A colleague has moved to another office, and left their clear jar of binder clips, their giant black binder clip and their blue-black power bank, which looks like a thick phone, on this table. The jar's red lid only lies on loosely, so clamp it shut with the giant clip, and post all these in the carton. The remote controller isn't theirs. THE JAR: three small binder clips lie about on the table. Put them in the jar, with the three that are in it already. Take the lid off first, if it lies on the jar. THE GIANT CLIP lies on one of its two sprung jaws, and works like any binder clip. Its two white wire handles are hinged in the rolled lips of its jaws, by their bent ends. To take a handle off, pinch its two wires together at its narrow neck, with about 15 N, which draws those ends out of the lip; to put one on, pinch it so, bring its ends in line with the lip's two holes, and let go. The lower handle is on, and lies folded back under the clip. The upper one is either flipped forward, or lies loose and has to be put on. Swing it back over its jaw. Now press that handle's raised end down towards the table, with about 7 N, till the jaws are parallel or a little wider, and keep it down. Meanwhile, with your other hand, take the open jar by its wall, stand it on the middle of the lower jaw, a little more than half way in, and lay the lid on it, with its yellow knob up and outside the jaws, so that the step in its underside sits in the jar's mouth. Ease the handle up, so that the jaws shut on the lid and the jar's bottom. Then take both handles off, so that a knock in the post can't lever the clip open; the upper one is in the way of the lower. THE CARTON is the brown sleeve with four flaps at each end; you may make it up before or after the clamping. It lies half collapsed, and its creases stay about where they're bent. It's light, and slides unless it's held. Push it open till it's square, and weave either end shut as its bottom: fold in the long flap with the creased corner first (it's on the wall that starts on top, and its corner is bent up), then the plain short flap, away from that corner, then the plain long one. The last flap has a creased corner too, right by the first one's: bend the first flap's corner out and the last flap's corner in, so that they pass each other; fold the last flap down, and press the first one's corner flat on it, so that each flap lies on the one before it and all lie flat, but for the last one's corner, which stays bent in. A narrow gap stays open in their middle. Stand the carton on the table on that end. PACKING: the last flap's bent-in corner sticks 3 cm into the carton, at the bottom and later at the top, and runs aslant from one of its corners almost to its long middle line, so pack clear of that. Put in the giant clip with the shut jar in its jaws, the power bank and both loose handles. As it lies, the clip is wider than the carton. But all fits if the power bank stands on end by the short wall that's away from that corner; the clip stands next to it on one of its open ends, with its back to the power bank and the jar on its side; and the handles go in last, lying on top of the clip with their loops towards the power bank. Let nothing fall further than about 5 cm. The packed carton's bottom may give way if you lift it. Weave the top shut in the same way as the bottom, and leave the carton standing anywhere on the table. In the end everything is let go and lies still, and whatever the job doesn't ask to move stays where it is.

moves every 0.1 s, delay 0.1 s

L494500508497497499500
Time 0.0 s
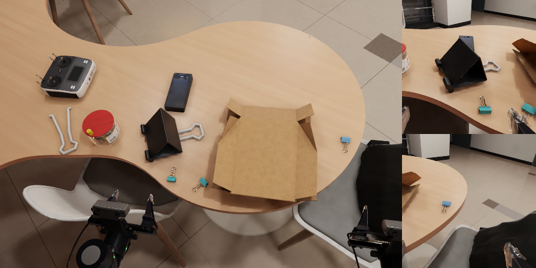C557 R586682307521513597598493479088 L438684325520514597598501480088

L487500515494494498500
L480493524493491497494
L478487530493489496494
L483488525495492497500
L482489524495491497489
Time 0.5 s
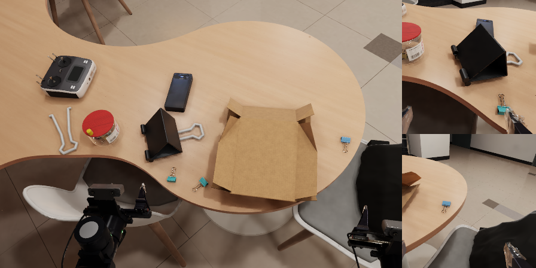C557 R586682307521513597598493479088 L431687334509530595600497492083

L478492527492489497489
L480492524494490497494
L479493524493490497487
L477495527491489497487
L480495523492490498493
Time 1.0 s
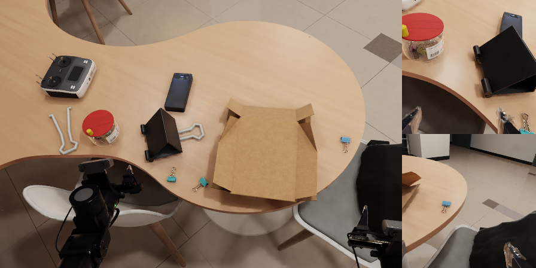C557 R586682307521513597598493479088 L422686346497544590599493507064

L480497522491490498487
L477498525489489497488
L479497521491490497493
L479498521491489497491
L477498524489488497492
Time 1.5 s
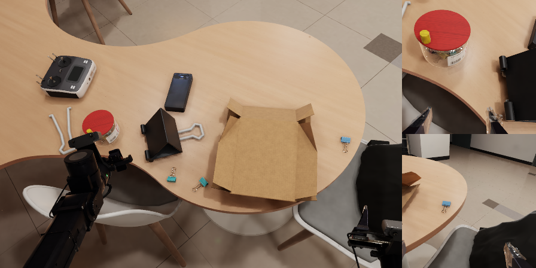C557 R586682307521513597598493479088 L413686357485558580597492524047

L480498520491490498500
L479499520490489498500
L477499523488488497500
L479498519491490498500
L482499514492491498500
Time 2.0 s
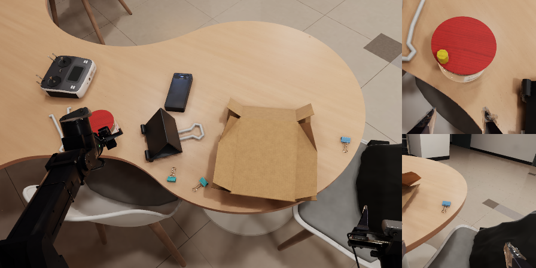C557 R586682307521513597598493479088 L404686369476571566592495540041

L484498514492491498500
L485497514493492498500
L487498510493493499500
L490498507495494499500
L491498505496495500500
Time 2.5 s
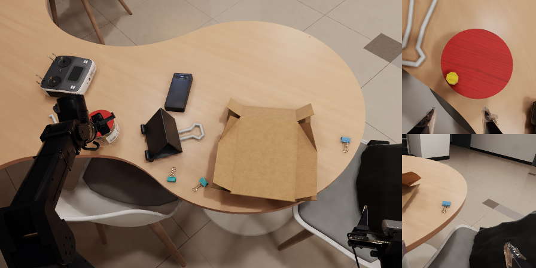C557 R586682307521513597598493479088 L398686377472579554587497550041

L492498504497496500500
L492497504497496500500
L492497504497496500500
L492497504497496500500
L493497504497496500500
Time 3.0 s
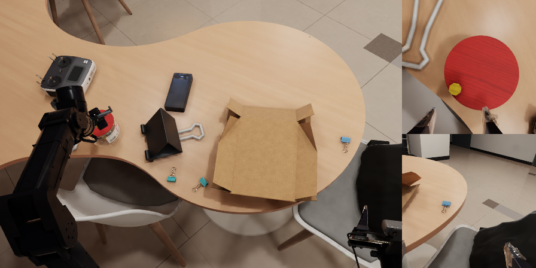C557 R586682307521513597598493479088 L396686380470582548584499554041

L495497502499497501500
L497497499
L498496499
L498496499
L498495500
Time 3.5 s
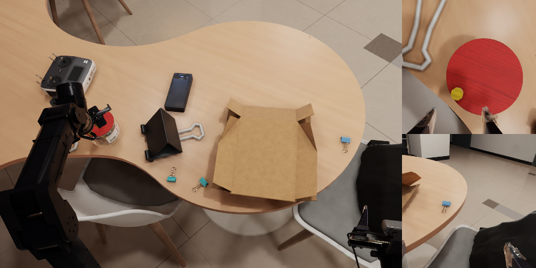C557 R586682307521513597598493479088 L395687380469583546583500556041

L498496500
L499496500
L499496500
L500496500
L500497500
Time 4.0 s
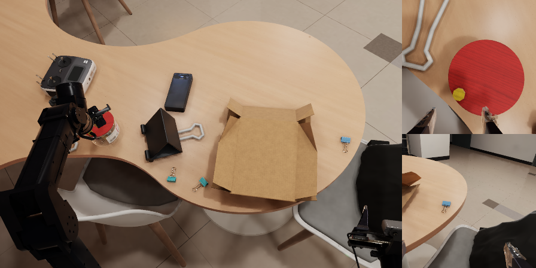C557 R586682307521513597598493479088 L394686380468583546583501556041

hold
hold
hold
L497508502
L495516505
L493521506
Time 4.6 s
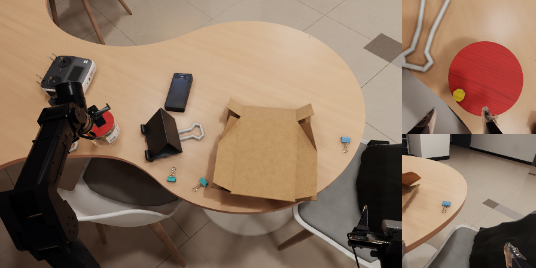C557 R586682307521513597598493479088 L394686381468582547582500557041

L494522506
L496518506
L497515505
L498513503
L498512503
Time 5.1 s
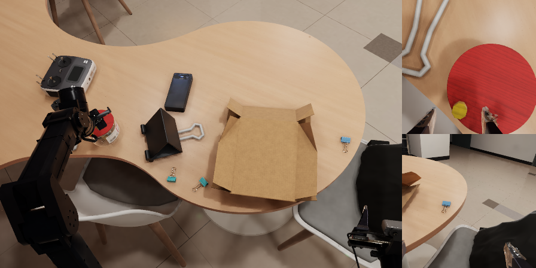C557 R586682307521513597598493479088 L392693383467582546582501557041

L499511504
L499512503
L499513503
L499511502
L500508501500501499460
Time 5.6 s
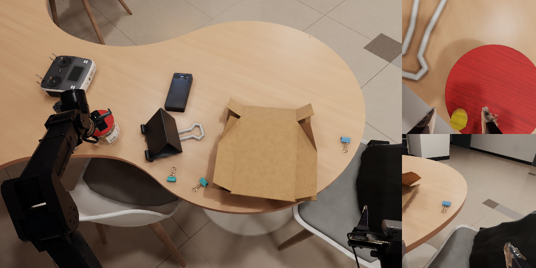C557 R586682307521513597598493479088 L391696384467582546582501557041

L501505501500501499460
L501505501500501499474
L500504501500501499486
L500504501500501499486
L501504501499501499486
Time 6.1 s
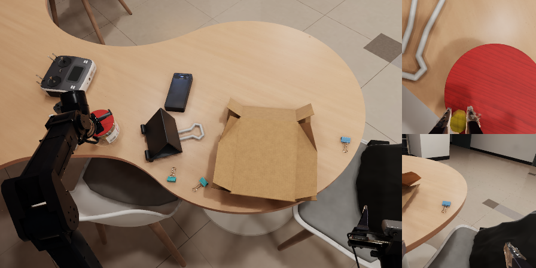C557 R586682307521513597598493479088 L391697384468582547582500557014

L501504500
L501504499
L501503499
L501503499
L501503499
L501503498
L501503498
L501502498
L501502498
L501502498
L501502498
L501502498
L501502499
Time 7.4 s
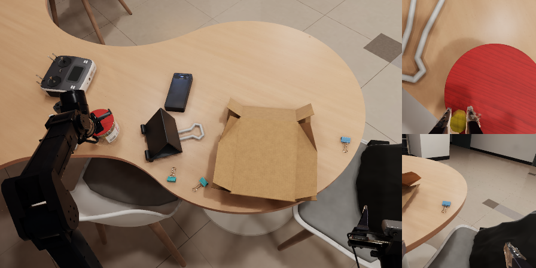C557 R586682307521513597598493479088 L391697384468582547582500557014

L501502499
L501502499
L498490498
L495479498
L480477498500501501490
L466476502503502503490
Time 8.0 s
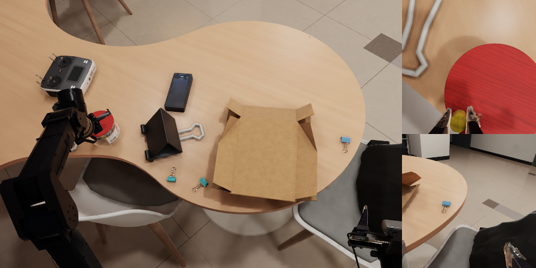C557 R586682307521513597598493479088 L390696383471585544583500556014

L456475505505502504490
L469478506506502504490
L471483507506503504490
L466485508505503504490
L456485508506503504490
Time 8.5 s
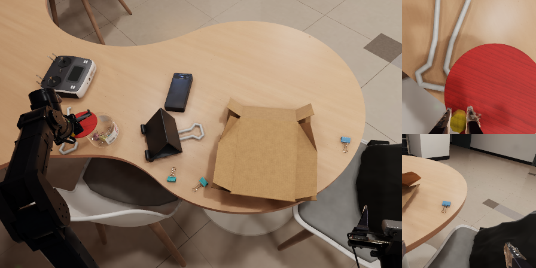C557 R586682307521513597598493479088 L377693382474586544585499553014

L465485506505501504490
L468488507505502504490
L465490508505503504490
L456493506506503505490
L465490505505502506490
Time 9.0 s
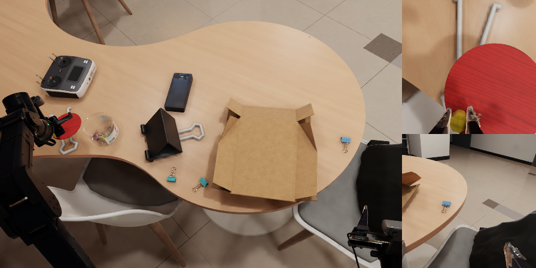C557 R586682307521513597598493479088 L362695382477586545586497550014

L467491508506503506490
L465492510506504505490
L457496508506503505490
L465493504505501505490
L470495506505502505490
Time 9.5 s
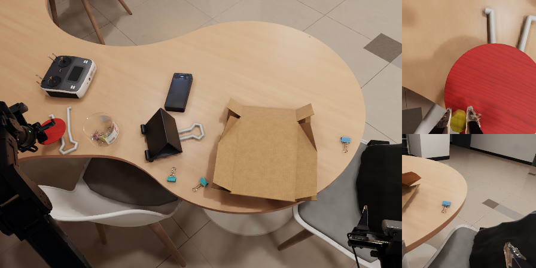C557 R586682307521513597598493479088 L347701381479586547588496548014

L468498509505504505490
L464502508505503505490
L468499504504502506490
L475497506504502506490
L480496509505502506490
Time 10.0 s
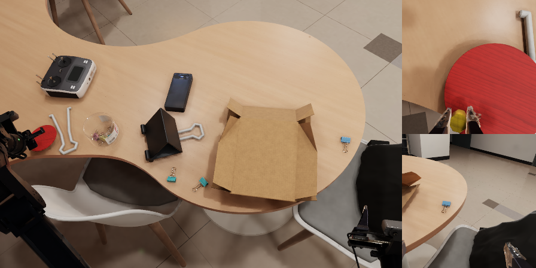C557 R586682307521513597598493479088 L336708381481586548589495545014

L483497509505502505490
L482494508505501506490
L482490508506500507490
L484489508505500507490
L487491507504500506490
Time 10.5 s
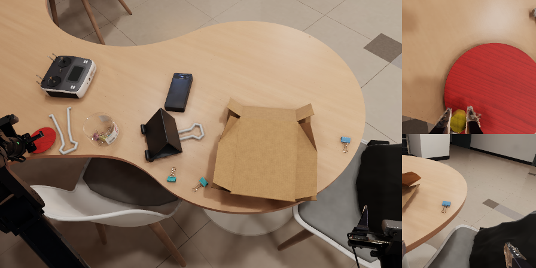C557 R586682307521513597598493479088 L333713382483585550591494542014

L489494506503500505490
L489496505503499505490
L490498504503499505490
L491499504502499505490
L492498502501499505520
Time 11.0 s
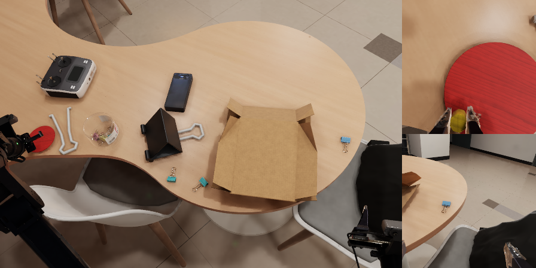C557 R586682307521513597598493479088 L332713383483583552591493541014

L493498502500498505520
L493497502500498504516
L492490505502499505500
L493490505502500504500
L493490505502500504500
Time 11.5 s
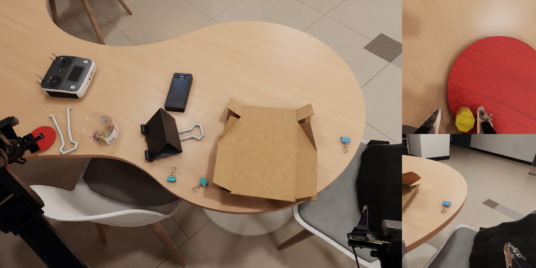C557 R586682307521513597598493479088 L331715382482584551591494542033

L494491504502499504500
L495492503502499504500
L495493503502500503500
L497493502
L498494501
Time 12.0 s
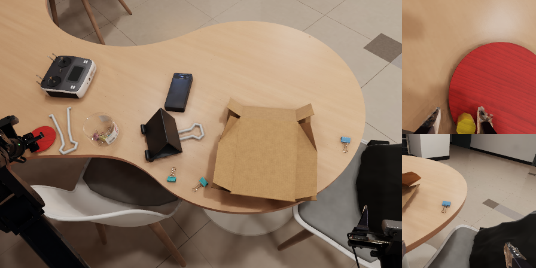C557 R586682307521513597598493479088 L330715384479583551591497542033

L499496500
L499497500
hold
hold
hold
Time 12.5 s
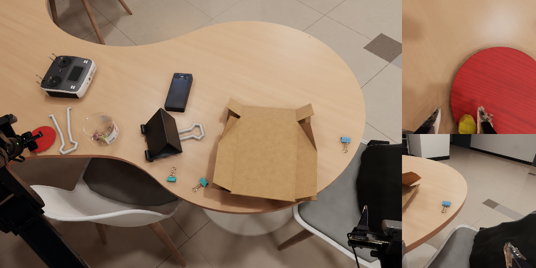C557 R586682307521513597598493479088 L330713384478583552591497542033

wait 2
L502487499
L503475497
L517476494500504499500
L530486492501507499500
L538496491500509498500
L539500494501510499500
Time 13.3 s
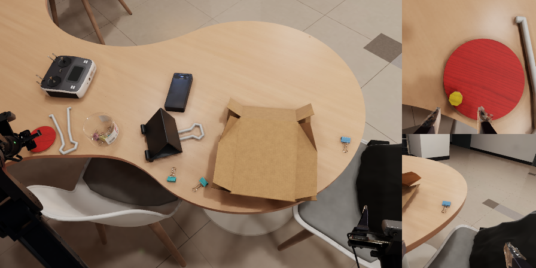C557 R586682307521513597598493479088 L336706380482583553593496538033

L538499496501511500500
L538499495502511500500
L527500497501508500500
L527500497501508500500
L532501495501509500500
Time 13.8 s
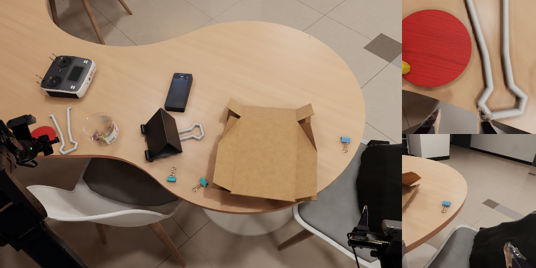C557 R586682307521513597598493479088 L353705376491582556597495524033

L539501493501510499500
L529500497501508499500
L528500497501508499500
L532502494501509500500
L539502493501511499500
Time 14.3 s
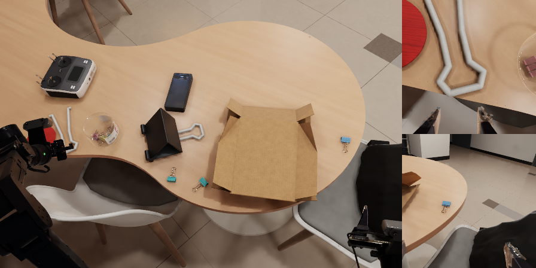C557 R586682307521513597598493479088 L367705372498582558599494511033

L530501497501508499500
L529501497501508499505
L532502494500508499505
L540502493500511499500
L530502495500508499500
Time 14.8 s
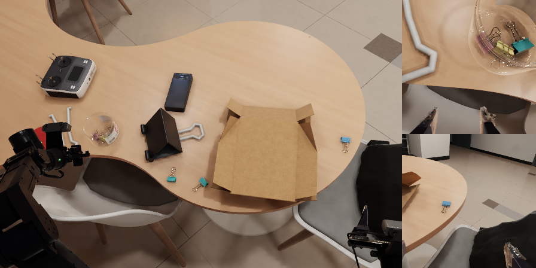C557 R586682307521513597598493479088 L383705368507581558600494497038

L529502495501508498500
L532502493501508499500
L540502493500510498500
L530501496500508498500
L528502495500508498500
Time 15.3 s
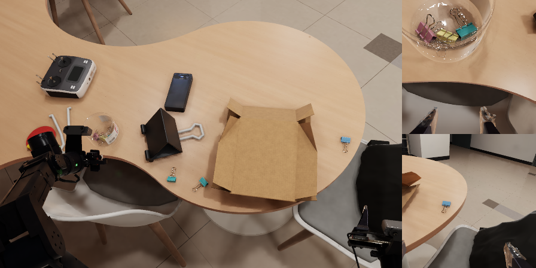C557 R586682307521513597598493479088 L398704365516580558598493483038

L533503492500509499500
L541503491500511498500
L530502494500508498500
L528502494500507498506
L533502493500508499506
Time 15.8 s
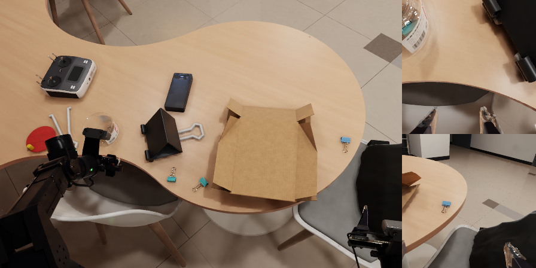C557 R586682307521513597598493479088 L412704361524579556595491471039

L541502492500510498500
L529502494500507498500
L528503493499507498500
L533503492499508499500
L540502491499510498500
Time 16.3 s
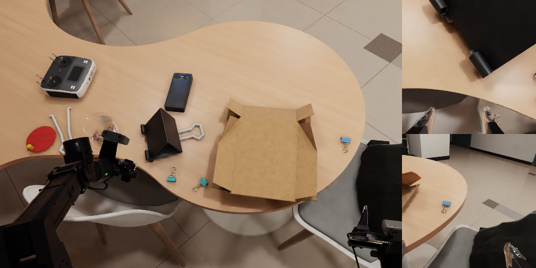C557 R586682307521513597598493479088 L426704357532578553590491458043

L527502494499506498500
L527503494499506498500
L533503492499508498500
L540503490499509498500
L528502493499506499500
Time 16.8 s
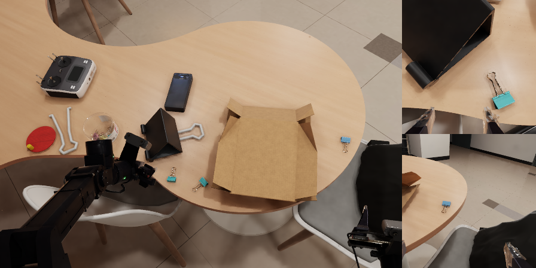C557 R586682307521513597598493479088 L442704352541578548583490445043

L527502494499506499500
L531503493499507499500
L538503490499509499500
L526503493499506499500
L526503494499505499500
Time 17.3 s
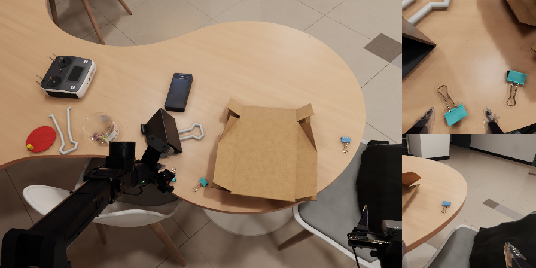C557 R586682307521513597598493479088 L457704348548577542574489434043

L528503493499506499500
L530503492499507499500
L523504494499505500500
L517505496498503500500
L513504498498502500500
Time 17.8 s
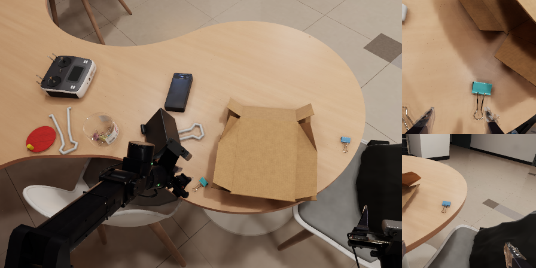C557 R586682307521513597598493479088 L469703345554576538567489427043

L512503498499502500500
L510503499
L509503499499501500500
L508504499498501500500
L508503499498502500500
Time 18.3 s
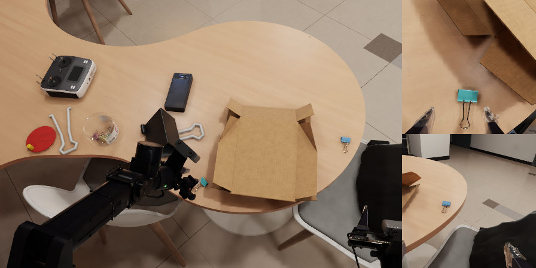C557 R586682307521513597598493479088 L474703343555575536564489424043

L508503499
L507504498
L504504498
L501504500
L500504500
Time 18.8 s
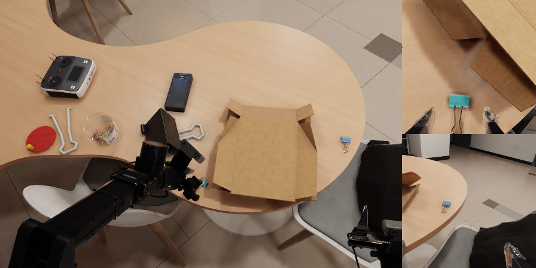C557 R586682307521513597598493479088 L477703343556575534562488423043

L500504500
L500504500
L500503500
hold
hold
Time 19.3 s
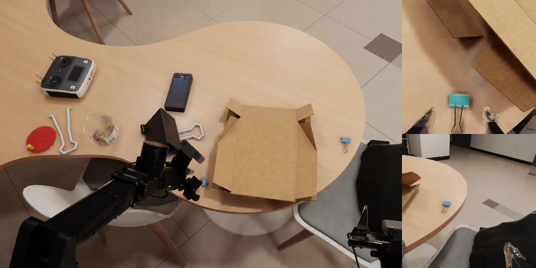C557 R586682307521513597598493479088 L476704343556576534563488423043

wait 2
L501508500500501500500
L501516500
L503521499500502500500
L504519499
L504514500
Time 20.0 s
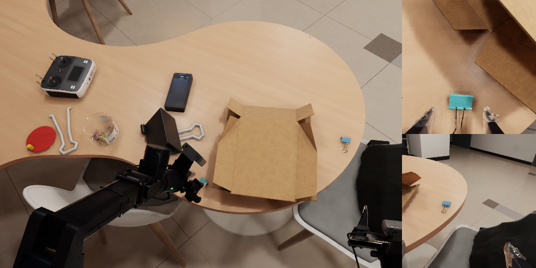C557 R586682307521513597598493479088 L477710343556576533563487423043

L503511500
L503509500
L503508501
L504507501
L504507501
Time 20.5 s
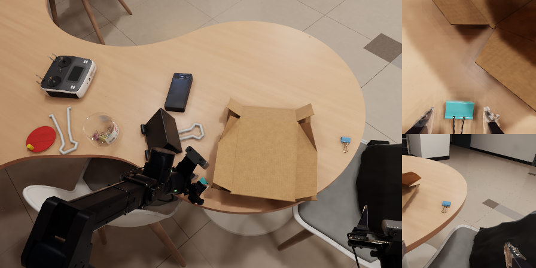C557 R586682307521513597598493479088 L478715343556576533562488422043

L504506502
L503504502
L501503500500500500492
L500503498499500500492
L499503498499500500484
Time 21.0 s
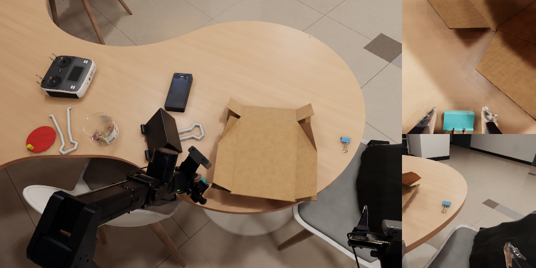C557 R586682307521513597598493479088 L480716344557575533562488422039

L499502498499501500484
L500502497499501500484
L500502497499501500484
L500502497499500500492
L500502498499500500492
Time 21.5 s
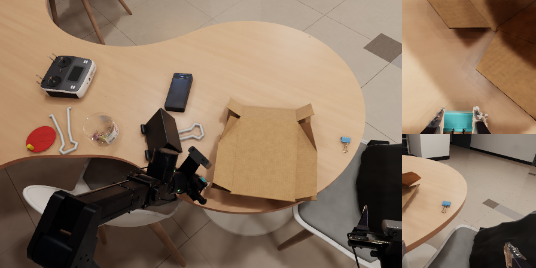C557 R586682307521513597598493479088 L480716344557575533562488422025

L499501498499500500492
L499501498
L500501498
L500502498
L499501499
hold
L499501499
L500501498
L500501499
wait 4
L494491502499497501490
L489480505498493502490
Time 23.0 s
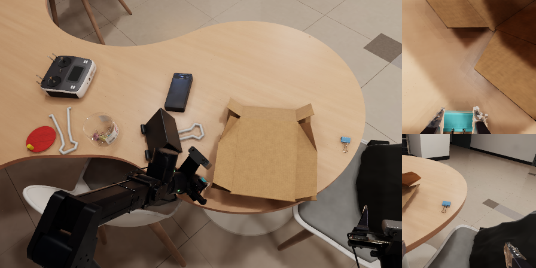C557 R586682307521513597598493479088 L480716344557576532561487422025

L479464514498488502490
L475450524500485502490
L467449527500483502490
L464454525499483503490
L459460527498482503490
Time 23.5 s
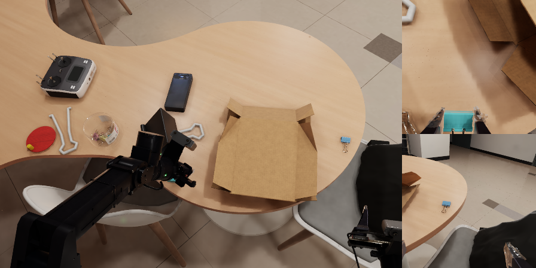C557 R586682307521513597598493479088 L468701350545581537576486437025

L458463528498483503490
L460471527499485502490
L465479524499487502490
L468482523500489502490
L467482524501489502490
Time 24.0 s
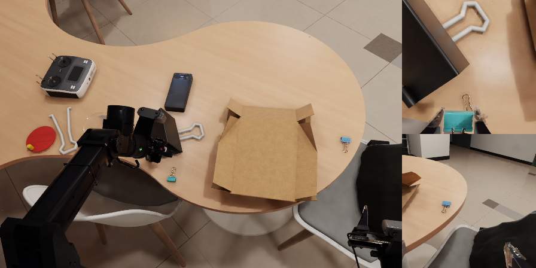C557 R586682307521513597598493479088 L450689360531586540590487458025

L466484525501489502490
L466486525501488503490
L466488526501488503490
L465490526501488503490
L464491526501489503490
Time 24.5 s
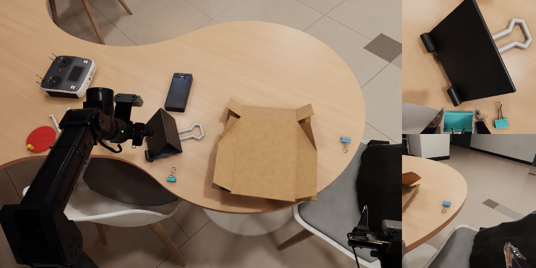C557 R586682307521513597598493479088 L435686370520589540596489475025

L464493525501489503490
L464494525501489503490
L464495525501488503490
L464497525502488503490
L464500526502488503490
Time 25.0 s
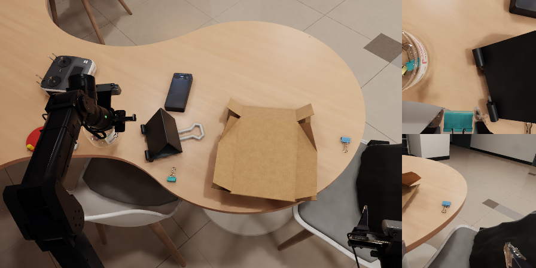C557 R586682307521513597598493479088 L419686380509592538599493493025

L464501526501488503490
L466503524501489503490
L470503520502490503490
L475502518502491503490
L479499517503493503490
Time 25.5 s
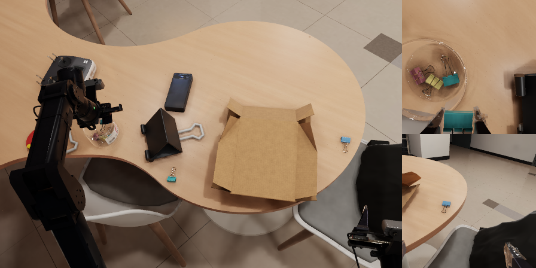C557 R586682307521513597598493479088 L405691388500594535599496510025

L483498515503495503490
L486498513503495502490
L488497512503496502490
L489497511504496502490
L490496511504497502490
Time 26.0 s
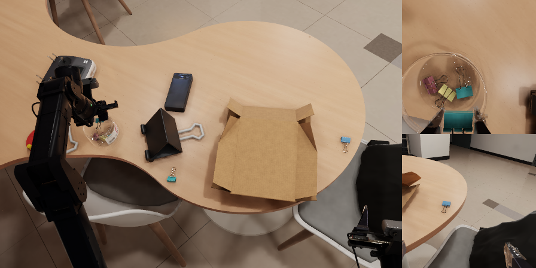C557 R586682307521513597598493479088 L400694391497594533599498516025

L489496512504497503490
L490496512504497503490
L490496510504497502490
L492494509504498502490
L494492508504498502490
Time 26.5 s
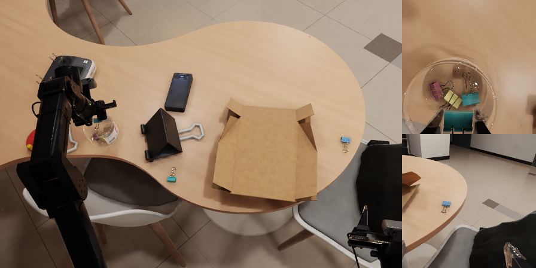C557 R586682307521513597598493479088 L397696393495595532598499520025

L496492508504499502490
L496492508505499502490
L497493508505499502490
L497492509505499502490
L497491508504500501490
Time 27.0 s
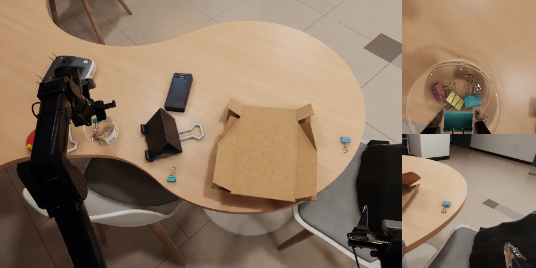C557 R586682307521513597598493479088 L396696393494594532598500521025

L498492505503500501490
L499498502
hold
hold
hold
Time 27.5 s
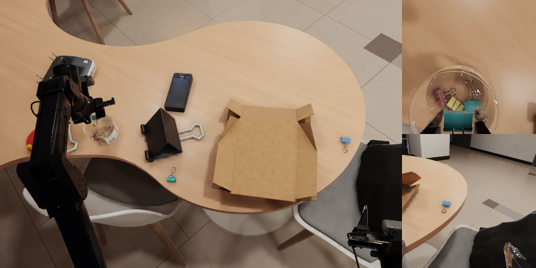C557 R586682307521513597598493479088 L396695395493593535598500521025

L497506500
L494514500500499500490
L494518500
L496517501
L499515502
L499513502
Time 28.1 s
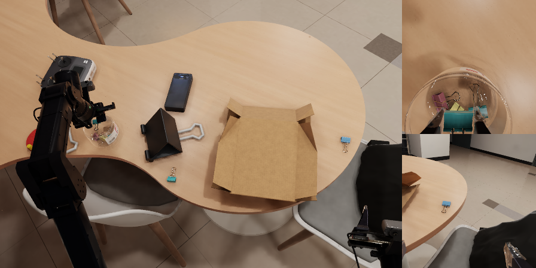C557 R586682307521513597598493479088 L394701395492593535598500522025

L499509501
L500508501
L500509501
L500510500
L500512500
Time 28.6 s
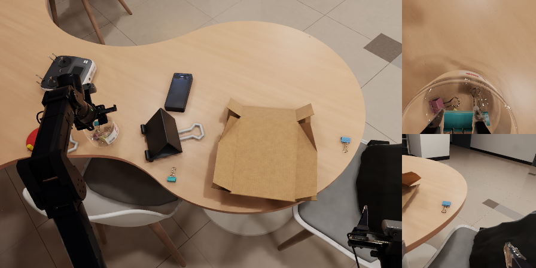C557 R586682307521513597598493479088 L394704395492593536598500522025

L500511500
L500507501500500500514
L500505500500500500510
L500504500499500500506
L500504500
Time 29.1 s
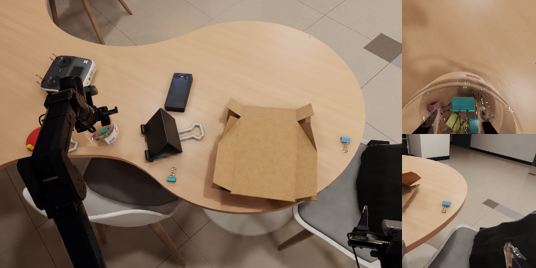C557 R586682307521513597598493479088 L394706395492593536598500522035

L500503500
L501504498
L500502499
hold
hold
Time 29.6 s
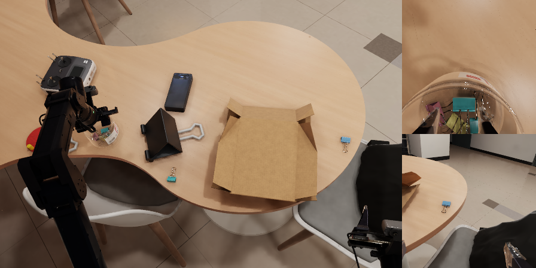C557 R586682307521513597598493479088 L394707395492593535598500522035

hold
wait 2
R500500513496500501500 L501487499
R499500525492501502500 L502474498500502500500
R499493534493501503491 L504464496
R500488538495502504491 L506460494500503500500
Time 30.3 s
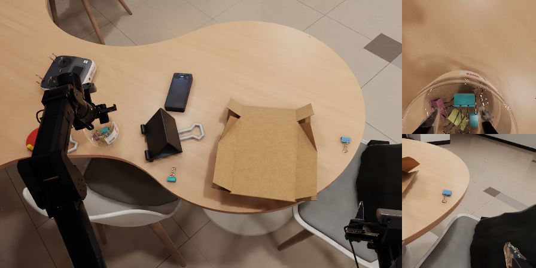C557 R585686313521525594598492480086 L394702395492593535598500522035

R500492538493502505494 L507457494500504499500
R500494526496502504500 L506470495500503499500
R500499525495502503485 L507473494500503499500
R501503531491502503486 L509471492500503500500
R501503536490502504492 L509462494502504500500
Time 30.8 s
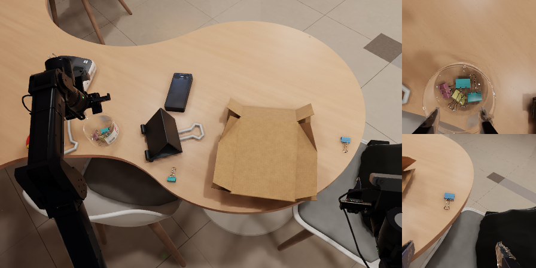C557 R586686328521538590598494479069 L396686394493593536598501518035

R500503524493501503500 L507473494502503500500
R499507523492501504486 L509474493503503500500
R499509529490501504486 L511471491503503500500
R499510534488501504492 L513460491505504500500
R500508522491501503500 L510468494505503500500
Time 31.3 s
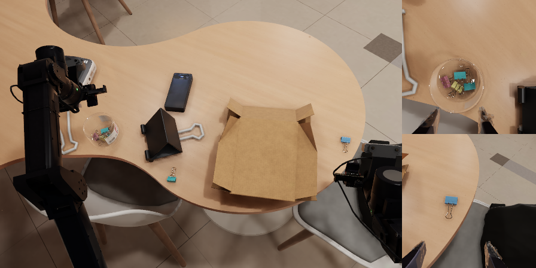C557 R586689342521553583598496478053 L399671391493591540599501515035

R500510521491501504494 L512473491504503500500
R500513526489501504494 L515472489504503500500
R499515532488501504500 L518464487505503501500
R499511520491501503500 L513473491504503501500
R499512519491502503500 L516478488503503500505
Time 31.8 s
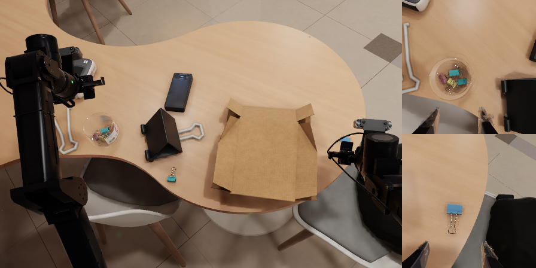C557 R586694355518566573597498478047 L405657387494588547599501510035

R500514524489502504500 L519478484503503499505
R499518529487502504500 L524471481505503500500
R500513517491501503500 L518478488504502500500
R500510510493501503500 L520488487500502499500
R500508512494501503500 L524495481496502499500
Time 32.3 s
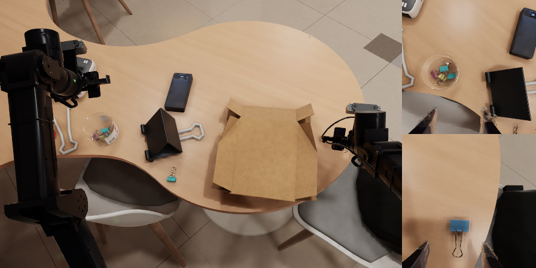C557 R586701366516577562597499476047 L413647381497586551600501505039

R500509514493501503500 L531493475495502498500
R499507508495501502500 L522493482
R500503501497501501500 L519502483495501499500
L522510480492501499500
L530512476491502499500
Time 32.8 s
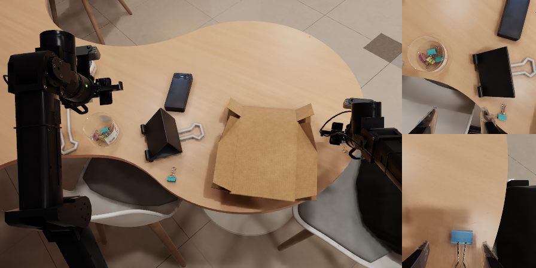C557 R586704370515581556597500475047 L424647372499590544600500502039

L521507483494501499500
L517511485497501500506
L518519484497501500506
L524521484498502500500
L517513491
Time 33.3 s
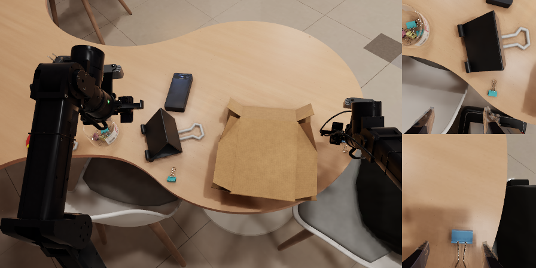C557 R586704370515582556597500475047 L434654361500594534600500498044

L514516492502501499500
L515522491
L520526489502502499500
L515517494
L512519495502501500500
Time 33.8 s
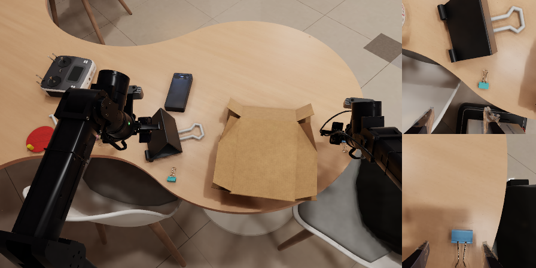C557 R586704370515582556597500475047 L443665355502594533600500494044

L512525494502501500500
L515531491501502500500
L511520496
L510521497503501499500
L510527496503501499500
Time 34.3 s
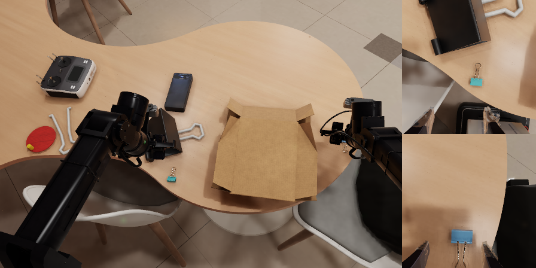C557 R586704370515582556597500475047 L448677350503594533600500490044

L512534494501502500500
L509522498
L507521500502501499500
L506524500
L506527498502501499500
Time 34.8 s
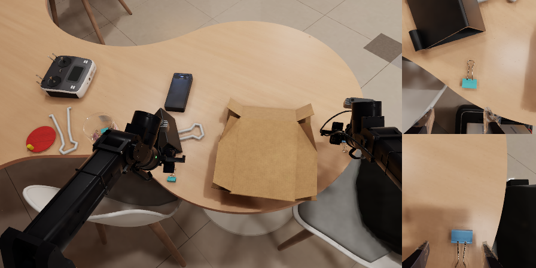C557 R586704370515582556597500475047 L452690347504594533599500487044

L506521499502502499500
L504515500
L504512501
L503512500
L502511501
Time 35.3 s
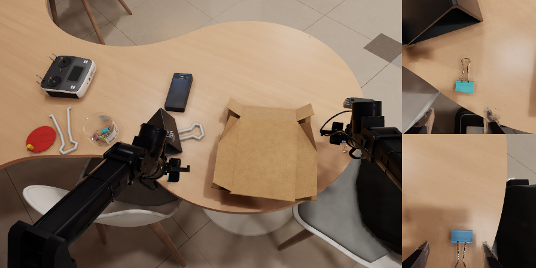C557 R586704370515582556597500475047 L454699346505594534599500486044

L502509500501501500500
L502509500
L502509500
L501508501
L501506501
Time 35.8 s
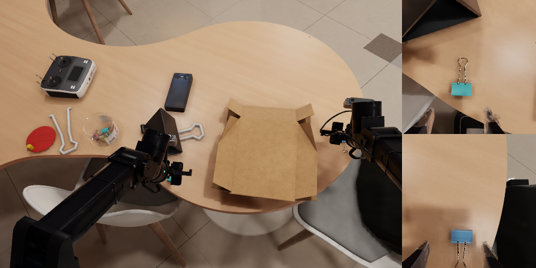C557 R586704370515582556597500475047 L454703345506594534599500485044

L500504500
L500502500
hold
hold
hold
hold
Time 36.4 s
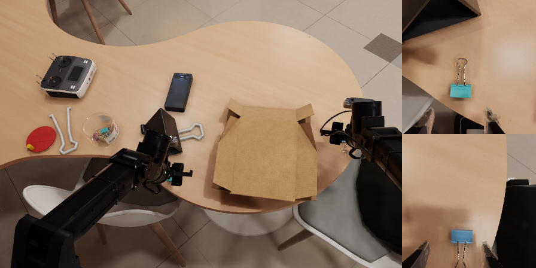C557 R586704370515582556597500475047 L454704346506594534599500485044

hold
hold
R500508499 L500508499
R501516499 L499517498
R501522500 L499521499499499500500
R501521501 L500518502
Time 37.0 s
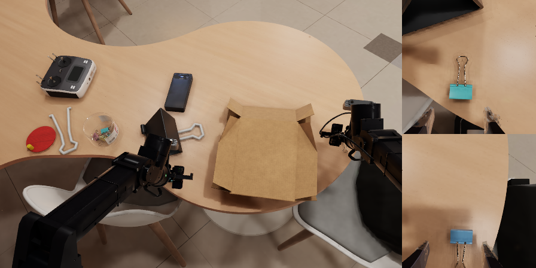C557 R586707370515582556597500475047 L454709345505594534599500485044

R501517502 L501514503
R501513502 L500511502
R501511502 L500508502
R500510503 L500507503
R500509503 L500507503
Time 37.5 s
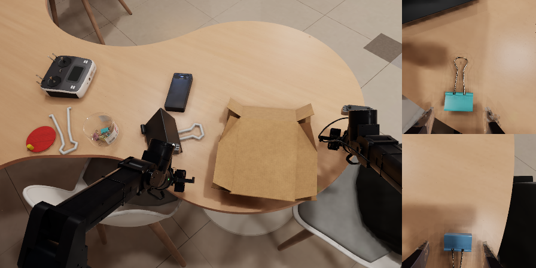C557 R587713371515581556597500474047 L454715345505594534599500485044

R500509504 L500508503
R500508505 L500507503
R500505505 L500505502
R500504502500500500492 L499502501500499500492
R499504500499500500492 L499502500500499500492
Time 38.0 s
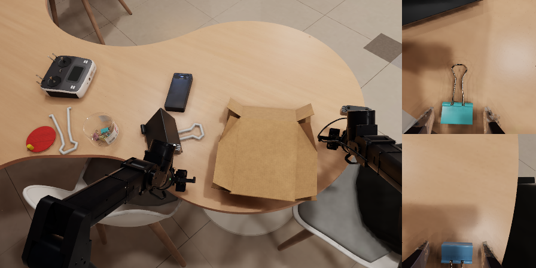C557 R588715372515581556597500474045 L455717346505594534599500485043

R499504499499500500484 L500502499499499500484
R499504499499499501484 L500502498499500500484
R499504499499499501484 L499502498499500500484
R498504499499499501484 L499502498499500500484
R497503499499499501485 L499502498499500500492
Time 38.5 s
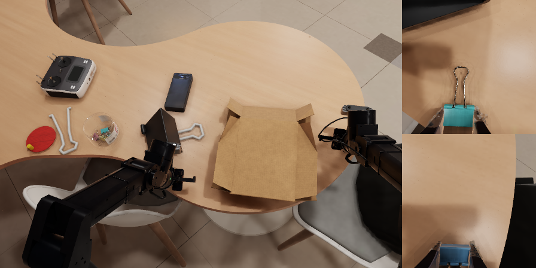C557 R588715373516581556596500474025 L455717347505594535599500486025

R498503498499499500485 L500502498499500500492
R498503498499499500492 L500502498499500500492
R499503498499500501492 L499502498
R499503498499500501492 L500502498
R499503499 L500501498
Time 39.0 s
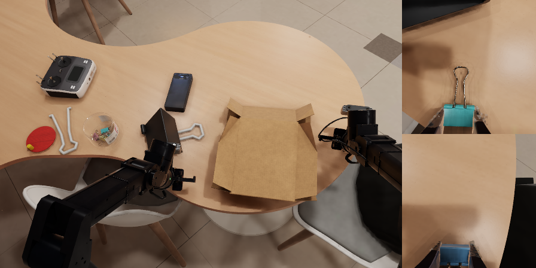C557 R588715373516581556596500474024 L455717347505594535599500486025

R499503499 L500501498
R499502498 L500502498
R499502498 L500501498
R499502498 L500501498
R499502498 L500501498
R499502498 L500501498
R499502498 L500501498
R499502498 L500501498
R499502498 L499501498
R499502498
R499502498
R498490498499498500490 L496489501499498500490
R497477498500496500490 L492476503499497500490
R494457497500495500490 L486456510501495500490
R493436501503494498490 L484440521505494499490
R487427503505493498490 L477438526505493499490
R481432499503493498490 L472442526504493500490
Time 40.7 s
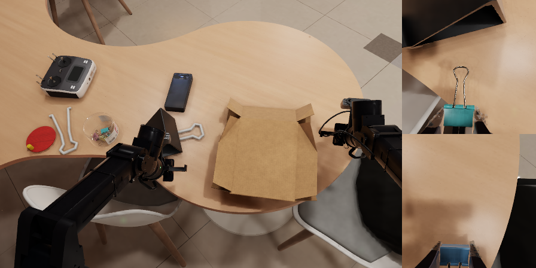C557 R584703371509583555598502481024 L449703349502595532600500493025

R472441495502493498490 L465450528504494500490
R467444493502493498490 L462457531504495501490
R467454493503494498490 L463470530503496501490
R472463494503496498490 L468478529503497501490
R474469495503498497490 L470483527504498500490
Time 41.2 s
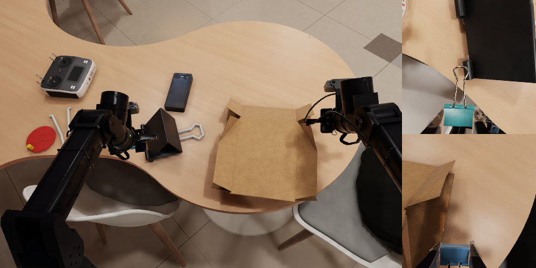C557 R567682369500583555600502496024 L432686362498595532600500505025

R486474498504500497490 L480486521505499500490
R484476498505500498490 L479489522505499501490
R478476497505499499490 L475491526505498501490
R471473497505498499490 L467492530505497501490
R481477499505500499490 L477491522505498501490
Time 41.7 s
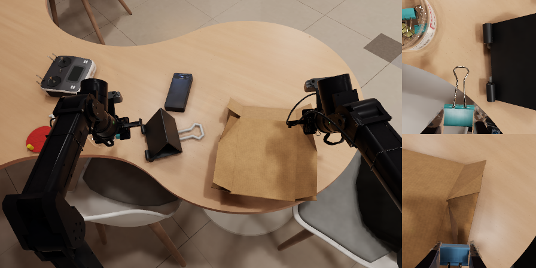C557 R554676366497584554600502503024 L421686370497595531599499511025

R483481499505500498490 L479494522505499502490
R478484498504500498490 L476497526505498501490
R469482497505498499490 L468500530505497502490
R479485499504500499490 L477496522505498502490
R482488500504500498490 L479497522506499502490
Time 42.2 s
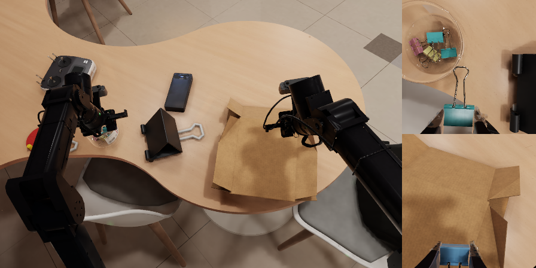C557 R539673363493584554599502510024 L409689379496595531599499517025

R477489499505500498490 L475499526506498502490
R468489497505498499490 L468504530506497502490
R479488500505499500490 L477499522506498502490
R482489501505500500490 L484495519506499502490
R477490501505500499490 L486493520506499502490
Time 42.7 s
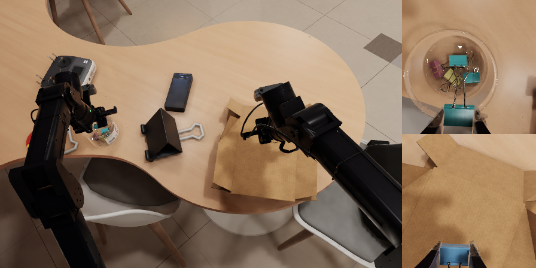C557 R526673361490584554599501516024 L399695386494595531598499522025

R466492498505498499490 L484497520505499502490
R478491499504500500490 L487495514505499502490
R482492501505501500490 L493491511505500502490
R478493501505500500490 L497487510505501503490
R468495499505498500490 L498487510505501503490
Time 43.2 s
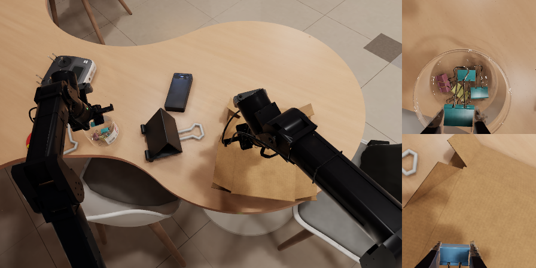C557 R513675359488584553598501521025 L395697389493595531597499524025

R477492501505499500490 L498488509505501502490
R480493502505500500490 L497489509505501502490
R477495502506500500490 L498491507504501502490
R469499499505499500490 L498493505503501501490
R478494501505499501490 L499495503
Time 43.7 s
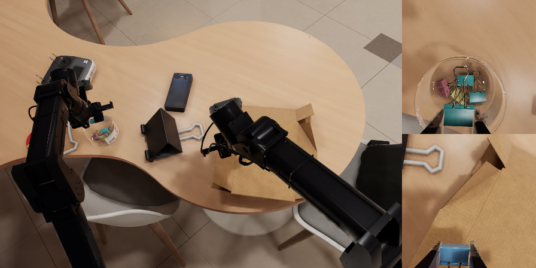C557 R499679356485584552596500528025 L395695391493594534597499523025

R480494503506500501490 L499496502
R476496504506499502490 L500498500
R468501501506498501490 L500498500
R477496501505499501490
R479495503505500502490
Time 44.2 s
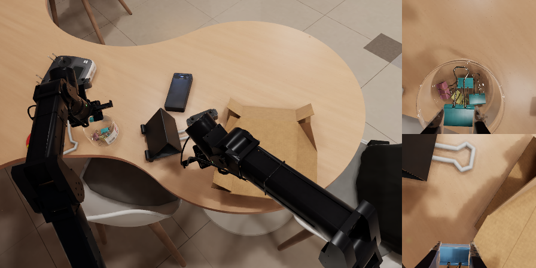C557 R485685353481584550594500535025 L395694392492593535598500522025

R476498504506500502490
R471505502505499501490
R478499501505499501490
R480498503505499502490
R477501505506499502490
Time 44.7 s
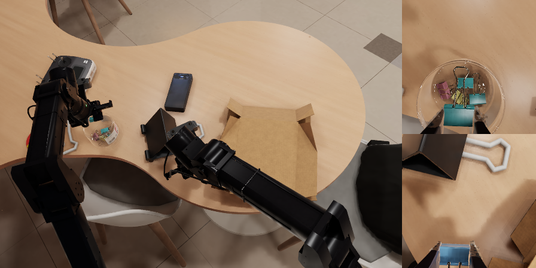C557 R473691351478584549592500540025 L395694392492593535598500522025

R472509504505498502490
R480502502505499502490
R483501503505499502490
R484502506506499503490
R485507506505499502490
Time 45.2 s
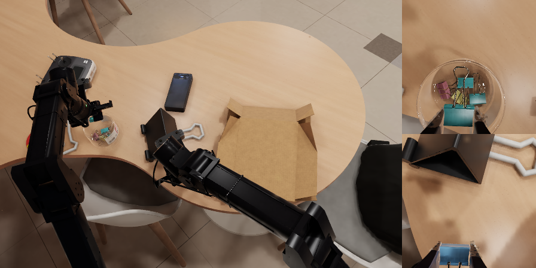C557 R464700350476584548590501544025 L395694392492593535598500522025

R485505504505498502490
R487499505505499502490
R491495507505499503490
R494494508505500503490
R495494508505500502490
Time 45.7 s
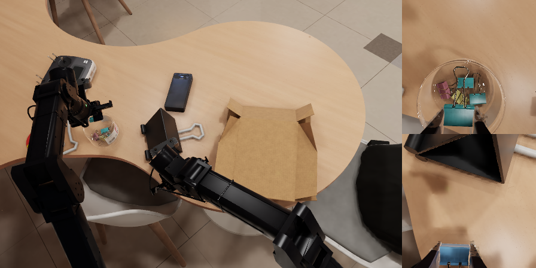C557 R459708349474584547588501548025 L395694392492593535597500522025

R496494508505500502490
R496495507505500502490
R496494507505501502490
R495493507505501502490
R496491507505501502490
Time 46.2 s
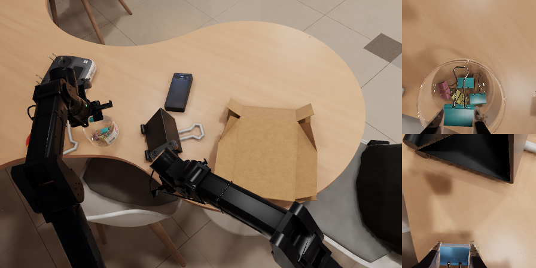C557 R458711349473584547587501549025 L395694392492593535597500522025

R498489507504501502490
R498487508504501502490
R498487508505501502490
R499486508505502502490
R499486508505502502490
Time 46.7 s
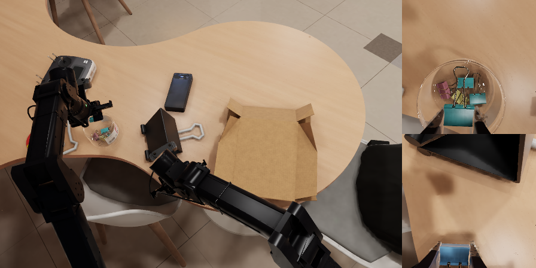C557 R458712349472584547587501550025 L395694392492593535597500522025

R500487507504502501490
R500488505503501501490
R500491503
R500495502
hold
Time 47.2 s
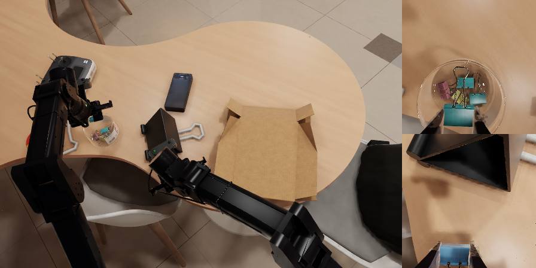C557 R458709350472582550587500549025 L395694392492593535597500522025

hold
hold
hold
R500506500 L500508501
R500510500 L500516502
R500512499 L500519503
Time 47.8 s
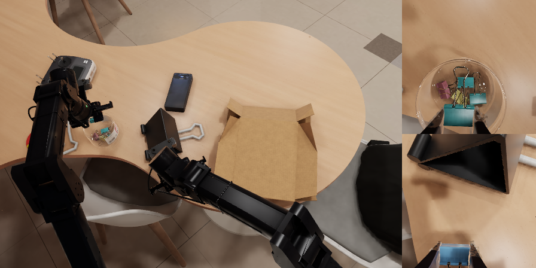C557 R458709351472581551587500549025 L395696392493594534597500522025

R500512499 L500517504
R499510500 L500515504
R499509500 L500513504
R500509499 L500510503
R500511499 L501510503
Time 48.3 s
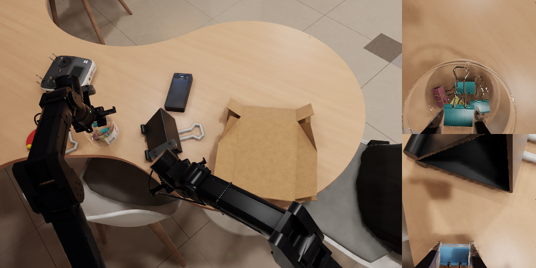C557 R457711351471581551587500549025 L395702392492593535598500522025

R500511499 L501511503
R500511499 L500513502
R500512499 L500513502
R500511499 L500511502
R500510499499500499518 L500508502500500500514
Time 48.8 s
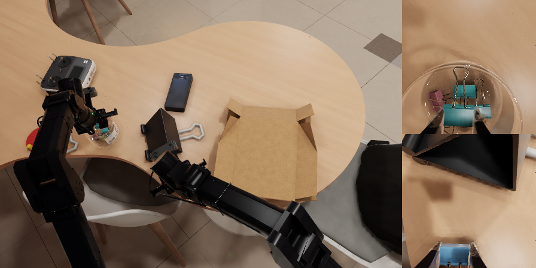C557 R457713351471581551587500549025 L395705392492593535598500522025

R500508499499500499518 L500506502500500500510
R500507499499500500512 L500505501500500500506
R500506499 L501505501
R500506499 L501504501
R500504499 L500503501
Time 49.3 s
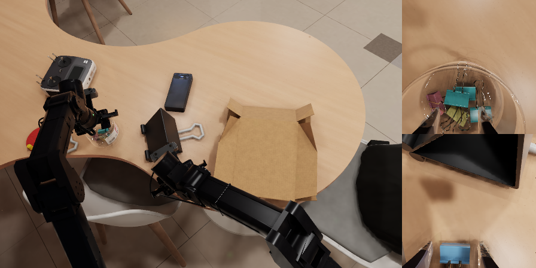C557 R457714351471581551587500548041 L395706393492593536598500522034

R500504498 L500502501
R500503498
R499502499
hold
hold
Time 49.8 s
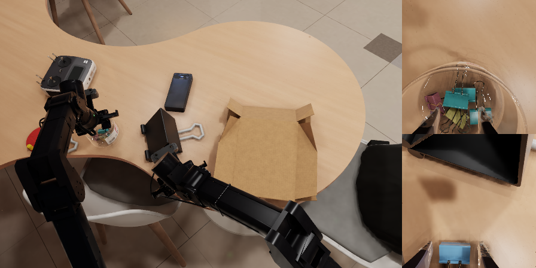C557 R457715350472581551587500549041 L395707393493593535598500522034

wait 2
R501489498 L504487497500499500500
R502478496 L508474494500498500500
R505461494502498502500 L519458486499496500500
R506446493506496504500 L528448481500494500500
R509448492508495506500 L531459478499494500500
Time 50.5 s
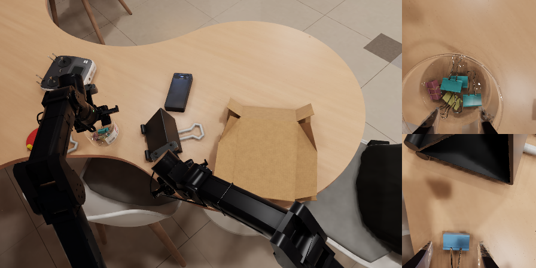C557 R459708349470581550587501550041 L399697390492593535597500524034

R510458491508494506500 L528473477499494500500
R512465491507494506500 L526482476498495500500
R508473494506496505500 L517488482498496500500
R510473494507496505494 L519490482499496500505
R515473490507495505494 L524493479499495500505
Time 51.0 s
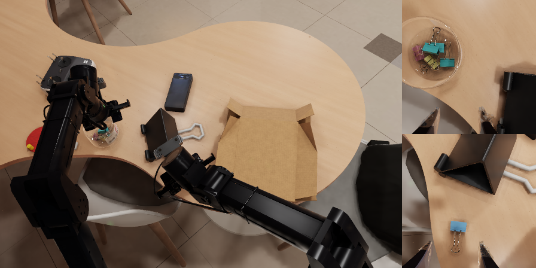C557 R463692344460573555583503556040 L412685382490593535596499529035

R519469487508494506500 L530491476499495500500
R513473493507496506500 L522492483500496500500
R514477491507496505500 L520497482499496500500
R518479487507495505500 L523501479499495501500
R521475485507494506500 L530501477499495500500
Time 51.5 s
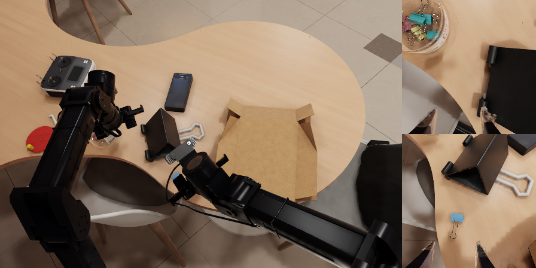C557 R471683338452565559579503562036 L424683373489594533594499534039

R514477491506496506500 L522499484500496500500
R516480489506496505494 L519502484500495501506
R521483485507495505494 L522506480500494501506
R524480482508494506500 L529508478500495501500
R516481489507496506500 L520505485501496500500
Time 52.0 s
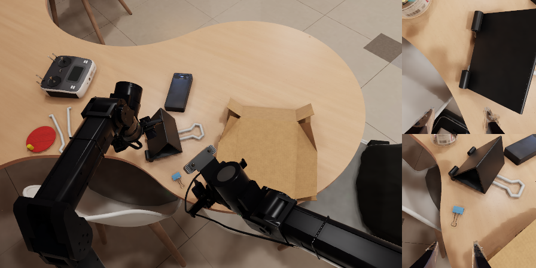C557 R481675330443556560574503568031 L437685364487594531593500538044

R516485488507496505500 L517508486501495501500
R521489484507495505500 L520512484501494501500
R525486481508494506500 L527515480500495501500
R517487488506496505500 L518510486500496500500
R512493491505497504500 L514513488501495501500
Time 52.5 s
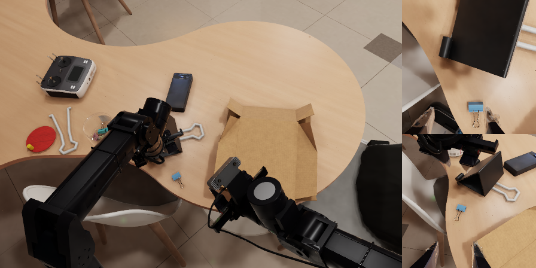C557 R490669322434545560568502573030 L449691355486594530591500542044

R511499492504497503500 L514517488501495501500
R511500492504497503500 L516519487500496501500
R508497494504497503500 L512515491501496501500
R505497496504498502500 L506512494501496501500
R503498498503499501500 L503512495500497502500
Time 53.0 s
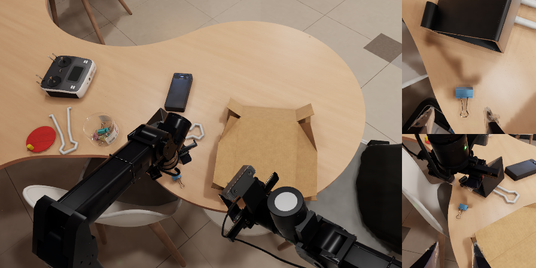C557 R495669318430540560565501576030 L457698350485594530589499546044

R501498499 L502511496500497502500
R500498500 L501510496
R500498500 L500509497
R501498500 L499508497
R501498500 L499508497
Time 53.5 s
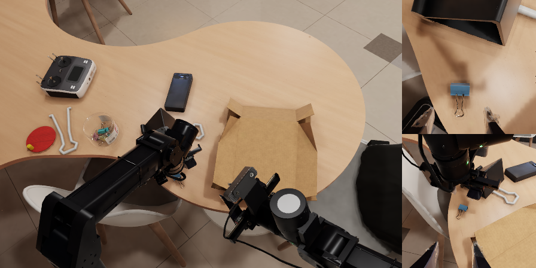C557 R495669318430539560565501576030 L459702349485594530588499548044

L499508497
L498507497500498502500
L497504498
L496502498
L496501499
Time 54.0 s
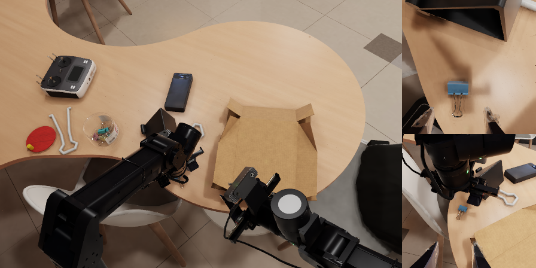C557 R495668318430538560565500576030 L460704348484594530587499548044

L496501499
L496501498
L497501498
L498501498
hold
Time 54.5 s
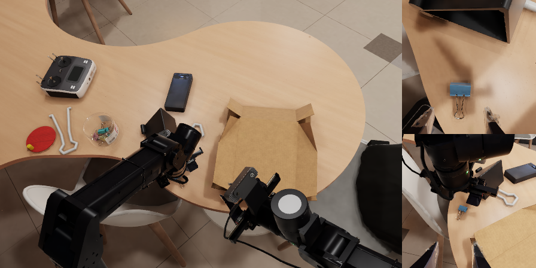C557 R495668318430538560565500576030 L459704348483594530587500549044

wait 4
L500508500
L500517501
L500521503
L500518505
L501514505
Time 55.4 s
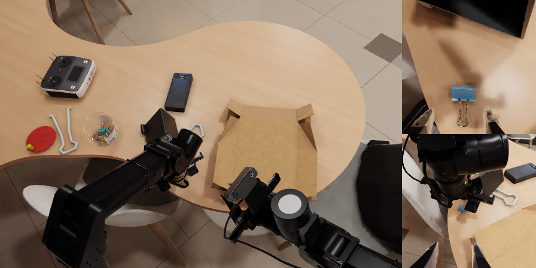C557 R495668318430538560565500576030 L459710347482594529587502549044

L500511504
L500509503
L500508504
L500507505
L499507505
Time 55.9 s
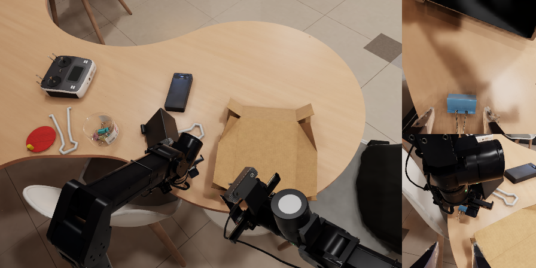C557 R495668318430538560565500576030 L459715348482594530587501550044

L499508504
L500506503
L501503502500500499492
L501502501500500499492
L500502500499500499484
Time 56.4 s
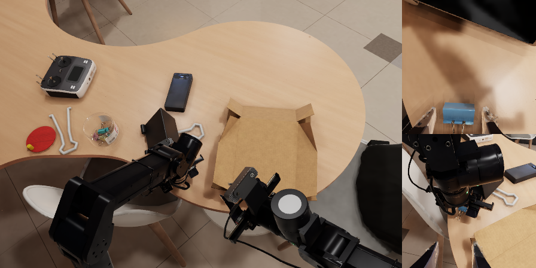C557 R495668318430538560565500576030 L458717349482594531587500550039

L500502500499501499484
L500502499499501499484
L501502499499501499484
L501502499499500499485
L501502499499500499492
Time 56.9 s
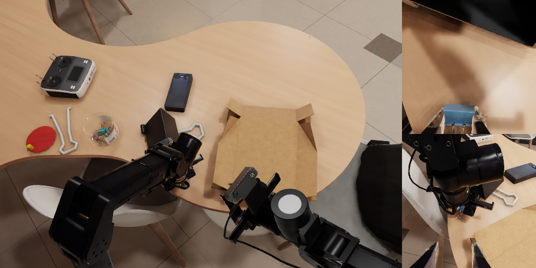C557 R495668318430538560565500576030 L458717349482594531587500550024

L501502499499500499492
L501502499499500499492
L501502499
L501502499
L501502499
L501502499
L501502499
L501502499
L501502499
L501502499
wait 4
L499489500500501500490
L497476501500503500490
L487458508500504501490
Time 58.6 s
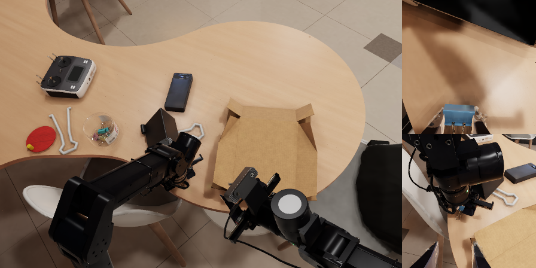C557 R495668318430538560565500576030 L458716349483594529587500549024

L479445517502505501490
L466449522502506501490
L460457523501507502490
L461469522501507502490
L467477521502506502490
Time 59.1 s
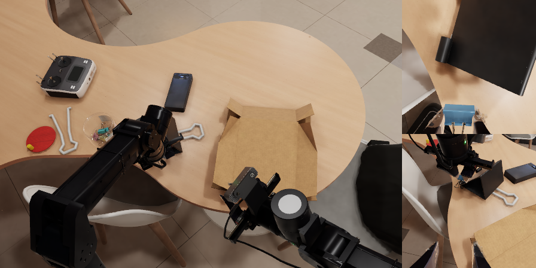C557 R495668318430538560565500576030 L445697358486594530590499544024

L471482519501506502490
L481487514501504502490
L479489515501504501490
L475489518501505501490
L467487522502504502490
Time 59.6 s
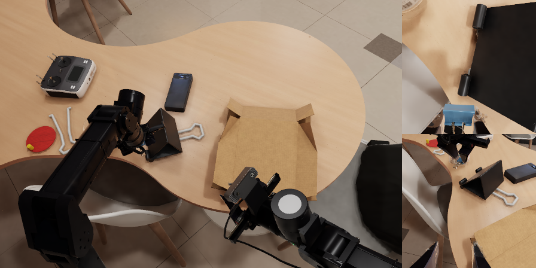C557 R495668318430538560565500576030 L434692366488594531593499538024

L478489515502503502490
L480492515502504501490
L476492519502505501490
L467491523502504502490
L477492515502503502490
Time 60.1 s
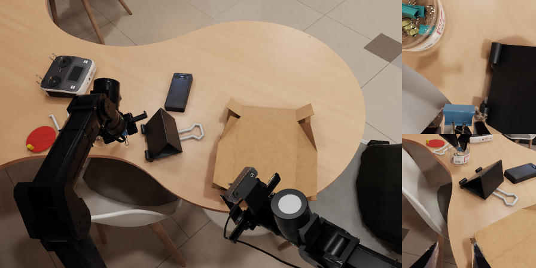C557 R495668318430538560565500576030 L421690375490594532594499533024

L479494514501504501490
L475494519502505501490
L467495523502504502490
L477495515502503502490
L481497514501504502490
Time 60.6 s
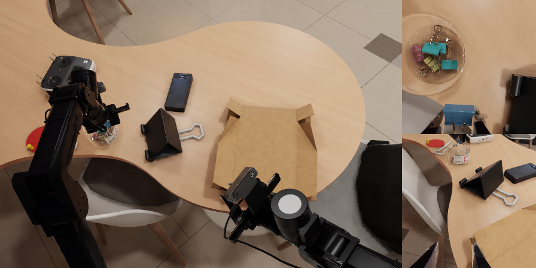C557 R495668318430538560565500576030 L408690384491594533596499529024

L480497516502504501490
L477498516502503501490
L479498512501502502490
L487496511502503502490
L491497509502503501490
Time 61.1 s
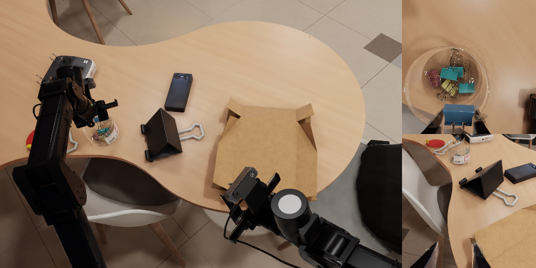C557 R495668318430538560565500576030 L399692390492594533597499526024

L492497508
L491498507
L493498506
L494497506
L494496506502501502490
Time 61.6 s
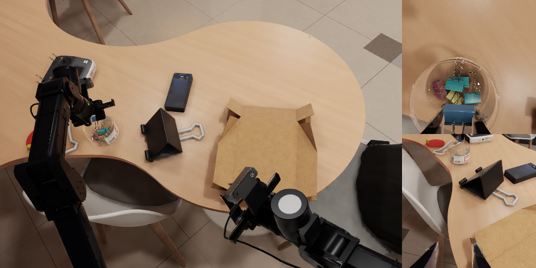C557 R495668318430538560565500576030 L396695393493594534597499524024

L493496506
L495495505
L497494503
L499493503
L499492503
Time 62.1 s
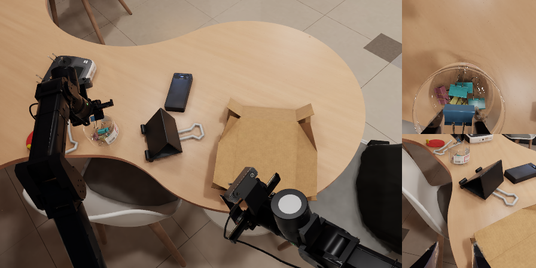C557 R495668318430538560565500576030 L395696394493594534597499523024

L499493503
L499493502
L499494502
L499495502
L500496501
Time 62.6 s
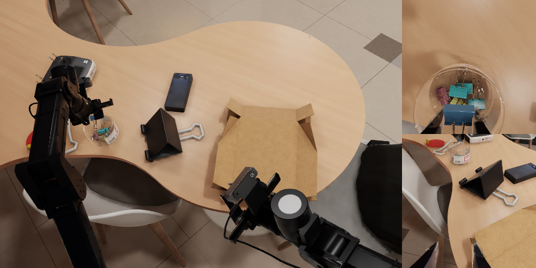C557 R495668318430538560565500576030 L395695394493594535597499523024

L500497501
L500497501
L500498500
hold
hold
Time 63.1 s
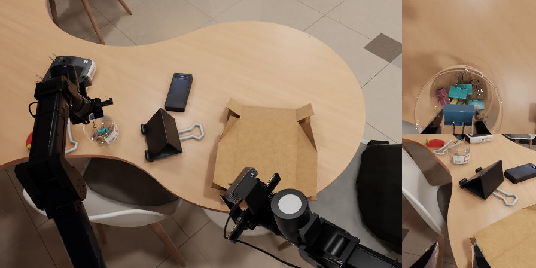C557 R495668318430538560565500576030 L395694394492593535597499523024

hold
hold
L499508501
L498516503
L498519503
L498519503
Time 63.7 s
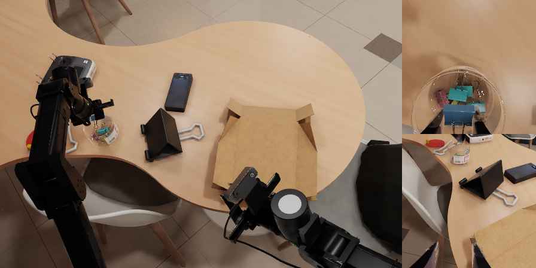C557 R495668318430538560565500576030 L395697395492593536597500523024

L499518502
L499516502
L499512501
L499511501
L499512500
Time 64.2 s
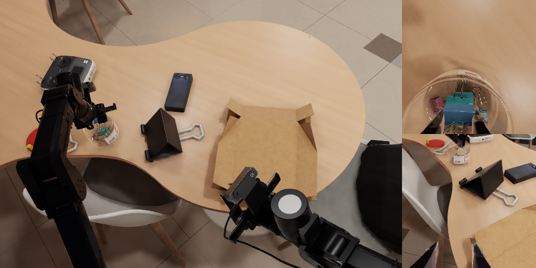C557 R495668318430538560565500576030 L394702395492593536597500523024

L499513500
L499513500
L499512501
L499509500499500500514
L499507500499500500510
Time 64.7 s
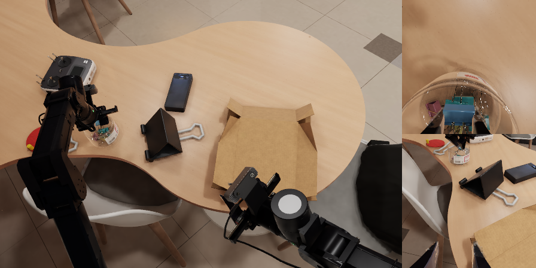C557 R495668318430538560565500576030 L394705396492593536597500523026

L499505500499500500506
L500505499
L500505499
L500505499
L500504500
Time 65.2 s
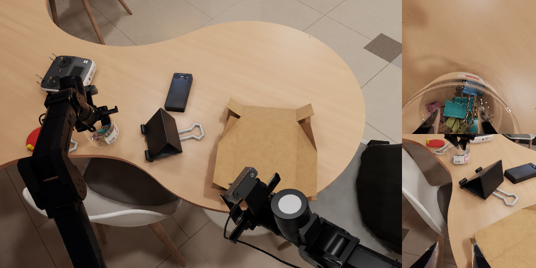C557 R495668318430538560565500576030 L394706396492593536597500523034

L500503500
hold
hold
hold
L500486500
L500473499
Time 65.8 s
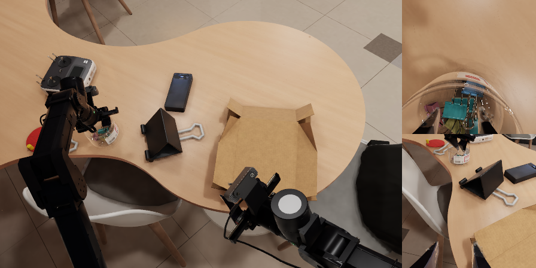C557 R495668318430538560565500576030 L394706396492593535597500523034

L488463495500496500507
L476461489500492500507
L464478487501490500513
L461498486500489500510
L463505488500489500505
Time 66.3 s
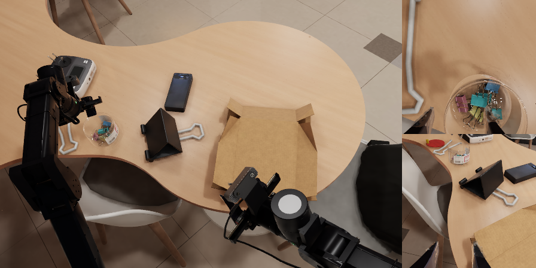C557 R495668318430538560565500576030 L384693394488592537595500531047

L475503494501493500500
L478510495501496500500
L477514495
L477515495
L479512496
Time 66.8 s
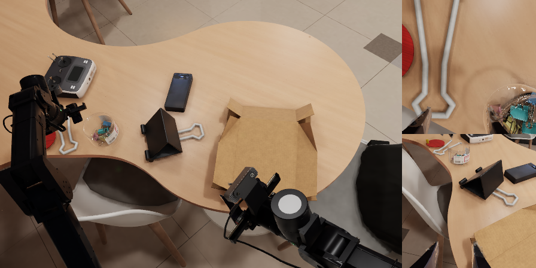C557 R495668318430538560565500576030 L371697391484592536592501539049

L487509498
L491508499
L493507500
L493507499
L494506499
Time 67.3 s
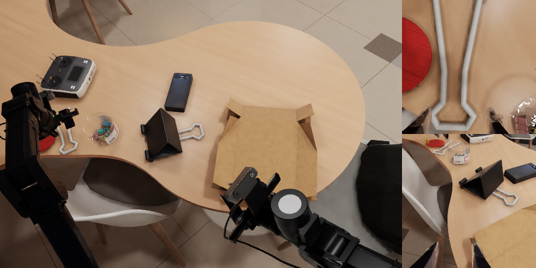C557 R495668318430538560565500576030 L364701390484592536592501539049

L494505499
L494505499
L494505499
L496504500
L499502500
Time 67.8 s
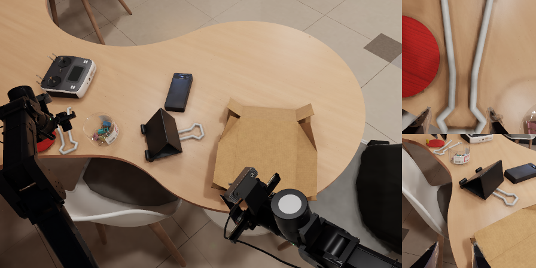C557 R495668318430538560565500576030 L361704389484592536592501539049

hold
hold
hold
hold
hold
hold
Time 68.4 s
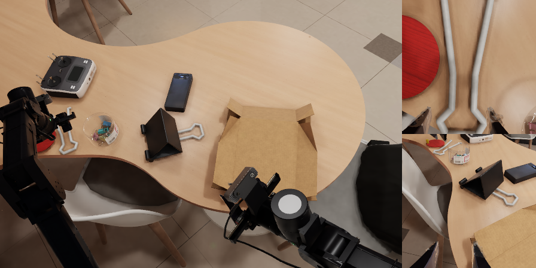C557 R495668318430538560565500576030 L361704389484592536592500539049

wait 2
L499508501
L499516503
L498520504
L498521504
L499518503
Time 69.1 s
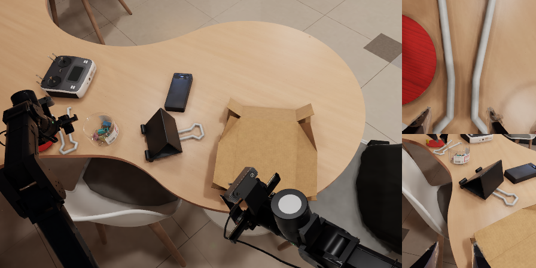C557 R495668318430538560565500576030 L361709390484592536592500539049

L499514503
L500511502
L500510502
L500510502
L500510502
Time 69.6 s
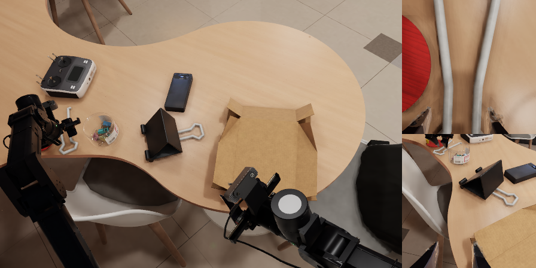C557 R495668318430538560565500576030 L360714391484592537592500539049

L500510502
L500509502
L501506501500499500491
L501504500500499500491
L501502500500500500482
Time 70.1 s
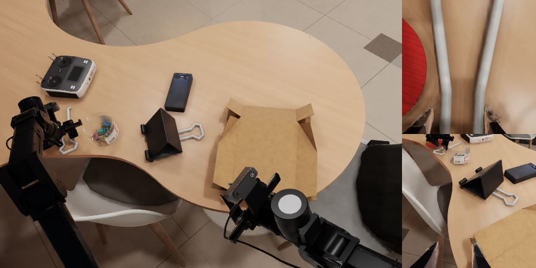C557 R495668318430538560565500576030 L360717391484592537592500539044

L502502500499500499482
L502502499499500499482
L501502499499500499482
L501501500499500500482
L501501500499500500491
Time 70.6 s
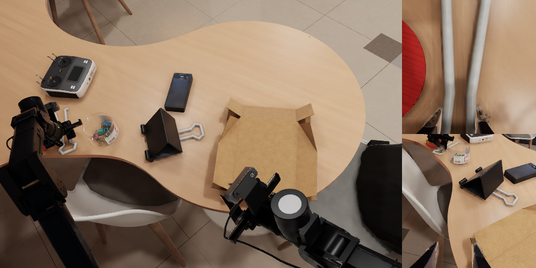C557 R495668318430538560565500576030 L360717391484592537592500539029

L500501499500499500491
L500501499500499500491
hold
hold
hold
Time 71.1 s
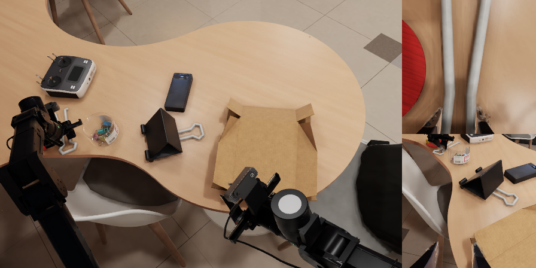C557 R495668318430538560565500576030 L360717391484592537592500539029

L501490499
L501479499
L504463499501496494490
L506449501503491490490
L514448500504487485490
L521457495501486483490
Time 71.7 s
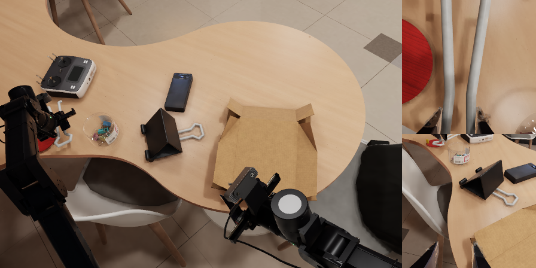C557 R495668318430538560565500576030 L362703392489592537589492546029

L531465494501485482490
L536466494502484483490
L540465497503484483490
L541462499503484484490
L539468499502486485490
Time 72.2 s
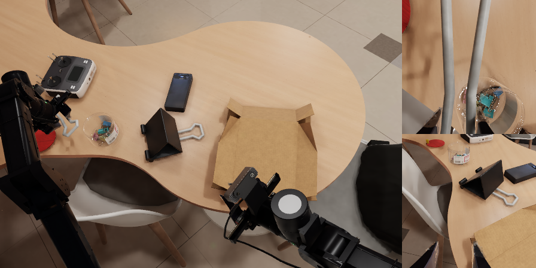C557 R495668318430538560565500576030 L377688390504593536570472565029

L537474497500486486490
L528480497500489489490
L529481498500490489490
L532481498500489488490
L528483498500490490490
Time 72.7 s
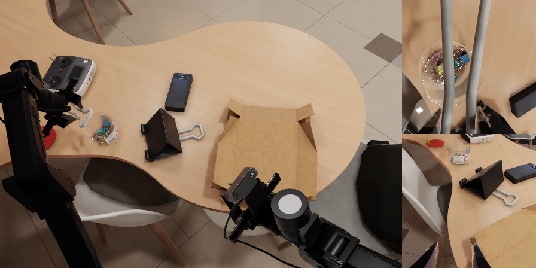C557 R495668318430538560565500576030 L392679388515592536550462578029

L531484499499490489490
L534485498498489488490
L528487497499490490490
L530486498498490490490
L533487500497489488490
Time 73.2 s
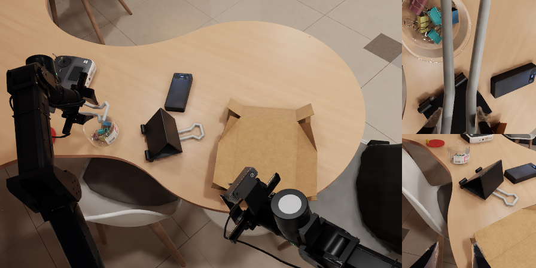C557 R495668318430538560565500576030 L407675386524591534530460587029

L528490499497491490490
L531491498495491489490
L534491497493490488490
L527493497494492490490
L529499497492492490490
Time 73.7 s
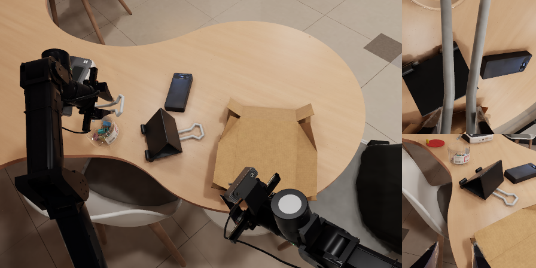C557 R495668318430538560565500576030 L421672385533590530511465593029

L532501498491490489490
L526500498493492491490
L530503498492492490490
L529507498491490490490
L525506499493491492490
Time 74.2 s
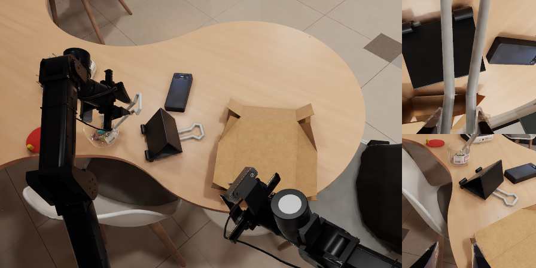C557 R495668318430538560565500576030 L434674384541589521495479598029

L521505500494493493490
L516503501494494494490
L513506500494495494490
L512508499494496495490
L509505499495497496490
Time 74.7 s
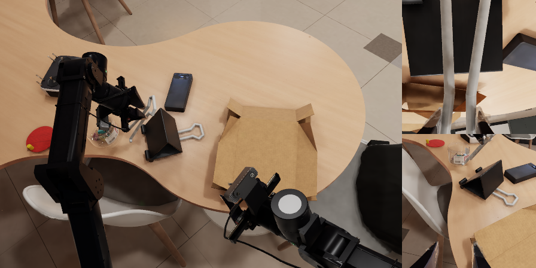C557 R495668318430538560565500576030 L443679383546587515483492598029

L506504501497498497490
L505505500497498497490
L504505500497498497490
L504505500497498497490
L504505500497498497490
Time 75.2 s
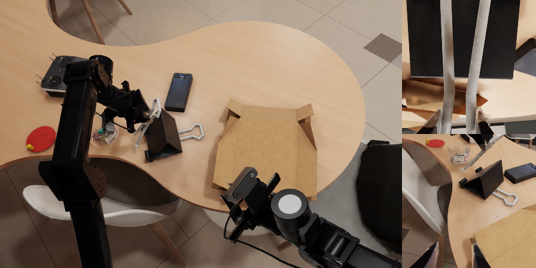C557 R495668318430538560565500576030 L445682382548587511480499598029

L504503501498499497490
L503501501
L502498501
L501497500
L501497500
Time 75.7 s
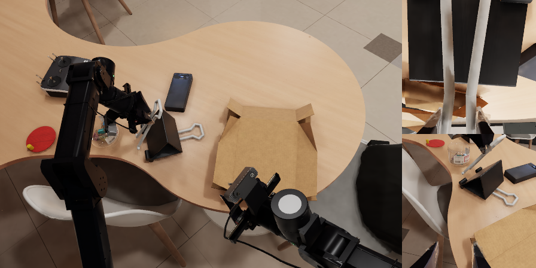C557 R495668318430538560565500576030 L445684382549587509478502598029

L502497500
L502497500
hold
hold
hold
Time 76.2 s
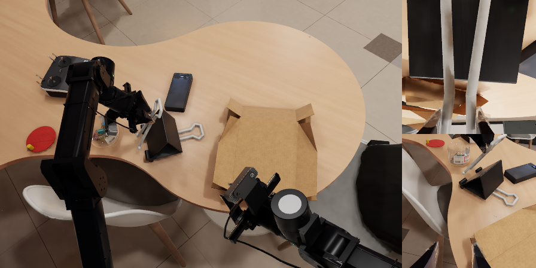C557 R495668318430538560565500576030 L446684382550586509478502598029

hold
L503503501
L506506501
L505505501
L504502502
L504501503
L504501503
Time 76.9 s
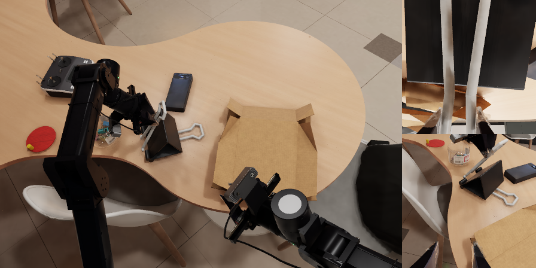C557 R495668318430538560565500576030 L448687382551586508479504598029

L504501502
L505501502
L504501502
L501499502
L500498502
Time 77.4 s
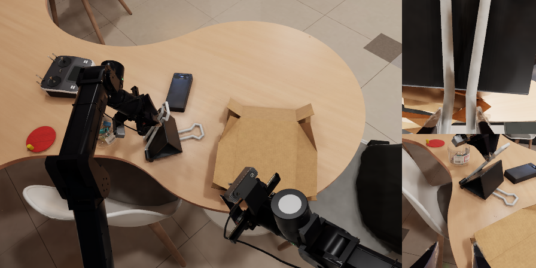C557 R495668318430538560565500576030 L450689383550586508479504598029

L500498502
L500497501
L500497501
L500498501
L500498501
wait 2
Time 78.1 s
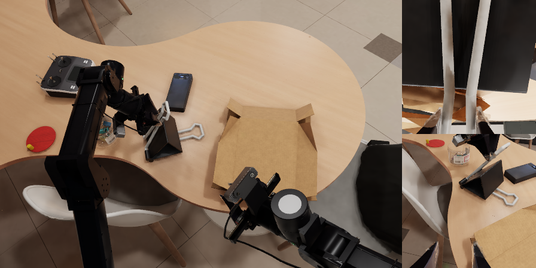C557 R495668318430538560565500576030 L450688383550586509478503598029

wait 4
L500499500
L501498501
hold
hold
L500504498499500500508
L500504499
L500502500
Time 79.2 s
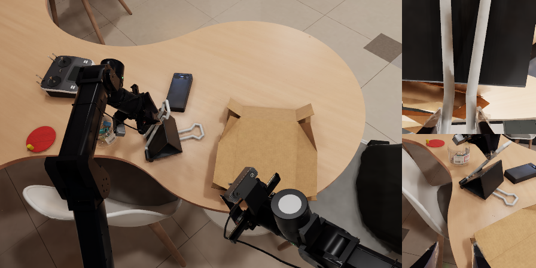C557 R495668318430538560565500576030 L451687383550586509478502598030

hold
hold
hold
L500500500500500500514
hold
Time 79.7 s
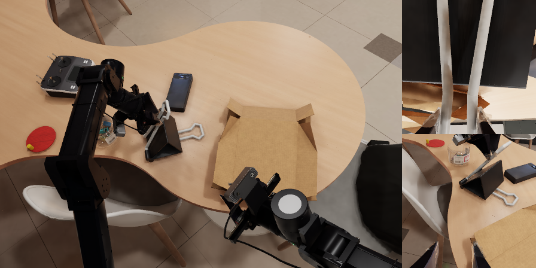C557 R495668318430538560565500576030 L451687383550586510478502598035

L501500500500500500492
L501500500500500500487
L500500500500500500492
hold
hold
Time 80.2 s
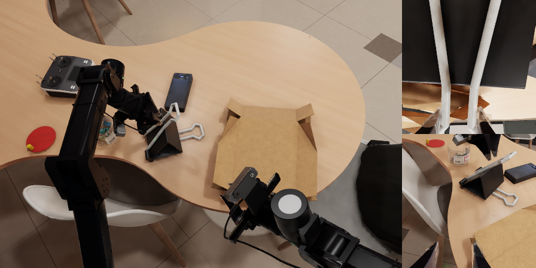C557 R495668318430538560565500576030 L451687383550586510478502598031

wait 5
L498493495502501501500
L495486491504503503500
L497484491509507507500
L500488492512511511500
L502494493514513513500
L504496493516513513500
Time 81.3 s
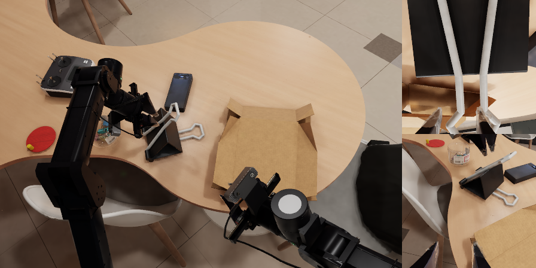C557 R495668318430538560565500576030 L450683379544589514488491599031

L503497494517513513500
L503498495517513513500
L503499496517513514500
L503500495516512514500
L503501495517512514500
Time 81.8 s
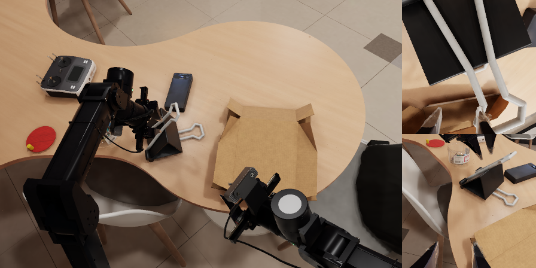C557 R495668318430538560565500576030 L453683373532591527512468594031

L503502495517512514500
L502502497517511515500
L503502497517511515500
L503503497517511515500
L502503497518510515500
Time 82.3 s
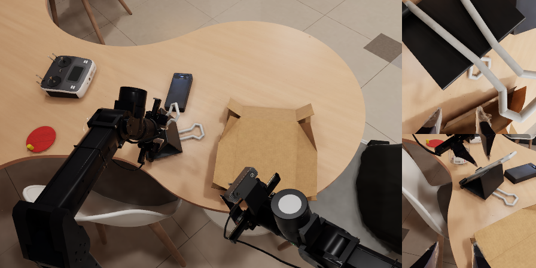C557 R495668318430538560565500576030 L455685368521588543536452580031

L502504498518509516500
L503503499518509516500
L503504500518509516495
L502504499518508516495
L502505500519507516500
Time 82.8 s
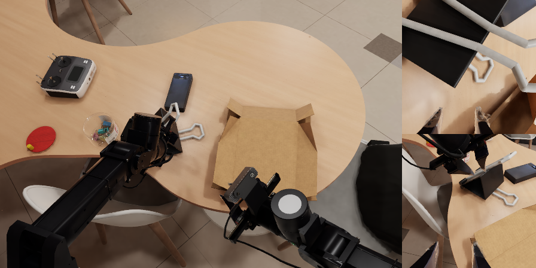C557 R495668318430538560565500576030 L457690363511579561559446559028

L502505500519506516500
L502506502519505517500
L502506502519505517500
L501506504520504517500
L500506505519503516500
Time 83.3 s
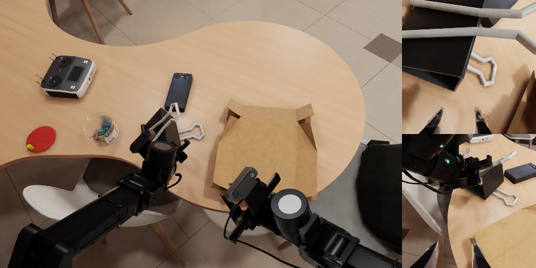C557 R495668318430538560565500576030 L459696360503562578578450537026

L500502506514501511500
L499500506512500508500
L499501506511499508500
L498504505510499509500
L498502505509499508500
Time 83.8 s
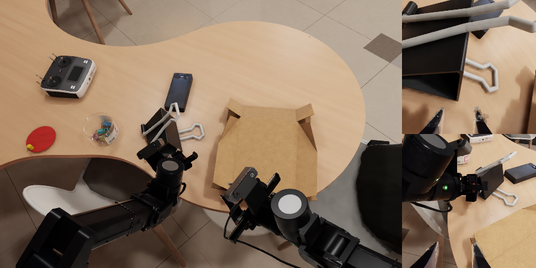C557 R495668318430538560565500576030 L460700361497547588586457526027

L498499505507499505500
L498500505507499505500
L498502504508499506500
L497503504508498506500
L497498504506498504500
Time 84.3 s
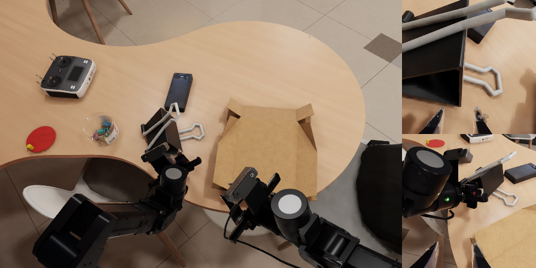C557 R495668318430538560565500576030 L460703362495539592590462521027

L498496503504498502500
L498497501
L498498501
L497498501
L498498501
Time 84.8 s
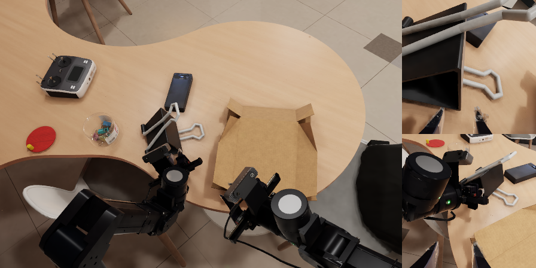C557 R495668318430538560565500576030 L460703363493535593591463521027

L498499501
hold
hold
hold
L499503508
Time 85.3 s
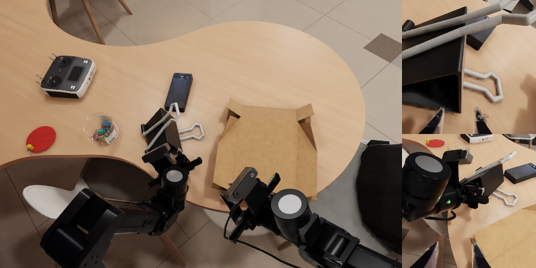C557 R495668318430538560565500576030 L459702363492534594591463521027

L498506516500499500500
L499504514
L500502512
L500503512
L500503512
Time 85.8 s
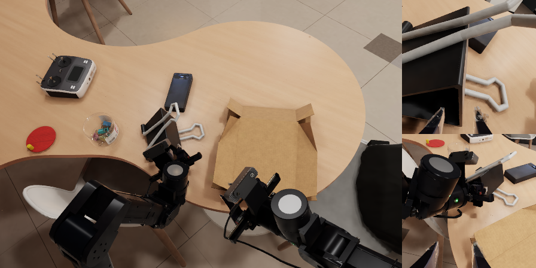C557 R495668318430538560565500576030 L458704369490534593590464523026

L501501509
L502501508
L501502508
L501502508
L501501508
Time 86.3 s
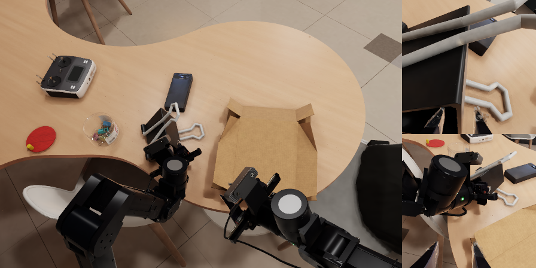C557 R495668318430538560565500576030 L458706372490535593591464523026

L501501507
L501500505500501500473
L501499503500501500473
L502499501500501499487
hold
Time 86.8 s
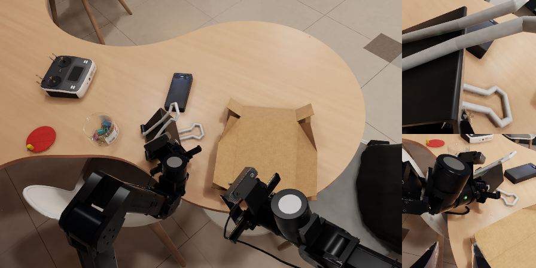C557 R495668318430538560565500576030 L458706375491534594591464522003

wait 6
L494500499500504500498
L488499498500508500498
L482499498501513500498
L479498498501515501498
L479498497501516501498
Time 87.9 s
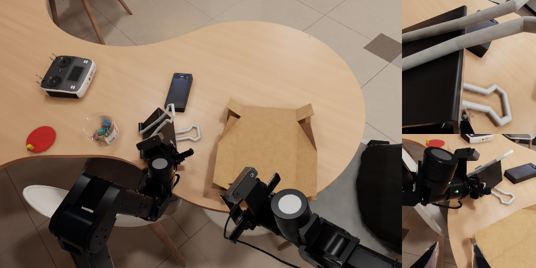C557 R495668318430538560565500576030 L453706374502535594592463511003

L480498496501517501498
L480498496501517501498
L480498496501517501498
L480498495501516501498
L481499494501515501498
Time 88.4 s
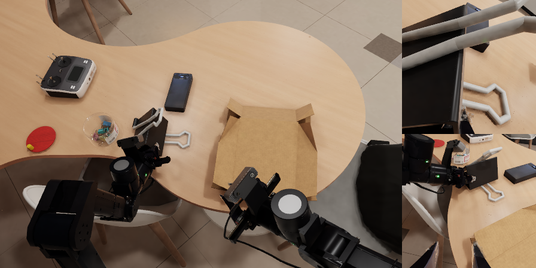C557 R495668318430538560565500576030 L443706373527535590592462487003

L488499496501510501498
L490499497501509501498
L490500497501508501498
L488500497501508501498
L491500498501507502498
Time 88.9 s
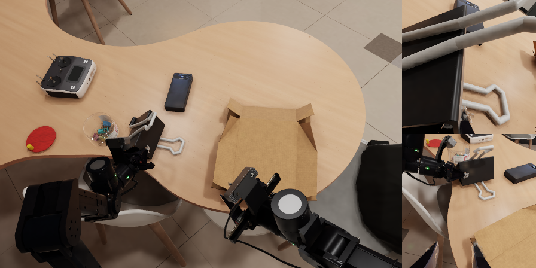C557 R495668318430538560565500576030 L436706371541534584588462473003

L495500499501504501498
L495500500501503501498
L494500500501504501498
L492500499501505501498
L492500499501505501498
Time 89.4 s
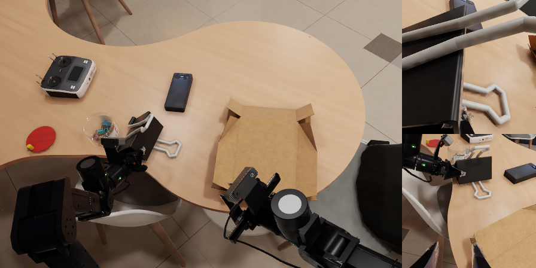C557 R495668318430538560565500576030 L433706370547534581586462466003

L495500499501504501498
L498500500
hold
hold
hold
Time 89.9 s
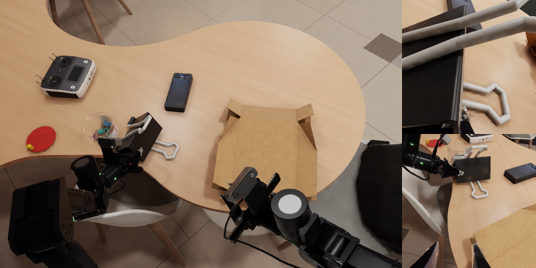C557 R495668318430538560565500576030 L432706369550534579585462463003

L499500501501500500526
L500500501501500500526
L500499501501500500518
hold
hold
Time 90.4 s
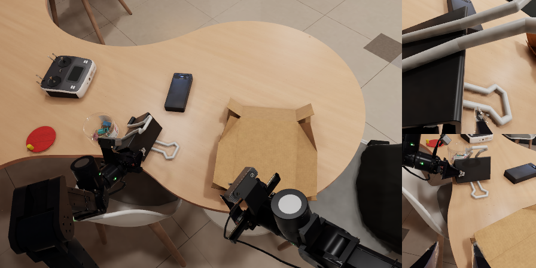C557 R495668318430538560565500576030 L431706370550534580585463462027

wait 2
R495496505503498498500 L495496491
R490493510507496496500 L490493482
R483489518513494493500 L484485476497499502500
R479489522517492491500 L483481474495498504500
R478489523518491491500 L478480486491496507500
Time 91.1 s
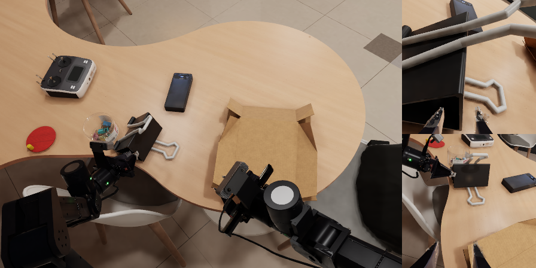C557 R491666323429537561561488578030 L427701364549535580586464464027

R478491522518492492500 L475484497486495509500
R483493516514494494500 L478489502487495508500
R484495516513494494500 L476495506487495508500
R483495518514494494500 L473498512486494508500
R484496517513494494500 L472497514488494508500
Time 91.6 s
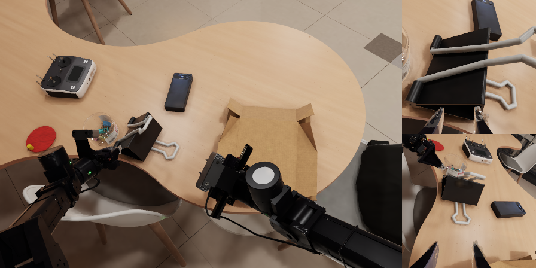C557 R483664333428532561550463579030 L416692366538551577592470474027

R483497516513494494500 L472500514487494508500
R482496518514494493500 L470502516486494509500
R483498517513495494500 L472501515487495509500
R484499517514495494495 L472503514487495509500
R482499518515494494495 L471503516487494509500
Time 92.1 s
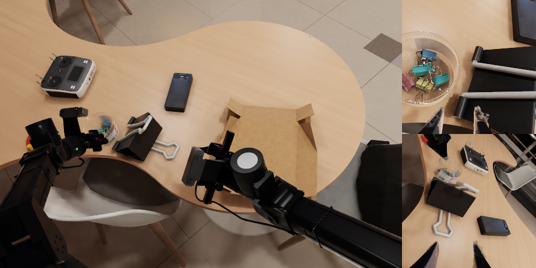C557 R476664341426529561538444573029 L403690376524568570597480486027

R483499516514495494500 L473504515488494508500
R483499516514495494500 L473505515487494508500
R483500518515495493500 L471506516486494509500
R484500516513495494500 L473506513488495508500
R482502518515495493500 L477507508489496507500
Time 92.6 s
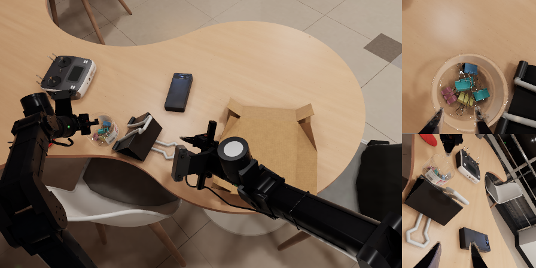C557 R469666350425525561526426562026 L390691387508580559600492497027

R478503521518494492500 L479506507489496507500
R476507524520494490500 L486504503492497505500
R476508524521494490500 L494503497495499502500
R477508523521495490500 L499501496
R479508520520495491500 L499500497
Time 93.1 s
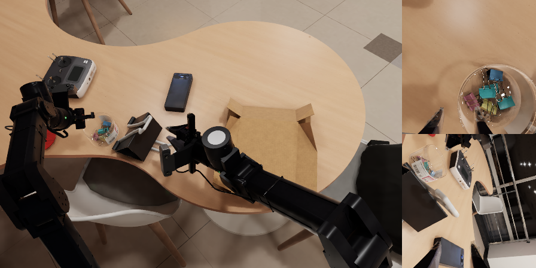C557 R459670361424520561509409541026 L384693391500586551600499502027

R486505513514496494500 L499501497
R489505509512497495500 L499501497
R490504509511497496500 L499500497
R490506508510497496500 L499500498
R491506507508498496500
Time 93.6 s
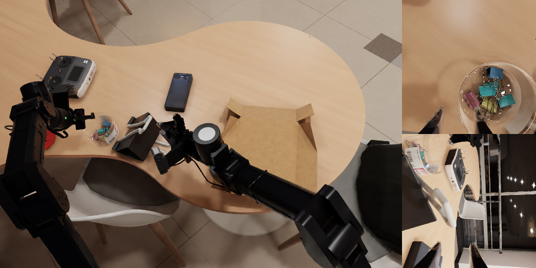C557 R453674368423516561497402522026 L384693390500587550600499501027

R493502505507498497500
R495501504506498498500
R495502503506499498500
R495503504505499499500
R495504504505499499500
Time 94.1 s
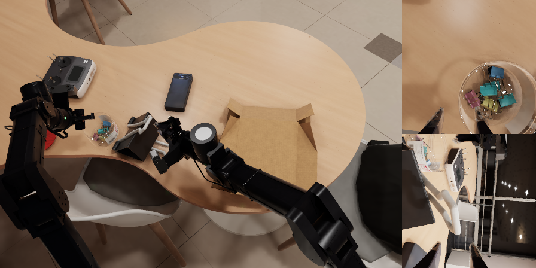C557 R450677370422515561491401513026 L384693390500587550600500501027

R495502503505499499500
R497500501503499499500
R498497500
R499497500
R499498500
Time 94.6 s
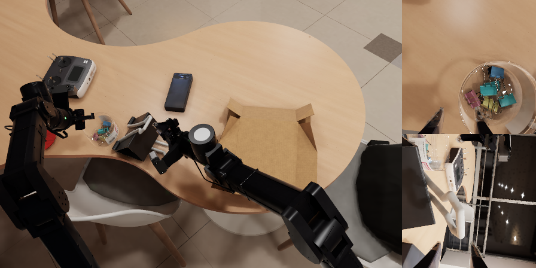C557 R449679371422514561489401509026 L384693390500587550600500501027

hold
hold
hold
hold
hold
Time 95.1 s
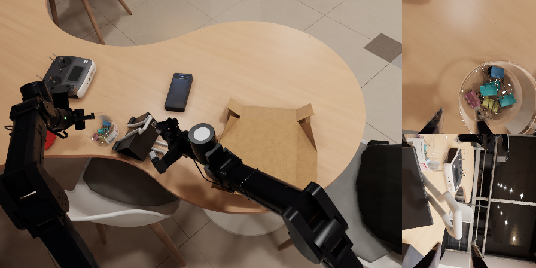C557 R449678371422513561490401508026 L384693390500587550600500501027

hold
R492501504 L500508503
R484502508500501500500 L500517505
R481505510 L499521507
R482506509 L500522507
R487505508 L500517506
R492507507 L500513505
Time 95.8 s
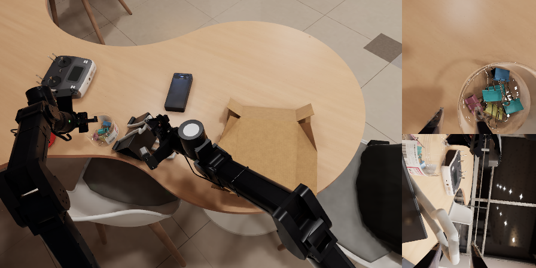C557 R442679375421513560490401508026 L383699391500587550600500501027

R495508505 L500513504
R496509503 L500513503
R497505502 L500510503
R499504501 L500506503
R499507500 L500504502
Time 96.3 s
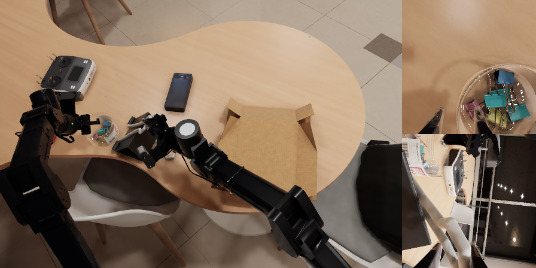C557 R440682378422513561490401508026 L383703392500587550600500501027

R499509500 L501504502
R500511499 L501503502
R500511499 L500503502501500500472
R500511499 L500503501500500500472
R500511499 L500502501500500500486
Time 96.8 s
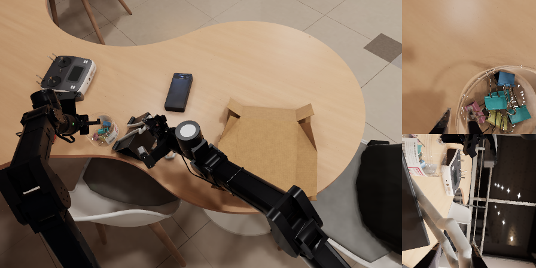C557 R440682378421511561491401507026 L383704392499586550600500501009

R500511499
R500511499
R500510499
R500509499
R500509499
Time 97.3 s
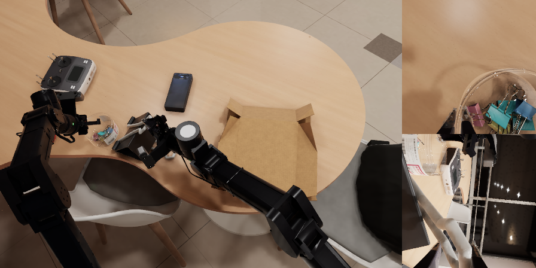C557 R440682378422511561491401506026 L383704393499586550600500501005

R500509499
R500509499
R500508499
R500507499
R500507499
R500506499
R500505499
R500504499
R499503499
R499503499
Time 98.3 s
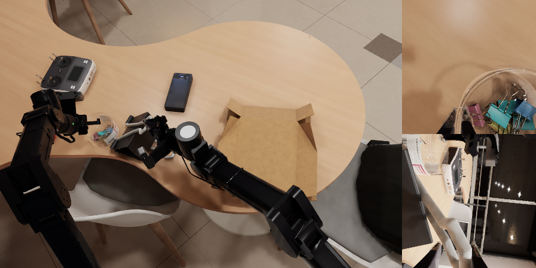C557 R440683378422511562491401507026 L383704393499586551600500501005

R500503499
R499502499
R499502499
hold
hold
hold
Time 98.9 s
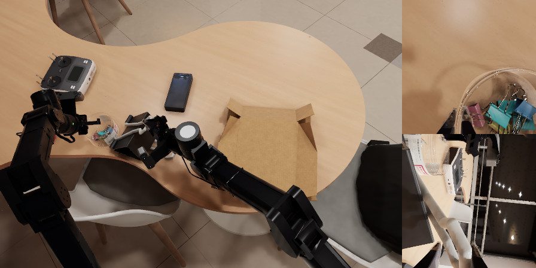C557 R440683378422512562491401507026 L383704393499586551600500501005

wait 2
R502502498499500499500
R505503498499500498500
R507503497498500497500
R508500497498500497500
R508499497498500497500
R508498497499499497500
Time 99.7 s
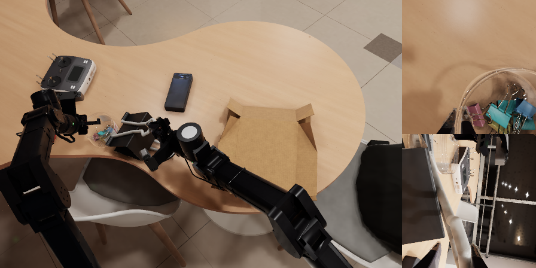C557 R442685376423517562487401511026 L383704393499586551600500501005

R508497497499499497500
R508497497499499497500
R508497497499499497500
R507497497500499497500
R507498497500499497500
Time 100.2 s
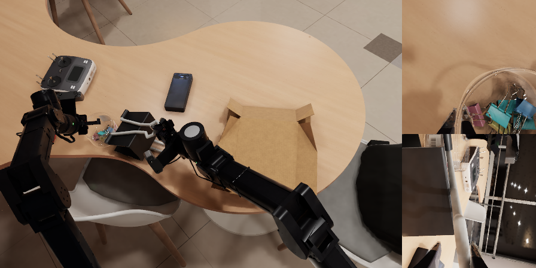C557 R446687375424524561482403516026 L383704393499586551600500501005

R507498497500499497500
R507498498499499497500
R507498498
R507499498499499498500
R506499498500499497500
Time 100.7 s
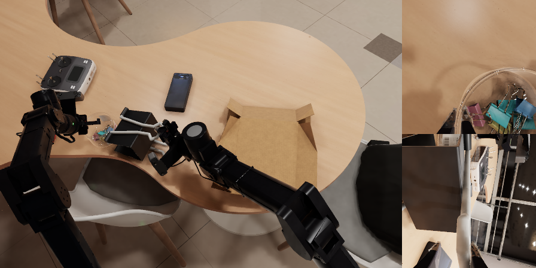C557 R449689373425529560478404519026 L383704393499586551600500501005

R506499498499499497500 L501496500500504500496
R507500498499499497500 L502492501500508500496
R507501498499499497500 L505487504500515500496
R507502498499499497500 L505482508501519501496
R506502498499499497500 L507482512503521501496
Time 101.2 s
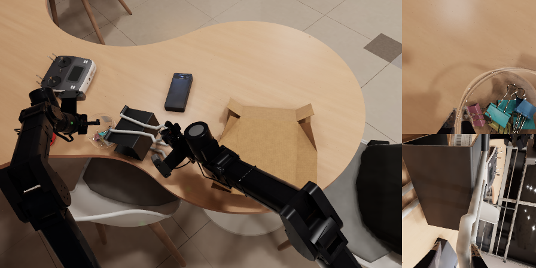C557 R451691372427535558473406522026 L385703393506588548599499490005

R506503498499499496500 L510484514503522502496
R506503498499499496500 L511488515502522501496
R506503498499499497500 L511489514502520501496
R505502499499500497500 L509491509502515501496
R505503499499500497500 L508491507502512501496
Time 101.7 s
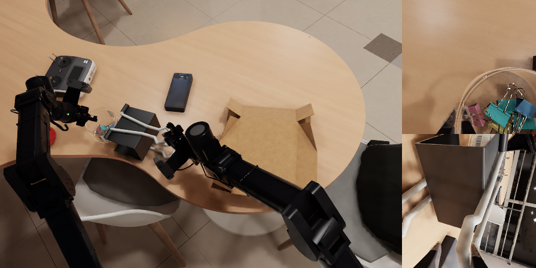C557 R453694371428540557469408525026 L389699399520587545592498461005

R506504499499500497500 L506490508503511501496
R505503499 L504491506503508501496
R505504499499499497500 L502493503502505500496
R506505499498499496500 L501492503502502500496
R505504499498499496500 L500492503503501500496
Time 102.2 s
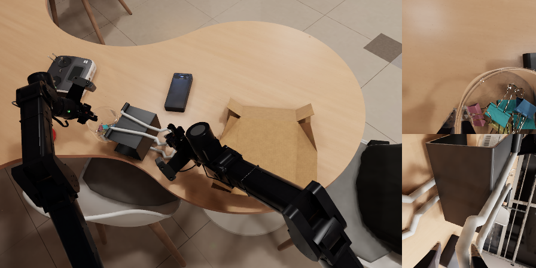C557 R454695371429543556467410527026 L391698400525587542587498451005

R506505499498500496500 L500492503503501501496
R506506499498500496500 L500492503503501501496
R505506499499500497500 L499491504504501501496
R504503500 L500491503503501501496
R504502500 L500494502
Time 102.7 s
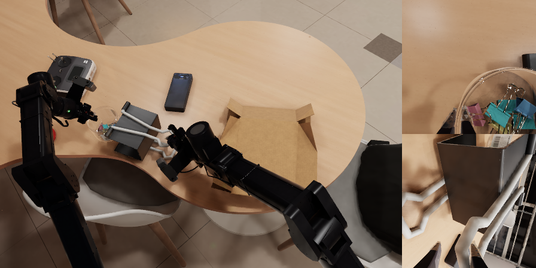C557 R455697370431547555464412529026 L391698401525587543587499450005

R503501500
R503501501
R503501501
R503501501
R503501500
R503501500
R503501501
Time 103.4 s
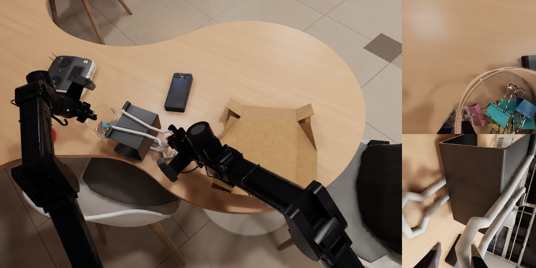C557 R455697370431547555463412529026 L391697401525586543587500450005

R502501501
R502501501
R503501501
R502501501
R502501501 L507502499500503500496
R502501501 L514503499500507500496
R502501501 L524503499500512500496
R502501501 L531502498501515499496
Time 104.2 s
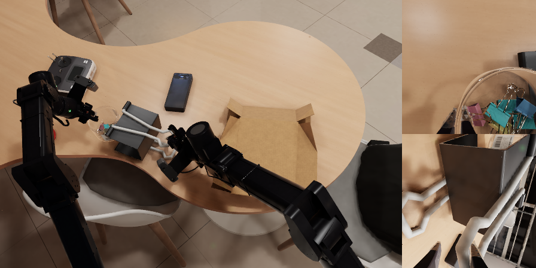C557 R455697370431547555463412529026 L394698400527587542584500446005

R502501501 L523502497500511499496
R502501501 L519500497501509499496
R502501501 L516499496500508500496
R502501501 L517499496501507500496
R502501501 L517500496500506499496
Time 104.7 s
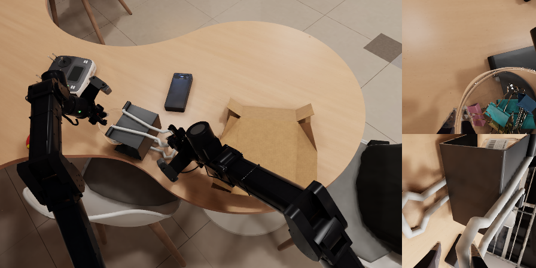C557 R455697370431547555463412529026 L404698398533587537574500433005

R502502501 L513499498501505499496
R502501501 L510500499501505499496
R502501501 L508499498501504499496
R502501501 L507499499500503499496
R502501501 L504499500
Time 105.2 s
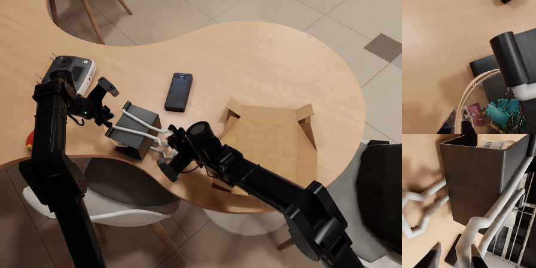C557 R455697370431547555463412529026 L409698397536587534569500427005

R502502501 L502500500
R502501501 L502505499
R502501501 L501508499
R502502501 L501508500
R502501501 L501507501
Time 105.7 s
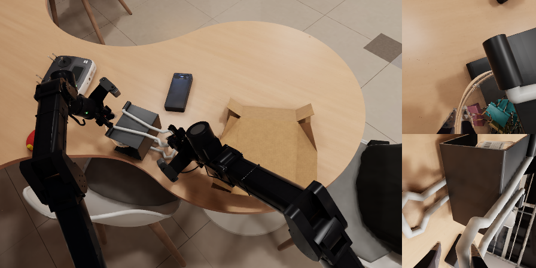C557 R455697370431547555463412529026 L410699397537587534568500427005

R502501501 L500504501501500499514
R502501501 L500501501501500499514
R502501501 L500500501501500500510
R502501501
R502501501
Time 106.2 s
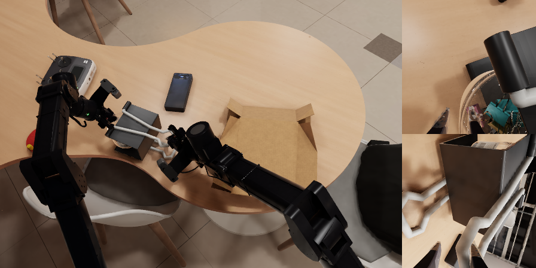C557 R455697370431547555463412529026 L410700397537586534568500426017

R502501501
R502501501
R502501501
R502501501
R502501501
R502501501
R502501501
R502501501
R502501501
R502501501
R502501501
R502501501
R502501501
R502501501
R502501501 L497488497
R502501501 L495476495499499500500
R502501501 L482476492498492501500
R502501501 L471487489496485501500
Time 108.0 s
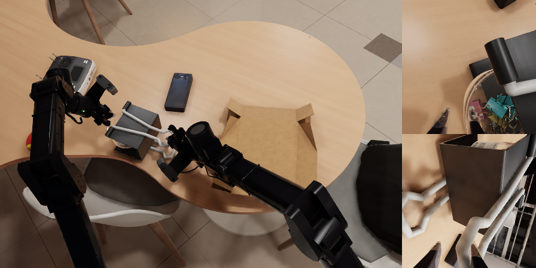C557 R455697370431547555463412529026 L408694397536586536569501428017

R502501501 L476499491495487501500
R502501501 L474499492496485501500
R502501501 L470498491497482501500
R502501501 L463497490497479501505
R502501501 L457498491498477502505
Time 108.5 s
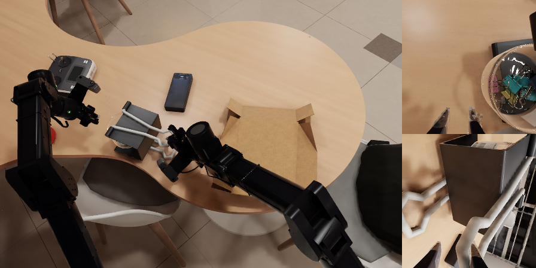C557 R455697370431547555463412529026 L395691393526588539584499446018

R502502501 L459501491498477501507
R502501501 L461501492498477501505
R502501501 L460502492499477501507
R502501501 L460503491499477501505
R502501501 L460504491500477501507
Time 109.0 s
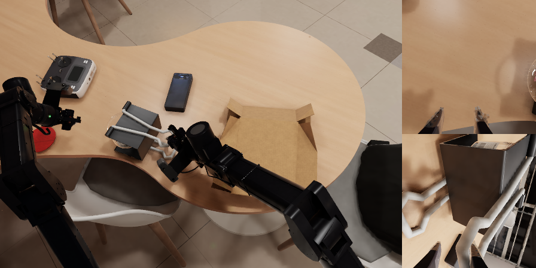C557 R455697370431547555463412529026 L376692390511590543598499478028

R502501501 L460504491500477501505
R502501501 L461505492501477501506
R502501501 L461506492501477501500
R502502501 L461508492501477501500
R502501501 L461509492501477502500
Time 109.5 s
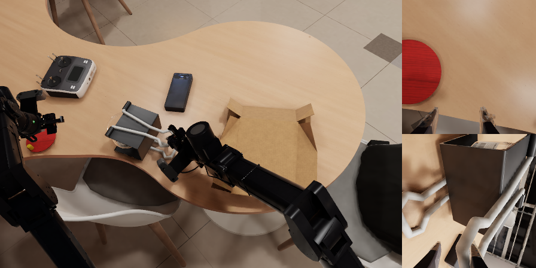C557 R455697370431547555463412529026 L359693386494589545599500513037

R502501501 L461514491501477501500
R502501501 L464516492501478500500
R502501501 L474512495501485500500
R502501501 L479510496501487501500
R502501501 L481508497501489501500
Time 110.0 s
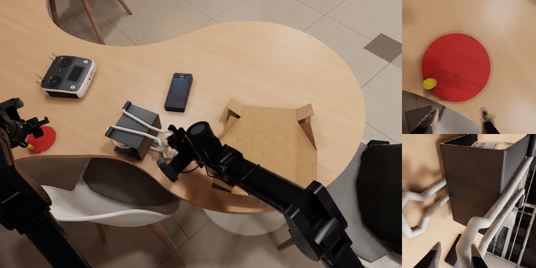C557 R455697370431547555463412529026 L344697383481588543591500541037

R502501501 L481510496501489501500
R502501501 L483510495500490501500
R502501501 L486508497500492501500
R502501501 L489508498500493501500
R502501501 L489507498500494501500
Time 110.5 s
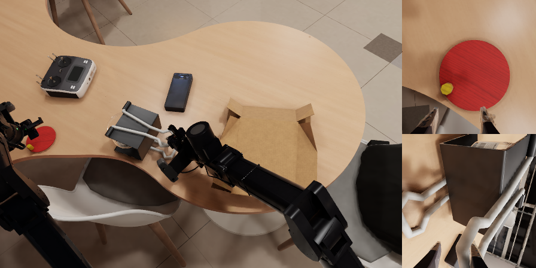C557 R455697370431547555463412529026 L338699382475587542585499553037

R502501501 L488506498500494501500
R502501501 L489508498500494501500
R502501501 L489507498500494501500
R502502501 L492505499500496501500
R502501501 L495505498499497501500
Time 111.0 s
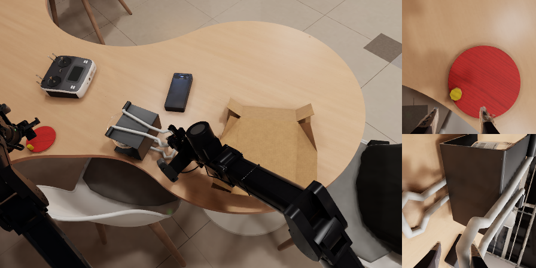C557 R455697370431547555463412529026 L335700381472586542581498558037

R502501501 L496504499
R502501501 L497504499
R502501501 L497504500
R502501501 L497503500
R502501501 L498503500
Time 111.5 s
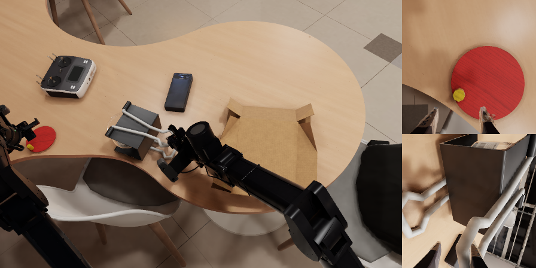C557 R455697370431547555463412529026 L334701381471586541580499560037

R502502501 L499502500
R502501501
R502501501
R502501501
R502501501
R502501501
R502501501
R502501501 L499509501
R502501501 L497517503
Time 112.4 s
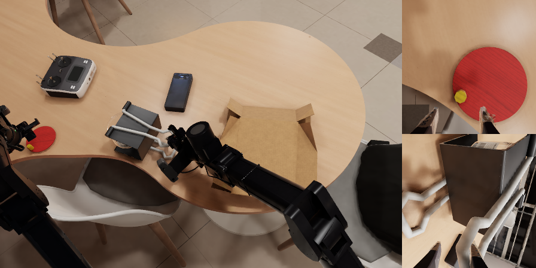C557 R455697370431547555463412529026 L334701381470586541580500560037

R502501501 L496521503
R502501501 L497518503
R502501501 L497513503
R502502501 L497510503
R502501501 L498508502
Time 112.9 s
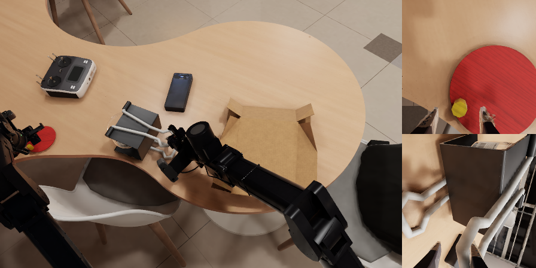C557 R455697370431547555463412529026 L333710382470587540580500560037

R502501501 L498507502
R502501501 L498506502
R502501501 L498507502
R502501501 L498506502
R502501501 L498503502
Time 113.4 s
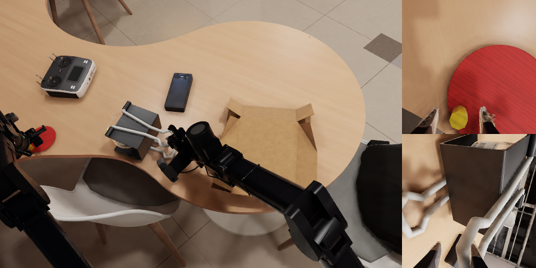C557 R455697370431547555463412529026 L332714383470587540580500560037

R502501501 L499501501500499500462
R502501501 L499500500500499500462
R502501501 L500498500500500500477
R502501501 L500498500500500500486
R502501501 L500498500500500500486
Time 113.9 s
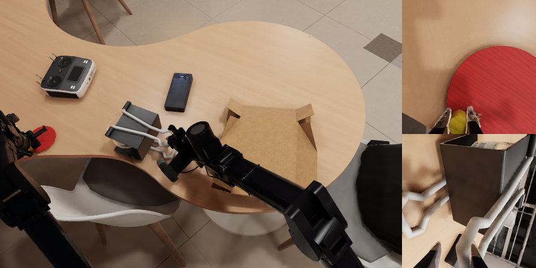C557 R455697370431547555463412529026 L332715383470587540580500561015

R502501501 L500498500500500500486
R502501501
R502501501
R502501501
R502501501
R502501501
R502501501
R502501501
R502501501
R502501501
R502501501
R502501501
R502501501
R502501501
R502501501 L501488500500501500490
R502501501 L502475500500502500490
R502501501 L509471501500510501490
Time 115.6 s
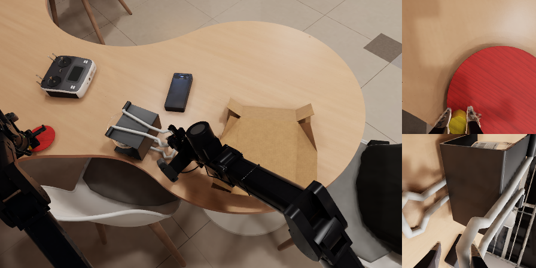C557 R455697370431547555463412529026 L332713383470587539580500561015

R502501501 L517472501500517501490
R502501501 L524478502500522501490
R502501501 L529484502499524500490
R502501501 L532488503499524500490
R502501501 L533489503500524501490
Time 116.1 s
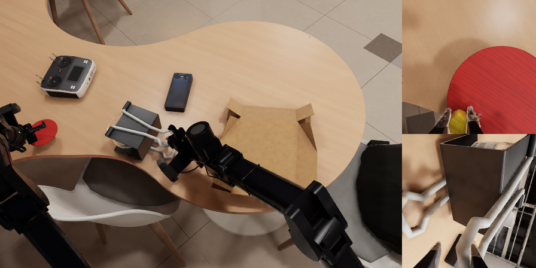C557 R455697370431547555463412529026 L340702384480587546592501538015

R502501501 L533489503500524501490
R502502501 L532490504500524501490
R502501501 L532490503500524501490
R502501501 L534492502500525500490
R502501501 L534491502500525500490
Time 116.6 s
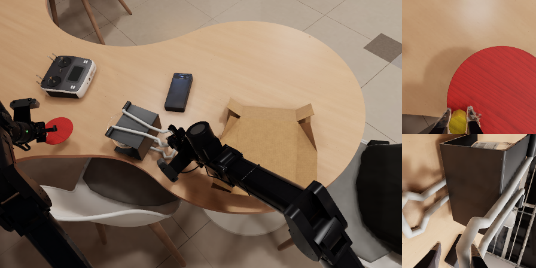C557 R455697370431547555463412529026 L354698384496587549600502503015

R502501501 L534491502500524500490
R502501501 L534490502500524500490
R502501501 L532489502500523500490
R502501501 L523492501500516500490
R502501501 L520495500500513499490
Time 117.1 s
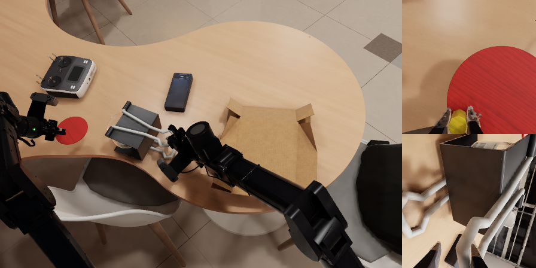C557 R455697370431547555463412529026 L367694385512587547595503470015

R502501501 L518496500500512499490
R502501501 L518495501501512499490
R502501501 L516497501500511498490
R502501501 L513499500500508498490
R502502501 L512500500500507498490
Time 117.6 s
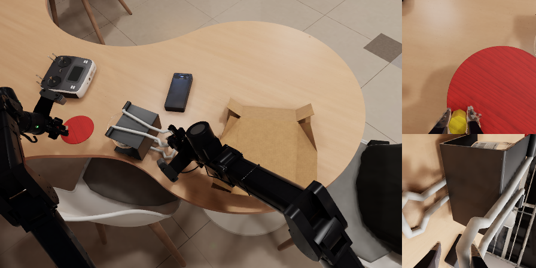C557 R455697370431547555463412529026 L373692385518588545589504455015

R502501501 L512500500500507498490
R502501501 L513499500500508498490
R502501501 L512499500500508498490
R502501501 L510501500500505497490
R502501501 L507502500500503497490
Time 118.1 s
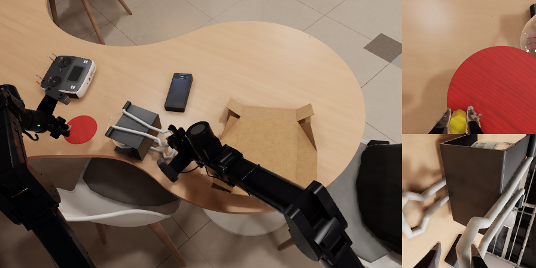C557 R455697370431547555463412529026 L377690385522588543585505447015

R502502501 L505502500
R502501501 L504502500
R502501501 L504502500
R502501501 L504502500
R502501501 L503502499
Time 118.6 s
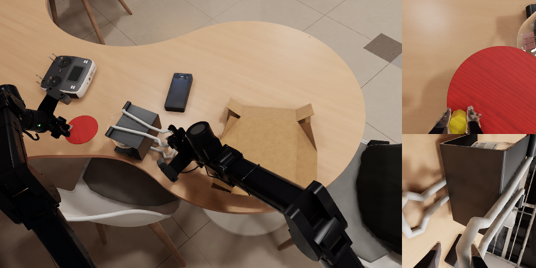C557 R455697370431547555463412529026 L377691385523587542584504446015

R502501501 L502501499
R502501501
R502501501
R502501501
R502501501
R502501501
R502501501 L507500503500504500490
R502501501 L514500507500508500490
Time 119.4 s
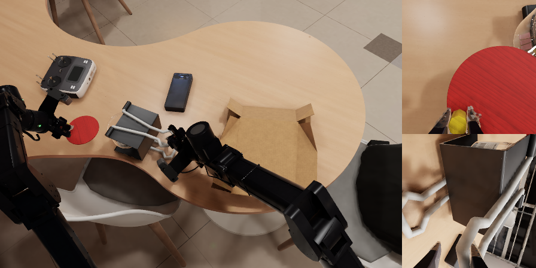C557 R455697370431547555463412529026 L378691385525587542584502445015

R502501501 L524500510500510500490
R502501501 L533500512500510500490
R502501501 L536500512500509500490
R502501501 L535500511500508500490
R502501501 L534500510500508500490
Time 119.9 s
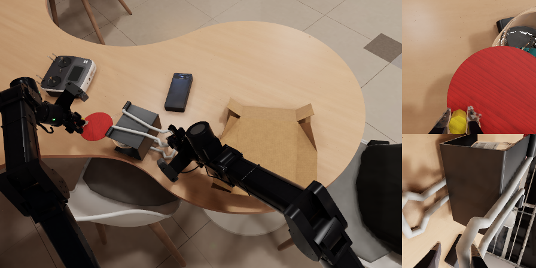C557 R455697370431547555463412529026 L391691389531587538575502434015

R502501501 L533500509500508500490
R502501501 L530500507500507500490
R502501501 L526501506500506500490
R502501501 L521501504500505500490
R502501501 L520501504500504500490
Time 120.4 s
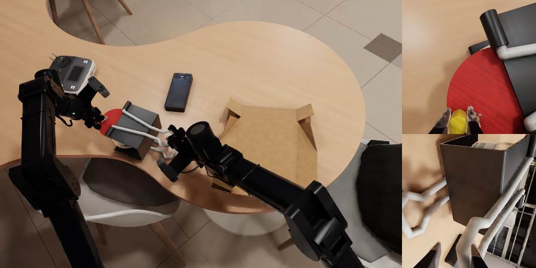C557 R455697370431547555463412529026 L405691392535587534567502425015

R502501501 L513500503
R502501501 L505500501
R502501501
R502500501 L500502501
R502501501 L500503502
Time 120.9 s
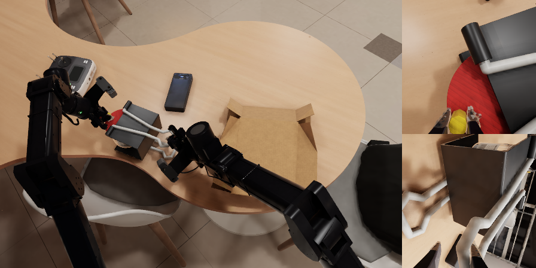C557 R455697370431547555463412529026 L409692392536587532564502423015

R502501501 L500504501
R502500501 L500505501
R502501501 L498501501
R502501501 L496499501
R502501501 L498499499
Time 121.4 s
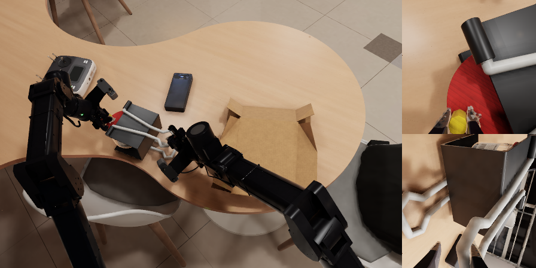C557 R455697370431547555463412529026 L409695393537587532564501423015

R502501501 L500499497
R502501501 L502499499
R502501501 L503499501
R502501501 L500499503
R502501501 L498499504
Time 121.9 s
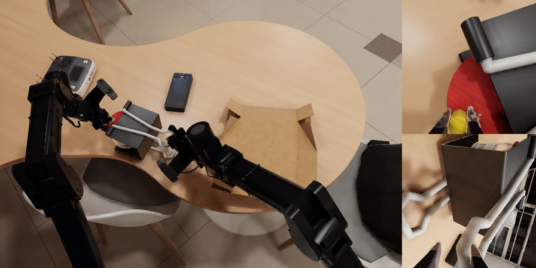C557 R455697370431547555463412529026 L409694393537587533564502423015

R502501501 L498501501
R502500501 L498501497
R502500501 L498501497499499501514
R502501501 L498499499500499501513
R502501501 L498499499500499501510
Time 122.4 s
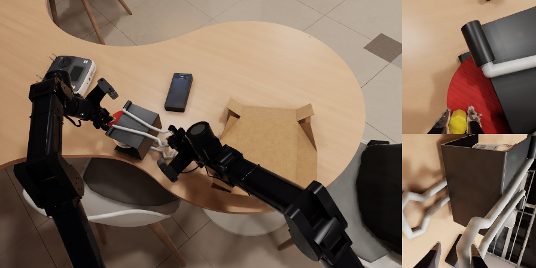C557 R455697370431547555463412529026 L410695393537587533564501423021

R502501501 L498499499
R502501501 L498499499
R502501501 L498499499
R502500501
R502501501
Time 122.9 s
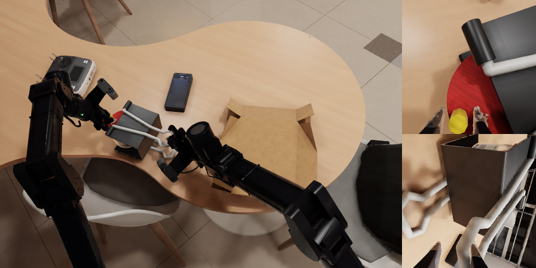C557 R455697370431547555463412529026 L409695393537587533564502423026

R502501501
R502501501
R502501501
R502500501
R502501501
R502501501
R502500501
R502500501
R502501501
R502501501
R502500501
R500498502 L499488498499499500500
R497495503 L498476496
R495493504 L503481493494492500500
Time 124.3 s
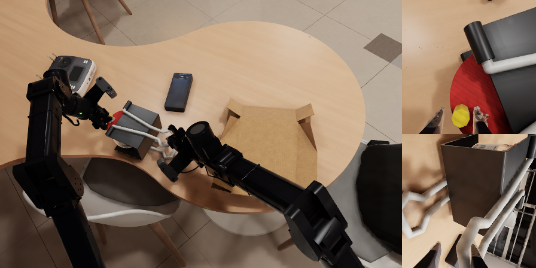C557 R455697370431548554462412529026 L409691393536587534565503424026

R494493504 L509497491487486500500
R495492504500501500507 L512504491485482500500
R495490504501501500507 L514503493486481500500
R497487503501501500525 L512504493487480501500
R498483503501501501522 L510503493488479502500
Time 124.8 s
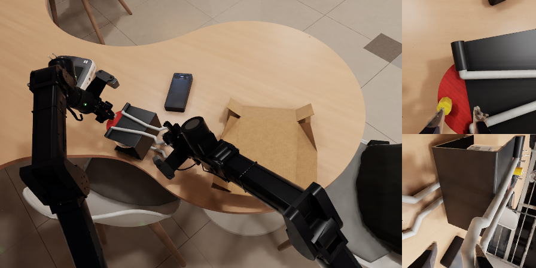C557 R453695370432551553460414531038 L413686390527592528580494440026

R497476504503501503533 L511504492488479503500
R495467505505500505522 L511503493489478504500
R493461507507500507516 L511504493490478504507
R492455510509501509506 L510504492491478504507
R498447506509501509500 L510504493492478505507
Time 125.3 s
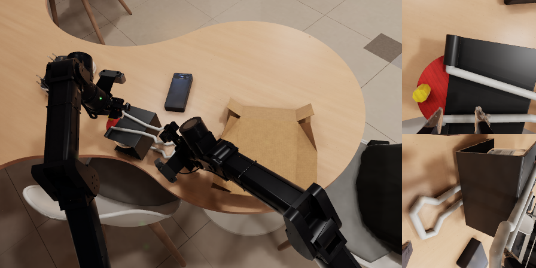C557 R455699368436559549454419537078 L418685387513597521595493470031

R505439501510501510500 L510502493493477506500
R510429498508506512500 L510502493494477506506
R510425498506512514500 L511503493495478506500
R510432496503517516500 L510503493496478507506
R510442492501520517500 L509503493497477508500
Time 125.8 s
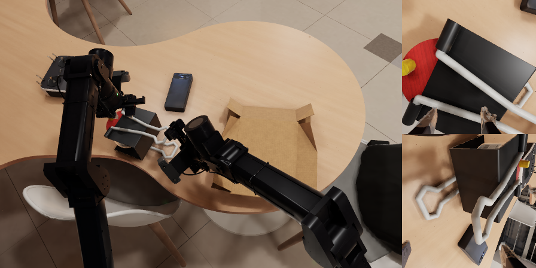C557 R462689362439559552459420544079 L424684385499599516600501503040

R511451491501521518500 L508502493499477508506
R512453491502522519500 L508502493500477508500
R512454492503522521494 L509499494502477509506
R511455492504522522494 L509497495504478509500
R512458491504521523492 L508497493505478509505
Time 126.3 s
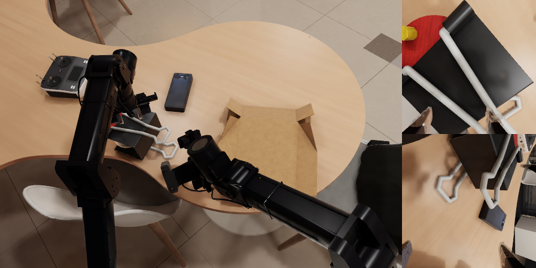C557 R471685351451560564484422561076 L430685382482597514593512536049

R512460491504521523495 L508497494506478509500
R512461491505521524493 L508497496507479509500
R511463491505522525495 L507497495508479509500
R511465491506521525493 L507497494509479509500
R511466492506521526495 L508496495511480509500
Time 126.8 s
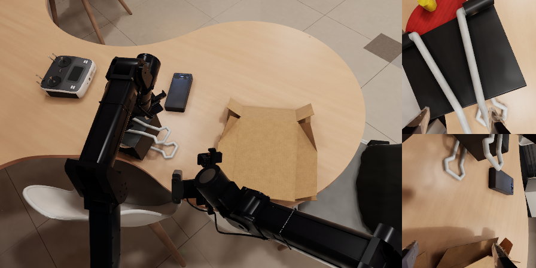C557 R480686340463556574516425565065 L435684379467593515575516564053

R511467492507521527493 L508496496512481509500
R511468491507521528495 L507496496513481509500
R511469491507520528494 L507496496514482509500
R511471491507520528500 L507495496515482509500
R511472491508520529494 L505495498513485507500
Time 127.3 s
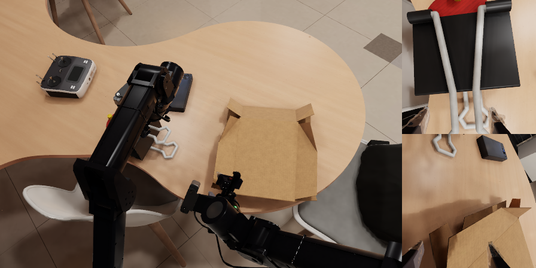C557 R489688330476550583548432555056 L441683376453586521553509584053

R512475491508520529500 L502496498511489506500
R512476491509519530500 L498497499506493505500
R512477491509519531500 L496497500503497504500
R511479491509519531500 L496498500501499504500
R511481492510518531500 L496499500500500504500
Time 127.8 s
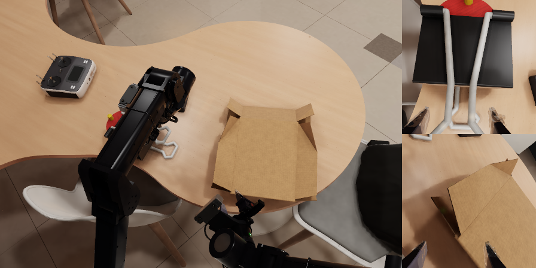C557 R498692321488541590575444535051 L443682376447581525542500591053

R512484492510518531500 L496498500500500503500
R511486493510517532500 L496498500500500503500
R511490495510517532500 L498499500
R509492498510515530500
R504488501509512526500
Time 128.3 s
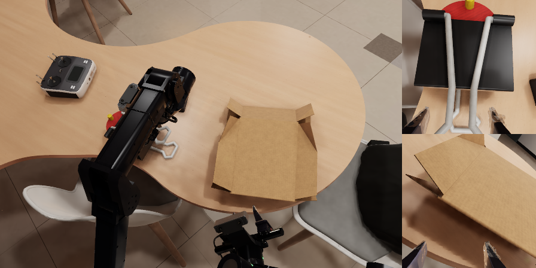C557 R507697314500531595593465512051 L442681376446580525542500591053

R500487504509510524500
R499487506509509523500
R499489507509509521500
R497487507508508520500
R497485506507507518500
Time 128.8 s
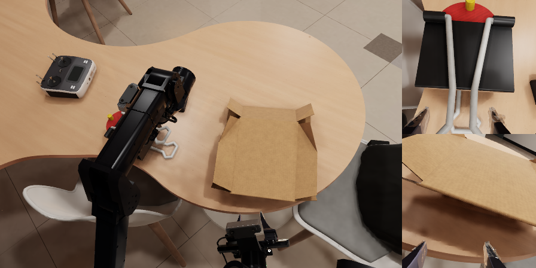C557 R510702314506525597598479500051 L442681376445580525542500591053

R497484507507506518500
R497486508507506518500
R496487508507506518500
R496486508507506517500
R496483507507505515500
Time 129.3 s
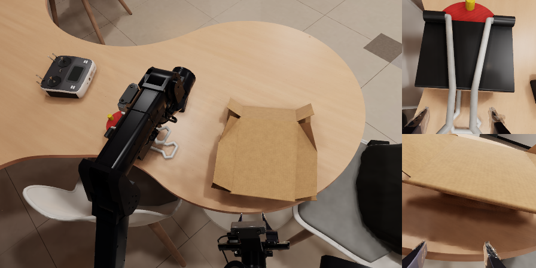C557 R511704315508523597599488494051 L442681376445580525542501591053

R494481506506504513500
R494480505505503512500
R494481505505503511500
R494481505505503512500
R494480505505503512500
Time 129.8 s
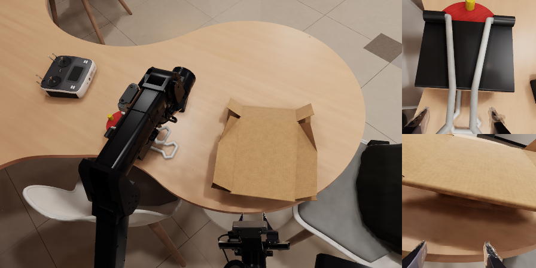C557 R512705315510522597599491492051 L442681376445580525542501591053

R495484504504502510500
R497490502503501507500
R498494501502501504500
R499497501
hold
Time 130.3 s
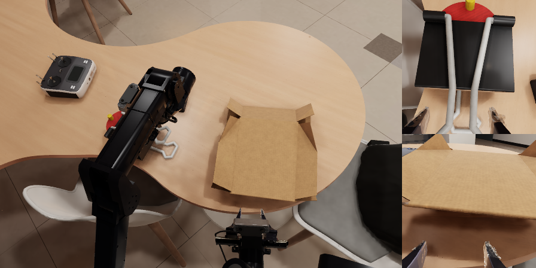C557 R510700316510518598599500490051 L442681376445580525542501591053

hold
hold
hold
L500509501
L499517502500501500500
L499520503
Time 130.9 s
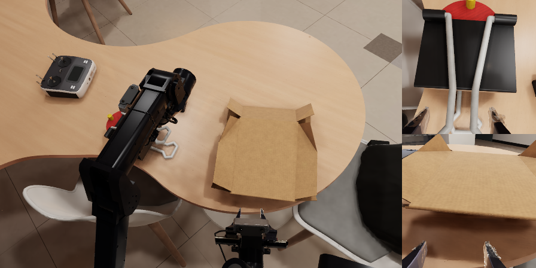C557 R510700316510518598599501490051 L442684376445580524542502591053

L499514504
L498509504502501499500
L497508503
L498505503
L498503503
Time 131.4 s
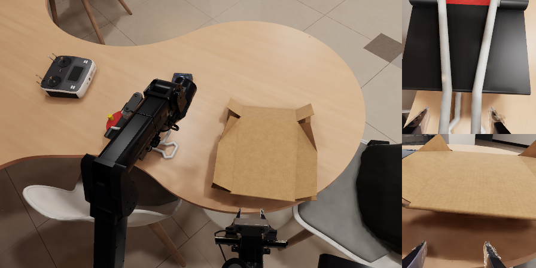C557 R510700316510518598599501490051 L441692376445580524543502590053

L498503502
L497505502
L497505502
L498502502
L499499502502501499491
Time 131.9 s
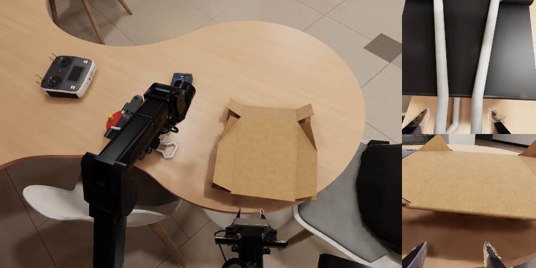C557 R510700316510518598599501490051 L440695377445580524543502590053

L500497501502501499491
L500496501501501499482
L500496501501500499482
L500497501501500499482
L500498500501500500482
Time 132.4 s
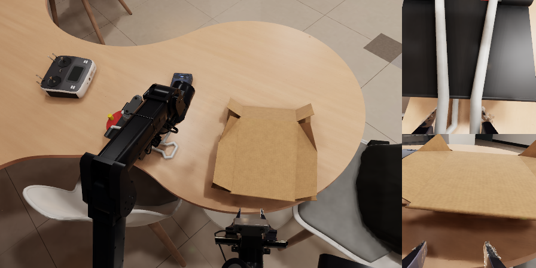C557 R510700316510518598599501490051 L440695377445580525544501590033

L500498500501500500482
L500499500500500500482
L500500500500500500491
L500500500500500500491
L500500500500500500491
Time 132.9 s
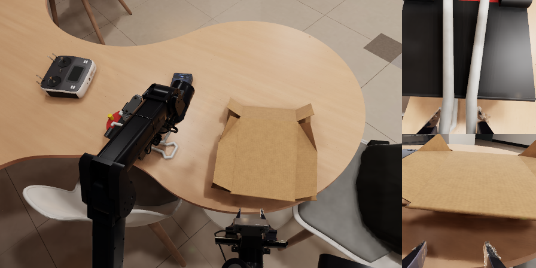C557 R510700316510518598599501490051 L440695377446580526544500590029

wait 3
L500489499
L501477499
L484471501500505500490
L466472503499510501490
L457481506499512501490
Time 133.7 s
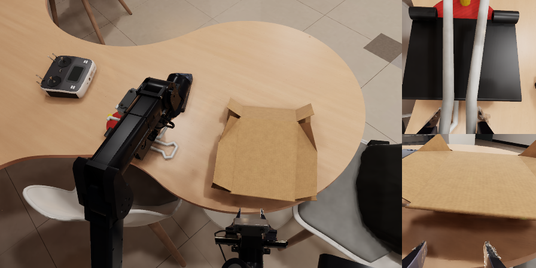C557 R510700316510518598599501490051 L437686378446580528547500588029

L460490509500513500490
L467497509499513499490
L480498508500510499490
L478499508501510499490
L473501508501512499490
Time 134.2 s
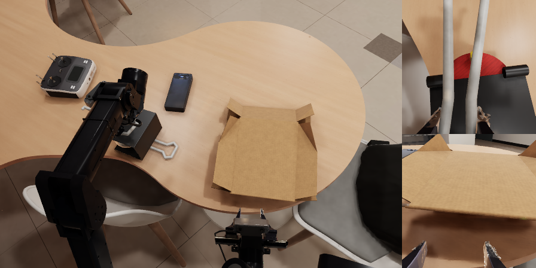C557 R510700316510518598599501490051 L419682380451580535560502580029

L465500510501513499490
L475499510501509500490
L478503510501510500490
L475507510501512499490
L466507510502513499490
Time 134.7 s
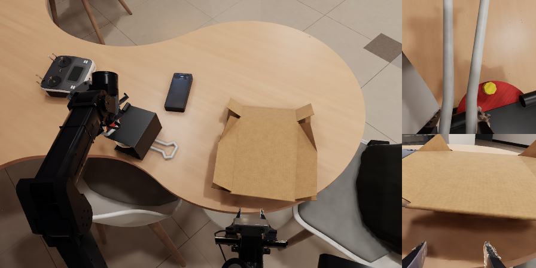C557 R510700316510518598599501490051 L405684383457580541571502571029

L476502509502510500490
L480505510502511500490
L477510511502512499490
L467513511502513499490
L476510510502510500490
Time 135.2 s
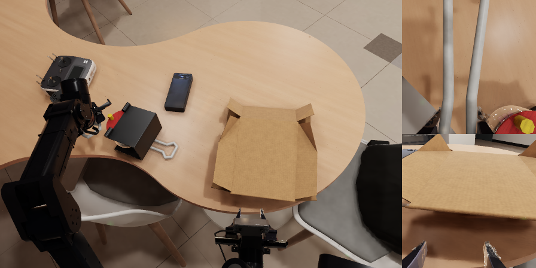C557 R510700316510518598599501490051 L391687385463580547580502560029

L481515510502511499490
L480518512502512499490
L472522511502513499490
L479516509502510500490
L483517510502511500490
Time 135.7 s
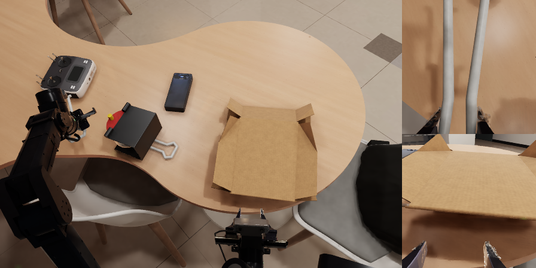C557 R510700316510518598599501490051 L378695388471581552588501548029

L482521512502512500490
L477526511502513499490
L481517509502510499490
L487513510503509500490
L491513511504509500490
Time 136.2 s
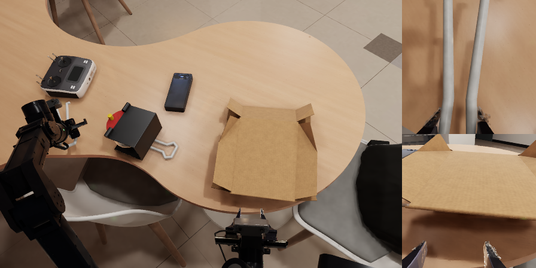C557 R510700316510518598599501490051 L368705389478581554593502536029

L492516510503509499490
L491514508503507499490
L492509508503506500490
L496506508503505500490
L499505508503504499490
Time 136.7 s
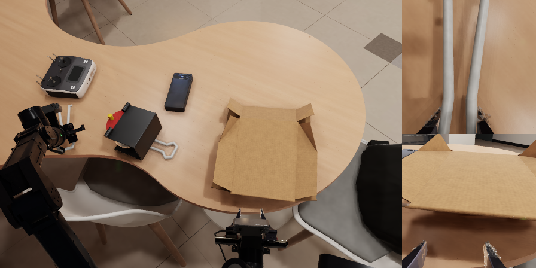C557 R510700316510518598599501490051 L364712391483581556596501528029

L501506507503503499490
L502506506503502499490
L502507506503502499490
L502508505503502499490
L502507505503502499490
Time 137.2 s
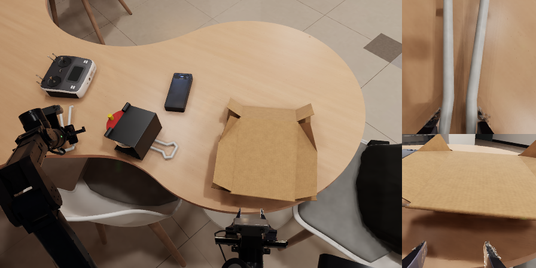C557 R510700316510518598599501490051 L363715391483581557596502526029

L502504505503502499525
L502501505503502499525
L502500505502502498514
L502501504
L502501504
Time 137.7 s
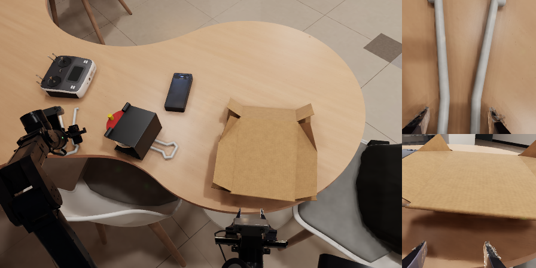C557 R510700316510518598599501490051 L363716392484580557597501526053

L502501502
L501500502
L500499502
hold
hold
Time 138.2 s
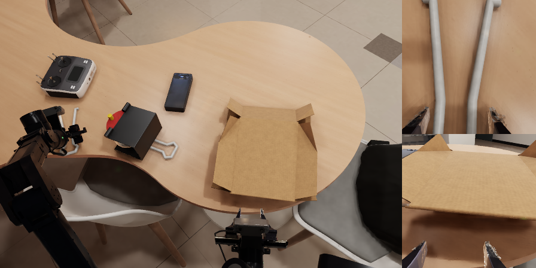C557 R510700316510518598599501490051 L364716392486580558597500525053

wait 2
L501489498
L502478495
L507461493500496500500
L511448494501493501500
L522447494500489500500
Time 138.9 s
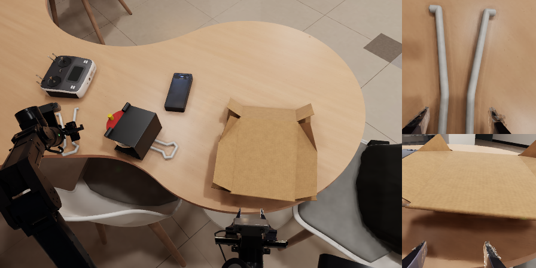C557 R510700316510518598599501490051 L364708391484580558596500527053

L533453493500487499500
L542460491499485499500
L545465489499485499500
L540474488499486499500
L535481488499487499500
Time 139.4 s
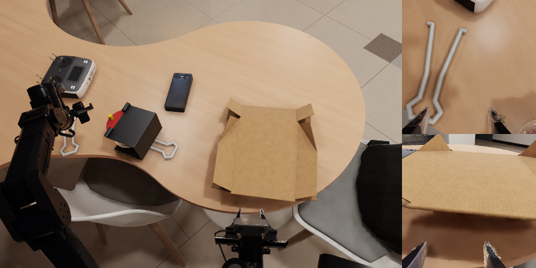C557 R510700316510518598599501490051 L382686389474579556591500542053

L530484488499487499500
L532486488499488499500
L533485490499488500500
L533485490499488500500
L519490492500491501500
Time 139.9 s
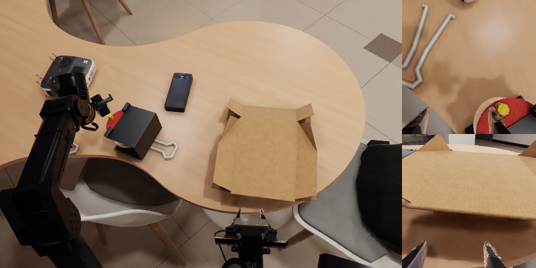C557 R510700316510518598599501490051 L399679386467580551583499555053

L519493491500491501500
L524493490500490501500
L535491490499489501500
L522494492500492501500
L518499491499491501500
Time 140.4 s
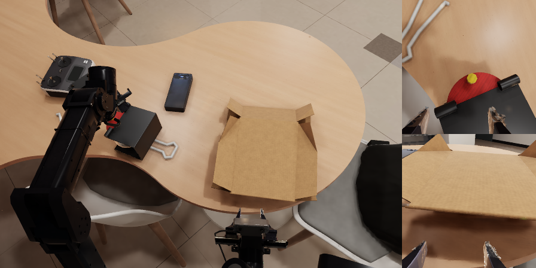C557 R510700316510518598599501490051 L413675383462579548577499564053

L523503490498489501500
L535503490499489501500
L521503491499492502500
L517506491499491502500
L520510492499490503500
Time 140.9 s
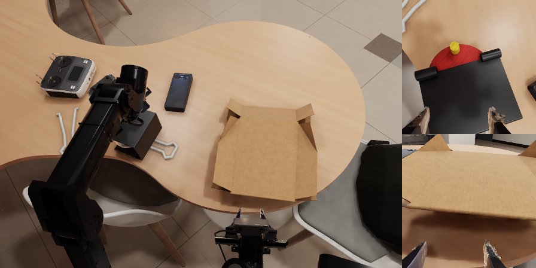C557 R510700316510518598599501490051 L426676380458580543570499572053

L531514490499490502500
L528521490499489502500
L521524491500488502500
L518527492500488503500
L513529494500489503500
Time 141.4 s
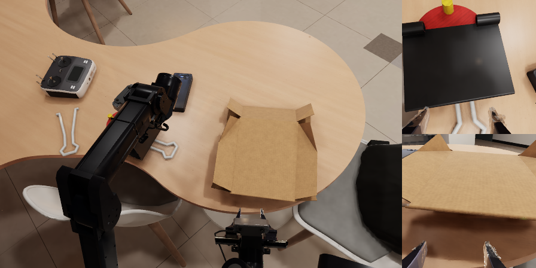C557 R510700316510518598599501490051 L439686378452580536559499580053

L507527495500490503500
L502523496500491503500
L500518496501493503500
L500514496501495503500
L499511497500496503500
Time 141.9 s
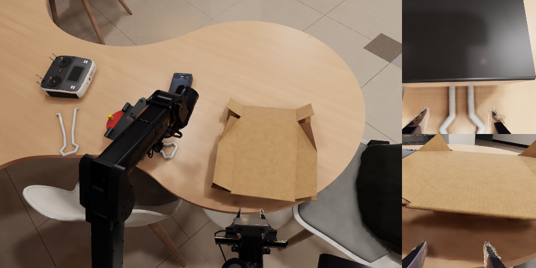C557 R510700316510518598599501490051 L444698376449581530550499587053

L497509497500496504500
L496508497500496504500
L495506498500497504500
L496506497500497504500
L496506497500498503500
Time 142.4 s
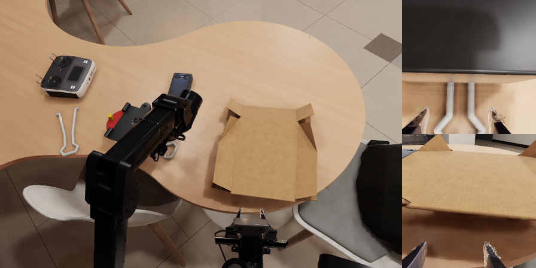C557 R510700316510518598599501490051 L445703376447580528546499589053

L496505497500498503500
L496503497500498503500
L496501497499499504500
L496499497499499504500
L496499497499499504500
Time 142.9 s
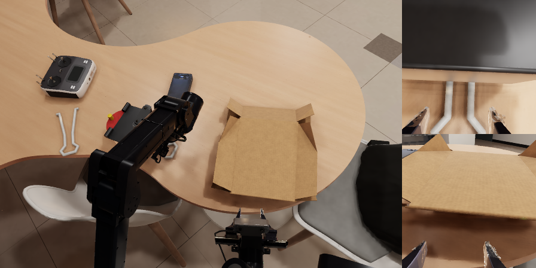C557 R510700316510518598599501490051 L445705376447580527544499590053

L495498496499499504500
L495498496499500504500
L496498497
L498499498
hold
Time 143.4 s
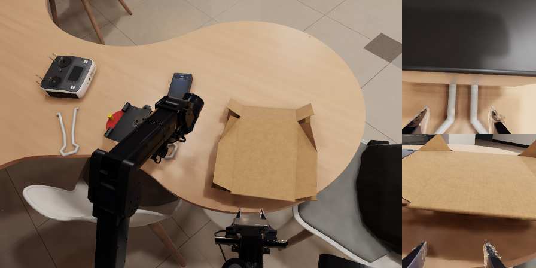C557 R510700316510518598599501490051 L444705376444579526544501590053

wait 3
L499507501500499500500
L498515503
L497520505
L497520505
L497516505501499499500
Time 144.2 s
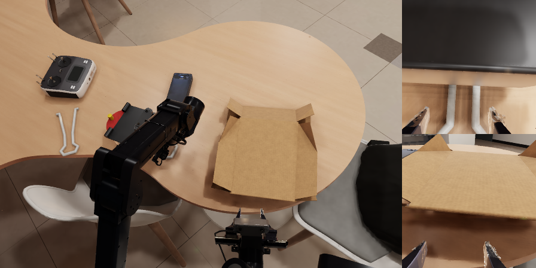C557 R510700316510518598599501490051 L443709376444578526543502590053

L498513504
L498511503
L498510503
L498510502
L498510502
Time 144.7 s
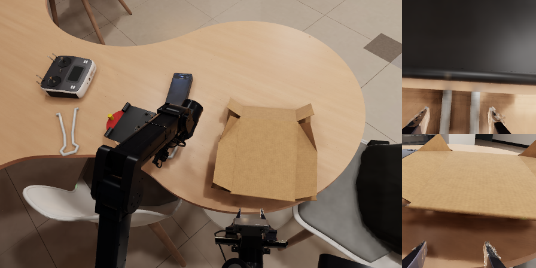C557 R510700316510518598599501490051 L442714377444578526543500591053

L498510502
L498508502
L499505502500500500491
L500503502500500500491
L500503501500500500482
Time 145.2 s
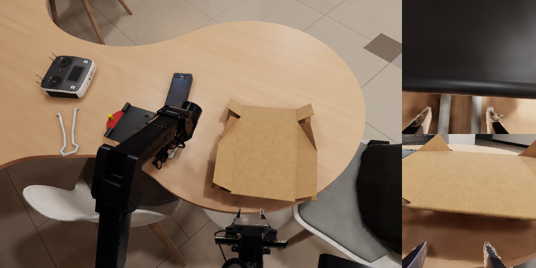C557 R510700316510518598599501490051 L441716377444578526542501591047

L500502501500500500482
L500502501500500499482
L500501501500500499482
L500501500500500500482
L500501500500500500482
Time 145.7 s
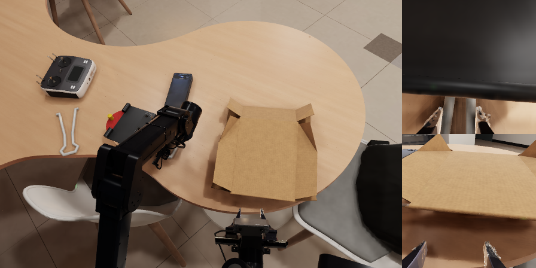C557 R510700316510518598599501490051 L441717378444579526543500590029

L500501500500500500491
L500501500500500500491
L500501500500500500491
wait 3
L506500498
L512500495
L518500492499500498490
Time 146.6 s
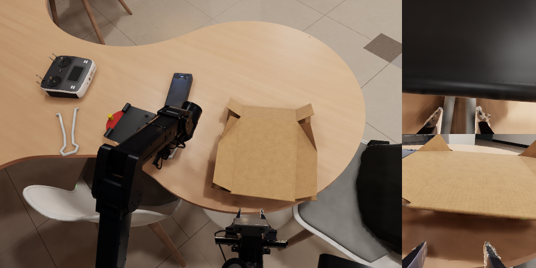C557 R510700316510518598599501490051 L442717377443578526543500591029

L525500490498500495490
L529501488496500491490
L530501487495500489490
L531501486494500487490
L532501485494499487490
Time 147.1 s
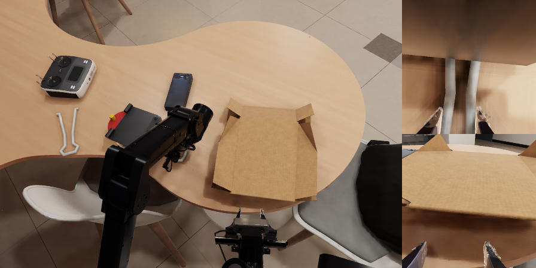C557 R510700316510518598599501490051 L451717373449583524543501590029

L533501485494500486490
L533501484494500486490
L533500485494500486490
L536500483493500485490
L534488483495500490490
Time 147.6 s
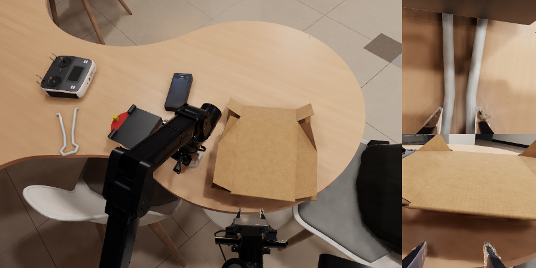C557 R510700316510518598599501490051 L462717368461591518543501590029

L530476485498500495490
L518464490503500506490
L506457494506500515490
L494456499509502520490
L487459500509505521490
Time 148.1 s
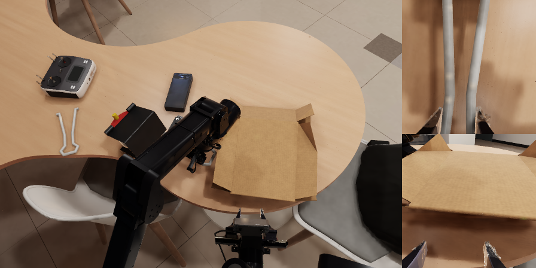C557 R510700316510518598599501490051 L473705364459589521545499590029

L482462503508509518490
L478461506507513515490
L473465510505518508490
L470471513502521502490
L471477516500522499490
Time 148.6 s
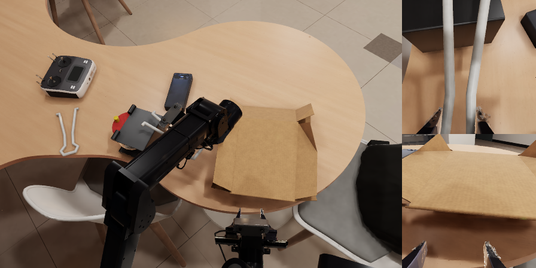C557 R510700316510518598599501490051 L463691366447576538561502579029

L474479516499523498490
L477481514498524497490
L477481514498525497490
L475482514499525498490
L475484514499525498490
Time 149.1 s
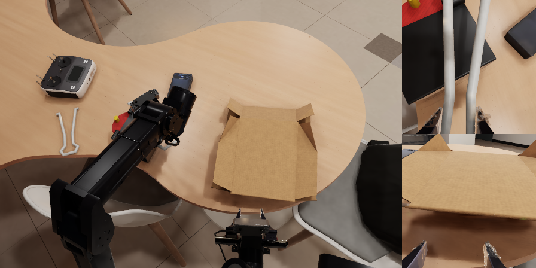C557 R510700316510518598599501490051 L449683373465579550583502556029

L474487514499525498490
L473489515499526498490
L472491515500526499490
L473491514500526499490
L473490514500526499490
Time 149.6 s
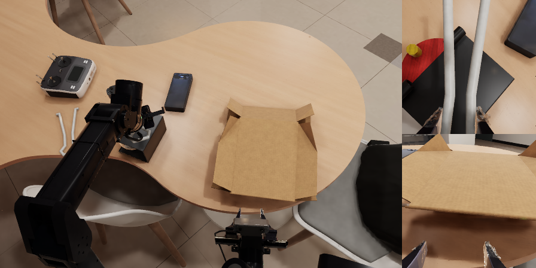C557 R510700316510518598599501490051 L433681379485583554597502524029

L473488514501526499490
L472491515501526499490
L472495513499526499490
L485496508500518499490
L487499508501516500490
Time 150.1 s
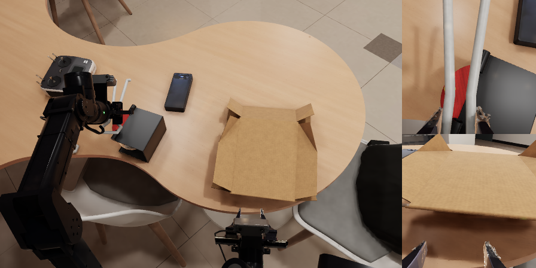C557 R510700316510518598599501490051 L416680385504584554600501491029

L483501512501518500490
L478502513501517499490
L477506511501516500490
L479507513502517500490
L478509515502517499490
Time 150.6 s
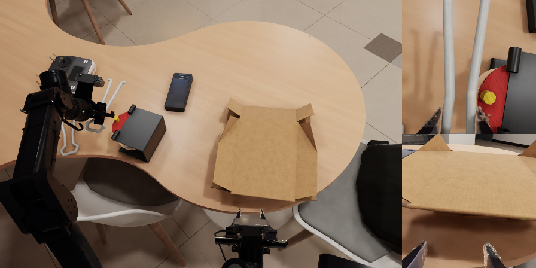C557 R510700316510518598599501490051 L405684390514585551595503470029

L486504510502512499490
L488506509502512499490
L486508513502514499490
L478514514502515499490
L485510507501510499490
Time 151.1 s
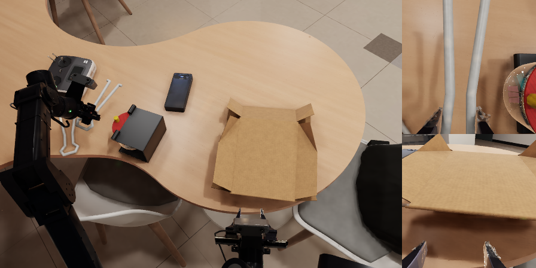C557 R510700316510518598599501490051 L394691396521586547588504453029

L495513505501508498490
L501519508502508497490
L499528509501508496490
L499517507501506497490
L501511506502504497490
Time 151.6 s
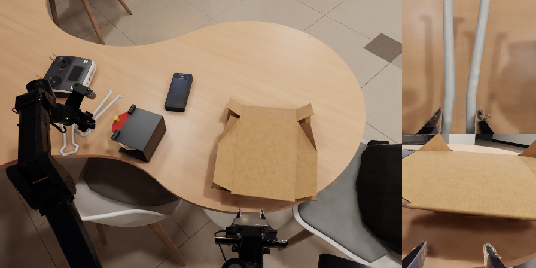C557 R510700316510518598599501490051 L388704398525588541583502445029

L505509505503503497490
L506513506503503497490
L505512505502503497490
L505507506503503497490
L506502505503502497490
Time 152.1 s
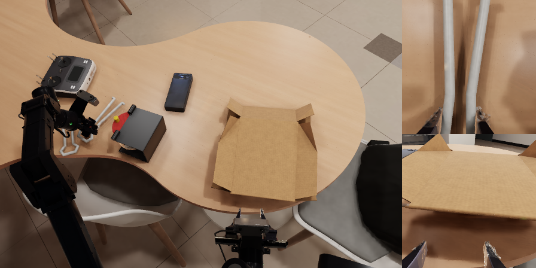C557 R510700316510518598599501490051 L387713398527588539582500443029

L506500505503502497490
L506500505503502497490
L506501505503502497490
L506502505503502497490
L506502505503501497490
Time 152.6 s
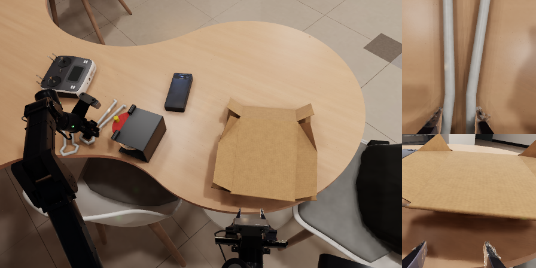C557 R510700316510518598599501490051 L387716399527588539582500443029

L506499504503501497490
L506498504503501497525
L505498504502501498525
L505498502501501498514
L506498501
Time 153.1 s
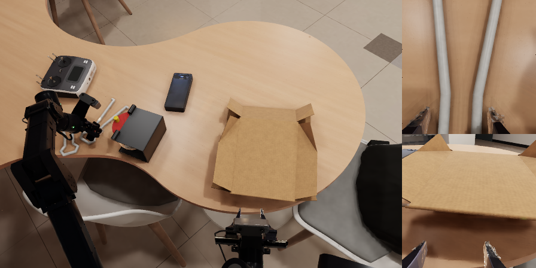C557 R510700316510518598599501490051 L387717399527587541582501443052

L506498500
L505498500
L504498501
L503498501
L501498501
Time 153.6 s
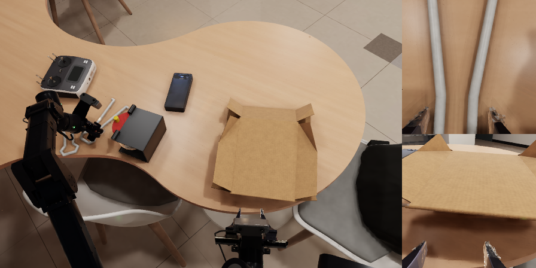C557 R510700316510518598599501490051 L388717399529587540582500442053

hold
hold
hold
hold
L498488499
L497477497
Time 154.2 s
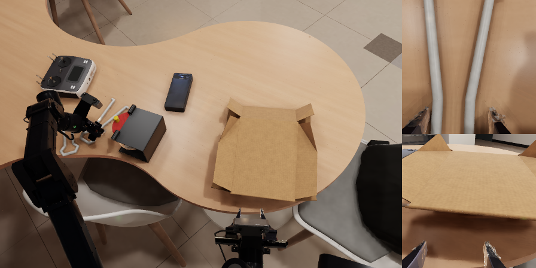C557 R510700316510518598599501490051 L389716399530586540581499442053

L505461495502503498500
L513450494503506497500
L527445495505509495500
L536448494506511493500
L545455494505512492500
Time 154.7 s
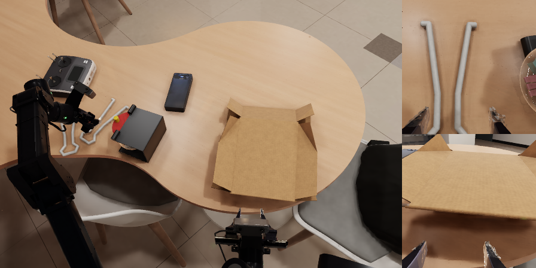C557 R510700316510518598599501490051 L393698398537583542578497437053

L549459494506512492500
L546469494505511494500
L542477495505509494500
L538483495504508495500
L522488498504504497500
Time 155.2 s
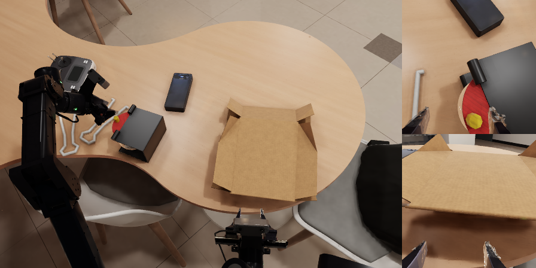C557 R510700316510518598599501490051 L415684394553575539566493425053

L524489499504505497500
L530492498504505496500
L539491497505507495500
L528491500505505497500
L525493500505505497500
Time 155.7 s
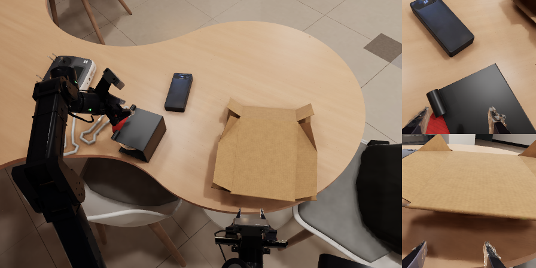C557 R510700316510518598599501490051 L429682392561570537558492419053

L528497498504505496500
L539498497505507495500
L528495499504505496500
L525497500505504496500
L528501499505505496500
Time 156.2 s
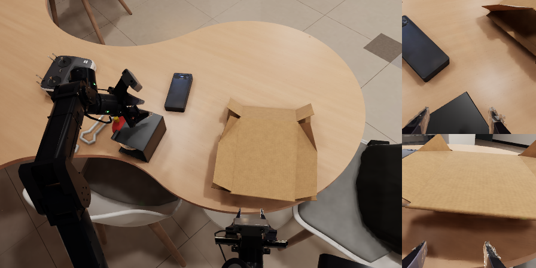C557 R510700316510518598599501490051 L442682390568565534551492414053

L538502498505507495500
L528498499504505496500
L525500499504504496500
L527503499505505496500
L537506498505507495500
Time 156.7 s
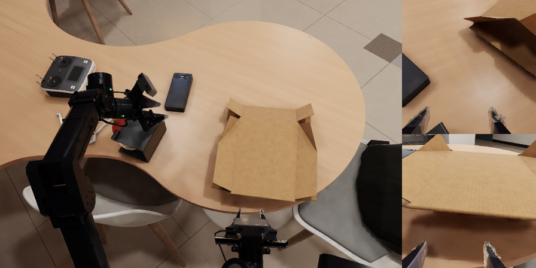C557 R510700316510518598599501490051 L455685388574559531544492411053

L526502499505505496500
L523503500505504496500
L527506500505505496500
L537509498505507495500
L526505499504505496500
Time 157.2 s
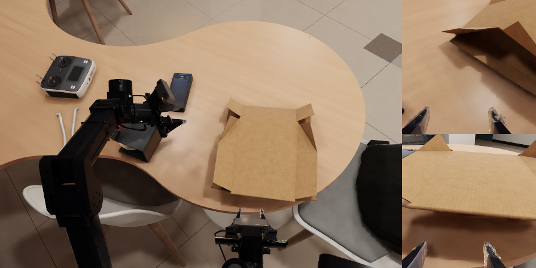C557 R510700316510518598599501490051 L469689386580553527535494407053

L522510500503504496500
L525513500504505495500
L535518498504507494500
L525510498503505496500
L520509500504504496500
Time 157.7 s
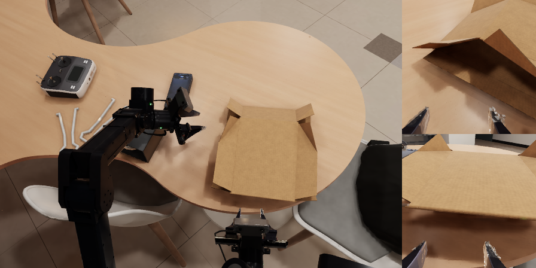C557 R510700316510518598599501490051 L482696384586546521526495404053

L519510501504504496500
L522515499503505496500
L521512498503505497500
L516507499503503497500
L511506500503502498500
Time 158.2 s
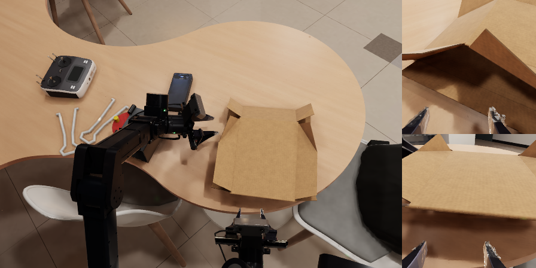C557 R510700316510518598599501490051 L491701383590541517520497402053

L509505500502502498500
L508505500502502498500
L508504500502502498500
L508504500
L507505500501502499500
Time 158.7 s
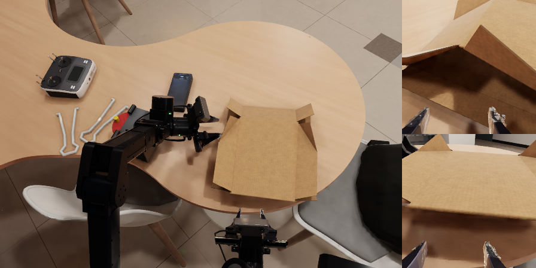C557 R510700316510518598599501490051 L494704383591538516517499402053

L507505500
L504502501
L502499501
L501498502
L501498501
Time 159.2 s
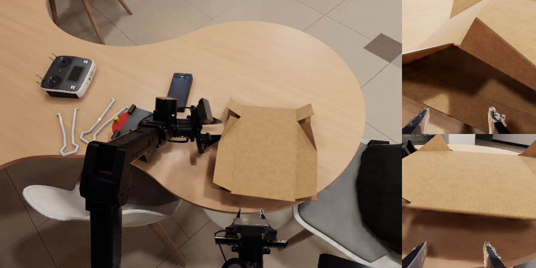C557 R510700316510518598599501490051 L496706382591538514516498401053

L501498501
L501498501
hold
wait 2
L505509501
L511519502
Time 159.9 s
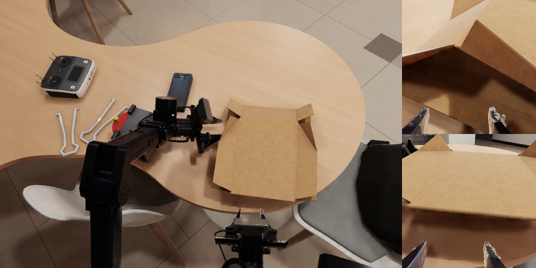C557 R510700316510518598599501490051 L497706382592537515516500401053

L510526502
L505526502
L501521503
L499521502
R500504511 L499514501
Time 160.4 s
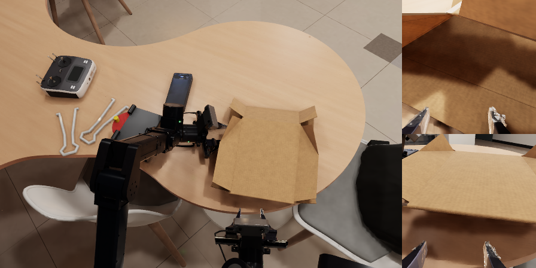C557 R510700316510518598599501490051 L500715382592536513515500401053

R500508522 L498508501
R500501529 L497508501
R499492529 L498508501
R500483526 L498508500
R501478522 L498508500
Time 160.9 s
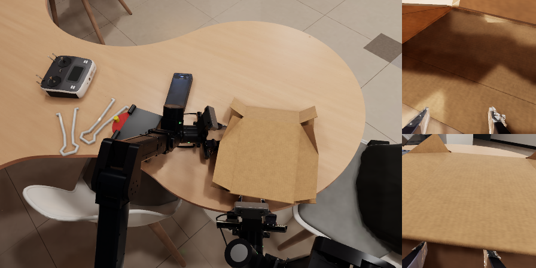C557 R512701327511519598599500488051 L500716383593535514514500401053

R500475522 L498508500
R501476524 L498508499
R502480526 L498508499
R502483527 L498507499
R500489518 L498507499
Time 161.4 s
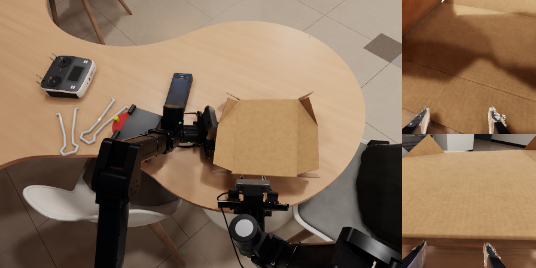C557 R514692338511519598599500489051 L500716383592535514515501401053

R500492516 L499506499
R500493517 L499506499
R500493518 L498506499
R500495513 L498506499
R499496511 L499506499
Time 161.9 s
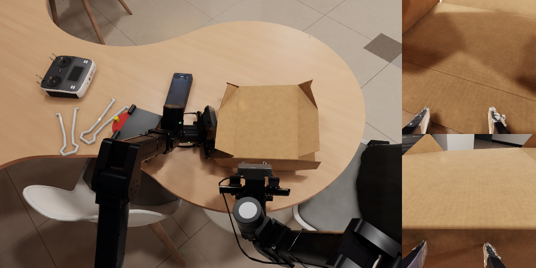C557 R515690345511519598599500489051 L500716383592535514515501401053

R499497511 L499506499
R500498510 L499506499
R500498509 L499506499
R499498509 L498506499
R498498510 L498506499
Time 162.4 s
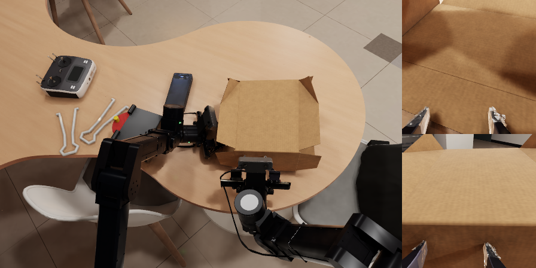C557 R516689349511519598599500489051 L500716383592535514515501401053

R498498507 L499506499
R497498504 L499506499
R497498502 L499506499
R497498502 L498506499
R497498501 L498506499
R497498501 L499506499
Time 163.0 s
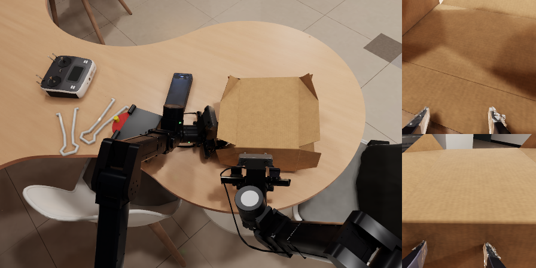C557 R516689351511519598599500488051 L500716383592535514515501401053

R498498501 L499506499
L499506499
L499506499
L498506499
L498506499
L499506499
L499506499
L499506499
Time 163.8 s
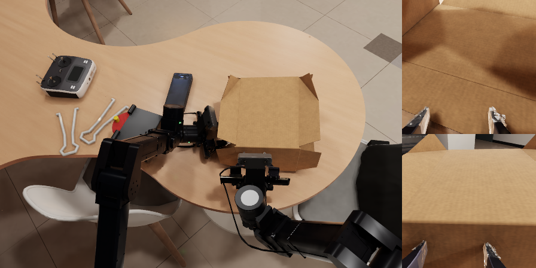C557 R516689351510519598599500490051 L500716383592535514515501401053

L499506499
R500499503 L499506499
R501499505 L498506499
R502500507 L498506499
R502502507 L499506499
R502502505 L499506499
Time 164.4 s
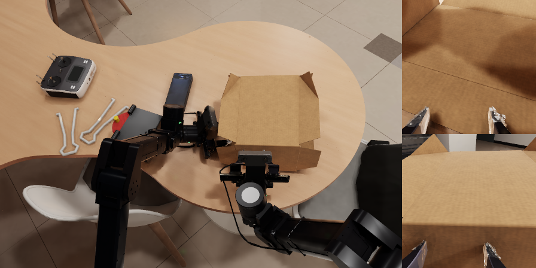C557 R516688353509518598600501490051 L500716383592535514515501401053

R502502502 L498506499
R501502500 L498506499
R501502500 L499506499
R501502500 L499506499
R501502500 L499506499
R501502500 L498506499
L498506499
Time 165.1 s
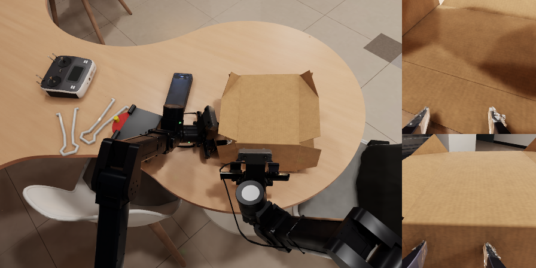C557 R516689354509518598600501490051 L500716383592535514515501401053

L499506499
L499506499
L499506499
L499506499
L498506499
R501499488 L497497499
R500496475 L496488499
R511489474498494499500 L494478499
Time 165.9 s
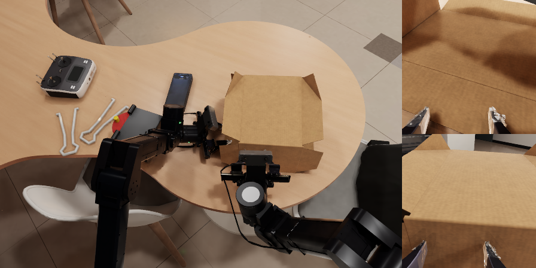C557 R516689352510519598599500490051 L500716383592537514515500401053

R523484480496489499500 L493468500
R521488490496490499500 L496467502503501497500
R519492493494488498484 L496456503504501495500
R523493493492484497484 L493448502502500494500
R522492495494487497491 L494450502502500494500
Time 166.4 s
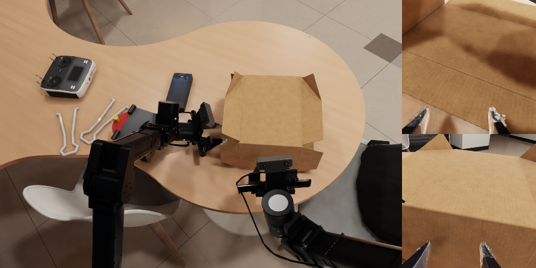C557 R526683344497525597600498504040 L495711382589542515519495402053

R520492495494485497483 L497458499497496493500
R523493493492482496483 L500465495492493493500
R520493494494486497490 L502469497494494493500
R518495492493485497487 L501467499495493492500
R523494491491482497488 L500467497493491492500
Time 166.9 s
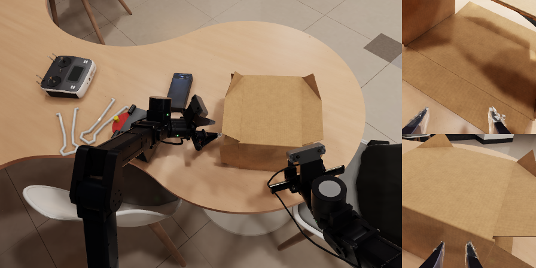C557 R539677343479534592597496523016 L492702380588543520531481407053

R520493494493486498494 L501468499496494492500
R517492493493485498493 L501467499496493491500
R522492491492482497494 L499468496494491491500
R518490492495486498500 L500468499496493492500
R517491490494484498500 L501466500497493491500
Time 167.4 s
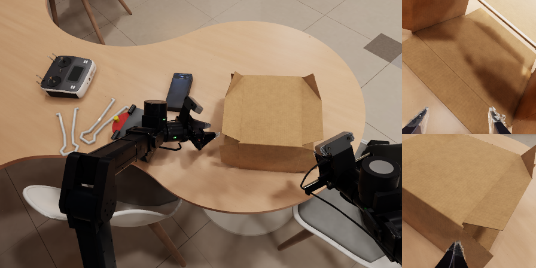C557 R552673341464544582591497542000 L489698378586543527544463418053

R522490490492482497500 L500467497494492489500
R518491492494486498500 L501469498496494490500
R510496490494487499500 L501467498496493490500
R510496491494487500500 L499466496494491489500
R507496494497491500500 L499463495492489486500
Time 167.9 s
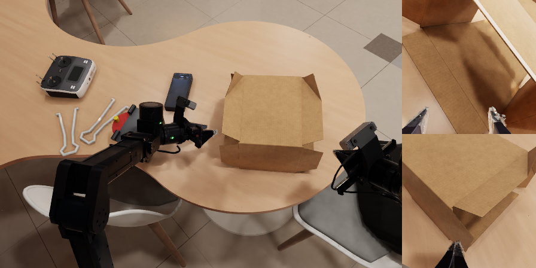C557 R562669338451553569581498558000 L487694375584543534553447434053

R498499494499494501500 L500461496492488485500
R495499496499497502500 L501462497492488485500
R495499497500498502500 L503461499493489484500
R496499497500498502500 L509464503493490483500
R496498498 L514467506492490483500
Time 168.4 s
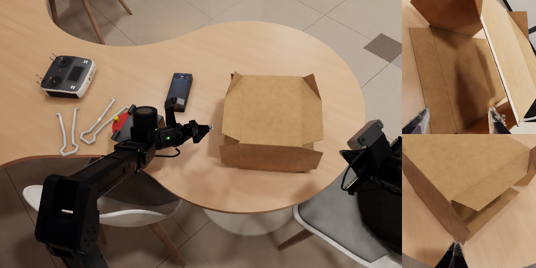C557 R564668338449554566579499562000 L485687373581539544556427461053

R497498498 L516472509492490483500
R498499499 L516474509494491483500
L512476508498494487500
L511479507499496488500
L511479506500497488500
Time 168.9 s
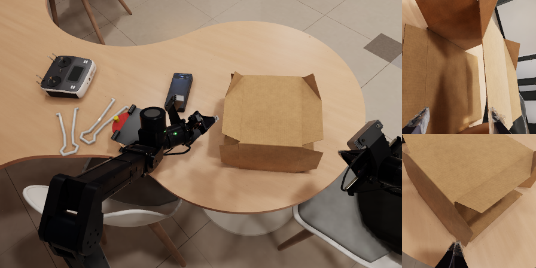C557 R563668337447554566578500563000 L490684376578535552548414485053

L511479506500497488500
L511479506501497489500
L511479506501497489500
L511480506500497488500
L509479504502499490500
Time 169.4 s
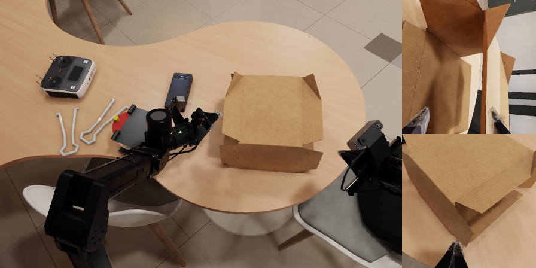C557 R563668337447554566578500563000 L493685378576532557540408498053

L506478503504501493500
L505477501506503495500
L505478501506503496500
L506478501507504496500
L506478501507504496500
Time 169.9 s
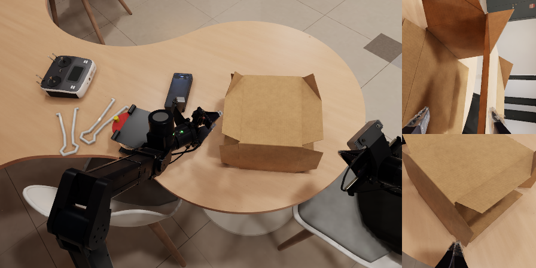C557 R563668337447554566578500563000 L493685379575531558536407502053

L505481500505503496500
L503488499503502498500
L501492500
L501495500
L501497500
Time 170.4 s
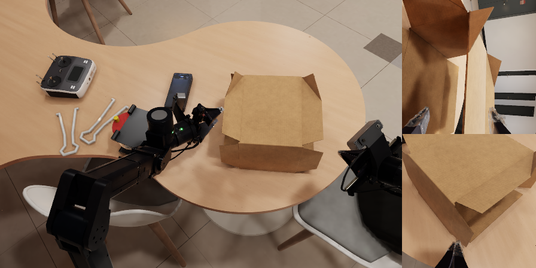C557 R563668337447554566578500563000 L495680379578526557533406497053

hold
hold
hold
hold
L507502508
L514503515501500499500
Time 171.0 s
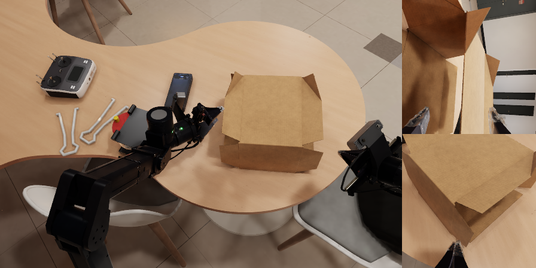C557 R563668337447554566578500563000 L495679380578524557533406495053

L512506512
L510509510
L511506512
L511507512
L509508509
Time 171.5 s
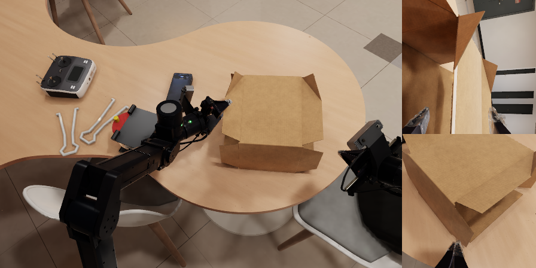C557 R563668337447554566578500563000 L501680385579523557532406493053

L506508507
L505508506497498500500
L505509506497498500500
L506508506
L505508506
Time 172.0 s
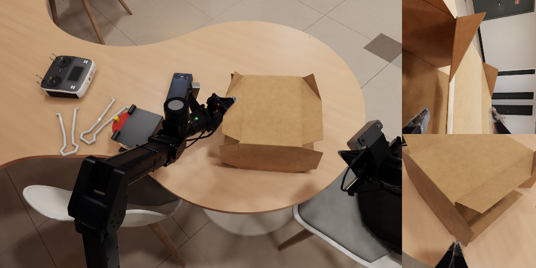C557 R563668337447554566578500563000 L505681388579522557532405493053

L504508505
L502508503498499501460
L500507502498499501460
L499506501498499501460
L499506501498499500480
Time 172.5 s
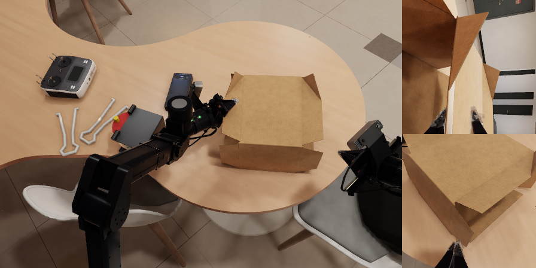C557 R563668337447554566578500563000 L507681389579523557532405494012

L499505501
L499505502
L500503501
hold
hold
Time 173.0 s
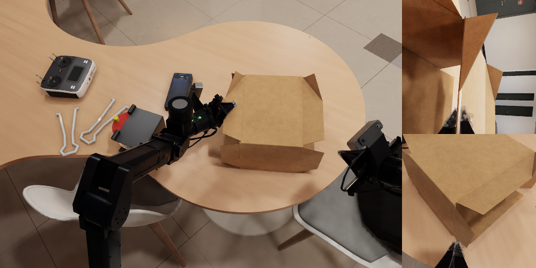C557 R563668337447554566578500563000 L507683389578524557532405496003

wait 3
L501497501501504502498
L503494501501508504498
L506495499501515506498
L508498497501519508498
L510501494501521508498
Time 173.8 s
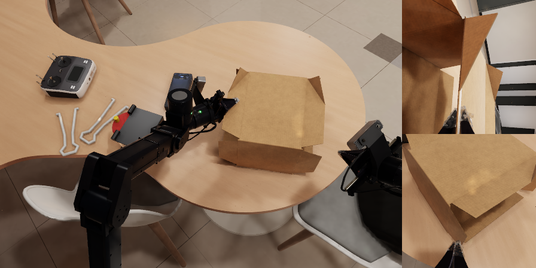C557 R563668337447554566578500563000 L508680390583526550535407490003

L511503492501522509498
L507504492500516506498
L506504491500513504498
L507503493501513504498
L509501493502515505498
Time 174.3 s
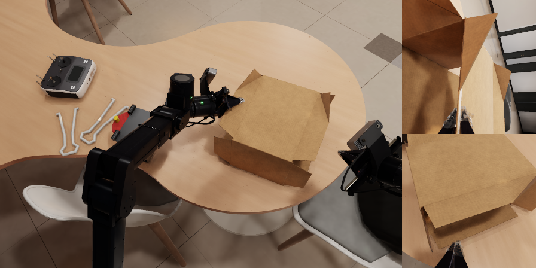C557 R563668337447554566578500563000 L512681389589533530540411478003

L506501493501511503498
L504503492500510503498
L505504493500510503498
L504503493500509502498
L502502493499506500498
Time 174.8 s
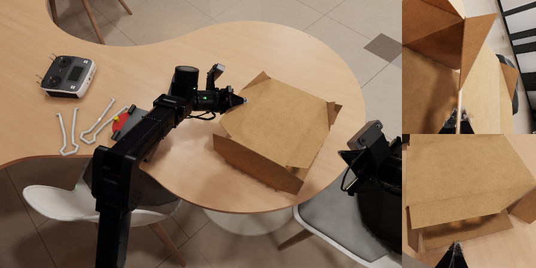C557 R563668337447554566578500563000 L515681389591537519541414470003

L501500494499504499498
L501500495
L501500495
L500500495
L500501496
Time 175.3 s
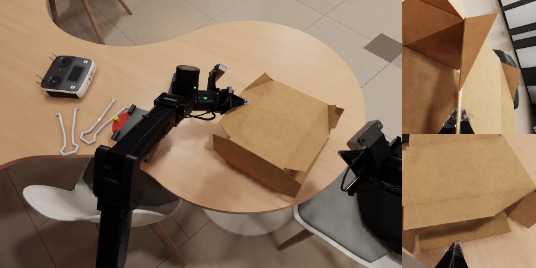C557 R563668337447554566578500563000 L515681388591537516540414468003

L500500497
hold
hold
hold
hold
hold
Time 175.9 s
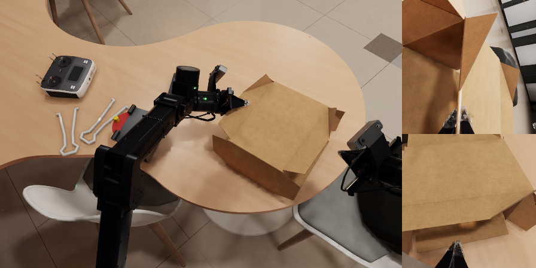C557 R563668337447554566578500563000 L515682387592537514540414468003

hold
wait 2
R488495498501504500500
R476490496502508501500
R470489497503512501500
R470493498503515502500
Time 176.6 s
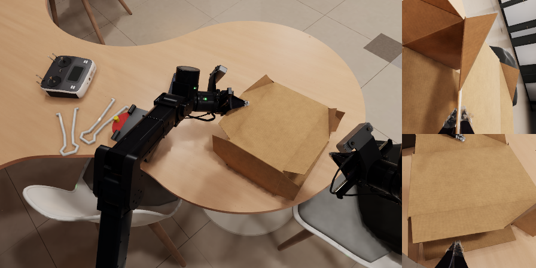C557 R555666335449552568580499560000 L515682387592537514540414469003

R469496498502516502500
R482497501502512501500
R484503502502513501500
R478510501503514501500
R471512499504515502500
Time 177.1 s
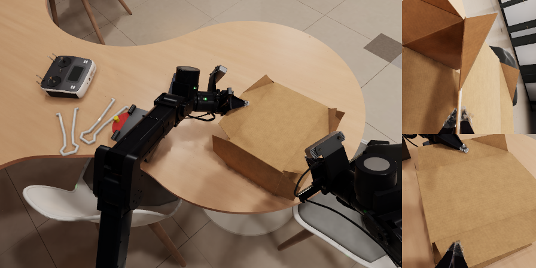C557 R541666333460550577588498547000 L515682387592537514540414469003

R484506502504513502500
R488511503503513502500
R485519503504515502500
R481526501504515502500
R490514503504513502500
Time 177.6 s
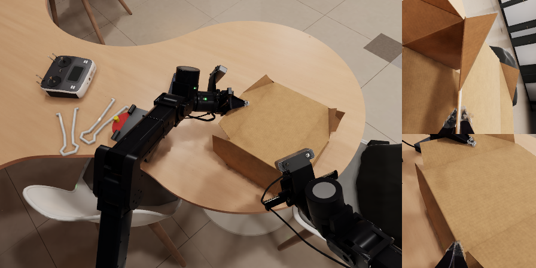C557 R529676332472547584594498533000 L515682387592537514540414469003

R494515504505513503500
R493523503505514503500
R490532500504515502500
R495517502504512502500
R498518503505512503500
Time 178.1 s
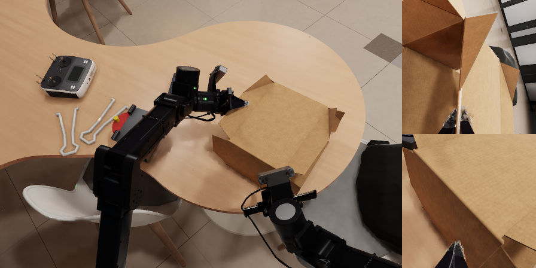C557 R522688331485544589598497518000 L515682387592537514540414469003

R498524503506514503500
R497534501505515502500
R500520502504512502500
R503518504505512503500
R503519505505512503500
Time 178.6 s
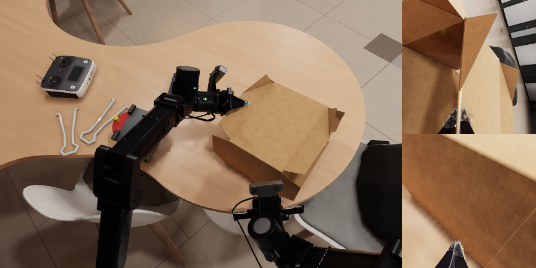C557 R520702332498539592600498503000 L515682387592537514540414469003

R503522503504512502500
R503513503504510502500
R507504508504507501500
R511499511503505501500
R510498509502503500500
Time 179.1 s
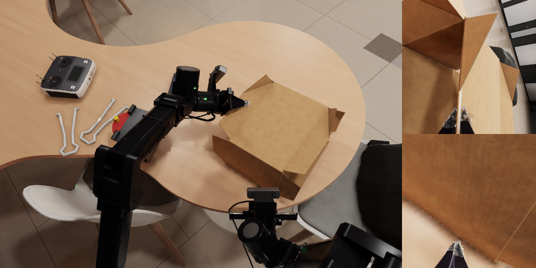C557 R520710333507536593600501492000 L515682387592537514540414469003

R508499507
R507500507
R507500507
R508500507
R508500506
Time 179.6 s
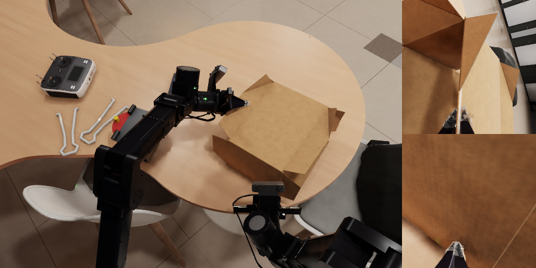C557 R522709337507536593600501492000 L515682387592537515540414469003

R509499507
R509500506501503499500
R509500504501504499500 L501501498
R508500502501504499500 L501501498
R508499502501504498500 L501501498
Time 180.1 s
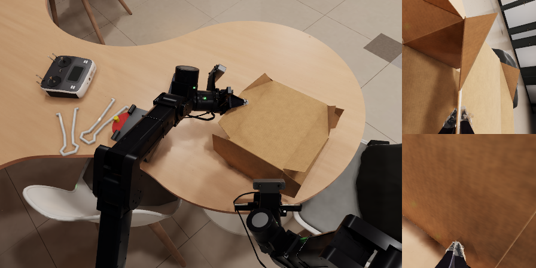C557 R523709338505536593600502493000 L515682388592537516540414469003

R508499502501504498500 L501501498
R508500502501504498500 L501501498
R508500502501504499500 L501501498
R507499501501503499500 L501501498
R505499501
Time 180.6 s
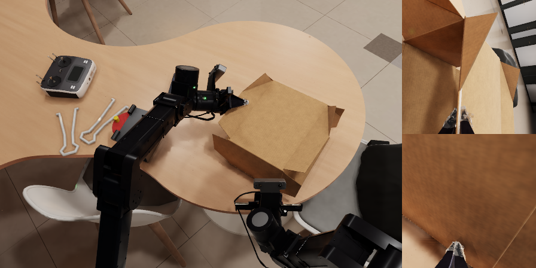C557 R524709339507536593600501492000 L515681388592537515540414468003

R503499500
hold
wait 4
R500500501
R501500502
R501500502
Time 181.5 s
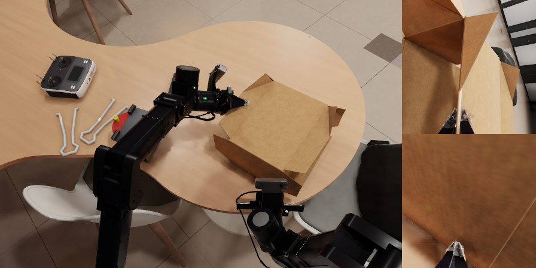C557 R525709339509535593599501490000 L515681387592537514539414469003

hold
R496495491
R494489480
R493471477498495500500
R493459479496491500500
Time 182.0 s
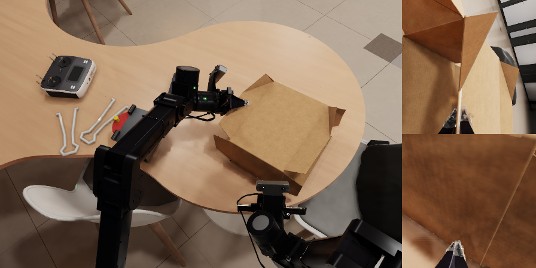C557 R525705335511534593599499489000 L515681387592537514539413469003

R501452488495487500500
R507454493493484498500 L499501502
R516457496492482497500
R520459496491481497500
R528464497492481497500
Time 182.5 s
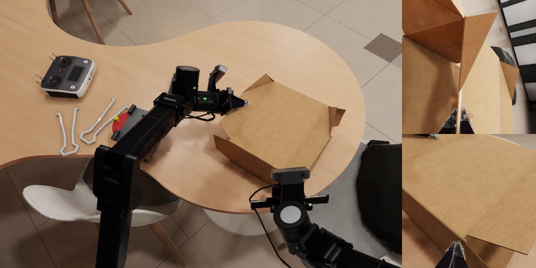C557 R532680332496539592600500504000 L515681387592537514539413469003

R532470497492480497500
R529482498493482498500
R518490498494484499500
R511495499495486499500
R507494499497488500500
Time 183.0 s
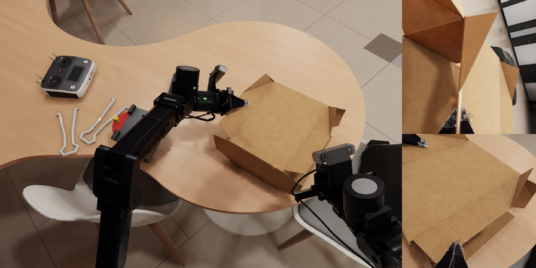C557 R550669333482547586598498522000 L515681387592537514539413469003

R504494499498490501500
R500496500498490502500
R498497502499491502500
R497499503499492502500
R496498502499493502500
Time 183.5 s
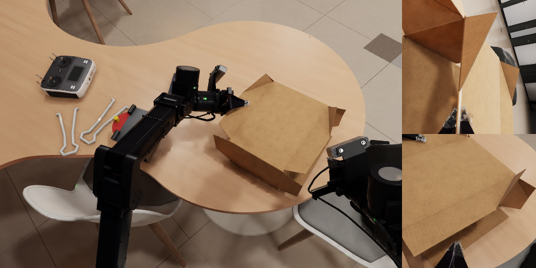C557 R556668334476550583596498529000 L515681387592537514539414469003

R496497502499493502500
R496498502499493502500
R496498502499493502500
R494497500500493502500
R492496499500494502500
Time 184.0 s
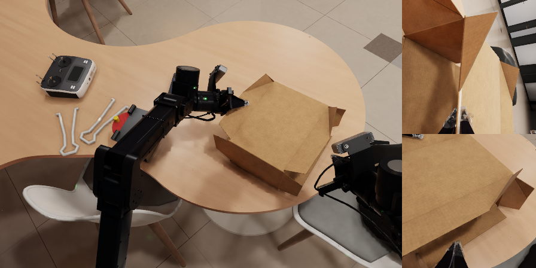C557 R559669336473551581595499532000 L515681387592537514539414469003

R490497498500495502500
R490497498500495502500
R491497498500496502500
R491497498500496502500
R493497499500497502500
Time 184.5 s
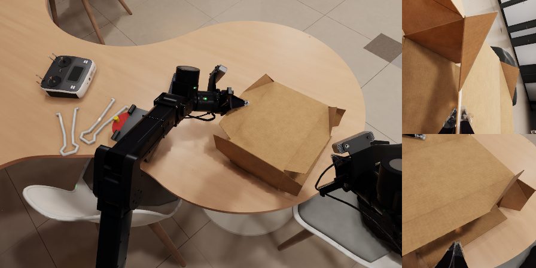C557 R558669336472551581594499534000 L515681387592537514539414469003

R496498499
R498499500
hold
hold
hold
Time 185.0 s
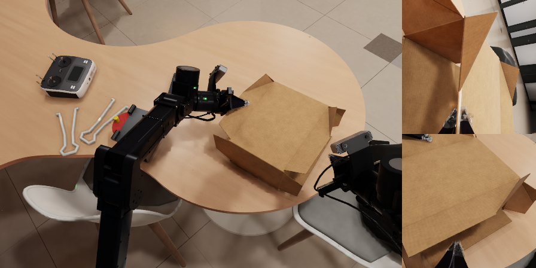C557 R557668335469551580593500536000 L515681387592537514539414469003

R496503506
R492507513500499500500
R489510523
R488511529502500500500
R490509527
R493507521
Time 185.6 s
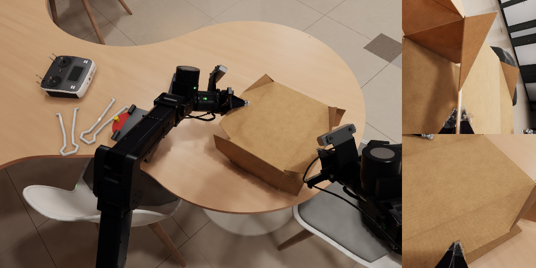C557 R552674343467552579592501538000 L515681387592537514539414469003

R501515510
R509527500
R508521497
R503515500
R501516502
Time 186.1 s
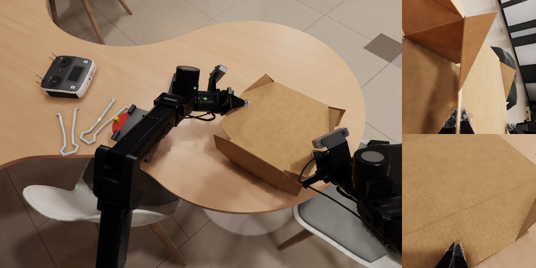C557 R552682346467551580593501538000 L515682387592537514539414469003

R498521503
R495522504
R493519507
R491517508
R487513510
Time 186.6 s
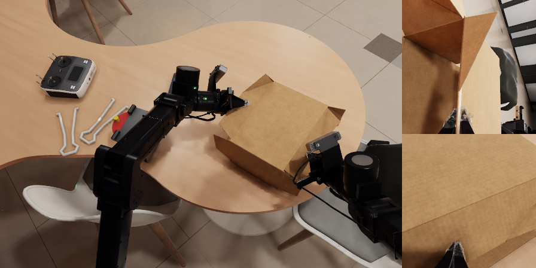C557 R550689349467550580592500538000 L515682387592537515540414469003

R483509512
R488504508
R494501503 L502499497
R501494491 L503499497
R505488482 L503499497
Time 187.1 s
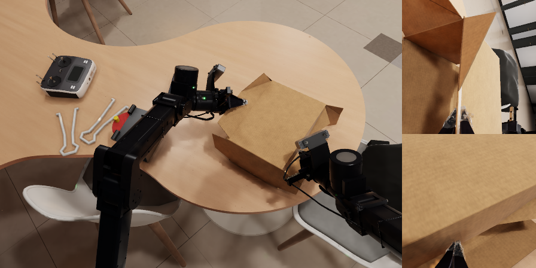C557 R546693352469551580593499537000 L514682388591537516540414468003

R508486471 L502499497
R510489466
R510492466
R506497465
R503502462
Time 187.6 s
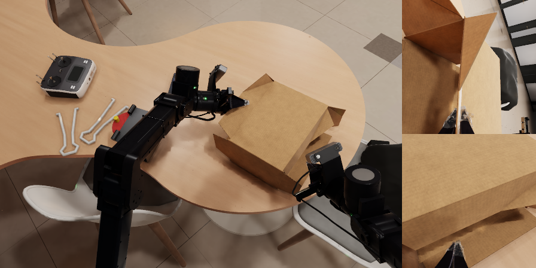C557 R549686339467549581593500538000 L515681387592537515540414468003

R502505463
R497512468
R490520471
R489523475
R487523489
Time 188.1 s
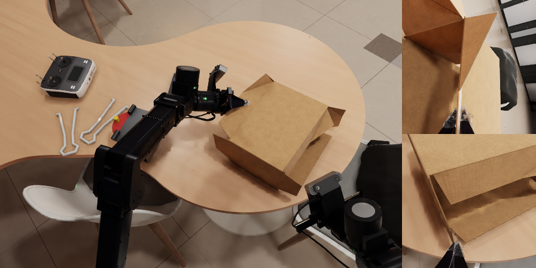C557 R545690322466551579592500540000 L515682387592537515540414468003

R483525499
R483524503
R488516512502503501500
R491511519502503502500
R504503527502502502500
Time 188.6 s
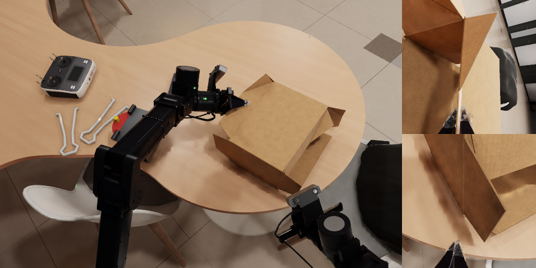C557 R536703322466553578592500540000 L515682387592537515540414469003

R516497532503502501500
R513495529
R506497522
R501497520
R499497521
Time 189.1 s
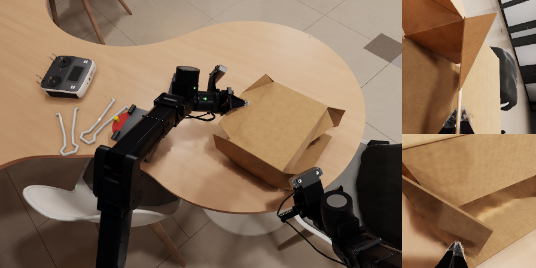C557 R540703334467552579593501538000 L515682387592537514540414469003

R492497521
R487497521
R492496514
R498497507 L502500499
R499496503 L503500498
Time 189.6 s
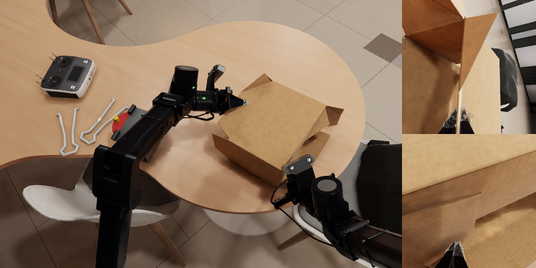C557 R538703342468552579593500538000 L514682388592537515540414469003

R499496502 L502500498
R508495496502499501500 L503500498
R516493491502498501500 L502500499
R527497488501497501500
R534505487500496499500 L498500502
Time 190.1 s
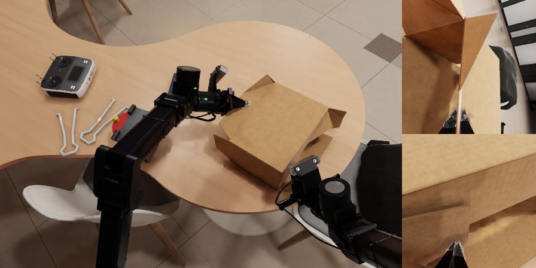C557 R541701340466550580592501539000 L516682386592537514539414468003

R532508487499496499500 L497500503
R527507489500496499500 L497500503
R523507491500496499500 L498500503
R521508493500497499500 L498500503
R517506494500497499500 L498500502
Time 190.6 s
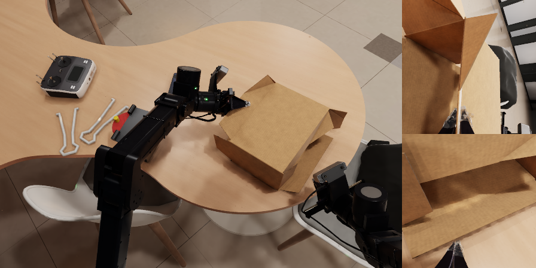C557 R555704335463550578591501542000 L516682386592537514539414468003

R514505495 L499500502
R511506494
R509507494499498500500
R507507494
R507505495
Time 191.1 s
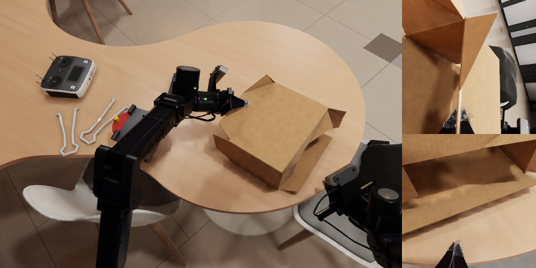C557 R561705334462550578590500544000 L515682387592537514539414469003

R507504496499498499500
R507505495
R504505495
R501504496
R500504497
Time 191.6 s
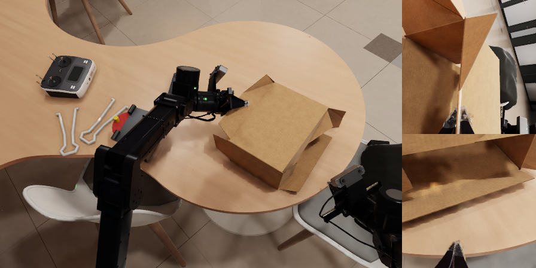C557 R564705333461550577589499545000 L515682387592537514540414469003

R500504497
R500504497
R500503497
R500502498
hold
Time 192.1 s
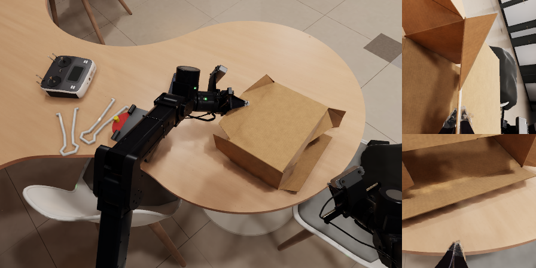C557 R564706333461551577589500546000 L515682387592537514540414469003

hold
hold
R497504506
R493508512
R490510519501502500500
R489511524502503500500
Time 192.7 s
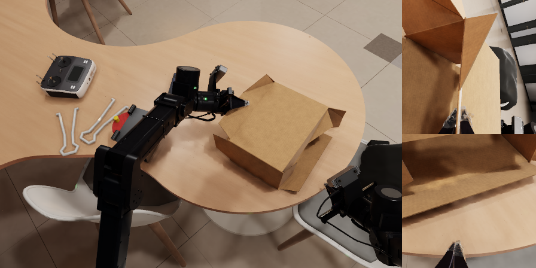C557 R562709335460552575588501547000 L515682387592537514540414469003

R493510520502503500500
R497508515502503500500
R500503509502502500500
R501499505
R497497511
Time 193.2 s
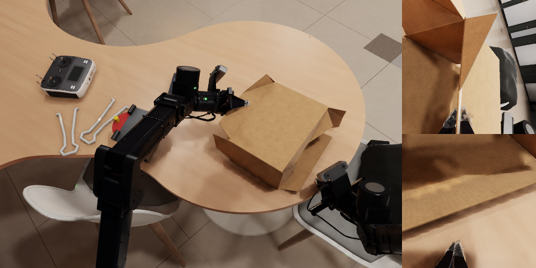C557 R560714340461552576589500545000 L515682387592537514540414469003

R493497517
R491498520
R492499520
R491493515
R491484511
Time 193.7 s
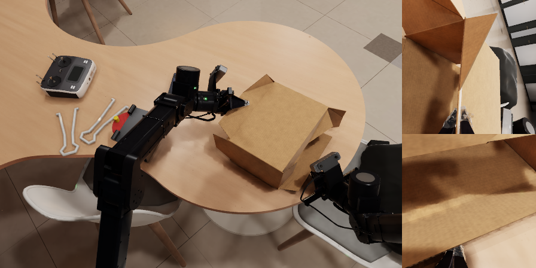C557 R556714348461551577589500545000 L515682387592537515540414469003

R488480510
R487480511
R483484514
R479486517
R483488513 L501500498
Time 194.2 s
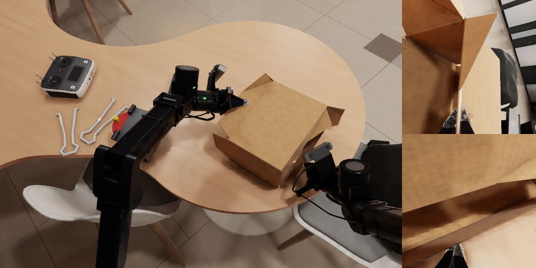C557 R551708352463553576590500544000 L514681388592537515540414468003

R491492507502500502500 L501500497
R494492504503499502500 L503500496
R494492504503499502500 L503500496
R499488502501500506500 L503500496
R505483500499501510500 L503500496
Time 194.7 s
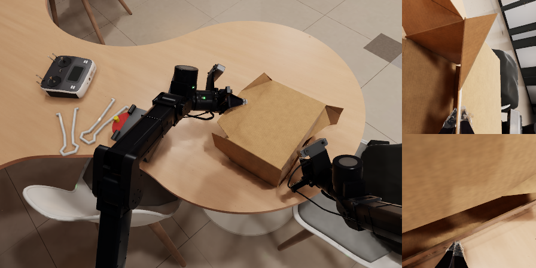C557 R549708354463553576590500543000 L514681388591537516540414469003

R515477498496502516514 L503500496
R522474498494503519509 L500501498
R526476500491503521522 L497501501
R527479501489503521516 L494500505
R527481501489504521529 L495500505
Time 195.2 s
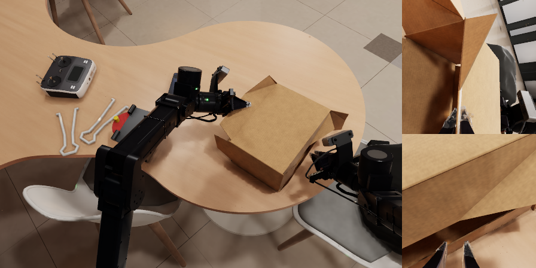C557 R558698354453547574588527539019 L516682386592536513539414468003

R527481503489504521520 L495500504
R527481505489504521522 L497500504
R527482507488504521513 L499499503
R521488507489503518509 L500499502
R514492507491502514500 L499499502
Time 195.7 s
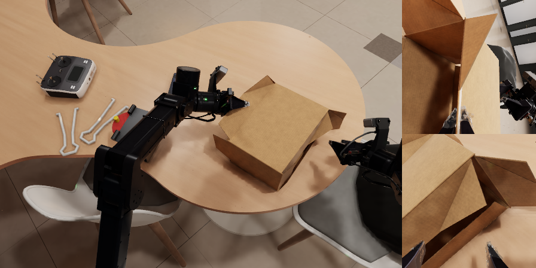C557 R572688357443540572576558528055 L515682386592537513539413469003

R509495505493501511500 L499499502
R508495505495502509500 L500499502
R507496504496502507500
R505497504496501506500
R505497505497501506500
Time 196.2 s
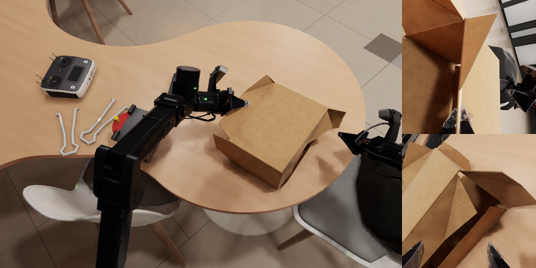C557 R576686360439537570567571521056 L515682387592537514540414469003

R505497505496502506500
R505497506496502506500
R504497504498501504500
R503500501
hold
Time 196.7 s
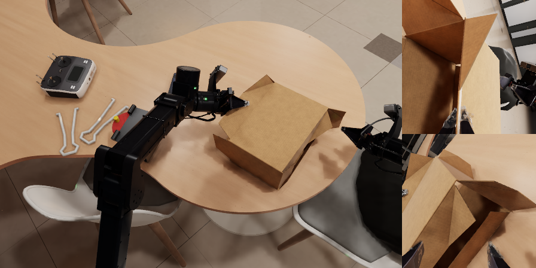C557 R577685362437534570562577518056 L515682387592537514540414469003

hold
hold
hold
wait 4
R494504506501500501500
R489508513503500503500
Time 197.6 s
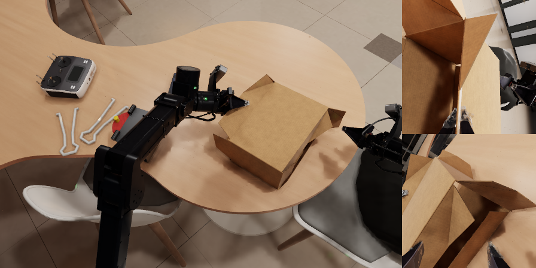C557 R578685362437534570561577517056 L515682387592537514540414469003

R481511521505500504500
R478512526506501504500
R486507519504502502500
R490502516503502501500
R491500517502502500500
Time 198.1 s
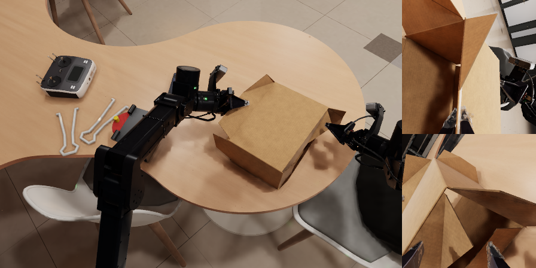C557 R570690370434527570556580522056 L515682387592537514540414469003

R494502512
R497501505
R497493501501502499461
R494487499501502499461
R494488498501501499460
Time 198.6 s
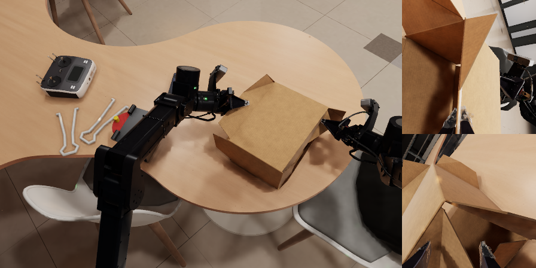C557 R568690373436527572557580521034 L515681387592537514540414468003

R493493497501499500475
R493498497500498500489 L503501497
R496502498 L503500496
R496502498 L503500496
R496502498 L503500497
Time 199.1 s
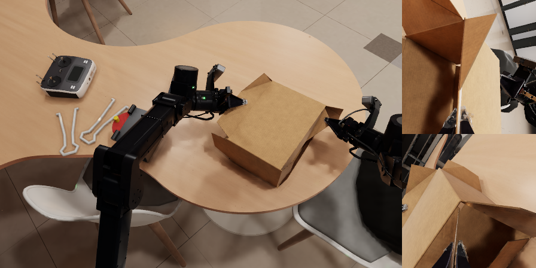C557 R567687373436526573557579522004 L514682388591537516541414469003

R496501498500499500525 L503500497
R497502498500499500525 L503500497
R498501499500500500518 L502500498
R501497500 L497501502
R500497500 L497501501
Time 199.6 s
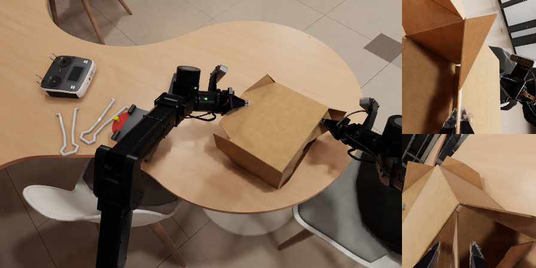C557 R566688373436527572557579521027 L515681387592537514540414468003

R500497500 L497500501
R501498500 L498500501
R511495498502503500494 L498500501
R521493495503506500494 L498500501
R533490500504510499482 L498500502
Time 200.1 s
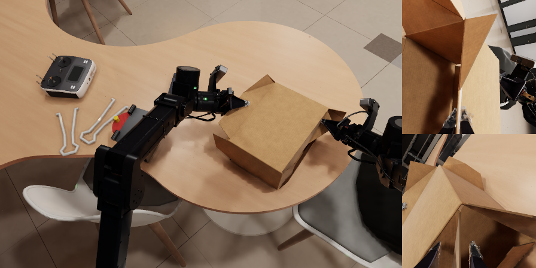C557 R567687372437526573557579522024 L515682387592537514539414468003

R540490506505513499485 L498500502
R537492508505513499493 L499501502
R532495517505514500493
R528496527505514500494
R523499527504512500500
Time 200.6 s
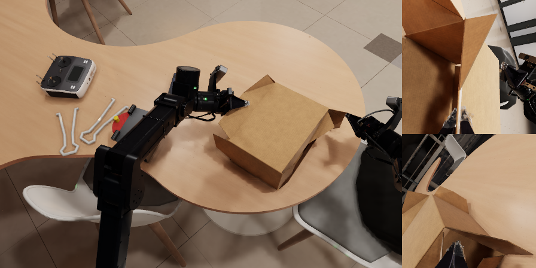C557 R581683375450520584562576519000 L515682387592537514539414468003

R512502524502509500500
R502503524500506500500
R493512516499504500500
R488520505
R491521499
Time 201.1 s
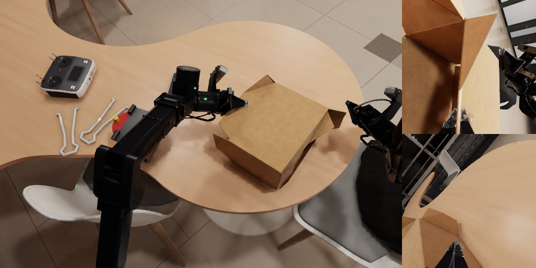C557 R582684384457517589564575516000 L515682387592537514539414469003

R493517498
R493515499
R493514500
R498510501
R502506501
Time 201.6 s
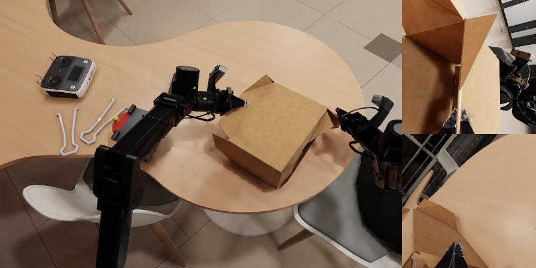C557 R577690383458518589564575516000 L515682387592537514540414469003

R504505501
R504505501
R506505500499500497500
R507505498498498493500
R507505495497494488500
R508503493497491484500
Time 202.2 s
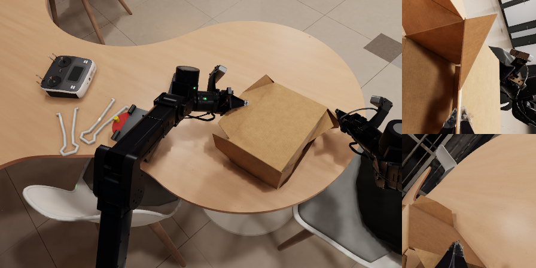C557 R578691383457521588568572516000 L515682387592537514540414469003

R509501494499489482500
R510503494499488482500
R510504495500487482500
R511504495500486483500
R511504495501484484500
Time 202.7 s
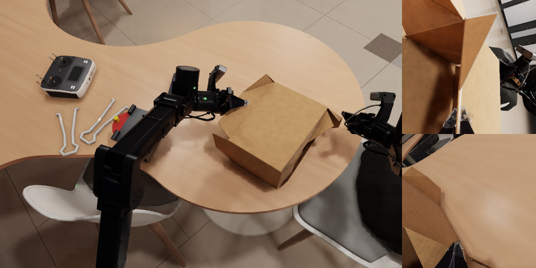C557 R582691381449535579580553528000 L515682387592537515540414469003

R511508495501484486500
R511510495501483487500
R511509495502482488500
R511508496504481490500
R511509495505481491500
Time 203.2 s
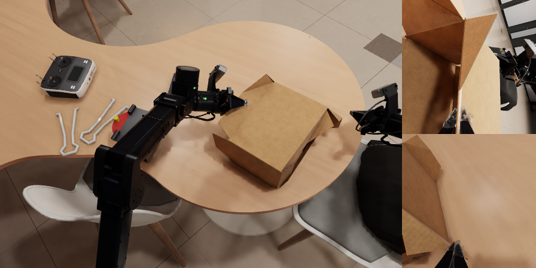C557 R588692381440544566580533551000 L515682387592537515540414469003

R510509496506481493500
R510507496507481495500
R509508497508482497500
R507507496508484498500
R504505496507487500500
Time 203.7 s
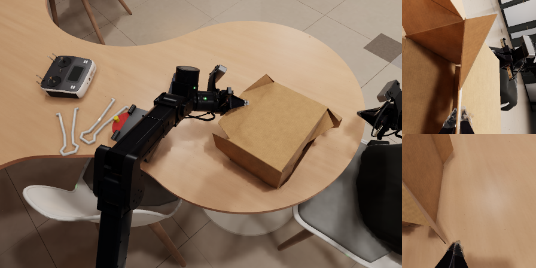C557 R594696382429545554566516574000 L515682387592537515540414469003

R501504497507489501500
R500504499508490502500
R499504500508490502500
R498503500508491503500
R497503499507492504500
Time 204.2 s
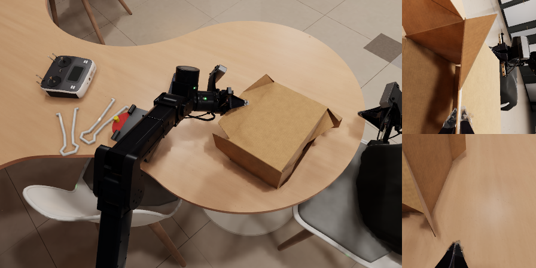C557 R595698383421540547552503585000 L515682387592537515540414469003

R497501498504496503500
R498499496500498503500
R499496498
R499496497
R499500496498500503500
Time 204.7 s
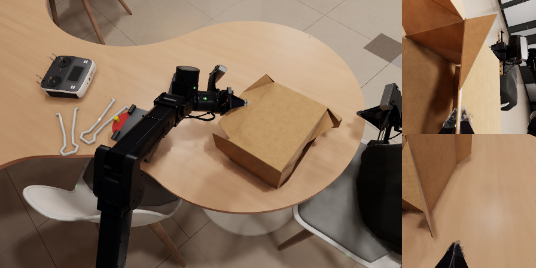C557 R595699384419537545548497588000 L515682387592537515540414469003

R499500497498500503500
R500497498
R500497499
hold
hold
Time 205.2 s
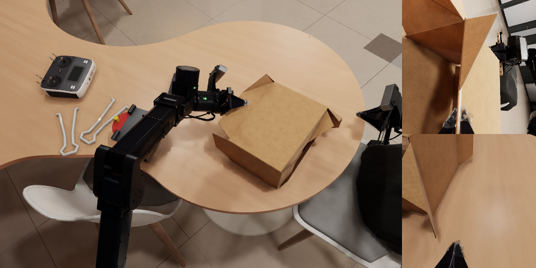C557 R594699383418535545548500588000 L515682387592537515540414469003

hold
R494503503
R488505506
R479507512
R472506517
R476505516
R484504513
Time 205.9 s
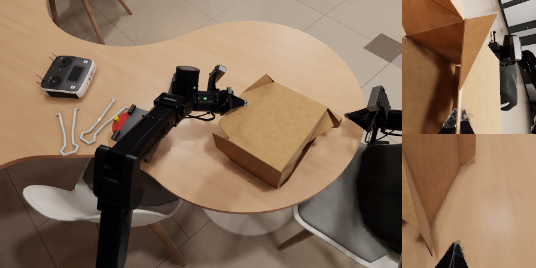C557 R586703386417534543547502588000 L515682387592537515540414469003

R491502498501502498500
R494500484501502498500
R493498479502501497500
R493497479503501497500
R491499481502501497500
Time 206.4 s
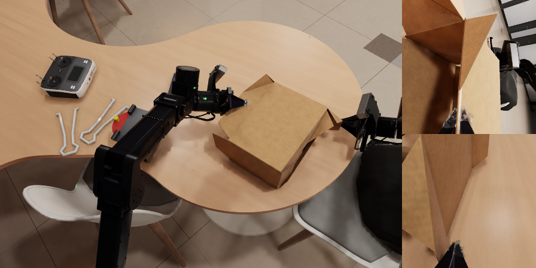C557 R580705380417534544547503588000 L515682387592537515540414469003

R490500484502501498500
R488500488502501498500
R484500490
R480500495
R478500499
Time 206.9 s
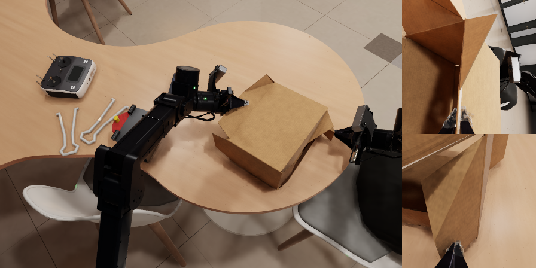C557 R574705372417534545548501588000 L515682387592537514540414469003

R474499508
R470499514
R476499511 L502499498
R488498507 L503499497
R498499503 L503499497
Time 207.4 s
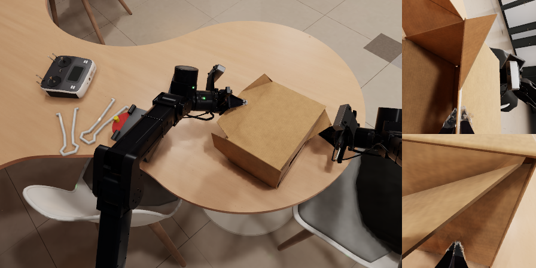C557 R564705375418535545548501588000 L514682388592537515540414469003

R498499503 L503499497
R507495499501502499500 L503499497
R515491494501503499500 L502499497
R525480487501505499500 L502499498
R533472481501506499500
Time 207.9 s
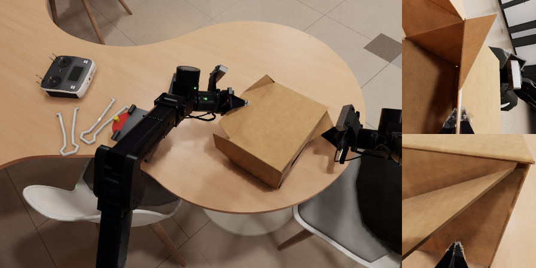C557 R567703373419535546550502587000 L516682387592537514540414468003

R528463479501507499500 L495500503
R520459478501507500500 L495500503
R498460488501507500500 L495500503
R481464498500508500500 L497500502
R477483509499506499500
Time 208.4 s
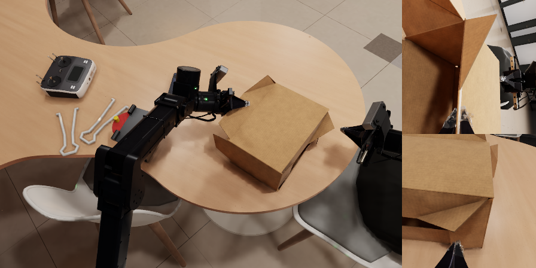C557 R574685364424534555559500581000 L515682387592537514539414468003

R481497515500505499500
R498517516499504499500
R509528517499503499500
R510526516499503499500
R506517514
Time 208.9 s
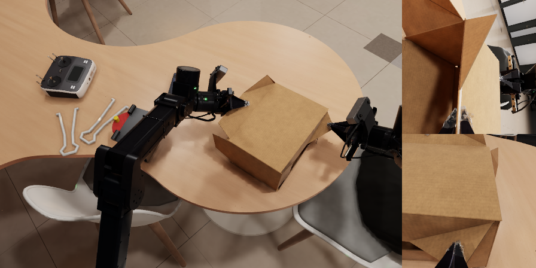C557 R568689369425535557561502579000 L515682387592537514539414469003

R500510515502502498500
R497510516502502498500
R488508521
R481506525
R485504518
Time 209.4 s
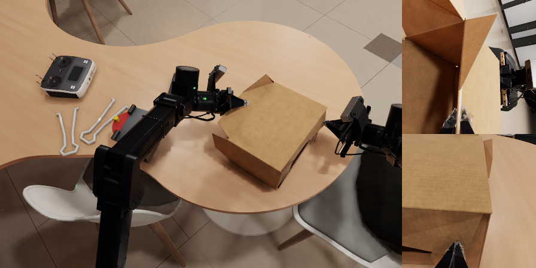C557 R567693376426534558562500578000 L514682388591537516541414469003

R491503509 L505500495
R497501504 L506500493499503499498
R497501504 L506500494
R497501503 L506500494
R497501503 L506500494
R503498499 L506499494
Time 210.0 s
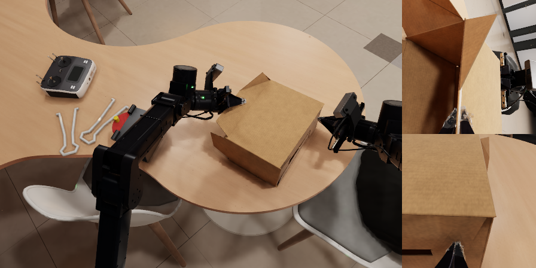C557 R565694378427535559563501578000 L513682389591538518541414469003

R509496493 L505499494
R515493488 L505499494
R517490486 L502500496
R515489488 L497500500
R513490490 L493501504
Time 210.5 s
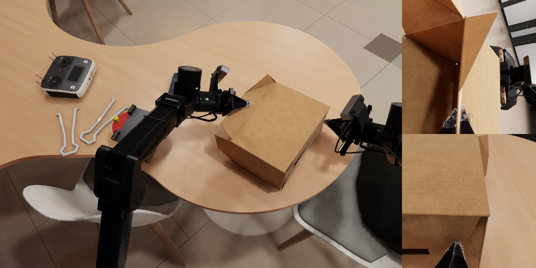C557 R569693375428536559564501577000 L516681386592537513539413468003

R511492491 L492502508500497501498
R509494492 L492502510501495502498
R510494492 L493502510501495502498
R511495492 L494501510502495502498
R511494492 L495500508502496502498
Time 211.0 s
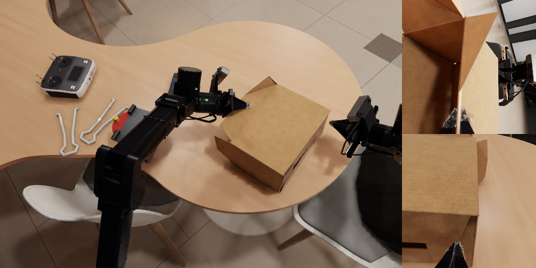C557 R571691372427535559563500578000 L516682385592536511538413470003

R510495492 L497499506502498501498
R508495494 L498499504
R505496496 L498499503
R504497497
R504496497
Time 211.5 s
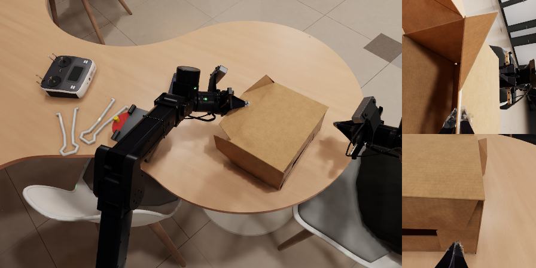C557 R573690371427536559563500578000 L515682387592537514539413470003

R504496497
R505496497
R503498498
R502499498
hold
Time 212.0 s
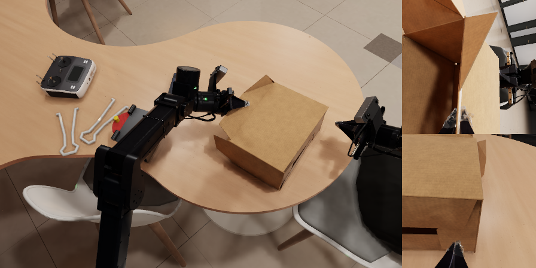C557 R574689370427535559563500578000 L515682387592537514539413470003

hold
hold
hold
hold
R505492495499500499500 L505491497502499503498
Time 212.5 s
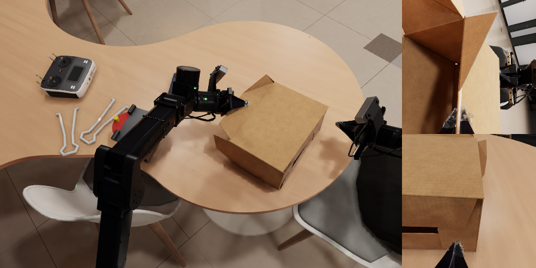C557 R574689370427535559563500578000 L515682387592537514539414469003

R510483489 L510482493505499506498
R502472491499500498500 L513477490506500508498
R489467496498500497500 L516477485504502508498
R481467500497500496500 L514481485502501508498
R487479501497501497500 L509488487500501506498
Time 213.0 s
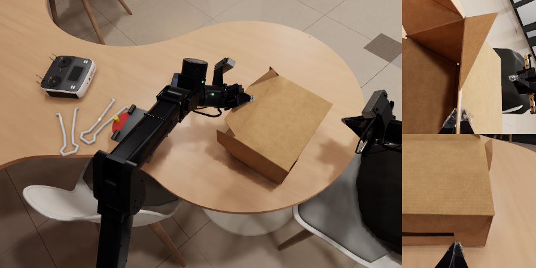C557 R573678367428537558562499578000 L519674386587545521550423460003

R496493501497502498500 L509485486503501508498
R502502502497502499500 L512480484505501512498
R502502502 L513477483508500516498
R502502502 L514478481509501516498
R501503502 L509487481507500517498
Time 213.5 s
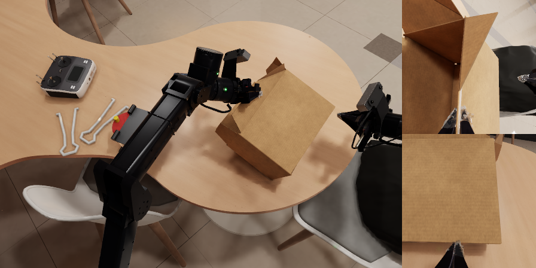C557 R571674367428540557562500579000 L523664382577557529563441449003

R501502502 L506491481507500517498
R501502502 L504496480507499517498
R501502502 L503496479507499517498
L498495477507501517498
L493493477508502517498
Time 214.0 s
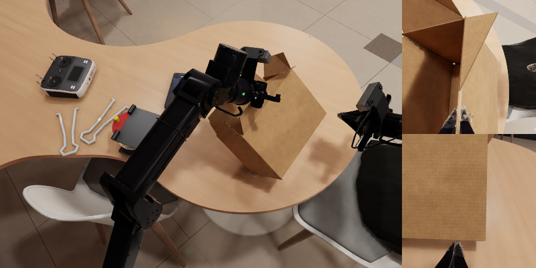C557 R571674367429540557563500578000 L525658375560568542574471440003

L483492486507509512498
L475492494506514509498
L471498499505517508498
L471501498506518509498
L476501495507518508498
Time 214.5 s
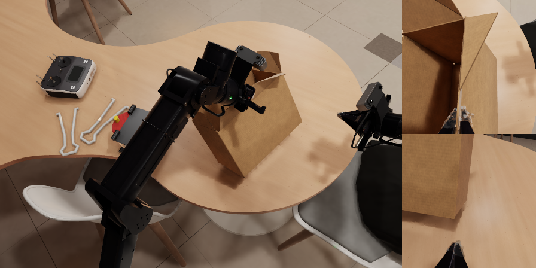C557 R571674367429540557563500578000 L514655374553573544566496425003

L479500494508518507498
L483504493510517507498
L486507492512516506498
L496509485514511507498
L507506480517507506498
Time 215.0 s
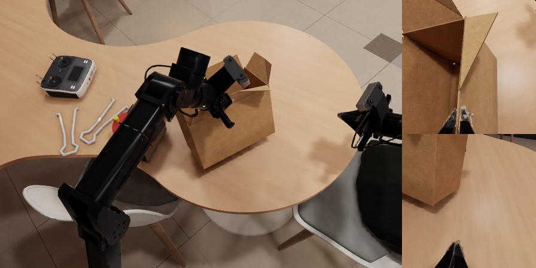C557 R571674367429540557563500578000 L502659372552574543545519413003

R491488500499501499500 L515502479516503505498
R482476499498501497500 L515499483513501503498
R476467498498500497500 L512500486511499503498
R483474498 L508501490507499502498
R481481498497501498500 L508502489508499502498
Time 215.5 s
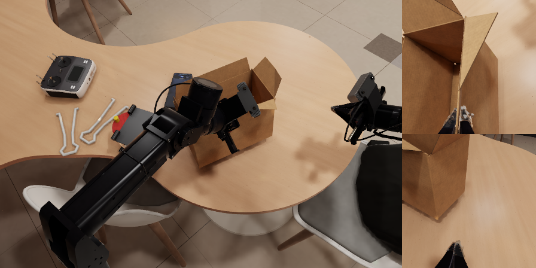C557 R564666368430543556562499578000 L505661364548567556537543417003

R476481498496502497500 L510503486509499502498
R469475498498501496500 L510504484511499503498
R478480498 L509501488508499501498
R478487498498502498500 L508501490508499501498
R473490499497502497500 L509502488509499502498
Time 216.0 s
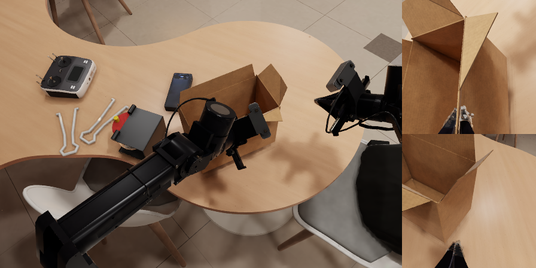C557 R553658368432548555563500578000 L508664358544561566533558425003

R464487499497501497500 L510505485510499503498
R475490499 L509503489507499502498
R476497500498502497500 L507502490508499502498
R472501501497502496500 L507504489510499502498
R462500500497501496500 L509507486511499503498
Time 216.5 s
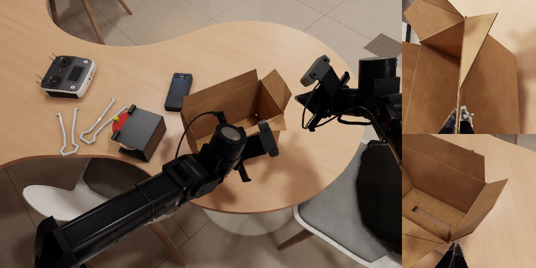C557 R539654369435554554564500577000 L510666353540553575528571435003

R474501500498501498500 L508503490508499501498
R476503501498502498500 L506502491507499501498
R473502502498502497500 L506503490508499501498
R468502501498502497500 L507505489508499502498
R473502500498501498500 L507504491507499501498
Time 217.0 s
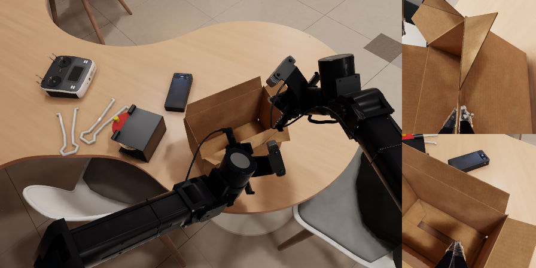C557 R524655369438558552564500577000 L513669348537544582522582446003

R481501501498502498500 L506504493507499500498
R486500501498502498500 L505506493506499501498
R488499501 L506507493504499501498
R489500500 L505506494503499500498
R492500501500501499500 L504506495503499500498
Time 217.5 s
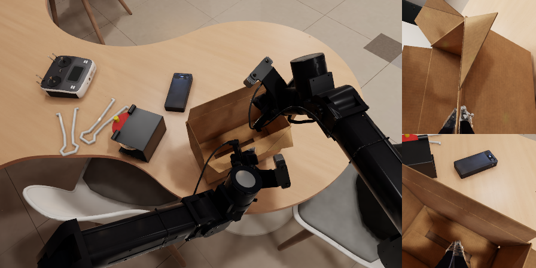C557 R514655369440561551565500576000 L514670345535536587519588456003

R496499501 L503505496
R498499501 L504505495502500499498
L505506494503500500498
L505508493504500501498
L505507494503500500498
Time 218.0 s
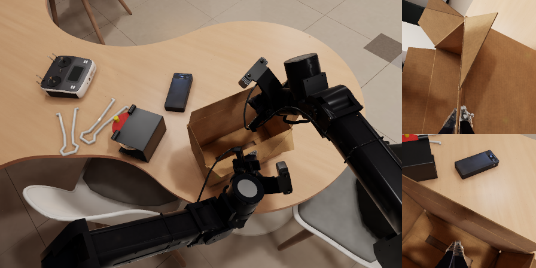C557 R512656370441562551565500576000 L515672343534531589517591462003

L504504496
L503502497
L502503498
L502504498
L502503498
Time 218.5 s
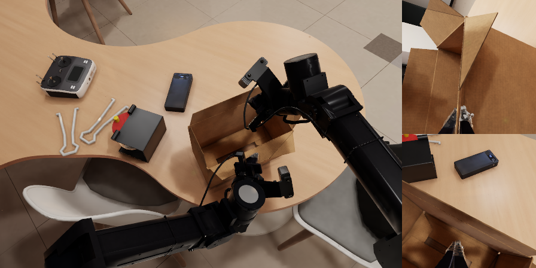C557 R513656370441562552566500575000 L516672342534529590515592464003

L502503498
L502503498
L501503499
hold
hold
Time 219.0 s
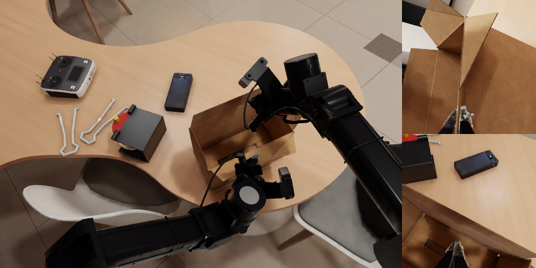C557 R513655370441562552566500575000 L516673341534529589516592464003

hold
hold
R497508503
R494516506500501500500
R492523508
R492525508499502499500
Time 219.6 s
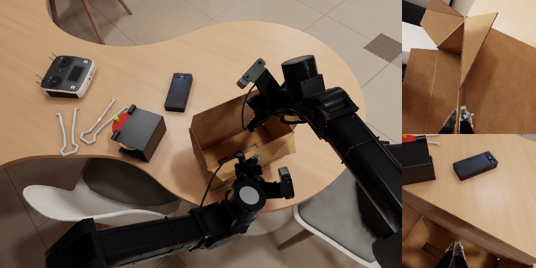C557 R511658371441561552566499575000 L516673341534529589517592464003

R492515513
R491507517
R492503519
R492503518
R492506518 L502501499
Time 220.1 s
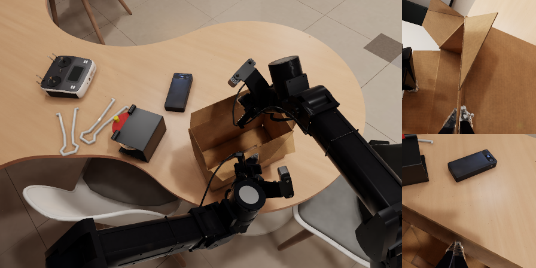C557 R507663378442562553567499574000 L516673342533529590517592464003

R493510517 L502501499
R494516514 L502501498
R496518512 L502501499
R498512507 L502500499
R500508503 L502500499
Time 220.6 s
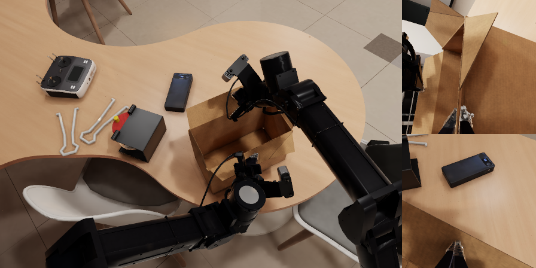C557 R504668385442562553567499574000 L516673342533529590517592464003

R501505501 L502501499500501500520
R501504501 L502501499500501500520
R501504500 L500500500500500500514
R501502500 L495499503
R501502500 L495499503
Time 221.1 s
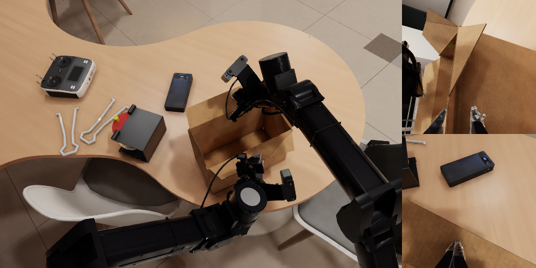C557 R504669386442562553567499574000 L517673341536530588516591463021

R501502500 L496499502
R501502500 L498499501
R504489497
R506475495
R515470489501499502500 L497498492
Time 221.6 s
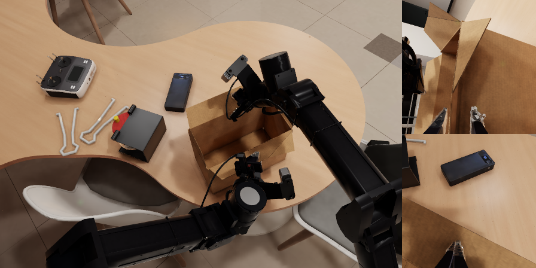C557 R504667385442563553567499574000 L517673341534529589517592464021

R524475484501497503500 L495495484
R528477483502496504500 L493494480
R528477483505495505500 L493492480499499499500
R528482481506494505500 L492490481498498497500
R529485480505494505500 L493488481498498496500
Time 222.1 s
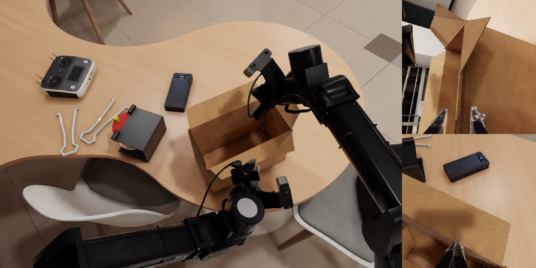C557 R517658378439560552566502575000 L514670334534529589518591464021

R518487486505495504500 L494493487498498497500
R520487487505495505500 L496490494497497495500
R523489483505494505500 L497485498496495491500
R529487479505493506500 L497478500496494487500
R521487486505495504500 L497484500497495491500
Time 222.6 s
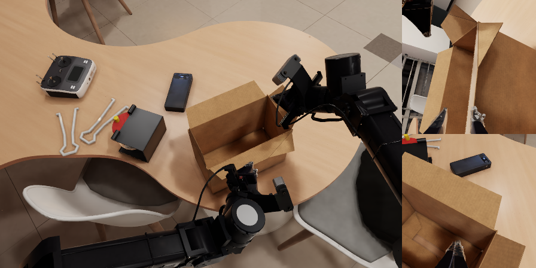C557 R529655370433554551562503579000 L512663331533529590529588461021

R519488485505494504500 L497486499497496491500
R523490481505494505500 L497483499496496490500
R530488479505494505500 L496478500496495487500
R521488485505495504500 L496484500497496491500
R519490483504494504500 L495487500497495491500
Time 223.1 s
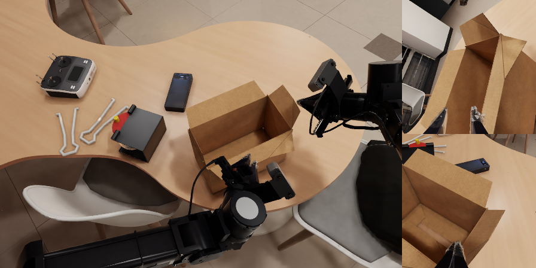C557 R543651363428547551559502581000 L511654331531529591545579459021

R523492480503493505500 L494484500497495490500
R530490477504493505500 L492479501497494488500
R520491482503494504500 L494484501497496491500
R518492481503494504500 L492487501497495491500
R522491479503494505500 L490486501497495490500
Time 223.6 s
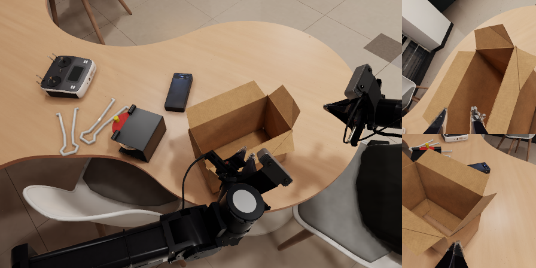C557 R555649356423541548554501584000 L509647331529529591560569459021

R530488477504494506500 L487481502497494487500
R519489482504494505500 L490486502498496490500
R515491483504494505500 L485486503497495488500
R518493483503494505500 L479483504496493484500
R514494487502496505500 L472483506495492480500
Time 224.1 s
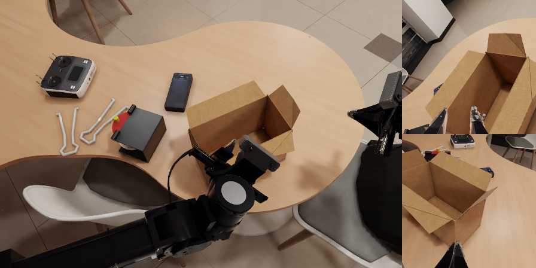C557 R566646348419536546549500587000 L503640333526528592574556462021

R503496492501497504500 L470488507495492479500
R496495496502497503500 L468497507495492480500
R496495497501498503500 L468503507495492480500
R496496498501499503500 L468508507496493480500
R497496498 L469511508497493479500
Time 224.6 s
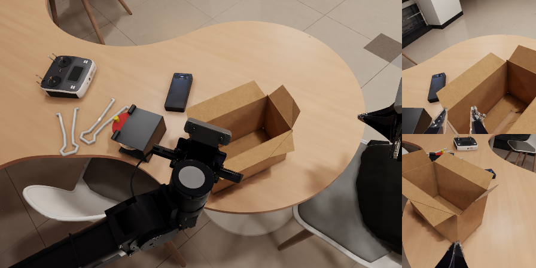C557 R569645346417534544547500588000 L487635337520527594593526472021

R498497498 L471513508497493478505
R498497498 L472513508498493478505
R499498499 L473515508498493478500
L473517508498493477500
L474518508499494477500
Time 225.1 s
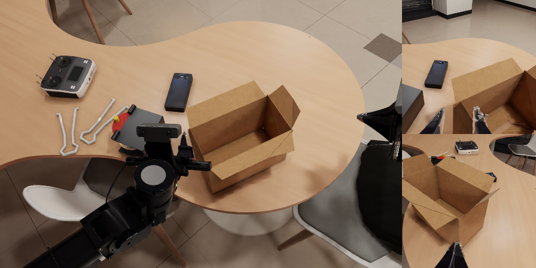C557 R568645346416532544547500588000 L472642342515526595599493486026

L475519508499494477500
L476519508500494478500
L477520508500494478500
L478521508501494477505
L478521508501494477505
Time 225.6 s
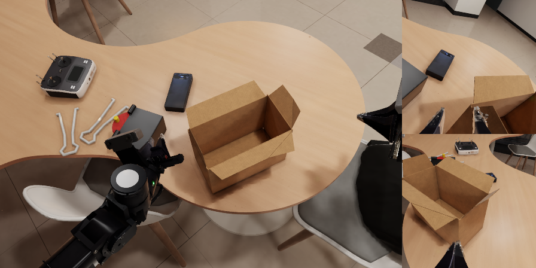C557 R568644346416532544547500588000 L458652346511525596592460500027

L478522509501494477500
L478522509502494477500
L479523508502494477500
L480524509502495478500
L481525509503495478500
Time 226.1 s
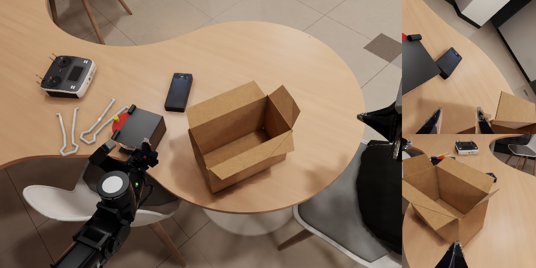C557 R568644346416532544547500588000 L445665351506522597572431511030

L481525509503495477500
L482525509504494477500
L483525509504494477500
L484526509505495477500
L486523509506496479500
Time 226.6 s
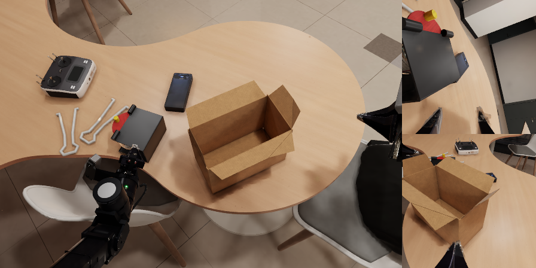C557 R568644346416532544547500588000 L435680355501521598543411519030

L492512506505498486500
L495508506505498488500
L496511506504498489500
L496515504502498489500
L498509503503499491500
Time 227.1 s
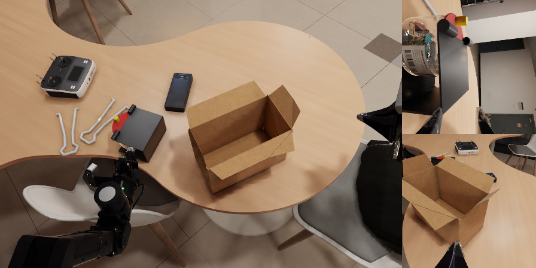C557 R568644346416532544547500588000 L430689358498518598521404518030

L499506502503499493500
L499506502502500495500
L500506502502500495500
L500507501502500495500
L500506501502500496500
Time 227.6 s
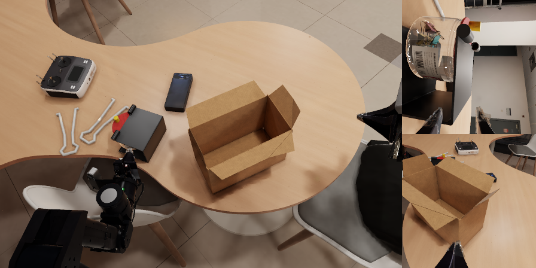C557 R568644346416532544547500588000 L429693360497516599510402516030

L500505501502500496500
L501504501501500497500
hold
hold
hold
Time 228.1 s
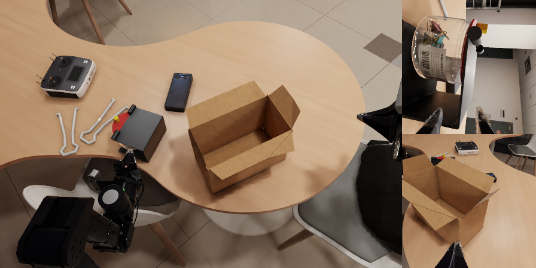C557 R568644346416532544547500588000 L429695360497515599505401515030

hold
hold
L501500508499498499500
L501500516498495499500
L500502513497496499500
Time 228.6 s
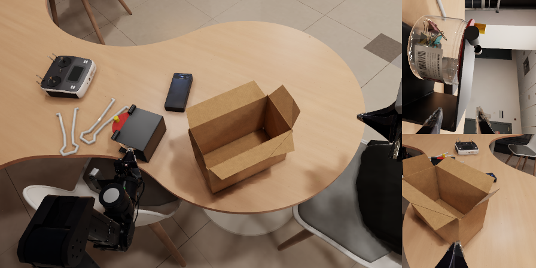C557 R568644346416532544547500588000 L429694362495514599505401514030

L498506510497497500500
L497506511
L497504512
L498503508
L499503506
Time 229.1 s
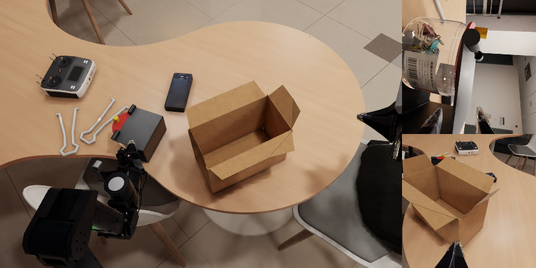C557 R568644346416532544547500588000 L429695368492516598504401516030

L499503507
L499503508
L500504507
L500504506
L500503504499501500469
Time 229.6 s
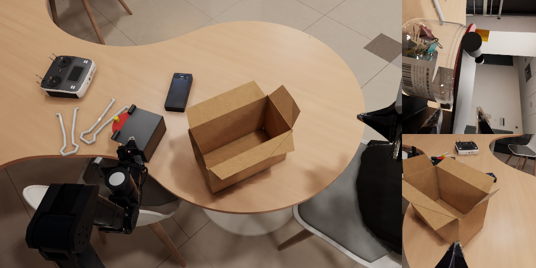C557 R568644346416532544547500588000 L429695371492516598504401516030

L500501502499501500469
L500502500499501500483
L500504499
L500504499
L500504499
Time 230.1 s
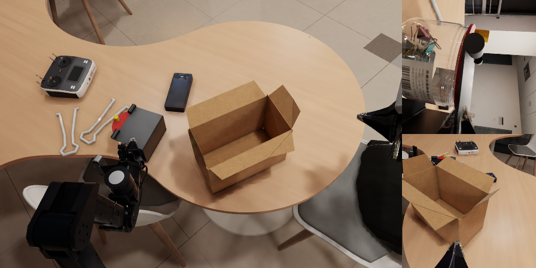C557 R568644346416532544547500588000 L428695372493515599503401515005

L500504499
L500504499
L500504499
L500504499
L500504499
L500503499
L500503499
L500503500
L500503500
L500503500
L500503500
L500503500
L500503500
L500502500
L500502500
L500491499
L500479499
L500465499500501501496
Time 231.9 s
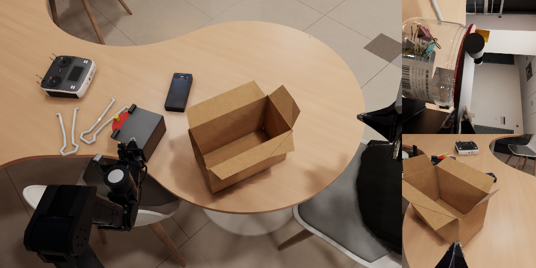C557 R568644346416532544547500588000 L429694372493518598504402518005

L500454501501502503496
L502445503502506508496
L503442503501510513500
L505437504503513516500
L507431505506514516500
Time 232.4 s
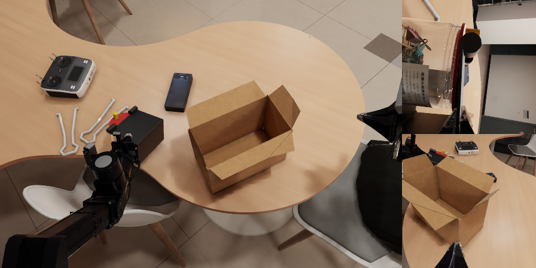C557 R568644346416532544547500588000 L429683370499531595517406531003

L510432504506515516498
L511434503506515517498
L513433503507515517498
L515433503508516517498
L517433502509516517498
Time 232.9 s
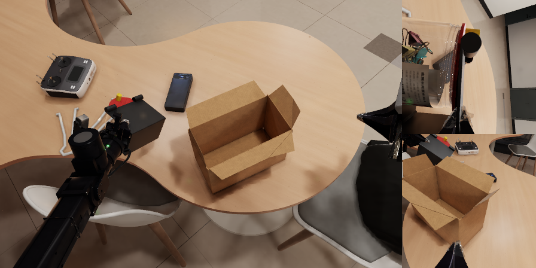C557 R568644346416532544547500588000 L434665369514540591545416530003

L519434501509516516498
L521435500510517516498
L523437500510518516498
L525441500510518515498
L526443499510517515498
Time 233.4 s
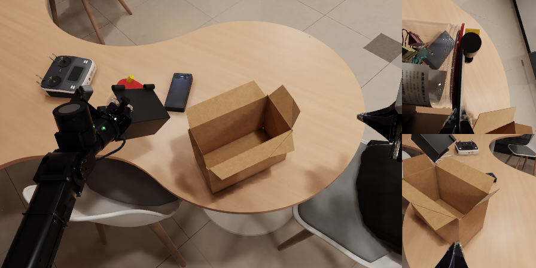C557 R568644346416532544547500588000 L442648367528547584569430517003

L528443498511518514498
L529445498512518514498
L531447498512518513498
L533450498512518513498
L534452497513519512498
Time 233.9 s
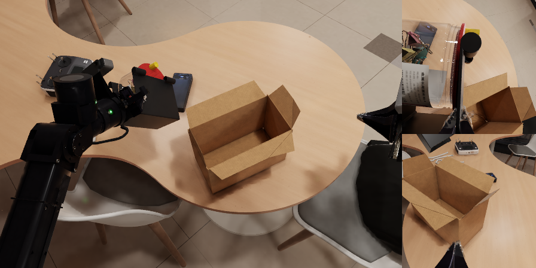C557 R568644346416532544547500588000 L455634363539555574584446495003

L534454497513519511498
L523462500513512506498
L524465500513512505498
L530463499513514507498
L524463501513512504498
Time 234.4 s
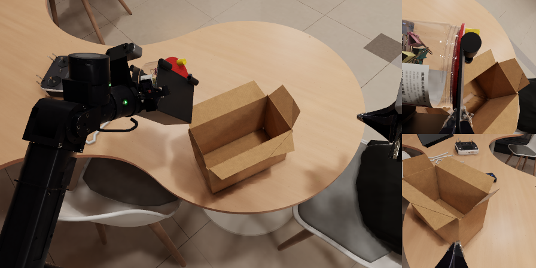C557 R568644346416532544547500588000 L468627359548560564587460472003

L525466499513513504498
L530467499513514506498
L526469501513511503498
L527473499513513503498
L531473499514515504498
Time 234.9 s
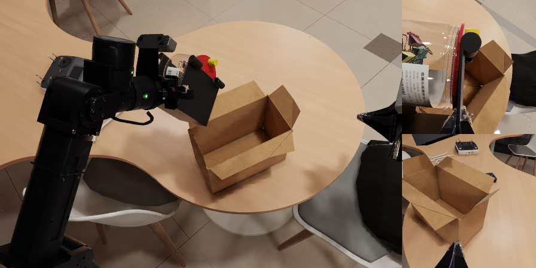C557 R568644346416532544547500588000 L480623356554564555583471453003

L526473501514512502498
L528478499513513501498
L532479499514515502498
L528478501513512500498
L528484499513513500498
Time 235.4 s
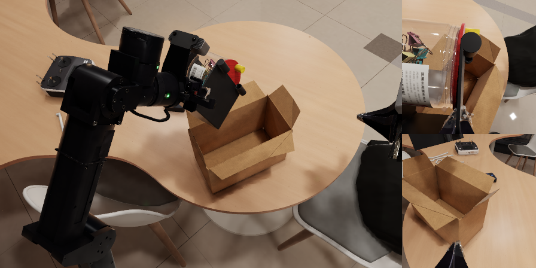C557 R568644346416532544547500588000 L493623353558568546573481435003

L527487500515514500498
L527484502515512498498
L524483503514512497498
L521482504514511496498
L520484505513510497498
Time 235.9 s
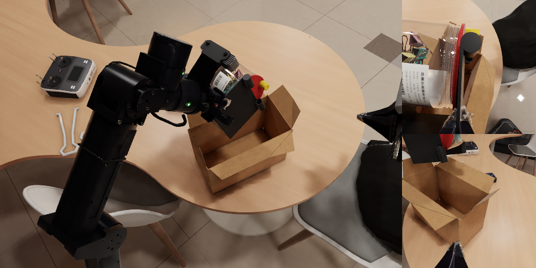C557 R568644346416532544547500588000 L501628349560571537561489422003

L519483505512509496498
L515480505511507495498
L512480504510506494498
L512481505511505494498
L513481505511506494498
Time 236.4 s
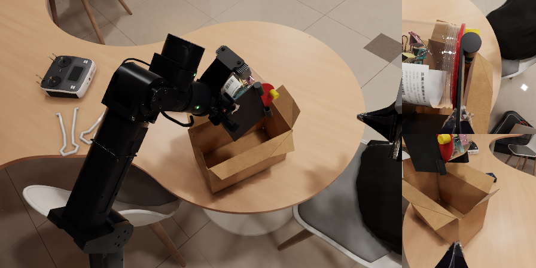C557 R568644346416532544547500588000 L505633348560573532553493416003

L513477505512506493498
L513476505512505492498
L512477506511504492498
L510472506512503492498
L509469506512502491498
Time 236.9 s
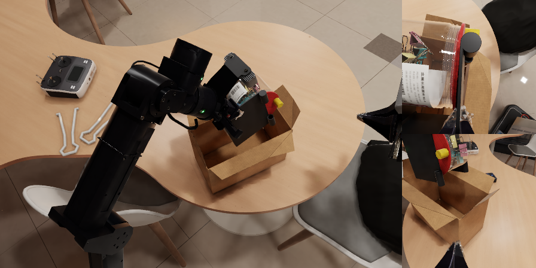C557 R568644346416532544547500588000 L507636348560575528548494413003

L508470507511501491498
L508471507511501491498
L508471506511501491498
L507475506509501493498
L505484505506501495498
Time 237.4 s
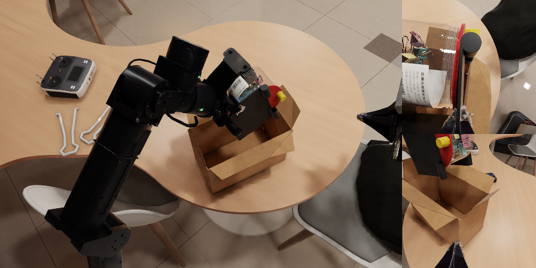C557 R568644346416532544547500588000 L508631348564570532547497412003

L504494504503501498498
L502500503
L501498502
hold
hold
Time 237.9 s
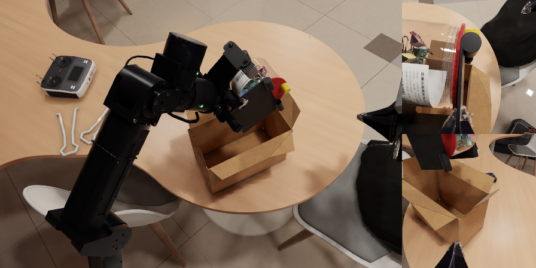C557 R568644346416532544547500588000 L509628349567566534546498411003

hold
hold
L498511500497500502498
L497522500494500504498
L497532500492500508498
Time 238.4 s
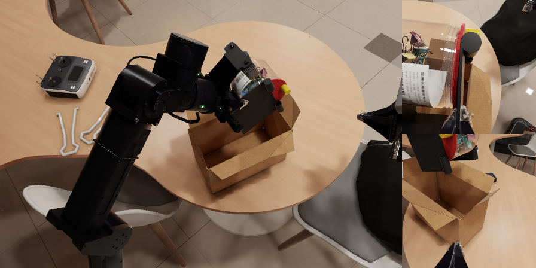C557 R568644346416532544547500588000 L509631349566568532546497411003

L498533500493500510498
L497539501493500513498
L496543502492500515498
L495543502492500514498
L495541502493500513498
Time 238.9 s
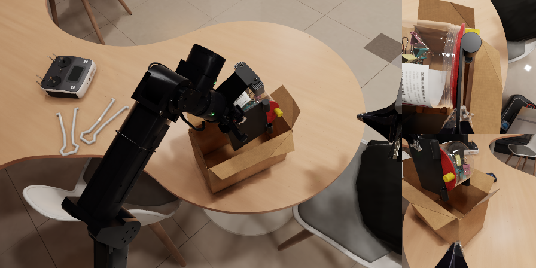C557 R568644346416532544547500588000 L508648350552582524546496412003

L496539502495500510498
L496540501496500507498
L497539502498500503498
L498532503
L500515503503500499498
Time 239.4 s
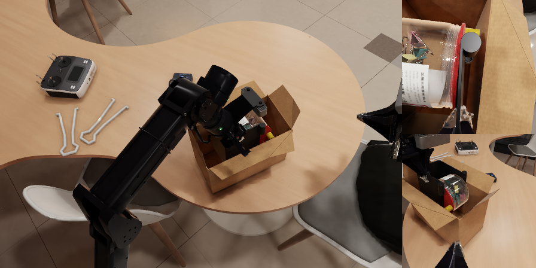C557 R568644346416532544547500588000 L507669350541590516546494411003

L500514503
L499516502
L498520501
L498511501
L498506501
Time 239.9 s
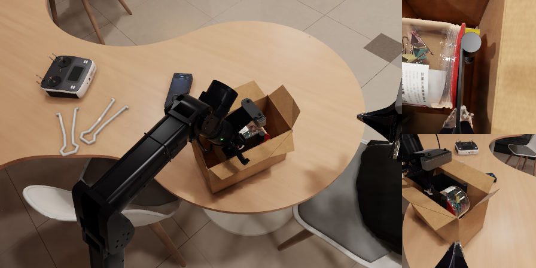C557 R568644346416532544547500588000 L507679351542589517546495411003

L498506501
L498508500
L497507500
L498505501
L497505500
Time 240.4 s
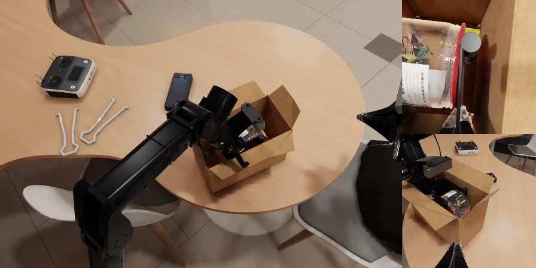C557 R568644346416532544547500588000 L507684352542589517546496411003

L498505500
L497505500
L498502500
L498500499500499500514
L498498499500499500509
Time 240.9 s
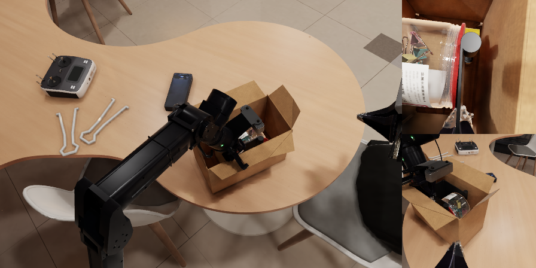C557 R568644346416532544547500588000 L507686352543589518546496411004

L497499498500499500505
L496502496
L496503496498499502500
L496503497498499502500
L497502497
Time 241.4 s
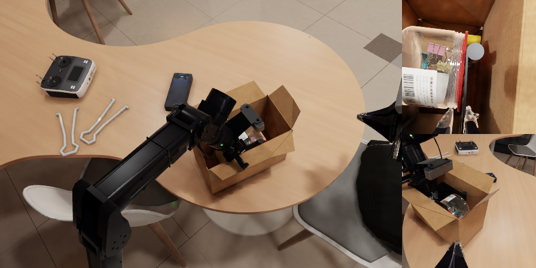C557 R568644346416532544547500588000 L507685352544588519546497411011

L498502498
L498502498
L498501499
hold
hold
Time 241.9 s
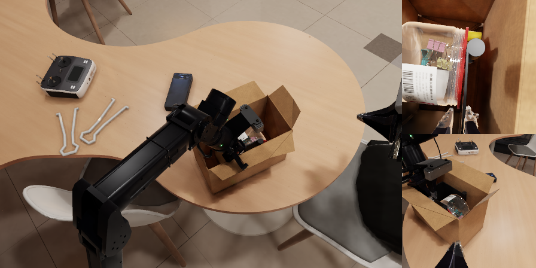C557 R568644346416532544547500588000 L506686352543588519546497411011

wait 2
R487502500499499498500 L496489498
R475504500498499496500 L492477495
R465505502498500493500 L491467496501499499500
R465506503497501493500 L492463499502498498500
R466506505497502493500 L493465499502497498500
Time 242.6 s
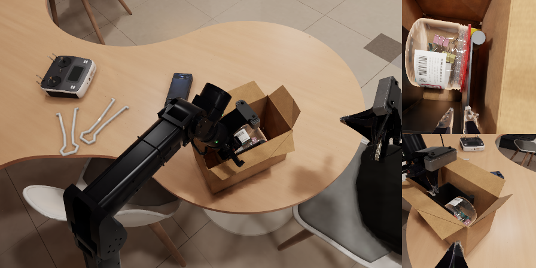C557 R558645345416536541544500590000 L504677351542589519547497412011

R479506504497502495500 L496477499501497499500
R479505504498503495500 L494475502502496499500
R474506504498503494500 L492470505503494499500
R465505503498501493500 L490463506504493498500
R477504504499502495500 L493474504503495498500
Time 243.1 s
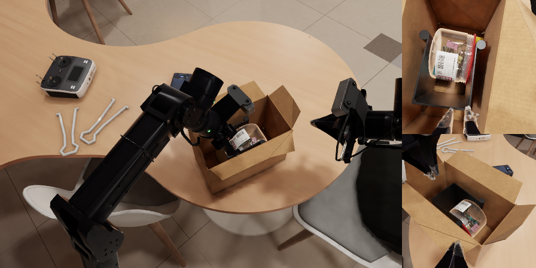C557 R543648346420545539544501590000 L501663351543587525553498415011

R478504505499502495500 L491475507502495498500
R473504506499503494500 L488472512503494498500
R465505504498502493500 L484468515504492498500
R476504506498502495500 L489480511502494500500
R478505506498502495500 L488484514503495499515
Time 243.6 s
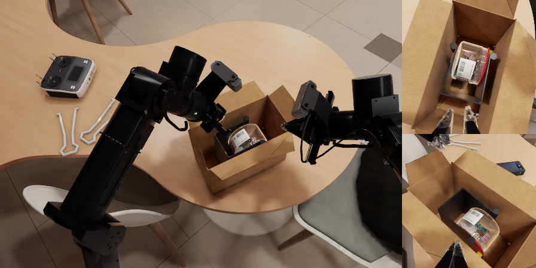C557 R528650346423552537543500590000 L495648356543583534561501421011

R473505506498502494500 L484484520504494497515
R464506504498502493500 L479478525507492496508
R476506504499502495500 L486484518505495496500
R478506505498503495500 L487490520505495497513
R473505507498503494500 L484493527506494496513
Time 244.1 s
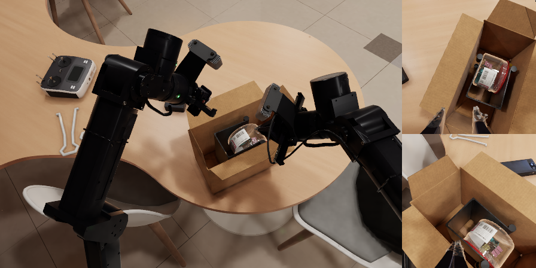C557 R515652347427559534543501590000 L487639364543579544569503427028

R464506504498502493500 L479491534509493495508
R476505503498502494500 L485492527508495496500
R478505505499502495500 L487493525507496496513
R474505506499502494500 L485497528505496497513
R466507504498502493500 L479502534505494498507
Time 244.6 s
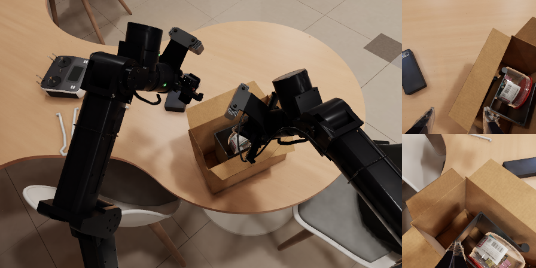C557 R501653348432566532543500590000 L479637375542573554576505435046

R476506502498502495500 L485504527503496499500
R485505503499503496500 L488508525502496499513
R487503505499503496500 L486513527501496499513
R483503505499502496500 L482517532500495499508
R487504502499501496500 L486513525501496499500
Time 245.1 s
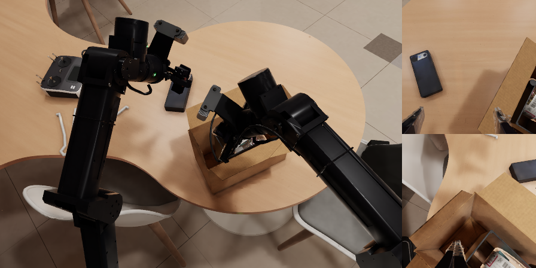C557 R489655349436571530543501590000 L471642387537572558581505442062

R496503503500502497500 L489516520501497499513
R502501504 L490518523502496498513
R502501505 L487519527503495498507
R501500504 L489512522503496499500
R501500504 L491517520504496498511
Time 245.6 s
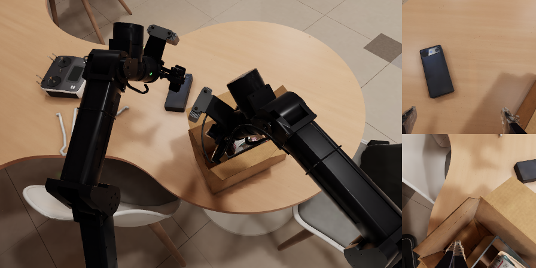C557 R487656349438573529543501590000 L464652397533574559585503448075

R501500504 L491525521505494498511
R500500503 L489527524507493498506
L491512520508494498500
L492511518508495498500
L493517517508494497500
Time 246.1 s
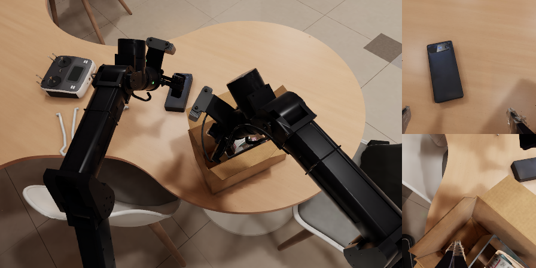C557 R487656350439573530544500590000 L460666403530572563589502455086

L492526519507493498500
L493517516506494498500
L495516515507494498500
L495525514507494498500
L494532514507493498500
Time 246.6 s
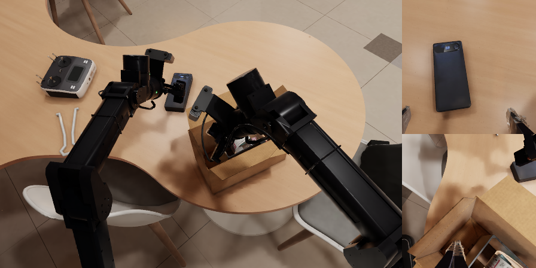C557 R487656350439573531545500590000 L458679408526568569593502463086

L496519513507495498500
L497520512506494498500
L497523511506494498500
L497526510505494499500
L498521508505495499500
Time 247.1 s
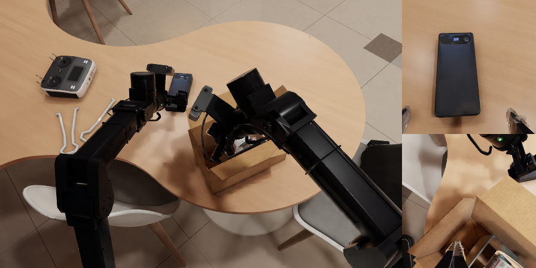C557 R487656350439573531545500590000 L455693410521564574596501472086

L499512508506496499500
L500509507505497499500
L500508506504497499500
L500508505503498499500
L500507505503498499500
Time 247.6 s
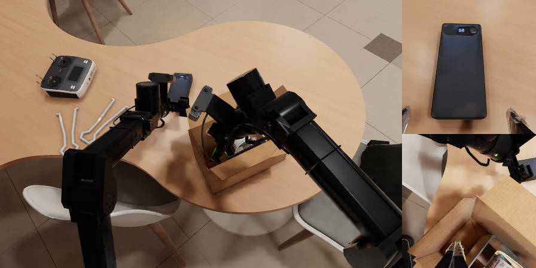C557 R487656350439573531545500590000 L455700411518562577597500477086

L500506505503498499500
L499506505503498500500
L500506505503498500500
L500505504503499500500
L500502504503499500500
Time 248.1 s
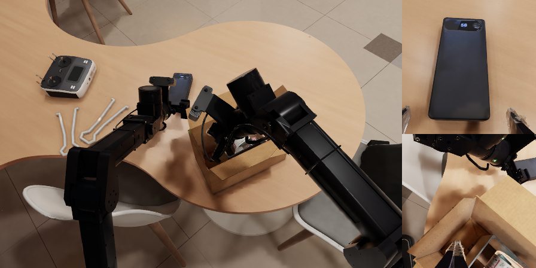C557 R487656350439573531545500590000 L455704412517561578598500479086

L500499504
L500498504
L500499503
L500499503
L500499503
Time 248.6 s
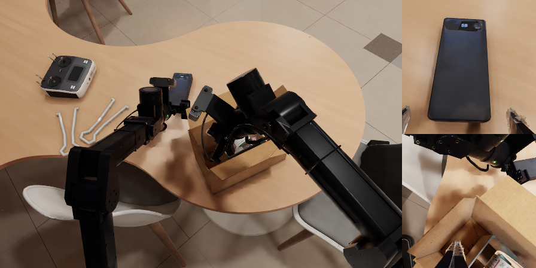C557 R487656350439573531545500590000 L455704412516559579598500480086

hold
hold
L500498501
hold
hold
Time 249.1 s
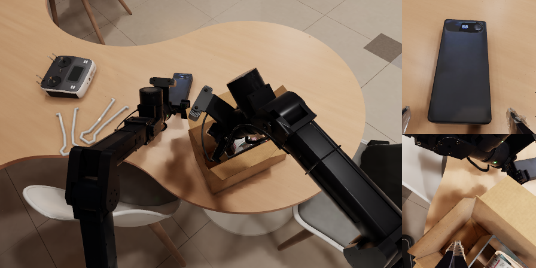C557 R487656350439573531545500590000 L455704412516559579598500480086

hold
R495514502 L501505503
R489527505 L501512505
R489526504 L501513504
R480511496 L501515506
R474502490 L501514509
R472499487 L501516508
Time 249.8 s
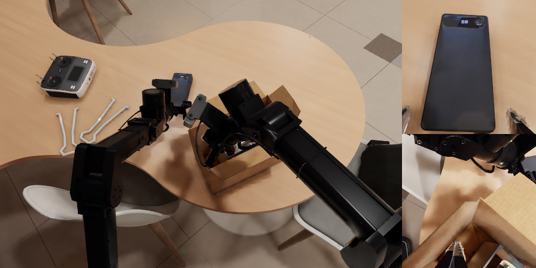C557 R482664350439573531545500589000 L455709415516559579598500480086

R485499493 L500510504
R490503495 L500506504
R489507494 L501505505
R487508493 L501508505
R490507494 L500507502
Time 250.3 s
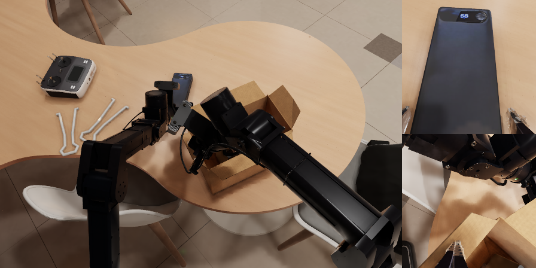C557 R474665348439573532545499589000 L456714417516559579598500480086

R494507495 L500502501500500500460
R494508495 L500500501500500500460
R494508495 L499500500500500500460
R495507495 L500500500500500500460
R495508495 L500500500500500500460
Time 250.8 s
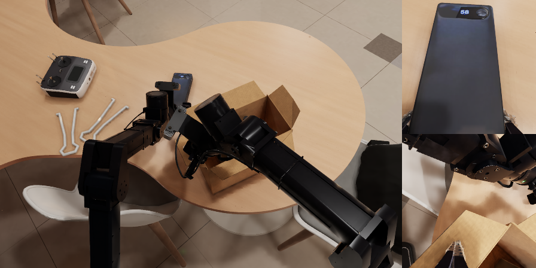C557 R472668347439573532545499589000 L456715418516559579598500480069

R496507495 L500500500500500500460
R497503496
R499501497
R499501497
R499501497
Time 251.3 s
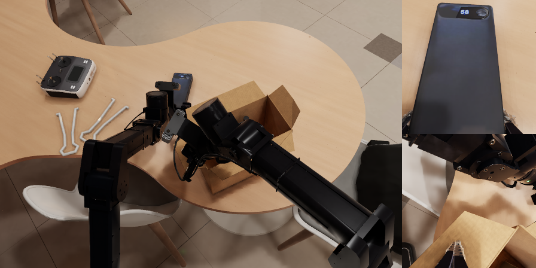C557 R471670346439573531545499589000 L456715418516559579598500480069

R499501497
R499501497
R500501497
hold
hold
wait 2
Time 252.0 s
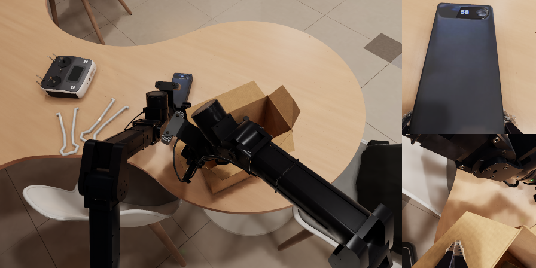C557 R470671346439573531545500589000 L456715418516559579598500480069

R503486498 L500488500
R506473497 L500476500
R521465499501500503500 L500462498498498494490
R537468500502500505500 L501447499499496489490
R544479503503500505500 L504445501501495486490
R540486506504500506500 L504445504503495485490
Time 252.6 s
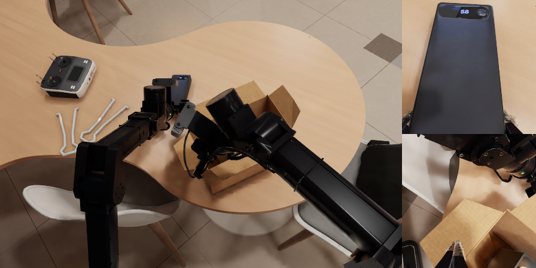C557 R480659344437571531545501589000 L456710414516566573598493484069

R535492505504499506500 L504450504503495485490
R522494504504498505500 L503462504503496489490
R523492504504498505500 L504462503503496490490
R528493503504498505500 L505458501503496489490
R537492504504499506500 L506452500503495486490
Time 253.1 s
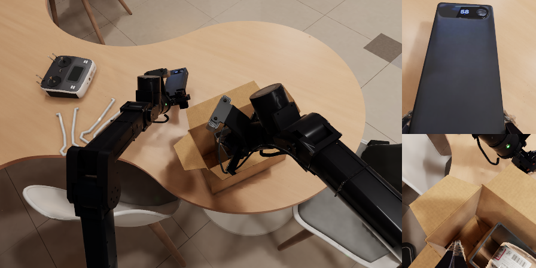C557 R495656344432565533545501589000 L457700413520568570597477494069

R525492505504500504500 L505455504505496489490
R523493504504499504500 L504457503505496489490
R528494503504498505500 L504459500503496489490
R537493504504499506500 L505456498501495487490
R525493504504499504500 L505459501504497490490
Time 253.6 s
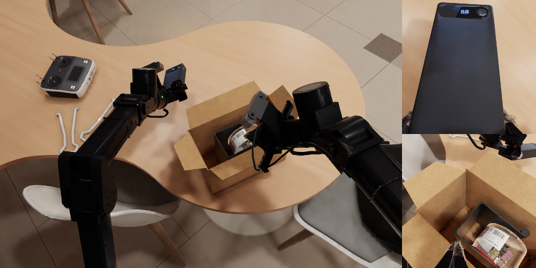C557 R511654344428559537546501589000 L458692410525569568593462505069

R524494503504498504500 L505458500504496490490
R529494502504498505500 L506459498502495488490
R538493504504499506500 L506456496501495487490
R524494503504499504500 L506460500503497490490
R523495502503498504500 L506460499503497490490
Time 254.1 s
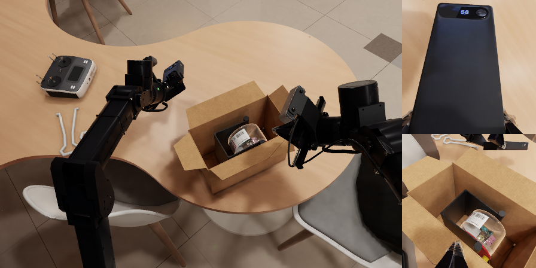C557 R526651345425553540547501588000 L459683407528570565585450516069

R529494501503498505500 L506460497502495489490
R538494502503499505500 L507458494500495487490
R525496500503498504500 L506461497503497490490
R524496500503498504500 L506462496503497490490
R530494501503498505500 L507462495501495489490
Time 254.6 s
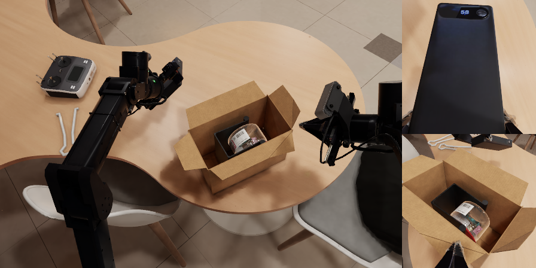C557 R540649346422546542547500588000 L461675404532571562576441527069

R537494502503499505500 L508459493500495488490
R525496501502498504500 L506462496502497491490
R524497500502498504500 L507463494502497490490
R530495501502498505500 L508463492500496489490
R538494502503499506500 L509461490499495488490
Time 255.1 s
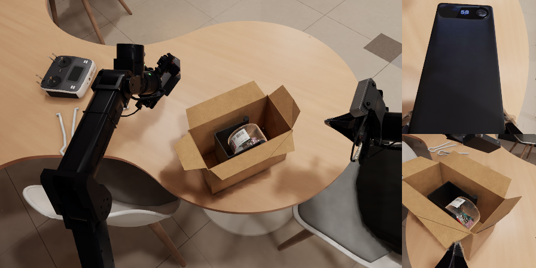C557 R554646346419540543547500588000 L462667401535572559565436540069

R524497500502498505500 L508465494501497491490
R521497500502498505500 L509463491499495488490
R524495501502498505500 L510458486496493485490
R519497501501499504500 L512455482493491483490
R506499498 L514457481492491482490
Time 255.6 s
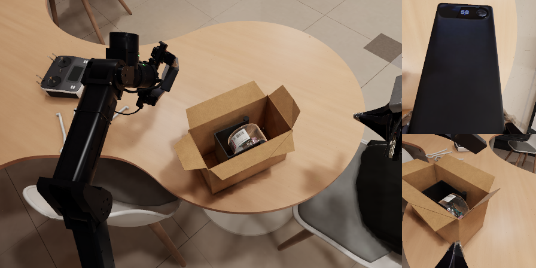C557 R568645346417534545548500588000 L464655395539573556549431554069

R499498499 L514462479492490481490
L513465478492490481490
L513463478494489481490
L514457477496489480490
L515457476496490480490
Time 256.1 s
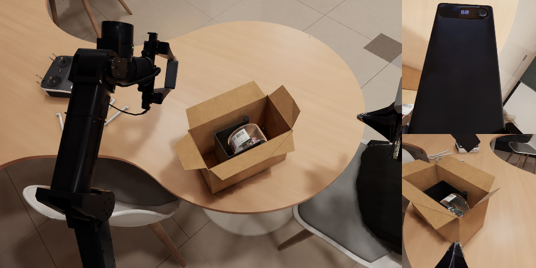C557 R568644346416533544546500589000 L468643386546572552520435573069

L515459474494490480490
L516462473493490480490
L516464472493491480490
L517466470492492480490
L517470470490492481490
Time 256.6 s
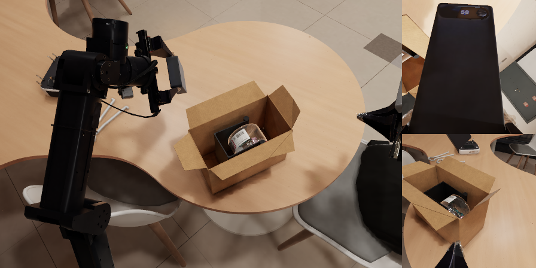C557 R568644346416532544546500589000 L474631375554567551489446583069

L517477468487493483490
L517480467486493484490
L516486467484494486490
L515490470485495488490
L512493479490498491490
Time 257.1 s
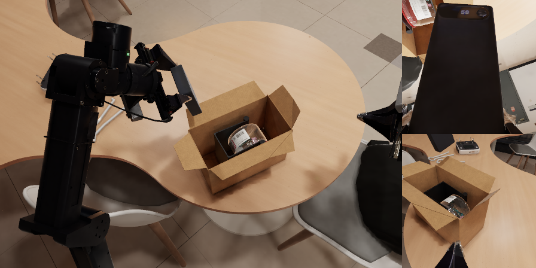C557 R568644346416532544546500589000 L479627362559569542468472591069

L510497483491499493490
L509498485492499494490
L508499485492499494490
L508497486493499494490
L507494488496500494490
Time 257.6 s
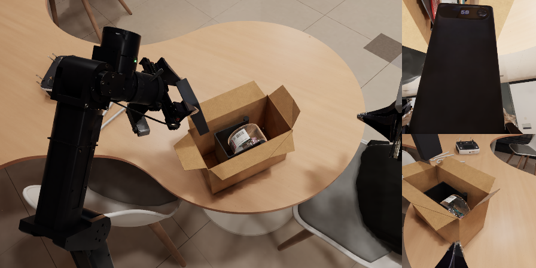C557 R568644346416532544546500589000 L482630356559574533462489592069

L507494489497500494490
L508494490497501494490
L508494492497501494490
L508495491497501494490
L507495492497501495490
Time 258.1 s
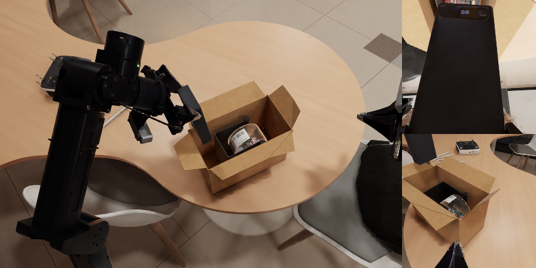C557 R568644346416532544546500589000 L482632353559575529458497591069

L506491494500502495490
L506489495501502495490
L506491496501502496490
L505491496501502496490
L505491496501502496490
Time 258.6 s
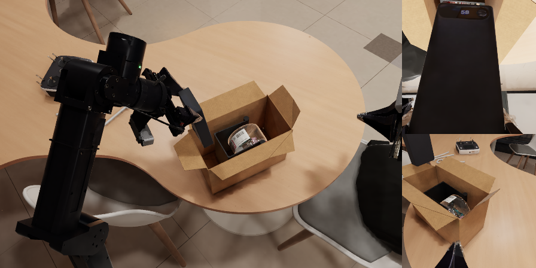C557 R568644346416532544546500589000 L483632352559575528458499591069

L504493497501502496490
L503495498501501497490
L502496499
L501498500
hold
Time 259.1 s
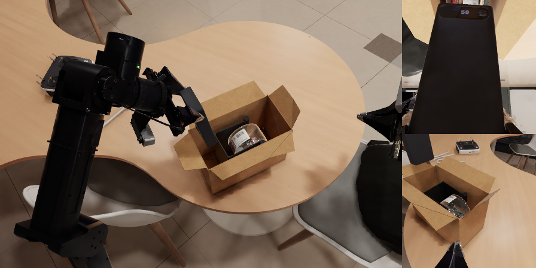C557 R568644346416532544546500589000 L484631351562573528459500591069

hold
L501510502498501502490
L502521505496502504490
L506533507495502508490
L509540508495501510490
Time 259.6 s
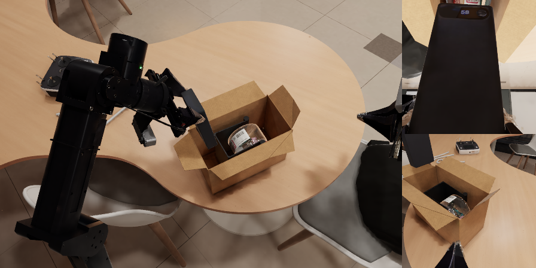C557 R568644346416532544546500589000 L485634352561575525460502592069

L508542507496500510490
L504541506498499508490
L500540504500499505490
L497536503502499502490
L496534503
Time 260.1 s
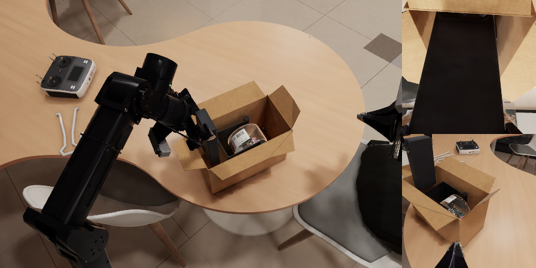C557 R568644346416532544546500589000 L488655352553582519462504592069

L496534503502499502490
L496533502501499503490
L496531502501499504490
L496520502501499503490
L497517502501500503490
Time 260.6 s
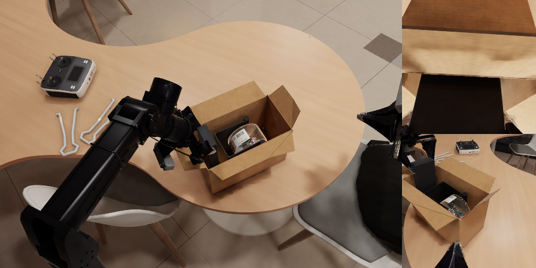C557 R568644346416532544546500589000 L487670352552583519461504592069

L497516502501500503490
L497516501500500503490
L497515500500500504490
L497514501500500504490
L497514501500500504490
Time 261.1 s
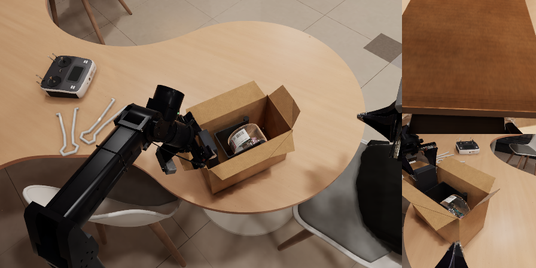C557 R568644346416532544546500589000 L487676352551584519461503592069

L497511501500499503490
L497511501500499504490
L497511500499500504490
L497512500499500504490
L496514500499499504490
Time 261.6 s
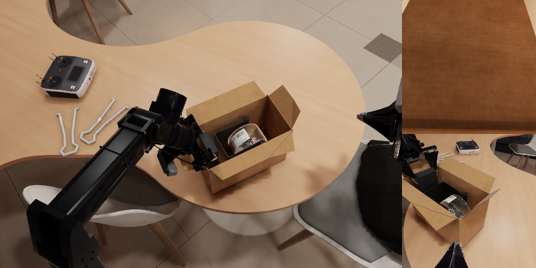C557 R568644346416532544546500589000 L487679352550584519461502592069

L496511500499499503490
L496508501499499503514
L497505501500500503510
L497506500499500503508
L493509498498499505500
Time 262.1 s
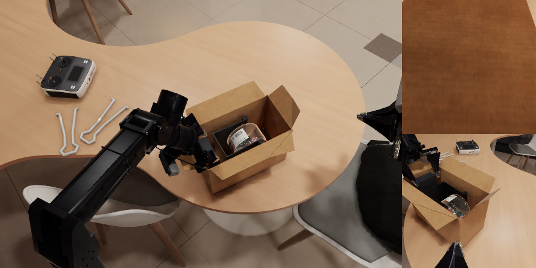C557 R568644346416532544546500589000 L488680353551583520461501592079

L493511497497499505500
L493510497497499505500
L495508498498499503500
L497505499
L498503499
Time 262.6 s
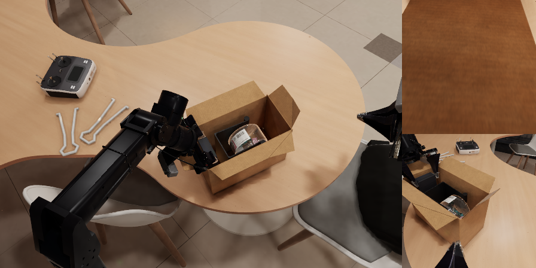C557 R568644346416532544546500589000 L487681353549585519461502592079

L498502499
L499502499
L499502499
L498501499
L498501499
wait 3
L497489499
L496477498
L491465500503503501500
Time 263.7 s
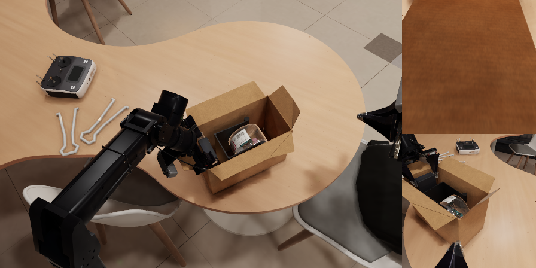C557 R568644346416532544546500589000 L486680352547587519460502592079

L488459502506506500500
L479465506510510500500
L472474508513512501500
L479483507511511501500
L480485508512512501500
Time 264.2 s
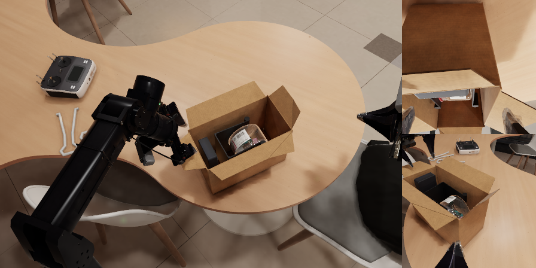C557 R568644346416532544546500589000 L475668354544587523469491595079

L476486509514514502500
L479487509512511501500
L479490509512512502500
L476492510514514503500
L478492510512511502500
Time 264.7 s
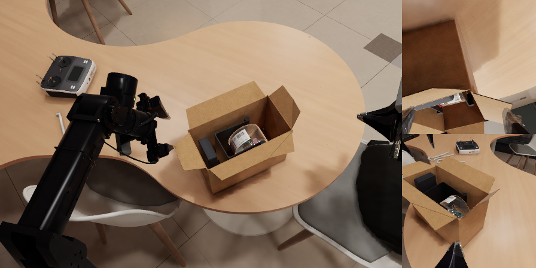C557 R568644346416532544546500589000 L462666358543586529486475596079

L478493511513512503495
L475494512515514504495
L479494511513511503500
L479495512514511504500
L476496513515513505500
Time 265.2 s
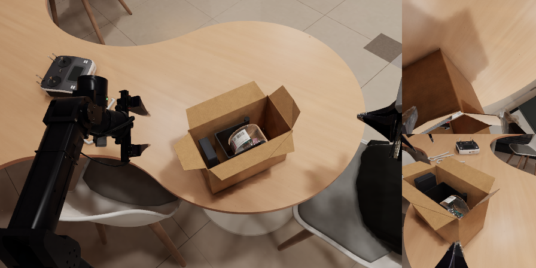C557 R568644346416532544546500589000 L449666361541584535503461592074

L478496513513511504500
L478497513514512505495
L475500514515513507495
L479499513513510506500
L478499514513511506500
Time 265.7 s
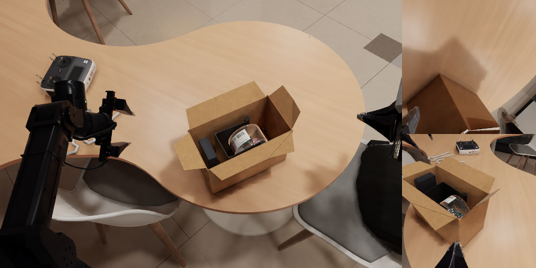C557 R568644346416532544546500589000 L435668364538583542521448583070

L474501515514513508500
L477501514512510506500
L478501514513511507495
L475502515514513509495
L479501514512510507500
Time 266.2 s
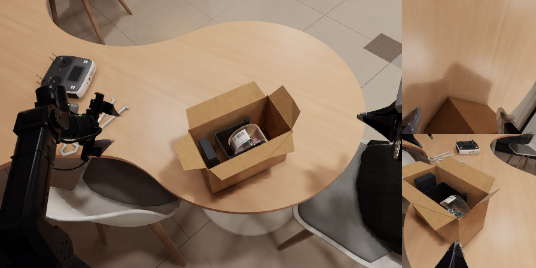C557 R568644346416532544546500589000 L423672368535581547539441571067

L478502514512510509500
L474504516514512510500
L478502514512510508500
L477502514512511509495
L474503516513512511495
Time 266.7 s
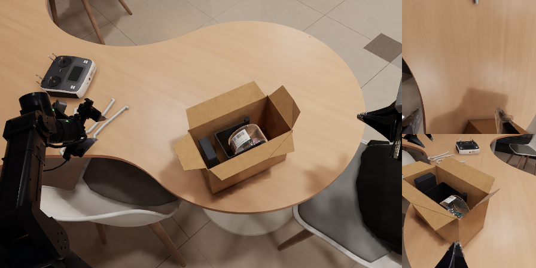C557 R568644346416532544546500589000 L411676371530579553556440558064

L478502514511509509500
L477504514511510510500
L474505516513512513500
L478504514511509510500
L477503514511510511500
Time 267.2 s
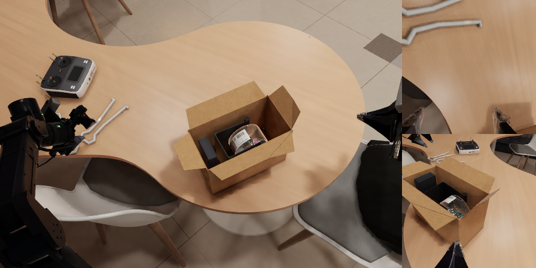C557 R568644346416532544546500589000 L399682375525578558572445543061

L473505516512512514500
L478503514510509511500
L477504514511509512500
L473506515511511515500
L478505513509509511500
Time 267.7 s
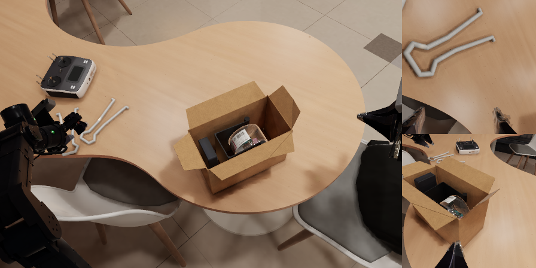C557 R568644346416532544546500589000 L389688378520576562585455527061

L477505513509509513500
L473506516511511516500
L478504514509508513500
L476506513509508513500
L476507515509510515500
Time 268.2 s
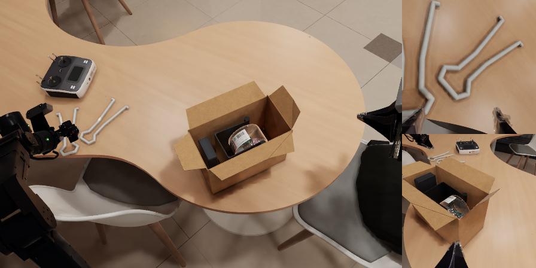C557 R568644346416532544546500589000 L378695381514574566594470514061

L480506513508508513500
L482503512508507512500
L484501513508507511500
L484504512507507510500
L486502510506506509500
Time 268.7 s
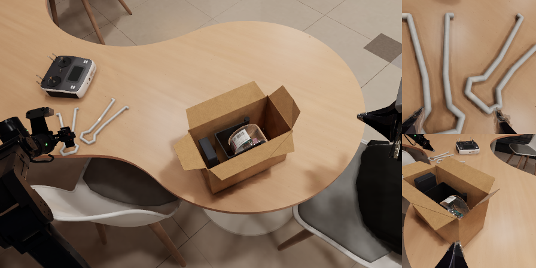C557 R568644346416532544546500589000 L370701384508572569599486503061

L489498511506505508500
L491496511506504507500
L492495511506504506500
L491495510506503505500
L491496509506503505500
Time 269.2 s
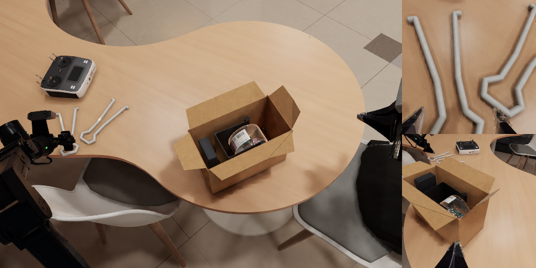C557 R568644346416532544546500589000 L366705385506572569600494498061

L491496509506503505500
L494495509506503505500
L496494509505503503500
L498492508505502502500
L499491508505502501500
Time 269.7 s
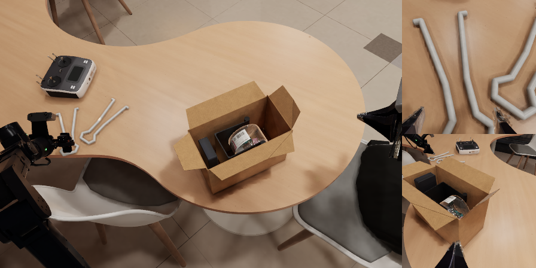C557 R568644346416532544546500589000 L364707385504571570600499496061

L499491508505502501500
L499491508505502501500
L499492506504502501500
L500495504
L500497502
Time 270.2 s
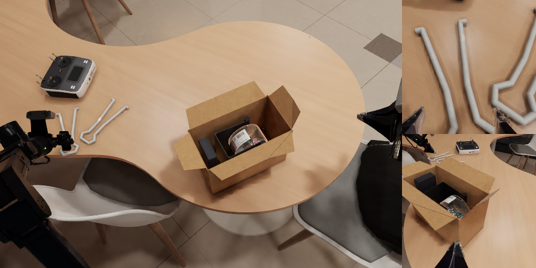C557 R568644346416532544546500589000 L363705387504568573600500494061

hold
hold
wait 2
L500508503
L500515505
L501520506
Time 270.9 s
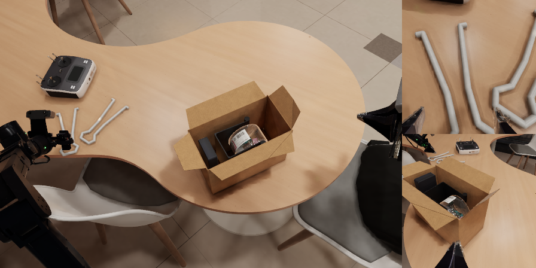C557 R568644346416532544546500589000 L363706388504568574600500494061

L501517506
L500515505
L500512504
L500508503
L499506503
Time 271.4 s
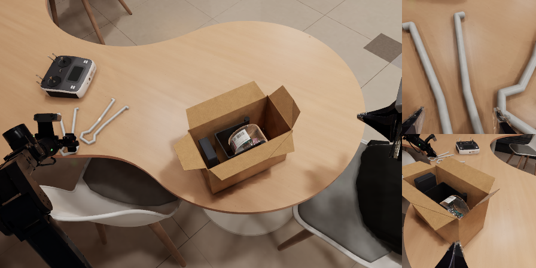C557 R568644346416532544546500589000 L364713390505568573600500493061

L498507503
L499509503
L500509504
L500505503499498500495
L499502501499498500495
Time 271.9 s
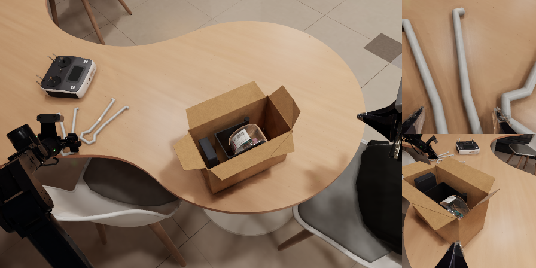C557 R568644346416532544546500589000 L364716392505568573600500493060

L498501500499499500494
L499501499499499500494
L499502498499499499494
L500503498499499499494
L500503498499499499494
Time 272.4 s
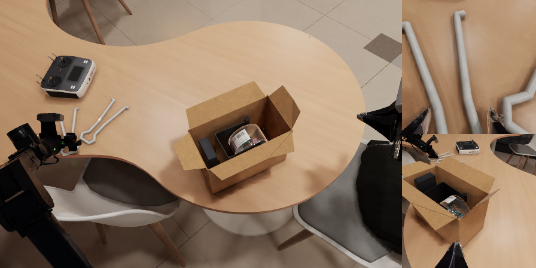C557 R568644346416532544546500589000 L364716392505567574600500493049

L500502498499499500494
L500502499499499500494
L500501500500500500494
L500500500500500500494
L500500500500500500495
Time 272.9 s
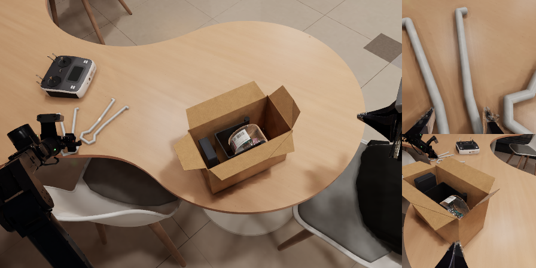C557 R568644346416532544546500589000 L364716392504568573600500494043

L500500500500500500507
hold
hold
hold
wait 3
L500500500500500500516
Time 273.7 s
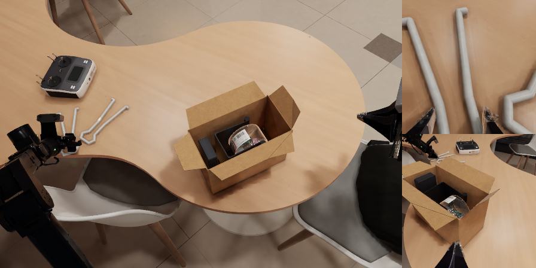C557 R568644346416532544546500589000 L364716392505568573600500494042

L500500500500500500516
L500500500500500500510
hold
hold
hold
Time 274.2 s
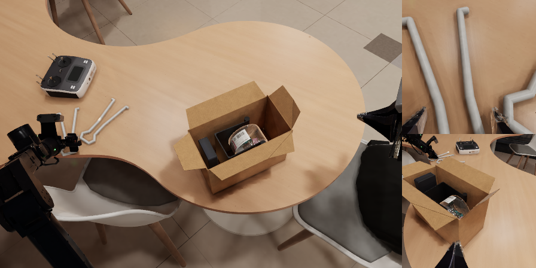C557 R568644346416532544546500589000 L363716392504568573600500494057

hold
L500488495
L500476490
L500466488
L499463489
L502478493
L502491496
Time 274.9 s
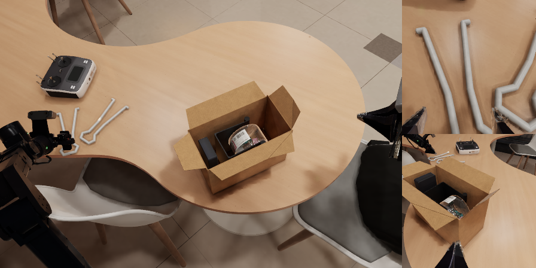C557 R568644346416532544546500589000 L363706388504568573600500495057

L502497499
L501497500
L501496500
L501496500
L501497500
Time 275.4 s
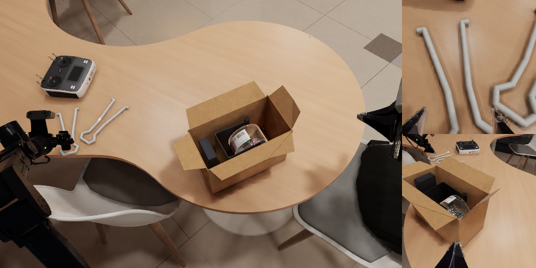C557 R568644346416532544546500589000 L363706387504568573600500495057

L500497500
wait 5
L500507503
L501515506
L501520508500501500500
L501522507
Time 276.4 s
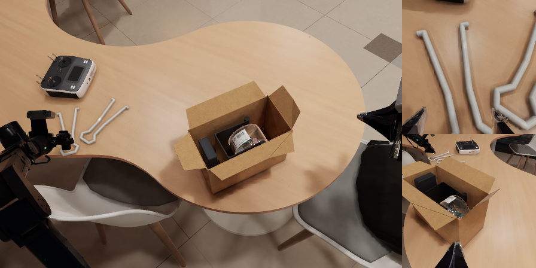C557 R568644346416532544546500589000 L363707388505568574600500494057

L500517506
L499512506
L499509506
L499509505
L499510505
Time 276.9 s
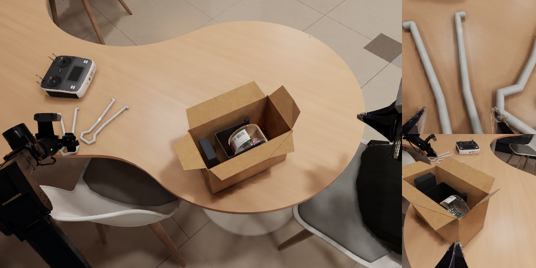C557 R568644346416532544546500589000 L364713390506568573600500492057

L499511505
L499511505
L498507504500499500495
L498504502500499500495
L498503502500499500494
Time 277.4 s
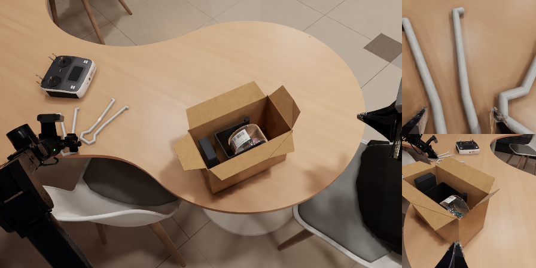C557 R568644346416532544546500589000 L364715391506568573600500492055

L498504501500499500494
L498504501500499500494
L499504501500499500494
L499503500499499500494
L499502500499499500494
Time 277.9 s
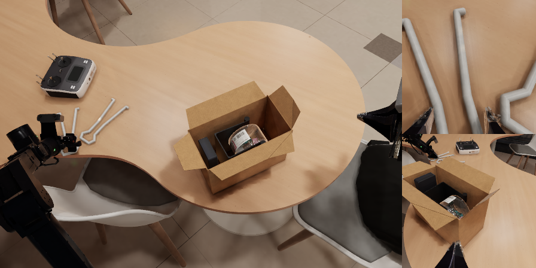C557 R568644346416532544546500589000 L364716392506568573600500492044

L500502500499500500494
L500501500499500500494
L501502499499500500495
L501502499499500500495
L500502499500500500507
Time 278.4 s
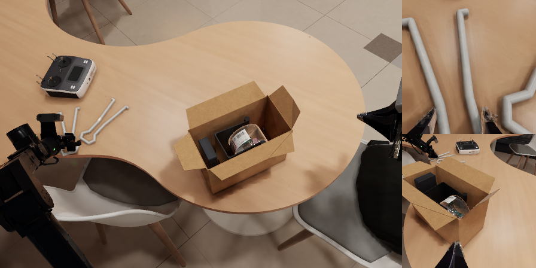C557 R568644346416532544546500589000 L364716392505568573600500493040

hold
hold
hold
hold
hold
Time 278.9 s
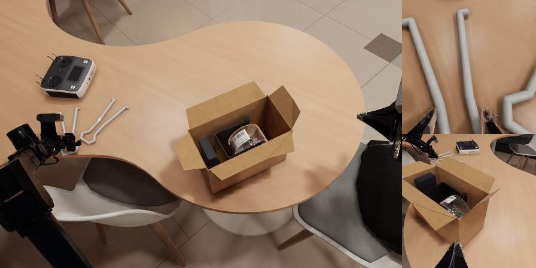C557 R568644346416532544546500589000 L364716392505567574600500493040

hold
hold
L501501499499500500518
L501501499499500500518
L501499501500500500510
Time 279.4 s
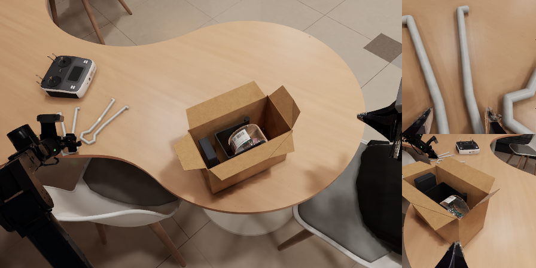C557 R568644346416532544546500589000 L364716392506568573600500493052

L498498501
L498498500
L498499500
L499487496
L499475491
L499465488
L499461490
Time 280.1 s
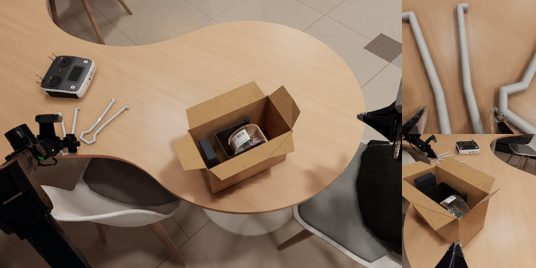C557 R568644346416532544546500589000 L364713389505569572600499494057

L502475494
L503488499
L504494502502503500500
L503494502502502500500
L503494503502502500500
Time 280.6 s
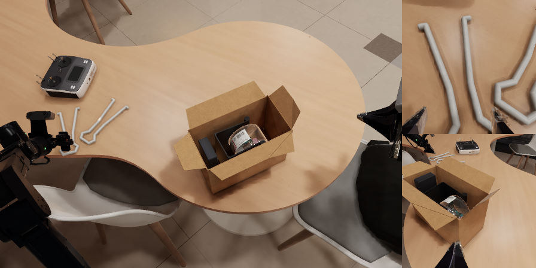C557 R568644346416532544546500589000 L363706387504569572600500495057

L503494503502502500500
L502494502
L501495502
L501496502
L500498501
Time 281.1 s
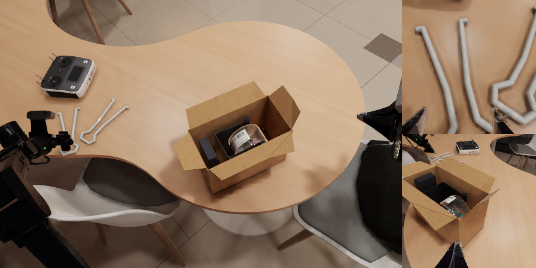C557 R568644346416532544546500589000 L363705387505569573600499493057

L500498501
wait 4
L500507503
L500515506
L500520508
L500522506500500499500
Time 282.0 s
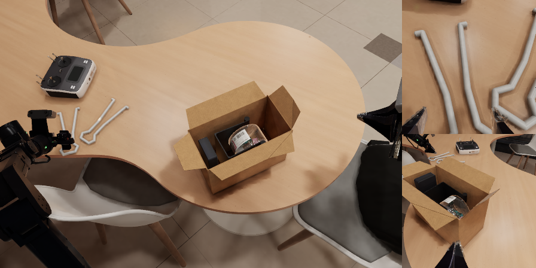C557 R568644346416532544546500589000 L364707389506568573600500492057

L498518505
L498515505
L500512504
L500510504
L499510504
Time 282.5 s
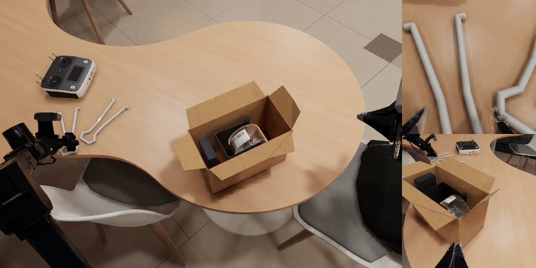C557 R568644346416532544546500589000 L364712391506568573600500491057

L499512503
L499513503
L499510502
L499506501499499500495
L498504500499499500495
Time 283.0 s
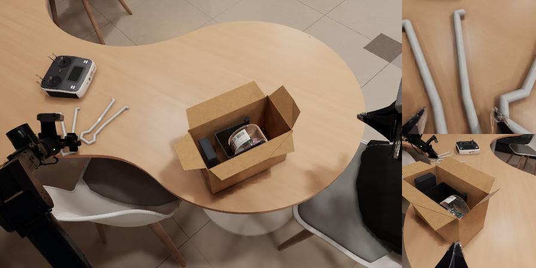C557 R568644346416532544546500589000 L364715392507567574600500491056

L498505500499499500494
L499506499499499500494
L499507499499499499494
L499505499499499500494
L499503499499500500494
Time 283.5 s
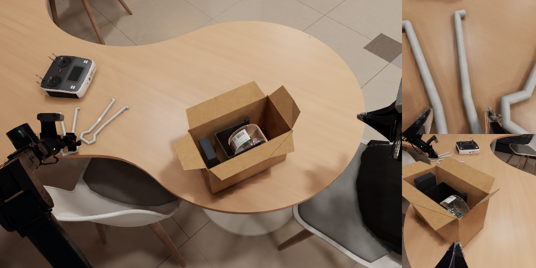C557 R568644346416532544546500589000 L364716392506568573600500491046

L499501499500500500494
L500501500500500500494
L500501500500500500495
L501501499500500500495
L501501499499500500507
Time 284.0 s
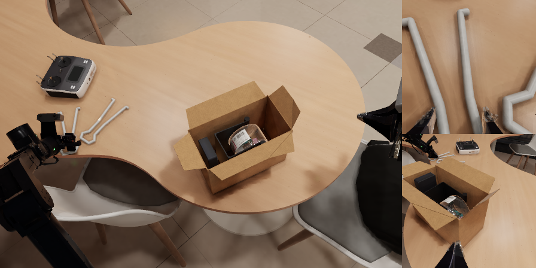C557 R568644346416532544546500589000 L364716392506567574600500492042

hold
hold
hold
hold
hold
L500501499500500499517
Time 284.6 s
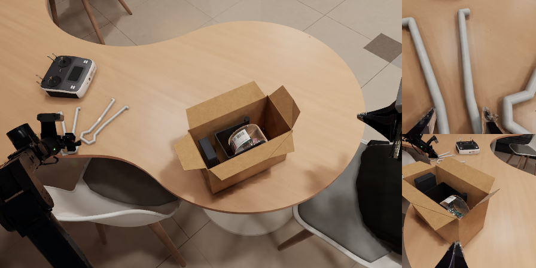C557 R568644346416532544546500589000 L364716392506568573600500492041

L500501499500500499517
L500500500500500500510
L499499501
L499499501
L499499501
L499487496
L499475491
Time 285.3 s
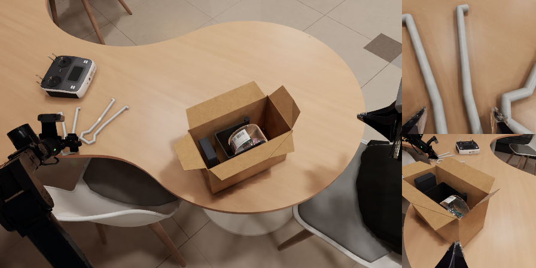C557 R568644346416532544546500589000 L364716392506569572600499492057

L499466488
L499463489
L501478493
L502490497
L503496500
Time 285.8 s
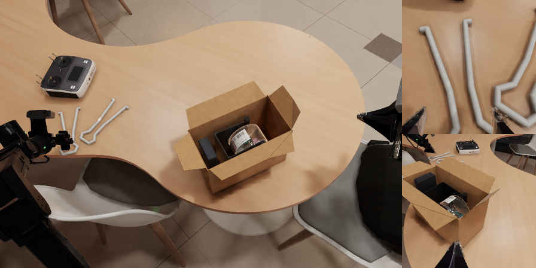C557 R568644346416532544546500589000 L363706388505569572600500493057

L502495501
L502495501
L502496501
L501496501
L500498501
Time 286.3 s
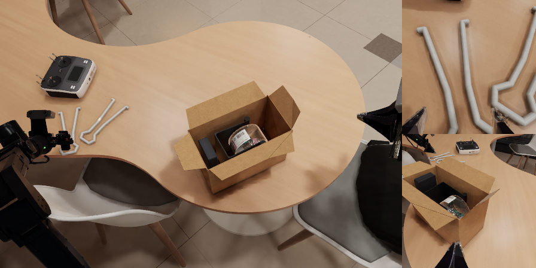C557 R568644346416532544546500589000 L363705388506569573600500492057

hold
hold
L500502502498499500500
L500505503495497500500
L500512504489494500500
L500521504484491499500
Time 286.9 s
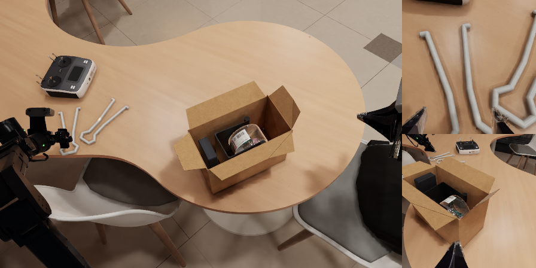C557 R568644346416532544546500589000 L363704389504570571600501493057

L501524503485492498500
L500523501488493498500
L498520500491494499500
L498515500493495500500
L499512500496497500500
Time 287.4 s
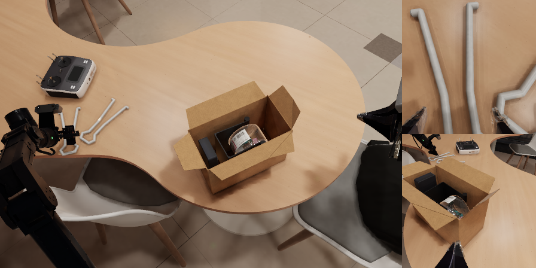C557 R568644346416532544546500589000 L364711391499581559600500501057

L499512500498498499500
L498513501
L498513502
L498511502
L498507502499499501494
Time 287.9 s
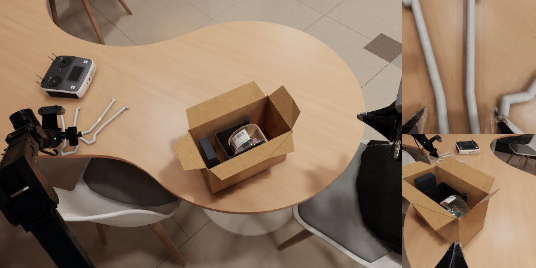C557 R568644346416532544546500589000 L364715391499582557600499502057

L499505502499499501494
L499505501499499500488
L499505500499499500488
L499505499499499500488
L499505499499499500488
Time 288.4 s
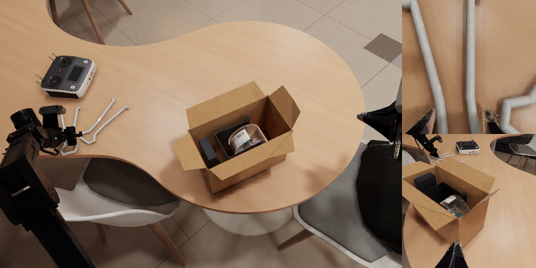C557 R568644346416532544546500589000 L364715392499582557600500502041

L499505499499499500488
L499504499499499500488
L499504499499499500488
L500504498499499500488
L500503498499499500488
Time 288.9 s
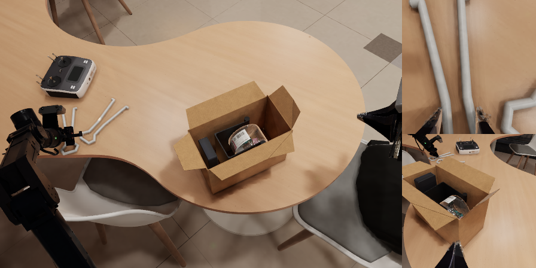C557 R568644346416532544546500589000 L363715392498582557600500503030

L501503498499500500488
L501503498499500499494
L501503498499500499494
L501503498499500499494
L501503498499500500504
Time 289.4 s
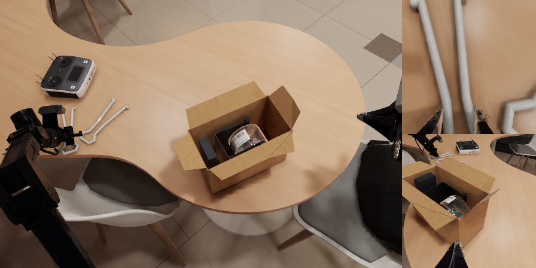C557 R568644346416532544546500589000 L363715393498582558600500503029

L501503498
L501502498
L501502498
L501502498
L501503498
L501502498
L501502498
L501502498
L501502498
L501502498
L501502498
L502491498
L502479498
L512462497499505499500
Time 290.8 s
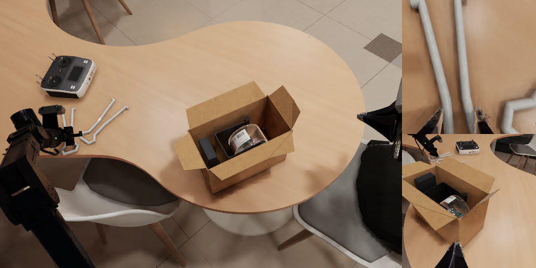C557 R568644346416532544546500589000 L364715392498583556600500503029

L521446500503510500500
L534438504507516502500
L545440506509519502500
L545453504508517501500
L539463503507514500500
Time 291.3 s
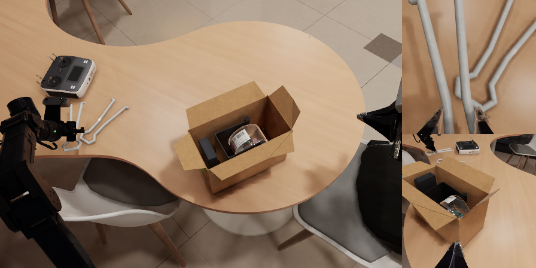C557 R568644346416532544546500589000 L378700387509585552599498487029

L533465503507512501500
L521471506508509501500
L523470506508509500500
L528469505508511500500
L535465503508512500500
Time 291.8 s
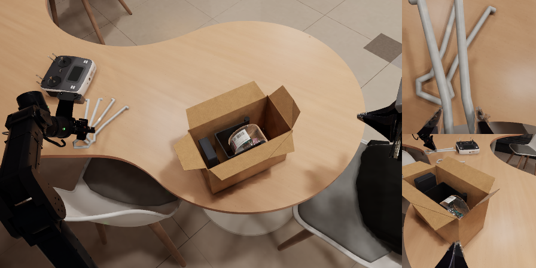C557 R568644346416532544546500589000 L391693384517585550596497473029

L526470506509510500500
L525472505508509500500
L528471504508510500500
L537467503508512500500
L527471505508509500500
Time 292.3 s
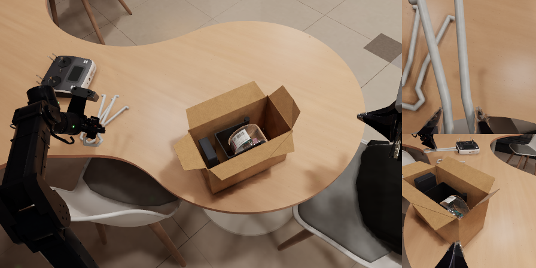C557 R568644346416532544546500589000 L405687381525584548591497459029

L526474504508509499500
L529473503508510499500
L538468502508512499500
L529472504508510499500
L527473504508509499500
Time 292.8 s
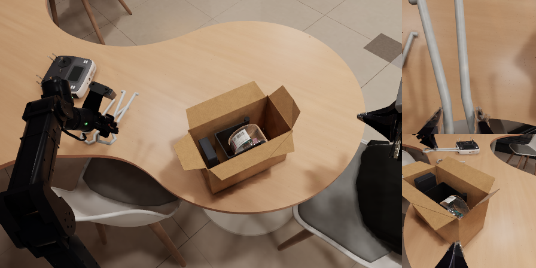C557 R568644346416532544546500589000 L419681379532583545585496447029

L530471504509510499500
L539467503509512498500
L528471505509509498500
L527473503508509498500
L530473502508510498500
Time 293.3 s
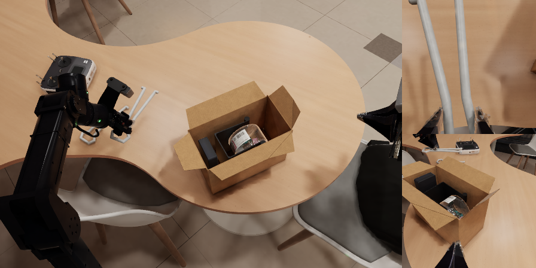C557 R568644346416532544546500589000 L431677377538582542577496436029

L540469501509512498500
L529472503509509497500
L528473503508508497500
L532473502508509497500
L541471501508512497500
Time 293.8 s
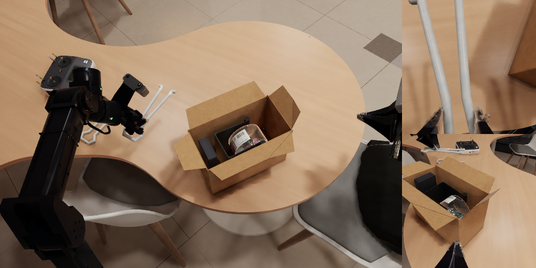C557 R568644346416532544546500589000 L444672374544581538568496427029

L529475502508509497500
L528476502508509496500
L532476502507510497500
L542473500507512496500
L530478501507509496500
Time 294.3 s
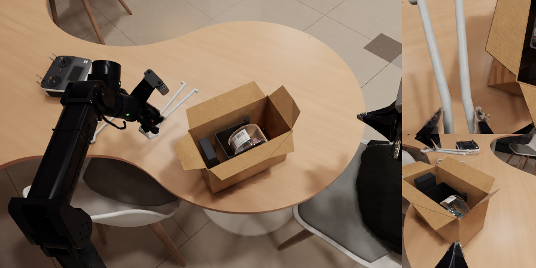C557 R568644346416532544546500589000 L459667371550580533557498418029

L529479501506508496500
L533477501507509496500
L542476499507512496500
L530479501506509496500
L529480500506509495500
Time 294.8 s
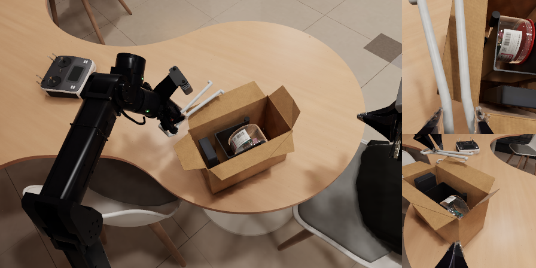C557 R568644346416532544546500589000 L473663369555579526545498411029

L534479499506509495500
L543476498507512494500
L532479499506509494500
L529481499506508495500
L529481500506508495500
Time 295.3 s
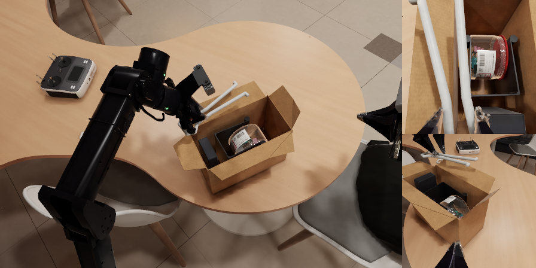C557 R568644346416532544546500589000 L486661366559578520534498406029

L533480499506509495500
L528482499505508495500
L522482499505507495500
L518483500505506494500
L517483500505505494500
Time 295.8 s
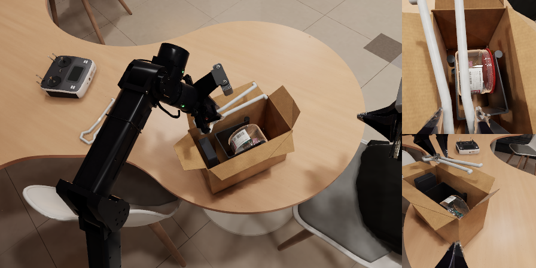C557 R568644346416532544546500589000 L496659365561578515525499403029

L516483500505505494500
L515483500505505495500
L514483501505504495500
L513484501505504494500
L513484501505504494500
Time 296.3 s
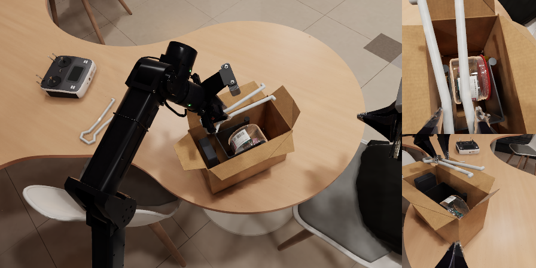C557 R568644346416532544546500589000 L500659364562577513521499402029

L511483502505503494500
L509483501505503495500
L507483501505502495500
L506484502505502495500
L506484502505502495500
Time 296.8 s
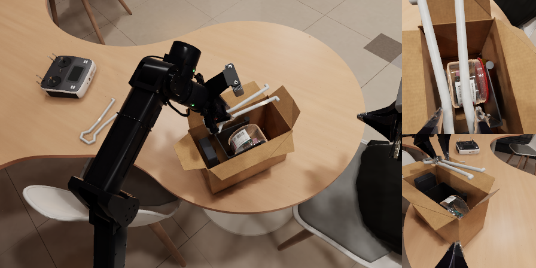C557 R568644346416532544546500589000 L502659363563577512519499402029

L505484502505502495500
L505487502504501495500
L503490501503501497500
L501493501
L500497500
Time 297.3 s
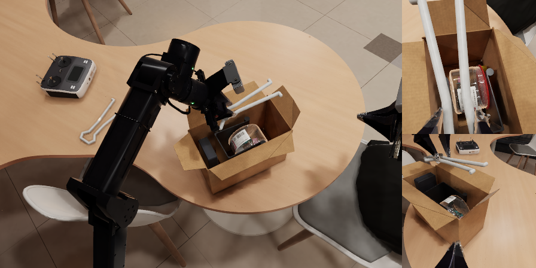C557 R568644346416532544546500589000 L503655364566574514518502402029

hold
hold
hold
hold
L499509500497500503500
L498518499494499506500
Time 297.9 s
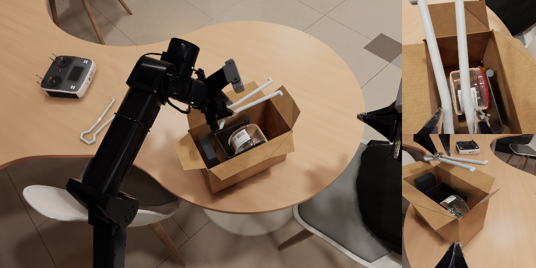C557 R568644346416532544546500589000 L504655364566574514518502402029

L498532500492499510500
L498540500491499513500
L499538501493499513500
L499533500495499511500
L499521501497499507500
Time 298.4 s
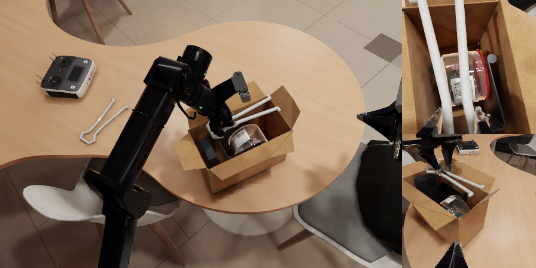C557 R568644346416532544546500589000 L504668363555583505518494402029

L499517501498500506500
L499518501498500506500
L498514501499499505500
L499513501499499504500
L499512502499499504500
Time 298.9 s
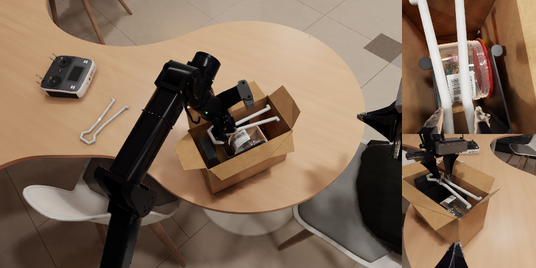C557 R568644346416532544546500589000 L504675363549587503518493402029

L500511502499499504500
L499510501499500503500
L498510501499499503500
L498510501499499504500
L499510502499499504500
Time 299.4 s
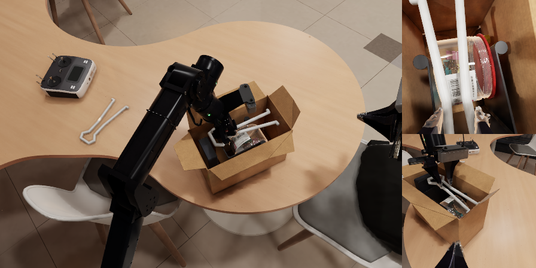C557 R568644346416532544546500589000 L504678363547589502518492402029

L499510501499499504500
L498509500499499503517
L498505501499499502517
L498502502500499501509
L498502501
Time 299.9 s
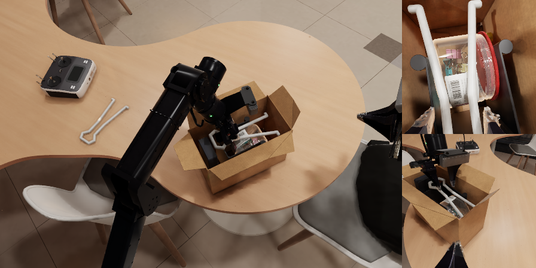C557 R568644346416532544546500589000 L504680363545589501518492402044

L498504500
hold
hold
hold
hold
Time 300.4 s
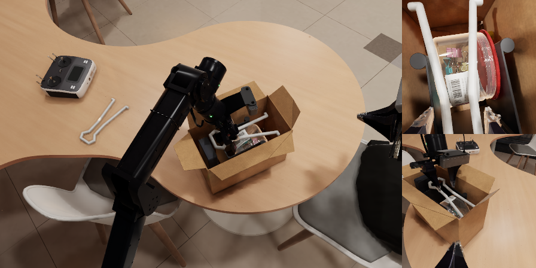C557 R568644346416532544546500589000 L504681363544590501519492402045

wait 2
L498488500502499499500
L497475500505498497500
L486463501506496496500
L477457504507494495500
L468468507504493496500
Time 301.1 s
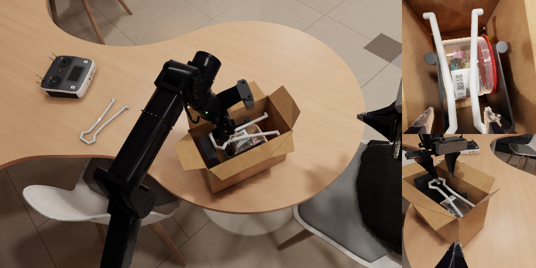C557 R568644346416532544546500589000 L501672364547588508522497402046

L466479506502494497500
L466486505501495497500
L477490503501497498500
L477491505502497497500
L472494506502497497500
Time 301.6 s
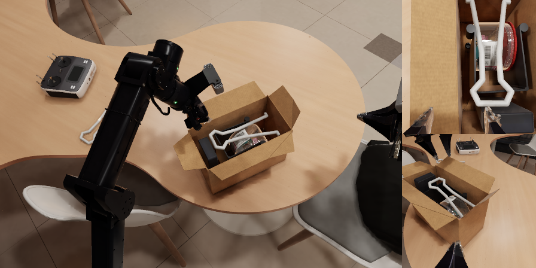C557 R568644346416532544546500589000 L486663368548586516533499406046

L465494509502496497500
L474494508503497497500
L477499506502497497500
L474501506503497497500
L465502509503496497500
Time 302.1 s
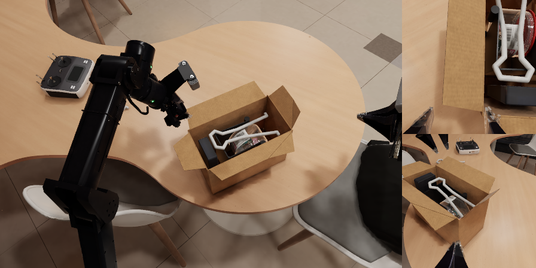C557 R568644346416532544546500589000 L472663372549584521540499408046

L474500508503497497500
L477503507503498497500
L475506506503497497500
L467507509504495497500
L475504508503497497500
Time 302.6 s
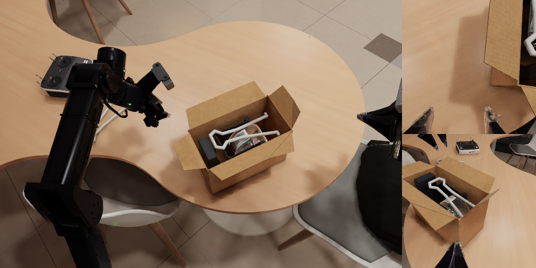C557 R568644346416532544546500589000 L457666376549583527548500412046

L478505508503498497506
L476509507503497497506
L468514508503496497500
L476507507504497498500
L479507507504498497500
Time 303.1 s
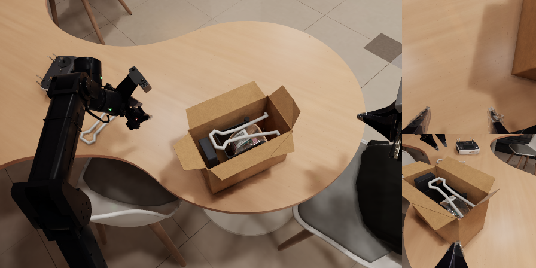C557 R568644346416532544546500589000 L442672380549581533556501417051

L477510508504497497500
L469514509503495497500
L476510508503497498500
L479512507503498497500
L477516508503497496500
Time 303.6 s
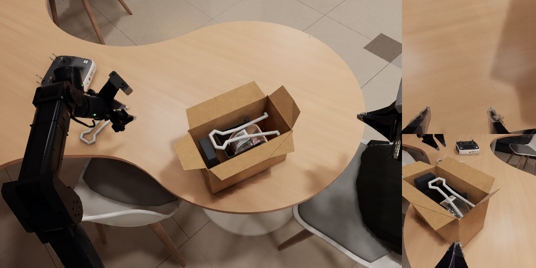C557 R568644346416532544546500589000 L430677383548578540562502422051

L470519509502495497500
L477514508502497498500
L479513507503498497505
L476516508503497497505
L470520509503495497500
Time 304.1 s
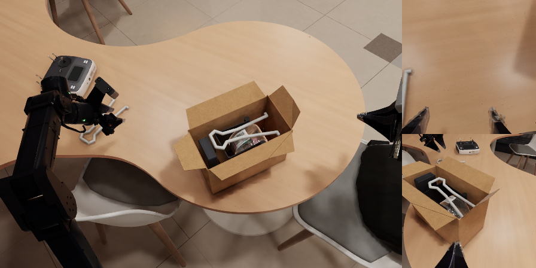C557 R568644346416532544546500589000 L418684387547575546568502427054

L478515507502497498500
L480513507503497497500
L476515508503497496500
L470519510503496496500
L476515507502496498500
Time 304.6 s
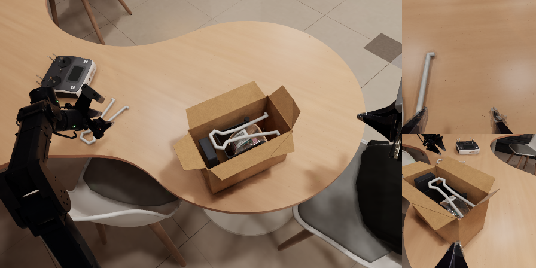C557 R568644346416532544546500589000 L405693391546573551574501433055

L479511508503497498500
L478510509504497497500
L477514507503497497500
L479511506502497498500
L487506506502498498500
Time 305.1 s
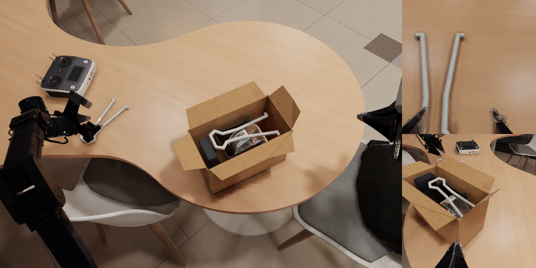C557 R568644346416532544546500589000 L393700394543571556579501438056

L491504505502499497500
L492504504502499497500
L492504504
L493503504502499498500
L494502503
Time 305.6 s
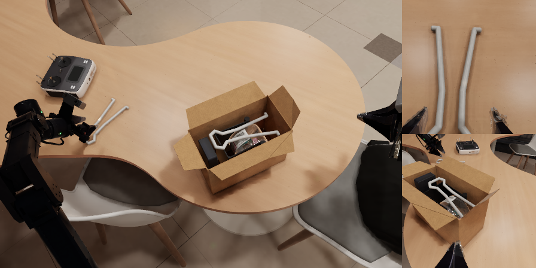C557 R568644346416532544546500589000 L388703395542569558581500441056

L494502503
L495502503501499498500
L497502502
L499501502
hold
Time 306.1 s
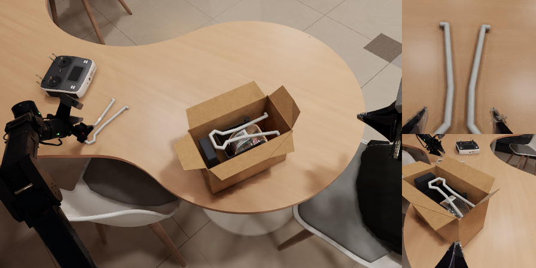C557 R568644346416532544546500589000 L385704396542569559582500443056

hold
L501499501
L501499501
hold
hold
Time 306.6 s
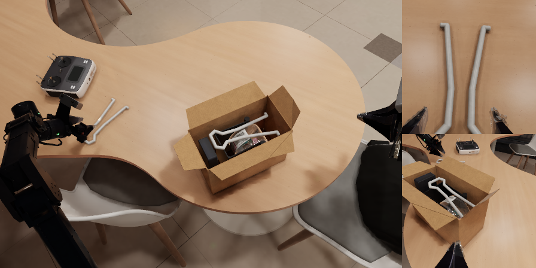C557 R568644346416532544546500589000 L385704397542568560582500442056

hold
hold
hold
L501507502
L502515505
L504520506
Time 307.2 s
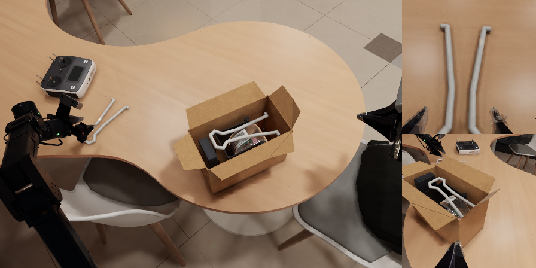C557 R568644346416532544546500589000 L385705397543568560582500442056

L505519505
L504514504
L503511503
L501509502
L502509502
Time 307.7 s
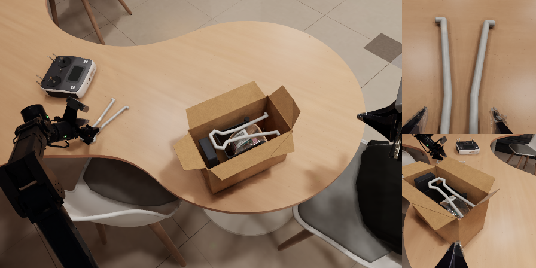C557 R568644346416532544546500589000 L387712399543567560581499442056

L502509502
L502510502
L502511502
L501508501
L500505500499500501494
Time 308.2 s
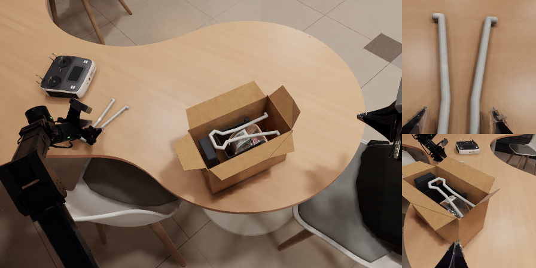C557 R568644346416532544546500589000 L388715400544567560581499442056

L499503500499500502494
L499502499499500502488
L500502499499500501488
L500501499500500501488
L500501499500500501488
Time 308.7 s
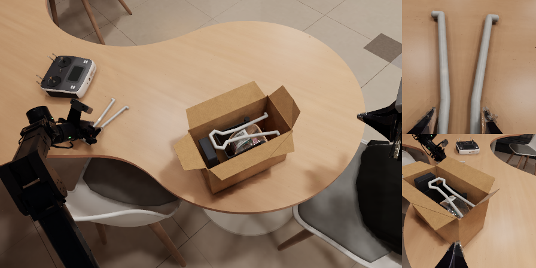C557 R568644346416532544546500589000 L388716401543567560581499442039

L500501500500500501488
L500501500500500501488
L499500499500499501488
L499500499500499501488
L498501500499499501488
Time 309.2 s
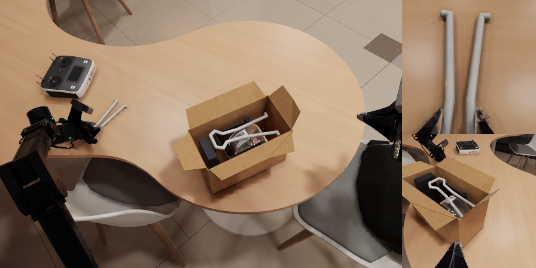C557 R568644346416532544546500589000 L388716400543567560581500442029

L499501500499500500488
L499501500499500500494
L500501499500500499494
L500501499500500499494
L500501500500500499504
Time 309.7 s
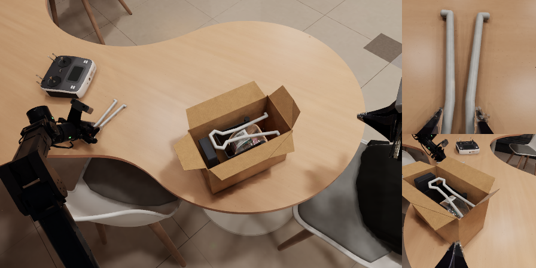C557 R568644346416532544546500589000 L388716401542568560582500442029

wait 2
L501488500
L501476499
L515460496501503500500
L528448494502505501500
L543447491502507501500
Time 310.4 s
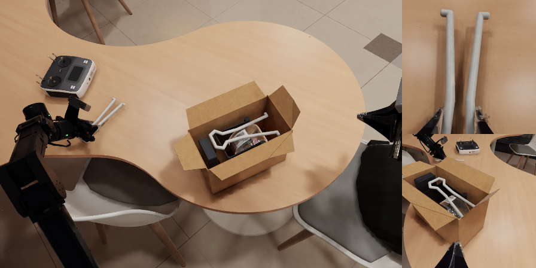C557 R568644346416532544546500589000 L390708399543569559581498442029

L552456488501508500500
L553461485500508500500
L553461485500508500500
L544467487500506500500
L538473489500505499500
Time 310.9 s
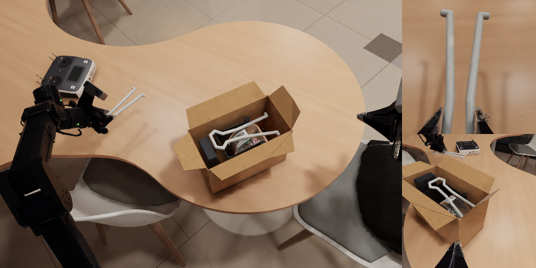C557 R568644346416532544546500589000 L413689392550568553573500431029

L533478490500504499500
L523483493
L525482493501503500500
L529481491500503500500
L535477490501504500500
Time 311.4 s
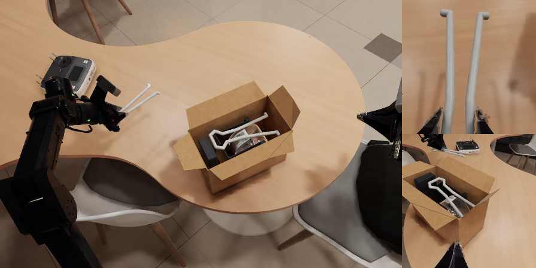C557 R568644346416532544546500589000 L425681388553569549569499427029

L526481493501503500500
L525483492500503500500
L528483491500503500500
L535477490501504499500
L527481493502504499500
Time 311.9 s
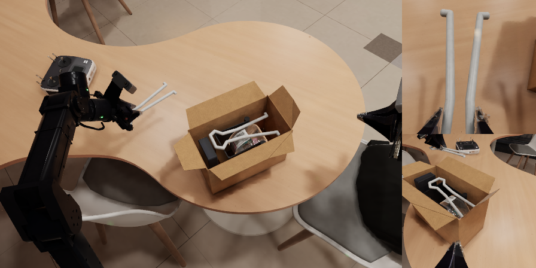C557 R568644346416532544546500589000 L439674383556569546564499423029

L525484493501503499500
L528482492501503500500
L537478490501504500500
L527481492501503499500
L525484492501503499500
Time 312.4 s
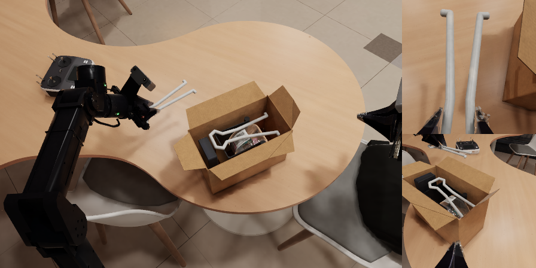C557 R568644346416532544546500589000 L453667379559569542559499419029

L528483491501503500500
L537480490501504500500
L527483492501503499500
L525485492501502499500
L529485491501503499500
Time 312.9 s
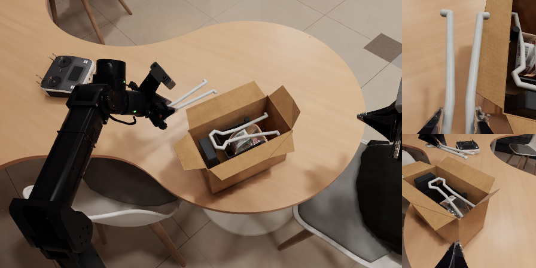C557 R568644346416532544546500589000 L466662375561569538554498416029

L538482489502505499500
L527485492502503499500
L525487493501502500500
L529487492501502500500
L538487489501504499500
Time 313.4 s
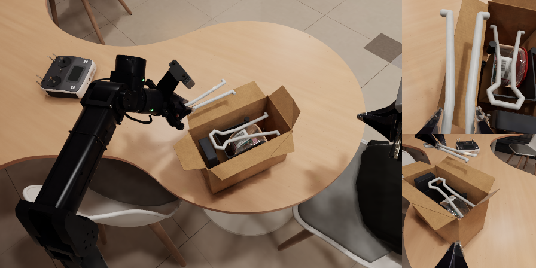C557 R568644346416532544546500589000 L479658370563569535549499413029

L528492492
L526495494500502499500
L527495494500502500500
L530495493501503500500
L525495493501503499500
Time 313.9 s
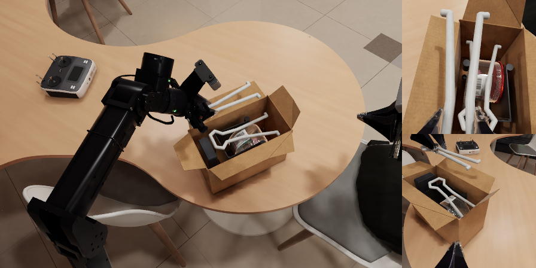C557 R568644346416532544546500589000 L493655365565569531544499410029

L517496496
L514496498
L513496499502501499500
L513496500
L511496500
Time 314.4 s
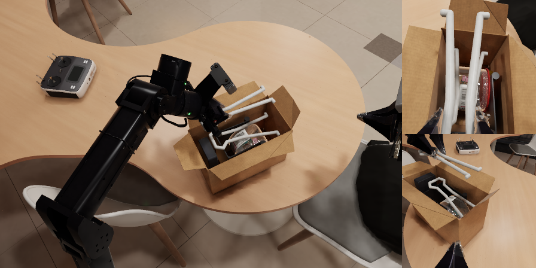C557 R568644346416532544546500589000 L500656363566570529541498409029

L510496500
L510495500502501499500
L510496500
L508497500
L505496500
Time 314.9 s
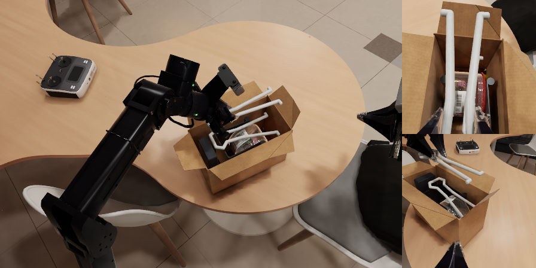C557 R568644346416532544546500589000 L504656362566570528540499408029

L503495502
L502495502
L502495502
L502495502
L502496501
L501498500
hold
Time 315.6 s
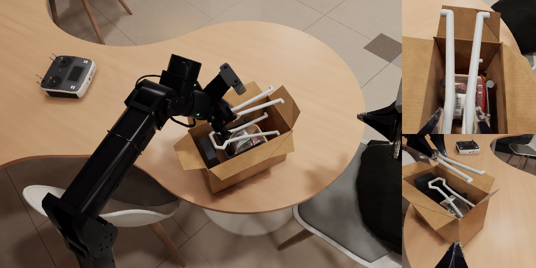C557 R568644346416532544546500589000 L505655362566569529540499408029

hold
hold
L500510500499501500500
L501520499498501499500
L502528499497501501500
L502529500498501503500
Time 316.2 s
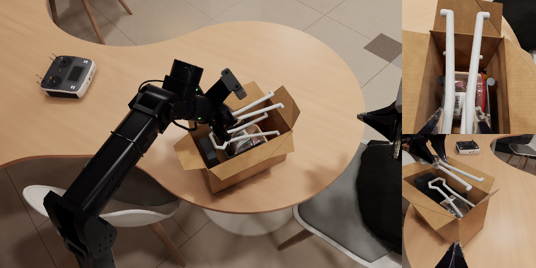C557 R568644346416532544546500589000 L505661361566570527540498408029

L502526501498501504500
L502527501498501505500
L501518500498501504500
L501514500499501504500
L501514500499500504500
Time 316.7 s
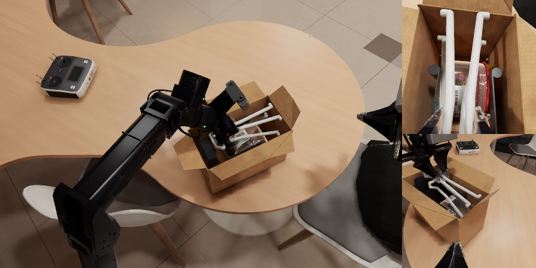C557 R568644346416532544546500589000 L505671362562574524540497408029

L500512500499500503500
L500511500498501503500
L500511501499501503500
L500512500499501503500
L500508499
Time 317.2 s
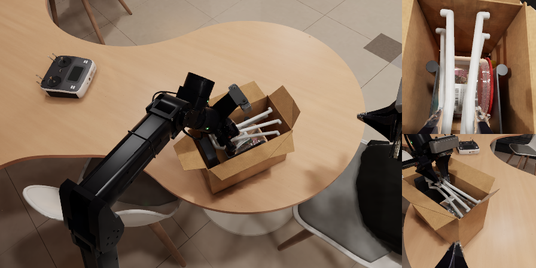C557 R568644346416532544546500589000 L506675362559577524540497408029

L500509499499501502500
L500510500498500503500
L500512500498500503500
L500510499
L500505499499501501518
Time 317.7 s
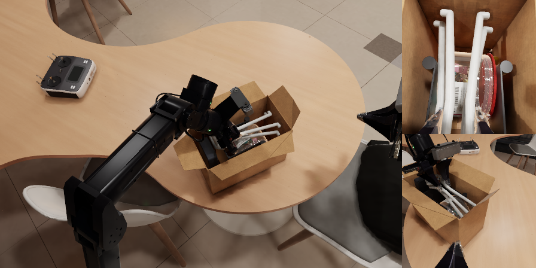C557 R568644346416532544546500589000 L506678362557579523540497409029

L500504499499501501518
L500503499499501501508
L500503499
L500503498
L500503498
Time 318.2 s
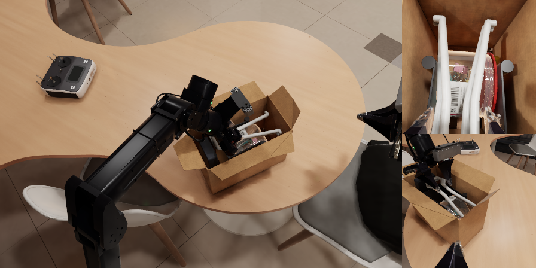C557 R568644346416532544546500589000 L506679362557579522540497408045

hold
hold
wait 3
R490506496499502498500 L498489499
R481511493498504497500 L495477498
R473514491498505494500 L490471495501500499500
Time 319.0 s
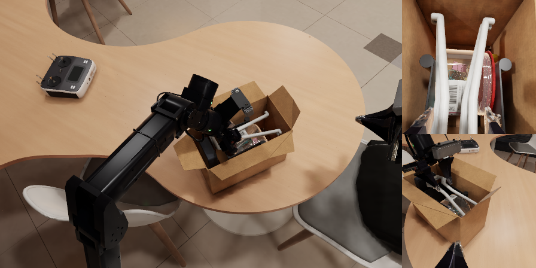C557 R566646344417533544547501588000 L506677361556580521539497408045

R472514491497507494500 L486473492
R473516491496508494500 L484473492501499498500
R473515492497508494500 L477478488502500496488
R473515492497508494500 L470483484503500494488
R473515492497508494500 L467486484504500494493
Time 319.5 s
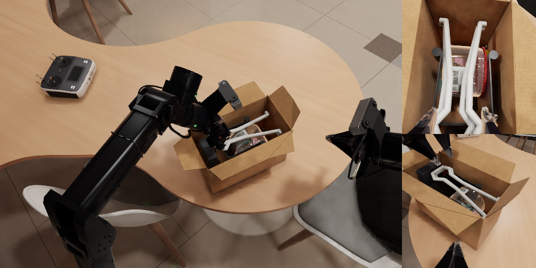C557 R551654338423543548554502584000 L497667358558578523540497408037

R485509497498506496500 L481489492504500496500
R485509497498506496500 L482493491504500495481
R479513493498507495500 L475498487504500494481
R472515490497507494500 L466496485504500494490
R484508497499506496500 L480495492504501496500
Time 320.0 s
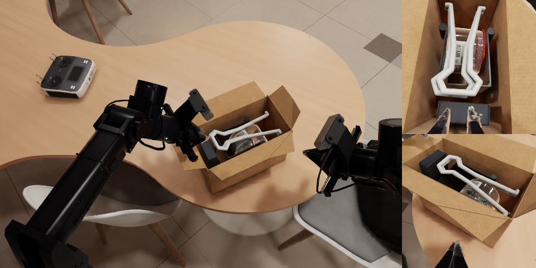C557 R539660334430551550559503580000 L484664352564573526541497409016

R485509498499507496500 L481500490504501496490
R479513496498508495500 L475505486504501494490
R472515493497508494500 L467505485504500494500
R485509498499507496500 L481502491504501495500
R485510502499507497500 L485509492504501495496
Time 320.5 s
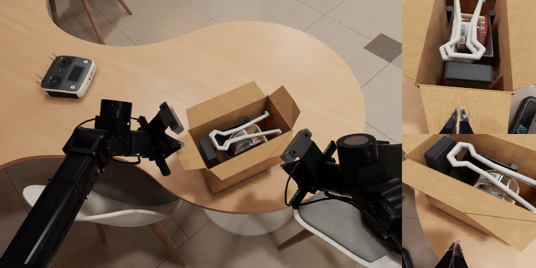C557 R528667329438560551565502576000 L471666347568567530542498409002

R479514503499508496500 L481517490504501494500
R472519501498507495500 L475521489504500494500
R478518509499507496500 L486522493505501494500
R483516516501505498500 L496524498506502494500
R489498519502504500500 L501514501505501496500
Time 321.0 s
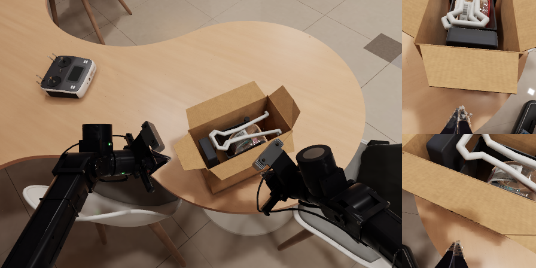C557 R517676329446566552570501572000 L462676342573560533542498409000

R492481520503503501500 L501502502503501498500
R492472520503502501500 L501497501
R494476518 L501498500
R494481518
R493482518
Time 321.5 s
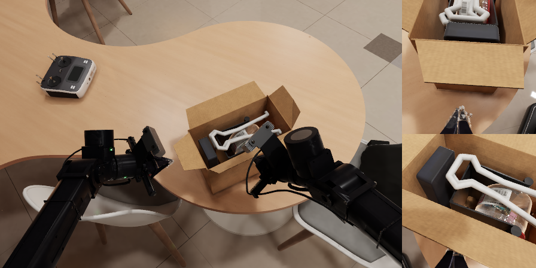C557 R513668337446565553571501571000 L463678343574558534541500409000

R492487521
R491490524
R490496526
R490501527
R492505524
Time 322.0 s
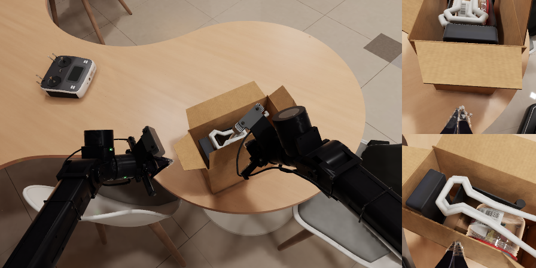C557 R509666346447567552571501570000 L463678343575557533541499409000

R494508520503501501500
R496515517503501501500
R496522515503501500500
R499517510 L504503502
R501508506 L507506504
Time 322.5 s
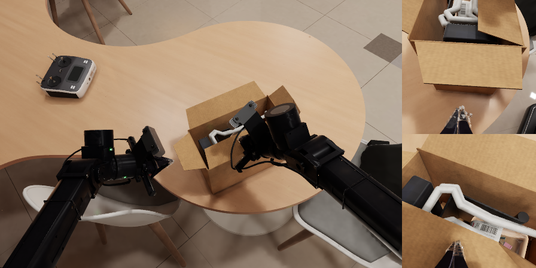C557 R506672353446565553571502571000 L463678343575557534541500409000

R508499502502498497500 L509508504
R514495501502494495500 L508508505
R523489501502489492514 L509496507
R528483500502485491512 L509485508
R529480502503482491531 L510477508
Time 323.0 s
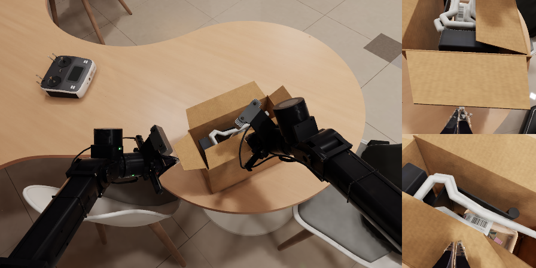C557 R511671354445568549564497577007 L467678345576556533540500408000

R529484503502481490523 L510479506
R529488504502480490529 L510482505
R529489504501480490518 L509484505
R527493506501480490515 L512487506
R524497507501480490507 L515489508
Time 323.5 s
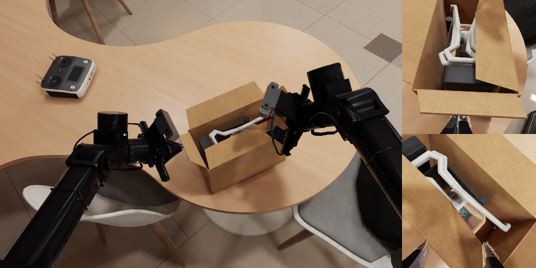C557 R526662357443574535539487591050 L473668348576556533540500408000

R518502506501483492500 L518494509
R512504503500487494500 L519498510
R505502501500492497500 L519503511
R501501498500496499500 L518506511
R499500498 L515509509
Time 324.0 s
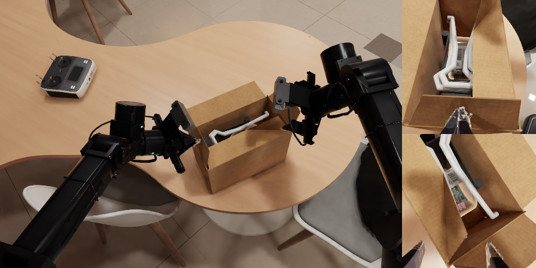C557 R533662360445580525520484597055 L482667351576557532540499408000

L512510508
R499498500 L509517506
R499497500 L507525505
R499497500 L504519504
R500498500 L501510503
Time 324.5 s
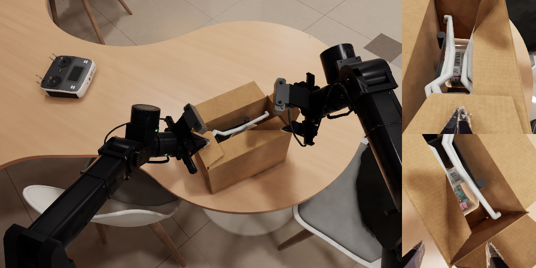C557 R533663360445580524519484597055 L488674353576556533539500408000

R500498500 L498506501499497502500
L497505500499497502500
L489497502499499501500
L481489503499501501500
L473487511500503500500
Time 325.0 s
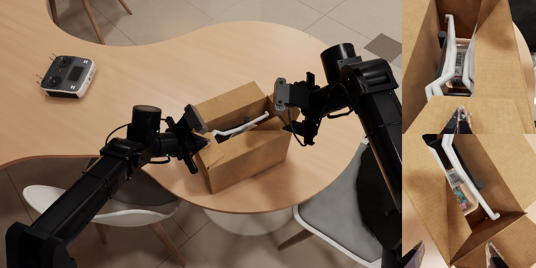C557 R533662360445580524519484597055 L486674354576556533541499409000

L473487517502505498500
L475490518502506497500
L478495521502507497500
L480499524502507497500
L481502525502507497500
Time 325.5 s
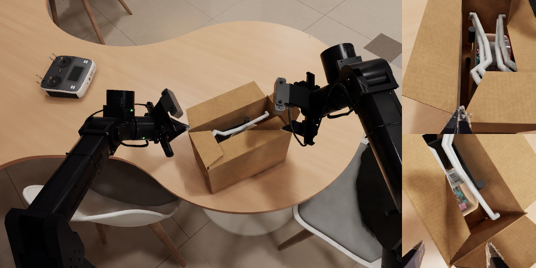C557 R533662360445580524519484597055 L473671365578555530537499407000

L488505524502507497500
L495506522503506496500
L498507518502505496500
L499503515502505497500
L499500512502504497500
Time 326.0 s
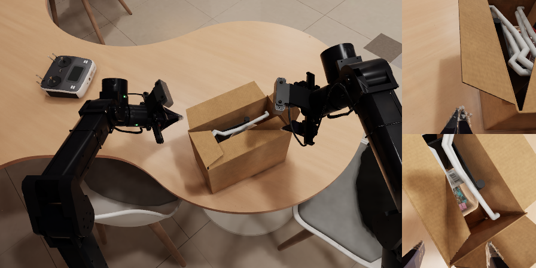C557 R533662360445580524519484597055 L468677376581553525531499405000

L503500508502503497500
L506500505502503497500
L506498505502503498500
L507497505503503498500
L507498504502502497500
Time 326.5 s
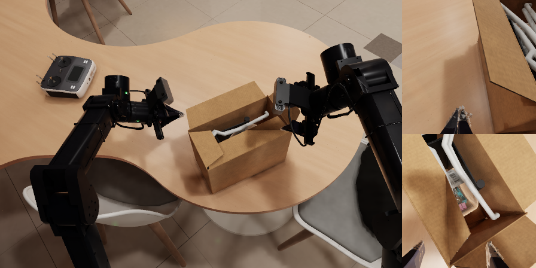C557 R533662360445580524519484597055 L469680380582552524528499404000

L507499504502502497500
L506498504502502497500
L504496502501502498500
L503493501501502498500
L503493500
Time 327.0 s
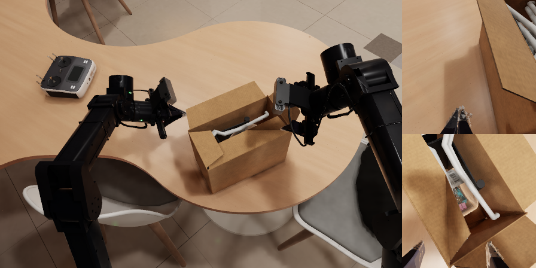C557 R533662360445580524519484597055 L470681382583551523527499404000

L503494499
L503494499
L503494499502501498500
L502496499
L501496499
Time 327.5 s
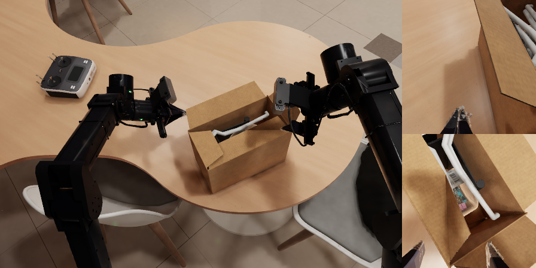C557 R533662360445580524519484597055 L471681382583551522526499404000

L500495500
L500497500
hold
hold
hold
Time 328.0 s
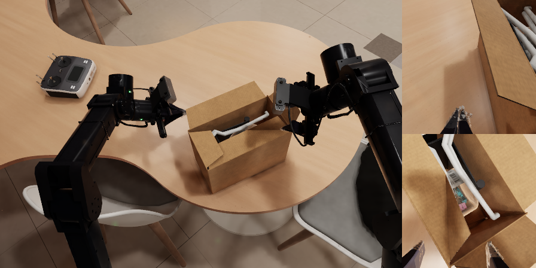C557 R533662360445580524519484597055 L471680382584550523526500403000

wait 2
R494509502 L507504501
R488518504499500500500 L513507502
R483523506 L516510502499499500500
R484523508499501500500 L515511504
R491514507 L510497500
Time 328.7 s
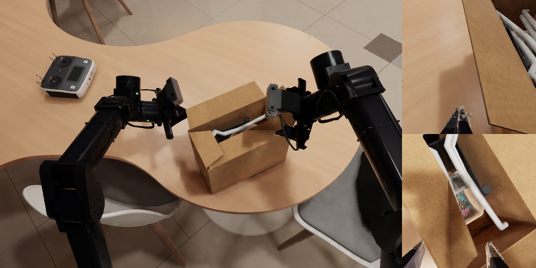C557 R528668360444580522518485597055 L476681381585549522525500403000

R498507506 L505483496
R500506497500501498463 L503473492
R500507490500501498463 L504469492
R500503493501501499476 L507473484
R499500497500501500494 L511476477
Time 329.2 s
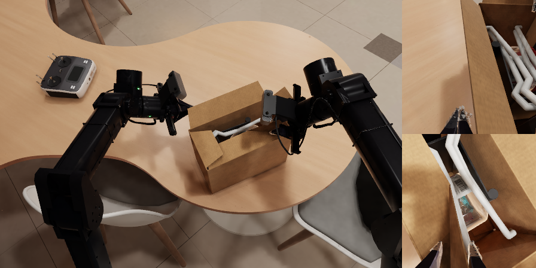C557 R527671359444580522518485597022 L479672378584549523526501403000

R499502501 L508486483
R499502500507501499481 L509495484
R499502500515501499481 L509502480497498501500
R500500502513501499493 L511503478
R499499506507501499500 L510504481
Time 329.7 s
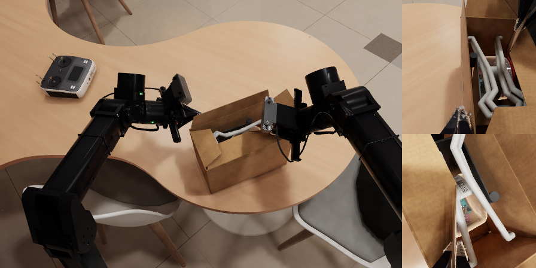C557 R527672357445578529518477596003 L483666368584549523527500404000

R499500507503501500500 L509510484
R499500507 L509515484
R499500506 L507523488
R499500506 L506529491
R499499506502502500525 L503523495
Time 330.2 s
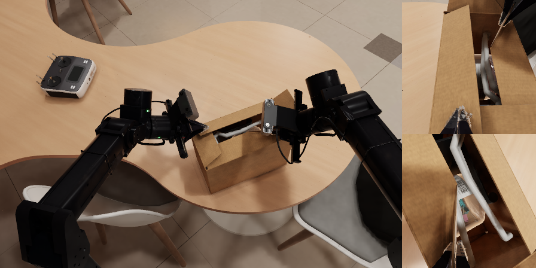C557 R527672356445578531517474595003 L487670361584548525527502404000

R499499506502502500525 L502519496496499502500
R500500503501501500518 L500514498496499502500
R502503497 L500513498496499502500
R502503496 L500512498496499502500
R501503497 L499512498496499503500
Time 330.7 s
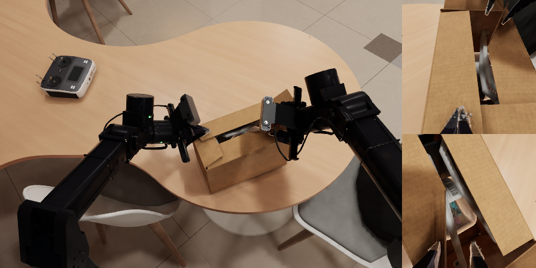C557 R526671359445576535519471594027 L487672360585547525527503404000

R501502498 L499511499496499502500
L499508499497499502500
L499505499
R508490495 L508497504497498500500
R515480491 L517488508495497498500
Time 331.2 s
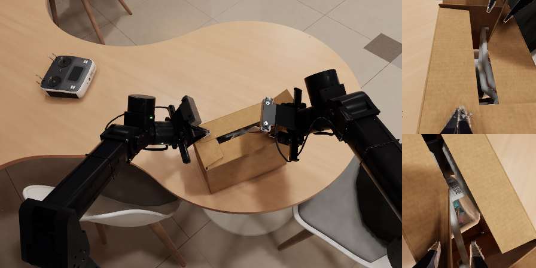C557 R526672358446577533519473594027 L488674360584548524527501404000

R519474490499501502500 L527483513496496496500
R519473492499503504500 L531479517498495494500
R517478492498504505500 L534476520500495492500
R510484494498502504500 L524477517502497493500
R507489498498505506495 L524477517502497493500
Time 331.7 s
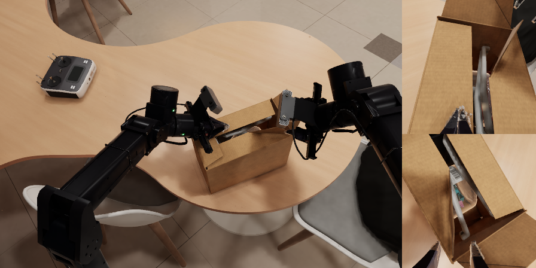C557 R535663355446577534524475594027 L501672363584549523532489406000

R507494500496508507495 L529476520502497492500
R508495502495510509500 L536475521502496491500
R506494503497507507500 L525477516503497493500
R505494502498507507490 L524476517503497493500
R506494502497508508490 L528474520503497492500
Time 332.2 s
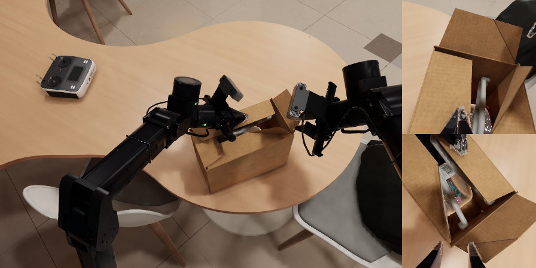C557 R540662355444575537537483591021 L514670369585546525537482409000

R508494503496510510494 L535475521502496491500
R506494503498507508500 L525477514502497492500
R508493504497509509493 L521475514503497492500
R510493504496511510493 L521473516503497492500
R508493504496510509500 L517475514504498493500
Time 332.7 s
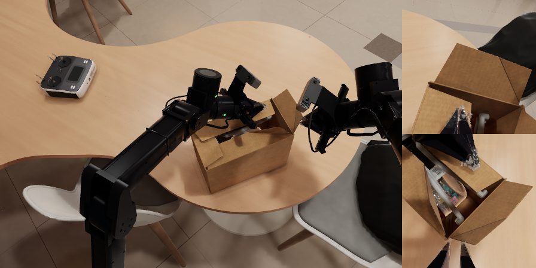C557 R545662357442571541552493585007 L526668374586543528541475412000

R509493504496511510500 L509479506504500495500
R510493504495512511500 L502480505505500496500
R508493504497509509500 L500480505506500496500
R507494504497508508496 L500481505506500496500
R506494503497508508500 L500481505506500496500
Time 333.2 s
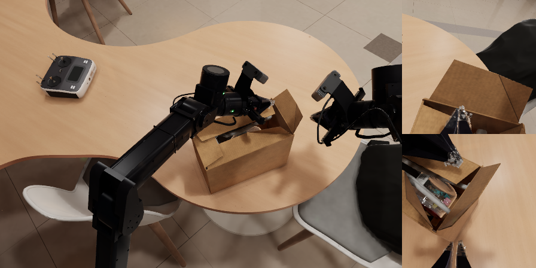C557 R550661359442567546566507574002 L530667375586542528541473413000

R506494502498508507500 L500481505506501496500
R506493502498507507500 L500483503505501496500
R503493502499504505500 L500487501503501497500
R503494502499504505500 L501492499
R503495502499505506500 L500495499
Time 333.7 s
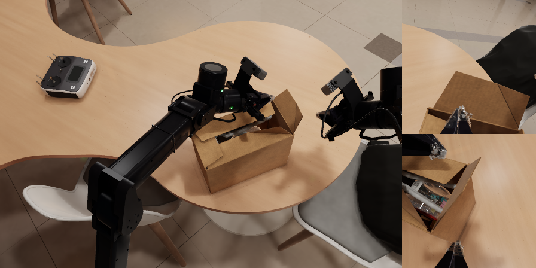C557 R554661359442565549574516566000 L530663377588538530540476412000

R504495503499505506500 L500496500
R502494502500503504500 L500497500
R499494500
R498494500
R498494500
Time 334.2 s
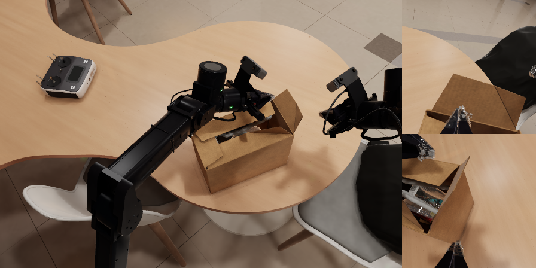C557 R555661360442564551577521561000 L530662377588537529540476412000

R498495500
R498495500
R498495500
R499497499
hold
hold
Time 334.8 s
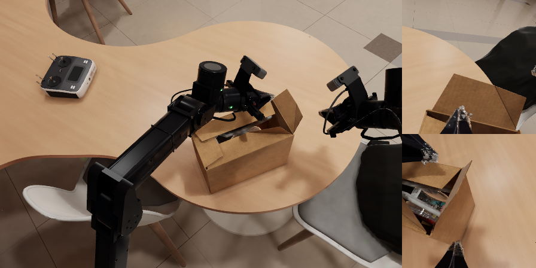C557 R555659360441563552576521562000 L530662377588537529540476412000

hold
hold
R494508504500502500500 L511505499500503500500
R488516507500504500500 L522510498500506500500
R486520509500506499500 L527518499499506501500
R487519510501507499500 L527523499498505502500
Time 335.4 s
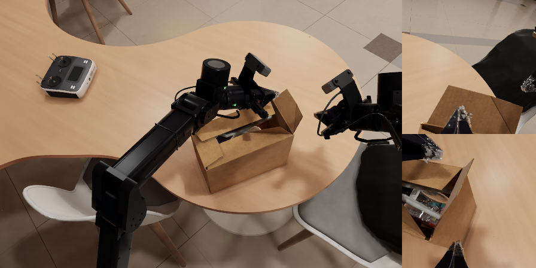C557 R552663361442562552577522560000 L534662377590535527536476410000

R489507507501506499500 L515516501499503502500
R490496503501504499500 L505509501
R491491500 L501506500
R491491499 L500507500
R490494500 L500508500
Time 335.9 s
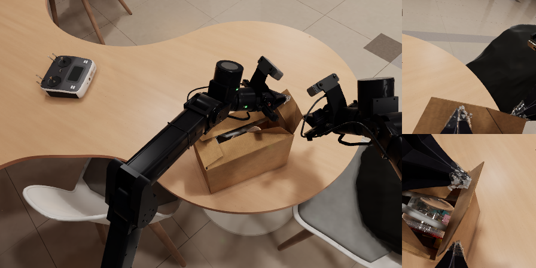C557 R546665362444562555580521556000 L540665376590536523533476409000

R489496501 L500508500
R490498504 L500508500
R489500506 L500507500
R491504507 L500506500
R494506507 L500504500
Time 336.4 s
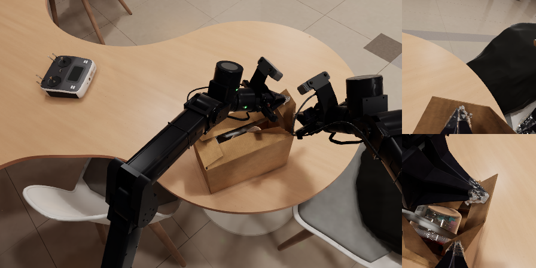C557 R540664363445562556580521556000 L540666377590536523533476409000

R498504506 L500502500
R500503504
R501502503
R501502503
R505497499 L493496498
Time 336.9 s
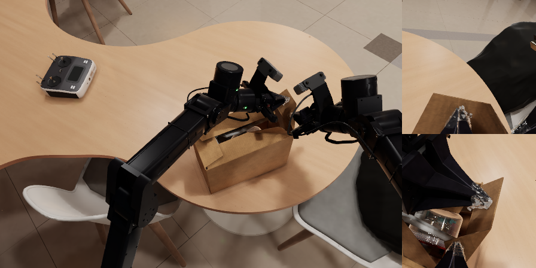C557 R539665364445562555580521556000 L539666377590537523533476409000

R508494496 L487492496
R509492493 L486486495
R507493495 L489481498
R506496495 L492483497
R505496495 L493487495
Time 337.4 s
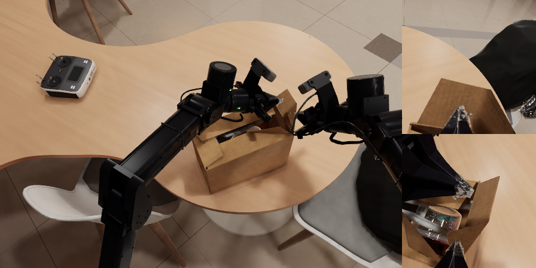C557 R541662362446562556581521555000 L535666376589539524535476409000

R505495495 L493487495
R504495495 L493485496
R504495495 L493486496
R504495495 L493486496
R503496496 L494487496
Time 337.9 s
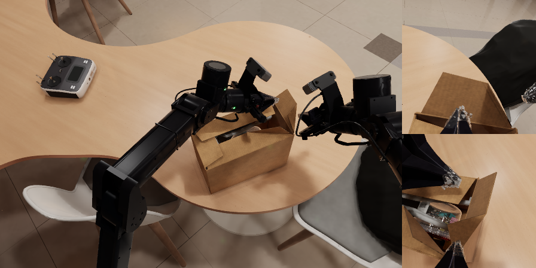C557 R543661360446563556581521555000 L532664375589539524535475409000

R502497497 L496488497
R501498498 L499490497
R501499499 L500491497
R500499499 L500491498
L500490498
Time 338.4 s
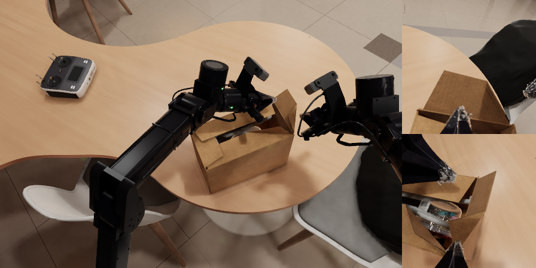C557 R544660359446563556581521555000 L531663375589539523534475409000

L500492498
L500494499
L500496500
hold
hold
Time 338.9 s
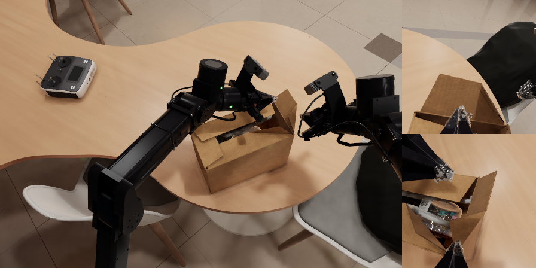C557 R544660359446563556581521556000 L531661374590538523533476409000

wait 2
R502501506501497498500 L489498493501498501500
R504501511502494496500 L478497485502497502500
R506505516502492495500 L471495481503496502514
R506509516500491494500 L469495481504495502508
R506508516501490494500 L469498480504495503505
R503506509500492495500 L479500488503496502500
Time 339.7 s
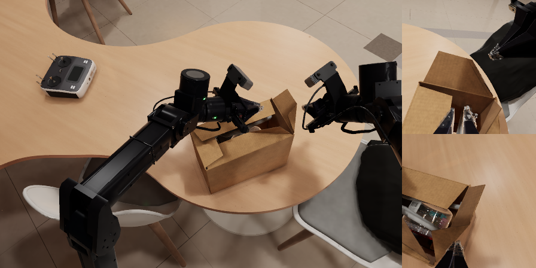C557 R546659366444564553576513564000 L519658366588539528537479410008

R503507510500492495500 L479500488503496502515
R503507513501491495500 L474502484502496503515
R505510516501490494500 L468499480503495504508
R503509510499493495500 L477499487502496503500
R499511508499493496500 L478503486501496503517
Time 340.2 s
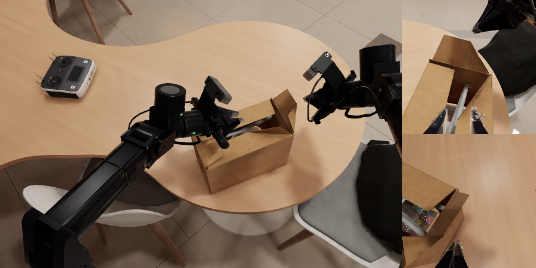C557 R548661372443567547568505574000 L507655358586539535543486411021

R496513510500492495500 L473506483500496504517
R494517513501491494500 L468502479501495504510
R496515507500494496500 L478502486501497503500
R494513504499497497500 L478504486501497503511
R493512505 L473506483500496504511
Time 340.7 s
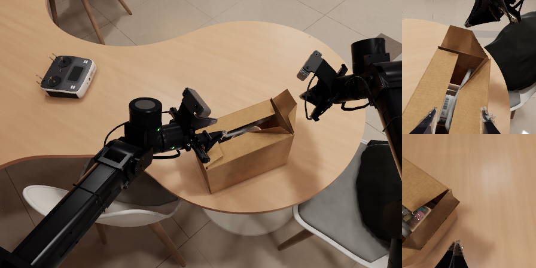C557 R547664377443570543560500580000 L495653350583539540547491412040

R492516507 L468502479501495504506
R495514506 L479503486500497503500
R494507502 L478505485500497503500
R492501498 L474506482500496503500
R489498496 L469503477501496503500
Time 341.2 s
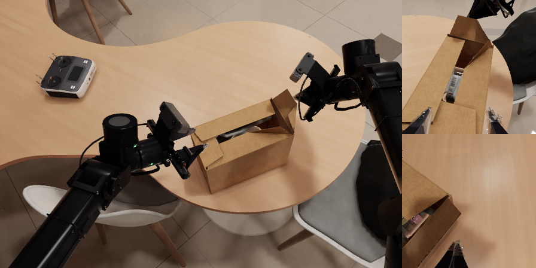C557 R544667379443571542558499581000 L483652343579540547553496415048

R492498497 L480504485500498503500
R490494496 L482506486499498503500
R486492494 L479506484498497503500
R480491491 L485505488498498502500
R477494490 L495507495
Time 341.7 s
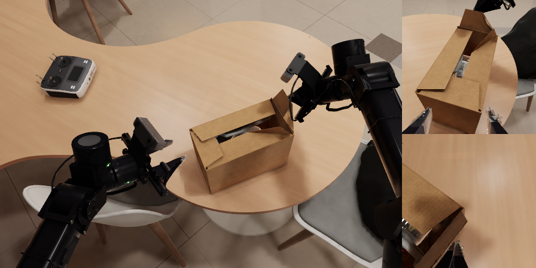C557 R538665377443571541558499581000 L471649335575540553557501418048

R478501492 L499510500497500501500
R479507493 L500508500
R482512495 L500507501
R485514496 L500505501
R488521498 L500504500
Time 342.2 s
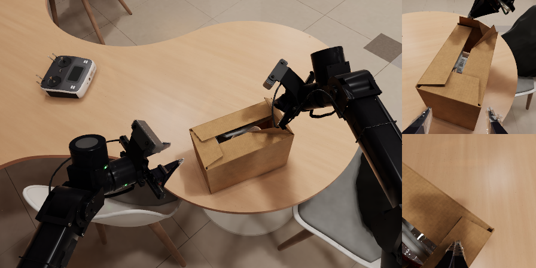C557 R528666373443571541558499581000 L471651335575542552557500418048

R491527499 L500502500
R495520500
R499511501
R501505501
R501505500
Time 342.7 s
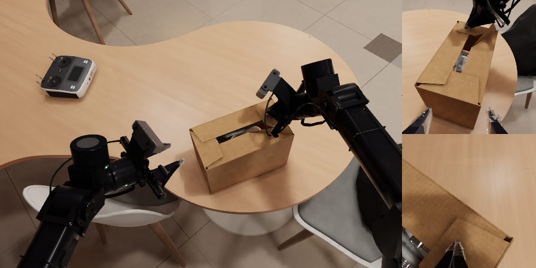C557 R525672373442570542558499581000 L471651335574542552557500418048

R508497493498499497500
R515489486497497495500
R519483476496495494500
R519479471497494494500
R517479468497493494500
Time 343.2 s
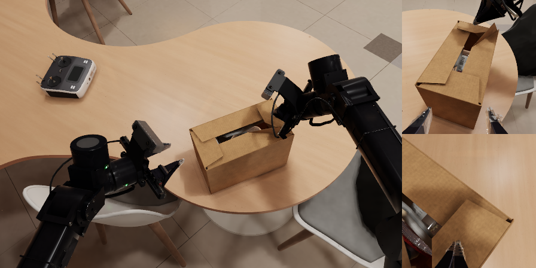C557 R529668367445575537555499584000 L471651335574542552557500418048

R511487464496492494500
R506494460495492493500
R504499463495493494500
R496511477497495495500
R490521491498497497500
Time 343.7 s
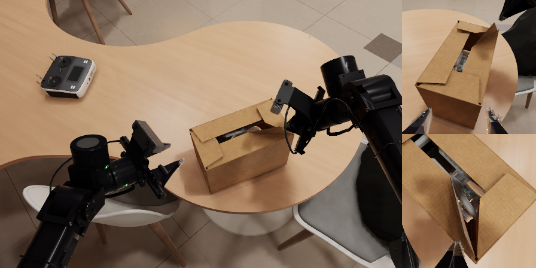C557 R532662352448581527546500589000 L471651335574542552557500418048

R493515513
R500503528
R504502526
R504507516
R502510510
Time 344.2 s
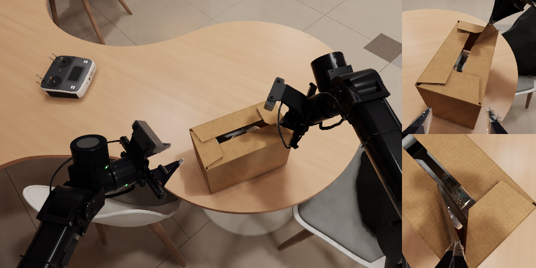C557 R531666358449582526544499590000 L471651335574542552557500418048

R501511510
R501521509
R501530507
R500523505
R500509503
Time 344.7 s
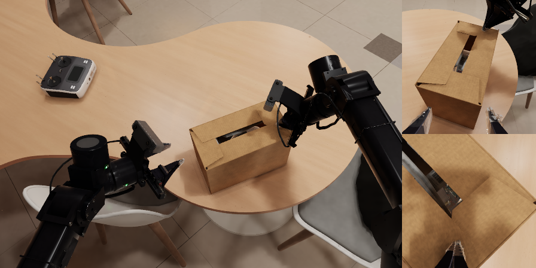C557 R531673362448582525544500590000 L471651335574542552557500418048

R503509501
R503509500
R503509500
R503509500499500497500
R507496498
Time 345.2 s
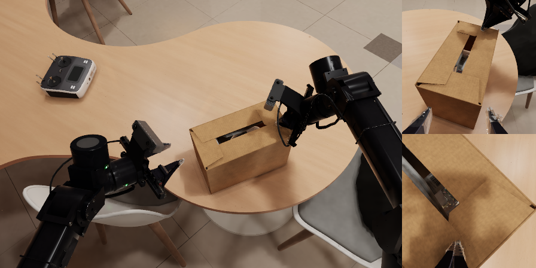C557 R531673363447581526543499590000 L471651335574542552557500418048

R509483496
R510476483501504503514
R508471473505506510507
R503471477507506512500
R499469479510506514515
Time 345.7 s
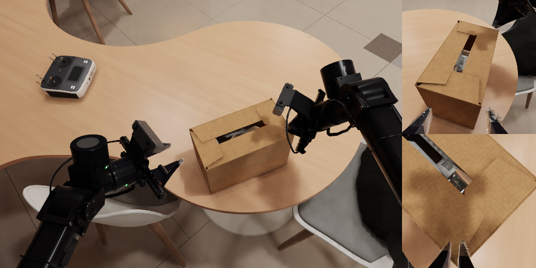C557 R536668356449581529548499588006 L471651335574542552557500418048

R500475474510507516519
R500476479509506514511
R499473480510506514522
R500475475509507515521
R500476477508506514511
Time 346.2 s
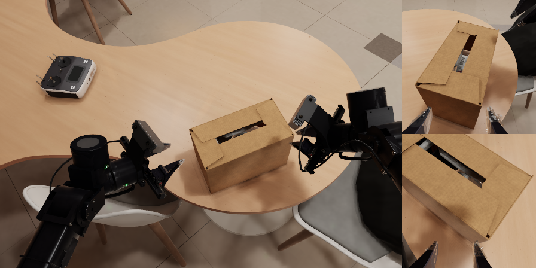C557 R538661343441568545559497581037 L471651335574542552557500418048

R500475482508505513508
R499480483507504511507
R499480483506504511500
R499481486506503510500
R498484489505501508500
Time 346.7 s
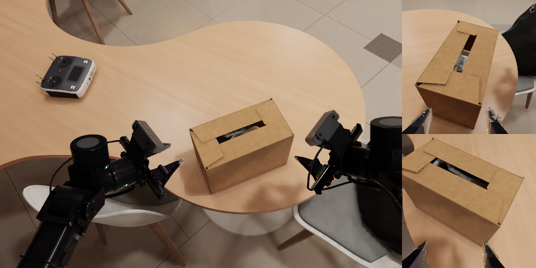C557 R539655334438554557567498574049 L471651335574542552557500418048

R498486491504501506500
R498487492504500506500
R498487493504500506500
R498487493504500505500
R498487493504500505500
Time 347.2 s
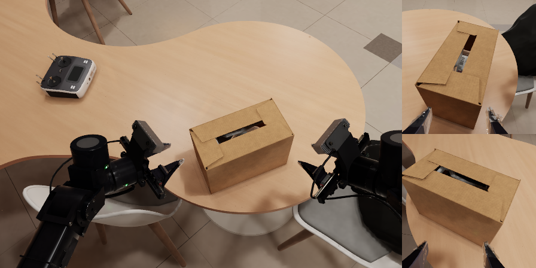C557 R540653330438548561570499572049 L471651335574542552557500418048

R498488493504500505500
R497490496503500504500
R497491499502499503500
R498492500502499502500
R497492500502499502500
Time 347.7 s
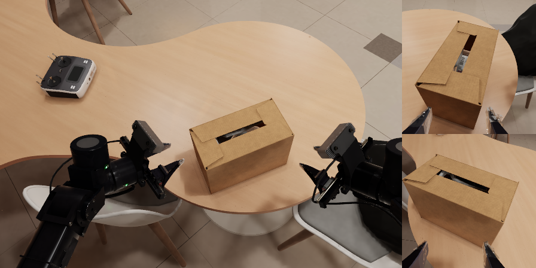C557 R540652328437545563571500570049 L471651335574542552557500418048

R497492500502499502500
R497492500
R498493500
R498494500
R498496499
R499498499
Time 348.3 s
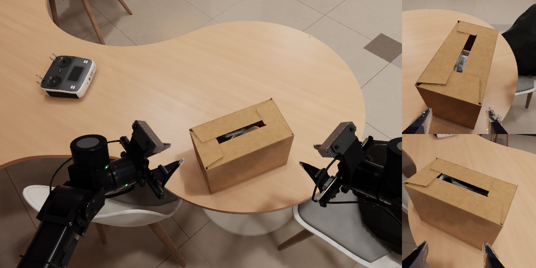C557 R540650328437544564571500570049 L471651335574542552557500418048

hold
hold
hold
hold
hold
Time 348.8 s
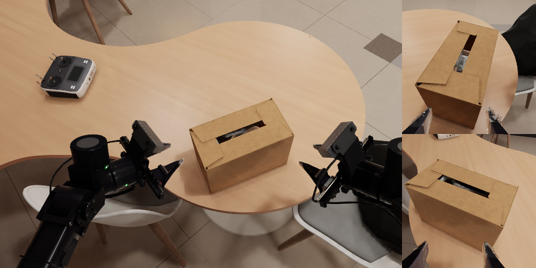C557 R540650328436543564571500571049 L471651335574542552557500418048

hold
hold
hold
hold
hold
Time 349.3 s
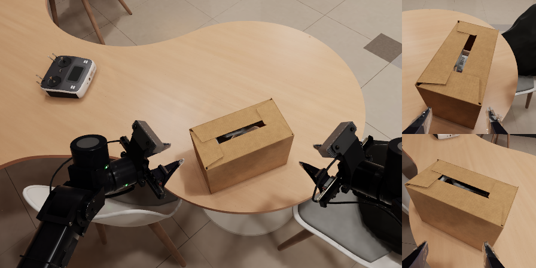C557 R540650328436543564571500571049 L471651335574542552557500418048

hold
hold
hold
hold
hold
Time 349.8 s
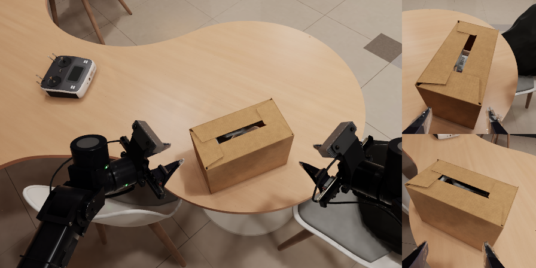C557 R540650328436543564571500571049 L471651335574542552557500418048

done
